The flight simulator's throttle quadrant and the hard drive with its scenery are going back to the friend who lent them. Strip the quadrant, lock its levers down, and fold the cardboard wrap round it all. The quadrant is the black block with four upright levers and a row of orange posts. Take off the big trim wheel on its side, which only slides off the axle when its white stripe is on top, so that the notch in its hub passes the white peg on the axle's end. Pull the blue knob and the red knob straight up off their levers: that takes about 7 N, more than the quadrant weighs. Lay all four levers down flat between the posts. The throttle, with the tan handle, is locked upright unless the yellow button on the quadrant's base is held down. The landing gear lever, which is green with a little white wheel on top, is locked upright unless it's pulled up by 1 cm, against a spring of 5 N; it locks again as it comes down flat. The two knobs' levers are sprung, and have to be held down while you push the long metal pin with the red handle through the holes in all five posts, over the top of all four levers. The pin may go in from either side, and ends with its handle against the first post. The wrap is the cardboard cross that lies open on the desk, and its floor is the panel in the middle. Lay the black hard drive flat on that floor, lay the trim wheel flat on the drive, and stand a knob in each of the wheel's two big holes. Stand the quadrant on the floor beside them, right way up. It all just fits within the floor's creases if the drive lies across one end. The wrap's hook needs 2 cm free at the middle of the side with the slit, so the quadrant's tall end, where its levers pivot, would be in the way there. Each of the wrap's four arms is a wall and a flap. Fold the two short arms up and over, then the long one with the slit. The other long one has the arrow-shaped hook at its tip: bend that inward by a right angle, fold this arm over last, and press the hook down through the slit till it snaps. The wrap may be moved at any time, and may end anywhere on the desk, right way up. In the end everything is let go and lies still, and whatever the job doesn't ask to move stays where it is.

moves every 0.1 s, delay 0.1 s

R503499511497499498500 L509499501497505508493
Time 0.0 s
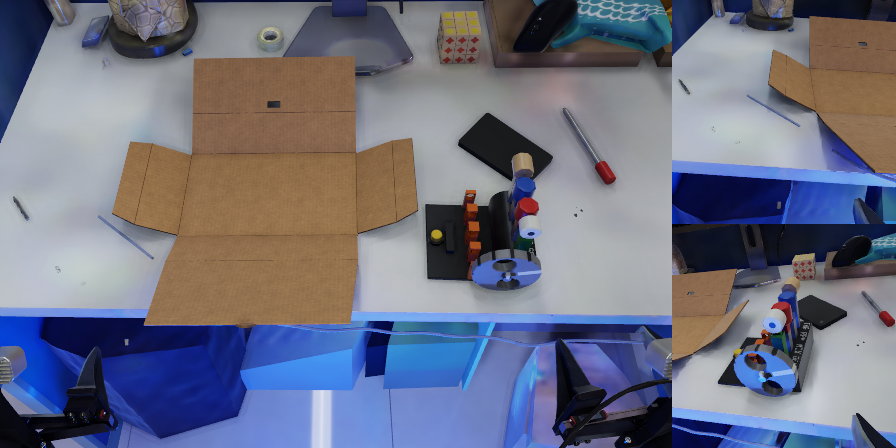C556 R560639314476517596596516521088 L426644312500526597600493502088

R506498521495498496500 L517498501494511515493
R510488539493494494500 L525494502492516525487
R513483553492491491500 L530493502491520531490
R515482563490489489500 L532494502490522534485
R516485566488489488500 L531495502490521534489
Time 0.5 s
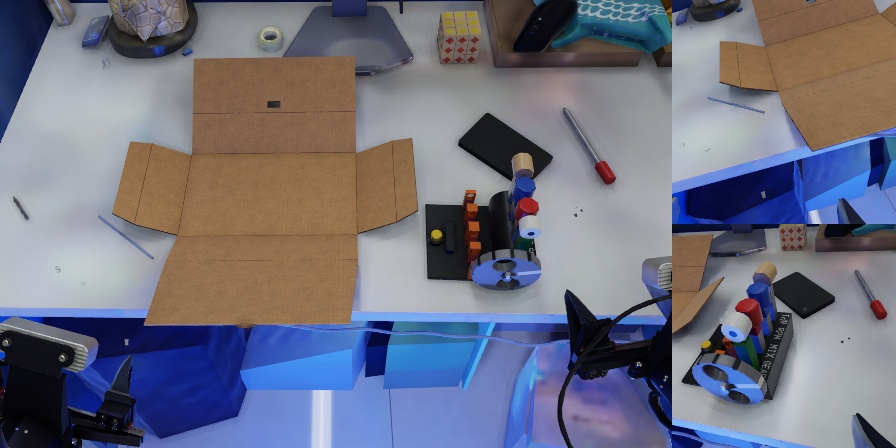C556 R567638333474539588596510524088 L440642313515543589592527472068

R514491567486488487500 L530496502489521534484
R510499565484488487500 L529496501489521534489
R501505564484486489500 L530496501489522534485
R493508563485484490500 L529497501489522535489
R482513560487482491500 L529497500490523535484
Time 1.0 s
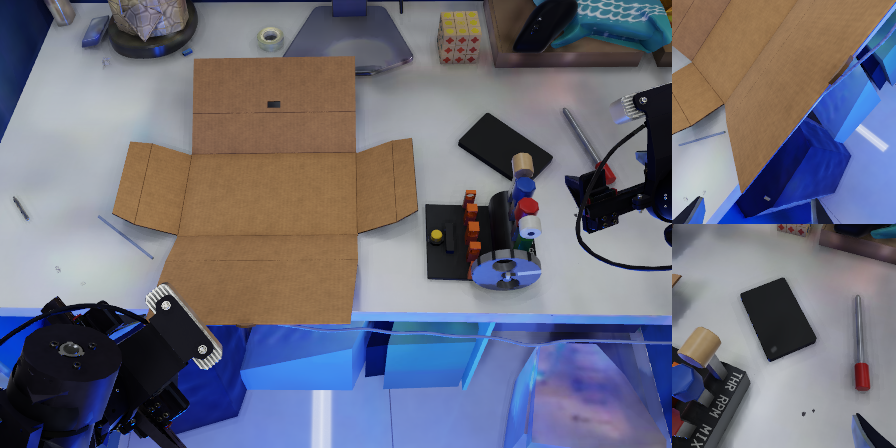C556 R570637369468563571591499541088 L457640314515569571550556435044

R476515557488481492500 L528497500489523535489
R472517556489481494500 L526503502490520532488
R472518554489481495500 L524509504492517529492
R473528543491484496500 L516513505496510519495
R475538532492488497500 L509512505499504509500
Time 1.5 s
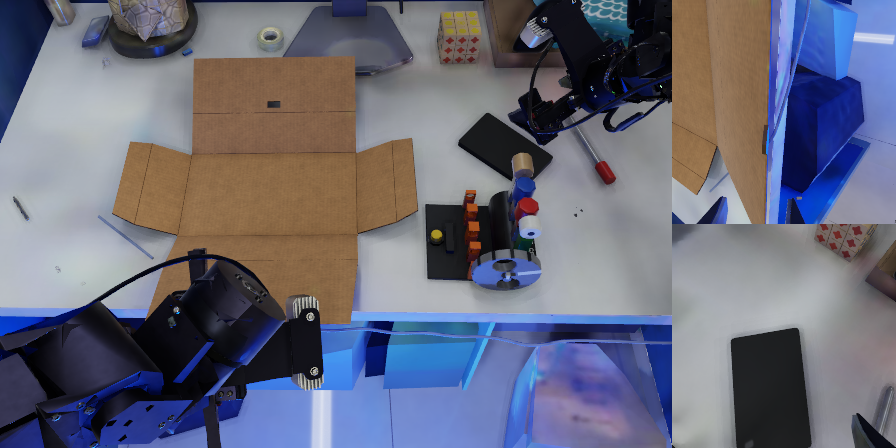C556 R557646399459576550576497565088 L471643316501583556501556417027

R481541521495493498500 L504505504500500502500
R486540512497497499500 L504499503
R492526508 L502497502
R495515508 L500498501
R498503504 L499498501
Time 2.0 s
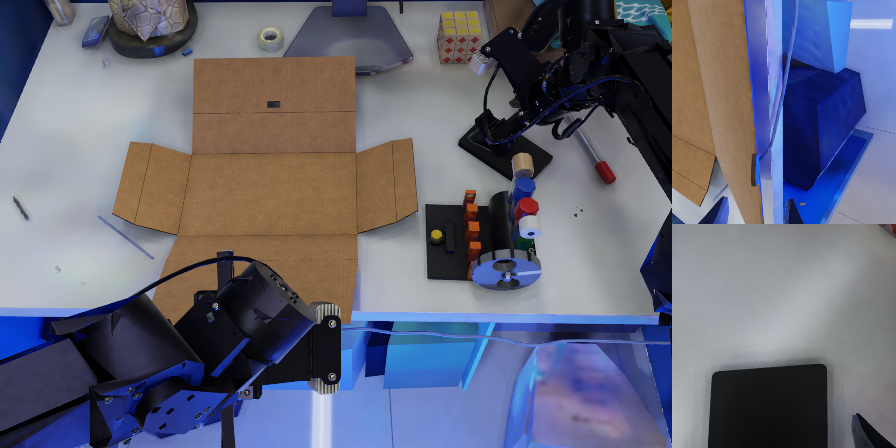C556 R551663406458580543571499570088 L473644317500583556499556417026

R500499500 L499498501
R500497499 L499498501
R500495500 L499498501
R500494500
R500494500
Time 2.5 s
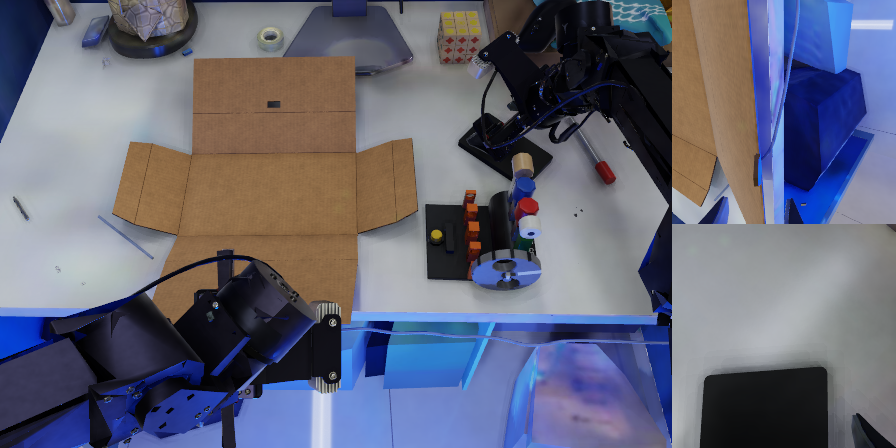C556 R551665406458580543571499570088 L473644317500583556499556417026

R500494500
R500493501
R500493501
R500494500
R500495499
R500495500
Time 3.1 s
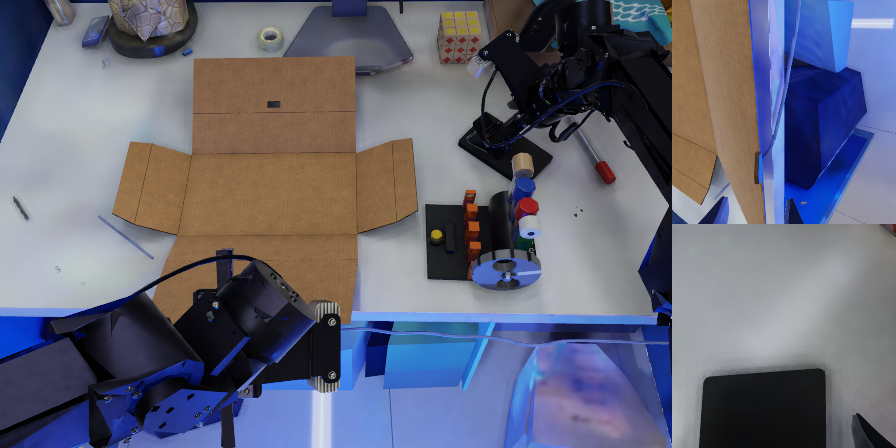C556 R551664406458580543571499570088 L472644317500583556500556417026

R500494500
R500494500
R500495500
R500495499
R504503495496500497500 L500506505500500499494
R509510491493500493500 L500512510500500499494
R510518488493500494500 L501515510500501499492
R508522488495499497500 L502515508500502499495
R504516494 L503509504
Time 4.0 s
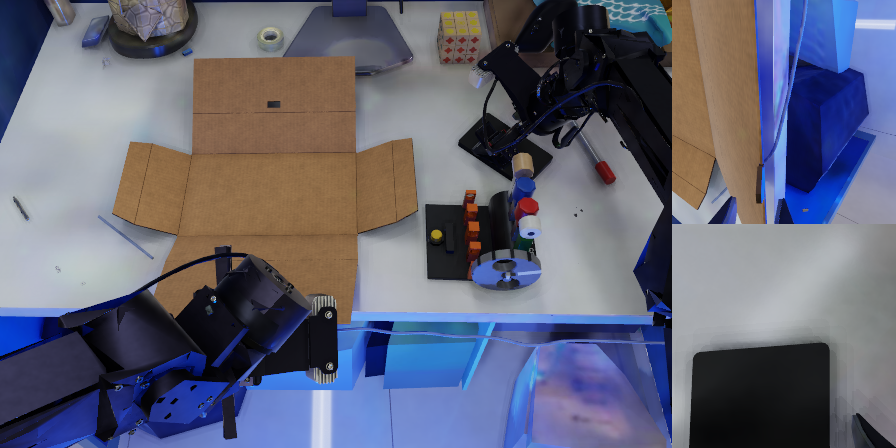C556 R553672402463586536571501570088 L472648320500582557501557418017

R502505501 L503504502
R502504500 L503502500
R502503499 L502503499
R503503497499501498460 L502502499499501499483
R503503497499501498460 L502502499499501499483
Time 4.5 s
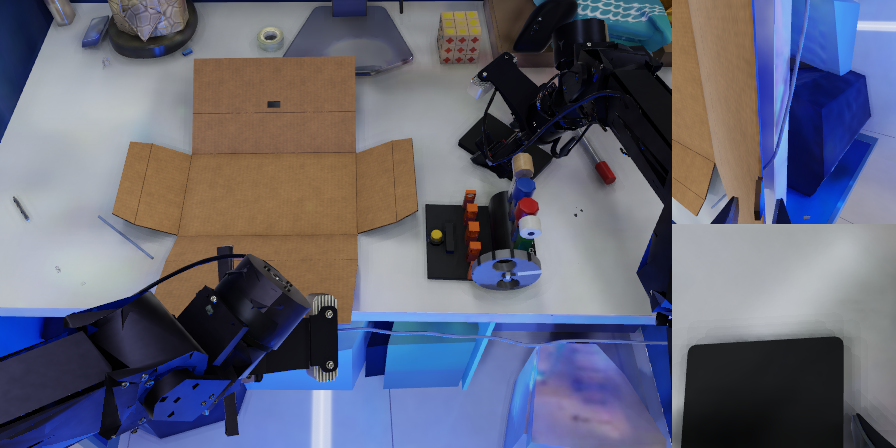C556 R553672403461583539570500571074 L472648321500582557501557418005

R504503497499501498460 L502502500499501500495
R503503497498501498460 L501502500
R503503497498501498460 L501502499
R504503497 L501502500
R504499497 L499502491492501500498
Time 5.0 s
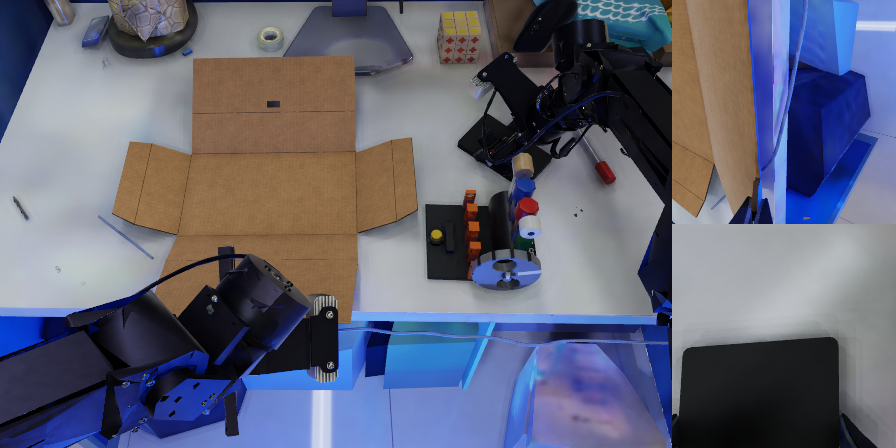C556 R553672403461583539570500571074 L472648321500582557501557418003

R503495497 L498502483484501500498
R503496497 L496503474476502500498
R502497498 L494504469472502500498
R501498499 L493504467470501501498
R501498499 L493504467470501501498
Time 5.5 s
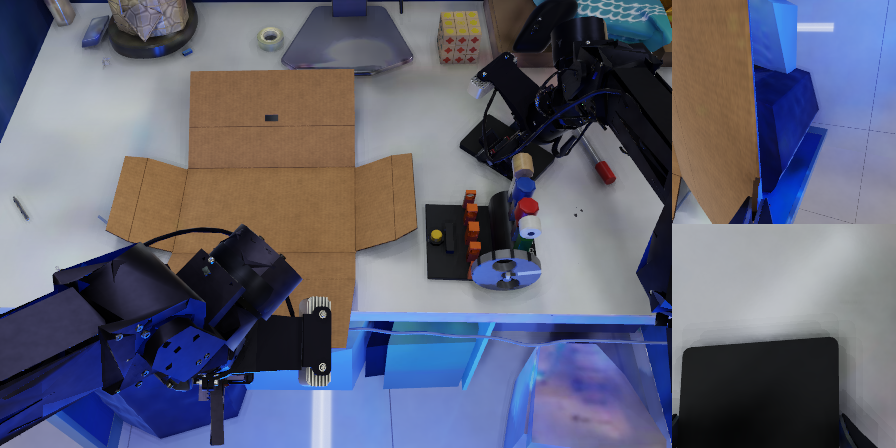C556 R553671403463585538571499571074 L471648313501595531500531405003

R501498499 L494504468470502501498
R501498499 L494503470469502501498
R497488500 L496503474469503501498
R493479500 L496502476469503501498
R490462500503500502490 L496501479469502500498
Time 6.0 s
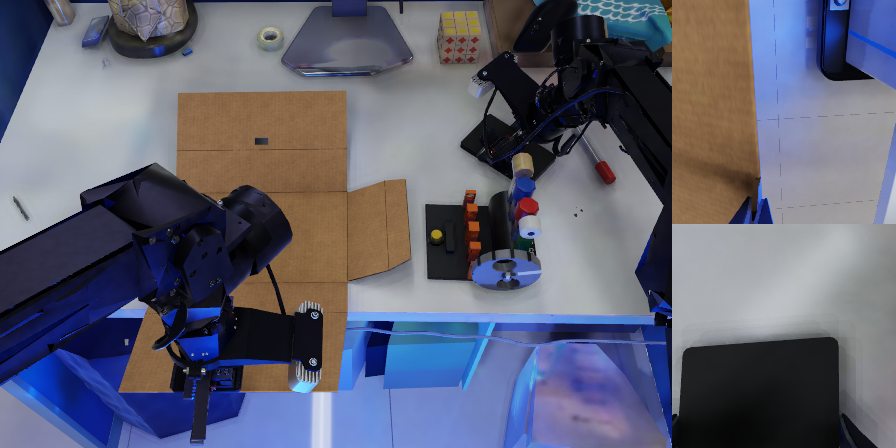C556 R554669403465586538571499570074 L469649303500599483500483401003

R487449500505499505490 L496500481469502500498
R487439499507499507490 L497499484475502500498
R487432499509499509490 L498498486480502500498
R483434495507502508490 L499497489488501500498
R478437490505506506490 L499498491493501499498
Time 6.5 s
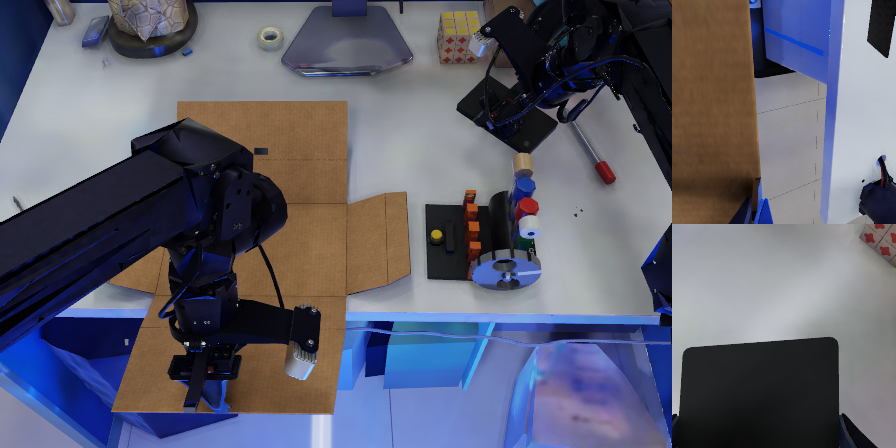C556 R549648403459580544572498569074 L468649299500588453500453412003

R463451477499514502490 L499497493495501499514
R452463468494522498490 L500498493496501499514
R445478463493525497490 L500489497502500499515
R448487461494527498490 L500481501507500499507
R452493463497527500490 L493476506515487496508
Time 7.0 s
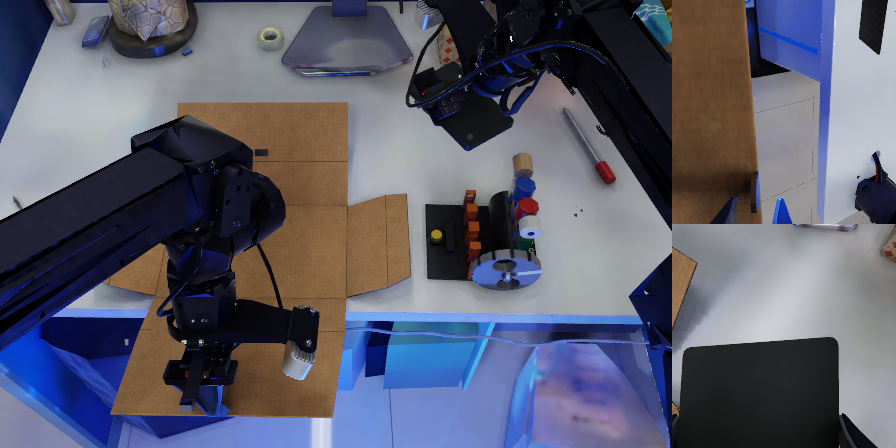C556 R526636386476585547589499546074 L468646300500591458498458409020

R452494465500526501490 L485477507520475493506
R452496468502526502490 L481481510521467491505
R450498468503525502490 L481486512520464489500
R456514472503521502490 L481489512519463488500
R462531477502519501490 L482488513520463487500
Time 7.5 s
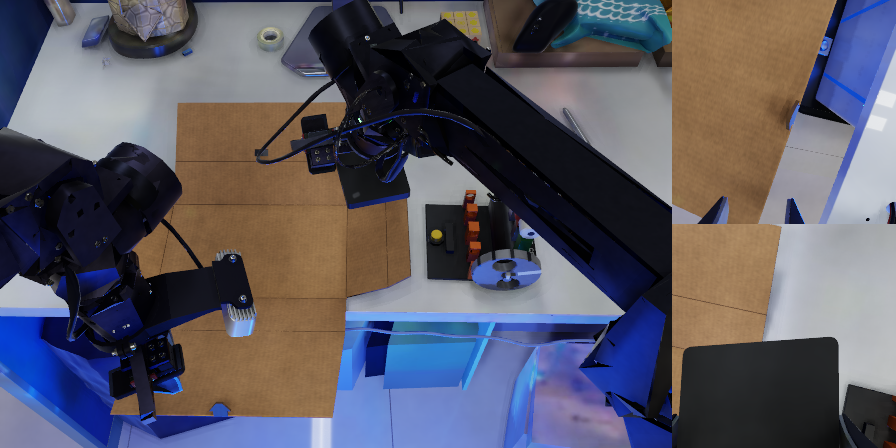C556 R500639367493586551599500515074 L457637304523597498542488410027

R471543486502514500490 L483488513520463487505
R477544493503511500490 L481488514520463487505
R483536500505508501490 L480487515520463487505
R488530503505507502490 L480486516521463487500
R494519505505505502490 L481487515519466488500
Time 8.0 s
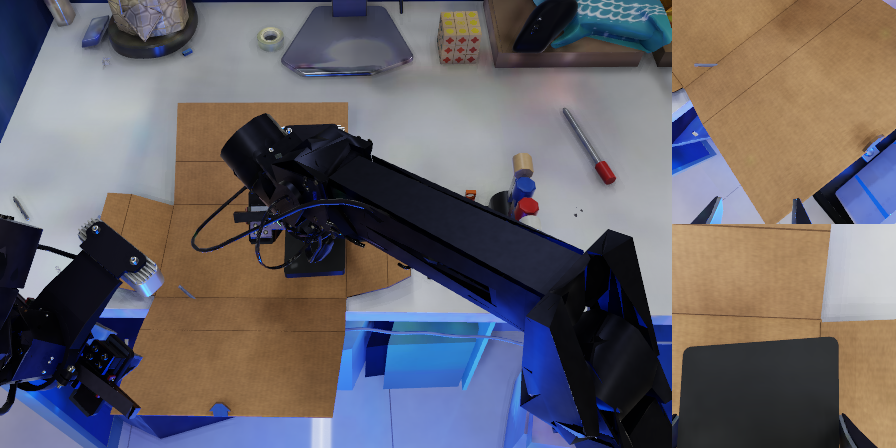C556 R489662361500586551600499501074 L447631309526585547585503448033

R499511506504503501490 L482488515517469489500
R501501505504502500490 L487491512513476492500
R502495504503501499490 L491493509510483494500
R503493503 L496496505505491496500
R502493503 L500498503502497498500
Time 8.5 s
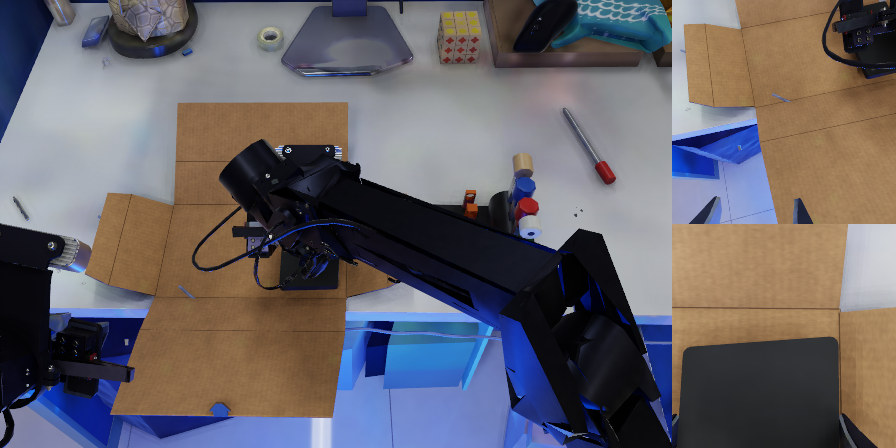C556 R489667361500586552600500499074 L440627312513571569598501481033

R502493503 L502500502
R502493503 L502500502
R502493503 L502500502
R502493503 L502500502
R502493503 L502500502
R502493503 L502501502
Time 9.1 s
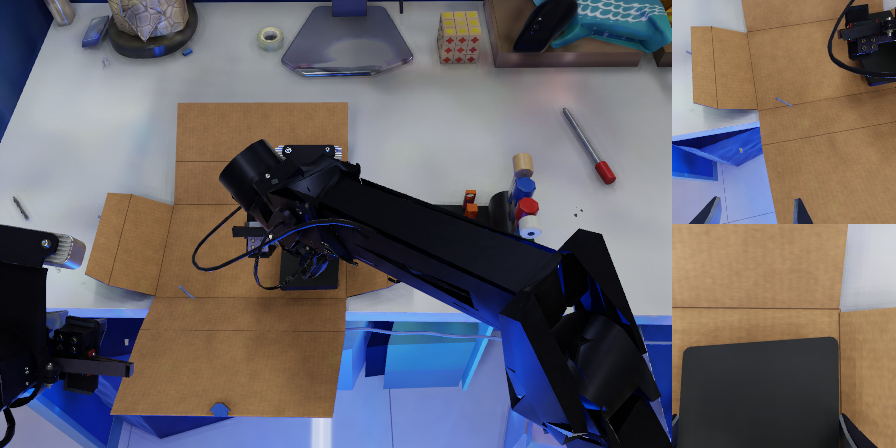C556 R489667361500586552600500499074 L441627313513571569598500482033

R502494502
R501494502
R501494502
R501494502
R501494502
R501494502
R501494502
R502494502
R502495502
R501495502
R501495502
R502501505504501502490
R502508508507501505490
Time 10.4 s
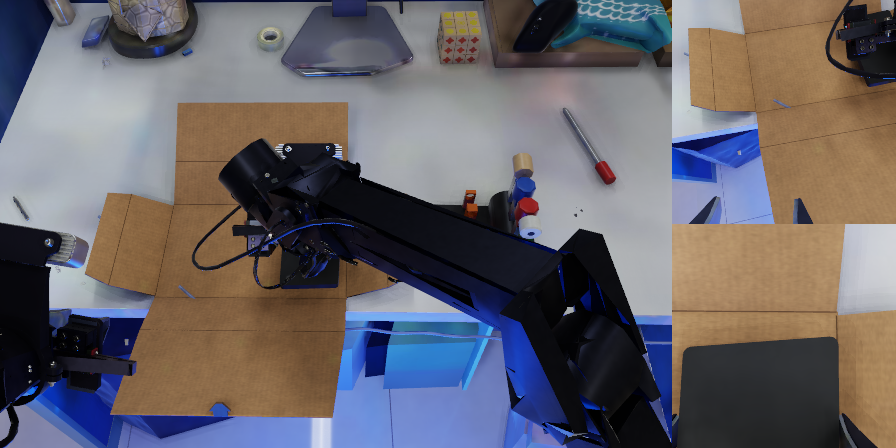C556 R489668361500585553600500499074 L441627313513571569598500481033

R501508508506501505490
R498502509505500504490
R498500506503500503490
R499499504
R499500502
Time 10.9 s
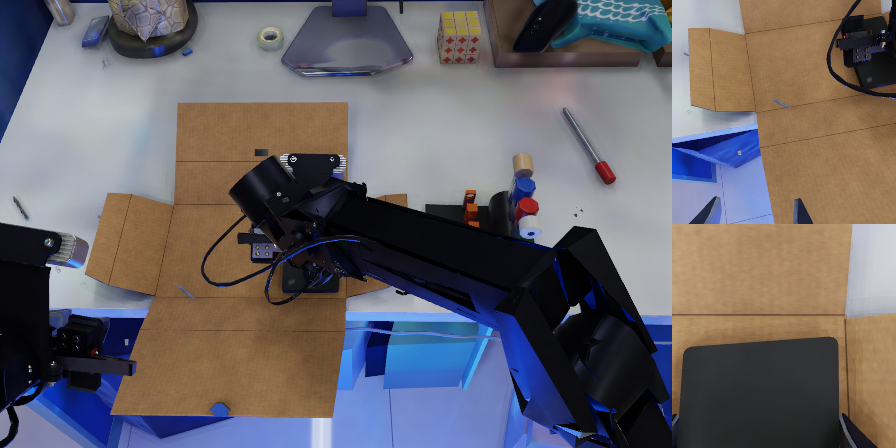C556 R489671363497582557600504499074 L441627313513571569598500481033

R500500502
R500500502500500501514
R500500502500500501509
R500500502500500501507
hold
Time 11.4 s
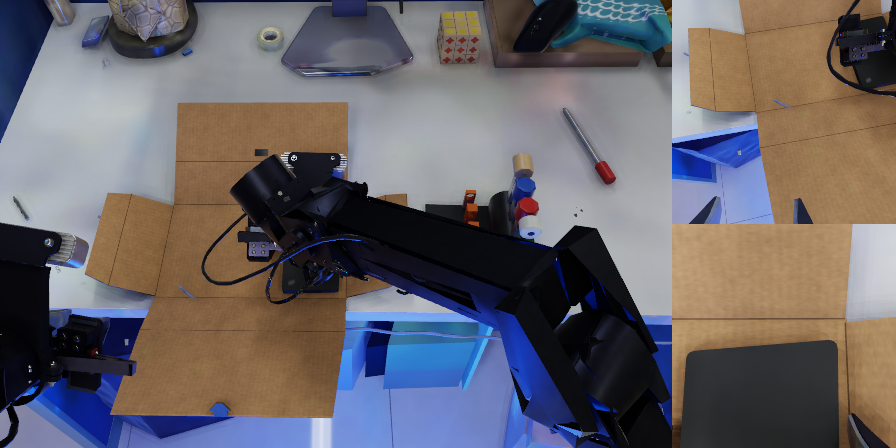C556 R489671364497582557600504499083 L441627313513571569598500481033

hold
hold
R500490499
R500480498
R506462496501499500500
R511446495502497500500
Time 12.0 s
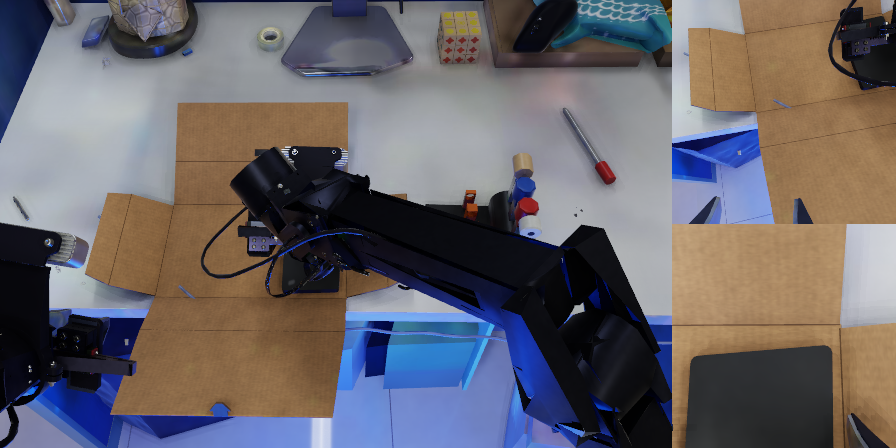C556 R489667363497582557600504499083 L441627313513571569598500481033

R529445498505491500492
R546454500506485498492
R557460505508481498488
R556461505510479498492
R554464504511476499486 L509499501503501500500
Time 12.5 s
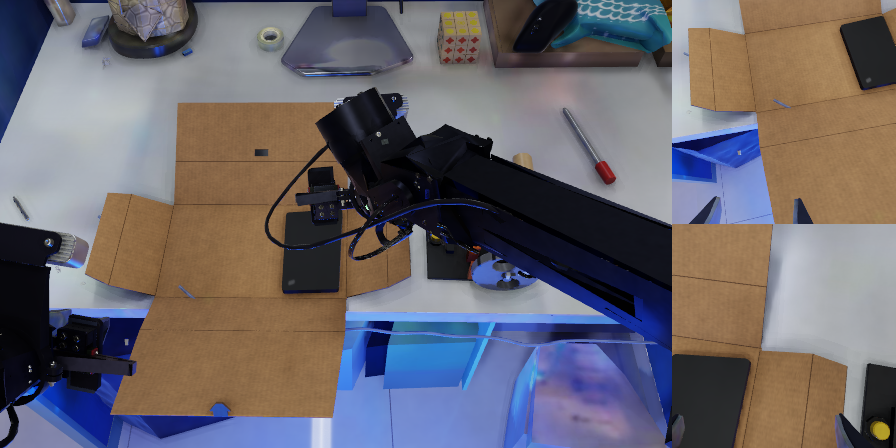C556 R512643364485577562598503520068 L441627313513571569598500481033

R554468503511475500489 L519498502506502501500
R557477501510472501479 L534496506511502502500
R559484500510470502483 L544494509514501503500
R559492497509468503472 L553492511518502503500
R557496495509466504480 L557490512520501503500
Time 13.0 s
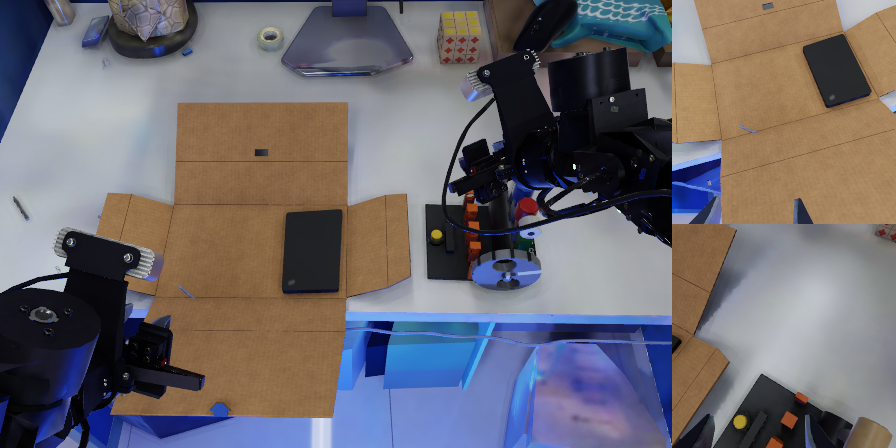C556 R543634367458567561583502556032 L460627315517560578596509473033

R553505493509464504475 L560489513521502503500
R548514493508463505484 L560489513522502502500
R523529492506468506486 L560490513522502504500
R499540492505474506494 L561491512521502506500
R481539495505479506500 L561494513520501510500
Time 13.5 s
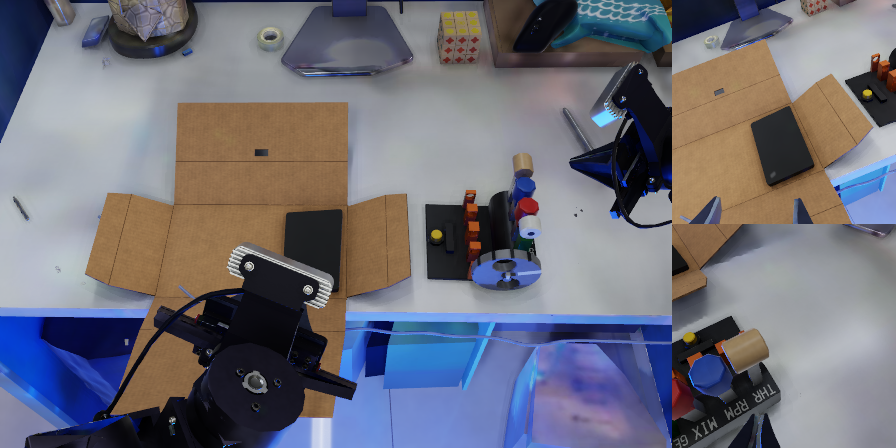C556 R564643367431559542553500585000 L488627320519538591592525470033

R480532499506484506500 L560497513520499512500
R483520500505489505500 L558504513518497516500
R487514499503493504500 L556508513517496519500
R493505498501497503500 L555511514517495521500
R497501497499499502500 L554513513517494522500
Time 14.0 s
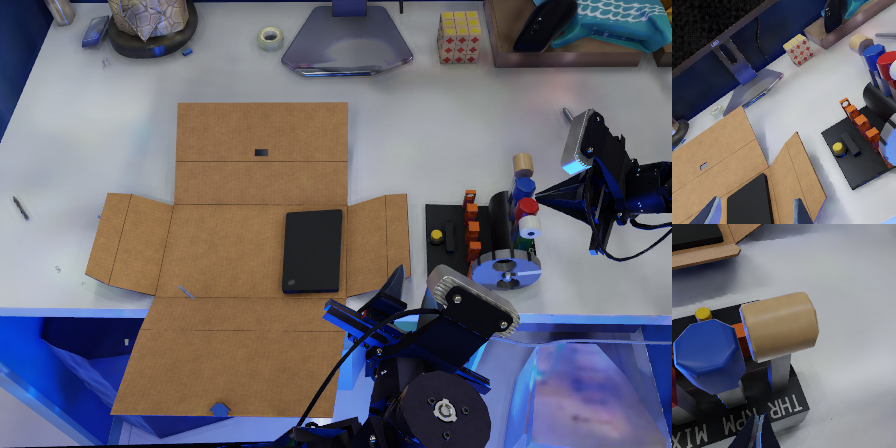C556 R558657367422555531536498593000 L522634328512514598579558482033

R498498497 L551518513515495525500
R497498497 L548523512513496528500
R497498497 L537532512510497532500
R497498497 L527539511507498535500
R497498497 L517535511504499527500
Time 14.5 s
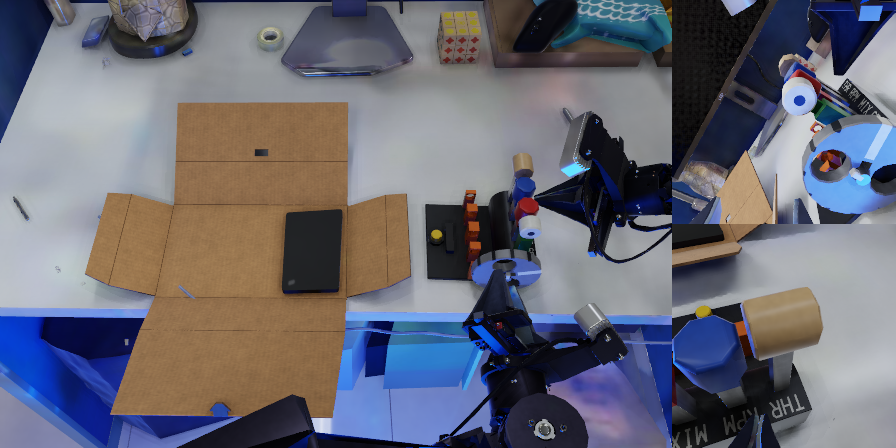C556 R558657367422555531536498593000 L543651334506500600544590498033

R497499497 L511529512503500518500
R498498497 L506518512502500508500
R498498498 L503512509501500503500
R497499497 L501504505
R497499497 L500499501500500500500
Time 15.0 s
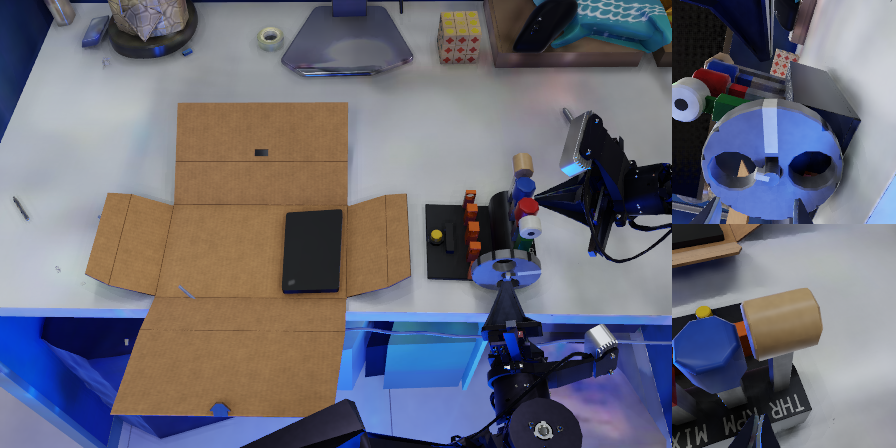C556 R558657367422555531536498593000 L546662338505499600528596499033

R497499497 L500497500
R497499497 L500497501
R497499497 L500497501
R497499497 L500497500
R497499497 L500497501
R498499498 L500497501
R499499499 L500497501
R499498499 L500497501
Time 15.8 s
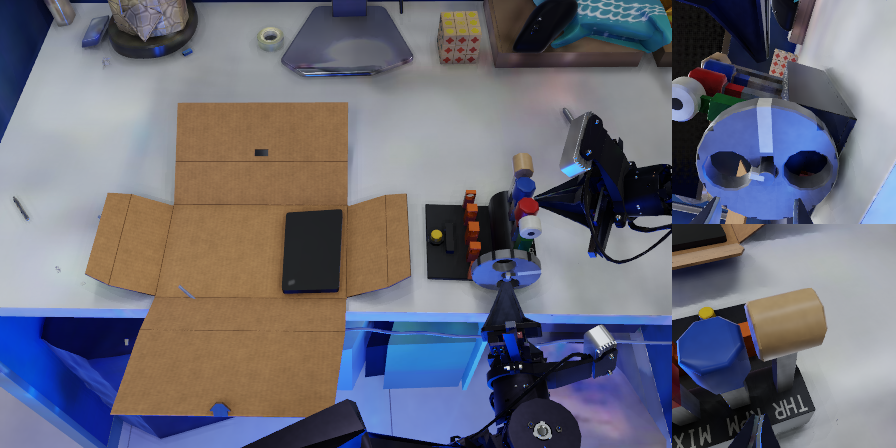C556 R558657366422554531536499593000 L546662338505499600528596499033

R499498499 L500497501
R499499500 L500497500
R498498500 L500497500
R498498500 L500497500
L500497501
L500497501
L500497500
R497505501 L501499505
R495511503 L502501511
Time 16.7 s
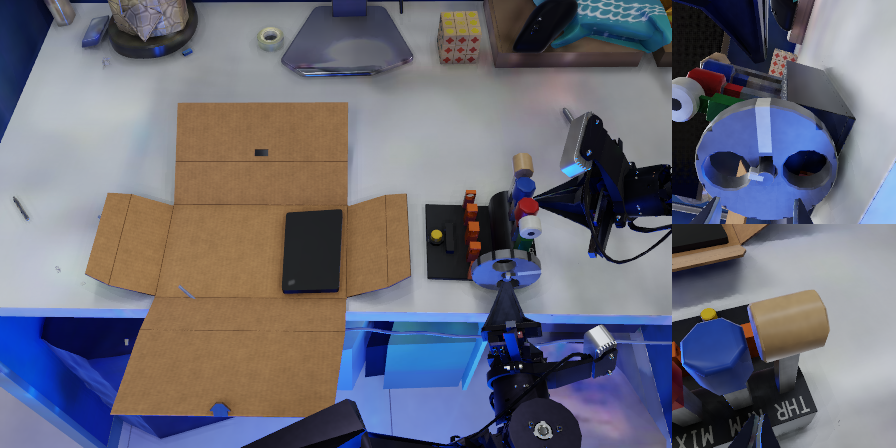C556 R558657366421554531535499594000 L546662338505499600527596499033

R495514503 L502501515
R495513503 L501504517
R499511502499501499500 L502504514
R502512500498501497500 L503503511
R504512499497502496500 L502503506
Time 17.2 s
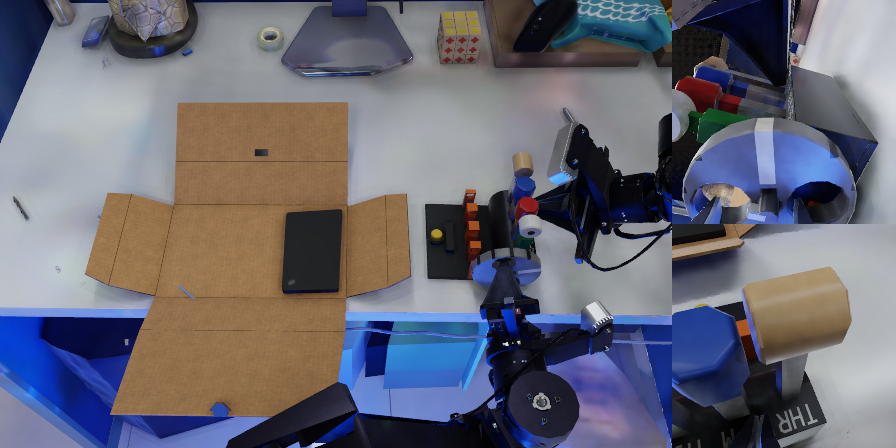C556 R555661367421553530535499594000 L546661345505499600528596500033

R506514498497502495500 L501503502
R506514499497502495500 L501503500500500500466
R506514499497502495500 L501503500500501500466
R505514498497502495500 L501499500500501498478
R505514498497502495500 L502498500500501498479
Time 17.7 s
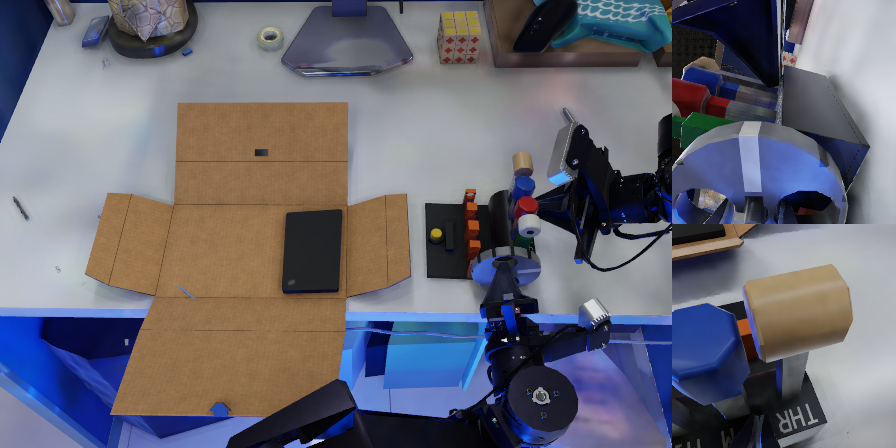C556 R555661367421553530535499594000 L546662346504500600527596499022

R506514498496502495500 L501499500500501499479
R506513498496502495500 L501499500500501492490
R506513498496502495500 L502499500499501484490
R505513498497502495500 L501498500498501471490
R505513498497502495500 L501498500498501461490
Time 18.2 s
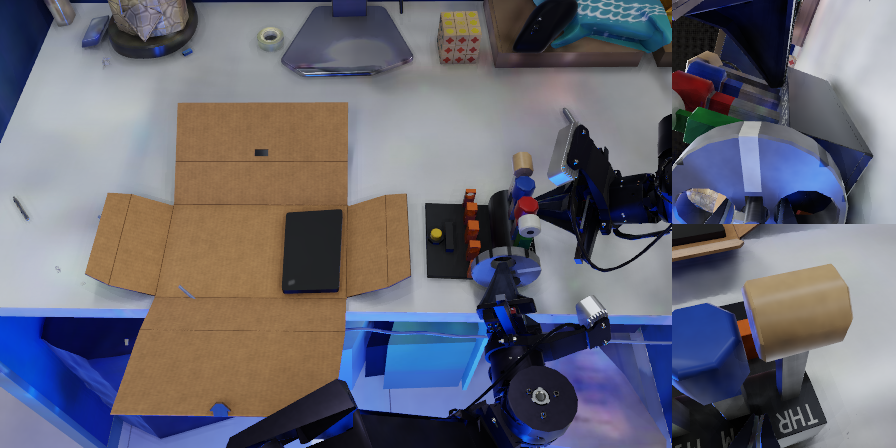C556 R555661367420553530535499594000 L546663346505500600544590498021

R506514498497502494500 L501499500497501454490
R506513498496502494500 L501498500497501450490
R505513498496502495500 L501498500497501450490
R505513498496502495500 L501498500497501451490
R505513498497502495500 L501498500497501458490
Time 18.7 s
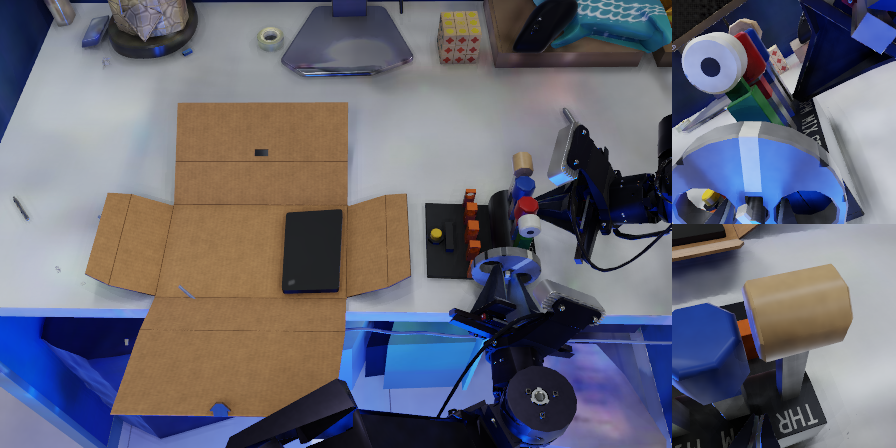C556 R555661367420553530535499594000 L546663346504500600590544496021

R505513498497502495500 L501498500498501465490
R505513498497502495500 L501498500498501475490
R505513498496502495500 L501497501499500481490
R505513498496502495500 L501497501500500490490
R505512498496502495500 L501497501500500495490
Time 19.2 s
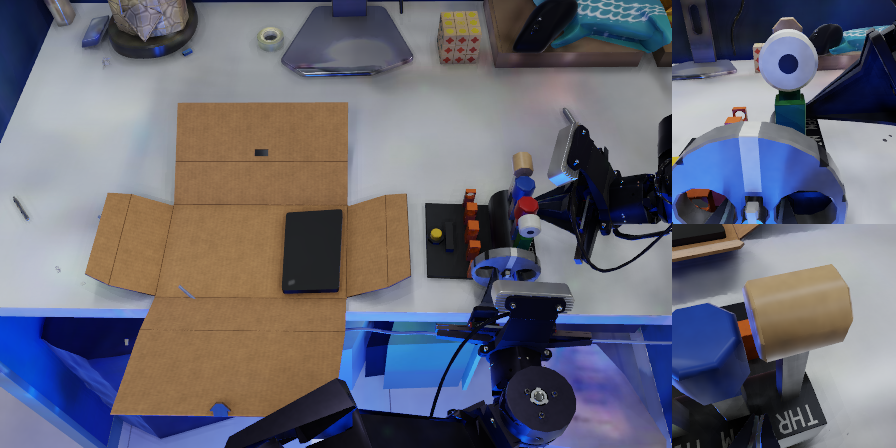C556 R555661367420552530535499594000 L547662346504500600600501496021

R505512498496502495500
R505512498496502495500
R505512498496502495500 L500498495
R505512498496502495500 L500498489
R505512498497502495500 L499498484
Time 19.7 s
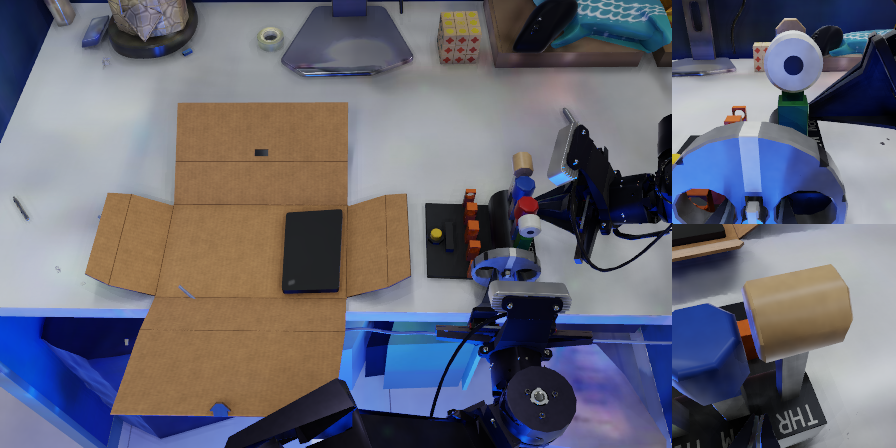C556 R555661367420553530535499594000 L546663344504500600600500496021

R505512498497502495500 L500498482
R505511498497502495500 L498497480
R505512498497502495500 L497496478500499499490
R503505499499501497500 L497495481
R501499500501500499500 L498495486
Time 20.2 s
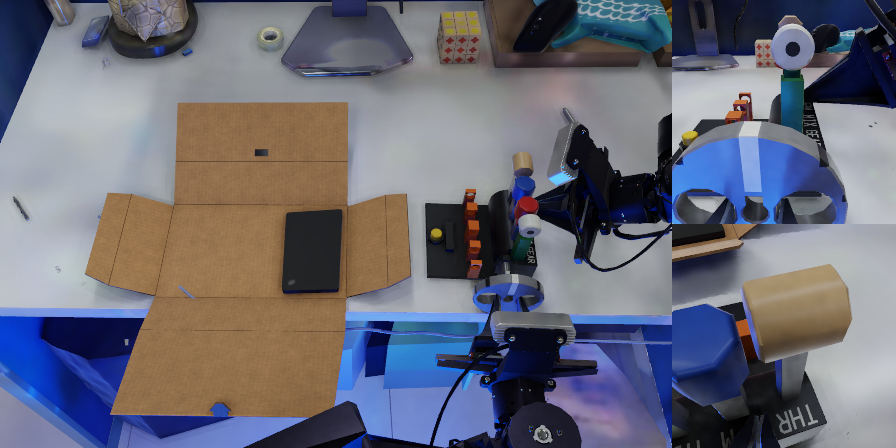C556 R555661367421553530535499594000 L546663335504500600600499496021

R504492499 L499498494
R507484497 L501499499500500500490
R506482496
R505480498502499503500
R500480501504498504500
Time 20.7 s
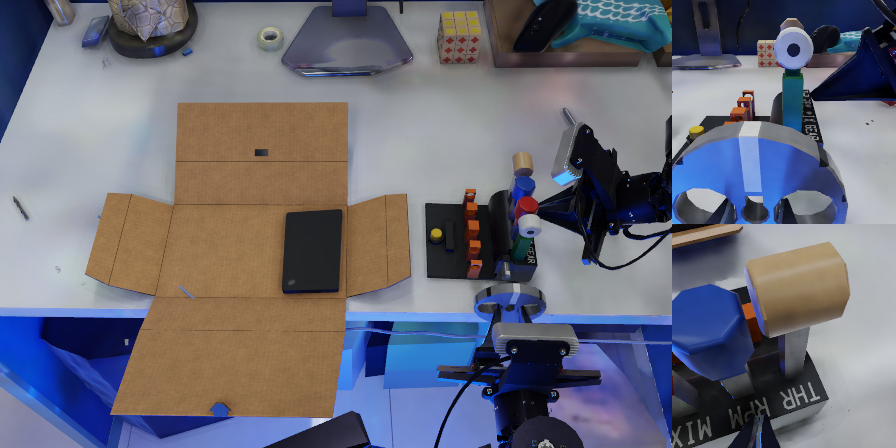C556 R558661365424558529537502593000 L546662334503500600600499497021

R497483502505498504500
R496484503505498505500
R496484503505498505500
R496484503505498505500
R496485503505498505500
R496485503505499505500
R496485503505499505500
R496485503505498505500
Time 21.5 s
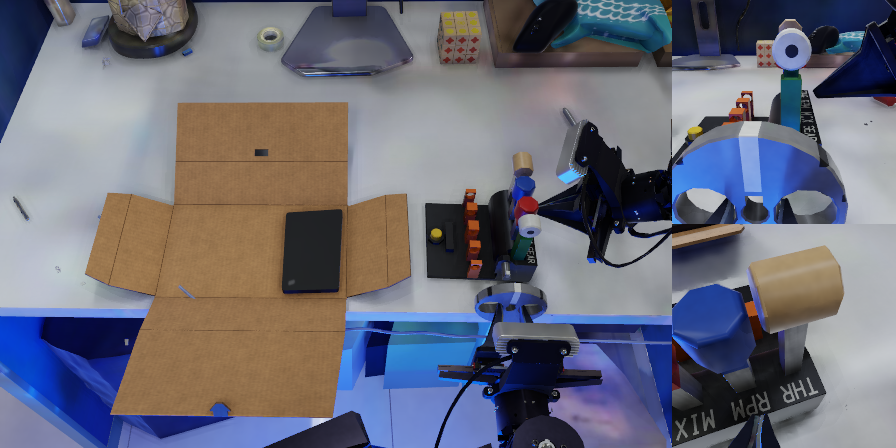C556 R559660365424558529536502593000 L546662334504500600600499496021

R496484503505498505500
R496484503505498505500
R496484503505499505500
R496484503505499505500
R496484503505498505500 L497491500
R496485503505498505500 L494481500
R496485503505498505500 L488465500
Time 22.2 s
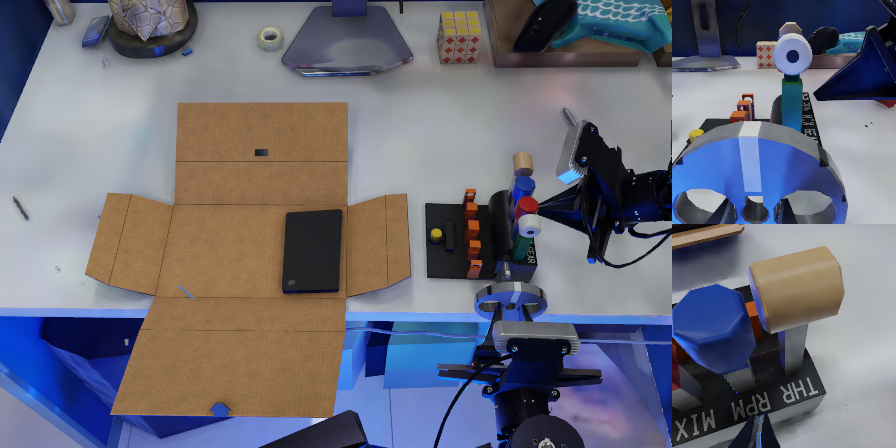C556 R559660365424558529536501593000 L546660334504500600600499496021

R496485503505498505500 L483455500499501501490
R496485503504498505500 L472459505489506504490
R496485503504498505500 L462470510480510507490
R496486503505499505500 L455491515471512510490
R496487502504499505500 L455510514467514513490
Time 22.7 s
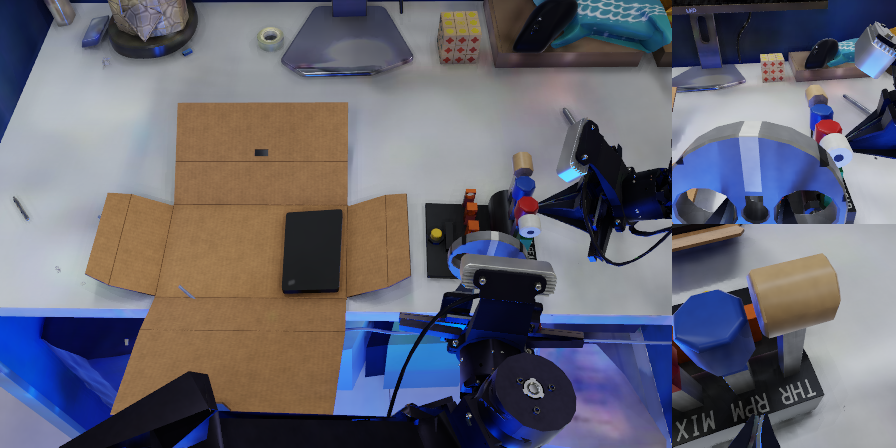C556 R559660365424558529536501593000 L534639336513516598599502487021

R496486503505498505500 L454519512464516514490
R496485503505498505500 L454518511464516514490
R496485503504498505500 L454516510465516514490
R496485503504499505500 L455515510466517515490
R496486503505499505500 L456520511467519518490
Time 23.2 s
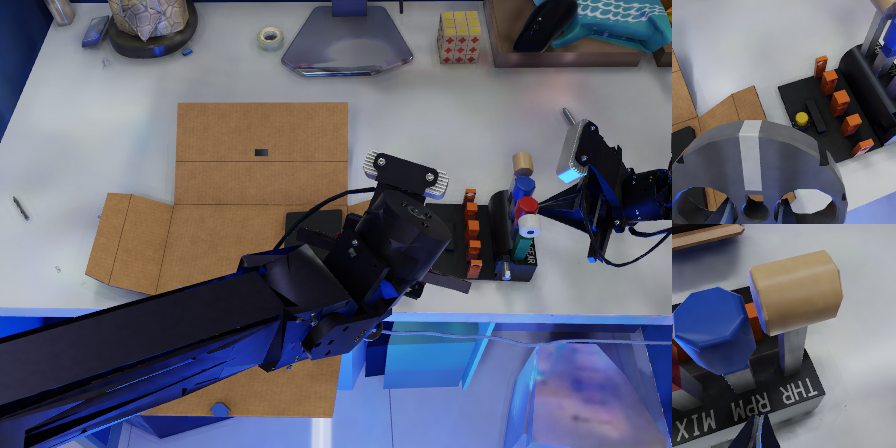C556 R559660365424558529536501593000 L509641344527572564591503459021

R496486503505498505500 L457526513469520520490
R496485503505498505500 L461539514473521524490
R496485503505498505500 L464543516476522525490
R496485503504498505500 L471544514480520523490
R496485503504499505500 L474543512481517521490
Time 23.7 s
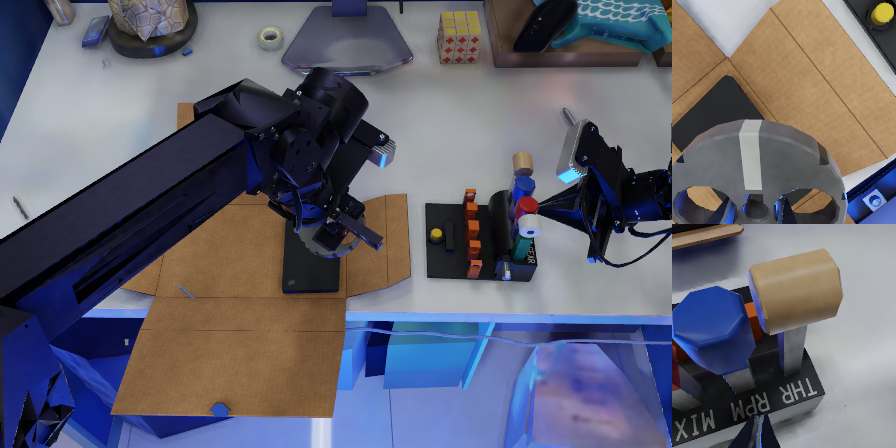C556 R559660365424558529536501593000 L493652354515595527576507435021

R496486502504499505500 L484538505485511516490
R496487502505498505500 L490534498487506511490
R496486503505498505500 L495525495492503507490
R496485503505498505500 L496520496495501504490
R496485503505499505500 L496513497497500503490
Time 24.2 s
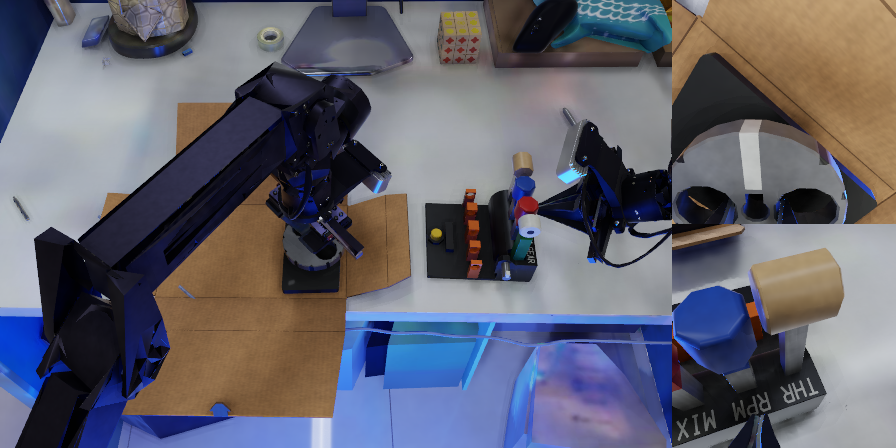C556 R559660365424558529536501593000 L488666357501600508566505425021

R496485503505499505500 L497509498498500502490
R496485503505498505500 L497506498
R496484503505498505500 L497506498
R500475503505498505500 L497506498498500502514
R504466502505499505500 L497505498499500502514
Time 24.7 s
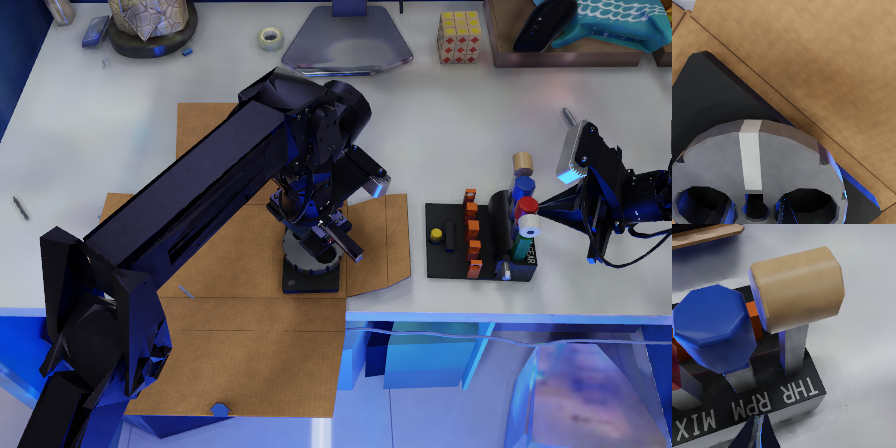C556 R559659365424558529536501593000 L488667357501600507566505425023

R509455499503506504514 L496495497501501499512
R510447496502512504507 L496485497504502496500
R506454494499524502507 L501470500510508483500
R502466493497532501500 L505465501514514473500
R499473496496537500511 L521470509515520468500
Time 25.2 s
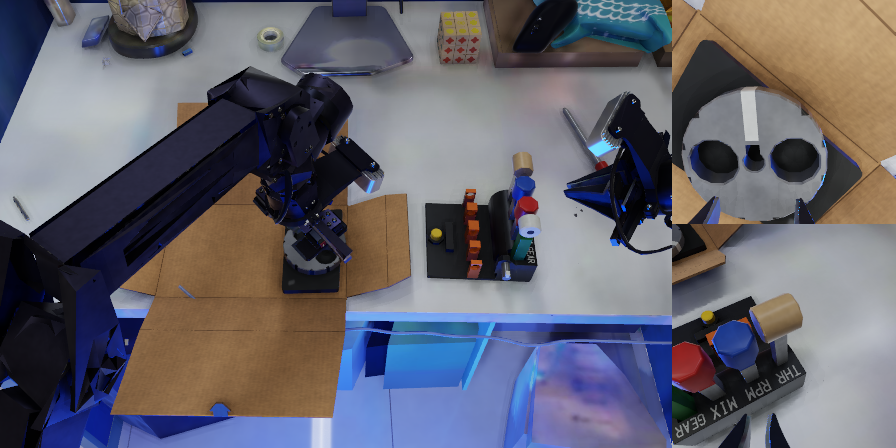C556 R565645361437562546562503579010 L487658355520597516561501421034

R498476498497538501509 L535477515514524469500
R497479497497539501512 L547487515511528471493
R496481497497539501508 L551489515509529472493
R491483497496539501512 L555495516508529472493
R486486496496540501509 L557500514508528472500
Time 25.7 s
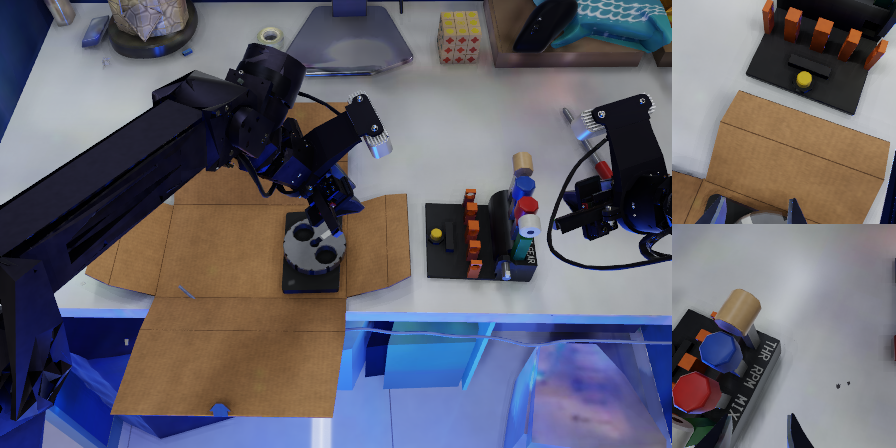C556 R563640357480572567596502527030 L508649364569571515524497403027

R477494497497531501507 L555509509506523476500
R471498500499522502500 L553514505504518480500
R474500503501511503500 L548517500501513485500
R479498504502504504500 L543518498499510487500
R487493506503500504500 L530514498498506491500
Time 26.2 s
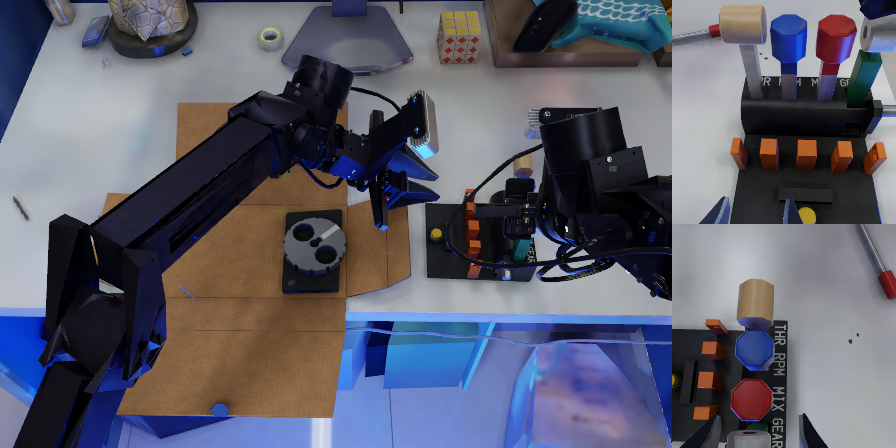C556 R553643354504576565600499495036 L531655369589546499498502400026

R491491507504498505500 L520512498498503494500
R492491506504498504500 L508508500499501498500
R492491506504497504500 L502506501
R493491505503498504500 L499506500
R493491505503498504500 L499507499
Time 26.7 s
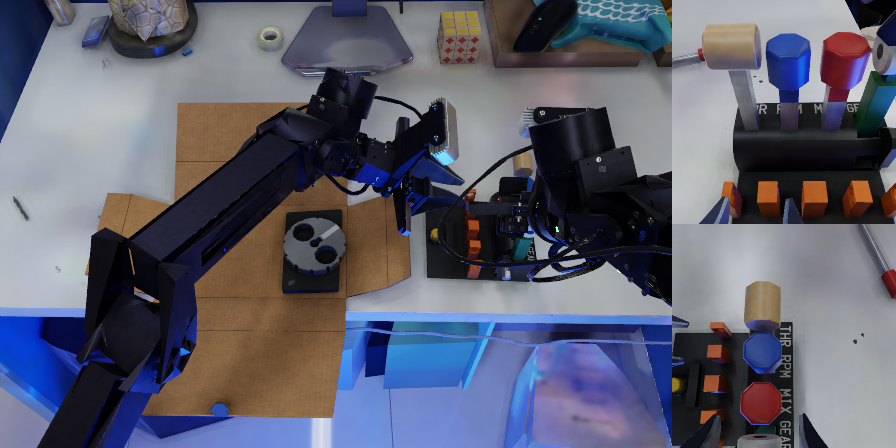C556 R552642355503576565600500495036 L536657369591542497496502400026

R493492505503498504500 L499508498
R493492505503498504500 L500507498
R493491505503497504500 L500507498
R493491505503497504500 L500507498
R493492505503497504500 L500507498
R493491505503498504500 L500506498
R492491505503498504500 L500506498
R493492505503497504500 L500506498
R494492505503498504500 L500506498
R493492505503497504500 L500506498
R492492505503497504500 L500506499
R492492504503497504500 L500505499
R493492505503498504500 L500506498
R493492505503498504500 L500507498
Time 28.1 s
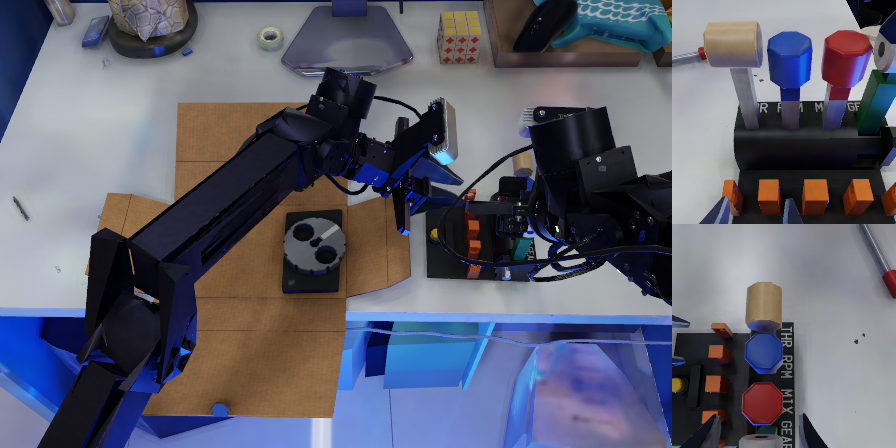C556 R552642355503576565600500495036 L535657369591542497496502400026

R493492505503497504500 L500507498
R493492505503497504500 L500506498
R493492505503497504500 L500506498
R493498508504498504500 L504512498
R492504512504498503500 L508518498
R493506514505498503495 L512524498
R494503513505498503495 L514526497
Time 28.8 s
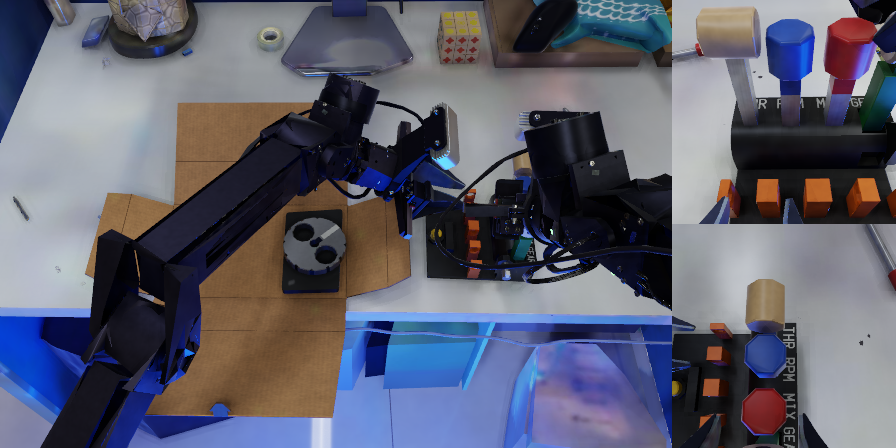C556 R552646356503576565600500495034 L537661369591542496495501400026

R494497511505498503500 L511522498
R494493508504498503500 L509517499498500500500
R495491506504498503500 L505511501
R495492506504497503500 L502508499
R495492506504497503500 L500507498
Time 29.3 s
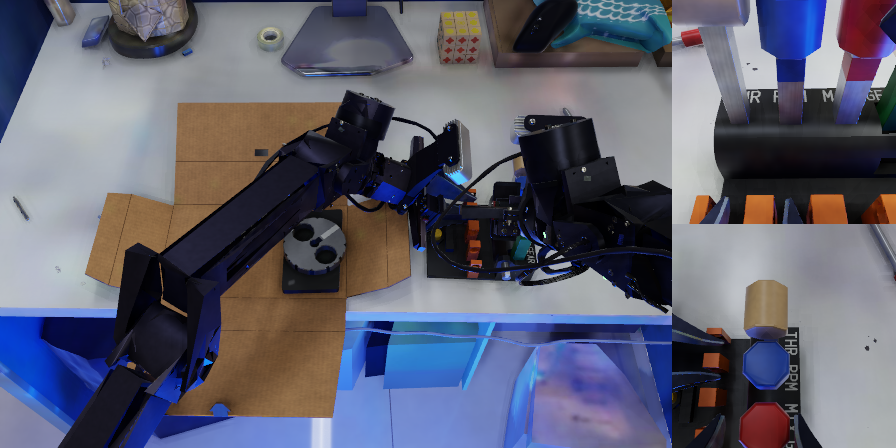C556 R552648358503575566600500495032 L541666369591542496495501400025

R494491506504498504500 L500507498
R493491506503498504468 L500507498499500500474
R493491505503498504468 L500507498499500500474
R493491505503497504478 L501503500499499500488
R493491505503497504478 L501503500499499501488
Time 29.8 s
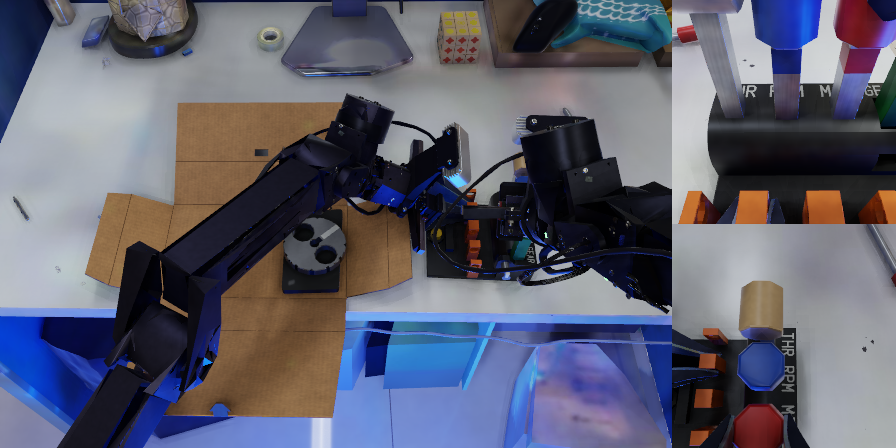C556 R552648358504575567600500495022 L541667369591541495495500400012

R493491505503497504478 L500503500500499501488
R493482508506498504490 L499509500498498503490
R492473511508498504490 L497514501497497505490
R493465511508498504490 L497513501497497505490
R494458511509498504490 L497513501498498504490
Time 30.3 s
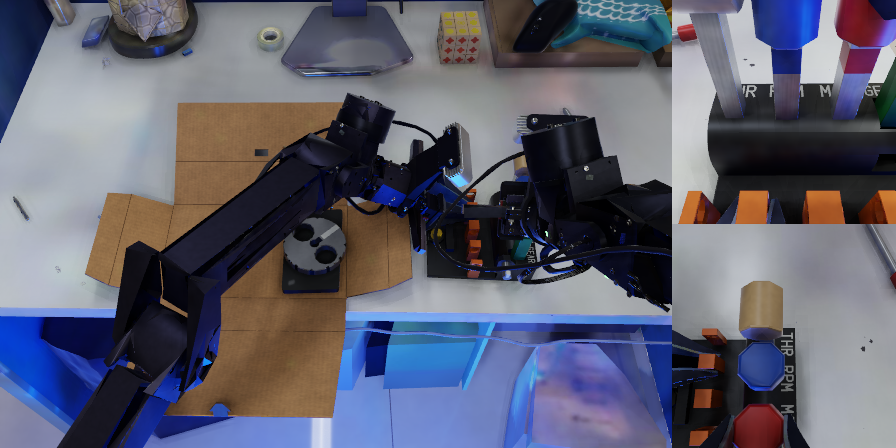C556 R552646358504575566600500494022 L541667369590543496496499400012

R494457508507498504490 L497513501498498503490
R494465503503497504490 L498513500498498503490
R495482499499497503490 L498513500498498503490
R493489500501497503490 L498513500498498504490
R493491502502497503490 L498513500498498504490
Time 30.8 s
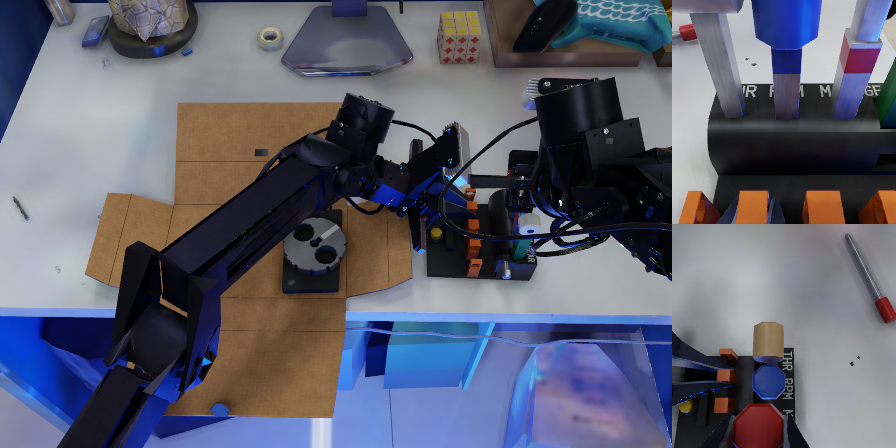C556 R552636359503573568600501494022 L541667369591542496496500400012

R494490504503498503490 L498513500498498504490
R494490504503498504490 L498508500498499502490
R494490505504498504490 L499503499499500501490
R493490504503497503490 L500501499499500500490
R493490505504497503490 L501499499500501499490
R493490504504497504490 L501499499500501499514
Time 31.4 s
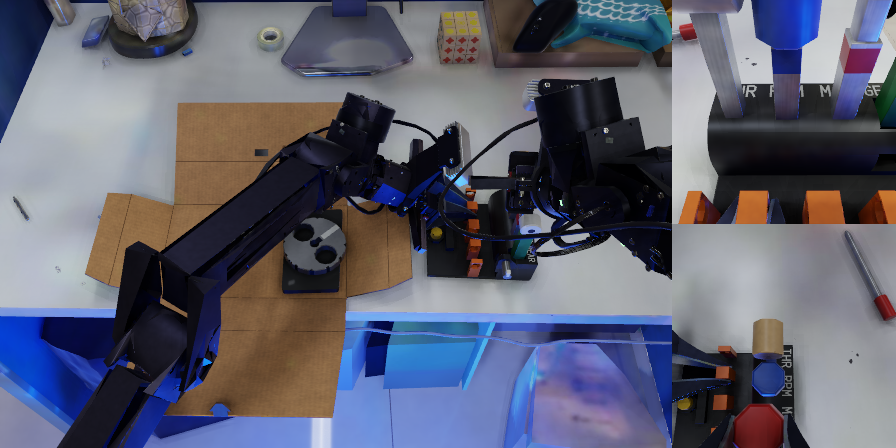C556 R552636358504574567600500494022 L541667369590543496496500400012

R494490505504498504490 L501499499499501499511
R493490505504498504490 L500499499499501499508
R493489505504497504490 L500503497
R493489505504497503490 L499507497
R493489505504497504490 L499506497
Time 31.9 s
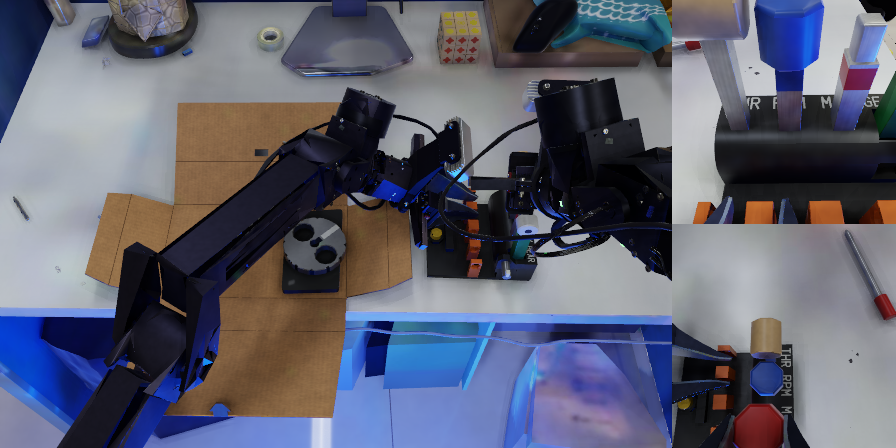C556 R552636358504574567600500494022 L541665369591542496496501400022

R494489505504498504490 L493497499
R493489505504498504490 L486489500
R483489504503495504490 L469479500500499500500
R474490503503492503490 L456473501500498501500
R457491502503487503490 L443474502501497501500
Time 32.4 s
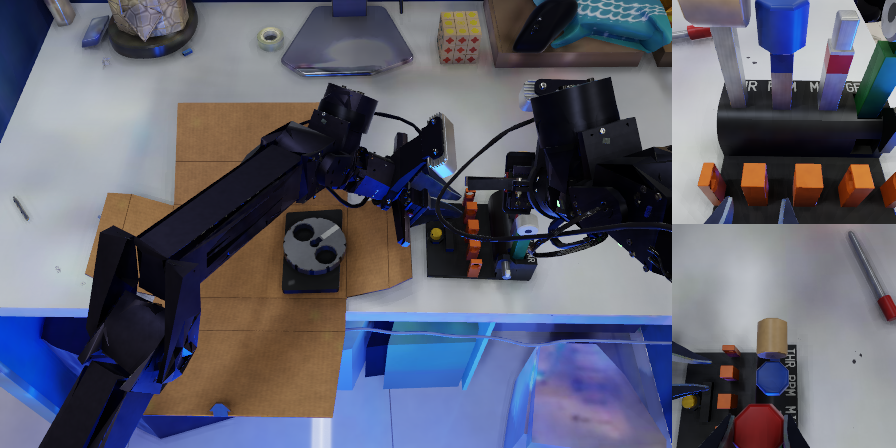C556 R550636358502574567600500496022 L533661369590543497497498400022

R445493501502484503490 L434480500501496502500
R435496504502480504490 L430485498500495503500
R430501505502478504490 L431485498500495503500
R429506509503476504490 L432484497500496503500
R429508512504475505490 L432485496499496503500
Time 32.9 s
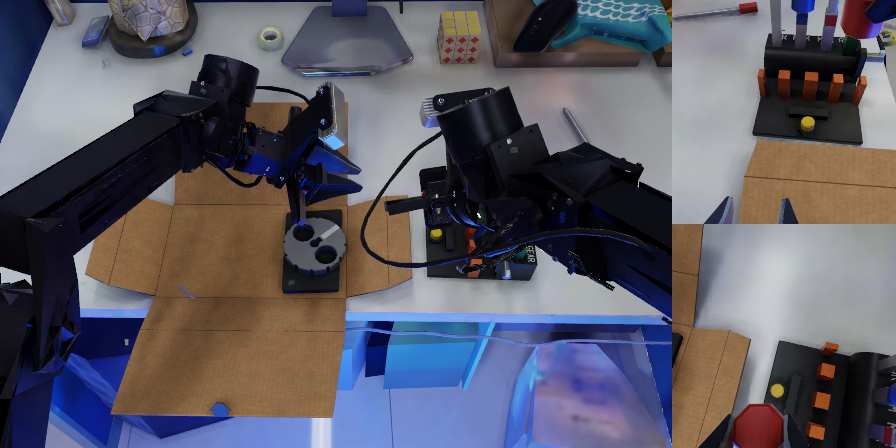C556 R522641357484575564597500525022 L497648370587548508509501400022

R430509514504475505490 L437487495498497503500
R429508514504475505490 L441489494498497503500
R433507513504476505490 L453491493498498502500
R438507512504478505490 L462492494499498501500
R450509509504483506490 L475495495
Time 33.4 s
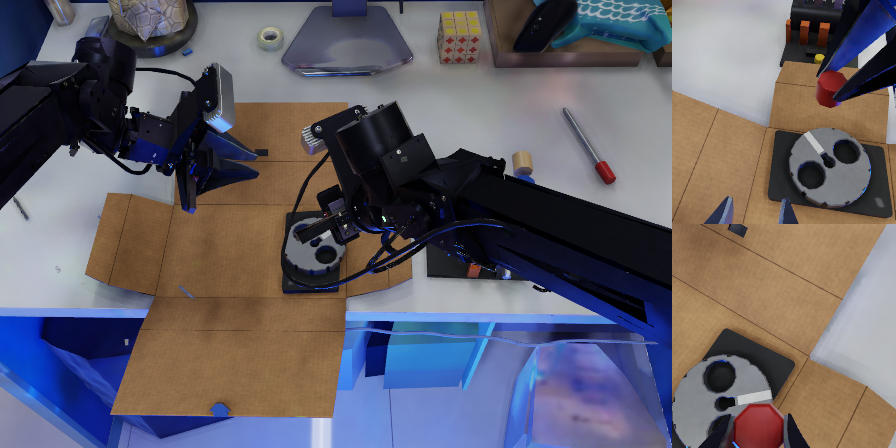C556 R494652362463575555583500556022 L469642369584553515517501401022

R459511506504487506490 L482496496498500500500
R472506505504492506490 L492498496
R480501504504494506490 L499500496
R488493504503496506490 L502502496
R492491502502497505490 L502502497
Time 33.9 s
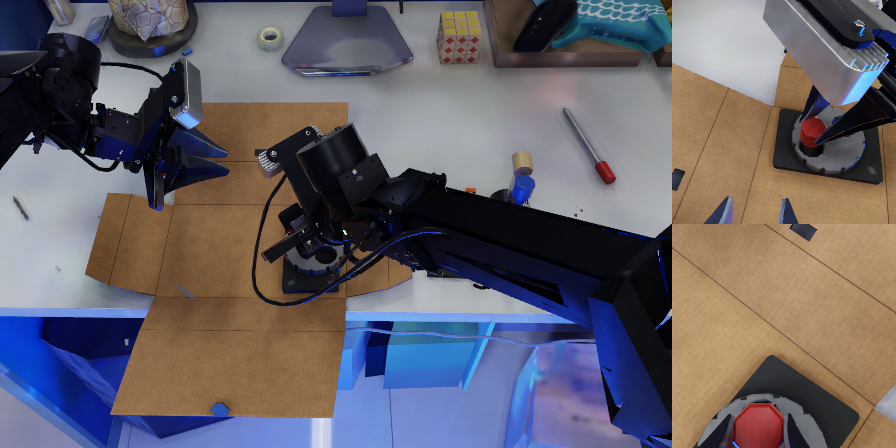C556 R486660363459574553578500562022 L464640369583554515518501402022

R493489502501497504490 L502502497
R493489502502497505490 L502502497
R492488502502497505490 L502502497
R492488502502497505490 L502502497
R491487502502497505490 L502502497
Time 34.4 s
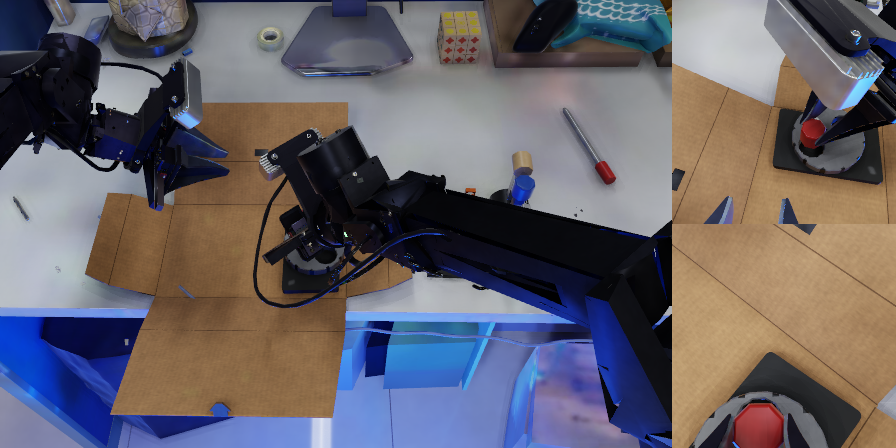C556 R486661363459575552578500562022 L465640368583554515518501402022

R491487502502497505490 L502502497
R491487502502497505490 L501502498
R491487502502497505490 L501502499
R491487502502497505490
R493489502502498504490
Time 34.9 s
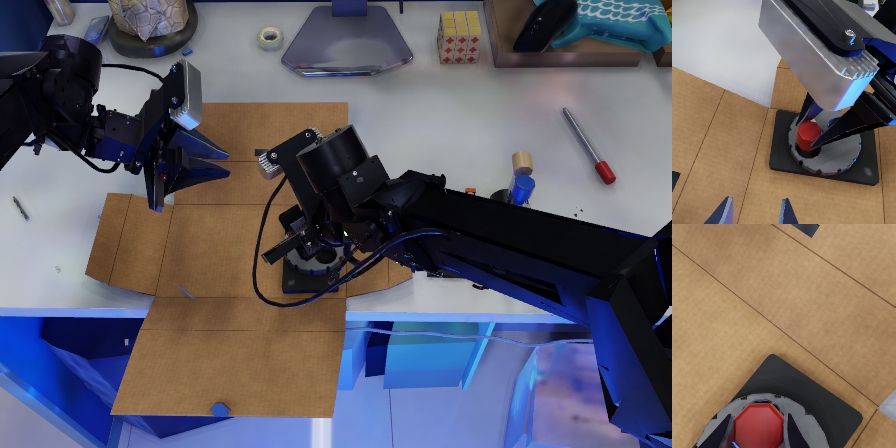C556 R485660363457574552578501563022 L465640368584553514517500401022

R495491502502499503490
R497493501
R498494501
R498494501
R498495500
R498495500
R498495500
R498495500
R498495500
R498495500
R498495500
R498495500
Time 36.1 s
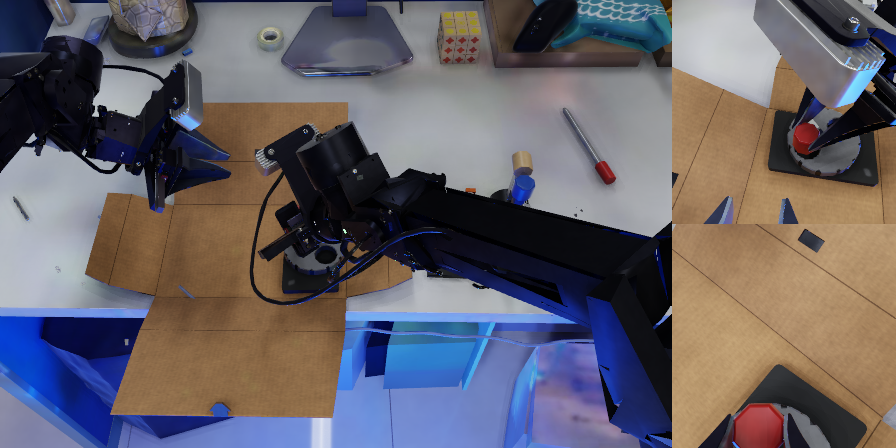C556 R484659364456573553577501563022 L465640368584553514517500401022

R499496500
R499498500
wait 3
R503506499499502498490
R507511498498504496490
R507514498498504496490
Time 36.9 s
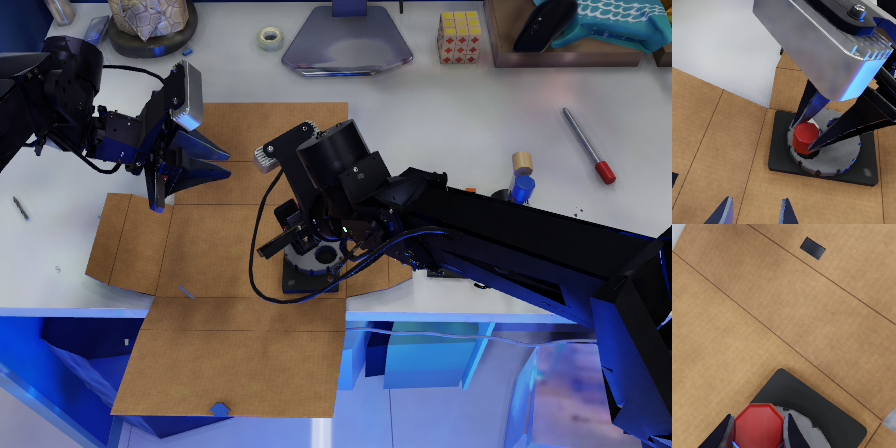C556 R484658364455572553577502563023 L465640368584553514517500401022

R506516498498503497490
R503511498
R500506499499500499490
R500504499
R500504499
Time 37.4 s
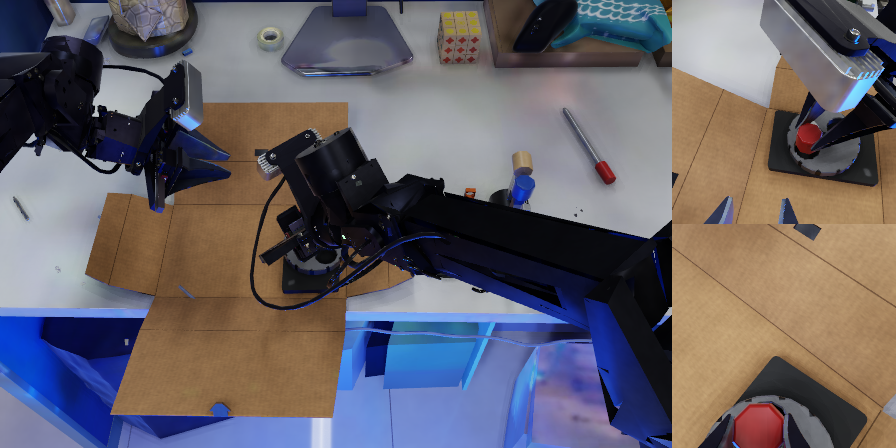C556 R485660363458574553579501562023 L465640368584553514517500401022

R500504500
R501504500
R501504500
R501504500
R501504500
R501504500
R500504500
R500503500
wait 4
R501506500
R501511500499499500490
R501513500
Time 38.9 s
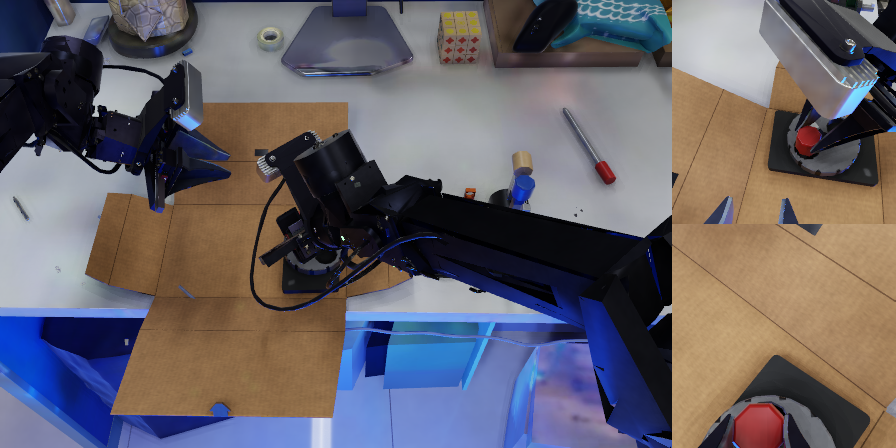C556 R485662363458574553579501562023 L465640368584553514517500401022

R501512501
R500506501
R500502501
hold
hold
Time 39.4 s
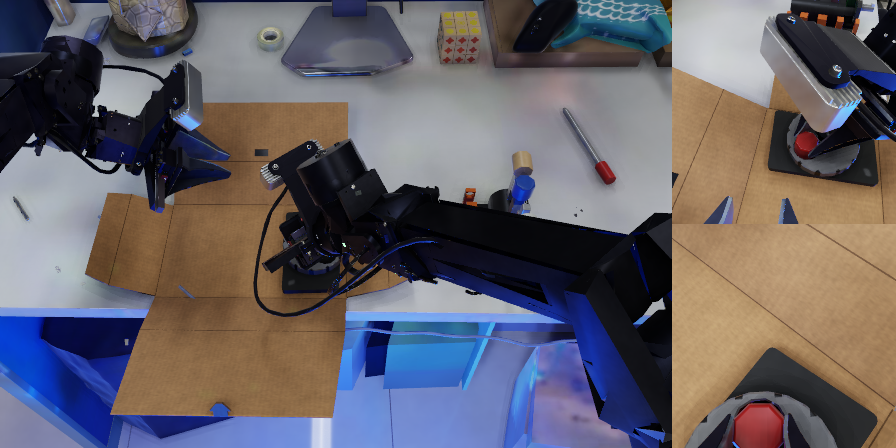C556 R486665363458574552579501562023 L465640368584553514517500401022

R500500500501499501514
R500500500501499501511
R501500500500500500508
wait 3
R501489500
R501478500
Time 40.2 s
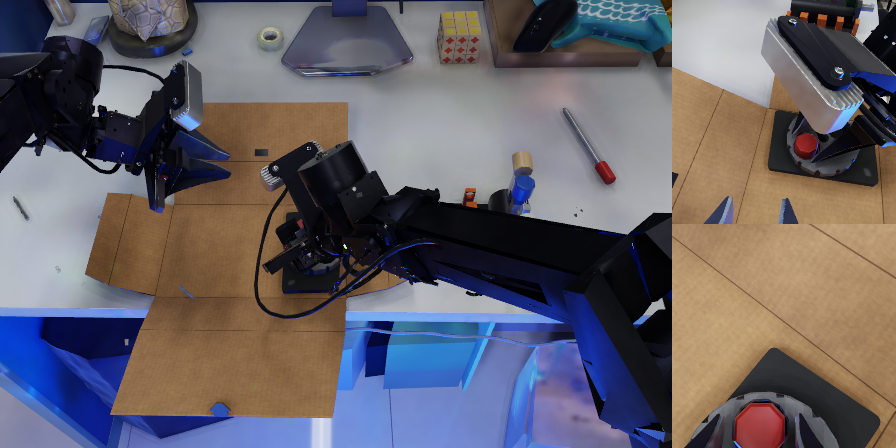C556 R485666363458575552578501562033 L465640368584553514517500401022

R511462497501497501500
R522453493502495501500
R542460487502491501500
R556473481501487500500
R562479478501485499500
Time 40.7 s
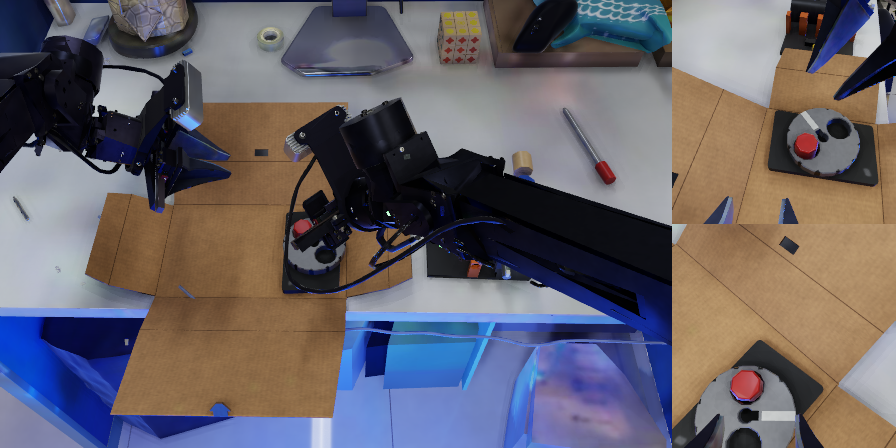C556 R497649360453573550574501568033 L465640368584553514517500401022

R561477477502483500500
R560479478502481500500 L509501500500501499500
R560483479502478501500 L519502500500502499500
R563491481501474501500 L537504501501504497500
R564495483501470502500 L549506502501505496500
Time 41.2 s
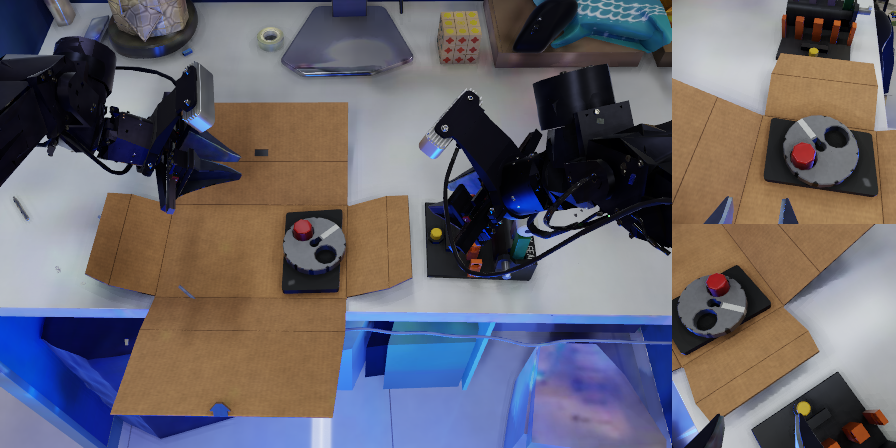C556 R533638353440571537551499586033 L472642368585552512514499401022

R560498486501468503495 L559507503501506496500
R557501485501467503495 L563506504501506496500
R540508485500471504500 L564504504501506495500
R524513485499475505500 L564505504501506495500
R502514489499485504500 L562506504501505495500
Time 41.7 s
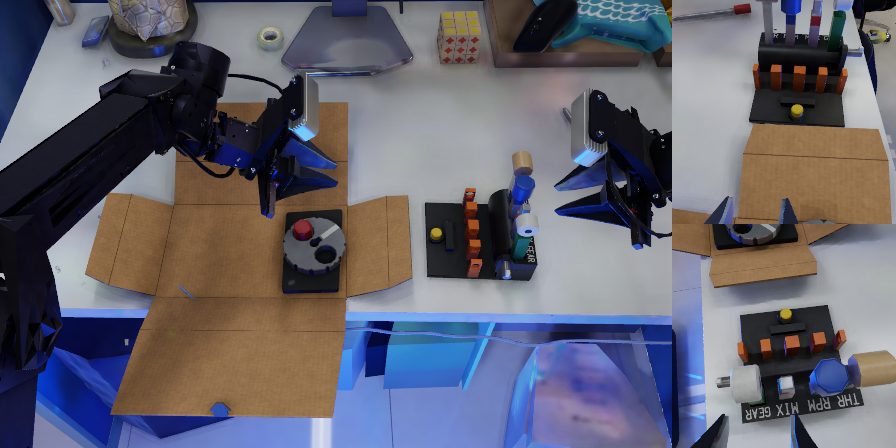C556 R558639352429570511515499599028 L499646368588547502503499400022

R489511492499493504500 L561507504501505495500
R489504497500498503500 L555510503501503496500
R493500500 L550514502501502498500
R496498499 L541517504
R496497498 L533518505502497500500
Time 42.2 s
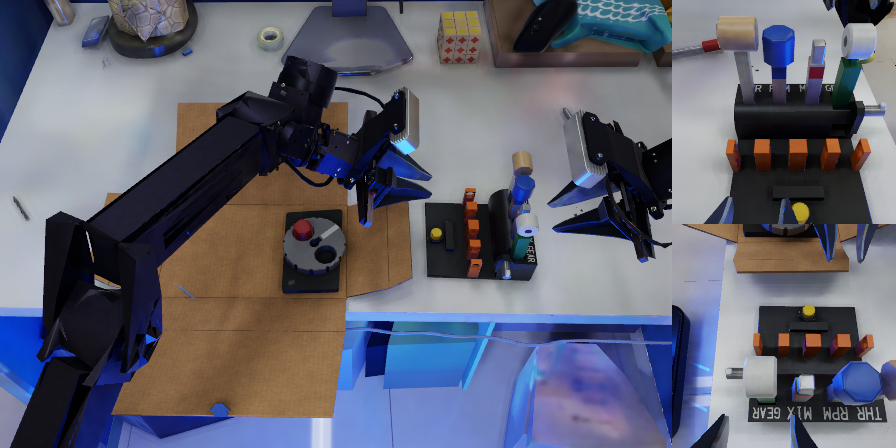C556 R557644351428569504504499600028 L527654368591542494494498400022

R496497498 L522513506503497500500
R496497498 L516506507503497500500
R497497497 L507500505
R497497497 L501498503501499500500
R496497498 L499496504
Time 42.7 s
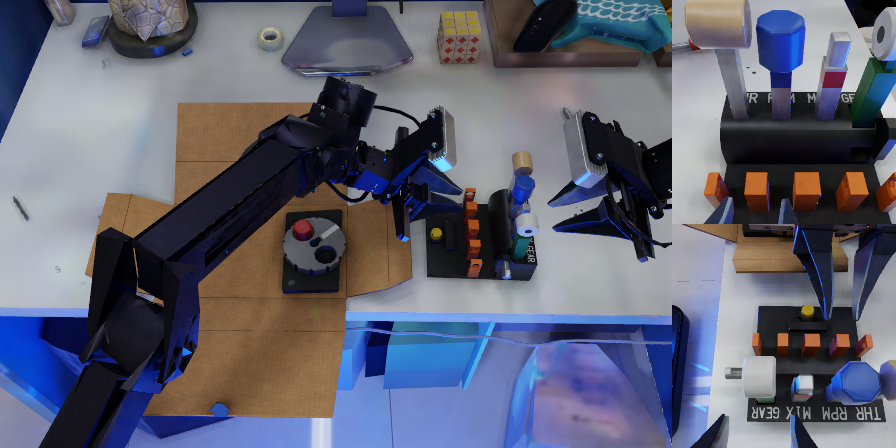C556 R557644351428569504504499600028 L535660368591542495495498400022

R496497498 L499495504
R496497497 L499497503
R497498497 L499498503
R497498498 L499498503
R496497497 L500498503
R496497497 L500498503
R496498497 L500498503
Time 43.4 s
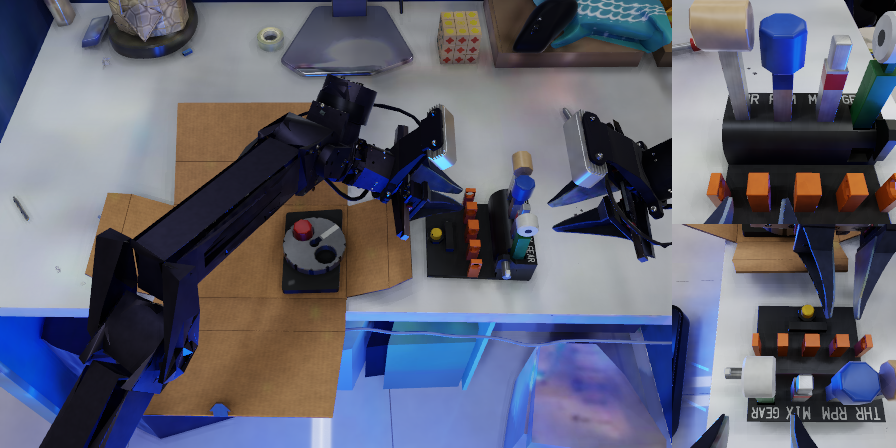C556 R557644351428569504504499600028 L535660369590542495495498400022

R496498497 L499496503
R496497498 L500496503
R497497498 L500496503
R497497497 L500496503
R496497497 L500497503
R496497497 L500497503
R496497497 L499498503
R496497497 L499498502
R496497497 L500498502
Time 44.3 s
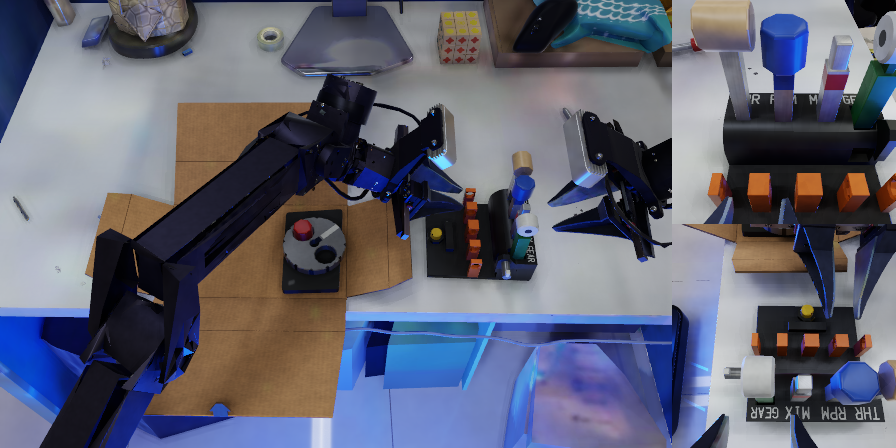C556 R557644351427569504504498600028 L535659369591542495496498400022

R498498498 L500498502
R499499498 L500498502
hold
hold
hold
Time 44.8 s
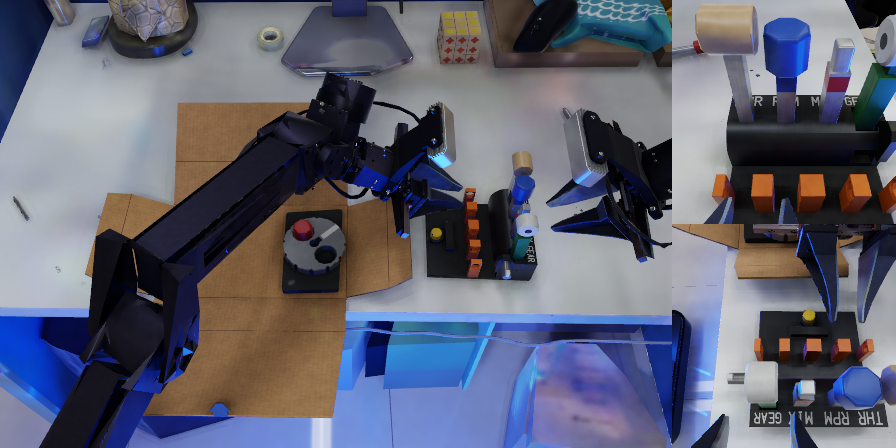C556 R556643351426567504504499600028 L535659369591542495496499400022

R493506500 L504505500
R487512501 L507510500
R485513503 L512515500
R487510504 L514517500
R494505504 L512514500
R498501503 L509510500
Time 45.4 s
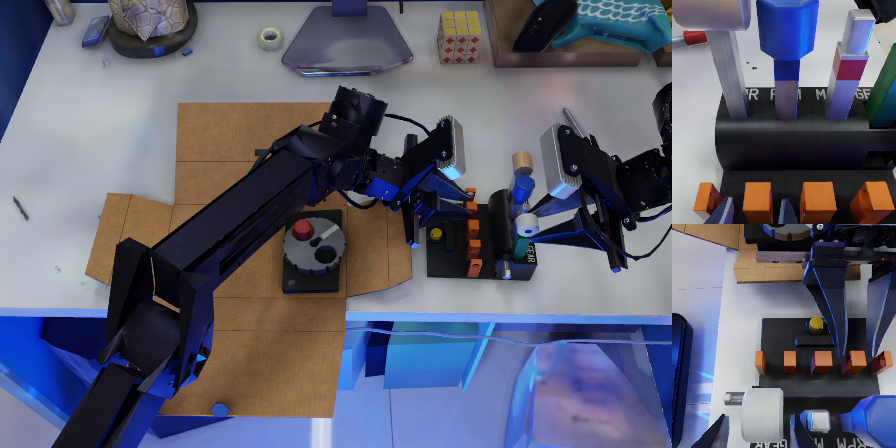C556 R551648350426567503504501600028 L539665369591542495495499400022

L505504501
L502501502
L501499502
hold
R500500501501500500471 L500501500500499500478
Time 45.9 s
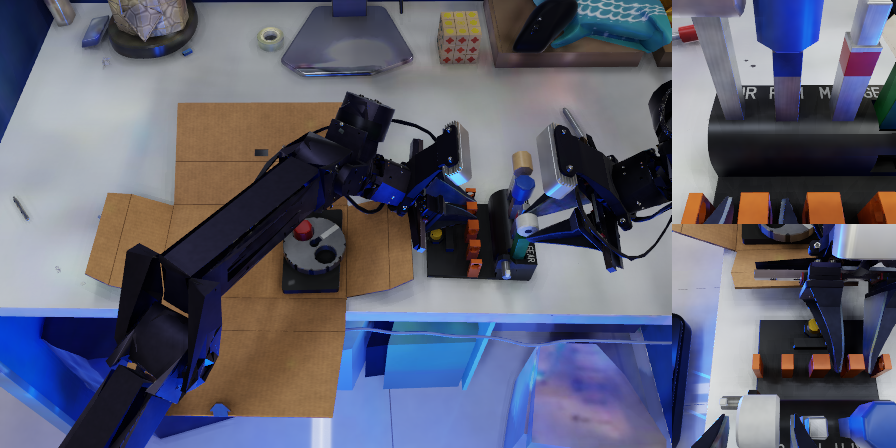C556 R551648351426567503505500600028 L541666369591542495495499400022

R500500500501500500471 L500501500501499500478
R500500500501500499483 L501498501501499500488
R501500500500500499482 L500499501500500501488
R501500500500500499482 L500498501500500501488
R499492500501500501490 L499503500499499501490
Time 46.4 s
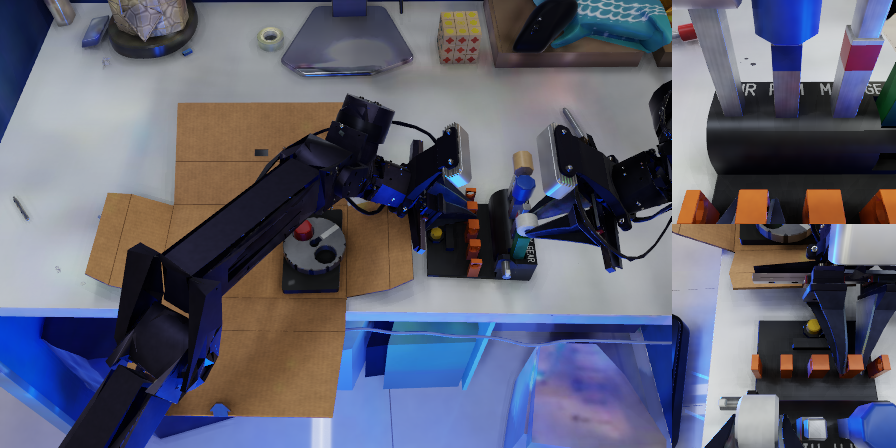C556 R551648351426567504505500600018 L541667369591542496495500400012

R497485501502500503490 L498507501498498502490
R495480502502500504490 L497509501498497504490
R493475502503499506490 L497511501498497505490
R493479502503499506490 L497511501498497505490
R493484502503500506490 L497511501498497504490
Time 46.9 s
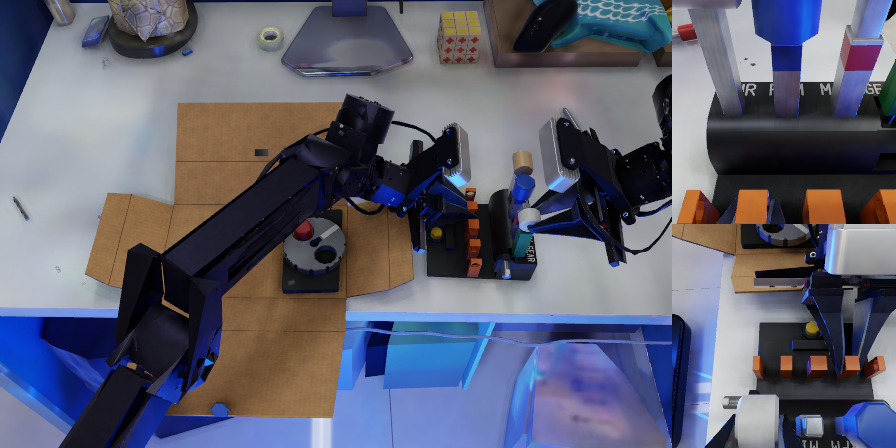C556 R551645351426568503505501600018 L541667369591542495495499400012

R486487502503499506490 L497511502499497504490
R479489503503499506490 L497510502499497504490
R474492503503499506490 L497511502499497504490
R472494503503499505490 L497511502499497504490
R474499503502499504490 L498506501499498503490
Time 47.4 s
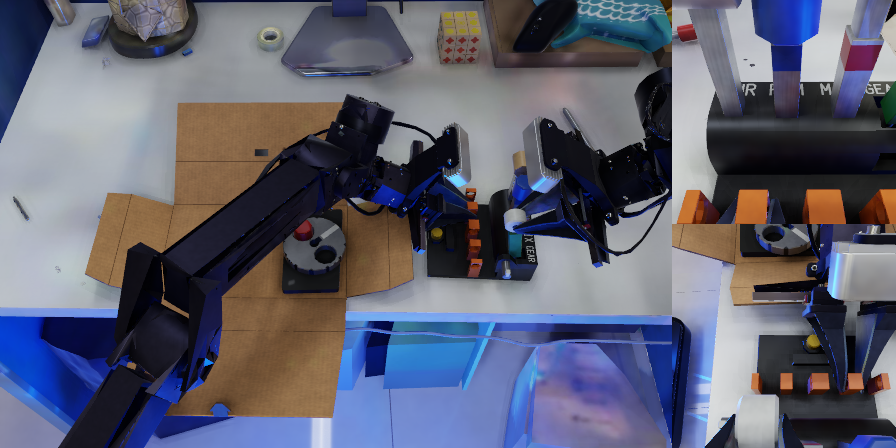C556 R546647351426568504505501600018 L541667369591541495495499400012

R476503503501499503490 L499502501500499502490
R482504502501500502490 L499499501
R488505502501500501490 L500497501501499500490
R493502501 L500498501
R496500501 L500498501
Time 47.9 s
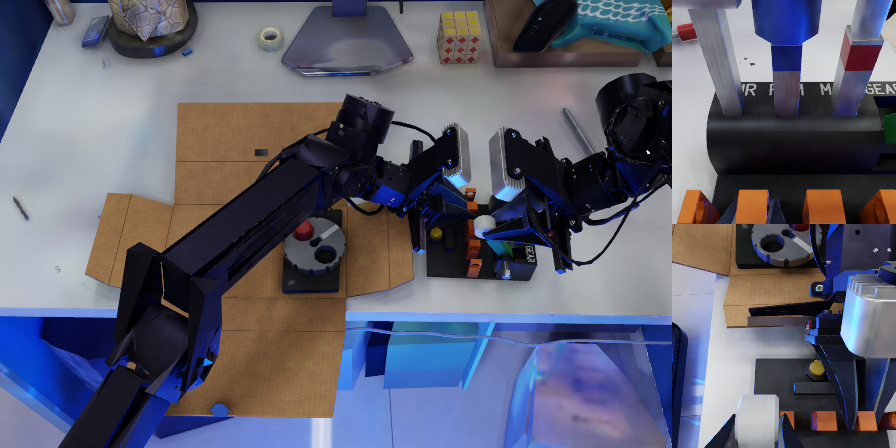C556 R539650351426568504505500600018 L541667369591541496495500400012

R498499501501500500514 L500498501
R498498501501500500512 L500498501
R498498501501500500509 L500498501
hold
L500498501
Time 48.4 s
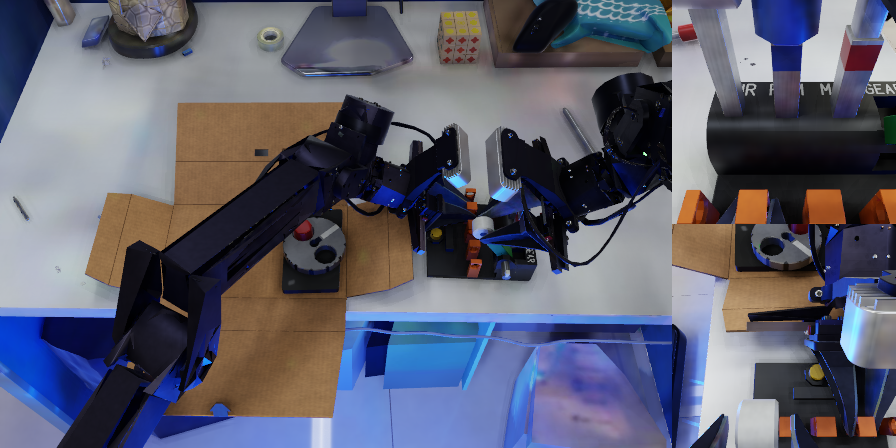C556 R538650352426568504505500600029 L541667369591541496496500400012

hold
R504490500
R508481500
R515471501499508500500
R520468502498517499500
R521478507497529498500
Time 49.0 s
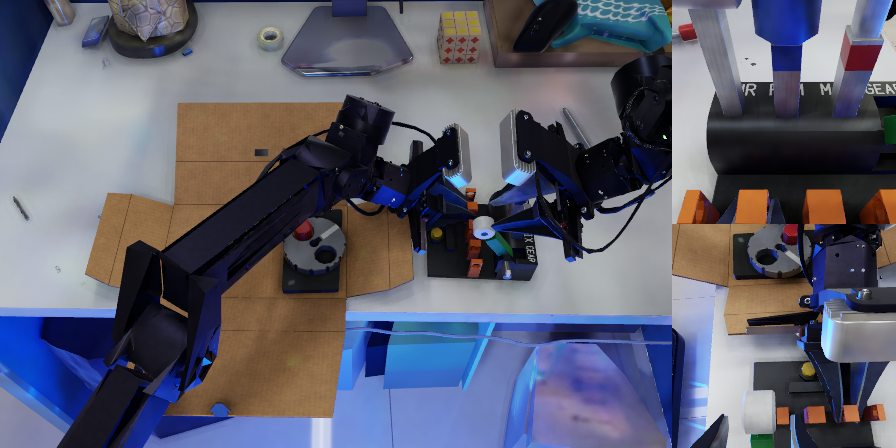C556 R542640352427567511515500599029 L541667369591542496496500400012

R520491512497537497500
R520499517497541496505
R520498519498543496505
R519498519498544497500
R520498519498544497500
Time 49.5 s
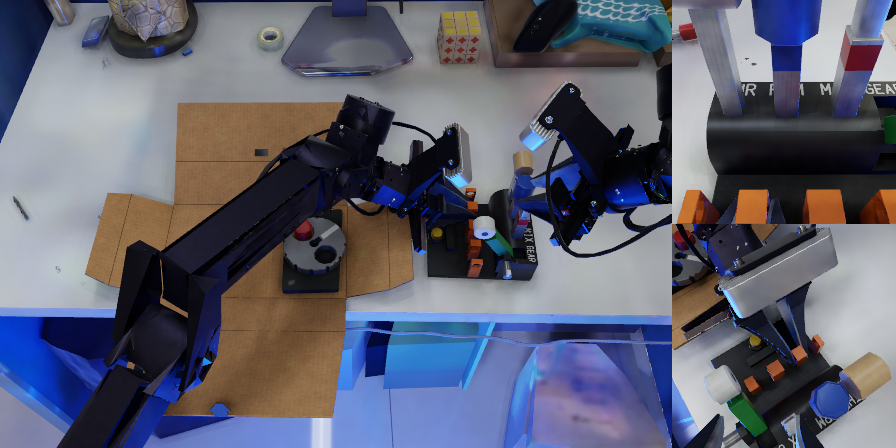C556 R550637355446572543564502577033 L541667369591542496496500400012

R518500519498545497500
R514502518499545498500
R509505518501544499500
R506507519502543499500
R504507516502534499500
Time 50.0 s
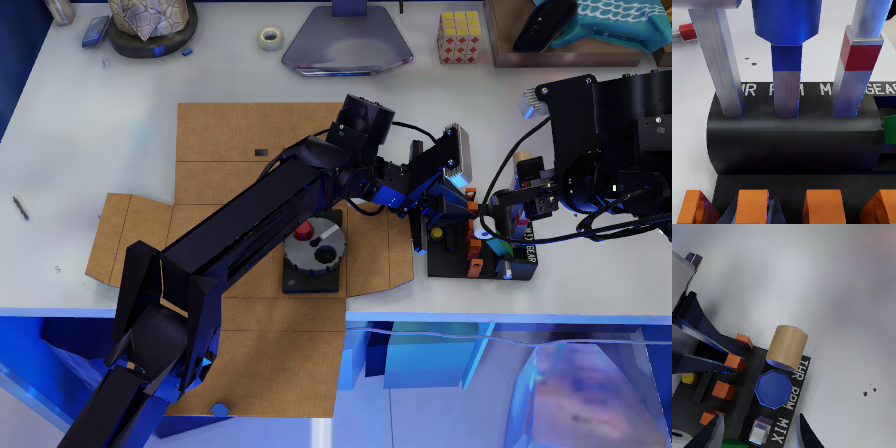C556 R552639361485575564597501523033 L541667369591542496496500400012

R504504512502526499500
R505499508503515499500
R506500504501507499500
R505500503501503498500
R505499503501502498500
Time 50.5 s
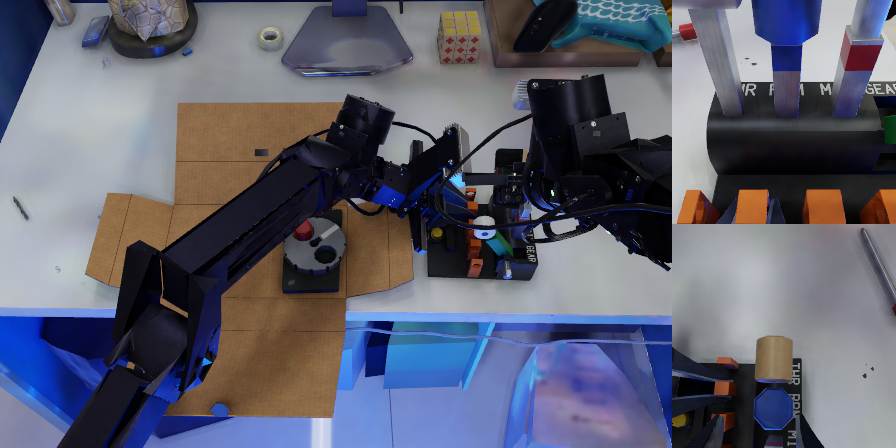C556 R552641363501575566600501497033 L541667369591542496496500400012

R505499504501502498500
R505499504501502498500
R504499503
R504499503501502498500
R505499504501502498500
R505499504501502498500
R504499504502502498500
R504498504502502498500
R505498504502502498500
R505498504502502498500
R504498504502502498500
R507506507505502498500
R510513511509502498500
R508513512508502498500
R506509514506502498500
R505504511504501498500
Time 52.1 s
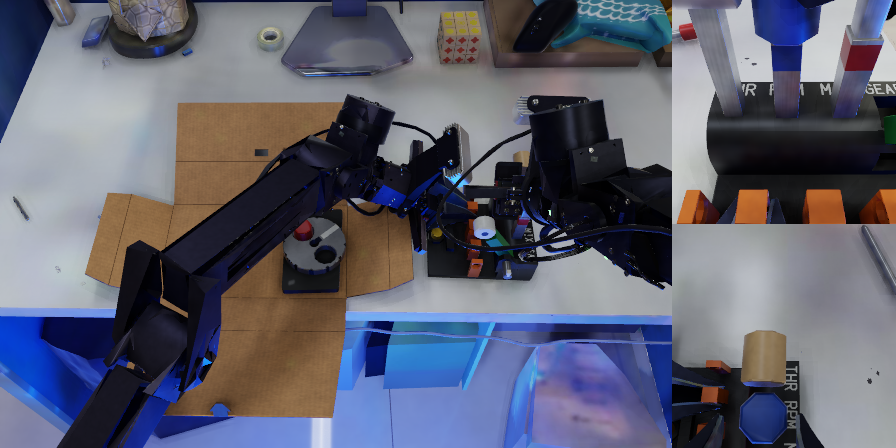C556 R552647365501572569600502497033 L541667369591542496496500400012

R506501507503502498500
R505498505503502498500
R504498504502502498500
R504498504502502498466
R505498504502502498466
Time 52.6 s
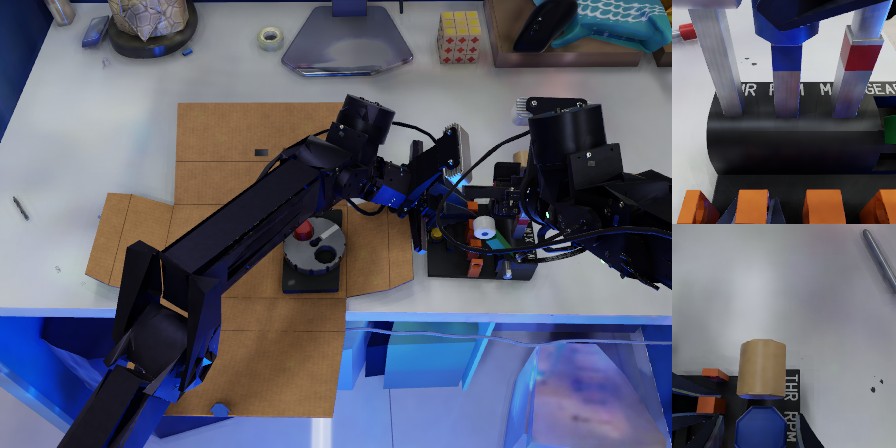C556 R553648366501571570600502497028 L541667369591542496496500400012

R505498504502502498478
R505498504502502498478
R504498504502502498478
R504492505503502498490 L499505500499500501490
R503485507505502498490 L498510500498499502490
R503479507506502498490 L498513501499499503490
R503472508507503499490 L497515501499498503490
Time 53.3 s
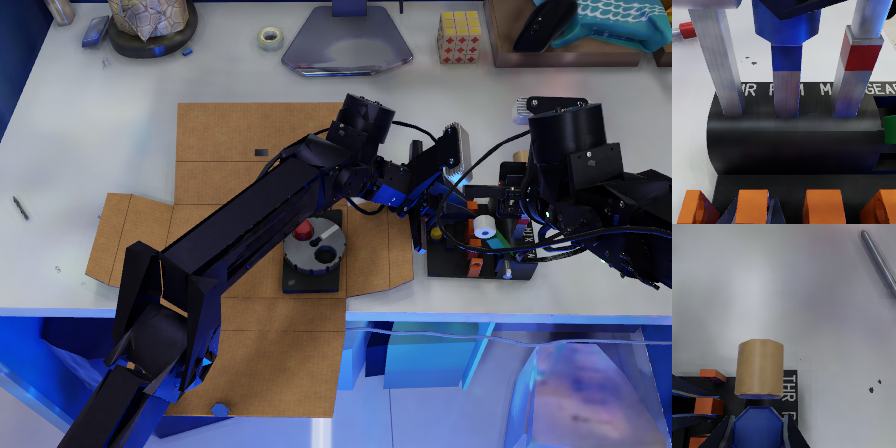C556 R553647366501571570600502497022 L541667369590543496496499400012

R503467508506502499490 L497515501499498503490
R503466507506502499490 L497514502499498503490
R504476502502502498490 L497514501498498503490
R504485498498501498490 L497514500498498503490
R504493498498501498490 L497514500499498503490
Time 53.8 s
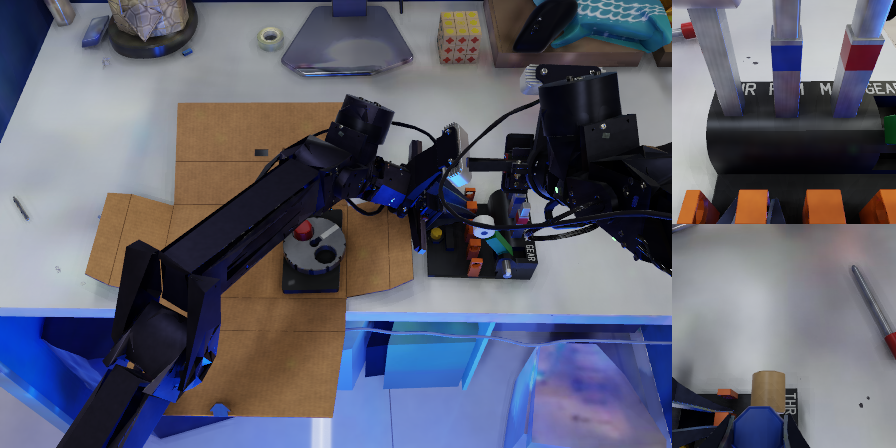C556 R553637367501568573600502496022 L541667369591542497497499400012

R503496499 L497514500498499503490
R503498501 L499507495499500502490
R503497501 L501501490500501499490
R502497502 L501501485
R502497502 L503502481
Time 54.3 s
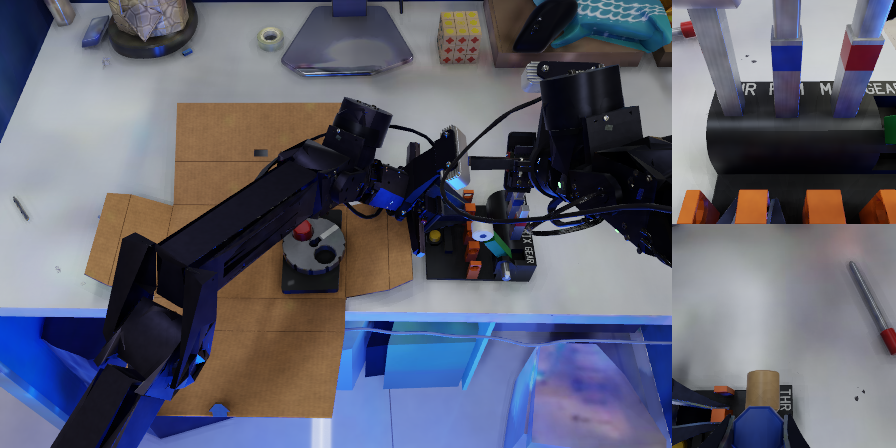C556 R553636367502569572600502496022 L540667367591542498498500400012

R503497502 L504502485
R503497502 L504501491
R502497502 L503500497
R502497502 L503499501
R502497502 L503499500500502499514
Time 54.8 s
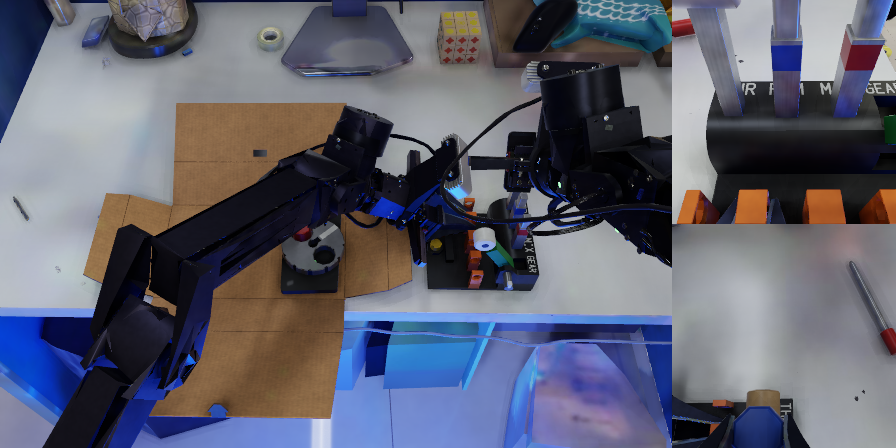C556 R553636367502569572600502496022 L540667365590543498498499400012

R503497502 L502500499501502499511
R503497502 L502501498501502499508
R502497502 L501504499
R502497502 L500506498
R502497502 L500507498
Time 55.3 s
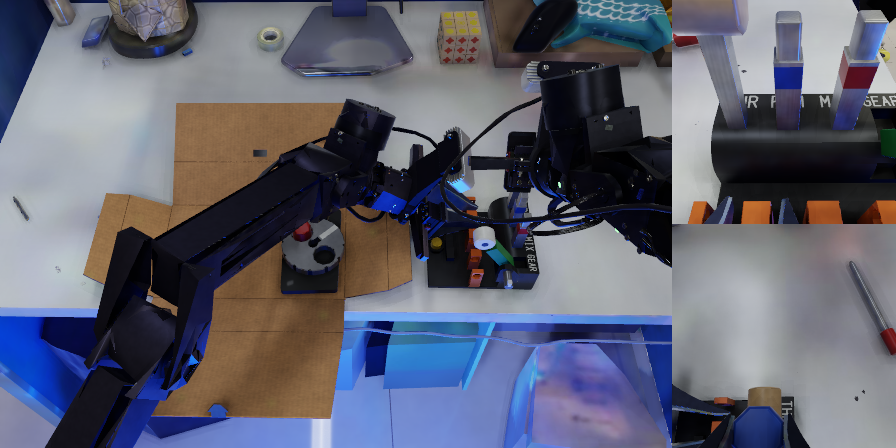C556 R553636367502569572600502496022 L541665366591541498497500400022

R503497502 L493501498
R503497502 L486495498
R491497501501498499490 L471484500
R480498500500495498490 L459478502501500501500
R460499498500489498490 L445480503501497502500
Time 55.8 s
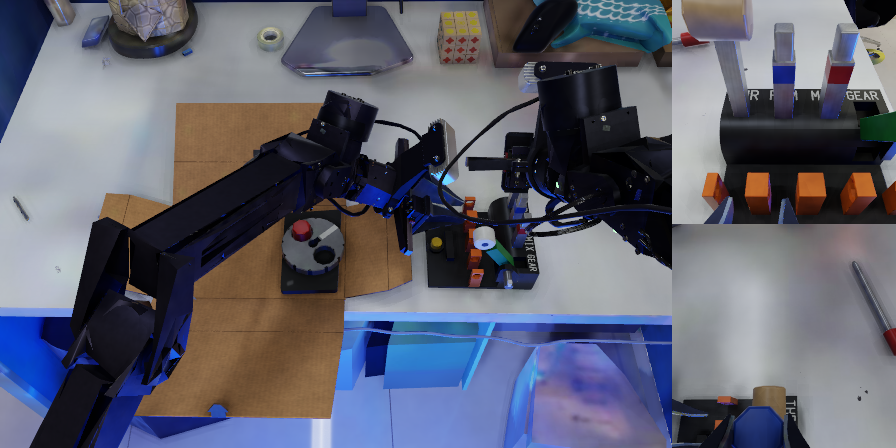C556 R550636366500569572600502498022 L533660366591542497498498400022

R447502496500485498490 L437485502501496504500
R437509493500481499490 L434488501501496505500
R434515492500478499490 L433488501501496505500
R434521491501476499490 L433489500500496504500
R436524490502476499490 L434489499500496504500
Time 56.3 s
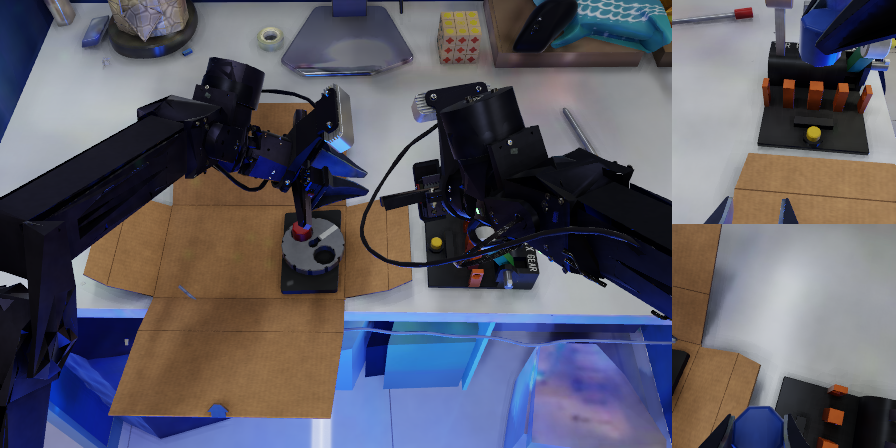C556 R523641361479571567596501528022 L502648368588547507508499400022

R439525490503476500490 L440490498500497504500
R441525490503477500490 L445491498499498504500
R452526493503482500490 L456494496499499503500
R462527497503487501490 L464495496499499502500
R479520502503494501490 L476497497
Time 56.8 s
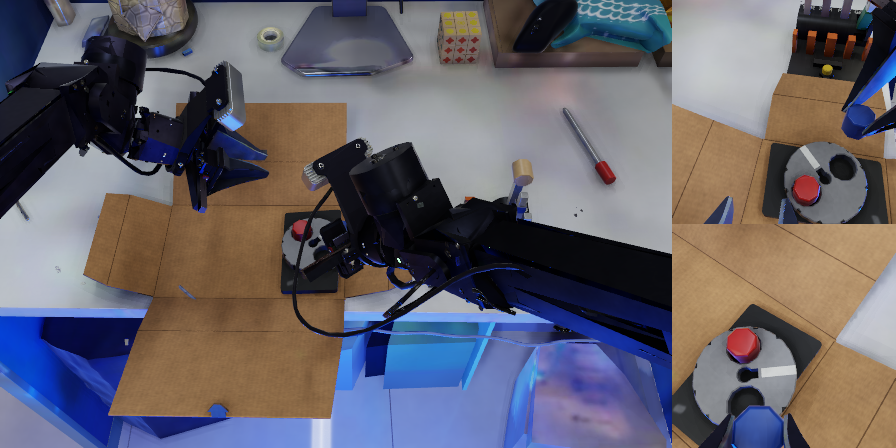C556 R495656354456571555579502561022 L473641369584552515518500402022

R489516503503498500490 L484499497500501501500
R497507505 L494502497
R501502505502502499490 L499503497
R502499504 L501504497
R502499504 L501505498
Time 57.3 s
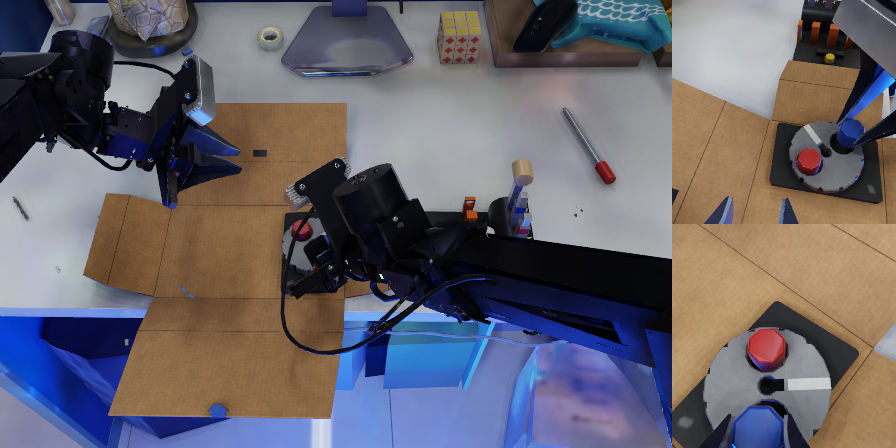C556 R492661354455570555578501563022 L468639368584553515518500402022

R501499504 L501505498
R501499503 L501505498
R501499503 L501505498
R501499503 L501505498
R501499503 L501505498
R501499503 L501504498
R501499503 L501504498
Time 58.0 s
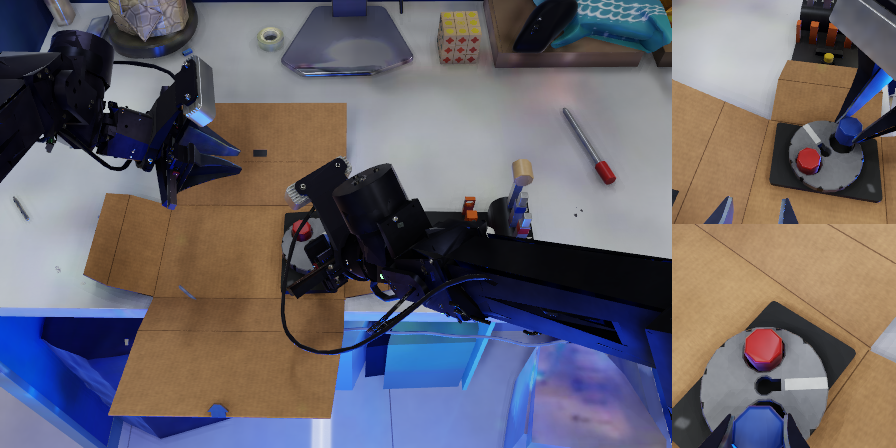C556 R493661354455570555578501562022 L468639368584553515517501402022

R500499502 L501504499
L501503499
L501503499
L501503499
L501503499
L501503499
L501503499
L501503499
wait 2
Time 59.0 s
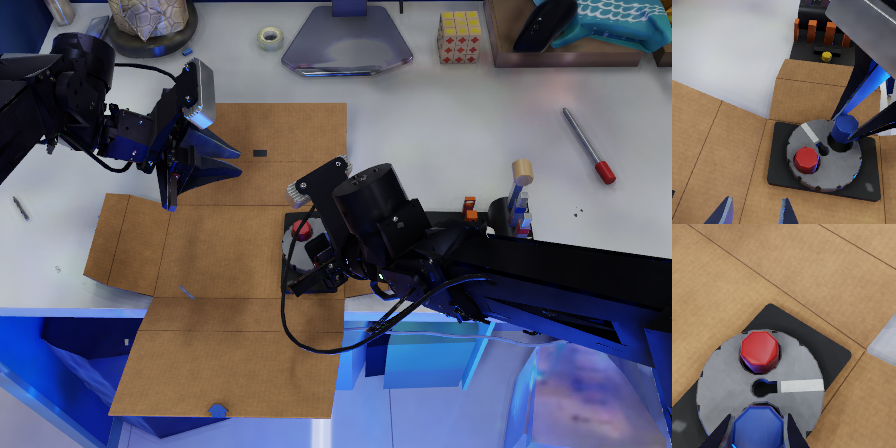C556 R493660354456570556579500562022 L468640368584553514517500401022

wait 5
R498502500501498501490
R496504499503497501490
R498504498
R500503498500499500490
R500507499
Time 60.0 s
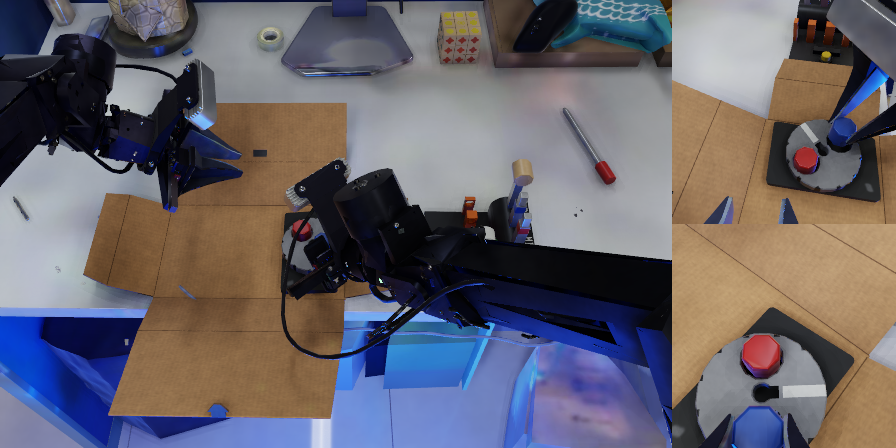C556 R492661355454568558578499563022 L469640368584553514517500401022

R500512499
R501514498
R501512498
R500507499
R501504499
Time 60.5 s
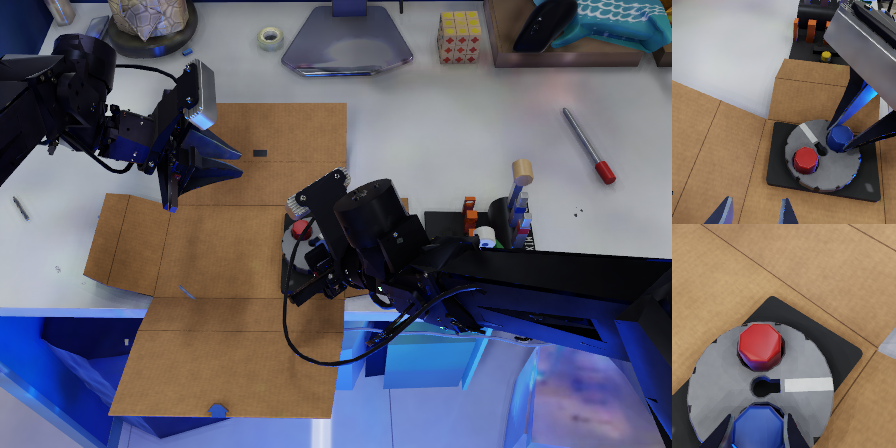C556 R492665355455568557578499563022 L469640368584553514517500401022

R501502499
R501502499
R501502499499500500514
R501502499499500500511
R501502499499500500508
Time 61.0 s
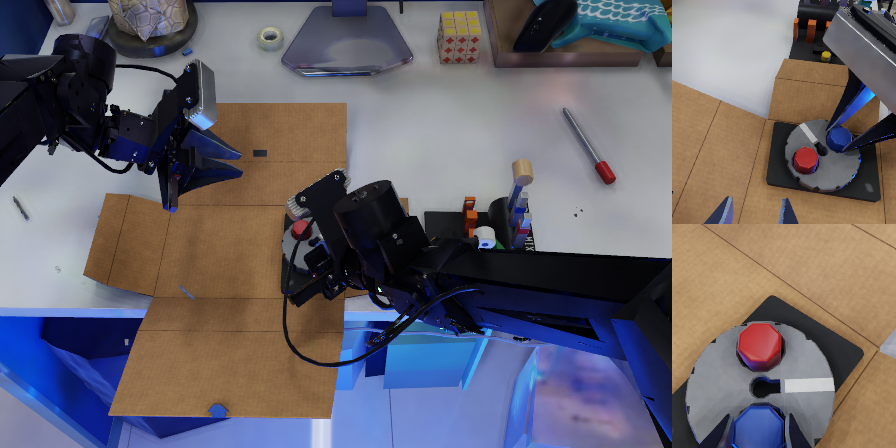C556 R492665355454568558578499563032 L469640368584553514517500401022

R501502499
R501502499
R501502499
R501492499
R501483498
R507466499500499500500
R513453501500498500500
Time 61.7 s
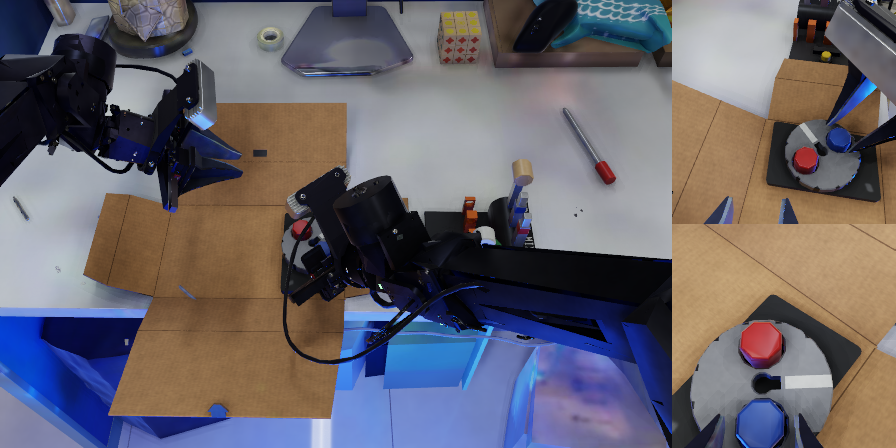C556 R493661354454569556577499563032 L469640368584553514517500401022

R533457503500496499495
R550466502499494498495
R559474502498492498493
R557475500498491498495
R556477499498490498493 L509501499499499502500
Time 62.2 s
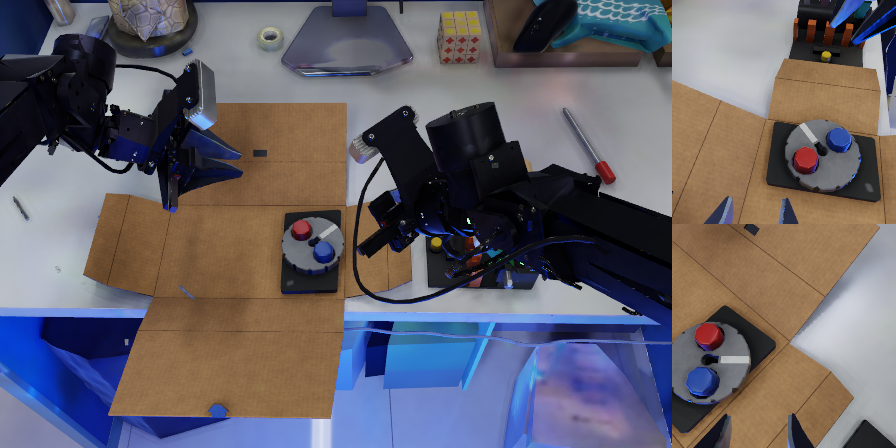C556 R516643358451570553573500568024 L469640368584553514517500401022

R557478500499489499495 L518502497499498503500
R558484501500488499491 L533503494499497507495
R559490502500488499493 L542501494499495509495
R558496503500488500492 L552501493499494511492
R558501503500488501495 L556504493498493513494
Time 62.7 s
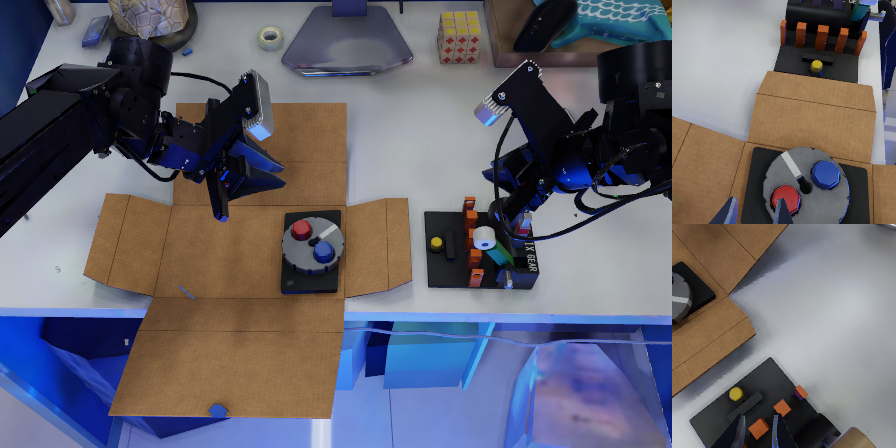C556 R543636362446570547565499576011 L484643364579560513518499402017

R552507503500488501490 L557505493498492513493
R545509504500488501493 L557505495498491513495
R517519505500492501500 L554509495498491513495
R492526506500495501500 L551511494498491513500
R482521506500497501500 L540520496498493510495
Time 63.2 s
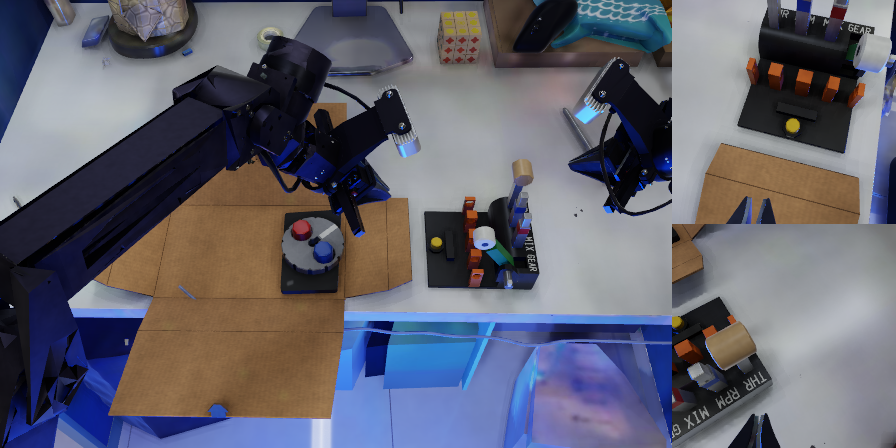C556 R563644367441571539555499584000 L517646359564575516525500403002

R487514505 L531528499498494507500
R494505501 L519532504500494505500
R497500498500499501500 L514530507502495503500
R498499497 L510520507503496500500
R498499497 L506514506502497500500
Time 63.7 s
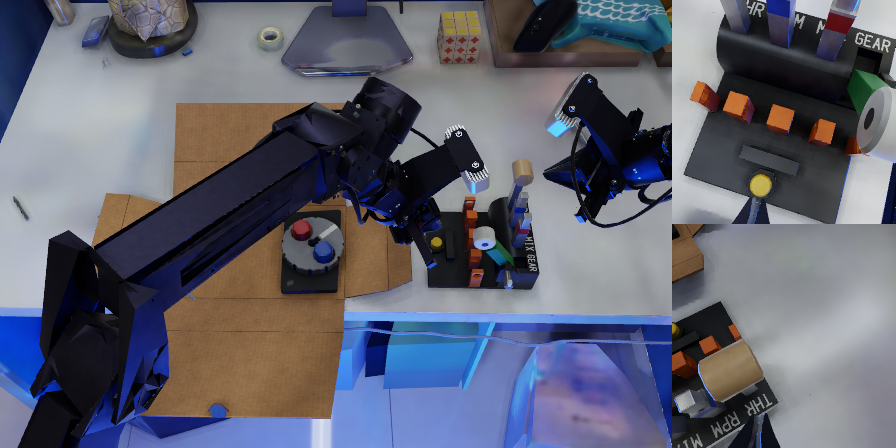C556 R559647369440570539553499585000 L528661358558580516529499404000

R497499497 L502504506
R497499497 L499499505502499500500
R498499498 L499496505
R498499498 L499496505
R498499498 L498496504
R498498498 L499496504
R498498498 L499496505
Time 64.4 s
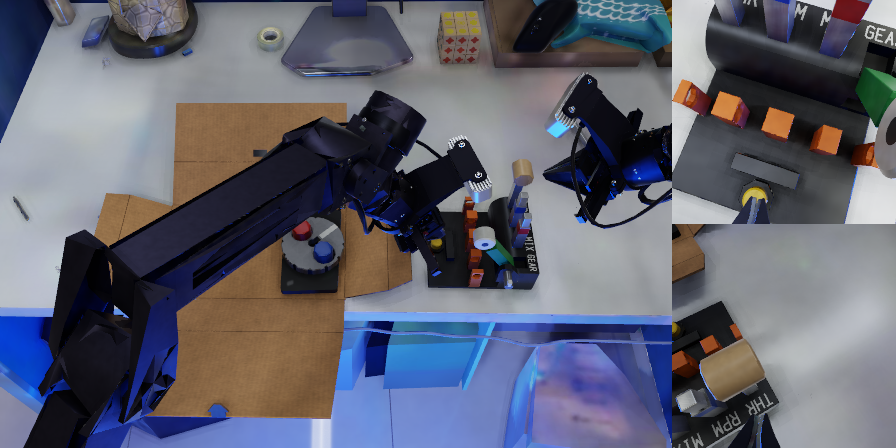C556 R559647368440570538553499585000 L529663358558580516529499404000

R498499499 L499496505
R498499499 L499496505
R499499499 L498496504
R499499499 L498496504
R499499499 L499496505
R498499499 L499495505
R498498499 L499495505
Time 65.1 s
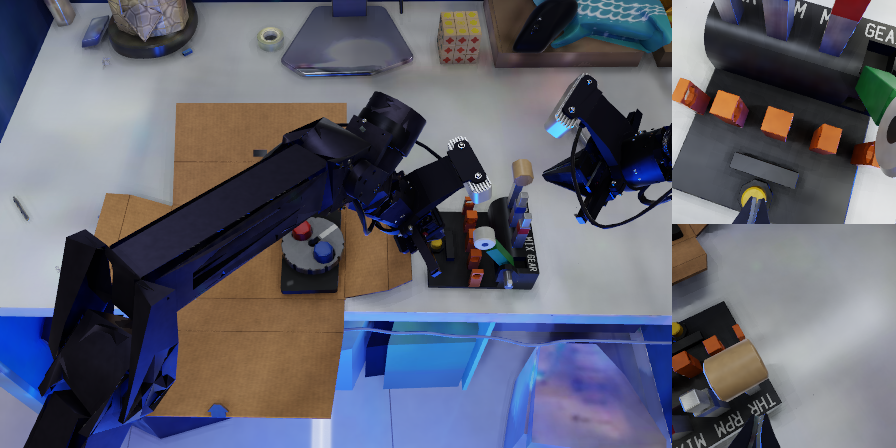C556 R559647368440570538553499585000 L529663358558580516529499404000

R499499499 L499496505
L499496504
L498503506
L499511508
L497518507501498502500
L495521505500498503500
L494518504500498503500
L493517503500498504500
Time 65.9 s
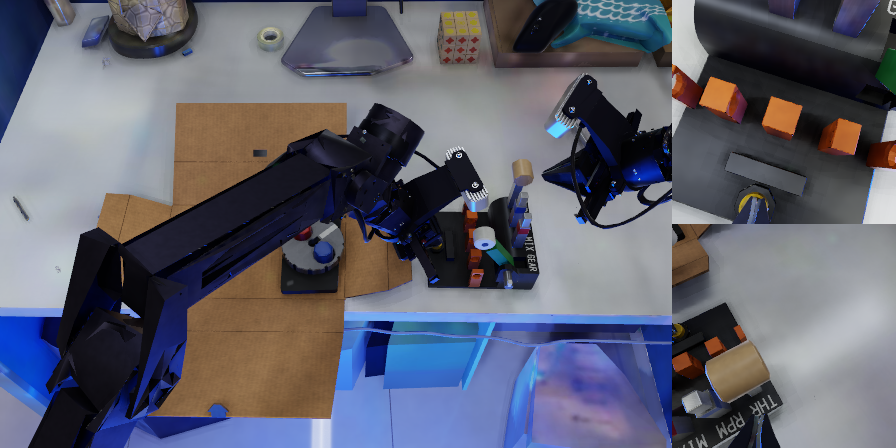C556 R559647368439570538553500585000 L529668358558580516529498404000

R493499501 L492516502500497505500
R487499502 L492513502500497505500
R481500503 L491513502499497505500
R479500503 L491513501499497506500
R478501504 L491513501499498506500
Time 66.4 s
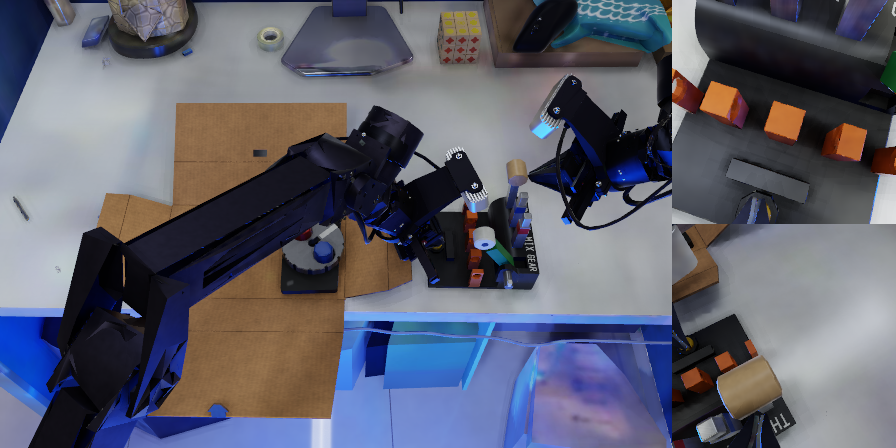C556 R552647368439570537552500586000 L529669359559579516529498404000

R478503504 L491514501499498506500
R482504504 L491514501499497505500
R485504504 L491513501500497505500
R493502504 L492504502500498505500
R498501504 L493494502500498504500
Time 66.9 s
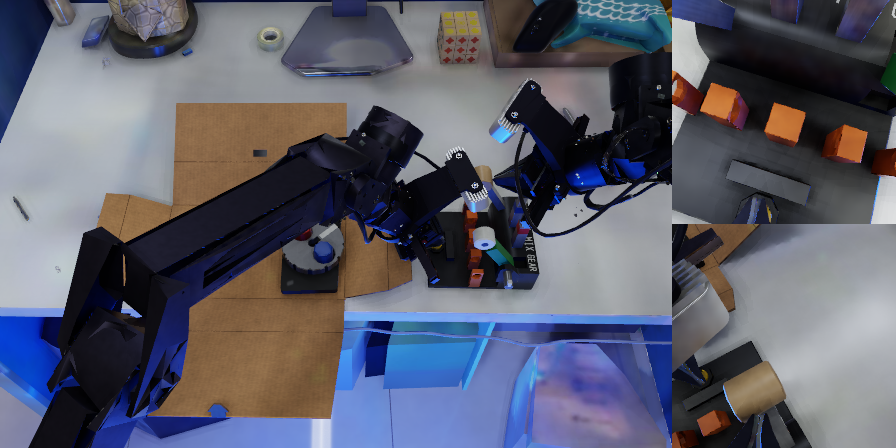C556 R544648368439570537552500586000 L529668359559579516529498404000

R511496502 L493484502501500501514
R520491499 L497473504503502497509
R532489493502492504514 L497468504504507491524
R537489489504483509509 L495469505504510488518
R533502484505473514515 L494475504504512487531
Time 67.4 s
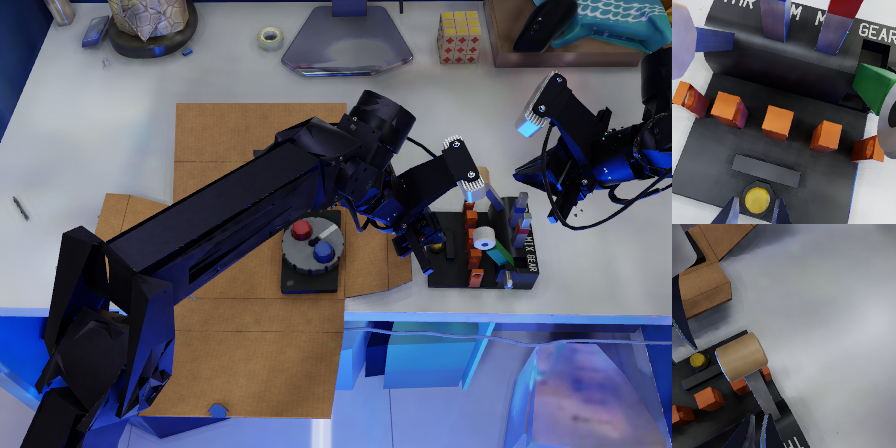C556 R552645367435567535548500588007 L528662358564576513523497403021

R523511480506465517509 L495479502504512487522
R506518477505468517512 L499475501505513486532
R493520474505474516508 L503471500505513485522
R486515481504484510500 L513467500504511484522
R486511488502493504500 L522465500504508484512
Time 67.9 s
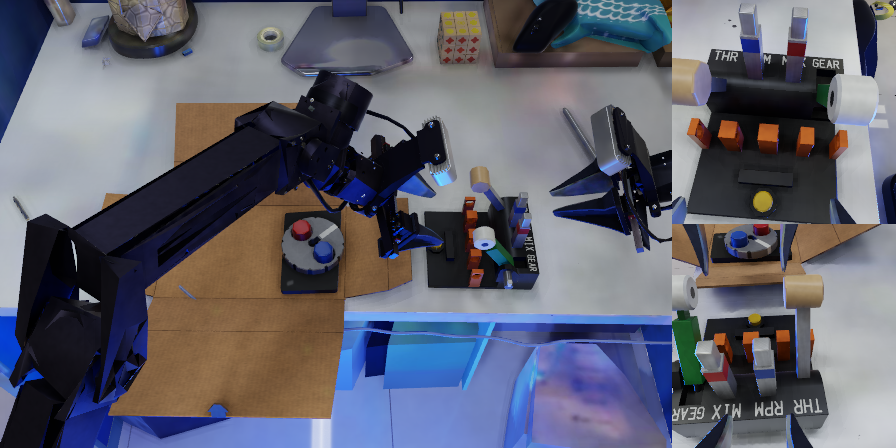C556 R560653359411546504505500600025 L528651359582558500502497400072

R492505496 L529470499503505487506
R498503499501500499500 L532476499501502491500
L526481499500500494500
L517486500500499495500
L506492504500498498500
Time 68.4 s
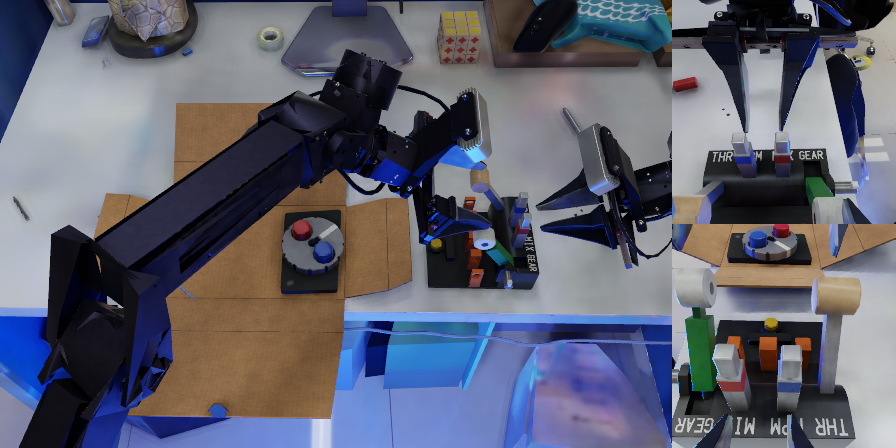C556 R557654358411545503502498600025 L540642357589546496496500400078

L500496505
L498498504
L498499503
L499498504
L499497504
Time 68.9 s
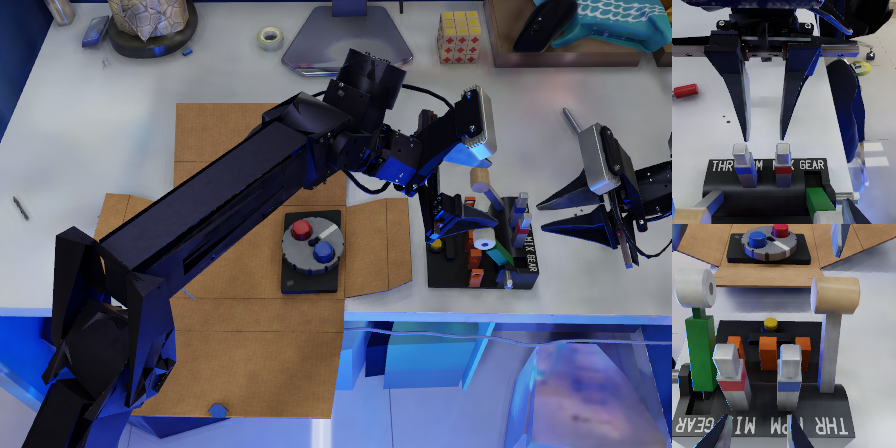C556 R557654358411545503503498600025 L540642358589545496496499400078

L499496504
L499497504
L499497504
L499497504
L499497504
L499497504
L499498503
L499499502
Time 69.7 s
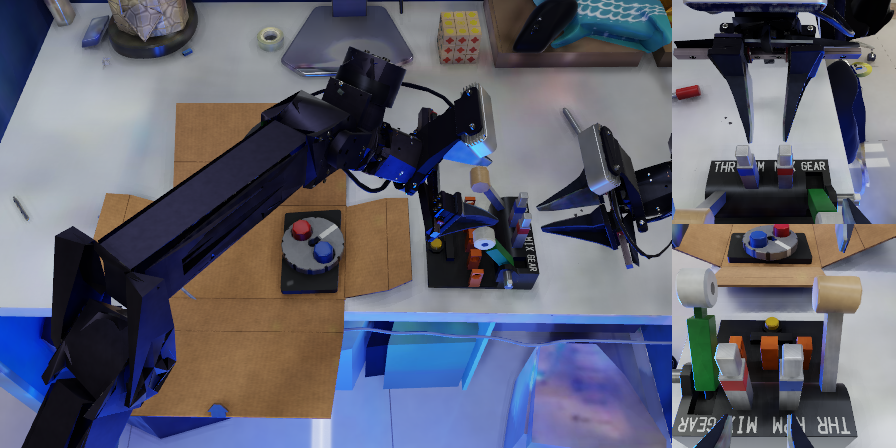C556 R557654358411546503503499600025 L540641358589545497497499400078

L499499502
L499499502
hold
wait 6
L501506500
L502515500
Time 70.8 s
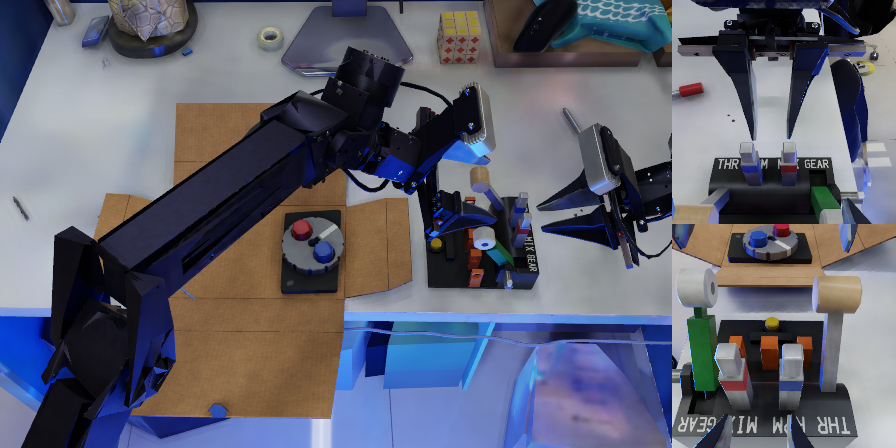C556 R557654358411546503503499600025 L540642359589545498498500400078

L495519501500500503500
L488520501500500505500
L484525501500500507500
L482527501500500509500
L484530500500500511500
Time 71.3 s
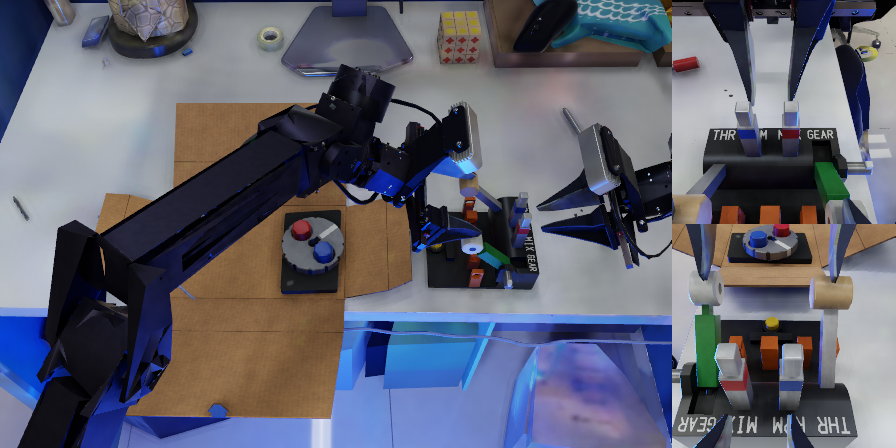C556 R557654358411546503503499600025 L536650359587550498498500400078

L486533499500500512500
L490534499499500511500
L494531499499500510500
L495526499499500508500
L496523498499500507500
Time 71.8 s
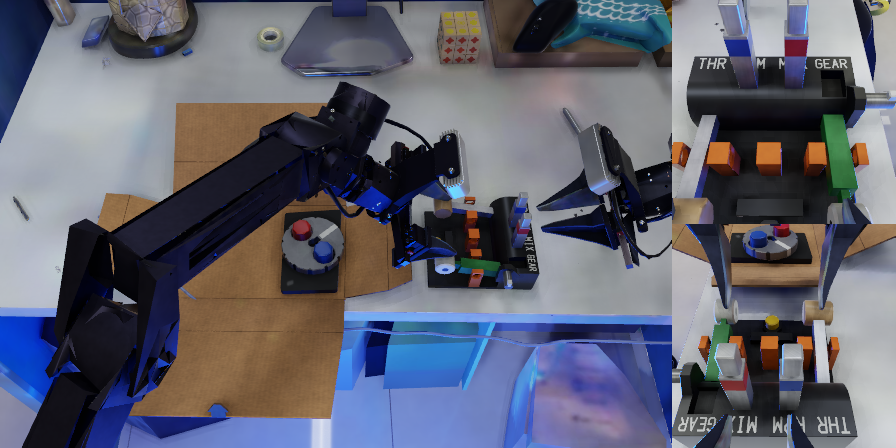C556 R557654358411546503503499600025 L531661359579561499498500400078

R493500501 L496520497499500506500
R486500501 L495519497498499506500
R479500503 L496514497499500505500
R475500504 L497514497499500505500
R475503505 L496514497499500505500
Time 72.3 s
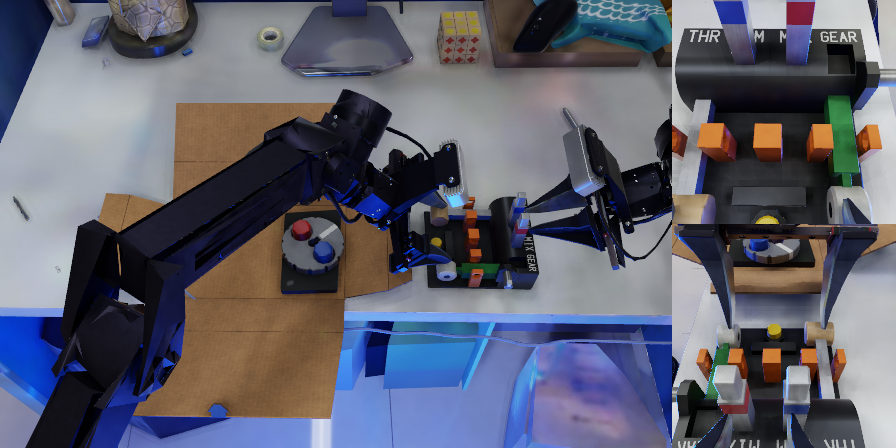C556 R553655358412547503503500600025 L531665360576565499499500400078

R474505505 L497512497498500503500
R476509505 L498509497
R476511504 L499508497
R479512503 L499508497
R484512503 L499508497
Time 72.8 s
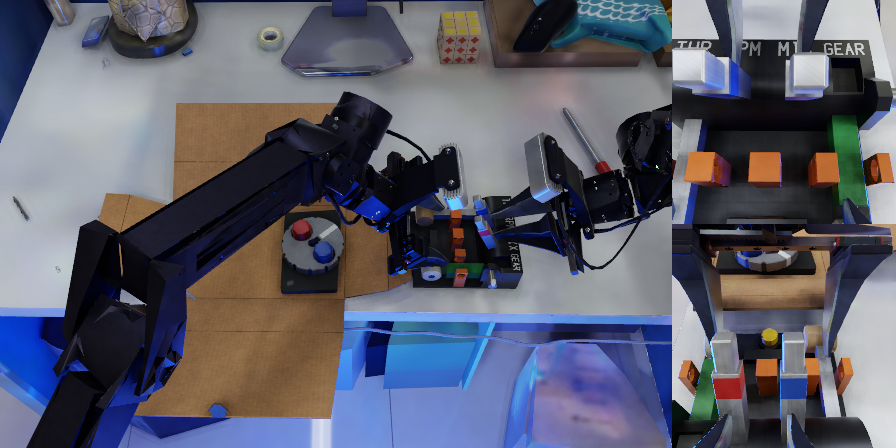C556 R543659358411546504504500600025 L530666359575566499499499400078

R490510502 L502500497500501499500
R493507502 L505491497500502497500
R496506502 L506478497500502493500
R496506501 L507464496500502489500
R497508500 L507468496499502490486
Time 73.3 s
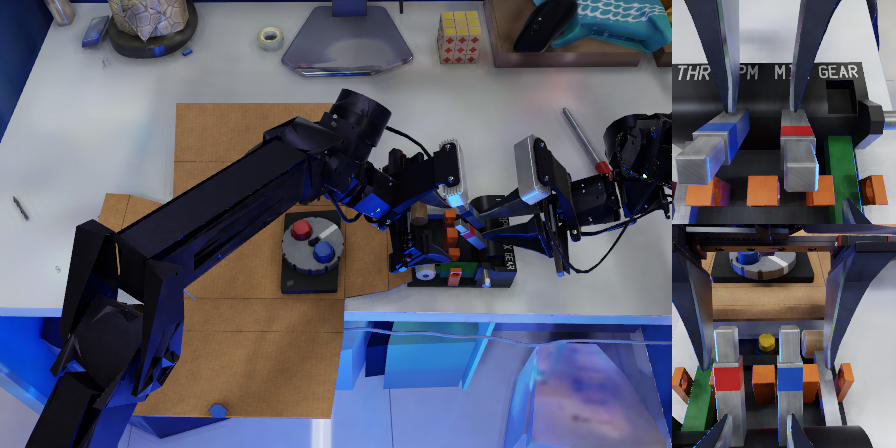C556 R541660359411545504505499600025 L531662359578563499499500400078

R496507499 L507477498499501492486
R498504501 L506491498498501497473
R499503501 L506496498499500498480
R499503501 L506499497499501499470
R499503501 L506501497499501500479
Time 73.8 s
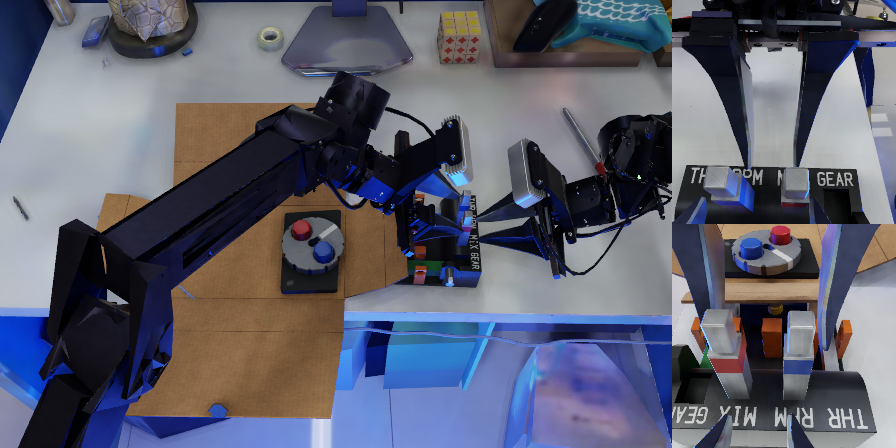C556 R540661358411546503503499600025 L534655359583556498498500400042

R499503501 L504500498500501500484
R499503501 L503499498500501499484
R500503501 L503499498500501499484
R500502501 L503499498
L503499498
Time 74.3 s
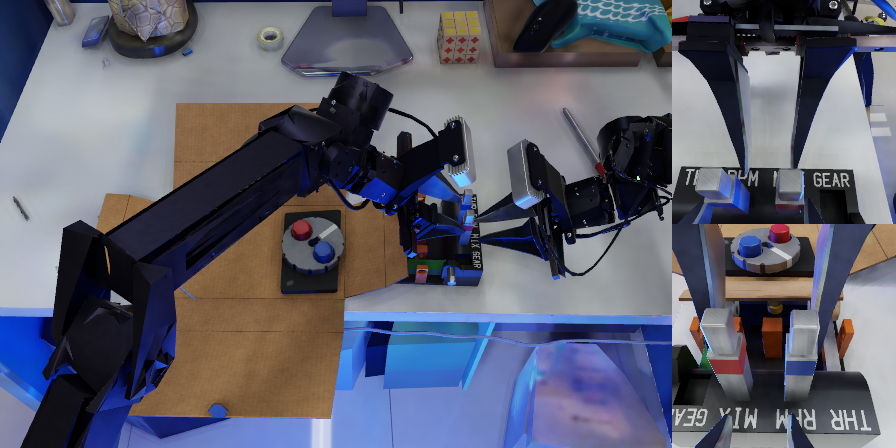C556 R540661359411546503503499600025 L534655359583556498498500400042

L503499498
L503499498
L503499498
L503499498
L503499498
L502499498
L502499498
L501499498
L501499498
L501499498
L501499498
L501499498
hold
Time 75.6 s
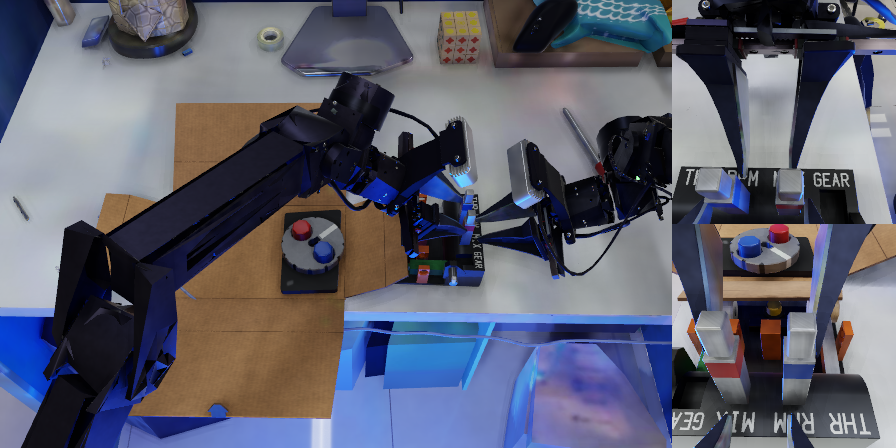C556 R540661359411546503503499600025 L534655359583556499498500400042

hold
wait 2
R508496499
R515491499
R528486497499501498500 L508500498499500499490
R536485495499501497500 L515499499499500497490
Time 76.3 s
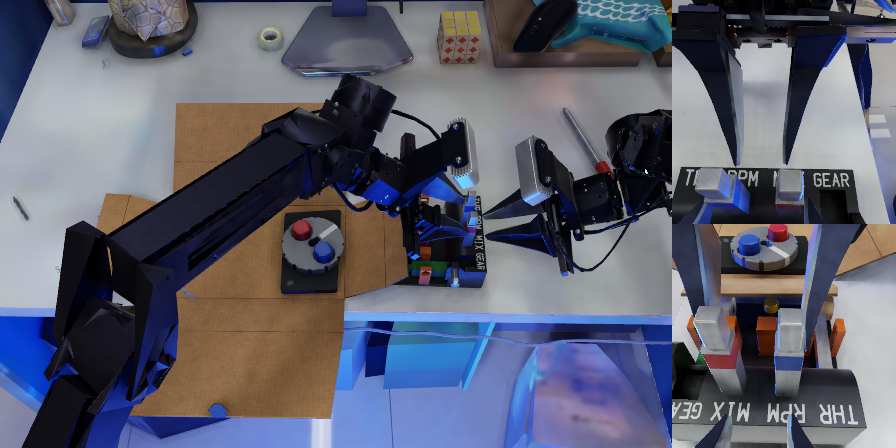C556 R544660359412547504503499600025 L535655358583556498497500400042

R537488492498500496500 L521499499499501495490
R533491490498499495500 L523499499499501495490
R517494492498499496500 L522498499499500494490
R503495495 L522498499499500494490
R496496498 L520498500499500495490
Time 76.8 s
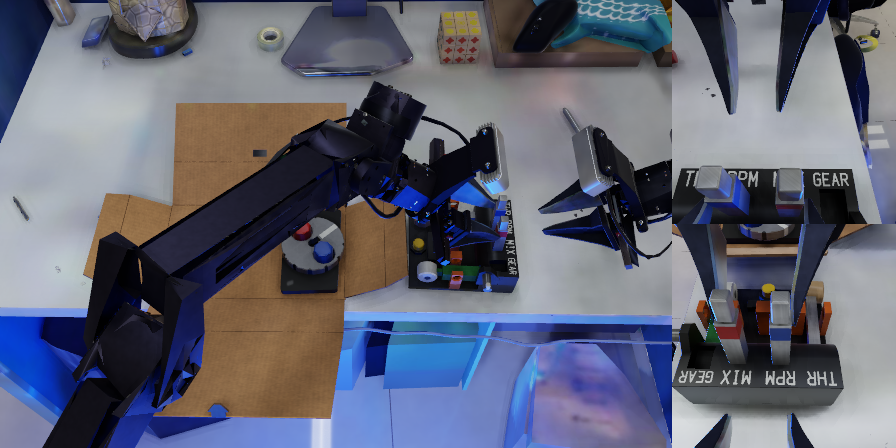C556 R558656358415553504504500600025 L546655357587550496495500400042

R495495500501500501500 L518498501500500495490
R497495500 L509498502500500497490
R499494501 L503498504
R499494500 L500498504500499499514
R499494500 L499498504500499499511
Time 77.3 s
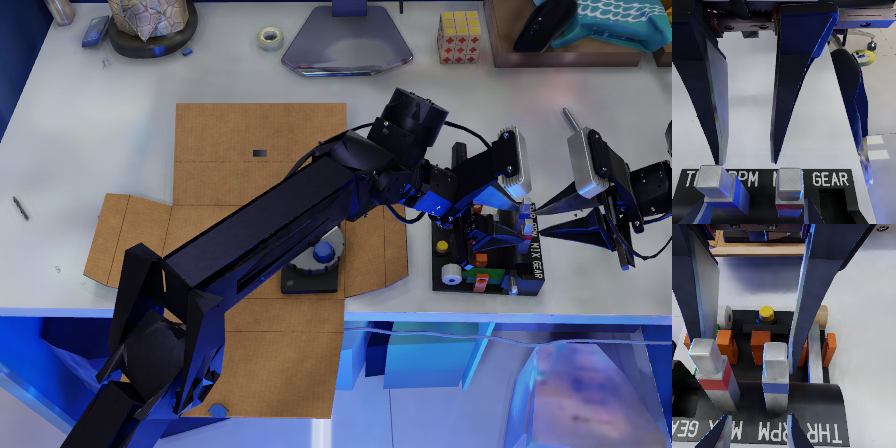C556 R557656358415553503504499600025 L551655356588547495494500400043

R498494500 L498499506500499500508
R498494500 L496502508500497501500
R499494500 L495505508500497502500
R499494500 L494507508500497502500
R499494500 L485505510500496503500
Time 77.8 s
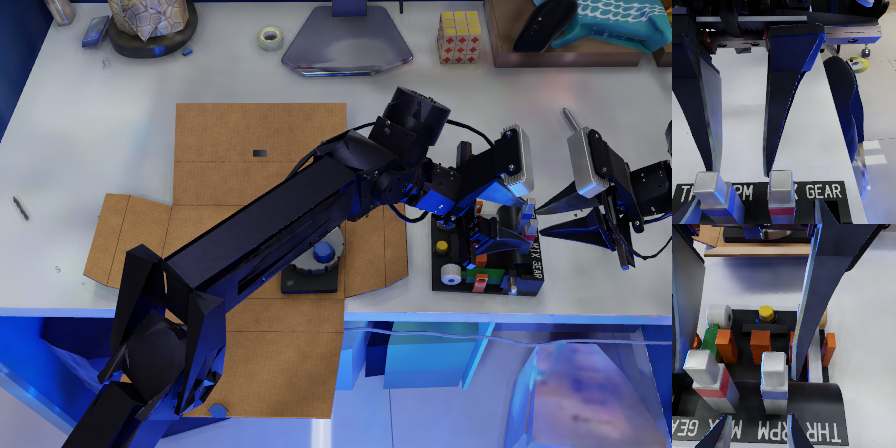C556 R557656358415553503504499600025 L552653355589544493492500400052

R498494500 L475507511500496505500
R498494500 L464508514501496506500
R499495500 L458511514502497506500
R499495500 L464519513503498504500
R498495500 L473525511503498502500
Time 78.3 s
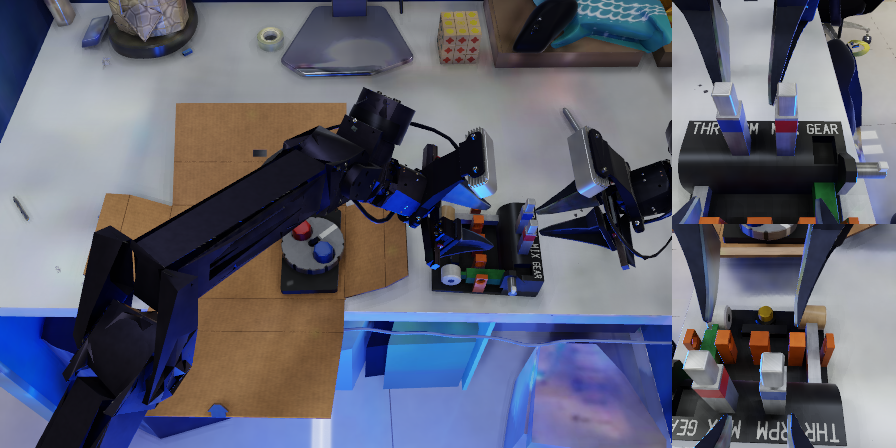C556 R557656358415553504504499600025 L540657356587549494494498400053

R498495500 L483523509503498501500
R499495500 L488516508503498501500
R499495500 L491507509502498501500
R499495500 L493505508501497503500
R498495500 L494504507500497503500
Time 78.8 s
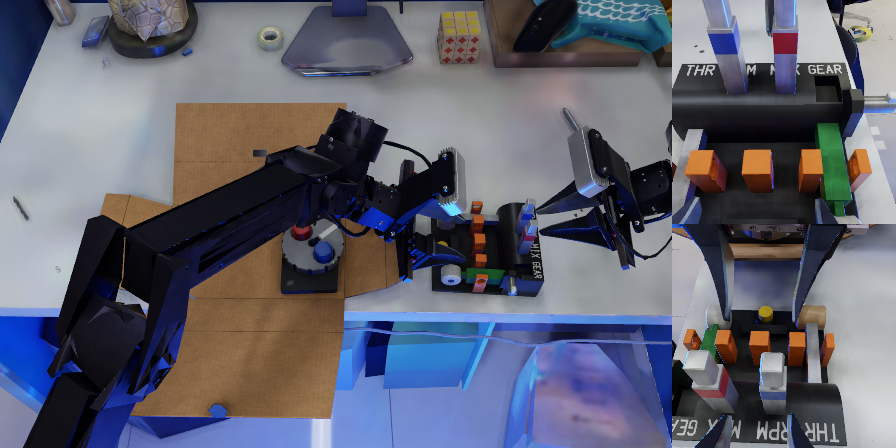C556 R557656358415553504504499600025 L535664357587549494493500400053

R498495500 L493504508500497503500
R499496500 L493504508501497503500
R499496500 L493505508501497503500
R499496500 L493505508501497503500
R499496500 L493505508500497503500
R499496500 L493505508500496503500
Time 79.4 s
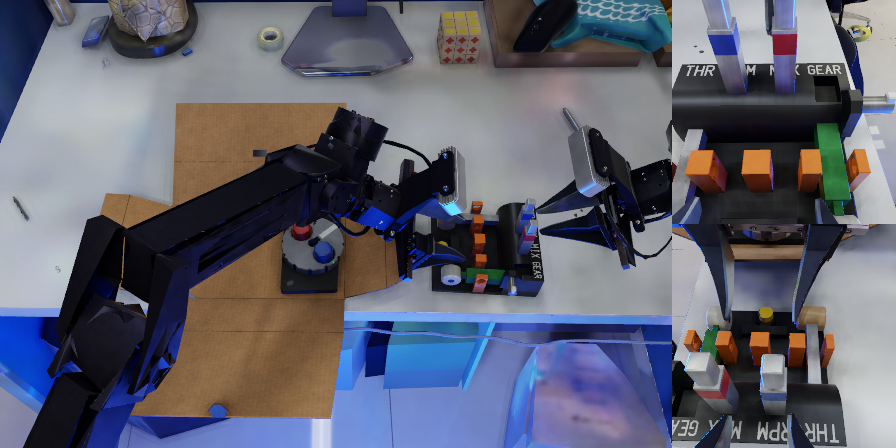C556 R557656358415553504504499600025 L535664356587549493493499400053

R498496500 L494505508501496502500
R499497500 L494505509501497502500
L494503509501497502500
L493503509501497503500
L493505508500497503500
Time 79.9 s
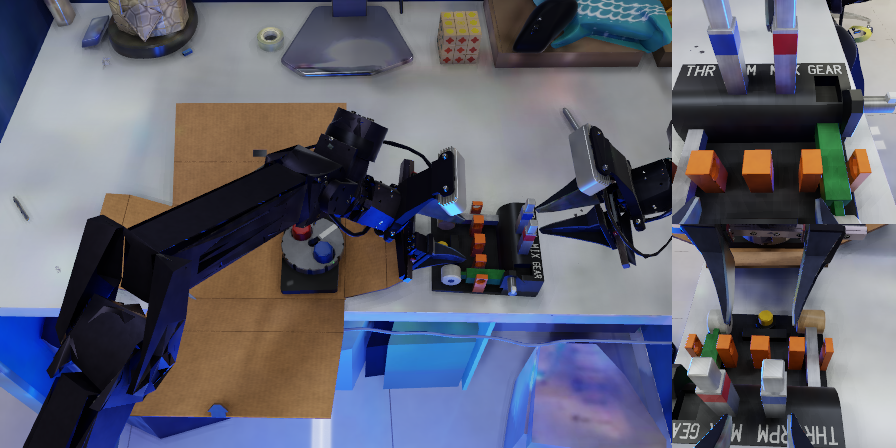C556 R557655358415553504504499600025 L535664356587549494493500400053

L493505508500497503500
L493505508500497503500
L493505508500497503500
L494506508501497502500
L494506508501497502500
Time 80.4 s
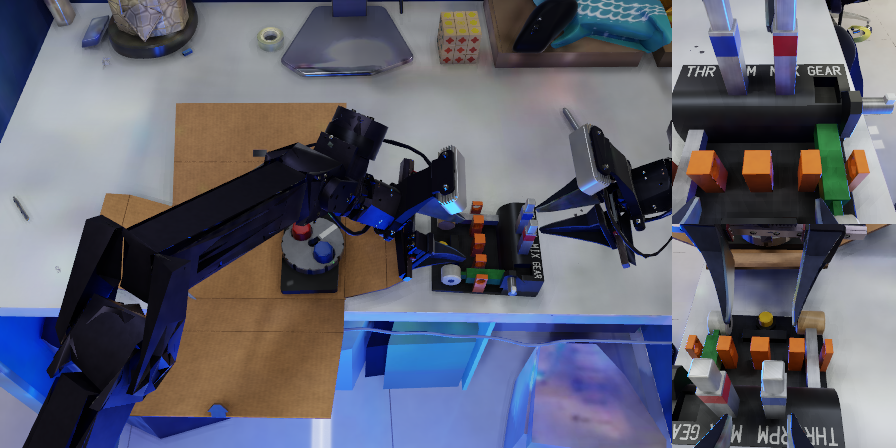C556 R557655358415552504504499600025 L535664356587549493493499400053

L494506508501497502500
L494505508500497503500
L494505508500497503500
L493506508500497503500
L493507507500497503500
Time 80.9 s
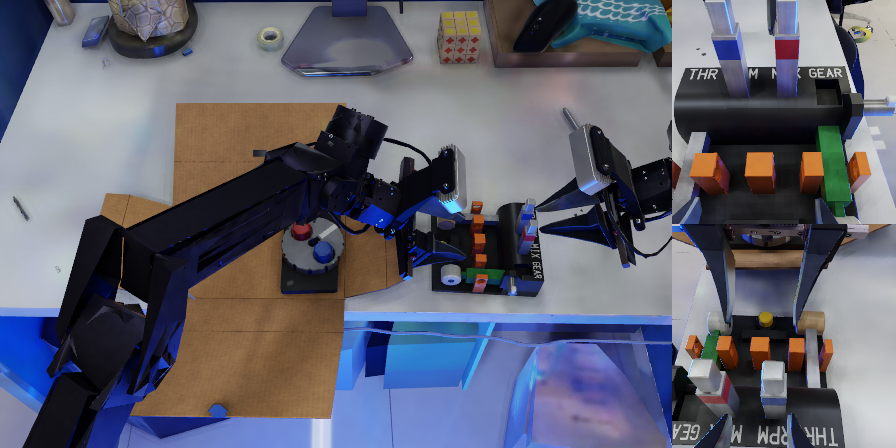C556 R557655358415552504504499600025 L535663357587549494493500400053

L493507507500497503500
R499500497500502501500 L497511507501496504500
R498499494501504501500 L500515507501496505500
R499500497501502500500 L503513506501497505500
R500501500 L504510505500497503500
R494501500 L499508506500497503500
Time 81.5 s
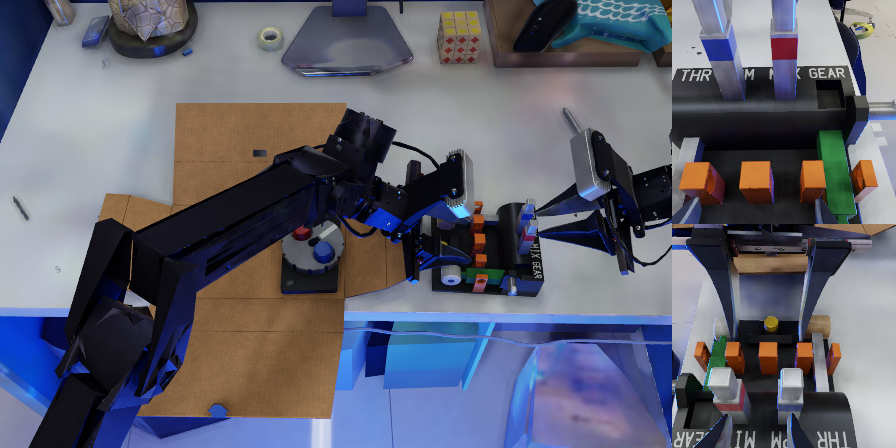C556 R556654356415552506506499600025 L538665356586550494493500400053

R487500501499500501500 L497507506500497503500
R482501503 L497507506500497503500
R478502503 L497507506500497503500
R478506503500499500500 L497507506500497503500
R480509503 L497507506500497503500
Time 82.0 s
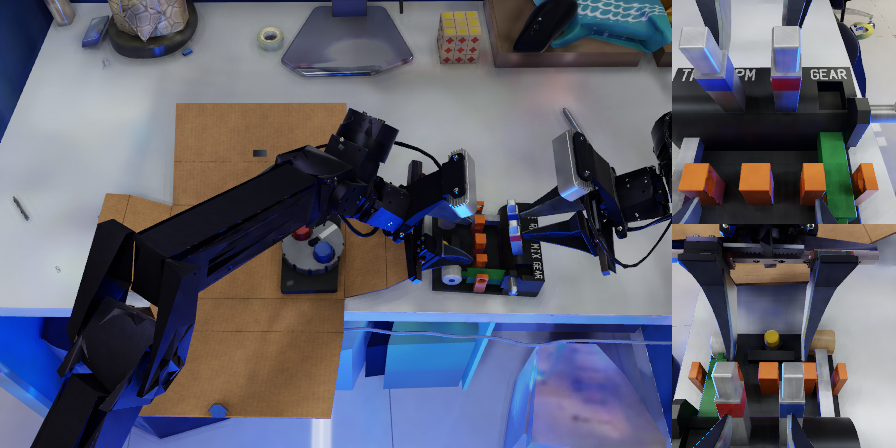C556 R551655356415552506507500600025 L538665356586551494493500400053

R482512502 L497507506500497503500
R483515502499500499500 L497507506501497502500
R486517502 L497507506501497502500
R488520502499500497500 L497507506501497503500
R491521501499500496500 L497505506501497503500
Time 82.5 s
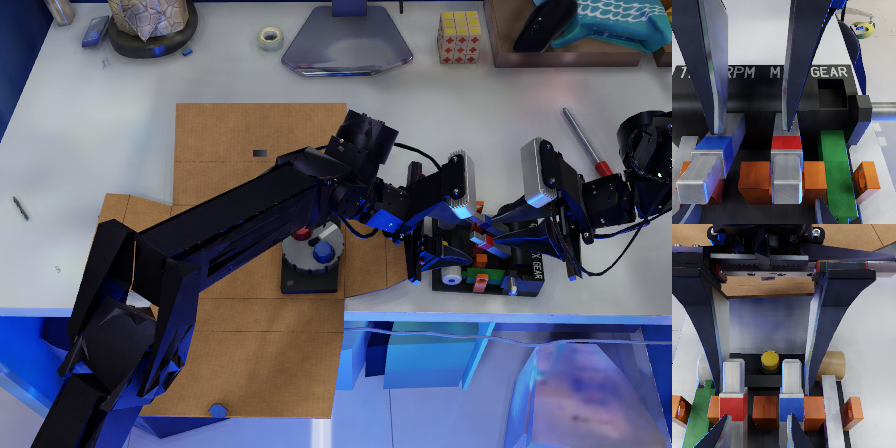C556 R543659356414551506507500600025 L538665356586551494493500400053

R493522501499500496500 L497506506500497503500
R497518501499500496500 L496506507500497503500
R500514500499500496500 L494507508500497503500
R501512500499500496500 L494507508501497503500
R501512500499500496500 L494507508501497503500
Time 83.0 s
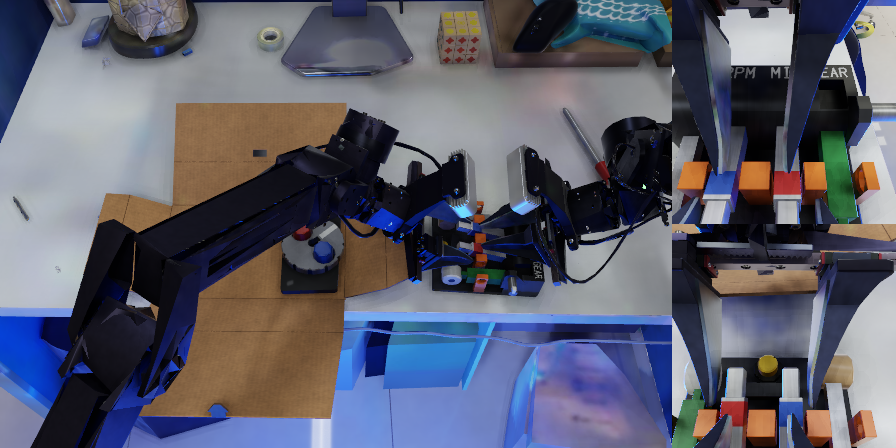C556 R541662357415552506507500600025 L538665356586551494493500400053

R502512500499500496500 L494508508500497503500
R502511500499500496500 L495507508500497503500
R502511500499500496500 L495507507500497503500
R502511500499500496500 L494507507501497503500
R502511500499500496500 L494507508501497503500
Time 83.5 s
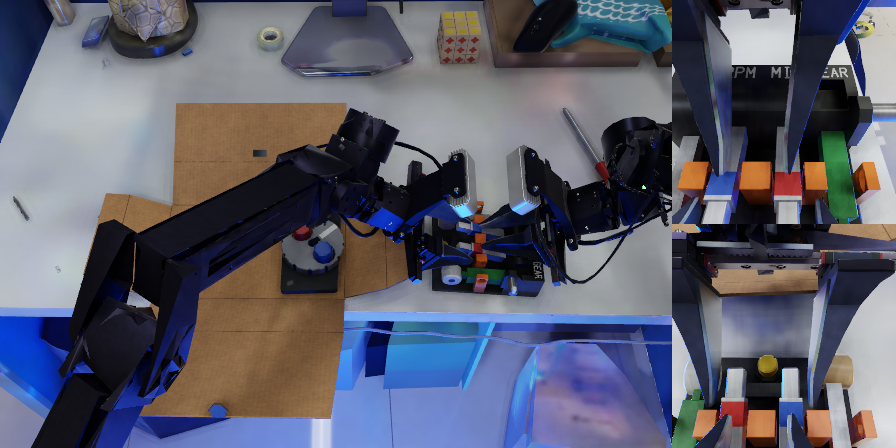C556 R541662357415552506507500600025 L538665357586551494493499400053

R502511500499500496500 L495507508501497503500
R502510500499500497500 L495507508501497503500
R502508499 L494507507501497503500
R503506500 L494507507501497503500
R503505499 L494508508501497503500
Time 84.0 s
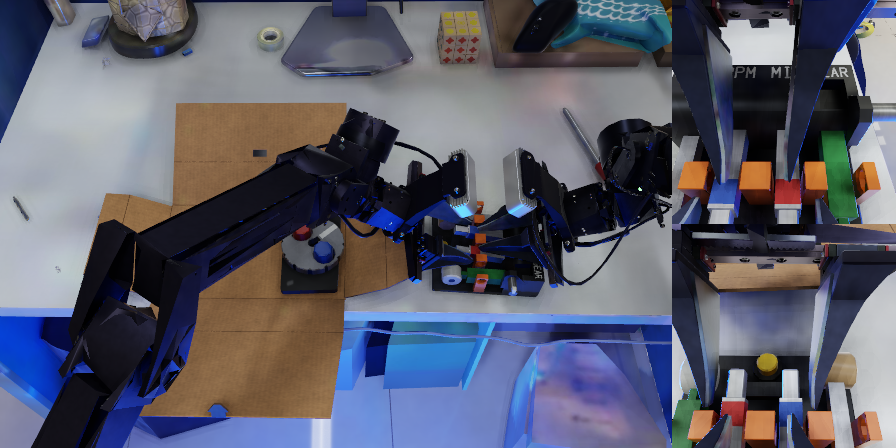C556 R541663357415552506507500600025 L538665356586551494493499400053

R503505499 L495507508501497502500
R503505499 L495506508501497502500
R503505499 L495507507501497503500
R503504499 L495507507500497503500
R502503499 L494507507500497503500
R502503499 L494507507500497503500
R501503499 L494507507500497503500
R501503499 L494507507500497503500
R502503499 L494507507500497503500
R502503500 L494507507500497503500
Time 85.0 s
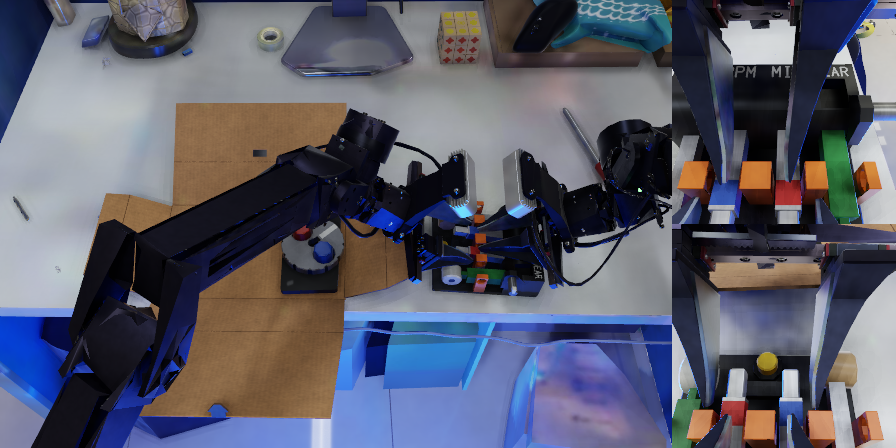C556 R541663357415552506507500600025 L538665357586551494493500400053

R501503499 L495506507501497502500
R501503499 L496505505500498502500
R502502500 L497505504
R502502500 L497505503
R502502499 L497505502
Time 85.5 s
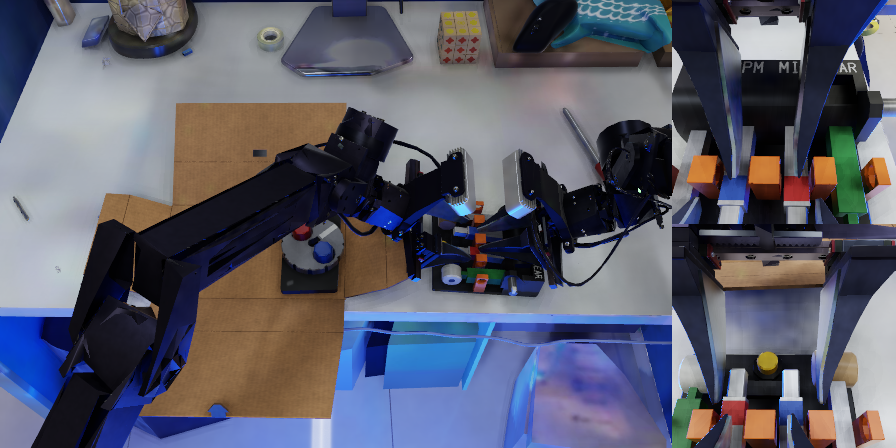C556 R541664357415552506507500600025 L537666358585552495495500400053

R501502499 L497505502
R501502499 L497505502
R502502500 L497505502
R502502500 L497505502
R502502499 L497505502
R501502499 L497505502
R501502499 L497505502
R502502500 L497504502
R502502500 L497504502
R501502499 L496497500
R501502499 L495489499500500502500
R502502500 L494486497499501502492
R502502500 L495483496499502500492
R502502499 L499484496500503499476
R502502499 L503484497502503497480
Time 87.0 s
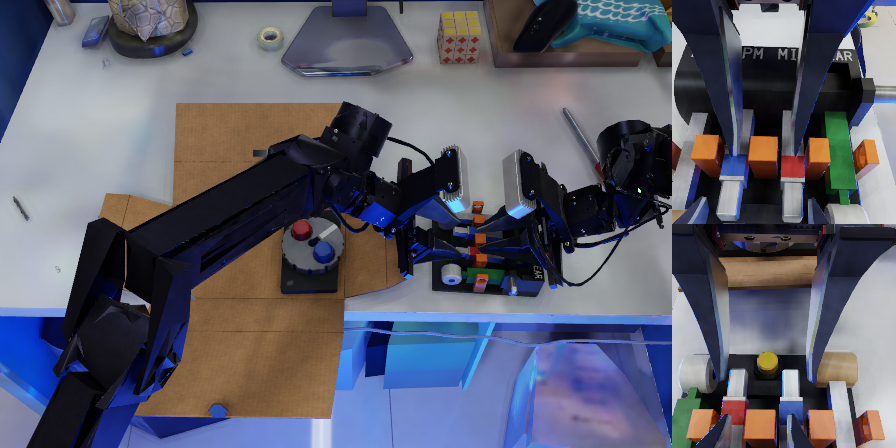C556 R541664357415552506507500600025 L534665357583555494495497400043

R501502499 L505491499503502496487
R501503499 L506497500503502496487
R502503500 L505500500503502497487
R502502500 L505504500503501498490
R502502499 L503507500503501500490
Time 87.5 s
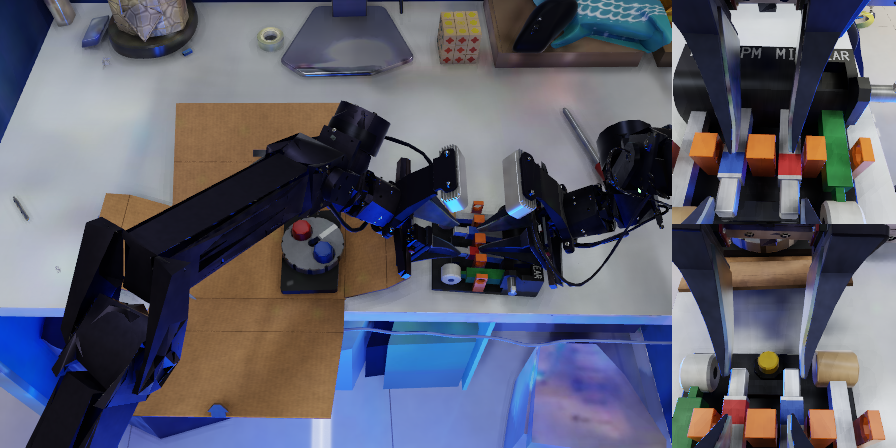C556 R541664357415552506507500600025 L534665357584555494494497400039

R501502499 L502511500502500502490
L501514500501499504490
L500517500501499505490
L499517500501498505490
L499516500501498505490
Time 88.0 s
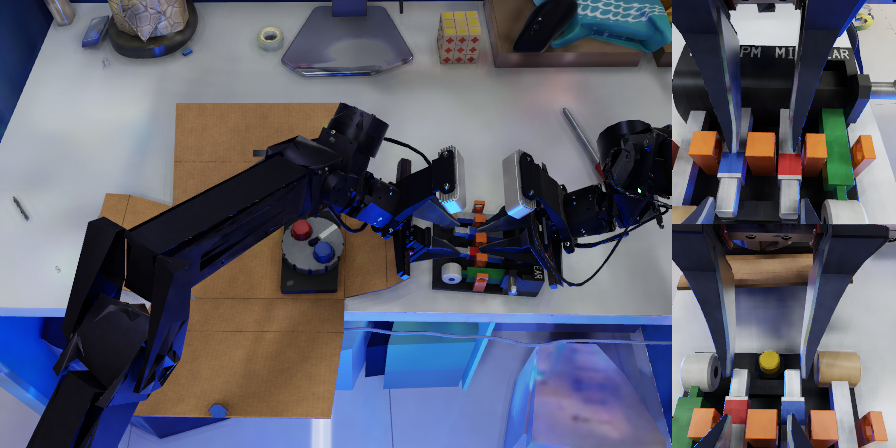C556 R541664357415553506507500600025 L534666357584553493493498400039

L499515500501498505490
L499515500501498505490
L499515500501498505490
L499515500500498505490
L499514500500498505490
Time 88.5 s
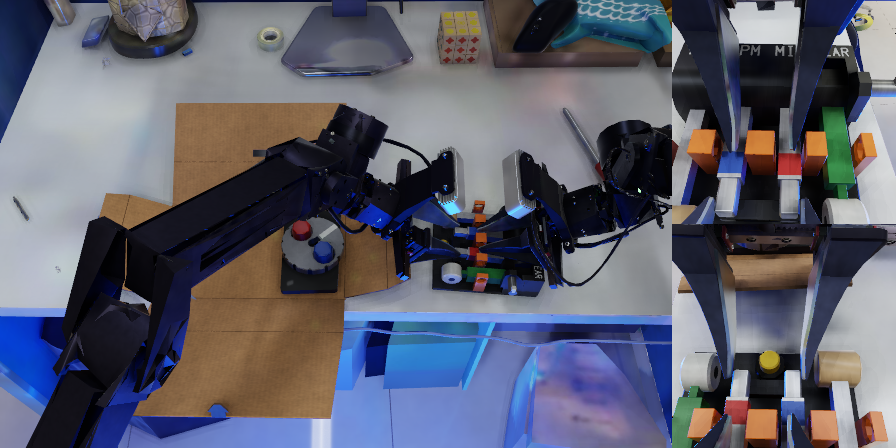C556 R541664357415553506507500600025 L534666357584553493493498400039

L499514500500498505490
L499514500500498505490
L499514500501498505490
L499513500501498505490
L499514500501498505490
L499513500501498505490
L499513500500498505490
L499513500500498505490
L499513500500498505490
L499513500501498505490
L499512500501498505490
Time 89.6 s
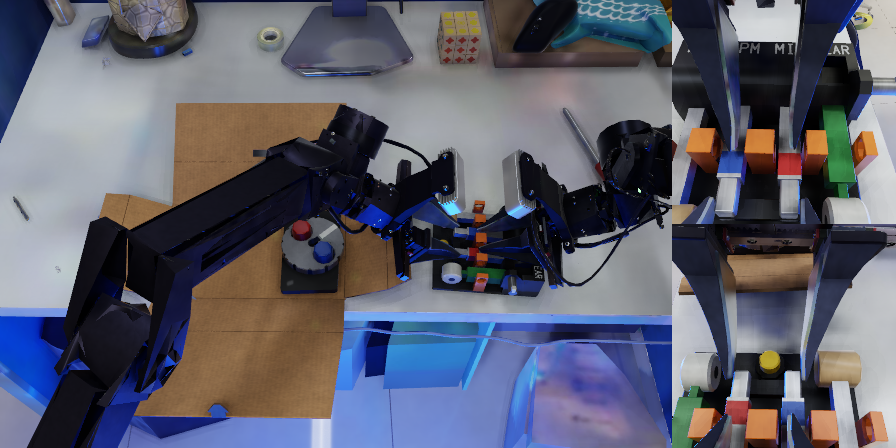C556 R541664357415553506507500600025 L534666357584553493493498400039

L499513500501498505490
L499513500501498505490
L500507500500499503514
L500501500500500500500
L503490499
L507477499501502496496
L508474499502502496500
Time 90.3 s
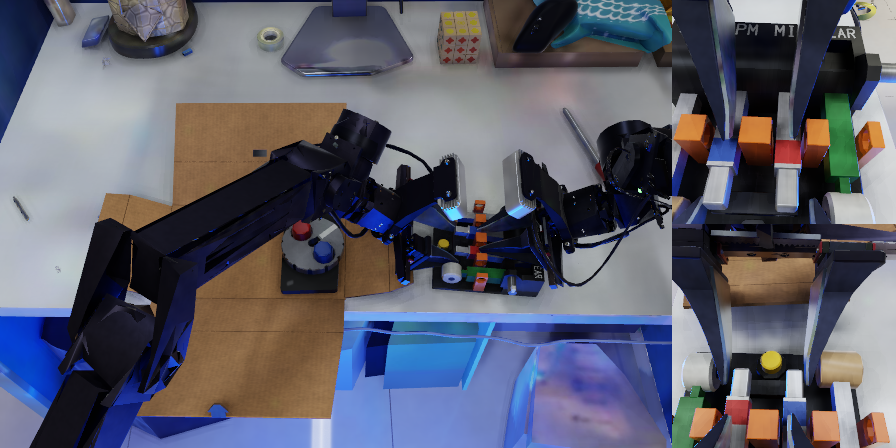C556 R541664357415553506507500600025 L534668357582557494494497400047

L509474498502503495500
L507479497501503496500
L506483497501503496500
L505487496500503496482
L505488496500503496482
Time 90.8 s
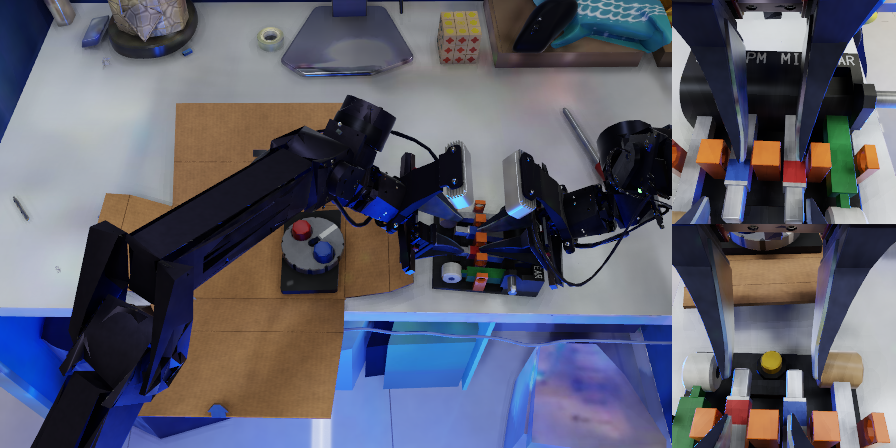C556 R541664357415553506507500600025 L535664358582556494494498400036

L505488496501503496490
L505488496501503496500
L505488496501502496500
L505488496501502496500
L505488497501502496500
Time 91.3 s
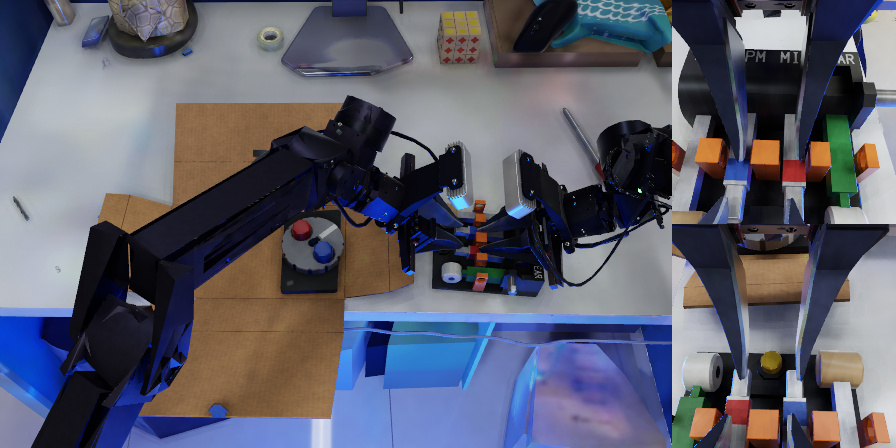C556 R541664357415553506507500600025 L535664358583556494494499400027

L504493497500502496500
L504499497500502496500
L504503497500502497500
L502506497
L501509497499501500500
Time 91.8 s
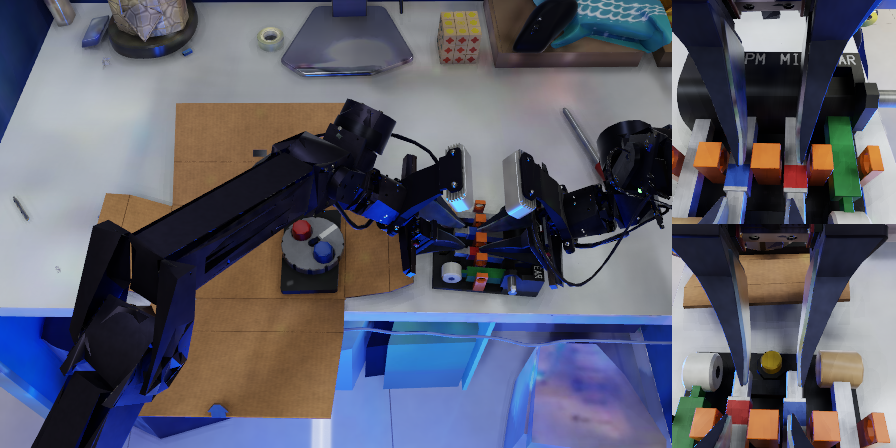C556 R541664357415553506507500600025 L535665358583555494493500400027

L499510497499501502500
L498511497498500503500
L497515496498499504500
L497514497498499504500
L497514497498499504500
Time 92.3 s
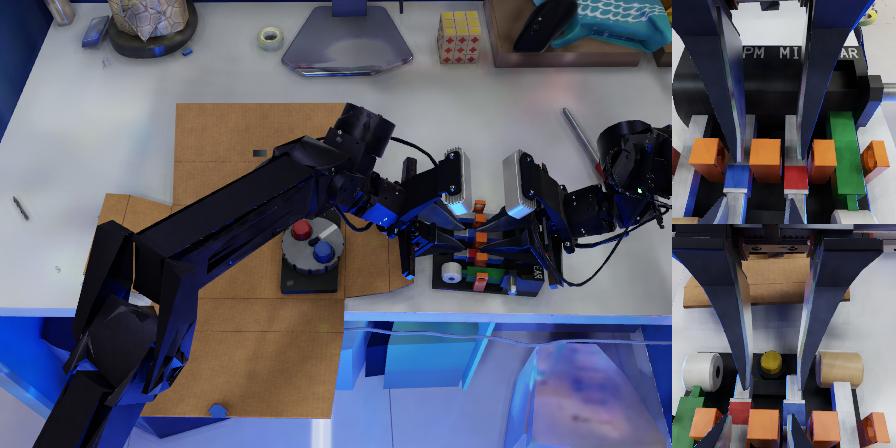C556 R541664357415553506507500600025 L536666358584554494493500400027

L497514497498499505500
L497514497498499505500
L497514497498499504500
L497514497498499504500
L497514497498499504500
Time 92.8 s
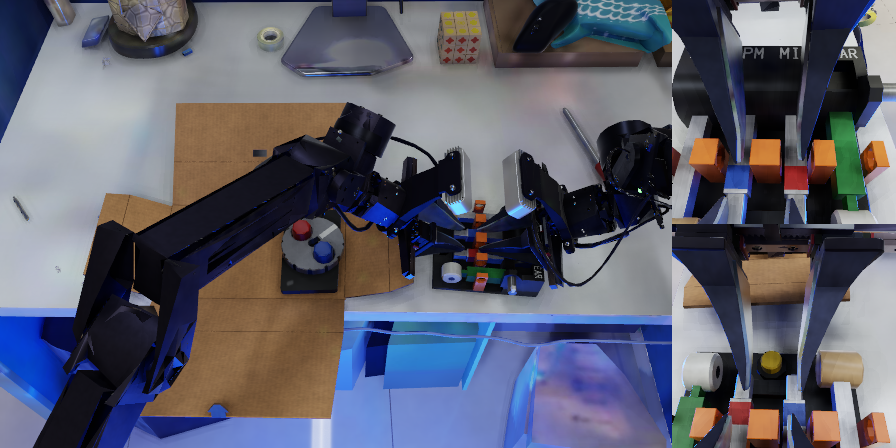C556 R541664357415553506507500600025 L536666358584554494493500400026

L497514497498499504500
L497514497498499504500
L497514497498499505500
L497514497498499504500
L496514497498499504500
L497514496498499504500
L496514496498499505500
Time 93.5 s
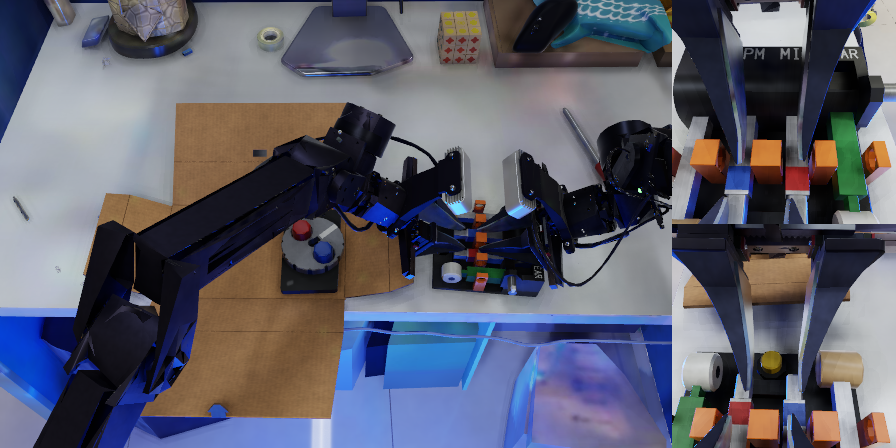C556 R541664357415553506507500600025 L536666358584554494492501400026

L496514496497499505500
L497507495498499504500
L499499494498500502500
L499496493498501501500
L500492492
L500493492
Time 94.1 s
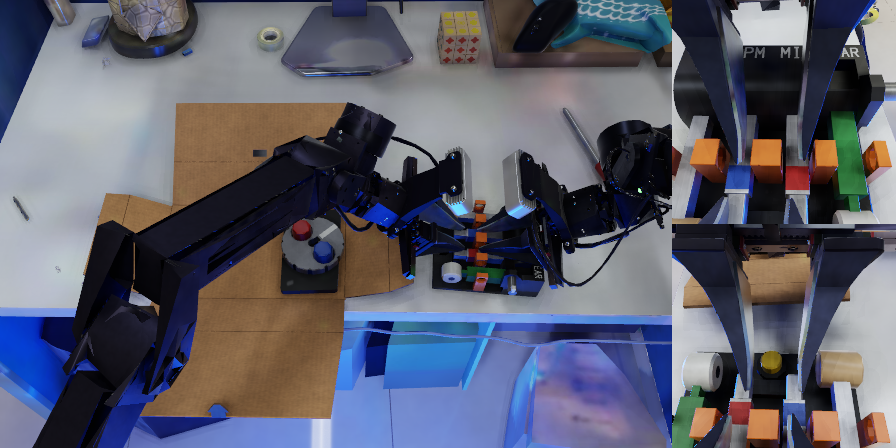C556 R541664357415553506507500600025 L535666358583555495493501400026

L501494493
L502498494
L502502494
L501506495
L500509495499501501500
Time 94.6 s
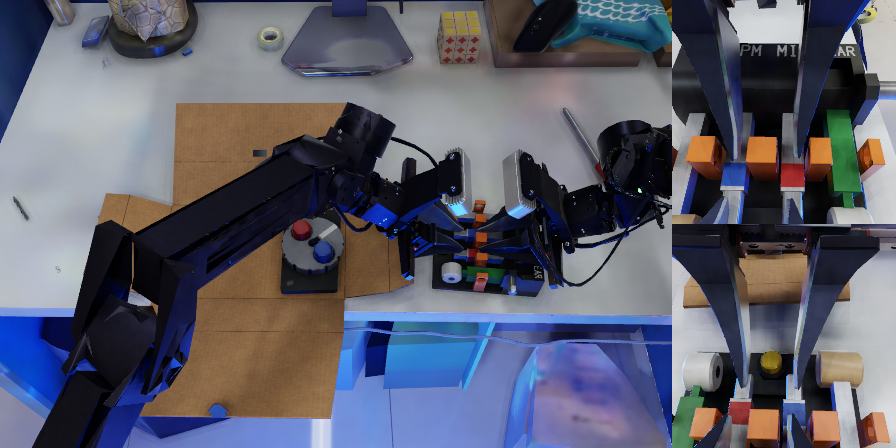C556 R541664357415553506507500600025 L535666358583555494493500400026

L498512495498500504500
L497516495498499505500
L497516495497499505500
L497515495498499505500
L497515495497499505500
L497515495497499505500
L497515495497499505500
L497515495497499505500
L497515495498499505500
L497514496498499505500
L497514496498499505500
L497514496498499505500
L497514496498499504500
L497514496498499505500
L497514496498499505500
L497514496498499505500
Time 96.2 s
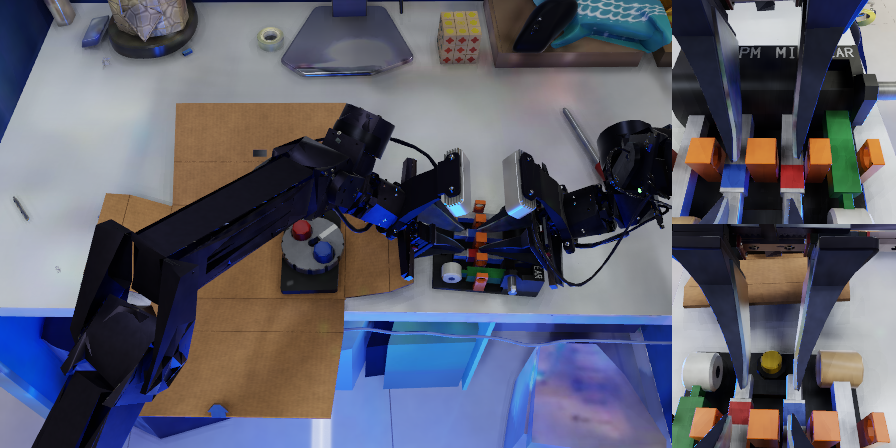C556 R541664357415553506507500600025 L535666358584554494492501400026

L497514496498499504500
L497514496498499504500
L497514496498499505500
L497514496498499505500
L497514496498499505500
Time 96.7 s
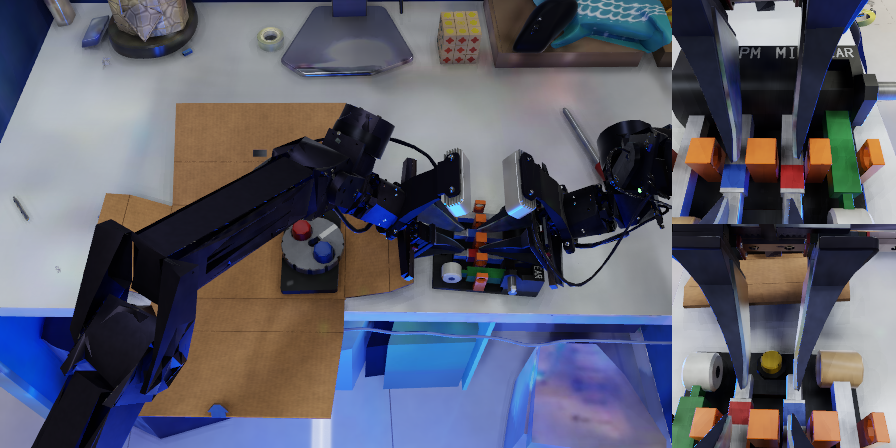C556 R541664357415553506507500600025 L535666358584554494492501400026

R505491499 L497514496498499505500
R509482499 L497514496498499505500
R525473497 L497514496498499505500
R538466497502502503500 L497514496498499504500
R540466508503515504500 L497514496498499504500
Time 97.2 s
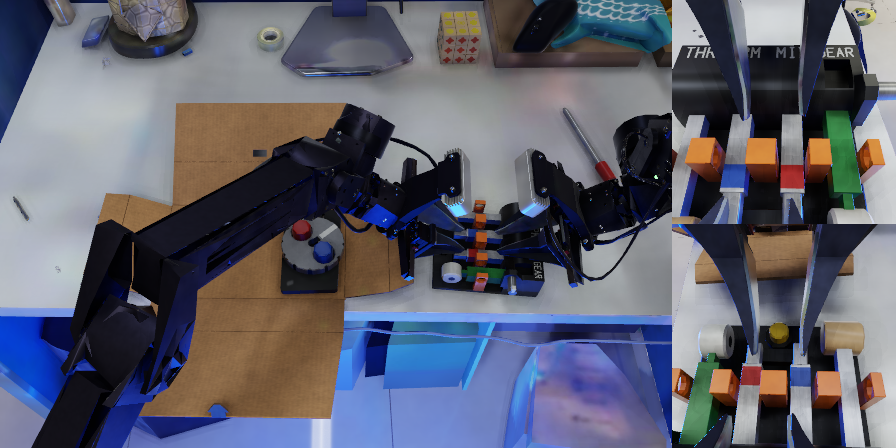C556 R552661355420560504508504600025 L535666358584554494492501400026

R534471518503526504500 L497514496498499505500
R528475530504535503506 L497514496498499505500
R524479535504539503506 L497514496498499505500
R524480537504540502508 L497514496498499505500
R524479537504540502505 L497514496498499505500
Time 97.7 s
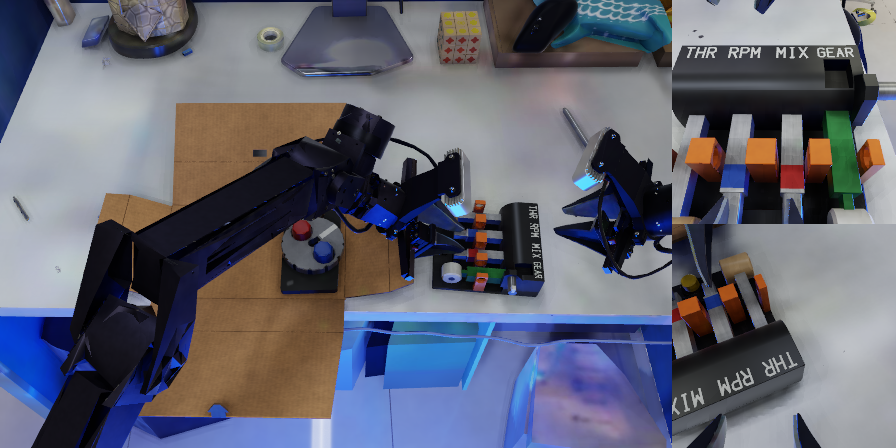C556 R568659363439566543559503581033 L535666358584554494492501400026

R525479535504539502506 L497514496498499505500
R524479534505538502500 L497514496498499504500
R526486535505534502506 L497514496498499504500
R529492536505530502500 L497514496498499505500
R526499533506518503500 L497514496498499505500
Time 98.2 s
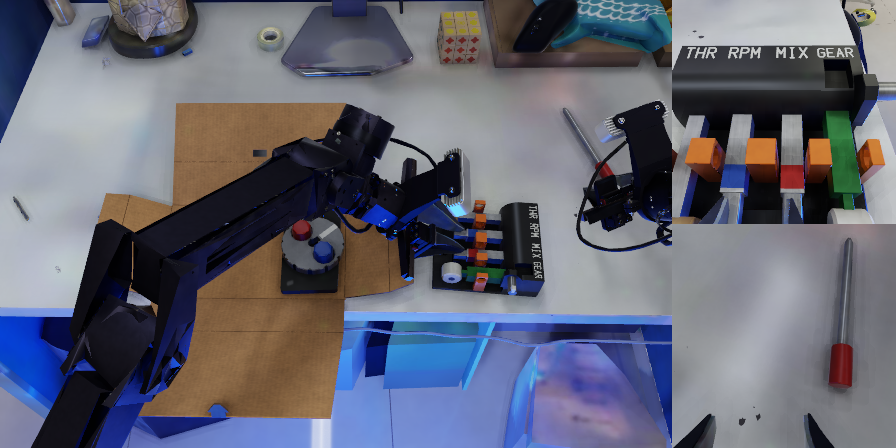C556 R582660375477570567594497535042 L535666358584554494492501400026

R522502530508508503500 L497514496498499505500
R513499524508500503500 L497514496498499505500
R505494519508497503500 L497514496498499505500
R496488514507495504500 L497514496498499505500
R491485510506495504500 L497514496498499504500
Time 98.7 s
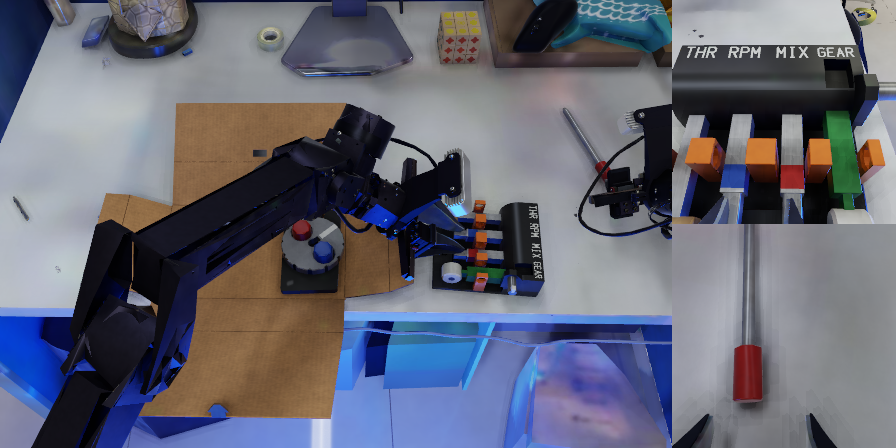C556 R593668382490570570598496518043 L535666358584554494492501400026

R490483509506494504500 L497514496498500504500
R490484509506494504500 L497514496498499504500
R489483509506494504500 L497514496498499505500
R489483509506494504500 L497514496498499505500
R490483509506494504500 L497514496498499505500
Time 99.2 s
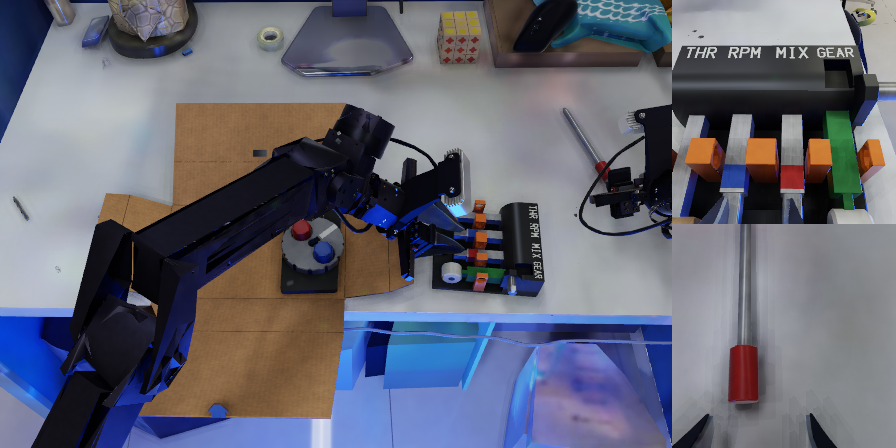C556 R593668382490571570598496518043 L535666358584554494492501400026

R490483509507494504500 L497514496498500504500
R490484509507494504500 L497514496498499504500
R490483509507494504500 L497514496498499504500
R490483509507495504500 L497514496498499505500
R490484509506495504500 L497514496498499505500
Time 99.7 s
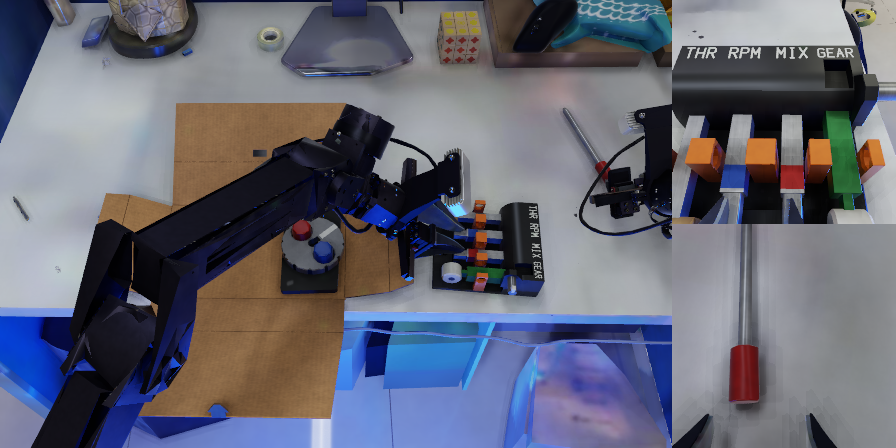C556 R593668382490571570598496518043 L535666358584554494492501400026

R490483510507494504500 L497514496498499505500
R490483510507494504500 L497514496498499505500
R490483510507494504500 L497514496498499505500
R500500500500500500500 L497514496498499505500
L497514496498500504500
R496496502 L497514496498500504500
R491488508505495504500 L497514496498500504500
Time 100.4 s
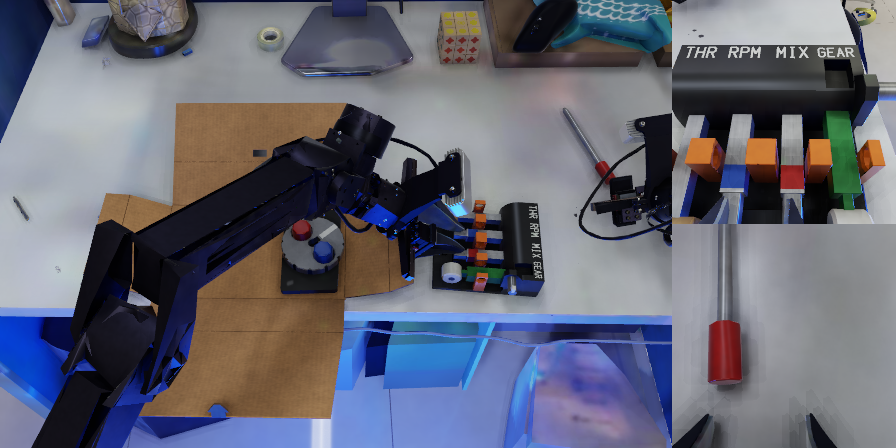C556 R595671380495574567599494514043 L535666358584554494492501400026

R491486509506495504500 L497514496498499504500
R491486509506495504500 L497514496498499504500
R491486509506495504500 L497514496498499504500
R491486509506495504500 L497514496498499505500
R491486509506495504500 L497514496498499505500
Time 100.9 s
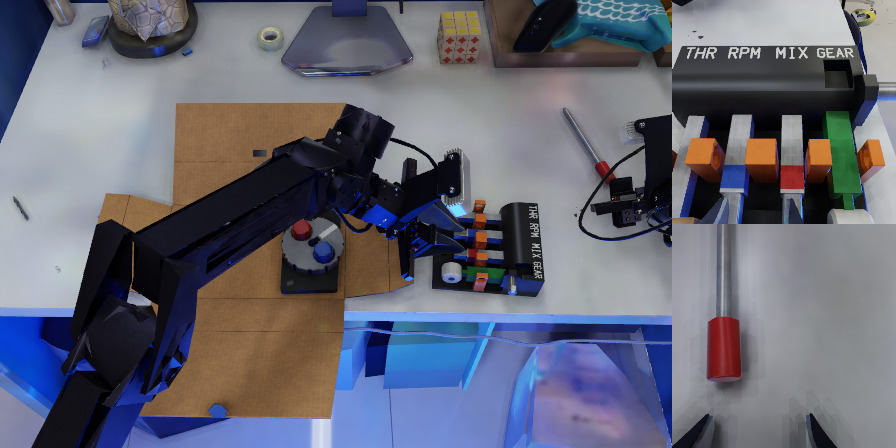C556 R595671380494574567599494515043 L535666358584554494492501400026

R492488508505496503500 L497514496498499505500
R495490506504497502500 L497514496498499505500
R497493504 L497514496498499505500
R497494503 L497514496498499505500
R498494503 L497514496498499505500
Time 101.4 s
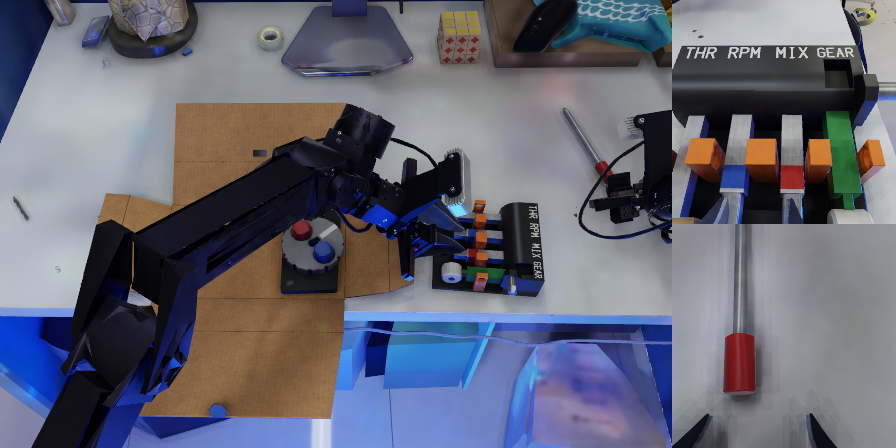C556 R594670381491572569598496517043 L535666358584554494492501400026

R498494503 L497514496498499505500
R495490505503498502500 L497514496498499504500
R490482510507495503500 L497514496498499504500
R488479511508494504500 L497514496498499504500
R491483509506495503500 L497514496498499505500
R495489505503497502500 L497514496498499505500
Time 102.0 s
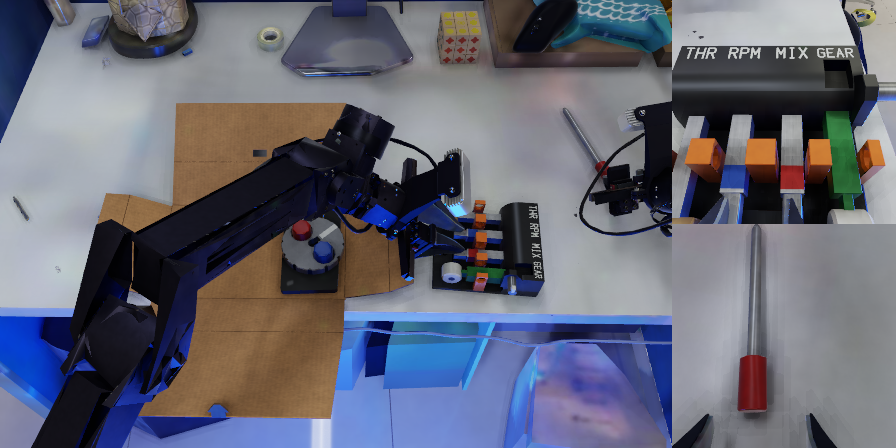C556 R592666384486568572598498521043 L535666358584554494492501400026

R496493502 L497514496498499505500
R497495501 L497514496498499505500
R497495501 L497514496498499505500
R497495501 L497514496498499505500
R497496501 L497514496498499505500
R497495501 L497514496498499505500
R497495501 L497514496498499504500
R497496501 L497514496498499504500
R497496501 L497514496498499505500
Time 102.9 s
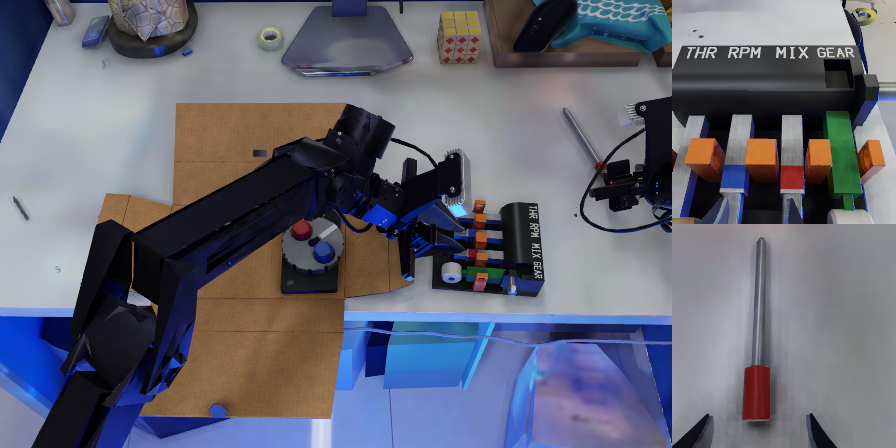C556 R591665384485567573598498521043 L535666358584554494492501400026

R497495501 L497514496498499505500
R497495501 L497514496498499505500
R497496501 L497514496498500505500
R497495501 L497514496498500505500
R497495501 L497514496498499504500
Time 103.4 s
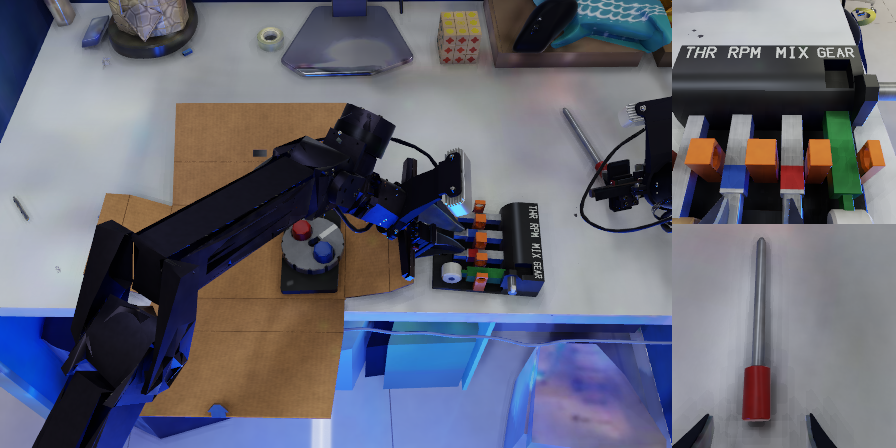C556 R591665384485567573598498521043 L536666358584555494492500400026

R497496501 L497514496498499504500
R497495501 L497514496498499504500
R497495501 L497514496498499505500
R497496501 L497514496498499505500
R496501504501498501496 L496514496498499505500
R494506507 L496514496498499505500
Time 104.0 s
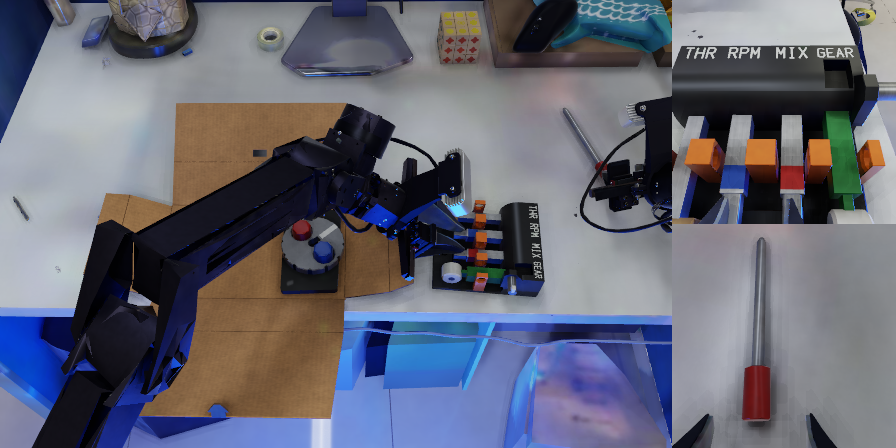C556 R591665384485567573598498521042 L536666358584554494492501400026

R493511510502498501491 L497514496498499505500
R493513511502498501493 L497514496498499505500
R494509511502499501493 L496514496498499505500
R495506510 L496514496498499504500
R497502507 L497514496498499504500
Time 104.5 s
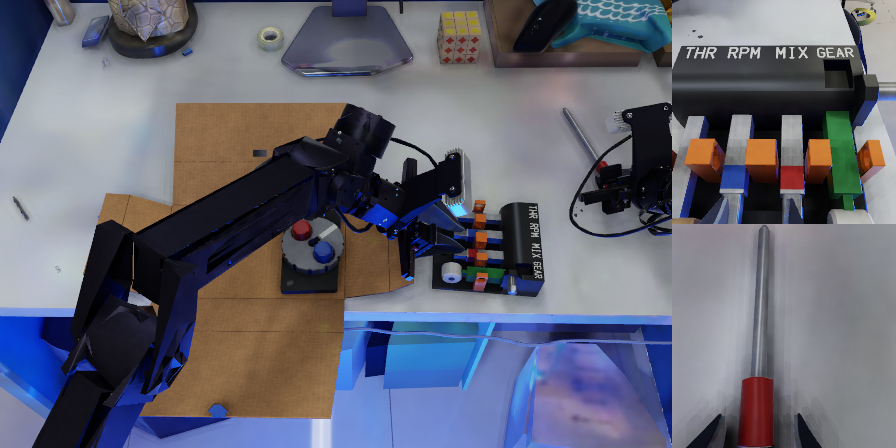C556 R590671388485567573597498522030 L536666358584554494492501400026

R498499504 L497514496497499505500
R498498502 L496514496497499505500
R498499502 L497514496498499505500
R498498502501499501470 L497514496498499505500
R498498502501499501470 L496514496498499505500
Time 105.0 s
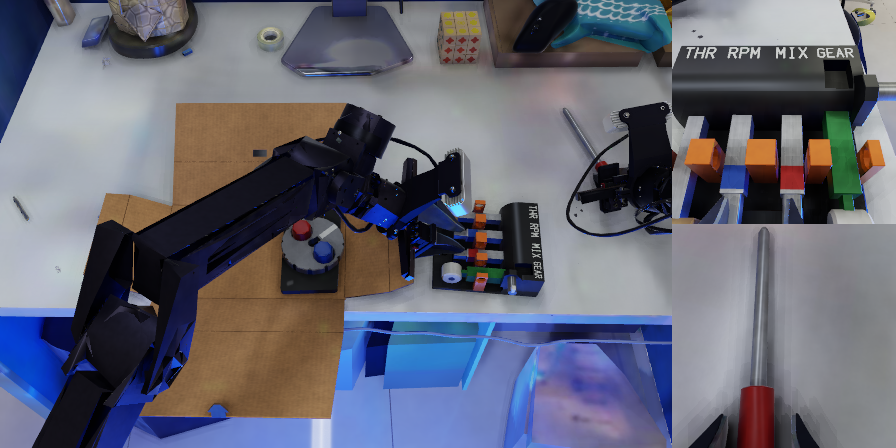C556 R590671388485567573597498522016 L536666358584554494492500400026

R497499502501499501485 L496514496498499505500
R497499502501499501485 L497514496498499505500
R497498502501499500485 L497514496498499505500
R497488500 L496514496498499505500
R498479498 L496514496498499504500
R496462491 L497514496498499504500
R493451486 L497514496498499505500
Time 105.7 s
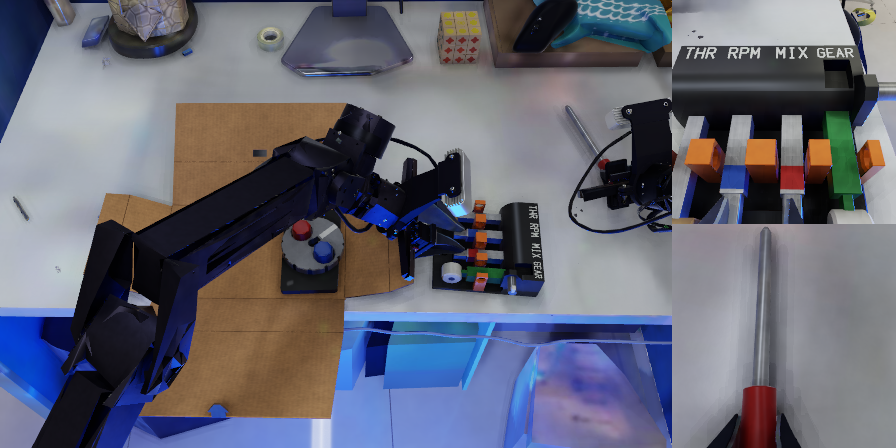C556 R589666386485567573598498522016 L536666358584554494492501400026

R483462470502502501490 L496514496498499505500
R474479455501505502490 L496514496498499505500
R469491449500506502490 L497514496498499505500
R470490451502507501490 L497514496498499505500
R471491451503508501490 L496514496498499505500
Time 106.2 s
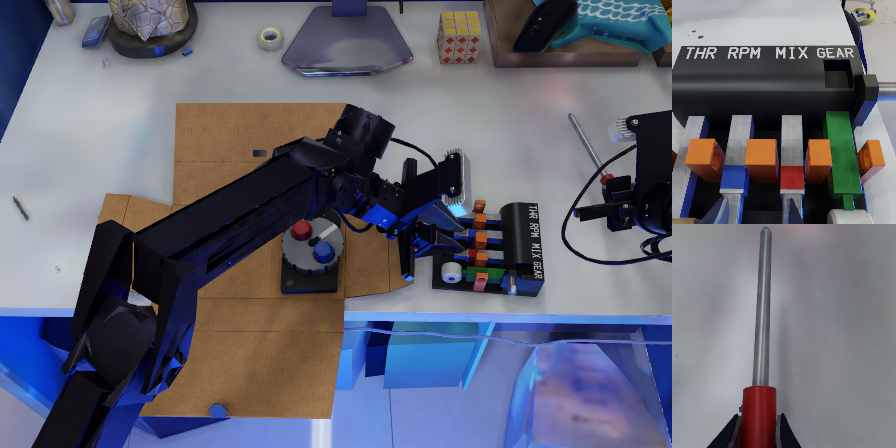C556 R579655364490567574599498515016 L536666358584554494492501400026

R470493451503508501490 L496514496498499505500
R470493450503508501490 L497514496498499505500
R471493450503508502490 L497514496498499505500
R472495449502509502490 L496514496498499505500
R472498447501509502490 L496514496498499504500
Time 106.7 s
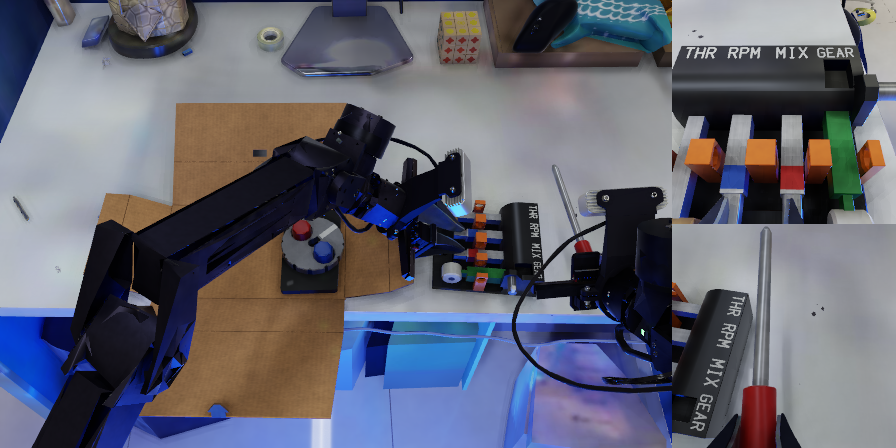C556 R564652338497564577600498505016 L536666358584554494492501400026

R473498446500509501490 L497514496498499504500
R475499445500510501490 L497514496497499505500
R475502448500511501490 L497514496497499505500
R475506450499511501490 L496514496498499505500
R474513461500509501490 L496514496498499504500
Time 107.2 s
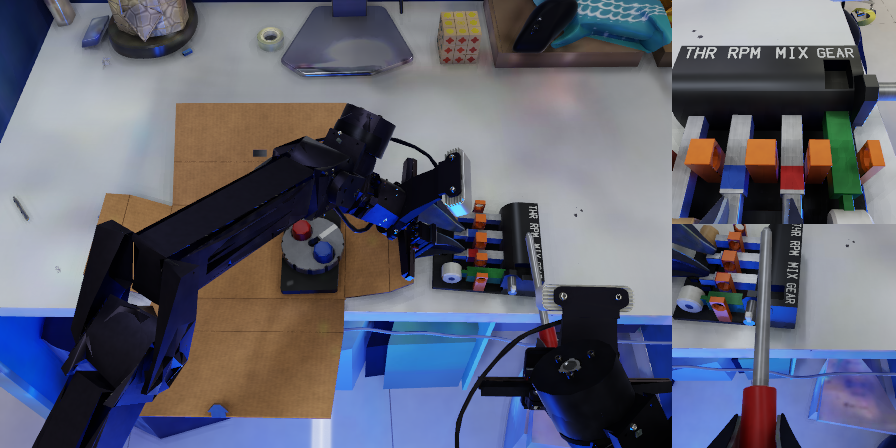C556 R549652312503564577600499497016 L536666358584554494492500400026

R473518471502508501490 L497514496498499504500
R474522482502506501490 L497514496498499505500
R475522489503505502490 L496514496498499505500
R484517502503504502490 L496514496498499505500
R493513512503502502490 L497514496498499505500
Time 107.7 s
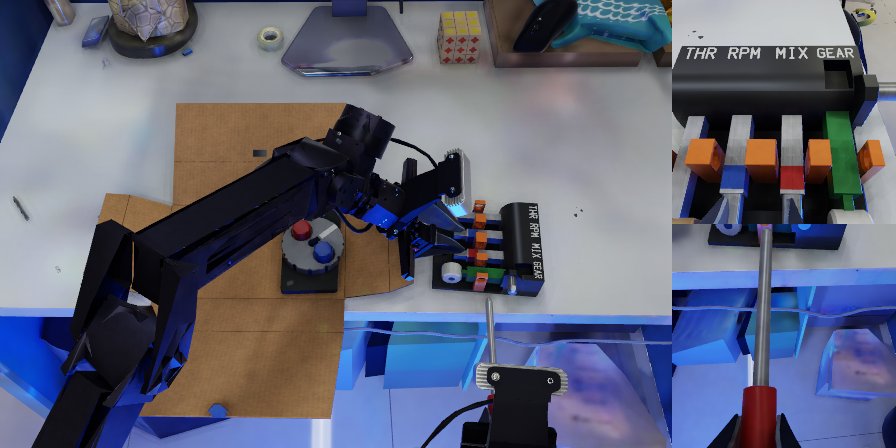C556 R537664302507564576600498492016 L536666358584554494492501400026

R499505516503501501490 L497514496498499505500
R501501515 L496514496498499505500
R500500509 L496514496498499505500
R500501503 L497514496498499505500
L497514496498499505500
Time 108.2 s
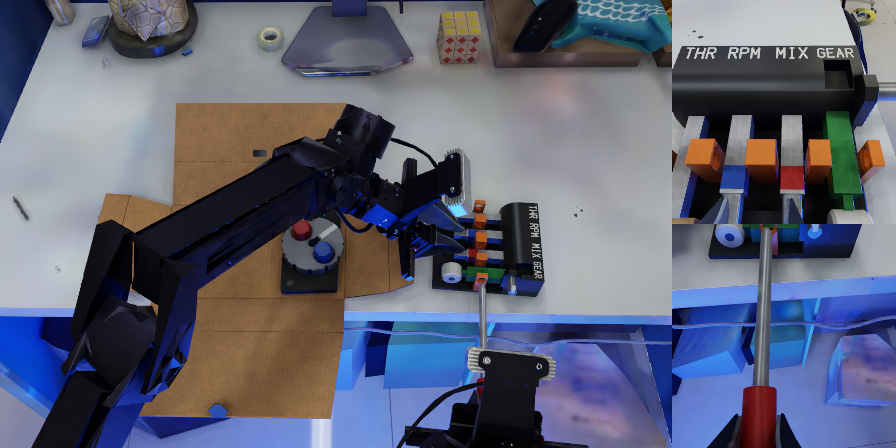C556 R536665308507562578599501490016 L536666358584554494492501400026

L496514496498499505500
L496514496498499505500
L497514496498499505500
L497515496498499505500
L496514496498499505500
L496514496498499504500
L497514496498499504500
L497514496497499505500
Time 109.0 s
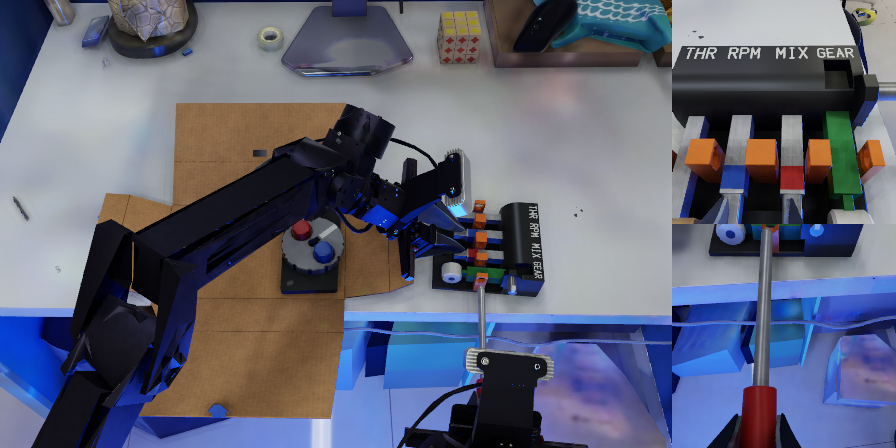C556 R537665308508563578600500490016 L536666358584554494492501400026

L496514496497499505500
L496514496498499505500
L497514496498499505500
R501500501499501500490 L497514496498499505500
R502500503498501500490 L497514496498499505500
L496514496498499505500
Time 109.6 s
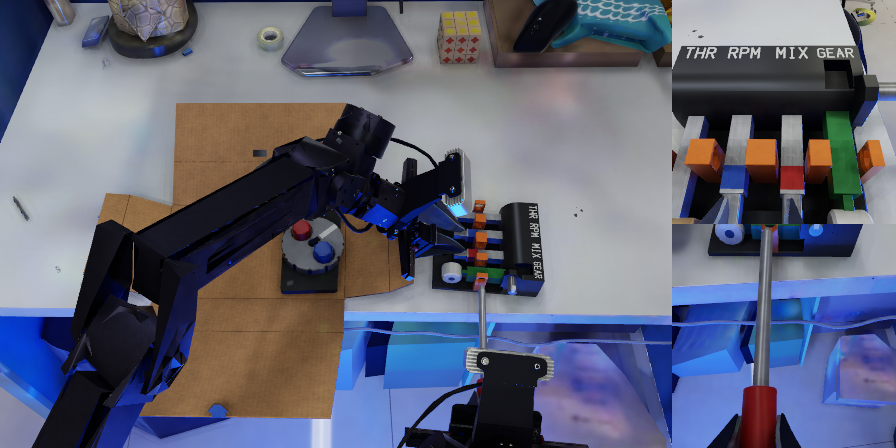C556 R537665308509563577599499489016 L536666358584554494492501400026

L496514496498499504500
R498500499 L497514496498499504500
R498499499 L497514496498499505500
L496514496497499505500
L496514496497499505500
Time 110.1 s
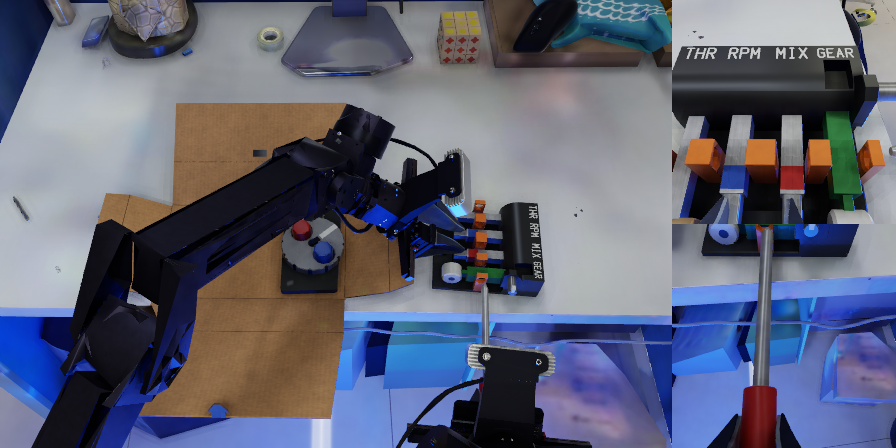C556 R537665308509564577599499489016 L536666358584554494492501400026

L497514496498499505500
L497514496498499504500
L496514496498499504500
L496514496498499505500
L497514496498499505500
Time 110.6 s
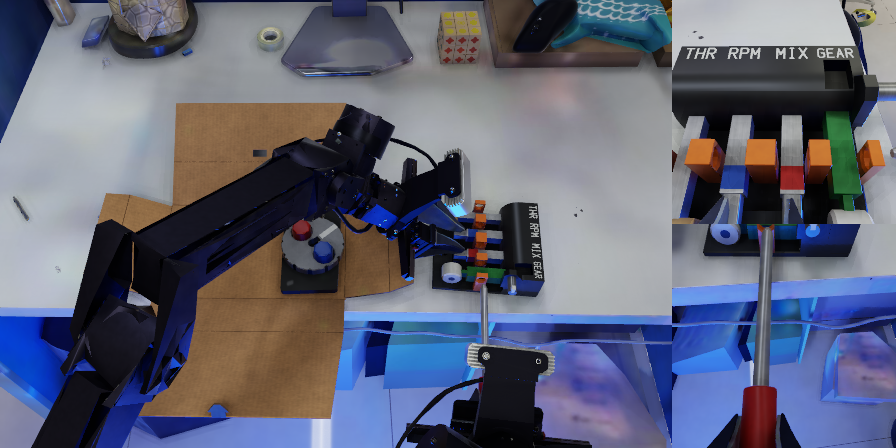C556 R537665308508564576599499490016 L536666358584554494492501400026

L496514496497499505500
L496514496498499505500
R500501504 L497514496498499505500
R501501507500499500490 L497514496498499505500
R500500509 L496514496498499505500
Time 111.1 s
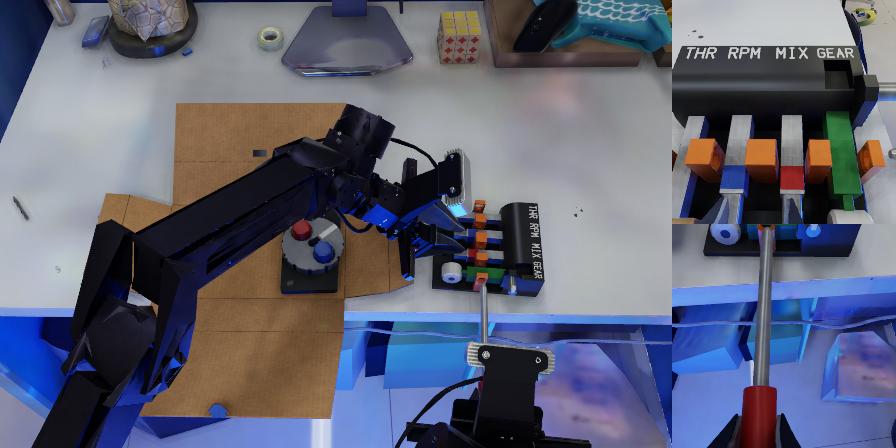C556 R537665309508564576599500490016 L536666358584554494492501400026

R500501508 L496514496498499505500
R500501507 L496514496498499505500
R500501507 L497514496498499505500
R501501507 L496514496498499505500
R500500506 L496514496498499505500
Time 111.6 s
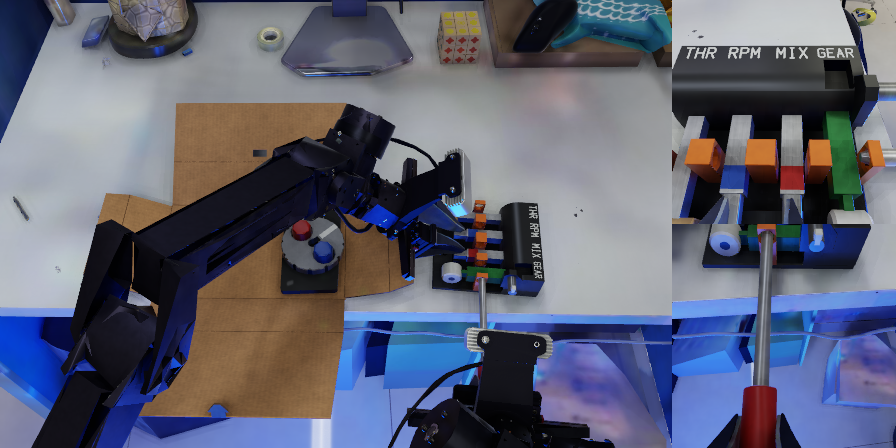C556 R537665313508564576600500490016 L536666358584554494492501400026

R500500503 L497514496498499504500
L497514496498499505500
L497514496498499505500
L496514496498499505500
L496514496498499504500
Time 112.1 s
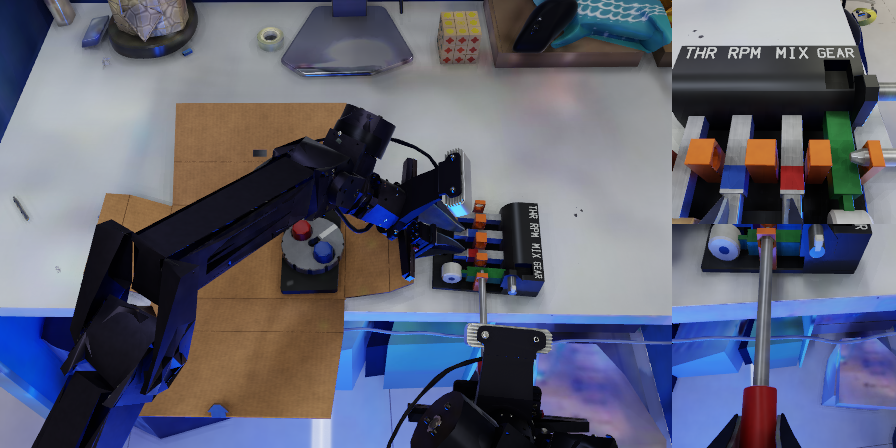C556 R538665313508564576600499491016 L536666358584554494492501400026

L497514496498500504500
L497514496497499505500
L497514496498499505500
L496514496498499504500
L496514496498499504500
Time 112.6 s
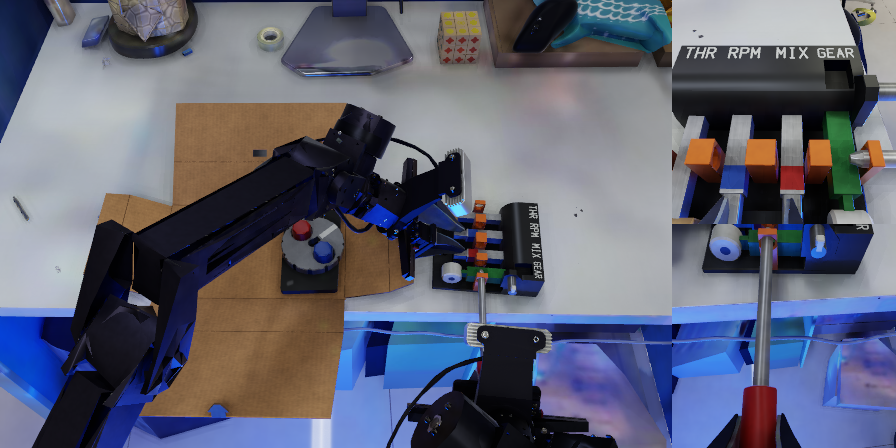C556 R537665313507564576600500491016 L536666358584554494492501400026

L497514496498499505500
L497514496498499505500
L496514496497499505500
R501500506 L496515496498499505500
R502500512 L496514496498499505500
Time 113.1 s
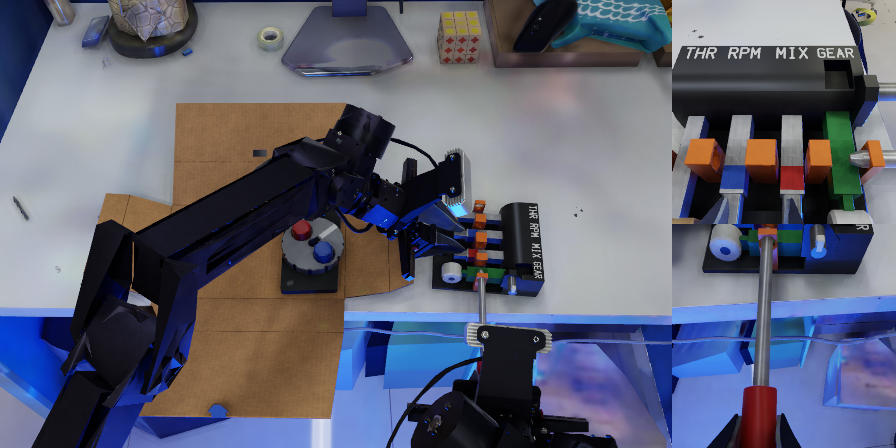C556 R538665314508564576600499491016 L536666358584554494492501400026

R502499517 L496514496498499504500
R502499519 L496514496498499505500
R502499520501499500490 L496514496497499505500
R502499520 L496514496497499505500
R502498520 L496514496498500504500
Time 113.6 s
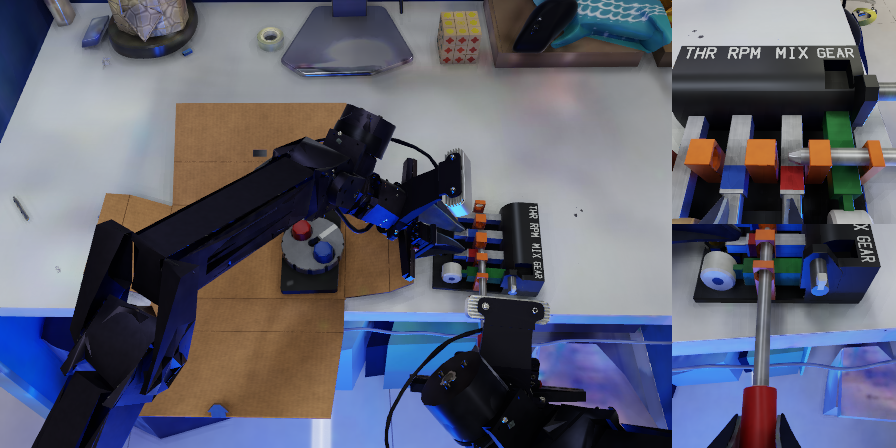C556 R539666323507564577600500491016 L536666358584554494492501400026

R502498520 L496514496498500504500
R502498521 L496514496498499504500
R502498521 L496514496497499504500
R502498521 L496514496497499505500
R502498521 L496514496497499505500
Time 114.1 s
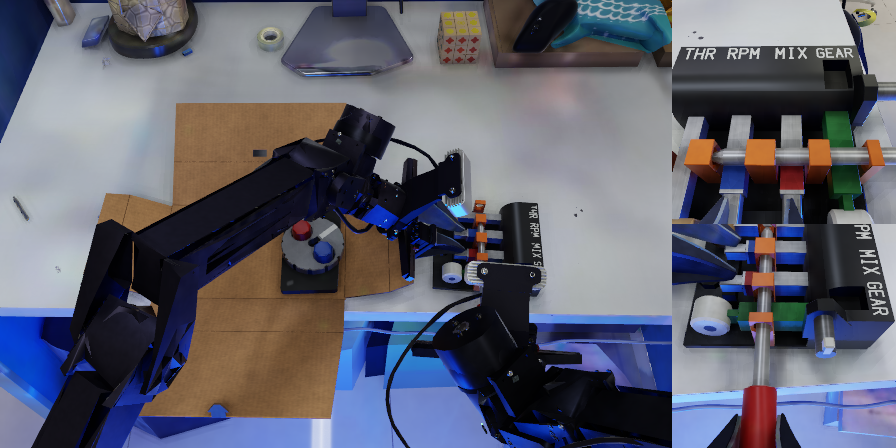C556 R540666332507564576600499491016 L536666358584554494492501400026

R501498518 L496514496498499505500
R501498515 L496514496498499505500
R501498512 L496514496498499505500
R501498511 L496514496498499505500
R500498508 L496514496498499505500
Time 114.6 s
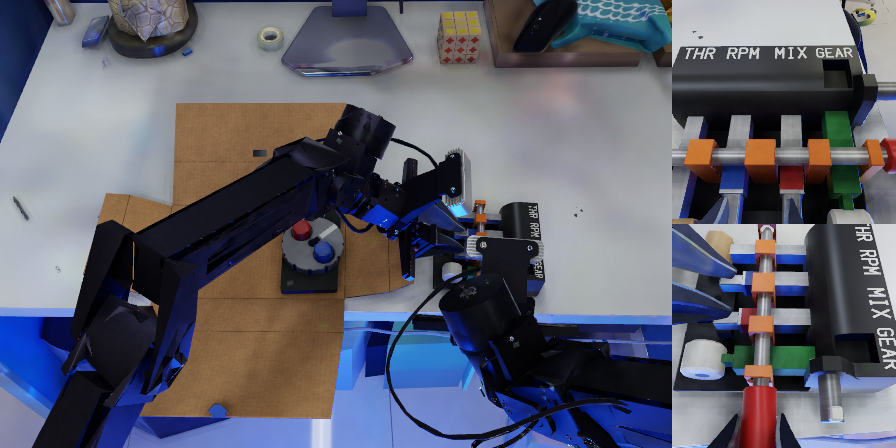C556 R540666338507564576600499491016 L536666358584554494492501400026

R500498504 L496514496498499505500
R499498503 L496515496497499505500
R499498503 L496514496497499505500
R499498503501501501515 L496514496498499505500
R499498503501501501515 L496514496498499504500
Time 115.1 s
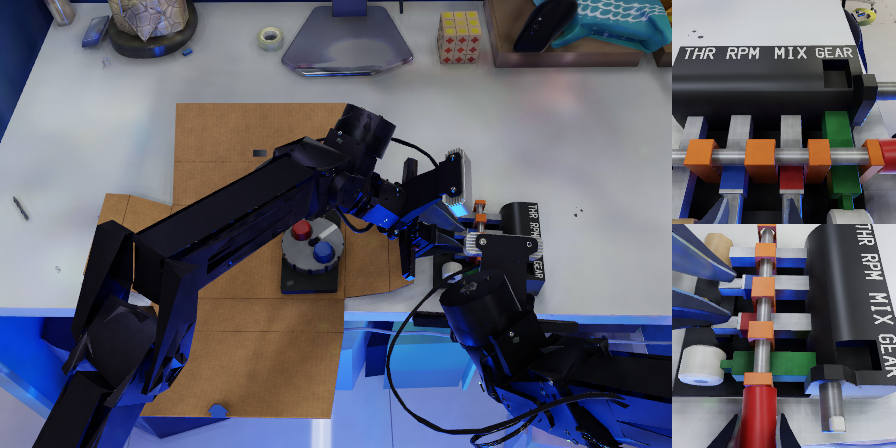C556 R540666339507564576600499492017 L536666358584554494492501400026

R499497503501501501511 L496514496498499504500
R500499501 L496514496497499505500
R500499501 L496514496497499505500
L496514496497499505500
L496514496498499505500
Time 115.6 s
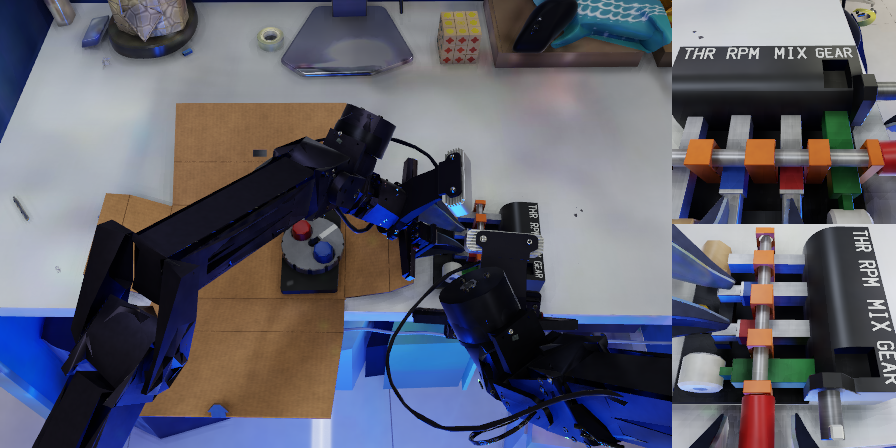C556 R541665340508564577600499491029 L536666358584554494492501400026

L496514496498499505500
L496514496498499505500
L496514496498499505500
L496514496498499505500
L496514496498499505500
L496514496498499505500
L496514496498499505500
L496514496498499505500
L496514496498499505500
L496514496498499505500
L496514496498499505500
L496514496498499505500
R499491499 L499507497498500502500
R499481497 L502499499499501500500
R506471497500496499500 L502487499
R514467495500492498500 L501477498
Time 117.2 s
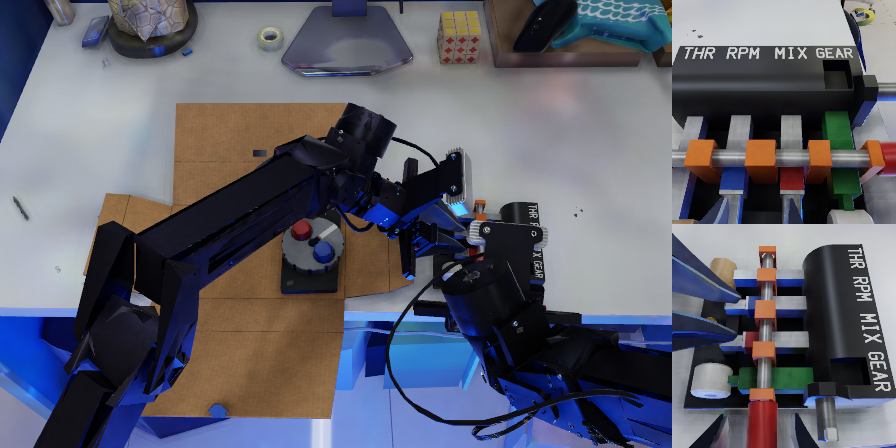C556 R541658339506563577600501492029 L536666358583555493492499400026

R534474499499481498500 L501473497
R550483501498470497500 L501473498500501497500
R556490503499463496500 L502475498501502495500
R551490504500459497500 L504475499502502494500
R545494510502460498487 L506473499502494494505
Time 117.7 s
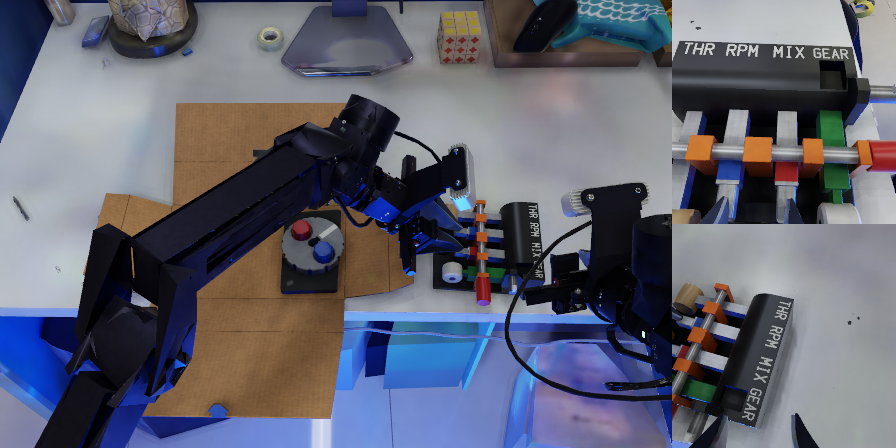C556 R567648343479565573596500528029 L535664357581559493494497400026

R539498515505461500487 L508472497503486494505
R528504516505468501484 L514466497504476492513
R520505516506474502490 L516462498505469491511
R511504512505481503489 L517461500505465491515
R507503508504487503494 L516462501505464491511
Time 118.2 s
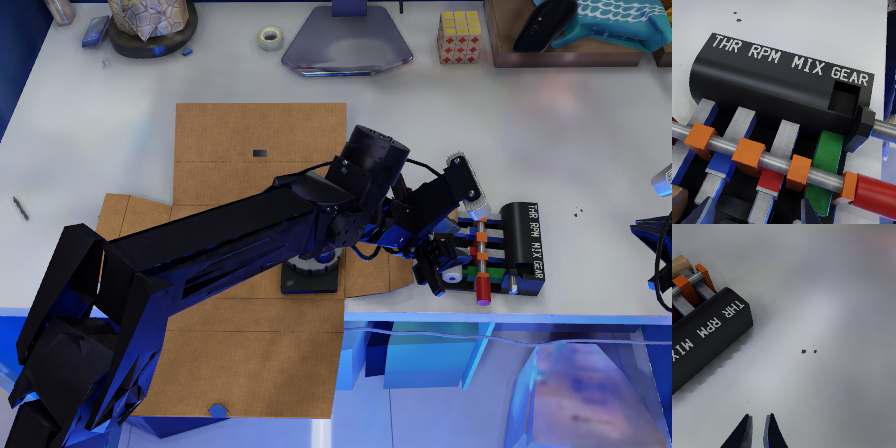C556 R583650352449560561576499565000 L536661354575561527534500406045

R500501503502492502500 L515467500504464491515
R497500500501495502500 L515470500503464491511
R495499498501497502500 L516473501502464492515
R496499498 L516476501502463493511
R496499499 L517484502501463493515
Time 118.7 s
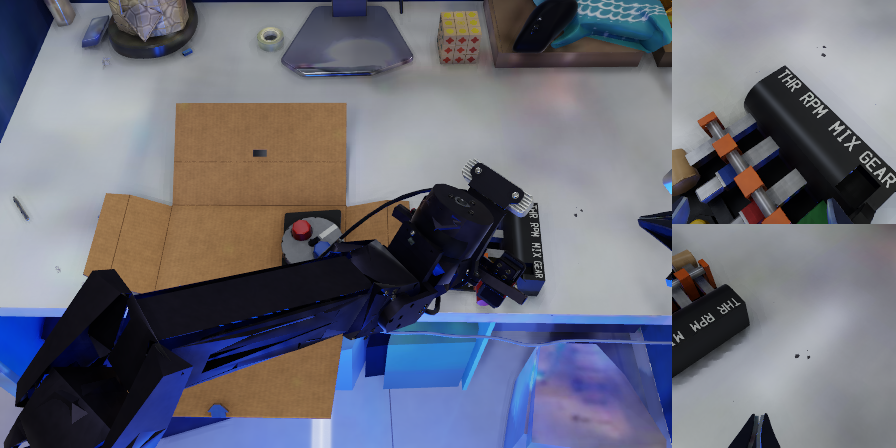C556 R584650353445559559572498569000 L542655353545557568582504442068

R496499499 L516494500500463495511
R496499499 L514500501499465496514
R496499499 L511503501499467496509
R496499499 L505505503499480496505
R497500499 L499506504499491497500
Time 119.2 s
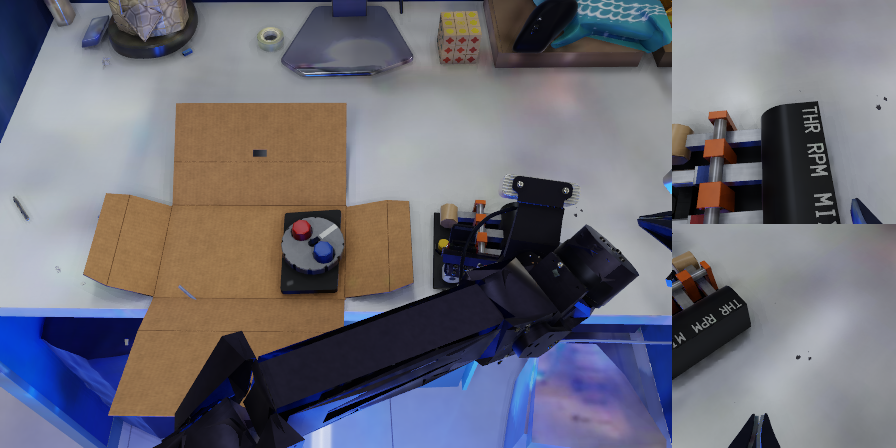C556 R584650353444559559572499570000 L548659353508556582599505487086

R498501499 L504495507500498495500
L505490506500501494500
L505490503500502495500
L505491503500502495500
L505491502500502495500
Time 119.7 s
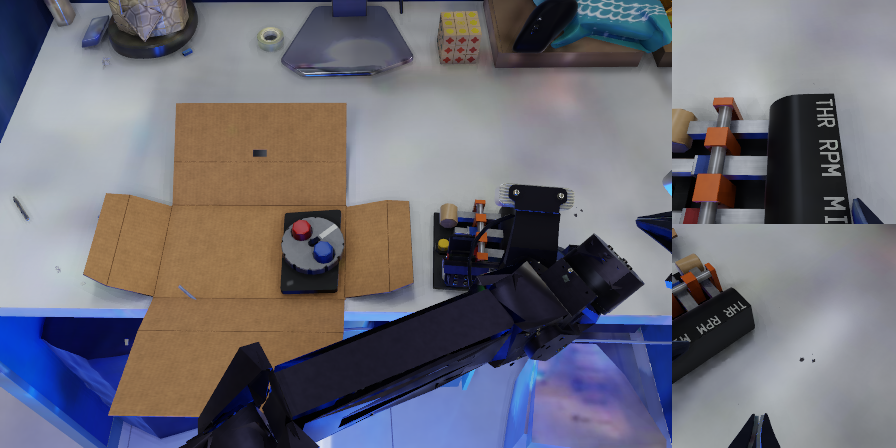C556 R583650353443558559571499570000 L548662354504556583600505493087

L505490502499502496500
L505490502499502496500
L505490502499502496500
L507491501500502495500
L507491501500502495500
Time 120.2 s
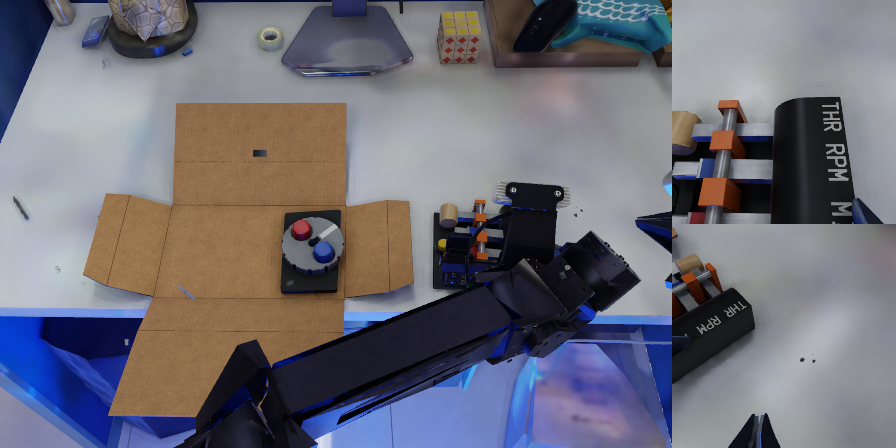C556 R583650353443558558571499570000 L547662355503556583600505493087

L507491501500502495500
L507490500499502496500
L507491500499502496500
L507491500499502495500
L507491500500502495500
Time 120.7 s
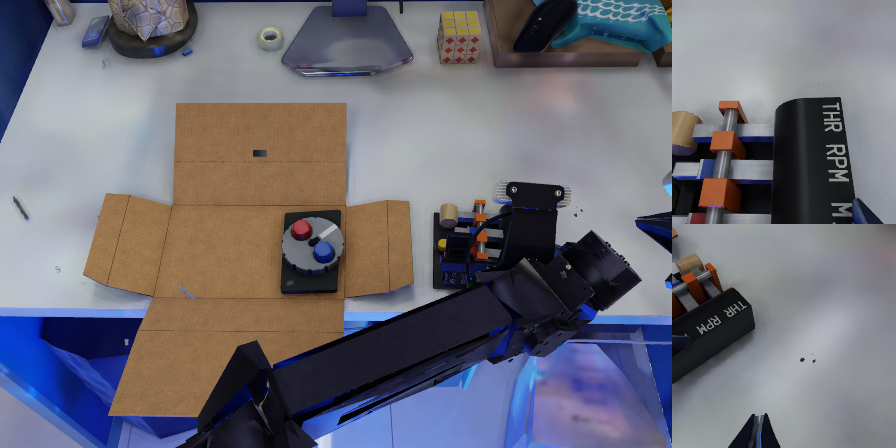C556 R583650353443558558571499570000 L547661355503556583600505493087

L507491500500502495500
L507491500499502495500
L507491500499503496500
L507491500499503496500
L510487500499503493500
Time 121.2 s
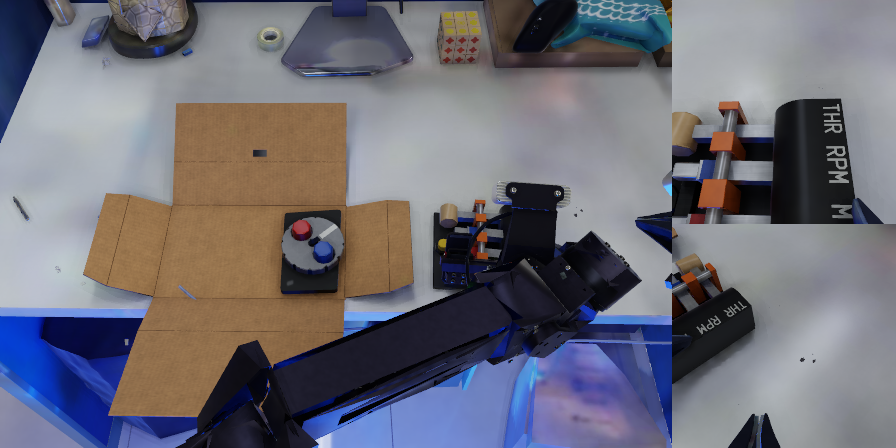C556 R583650353443558558571499570000 L547662355503556583600505494087

L513483500499504490500
L514481501499504490500
L513479501500504490500
L509479502501502492500
L506482502501501494500
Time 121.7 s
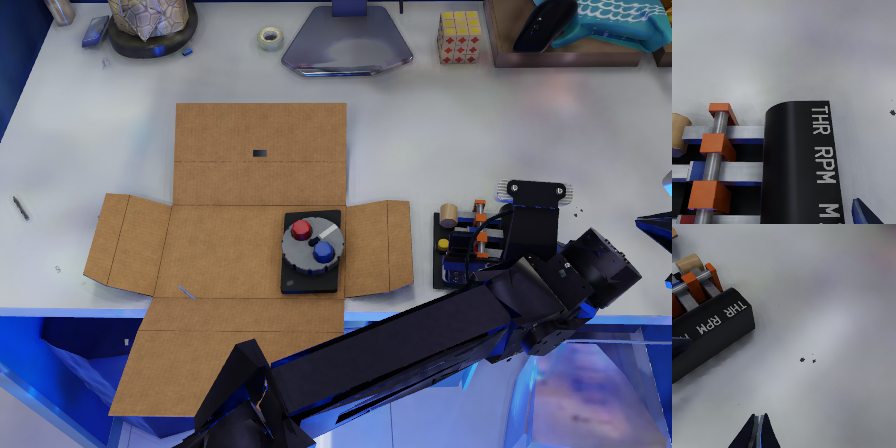C556 R583650353443558558571499570000 L549661355506557582600501492087

L506482502501501494500
L506483502501501494500
L506484502501501494500
L506483502501501495500
L506483502501501494500
L506484502501501494500
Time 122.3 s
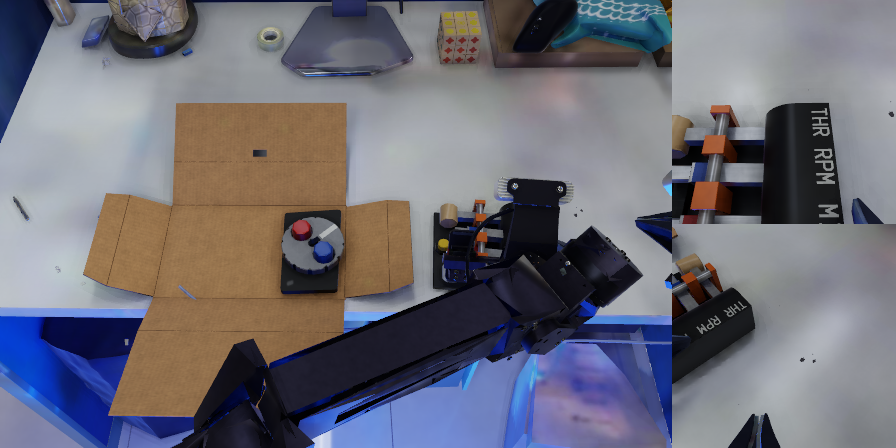C556 R583650353443558558571499570000 L549660355506556582600502492087

L507486502501501494500
L507484502501501494500
L507484502501501494500
L506487502501501495500
L506487502501501495500
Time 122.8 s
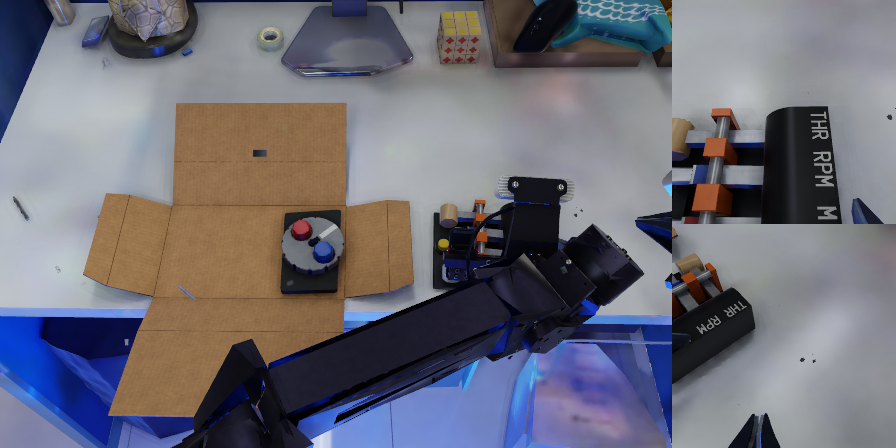C556 R583650353443558558571499570000 L549659355506556582600501492087

L506487502501501495500
L506487501501502494500
L506488501501502494500
L507485502501501494500
L509479503501501493500
L508481503501501494500
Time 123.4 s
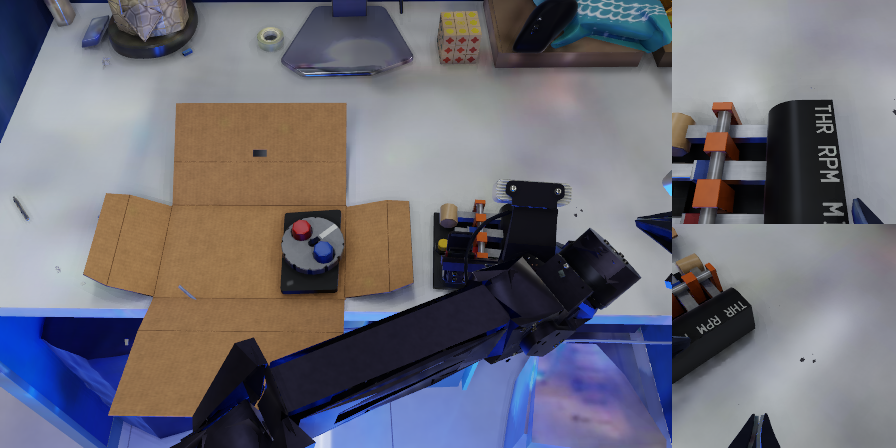C556 R583650353443558558571499570000 L549659355506556583600501492087

L506490501500502495500
L505492501500502495500
L507488501501502494500
L509481502502501493500
L509479502501501493500
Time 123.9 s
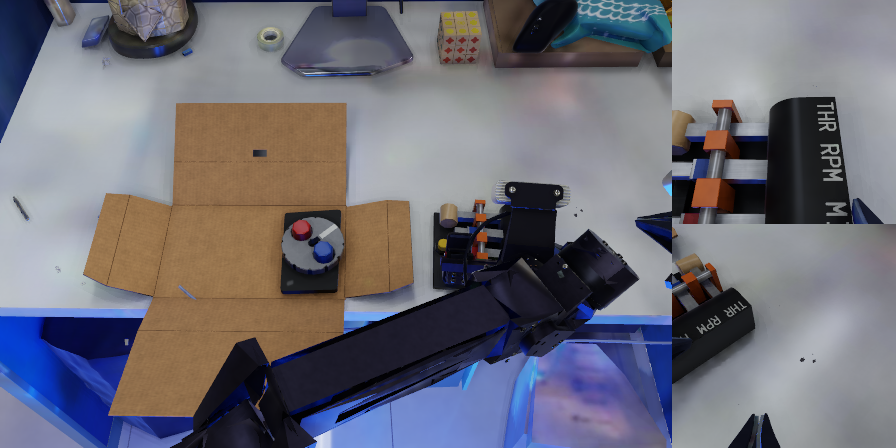C556 R583650353443558558571499570000 L548661355505557582600502492087

L508481502501502494500
L507488501501502495500
L507489500501502495500
L508485501501502494500
L508483501501501494500
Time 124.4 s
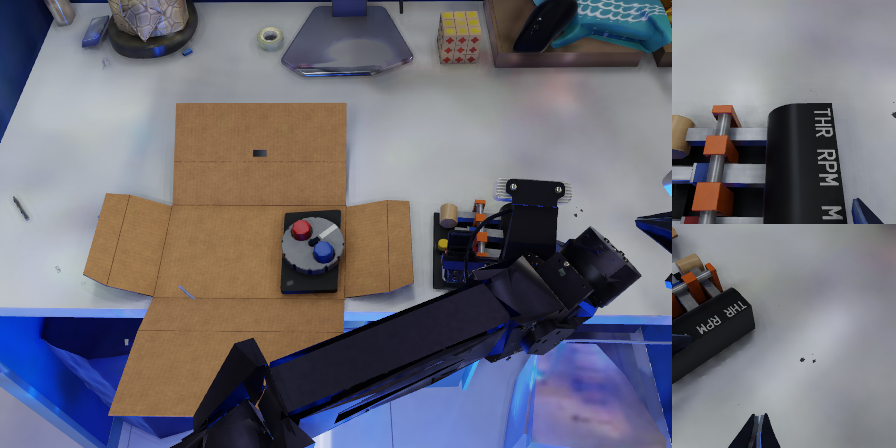C556 R583650353443558558571499570000 L548661355505556582600502492087

L508483501501501494500
L507485501501502494500
L507489500500502495500
L508486501501502494500
L508483501501502493500
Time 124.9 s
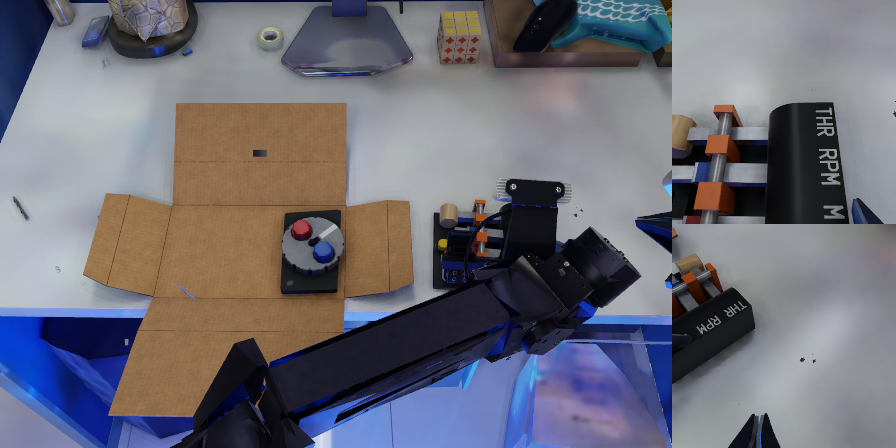C556 R583650353443558558571499570000 L548660355505556583600502492087

L508485501501502494500
L508482501501502494500
L509481502501502493500
L500500500500500500500
hold
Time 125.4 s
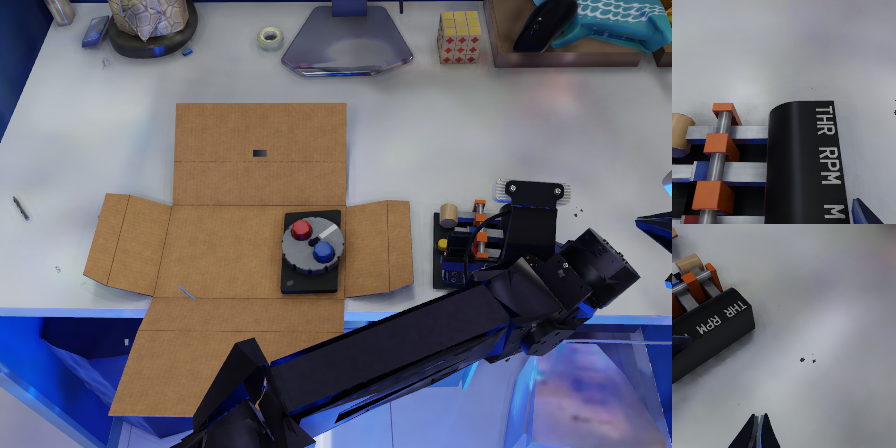C556 R583650353443558558571499570000 L548661355505556582600503493087

L502497500
L504496500499501497500
L506493500499502496500
L507491500499503495500
L508489500499503495500
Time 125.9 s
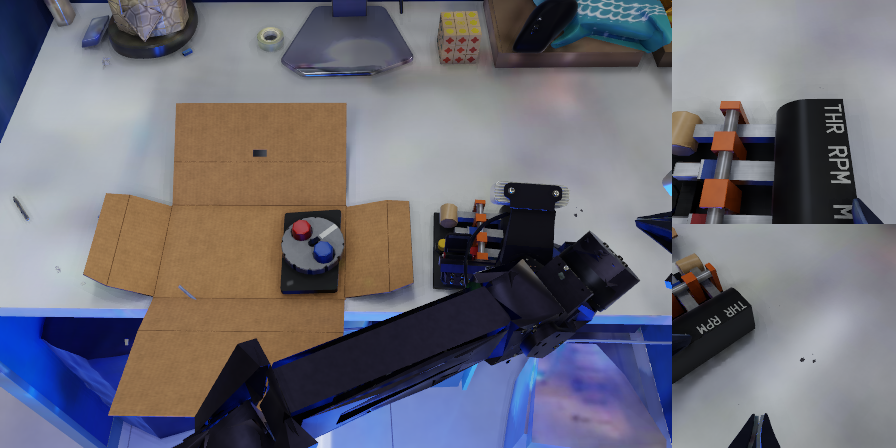C556 R583650353443558558571499570000 L547662355503556583600504494087

L510486500499503494500
L511484500499504493500
L512483501500504492500
L510484501500503493500
L509482501500503493500
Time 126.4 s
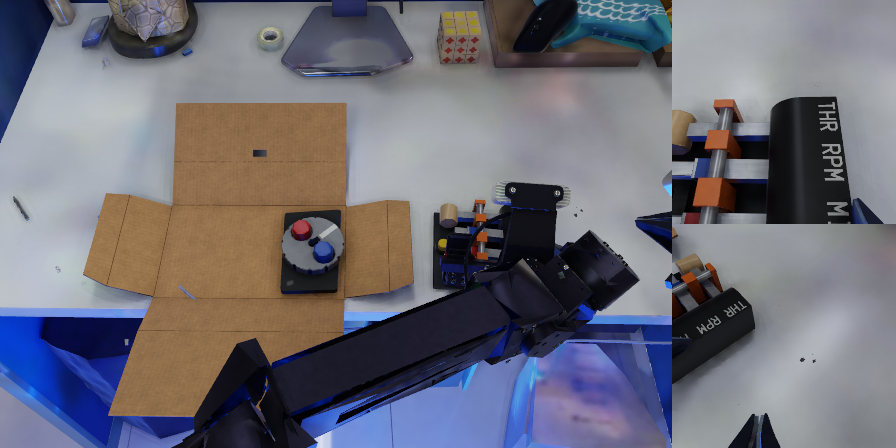C556 R583650353443558558571499570000 L548662355505557582600503492087

L509482501500502493500
L509482502501502493500
L508483502501502493500
L508486501500502494500
L508483501501502494500
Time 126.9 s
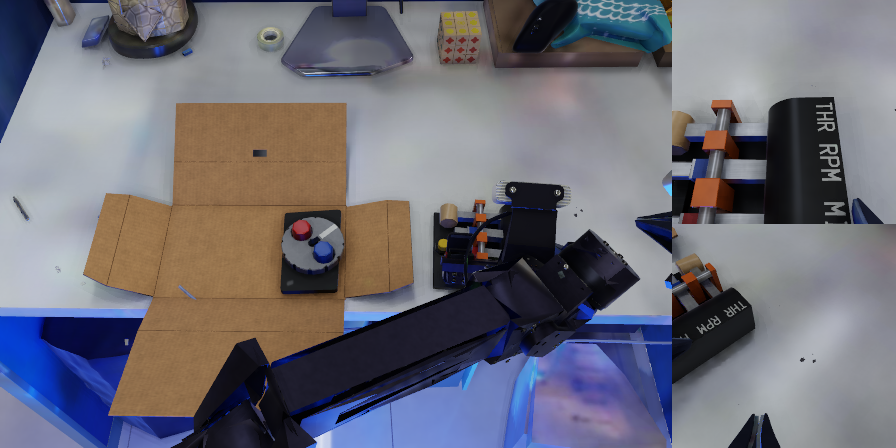C556 R583650353443558558571499570000 L548661355505557582600503492087

L508483501501502493500
L508485501501502494500
L509482502501502494500
L508482502501502494500
L508485501500502494500
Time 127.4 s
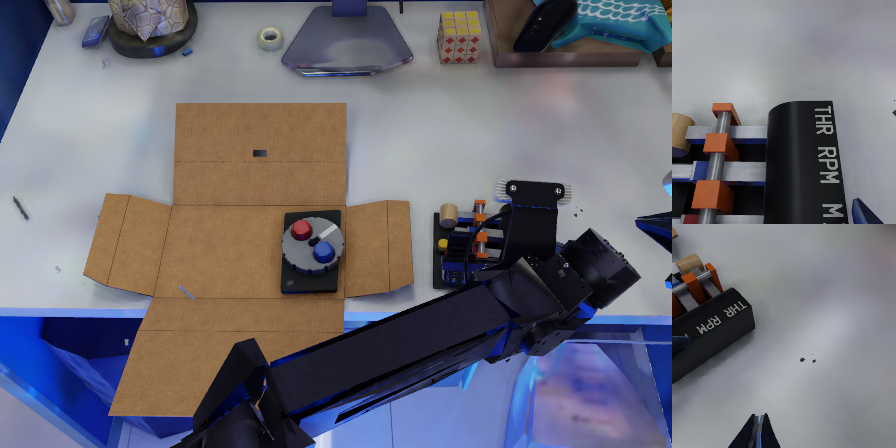C556 R583650353443558558571499570000 L548661355505556582600502492087

L507487501500502495500
L507486501500502494500
L508487501500502494500
L508487501500502494500
L508486501500502494500
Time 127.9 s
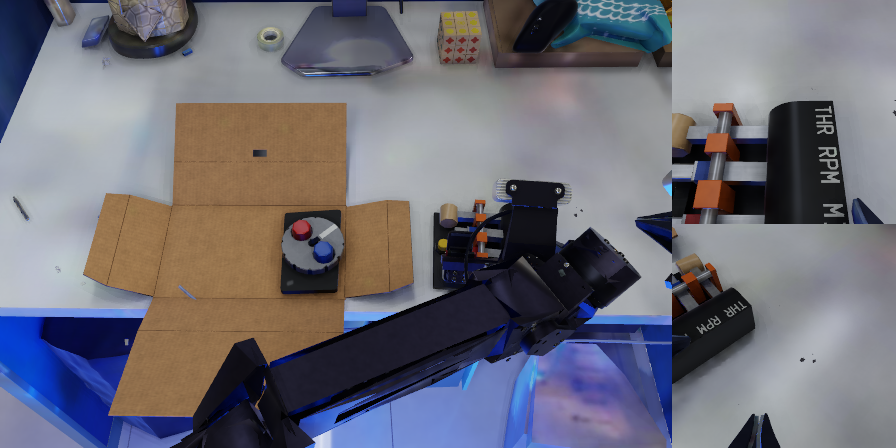C556 R583650353443558558571499570000 L548661355505557582600502492087

L508486501500502494500
L508486501500502494500
L508487501500502494500
L508487501500502494500
L508487501500502494500
L509493504500502494500
L510500507500502495500
L510504507500502495500
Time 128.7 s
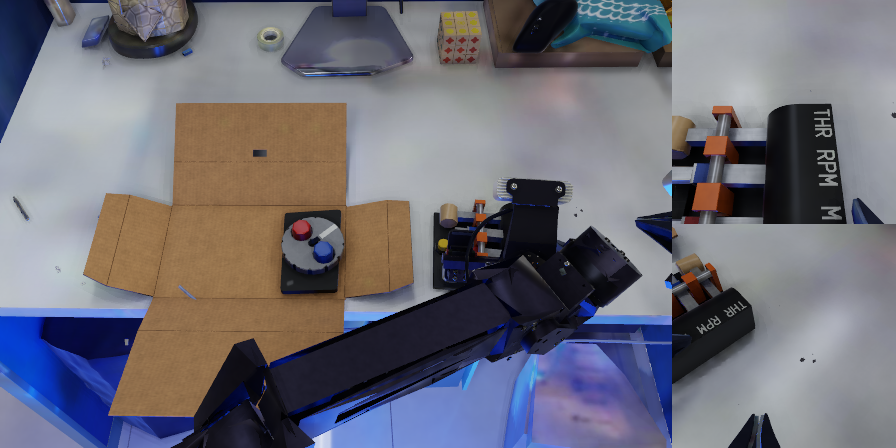C556 R583650353443558558571499570000 L548661356505556582600502492087

L509505506500503495500
L510500505500503494500
L510500504500503494500
L509496502500502494500
L509495501500502495500
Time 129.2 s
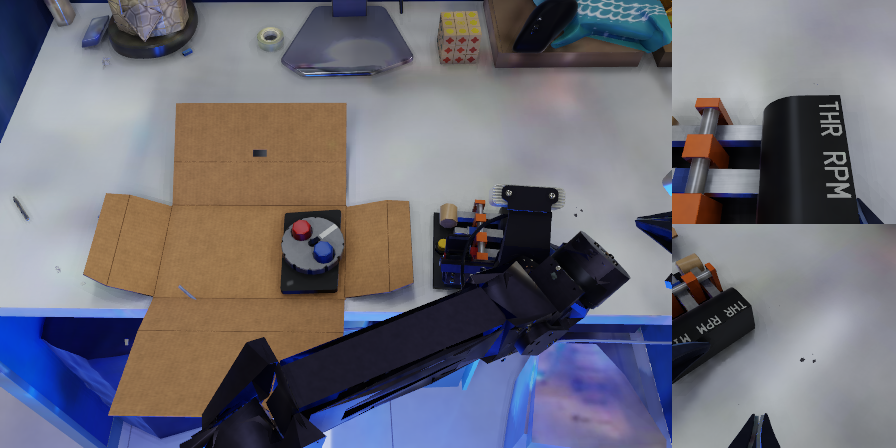C556 R583650353443558558571499570000 L549666358505556583600502492087

L509494500500503495500
L509493500499503495500
L509492500499503495500
L509493500498503495500
L509494499499503495500
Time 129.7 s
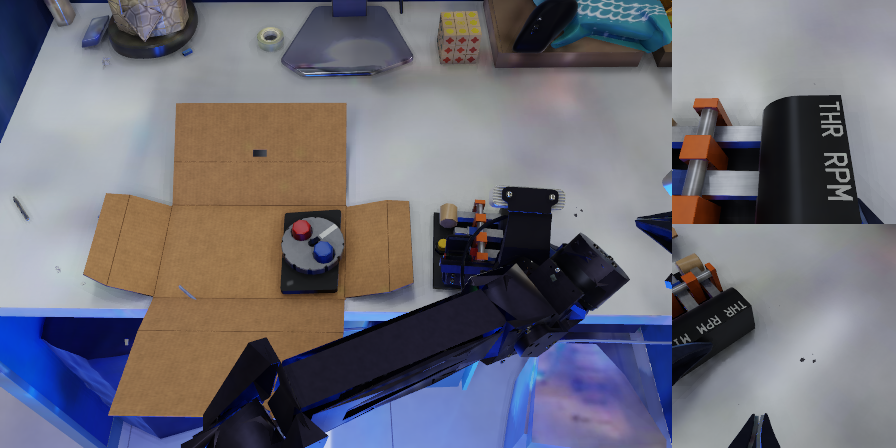C556 R583650353443558558571499570000 L549667358505555583600502493087

L508494499499503495500
L509493499499503494500
L509492499498503494500
L509492499498503495500
L509492499498503495500
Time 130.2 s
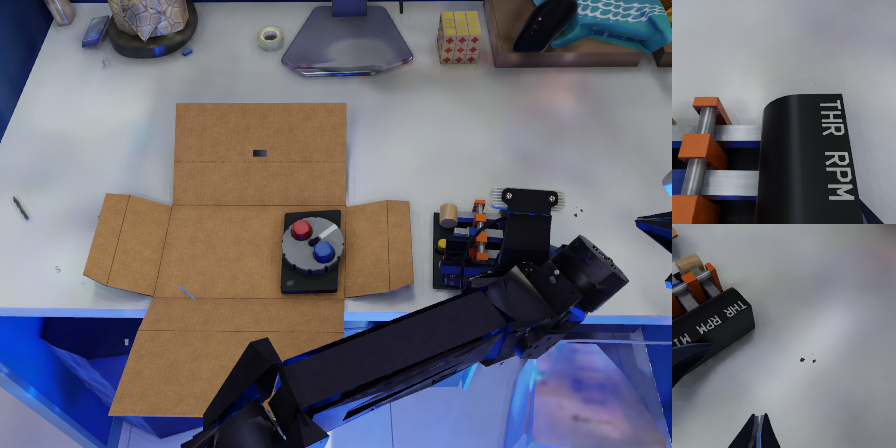C556 R583650353443558558571499570000 L549667358505555583600503493087

L509494499498503494500
L509495499498503494500
L509494499498503494500
L509493499498503494500
L509493499498503494500
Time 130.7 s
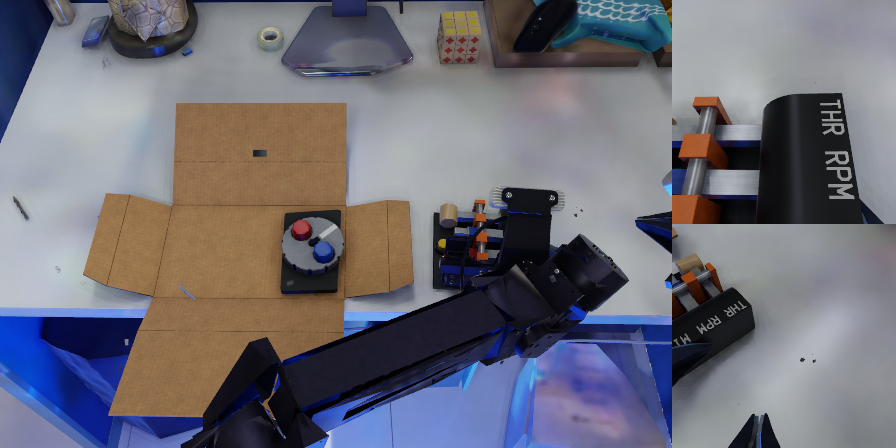C556 R583650353443558558571499570000 L548667358505555583600503492087

L509493499498503494460
L509493499499503494460
L507482500500501495460
L506472501502500495460
L502453497504499495460
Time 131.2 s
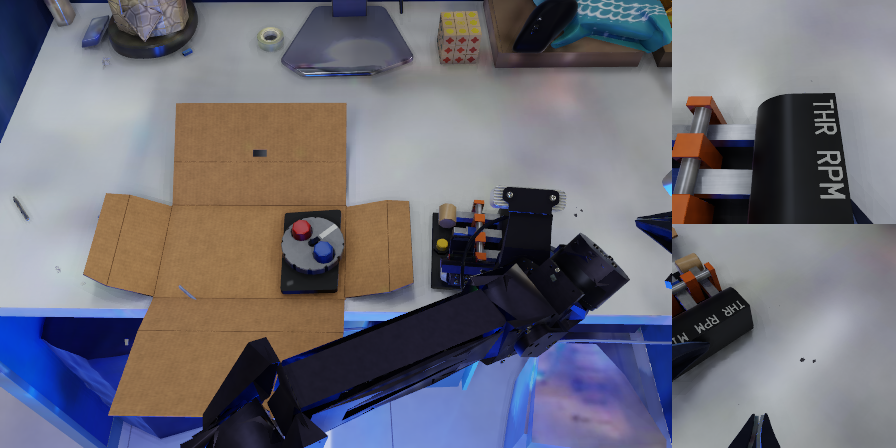C556 R583650353443558558571499570000 L549667358506557582600502492079

L499434495507497494490
L490421493507501493490
L482413494509505492490
L469428503509516491490
L460448511509524491490
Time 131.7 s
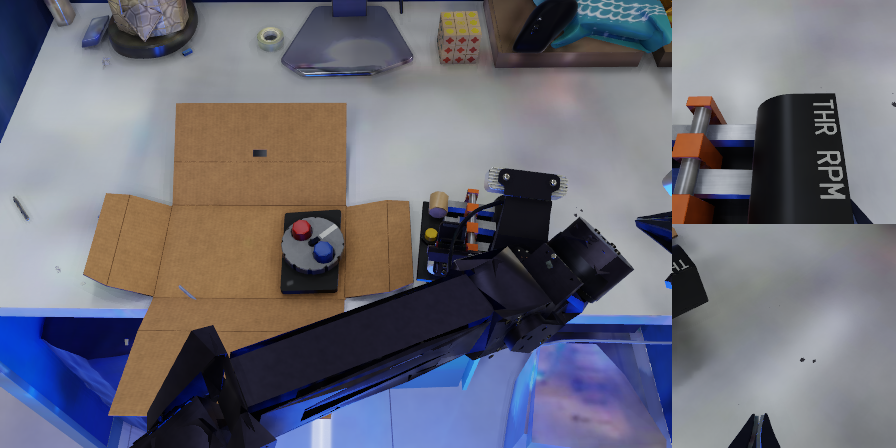C556 R583650353443558558571499570000 L540649350513558580598504481079

L455462517509529492490
L457462517511531492490
L463459514511533490490
L466458511512535489490
L464462509512536490490
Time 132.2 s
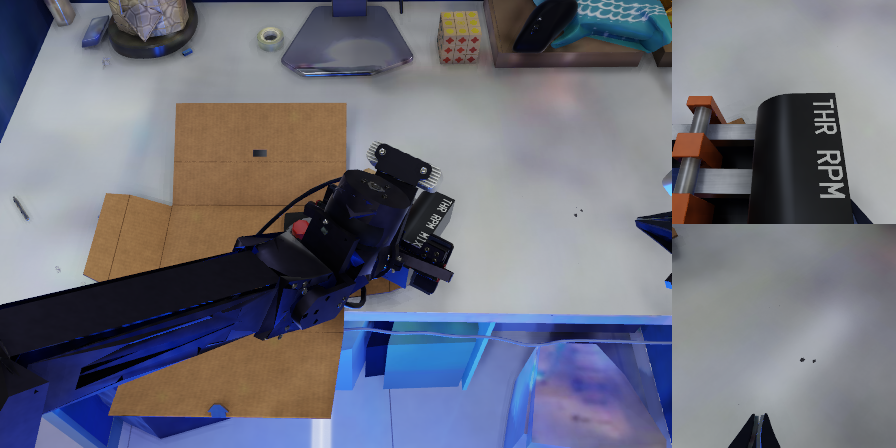C556 R583650353443558558571499570000 L513649353544561566583501444079

L461465508512536491490
L460469506513537492490
L459472502513538492490
L458477498512539492490
L457479497511540492490
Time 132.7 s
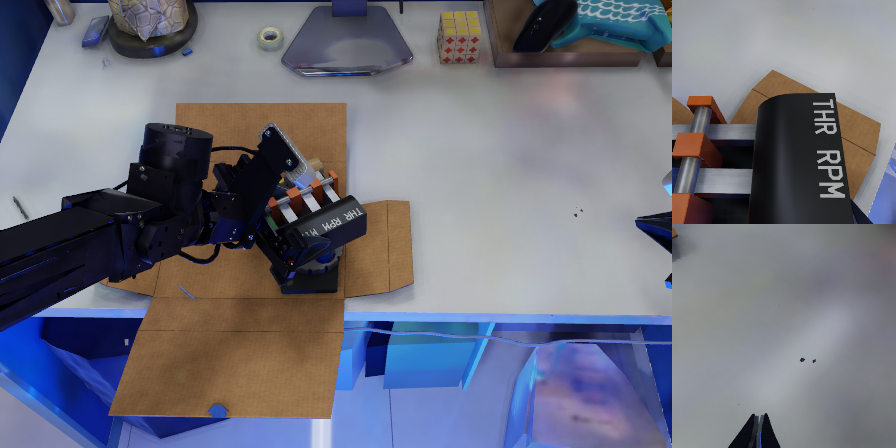C556 R583650353443558558571499570000 L484649355575556534543497410079

L459486496510538492490
L460491493509536492490
L477499493508527491490
L493503493507518489490
L507503499506510487490
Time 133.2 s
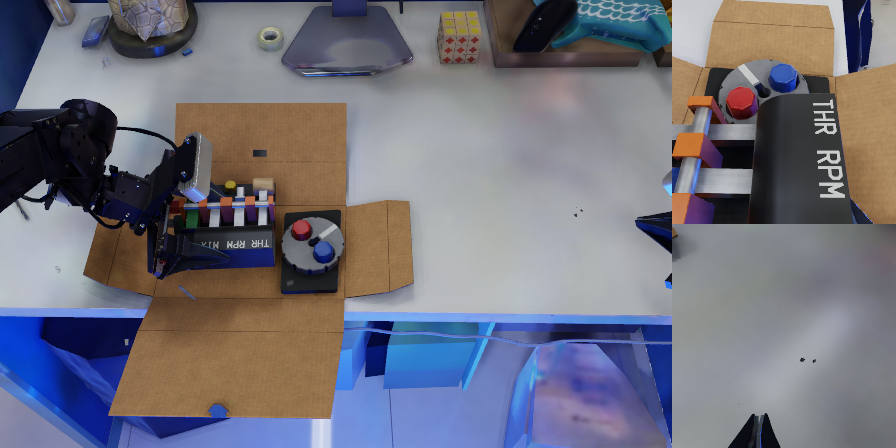C556 R583650353443558558571499570000 L463658354581558501502498400079

L511501504506505487490
L511496507507502487490
L511493507506501487490
L509493506505501490490
L506497504503500493490
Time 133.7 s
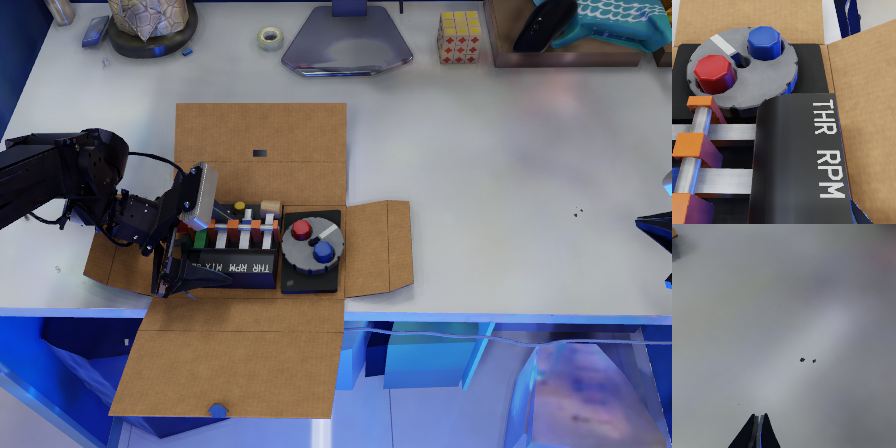C556 R583650353443558558571499570000 L464666354584555500498502400079

L504501502501500496490
L502506502501500499490
L502505501
L502505501
L502505502
L502505502
L502505502
L502505502
L502505501
L502505501
L502505502
L502505502
L502505502
L502505502
L502505501
L502505501
L502505502
L505496502501501496490
L507488503501502493490
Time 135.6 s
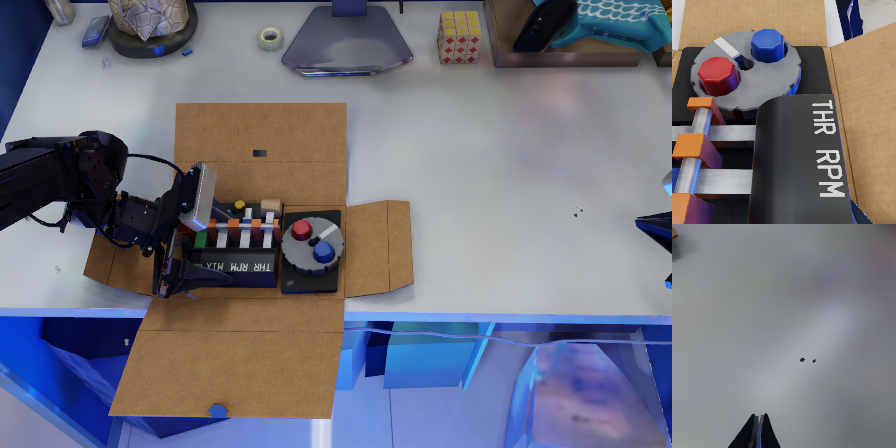C556 R583650353443558558571499570000 L464666354585553500499502400079

L506485501501502492490
L506482498501501491490
L505485496501500491490
L503488494501500491490
L502494495501500494490
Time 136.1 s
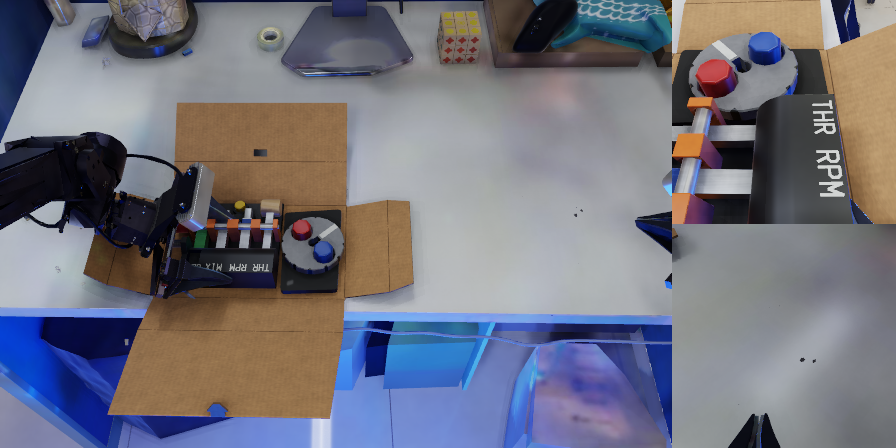C556 R583650353443558558571499570000 L464666354586552499498502400079

L502500497500501497490
L501505498500501500490
L499509497499501502490
L499508497
L499508497
L500508498
L500508498
L499508497
L500508497
L500507498
L499508498
L499508497
L500508497
L500508498
L499508498
L499507498
L500507498
L499508498
L502507500
L504507502500502501490
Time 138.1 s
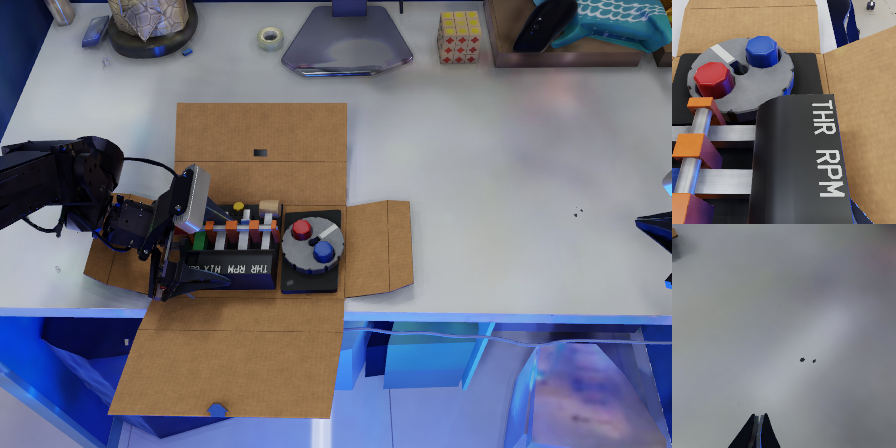C556 R583650353443558558571499570000 L464665353587550500498502400079

L504507501500502501514
L503507500500501501509
L503507500500501501507
L501508500
L501508500
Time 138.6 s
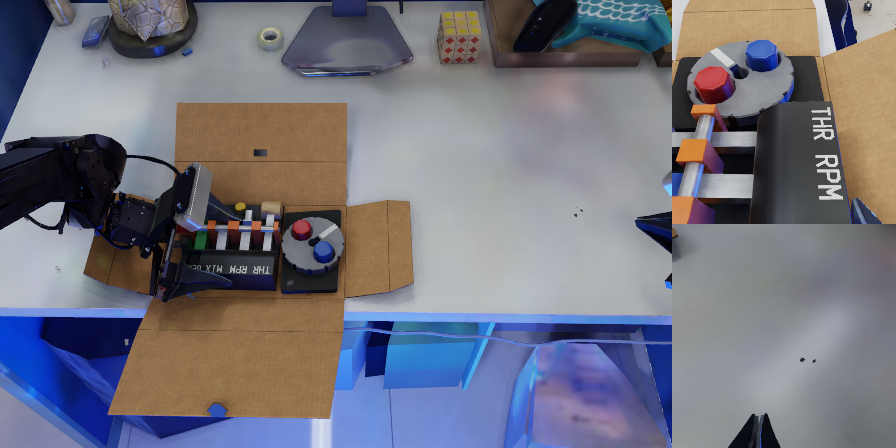C556 R583650353443558558571499570000 L464665354587550498497501400086

L501508500
R490502501500497500500 L499498500
R481505502500494501500 L496488500
R463511504500487501500 L487473500500497501500
R452515506501483501500 L480458499501494499500
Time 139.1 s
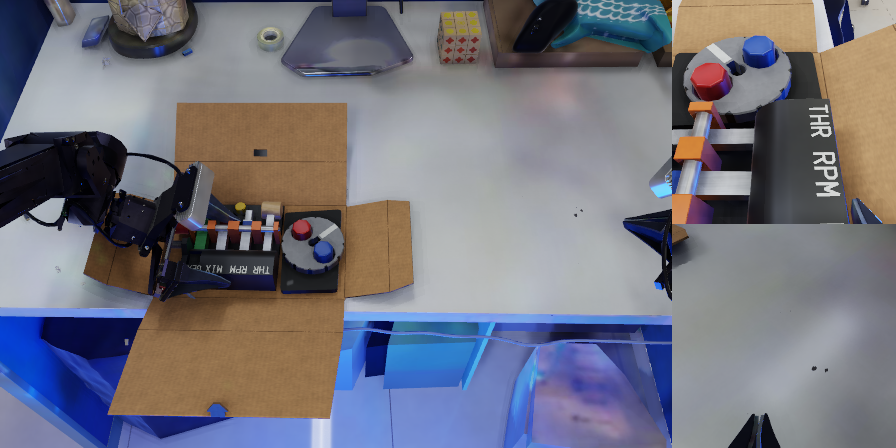C556 R577652354438558553566500575000 L463664353585553497497499400086

R441516507502479502500 L473459497501480498484
R438515508503478502500 L473470492500468498484
R436515508503478502500 L471478496501461498476
R437515508503478502500 L470479500503459498483
R443515508503481502500 L463482500502460498472
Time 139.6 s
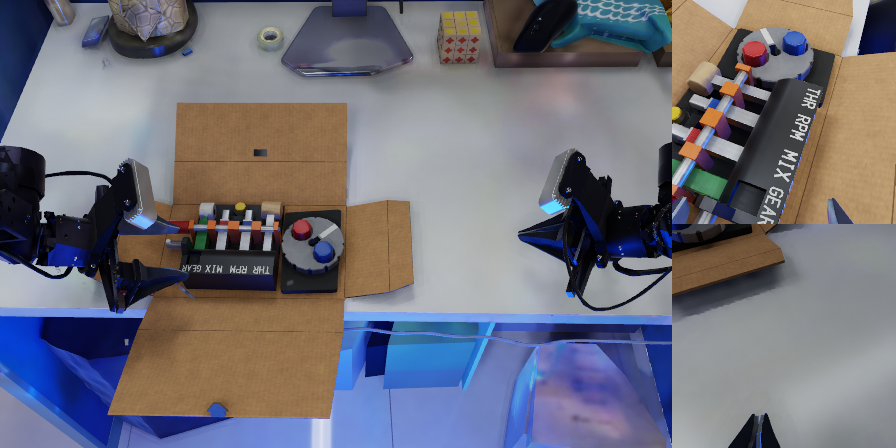C556 R549661356423556531538501592000 L450654346577556530538497408060

R449515506503484502500 L456485500502462498479
R461516505502490501500 L447495503503474498468
R470517505502495500500 L442502506504486498477
R480514504 L449516506504495499479
R487511505 L460524505504502499489
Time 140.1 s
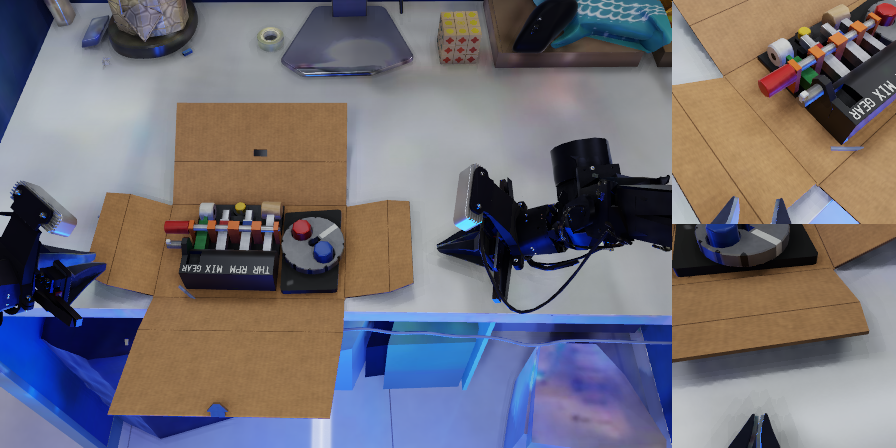C556 R528669357417554516518499598000 L425656344554558561577495436013

R494505503 L480528505506504499491
R498500501500501500500 L494527506508504499500
L503518506508504499500
L503508507507504499500
L502499506506503499500
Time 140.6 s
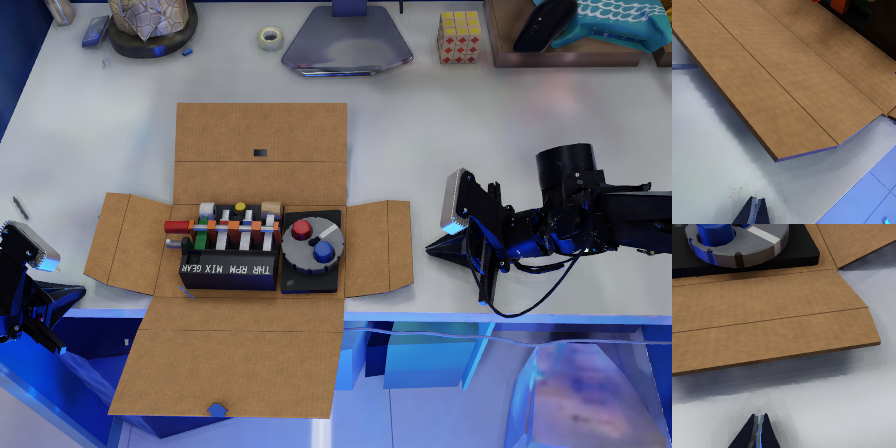C556 R525671357417554517519499598000 L417672344555557561576495435000

L501498503
L500498501
hold
hold
hold
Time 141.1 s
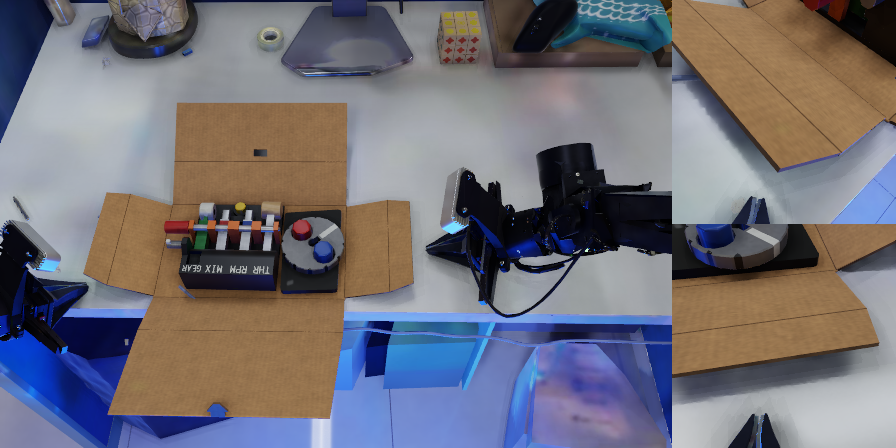C556 R525671357417553517519499598000 L417672345556555562575496434000

hold
hold
hold
hold
L503496503500500501500
L507491507501499502500
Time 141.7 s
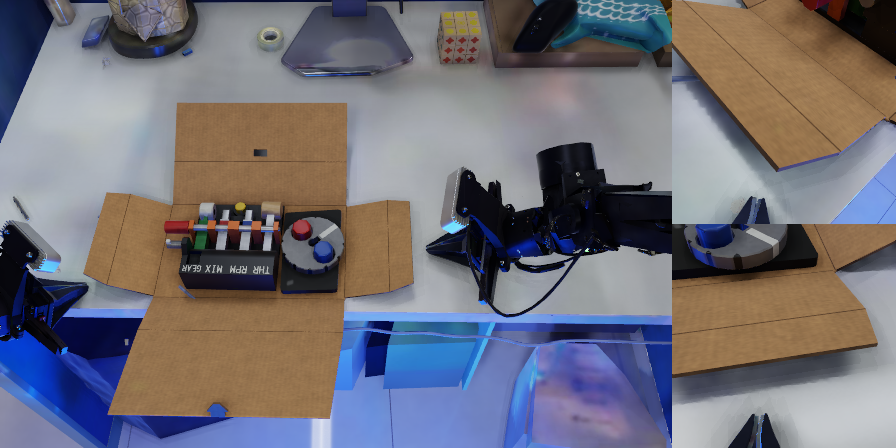C556 R526671358417554517519499598000 L417672345556555562575497434000

L508489508502498502500
L505490507
L502492505
L502494503
L502494503
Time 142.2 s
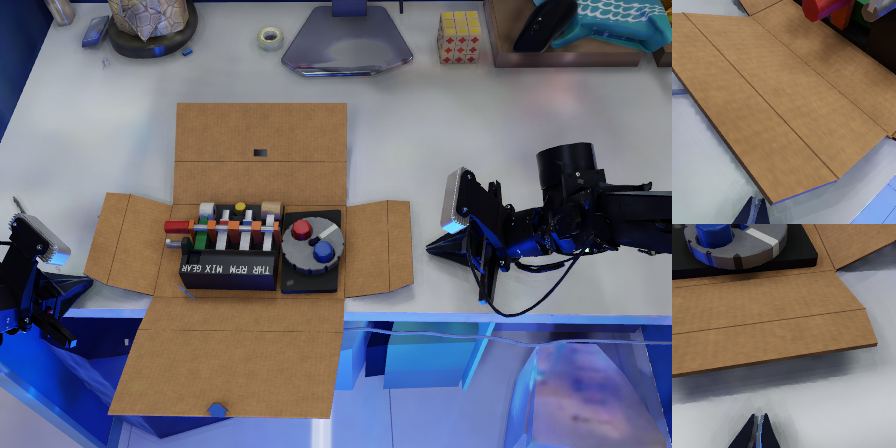C556 R526671358417554517519499598000 L419671347553557563576500435000

L502494503
L502494503
L502494503
L502494503
L502494503
L502494503
L502495502
L502496502
L501497501
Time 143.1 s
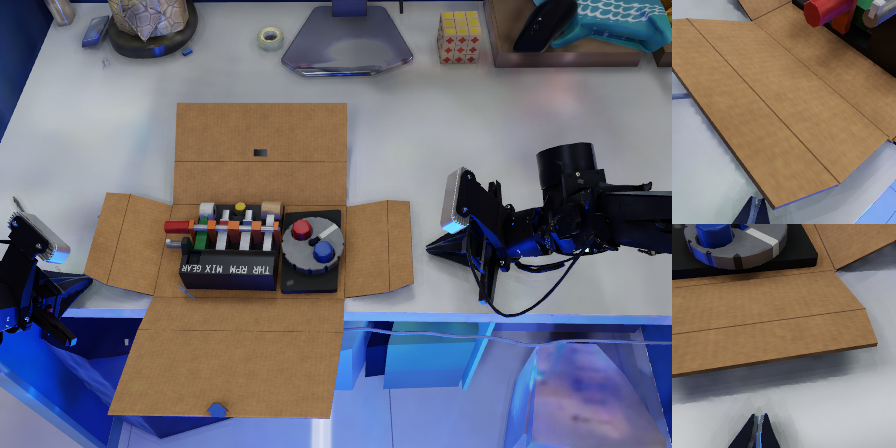C556 R526671358417554517519499598000 L419670347553556563576500436000

L501498501
L500498501
L500498501
L500498501
L501498501
hold
R490500501 L505490500
R480499502 L509481500
R475486501 L515475501
R477475502 L520473503
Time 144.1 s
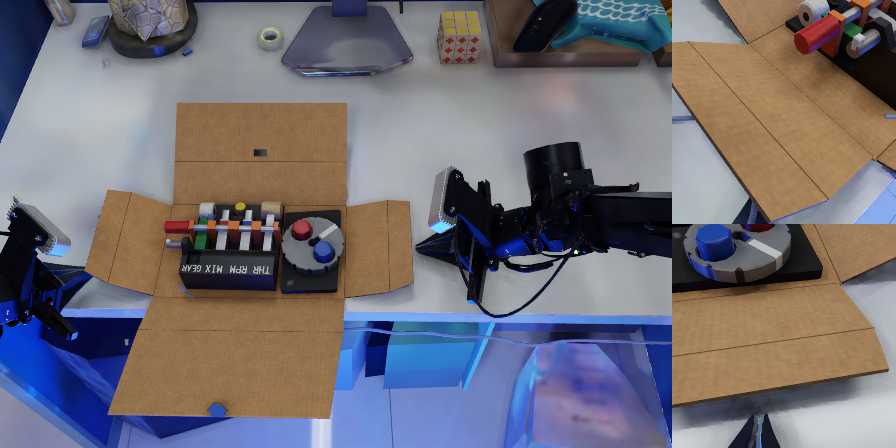C556 R521670357417554517519499598000 L421665347554555564576501435000

R478467504 L525473506
R475466502 L526475508
R471471500 L529481508
R468474500 L531485509
R464480501 L531489516
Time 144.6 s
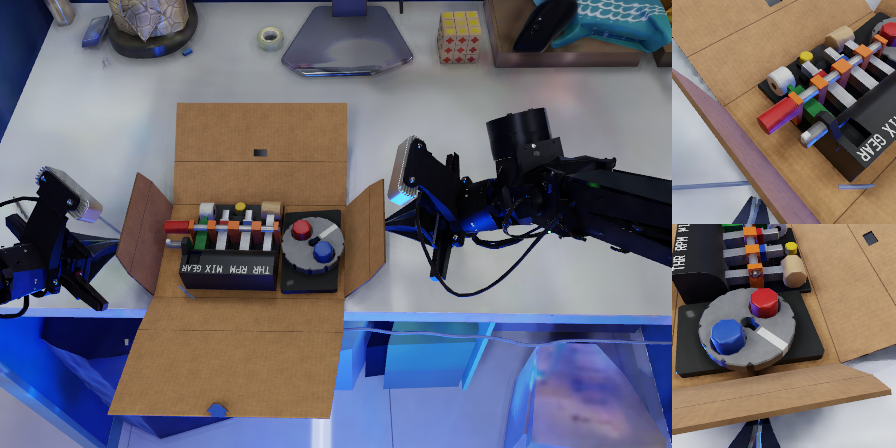C556 R509657358418554518520498598000 L434654350554556563576500434000

R461484502 L529490522
R465498502 L521504522
R470513503 L516518518500500498500
R483519503 L508522510
R493520502 L503519504
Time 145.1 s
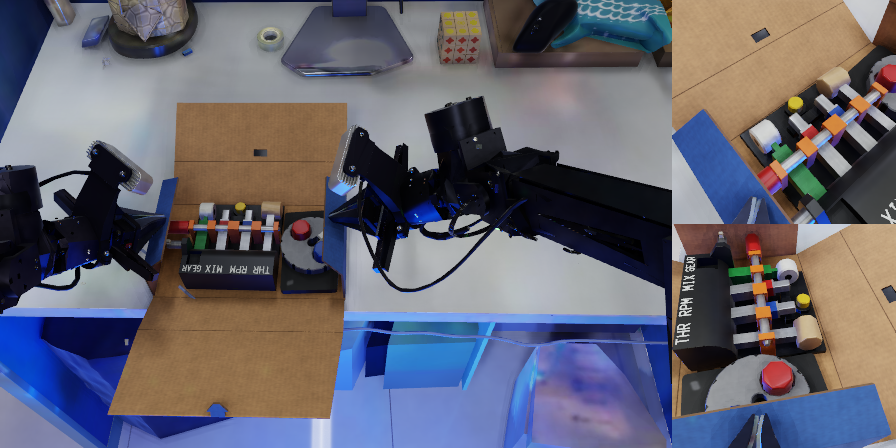C556 R494655359417553517519499598000 L445655360555554564576500435000

R498514501 L501513500
R499511500 L500510499
R509504499 L491503499498499502500
R519498498 L482497499497499502500
R529495514499503501500 L472494485498505501500
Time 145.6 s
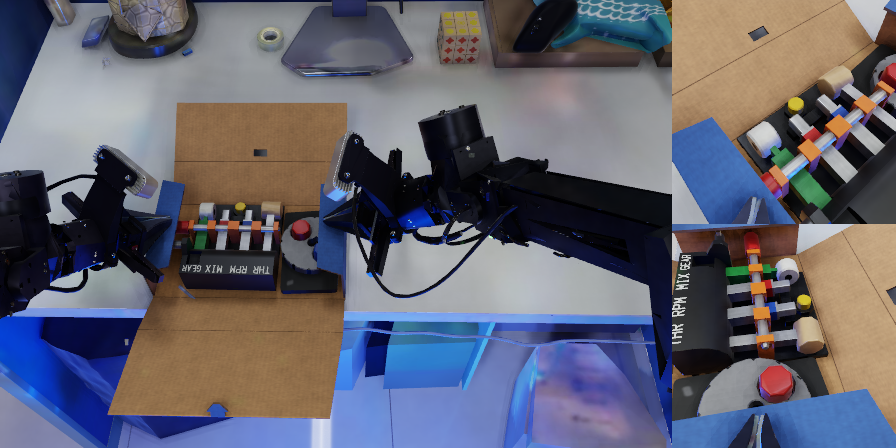C556 R496656359417553517520498598000 L443657360555555563576499435000

R532491532501504504500 L468490472500511500500
R523497552502506506500 L479498452501521499500
R514508561501507507500 L490508437502528498500
R508516562501507507500 L495514429502531497500
R506516561502507508500 L495514427502531497500
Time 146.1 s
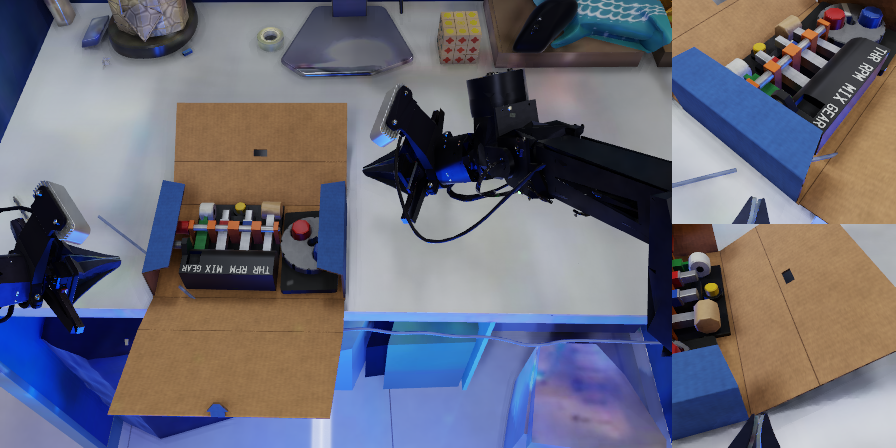C556 R506657384416546529531498595000 L432657338572553545554499416000

R501522546502505506500 L497514431502530497500
R497529531502504504500 L499513434503529497500
R494526515501502502500 L504519451503522497500
R493519508 L507528466503516499500
R495507504 L508525482502509500500
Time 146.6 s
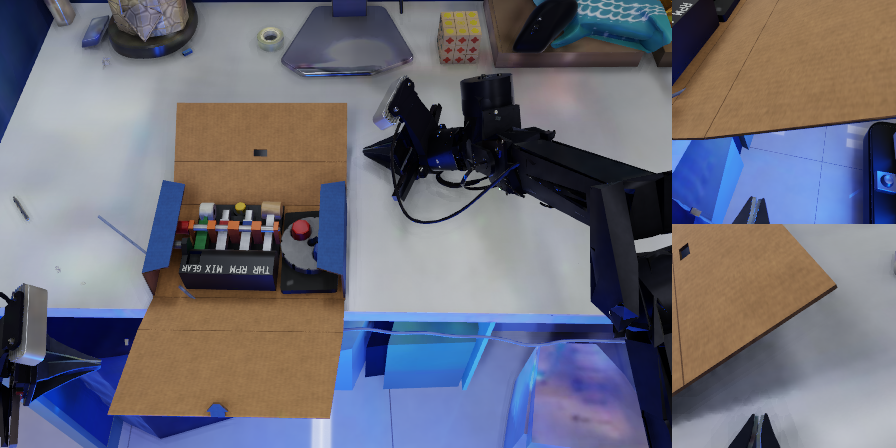C556 R506669397416542534537499593000 L431664315585549519522500402000

R498502501501499501500 L507519492501505500500
L504508497499502499500
L503501497497500498500
L502498497497499498500
L502498497497499498500
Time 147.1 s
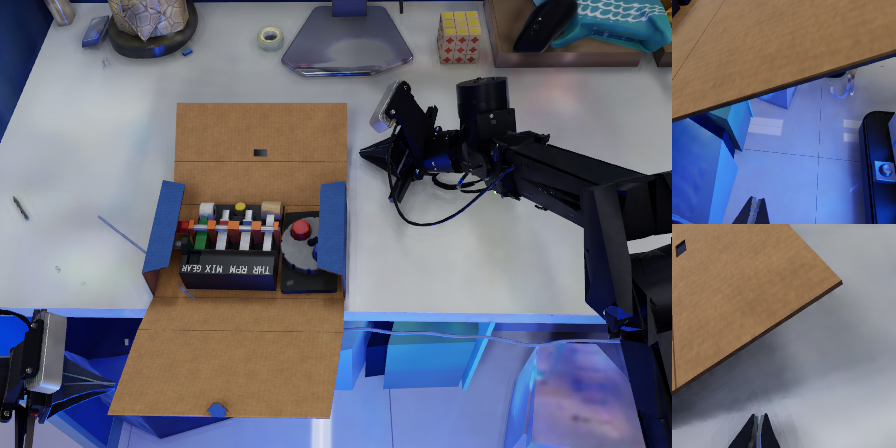C556 R505670397415541534537499593000 L433670312586549515516503401000

L502499497
L502499497
L502498497
L502498497
L502498497
L502498497
L502498497
L502499497
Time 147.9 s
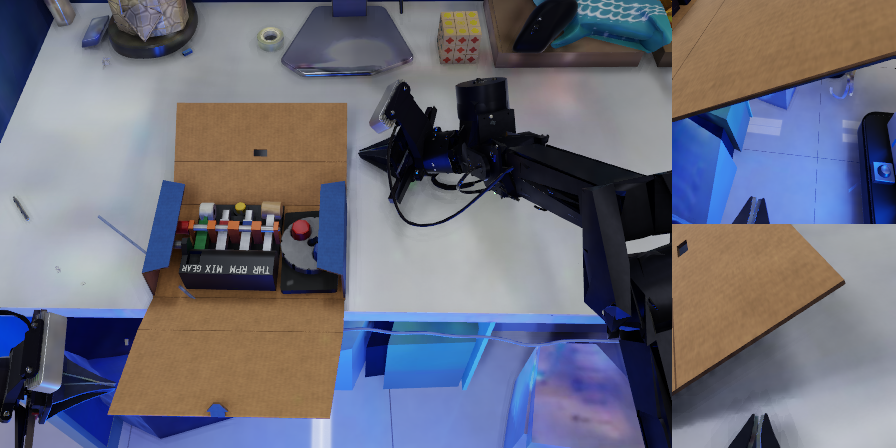C556 R505670397415540534536499593000 L433670312586549515516502401000

L501499498
hold
hold
hold
R490500504
R481500508
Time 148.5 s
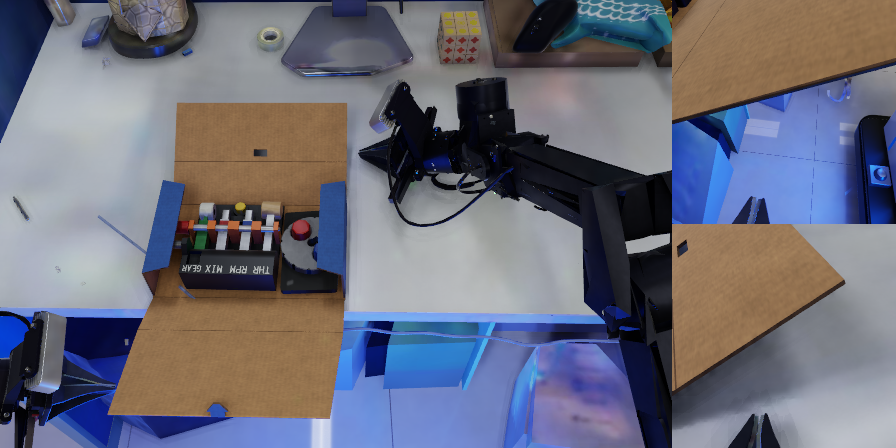C556 R504670398415540534536498593000 L433670312586548515517501401000

R474497507
R472493505
R484480496 L510500501
R495469487 L520500503
R496459477499496499500 L528496506
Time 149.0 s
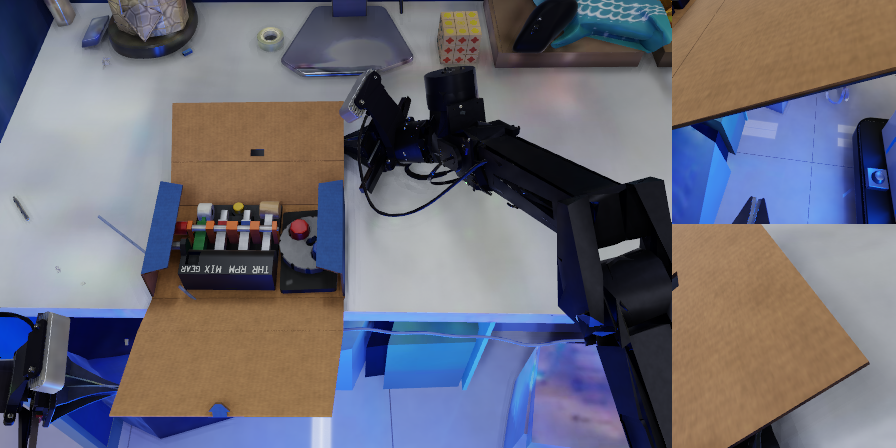C556 R496667399416541534537499593000 L436670311587548514517499401000

R493455472500492498500 L529491508
R490460465500487497500 L518477509
R487464459499483497500 L506465510
R486471453498481497500 L501459510
R486476448498481497500 L502457510
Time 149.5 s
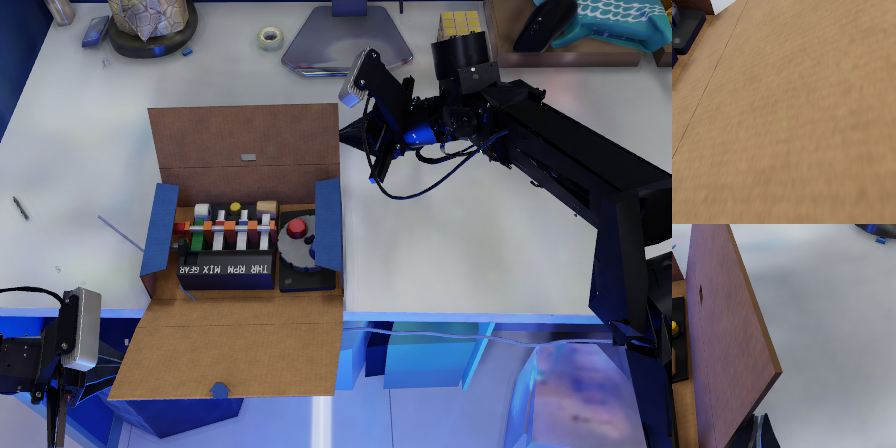C556 R496651388416548524527499596000 L444661315586549515517500401000

R486489447499484499500 L503458513
R487501447499488500500 L504458517
R489516458499492501500 L505461522
R489526466498495502500 L505464525
R490526476497496502500 L505474530
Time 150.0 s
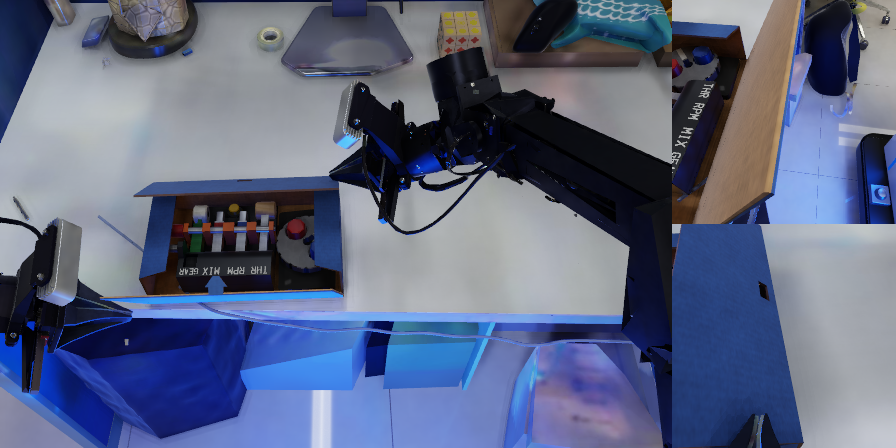C556 R495651371415551513513496599000 L444643323585550514517500401000

R491523483497496501500 L505481532
R494515489496498500500 L505487527
R499513493496500498500 L504489521501500497500
R509506494496500497500 L503492512
R517500493496500497500 L503494506502500498500
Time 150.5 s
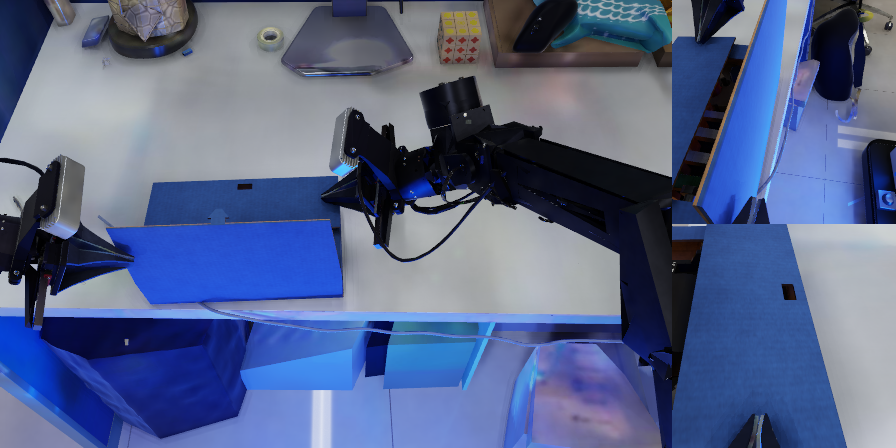C556 R492655367413548510509495600000 L444638334586550514517498401000

R533487490495504497514 L503495504503500498500
R545474490497507497510 L503495504503500499500
R543468490499512497526 L503495504503500499500
R537473486498515497519 L503495503
R532478486497517496531 L502496503503500499500
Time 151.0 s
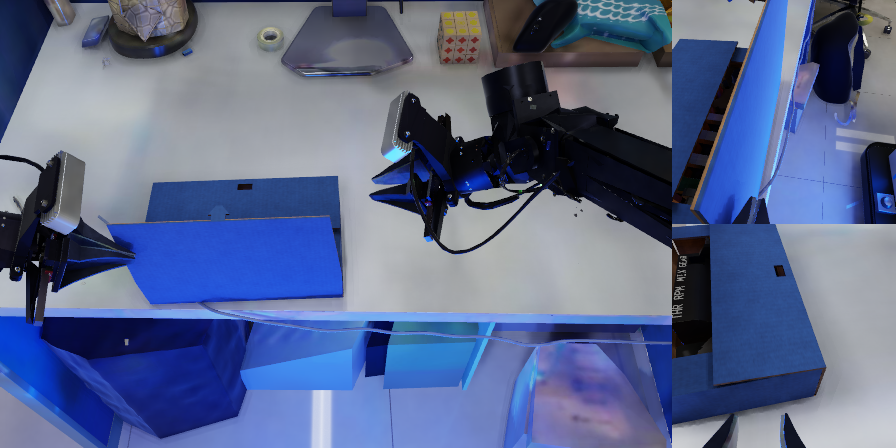C556 R509646363416551517519499598024 L444637335586549513517497402000

R531479488498519496523 L502496503503500499500
R533481490497520496531 L502496503503500499500
R534483490497521495521 L502496503503500499500
R527488492497517496519 L502496503503500499500
R519492494497512497510 L502496503
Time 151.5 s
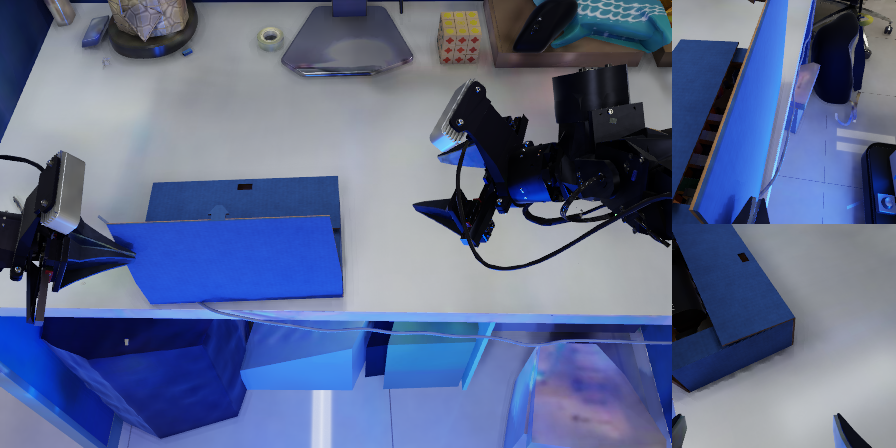C556 R524634357428556541548498588075 L444637335586549514517498402000

R510499496497506498505 L501497502
R506502497498503499500
R503503498
R503502498
R502501499
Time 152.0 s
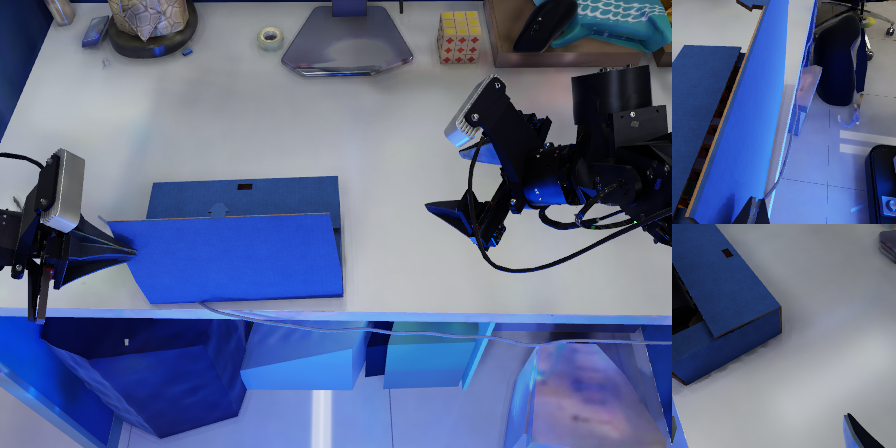C556 R527634357430558543552499586079 L445637335586548514517499402000

R502501499
R502501499
R502501499
R502501499
R502501499
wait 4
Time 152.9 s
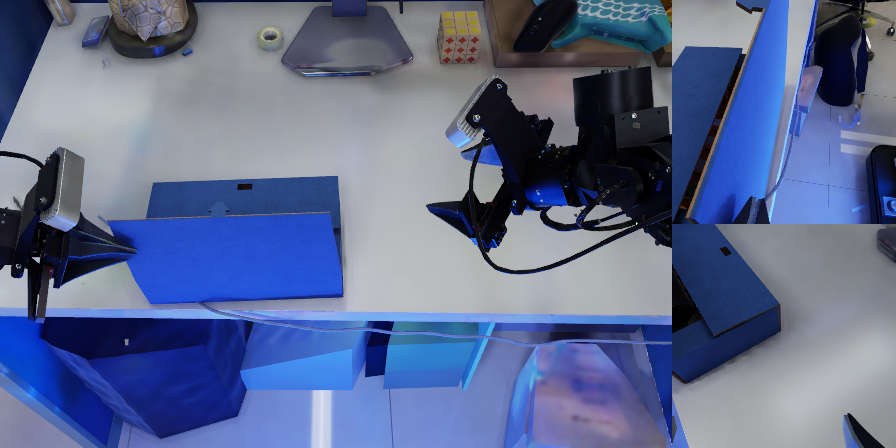C556 R527634356431558543552499585079 L445636336587548515517499401000

hold
L501498510500498500500
L503495519500495500500
L503499533500496500500
L503504543
L501516543
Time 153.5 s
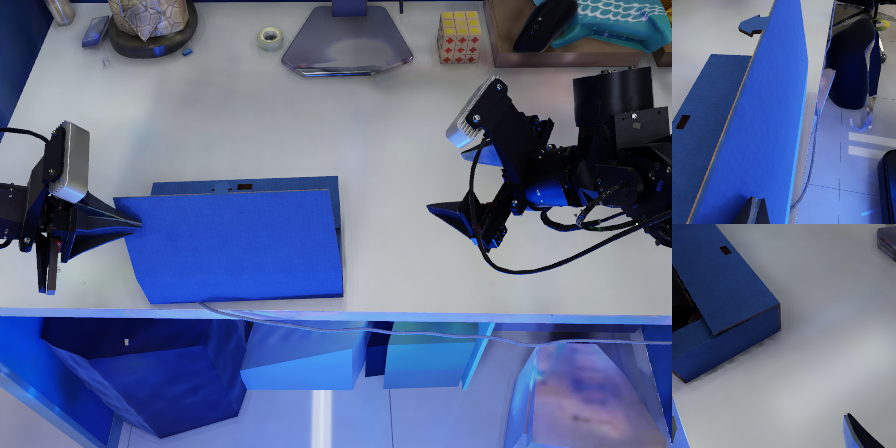C556 R527634356431558543552499585079 L446635347586548518521500402000

L500525540
L499533533
L499537527
L499512513
L499487501500498503500
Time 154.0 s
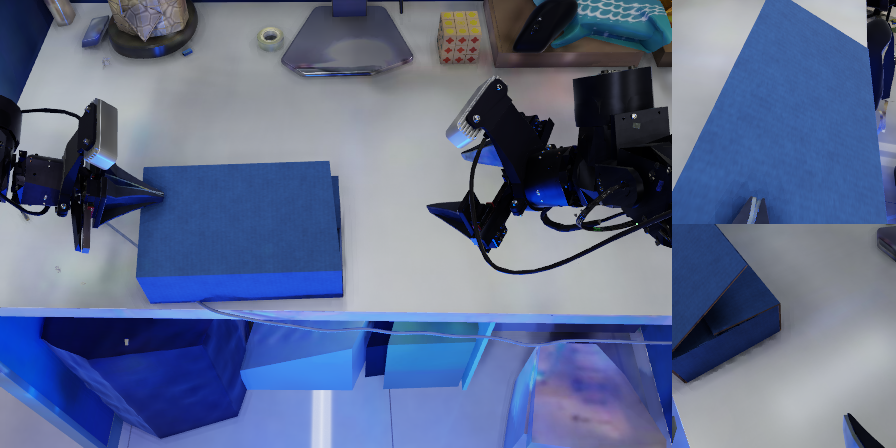C556 R527634356431558543552499585079 L446645360587546518521499402000

L515481500496484507500
L530488503492471512500
L538495513492463514500
L534498518492458513500
L528504519492458512500
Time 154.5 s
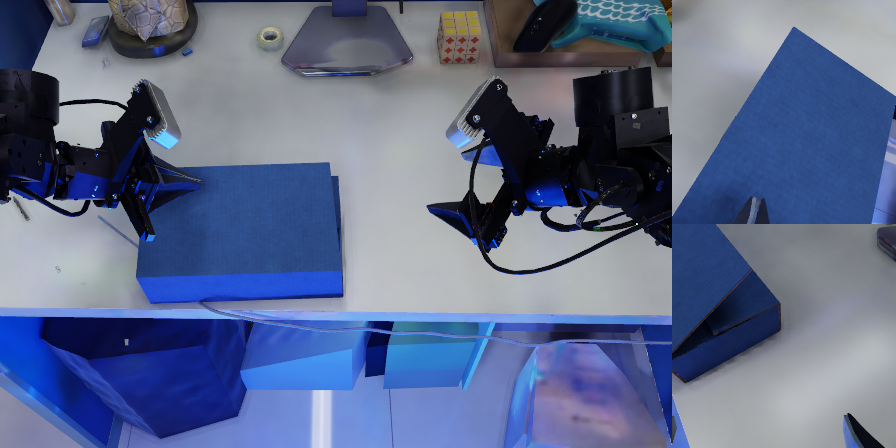C556 R527634356431558543552499585079 L460638360571559538549497413000

L524507520493461511500
L508517521496474507500
L495524523499486504500
L489529521500492503500
L492529517501495503500
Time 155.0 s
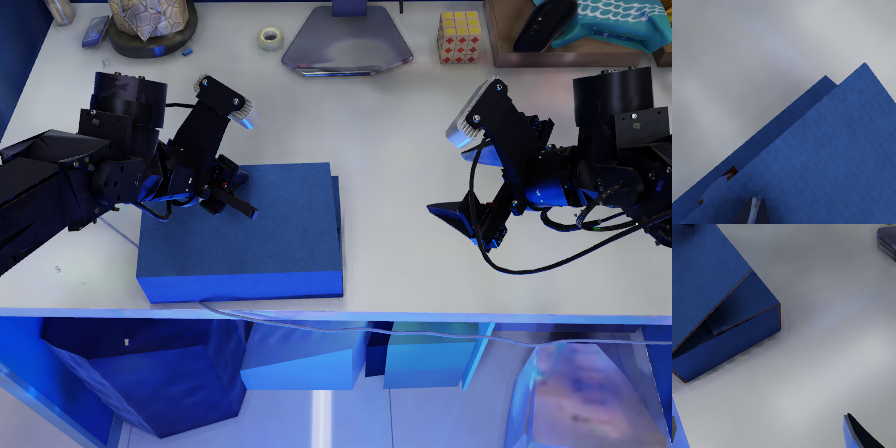C556 R527634356431558543552499585079 L470645367547570553577497436000

L493528514502496503500
L492530511502496503500
L489530505499496505500
L486530500496495506500
L484529497494495507500
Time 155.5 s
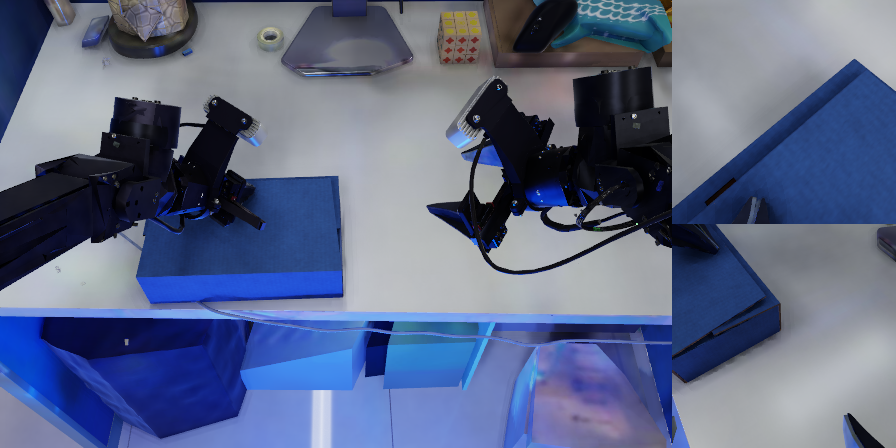C556 R527634356431558543552499585079 L470654369547570554577497437000

L483531494493495508500
L483529494493494508500
L484524495494495508500
L484524495494495508500
L484524495494495508500
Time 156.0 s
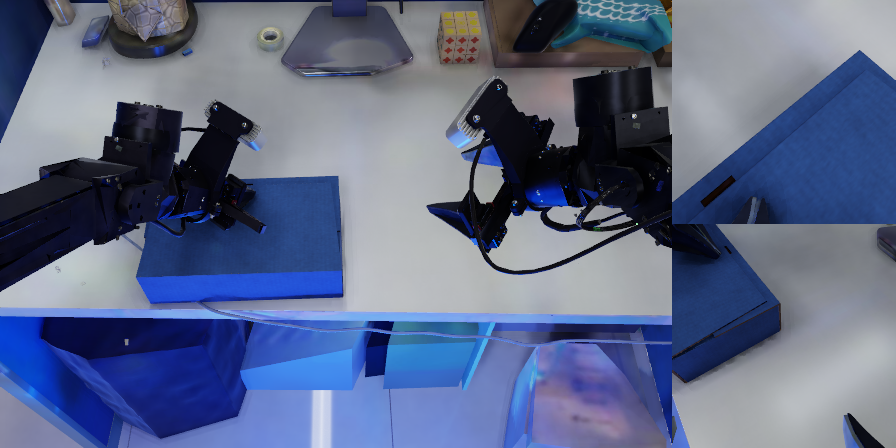C556 R527634356431558543552499585079 L470656369547570553577496437000

L485516497496495507500
L487508498497495506500
L490492502500496504514
L492477505503497502506
L492472503504498501517
L492467503505499500514
L492470500504499500528
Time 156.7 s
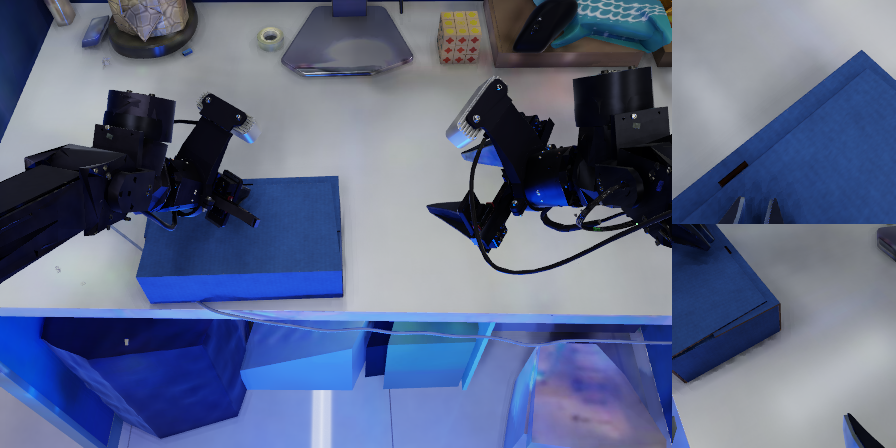C556 R527634356431558543552499585079 L467650368544572553579497439019

L492473498504499500521
L492473497504500500529
L492472497503500500520
L493475498503500500522
L494478499503500500514
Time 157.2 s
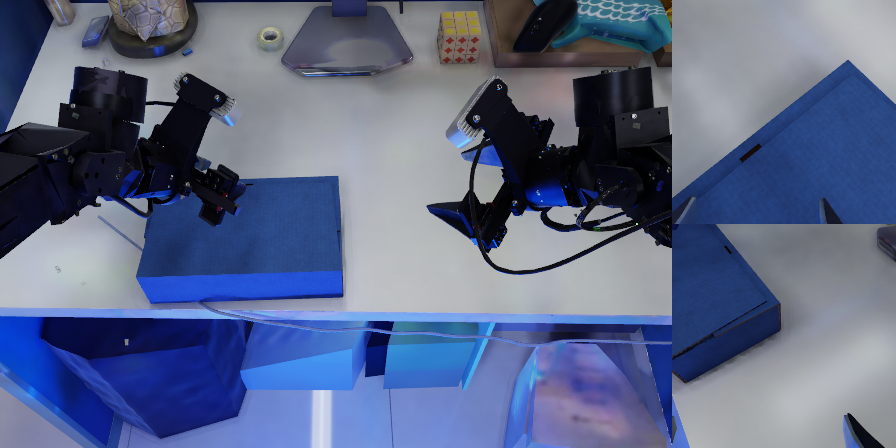C556 R527634356431558543552499585079 L464641365544572553579497439063

L496485501503500500507
L498489503504499500500
L499491505504499500500
L498491505504499500500
L499491505504499500500
L499491505504499500500
L499491505504499500500
L498491505504499500500
L499491505504499500500
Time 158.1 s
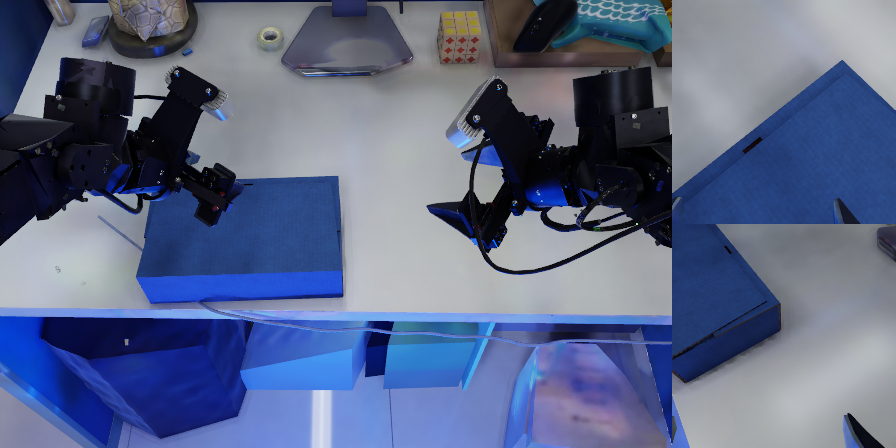C556 R527634356431558543552499585079 L463639364544573553579497438069

L499493505504499500500
L498494505503499500500
L499494505503499500500
L499494504503499500500
L499494505503499500500
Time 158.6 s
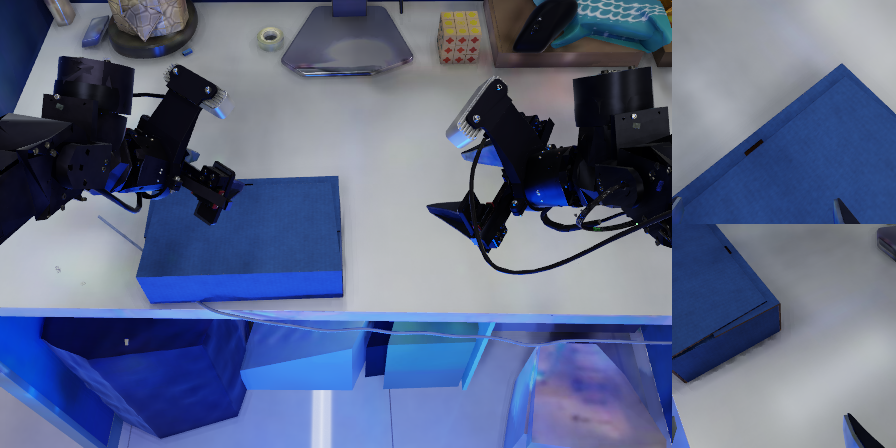C556 R527634356431558543552499585079 L463638364544572553579497438069

L498495505503499500500
L498495505503499500500
L499494505503499500500
L499494504503500500500
L499494504503499500500
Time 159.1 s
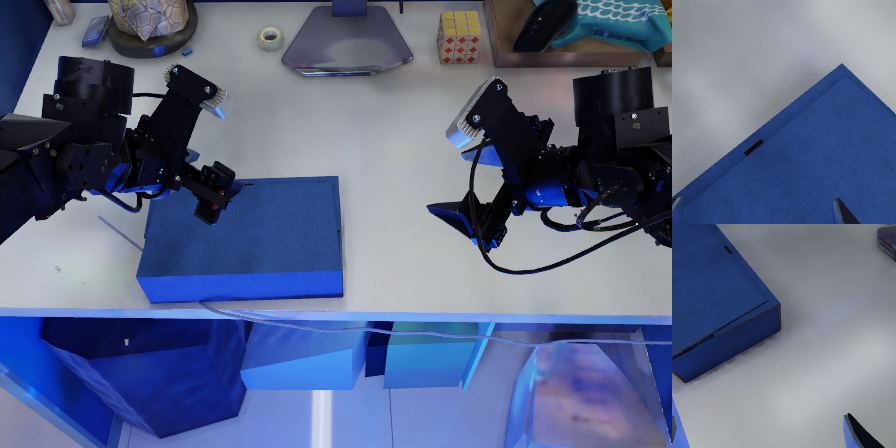C556 R527634356431558543552499585079 L463638364544572553579497438069

L499495504503499500500
L499495505
L499494505503499500500
L499495504
L498495504
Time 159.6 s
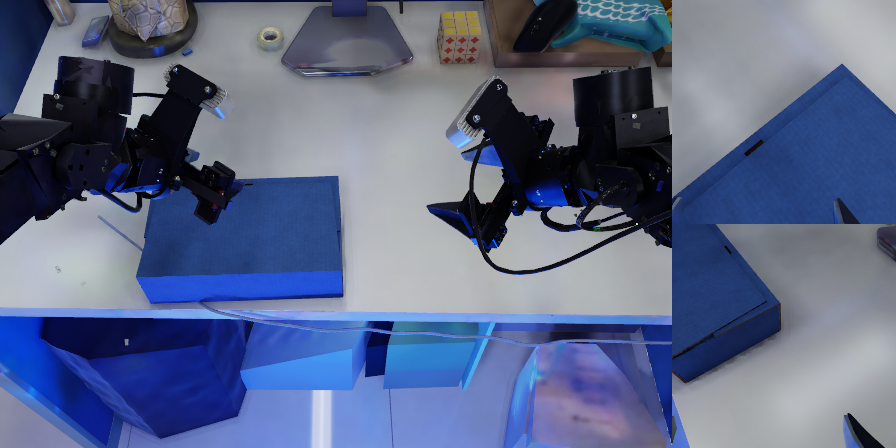C556 R527634356431558543552499585079 L463638364544572553579497438069

L498495505
L499495504
L499495504
L499495504
L499495504
L498495504
L498495504
done
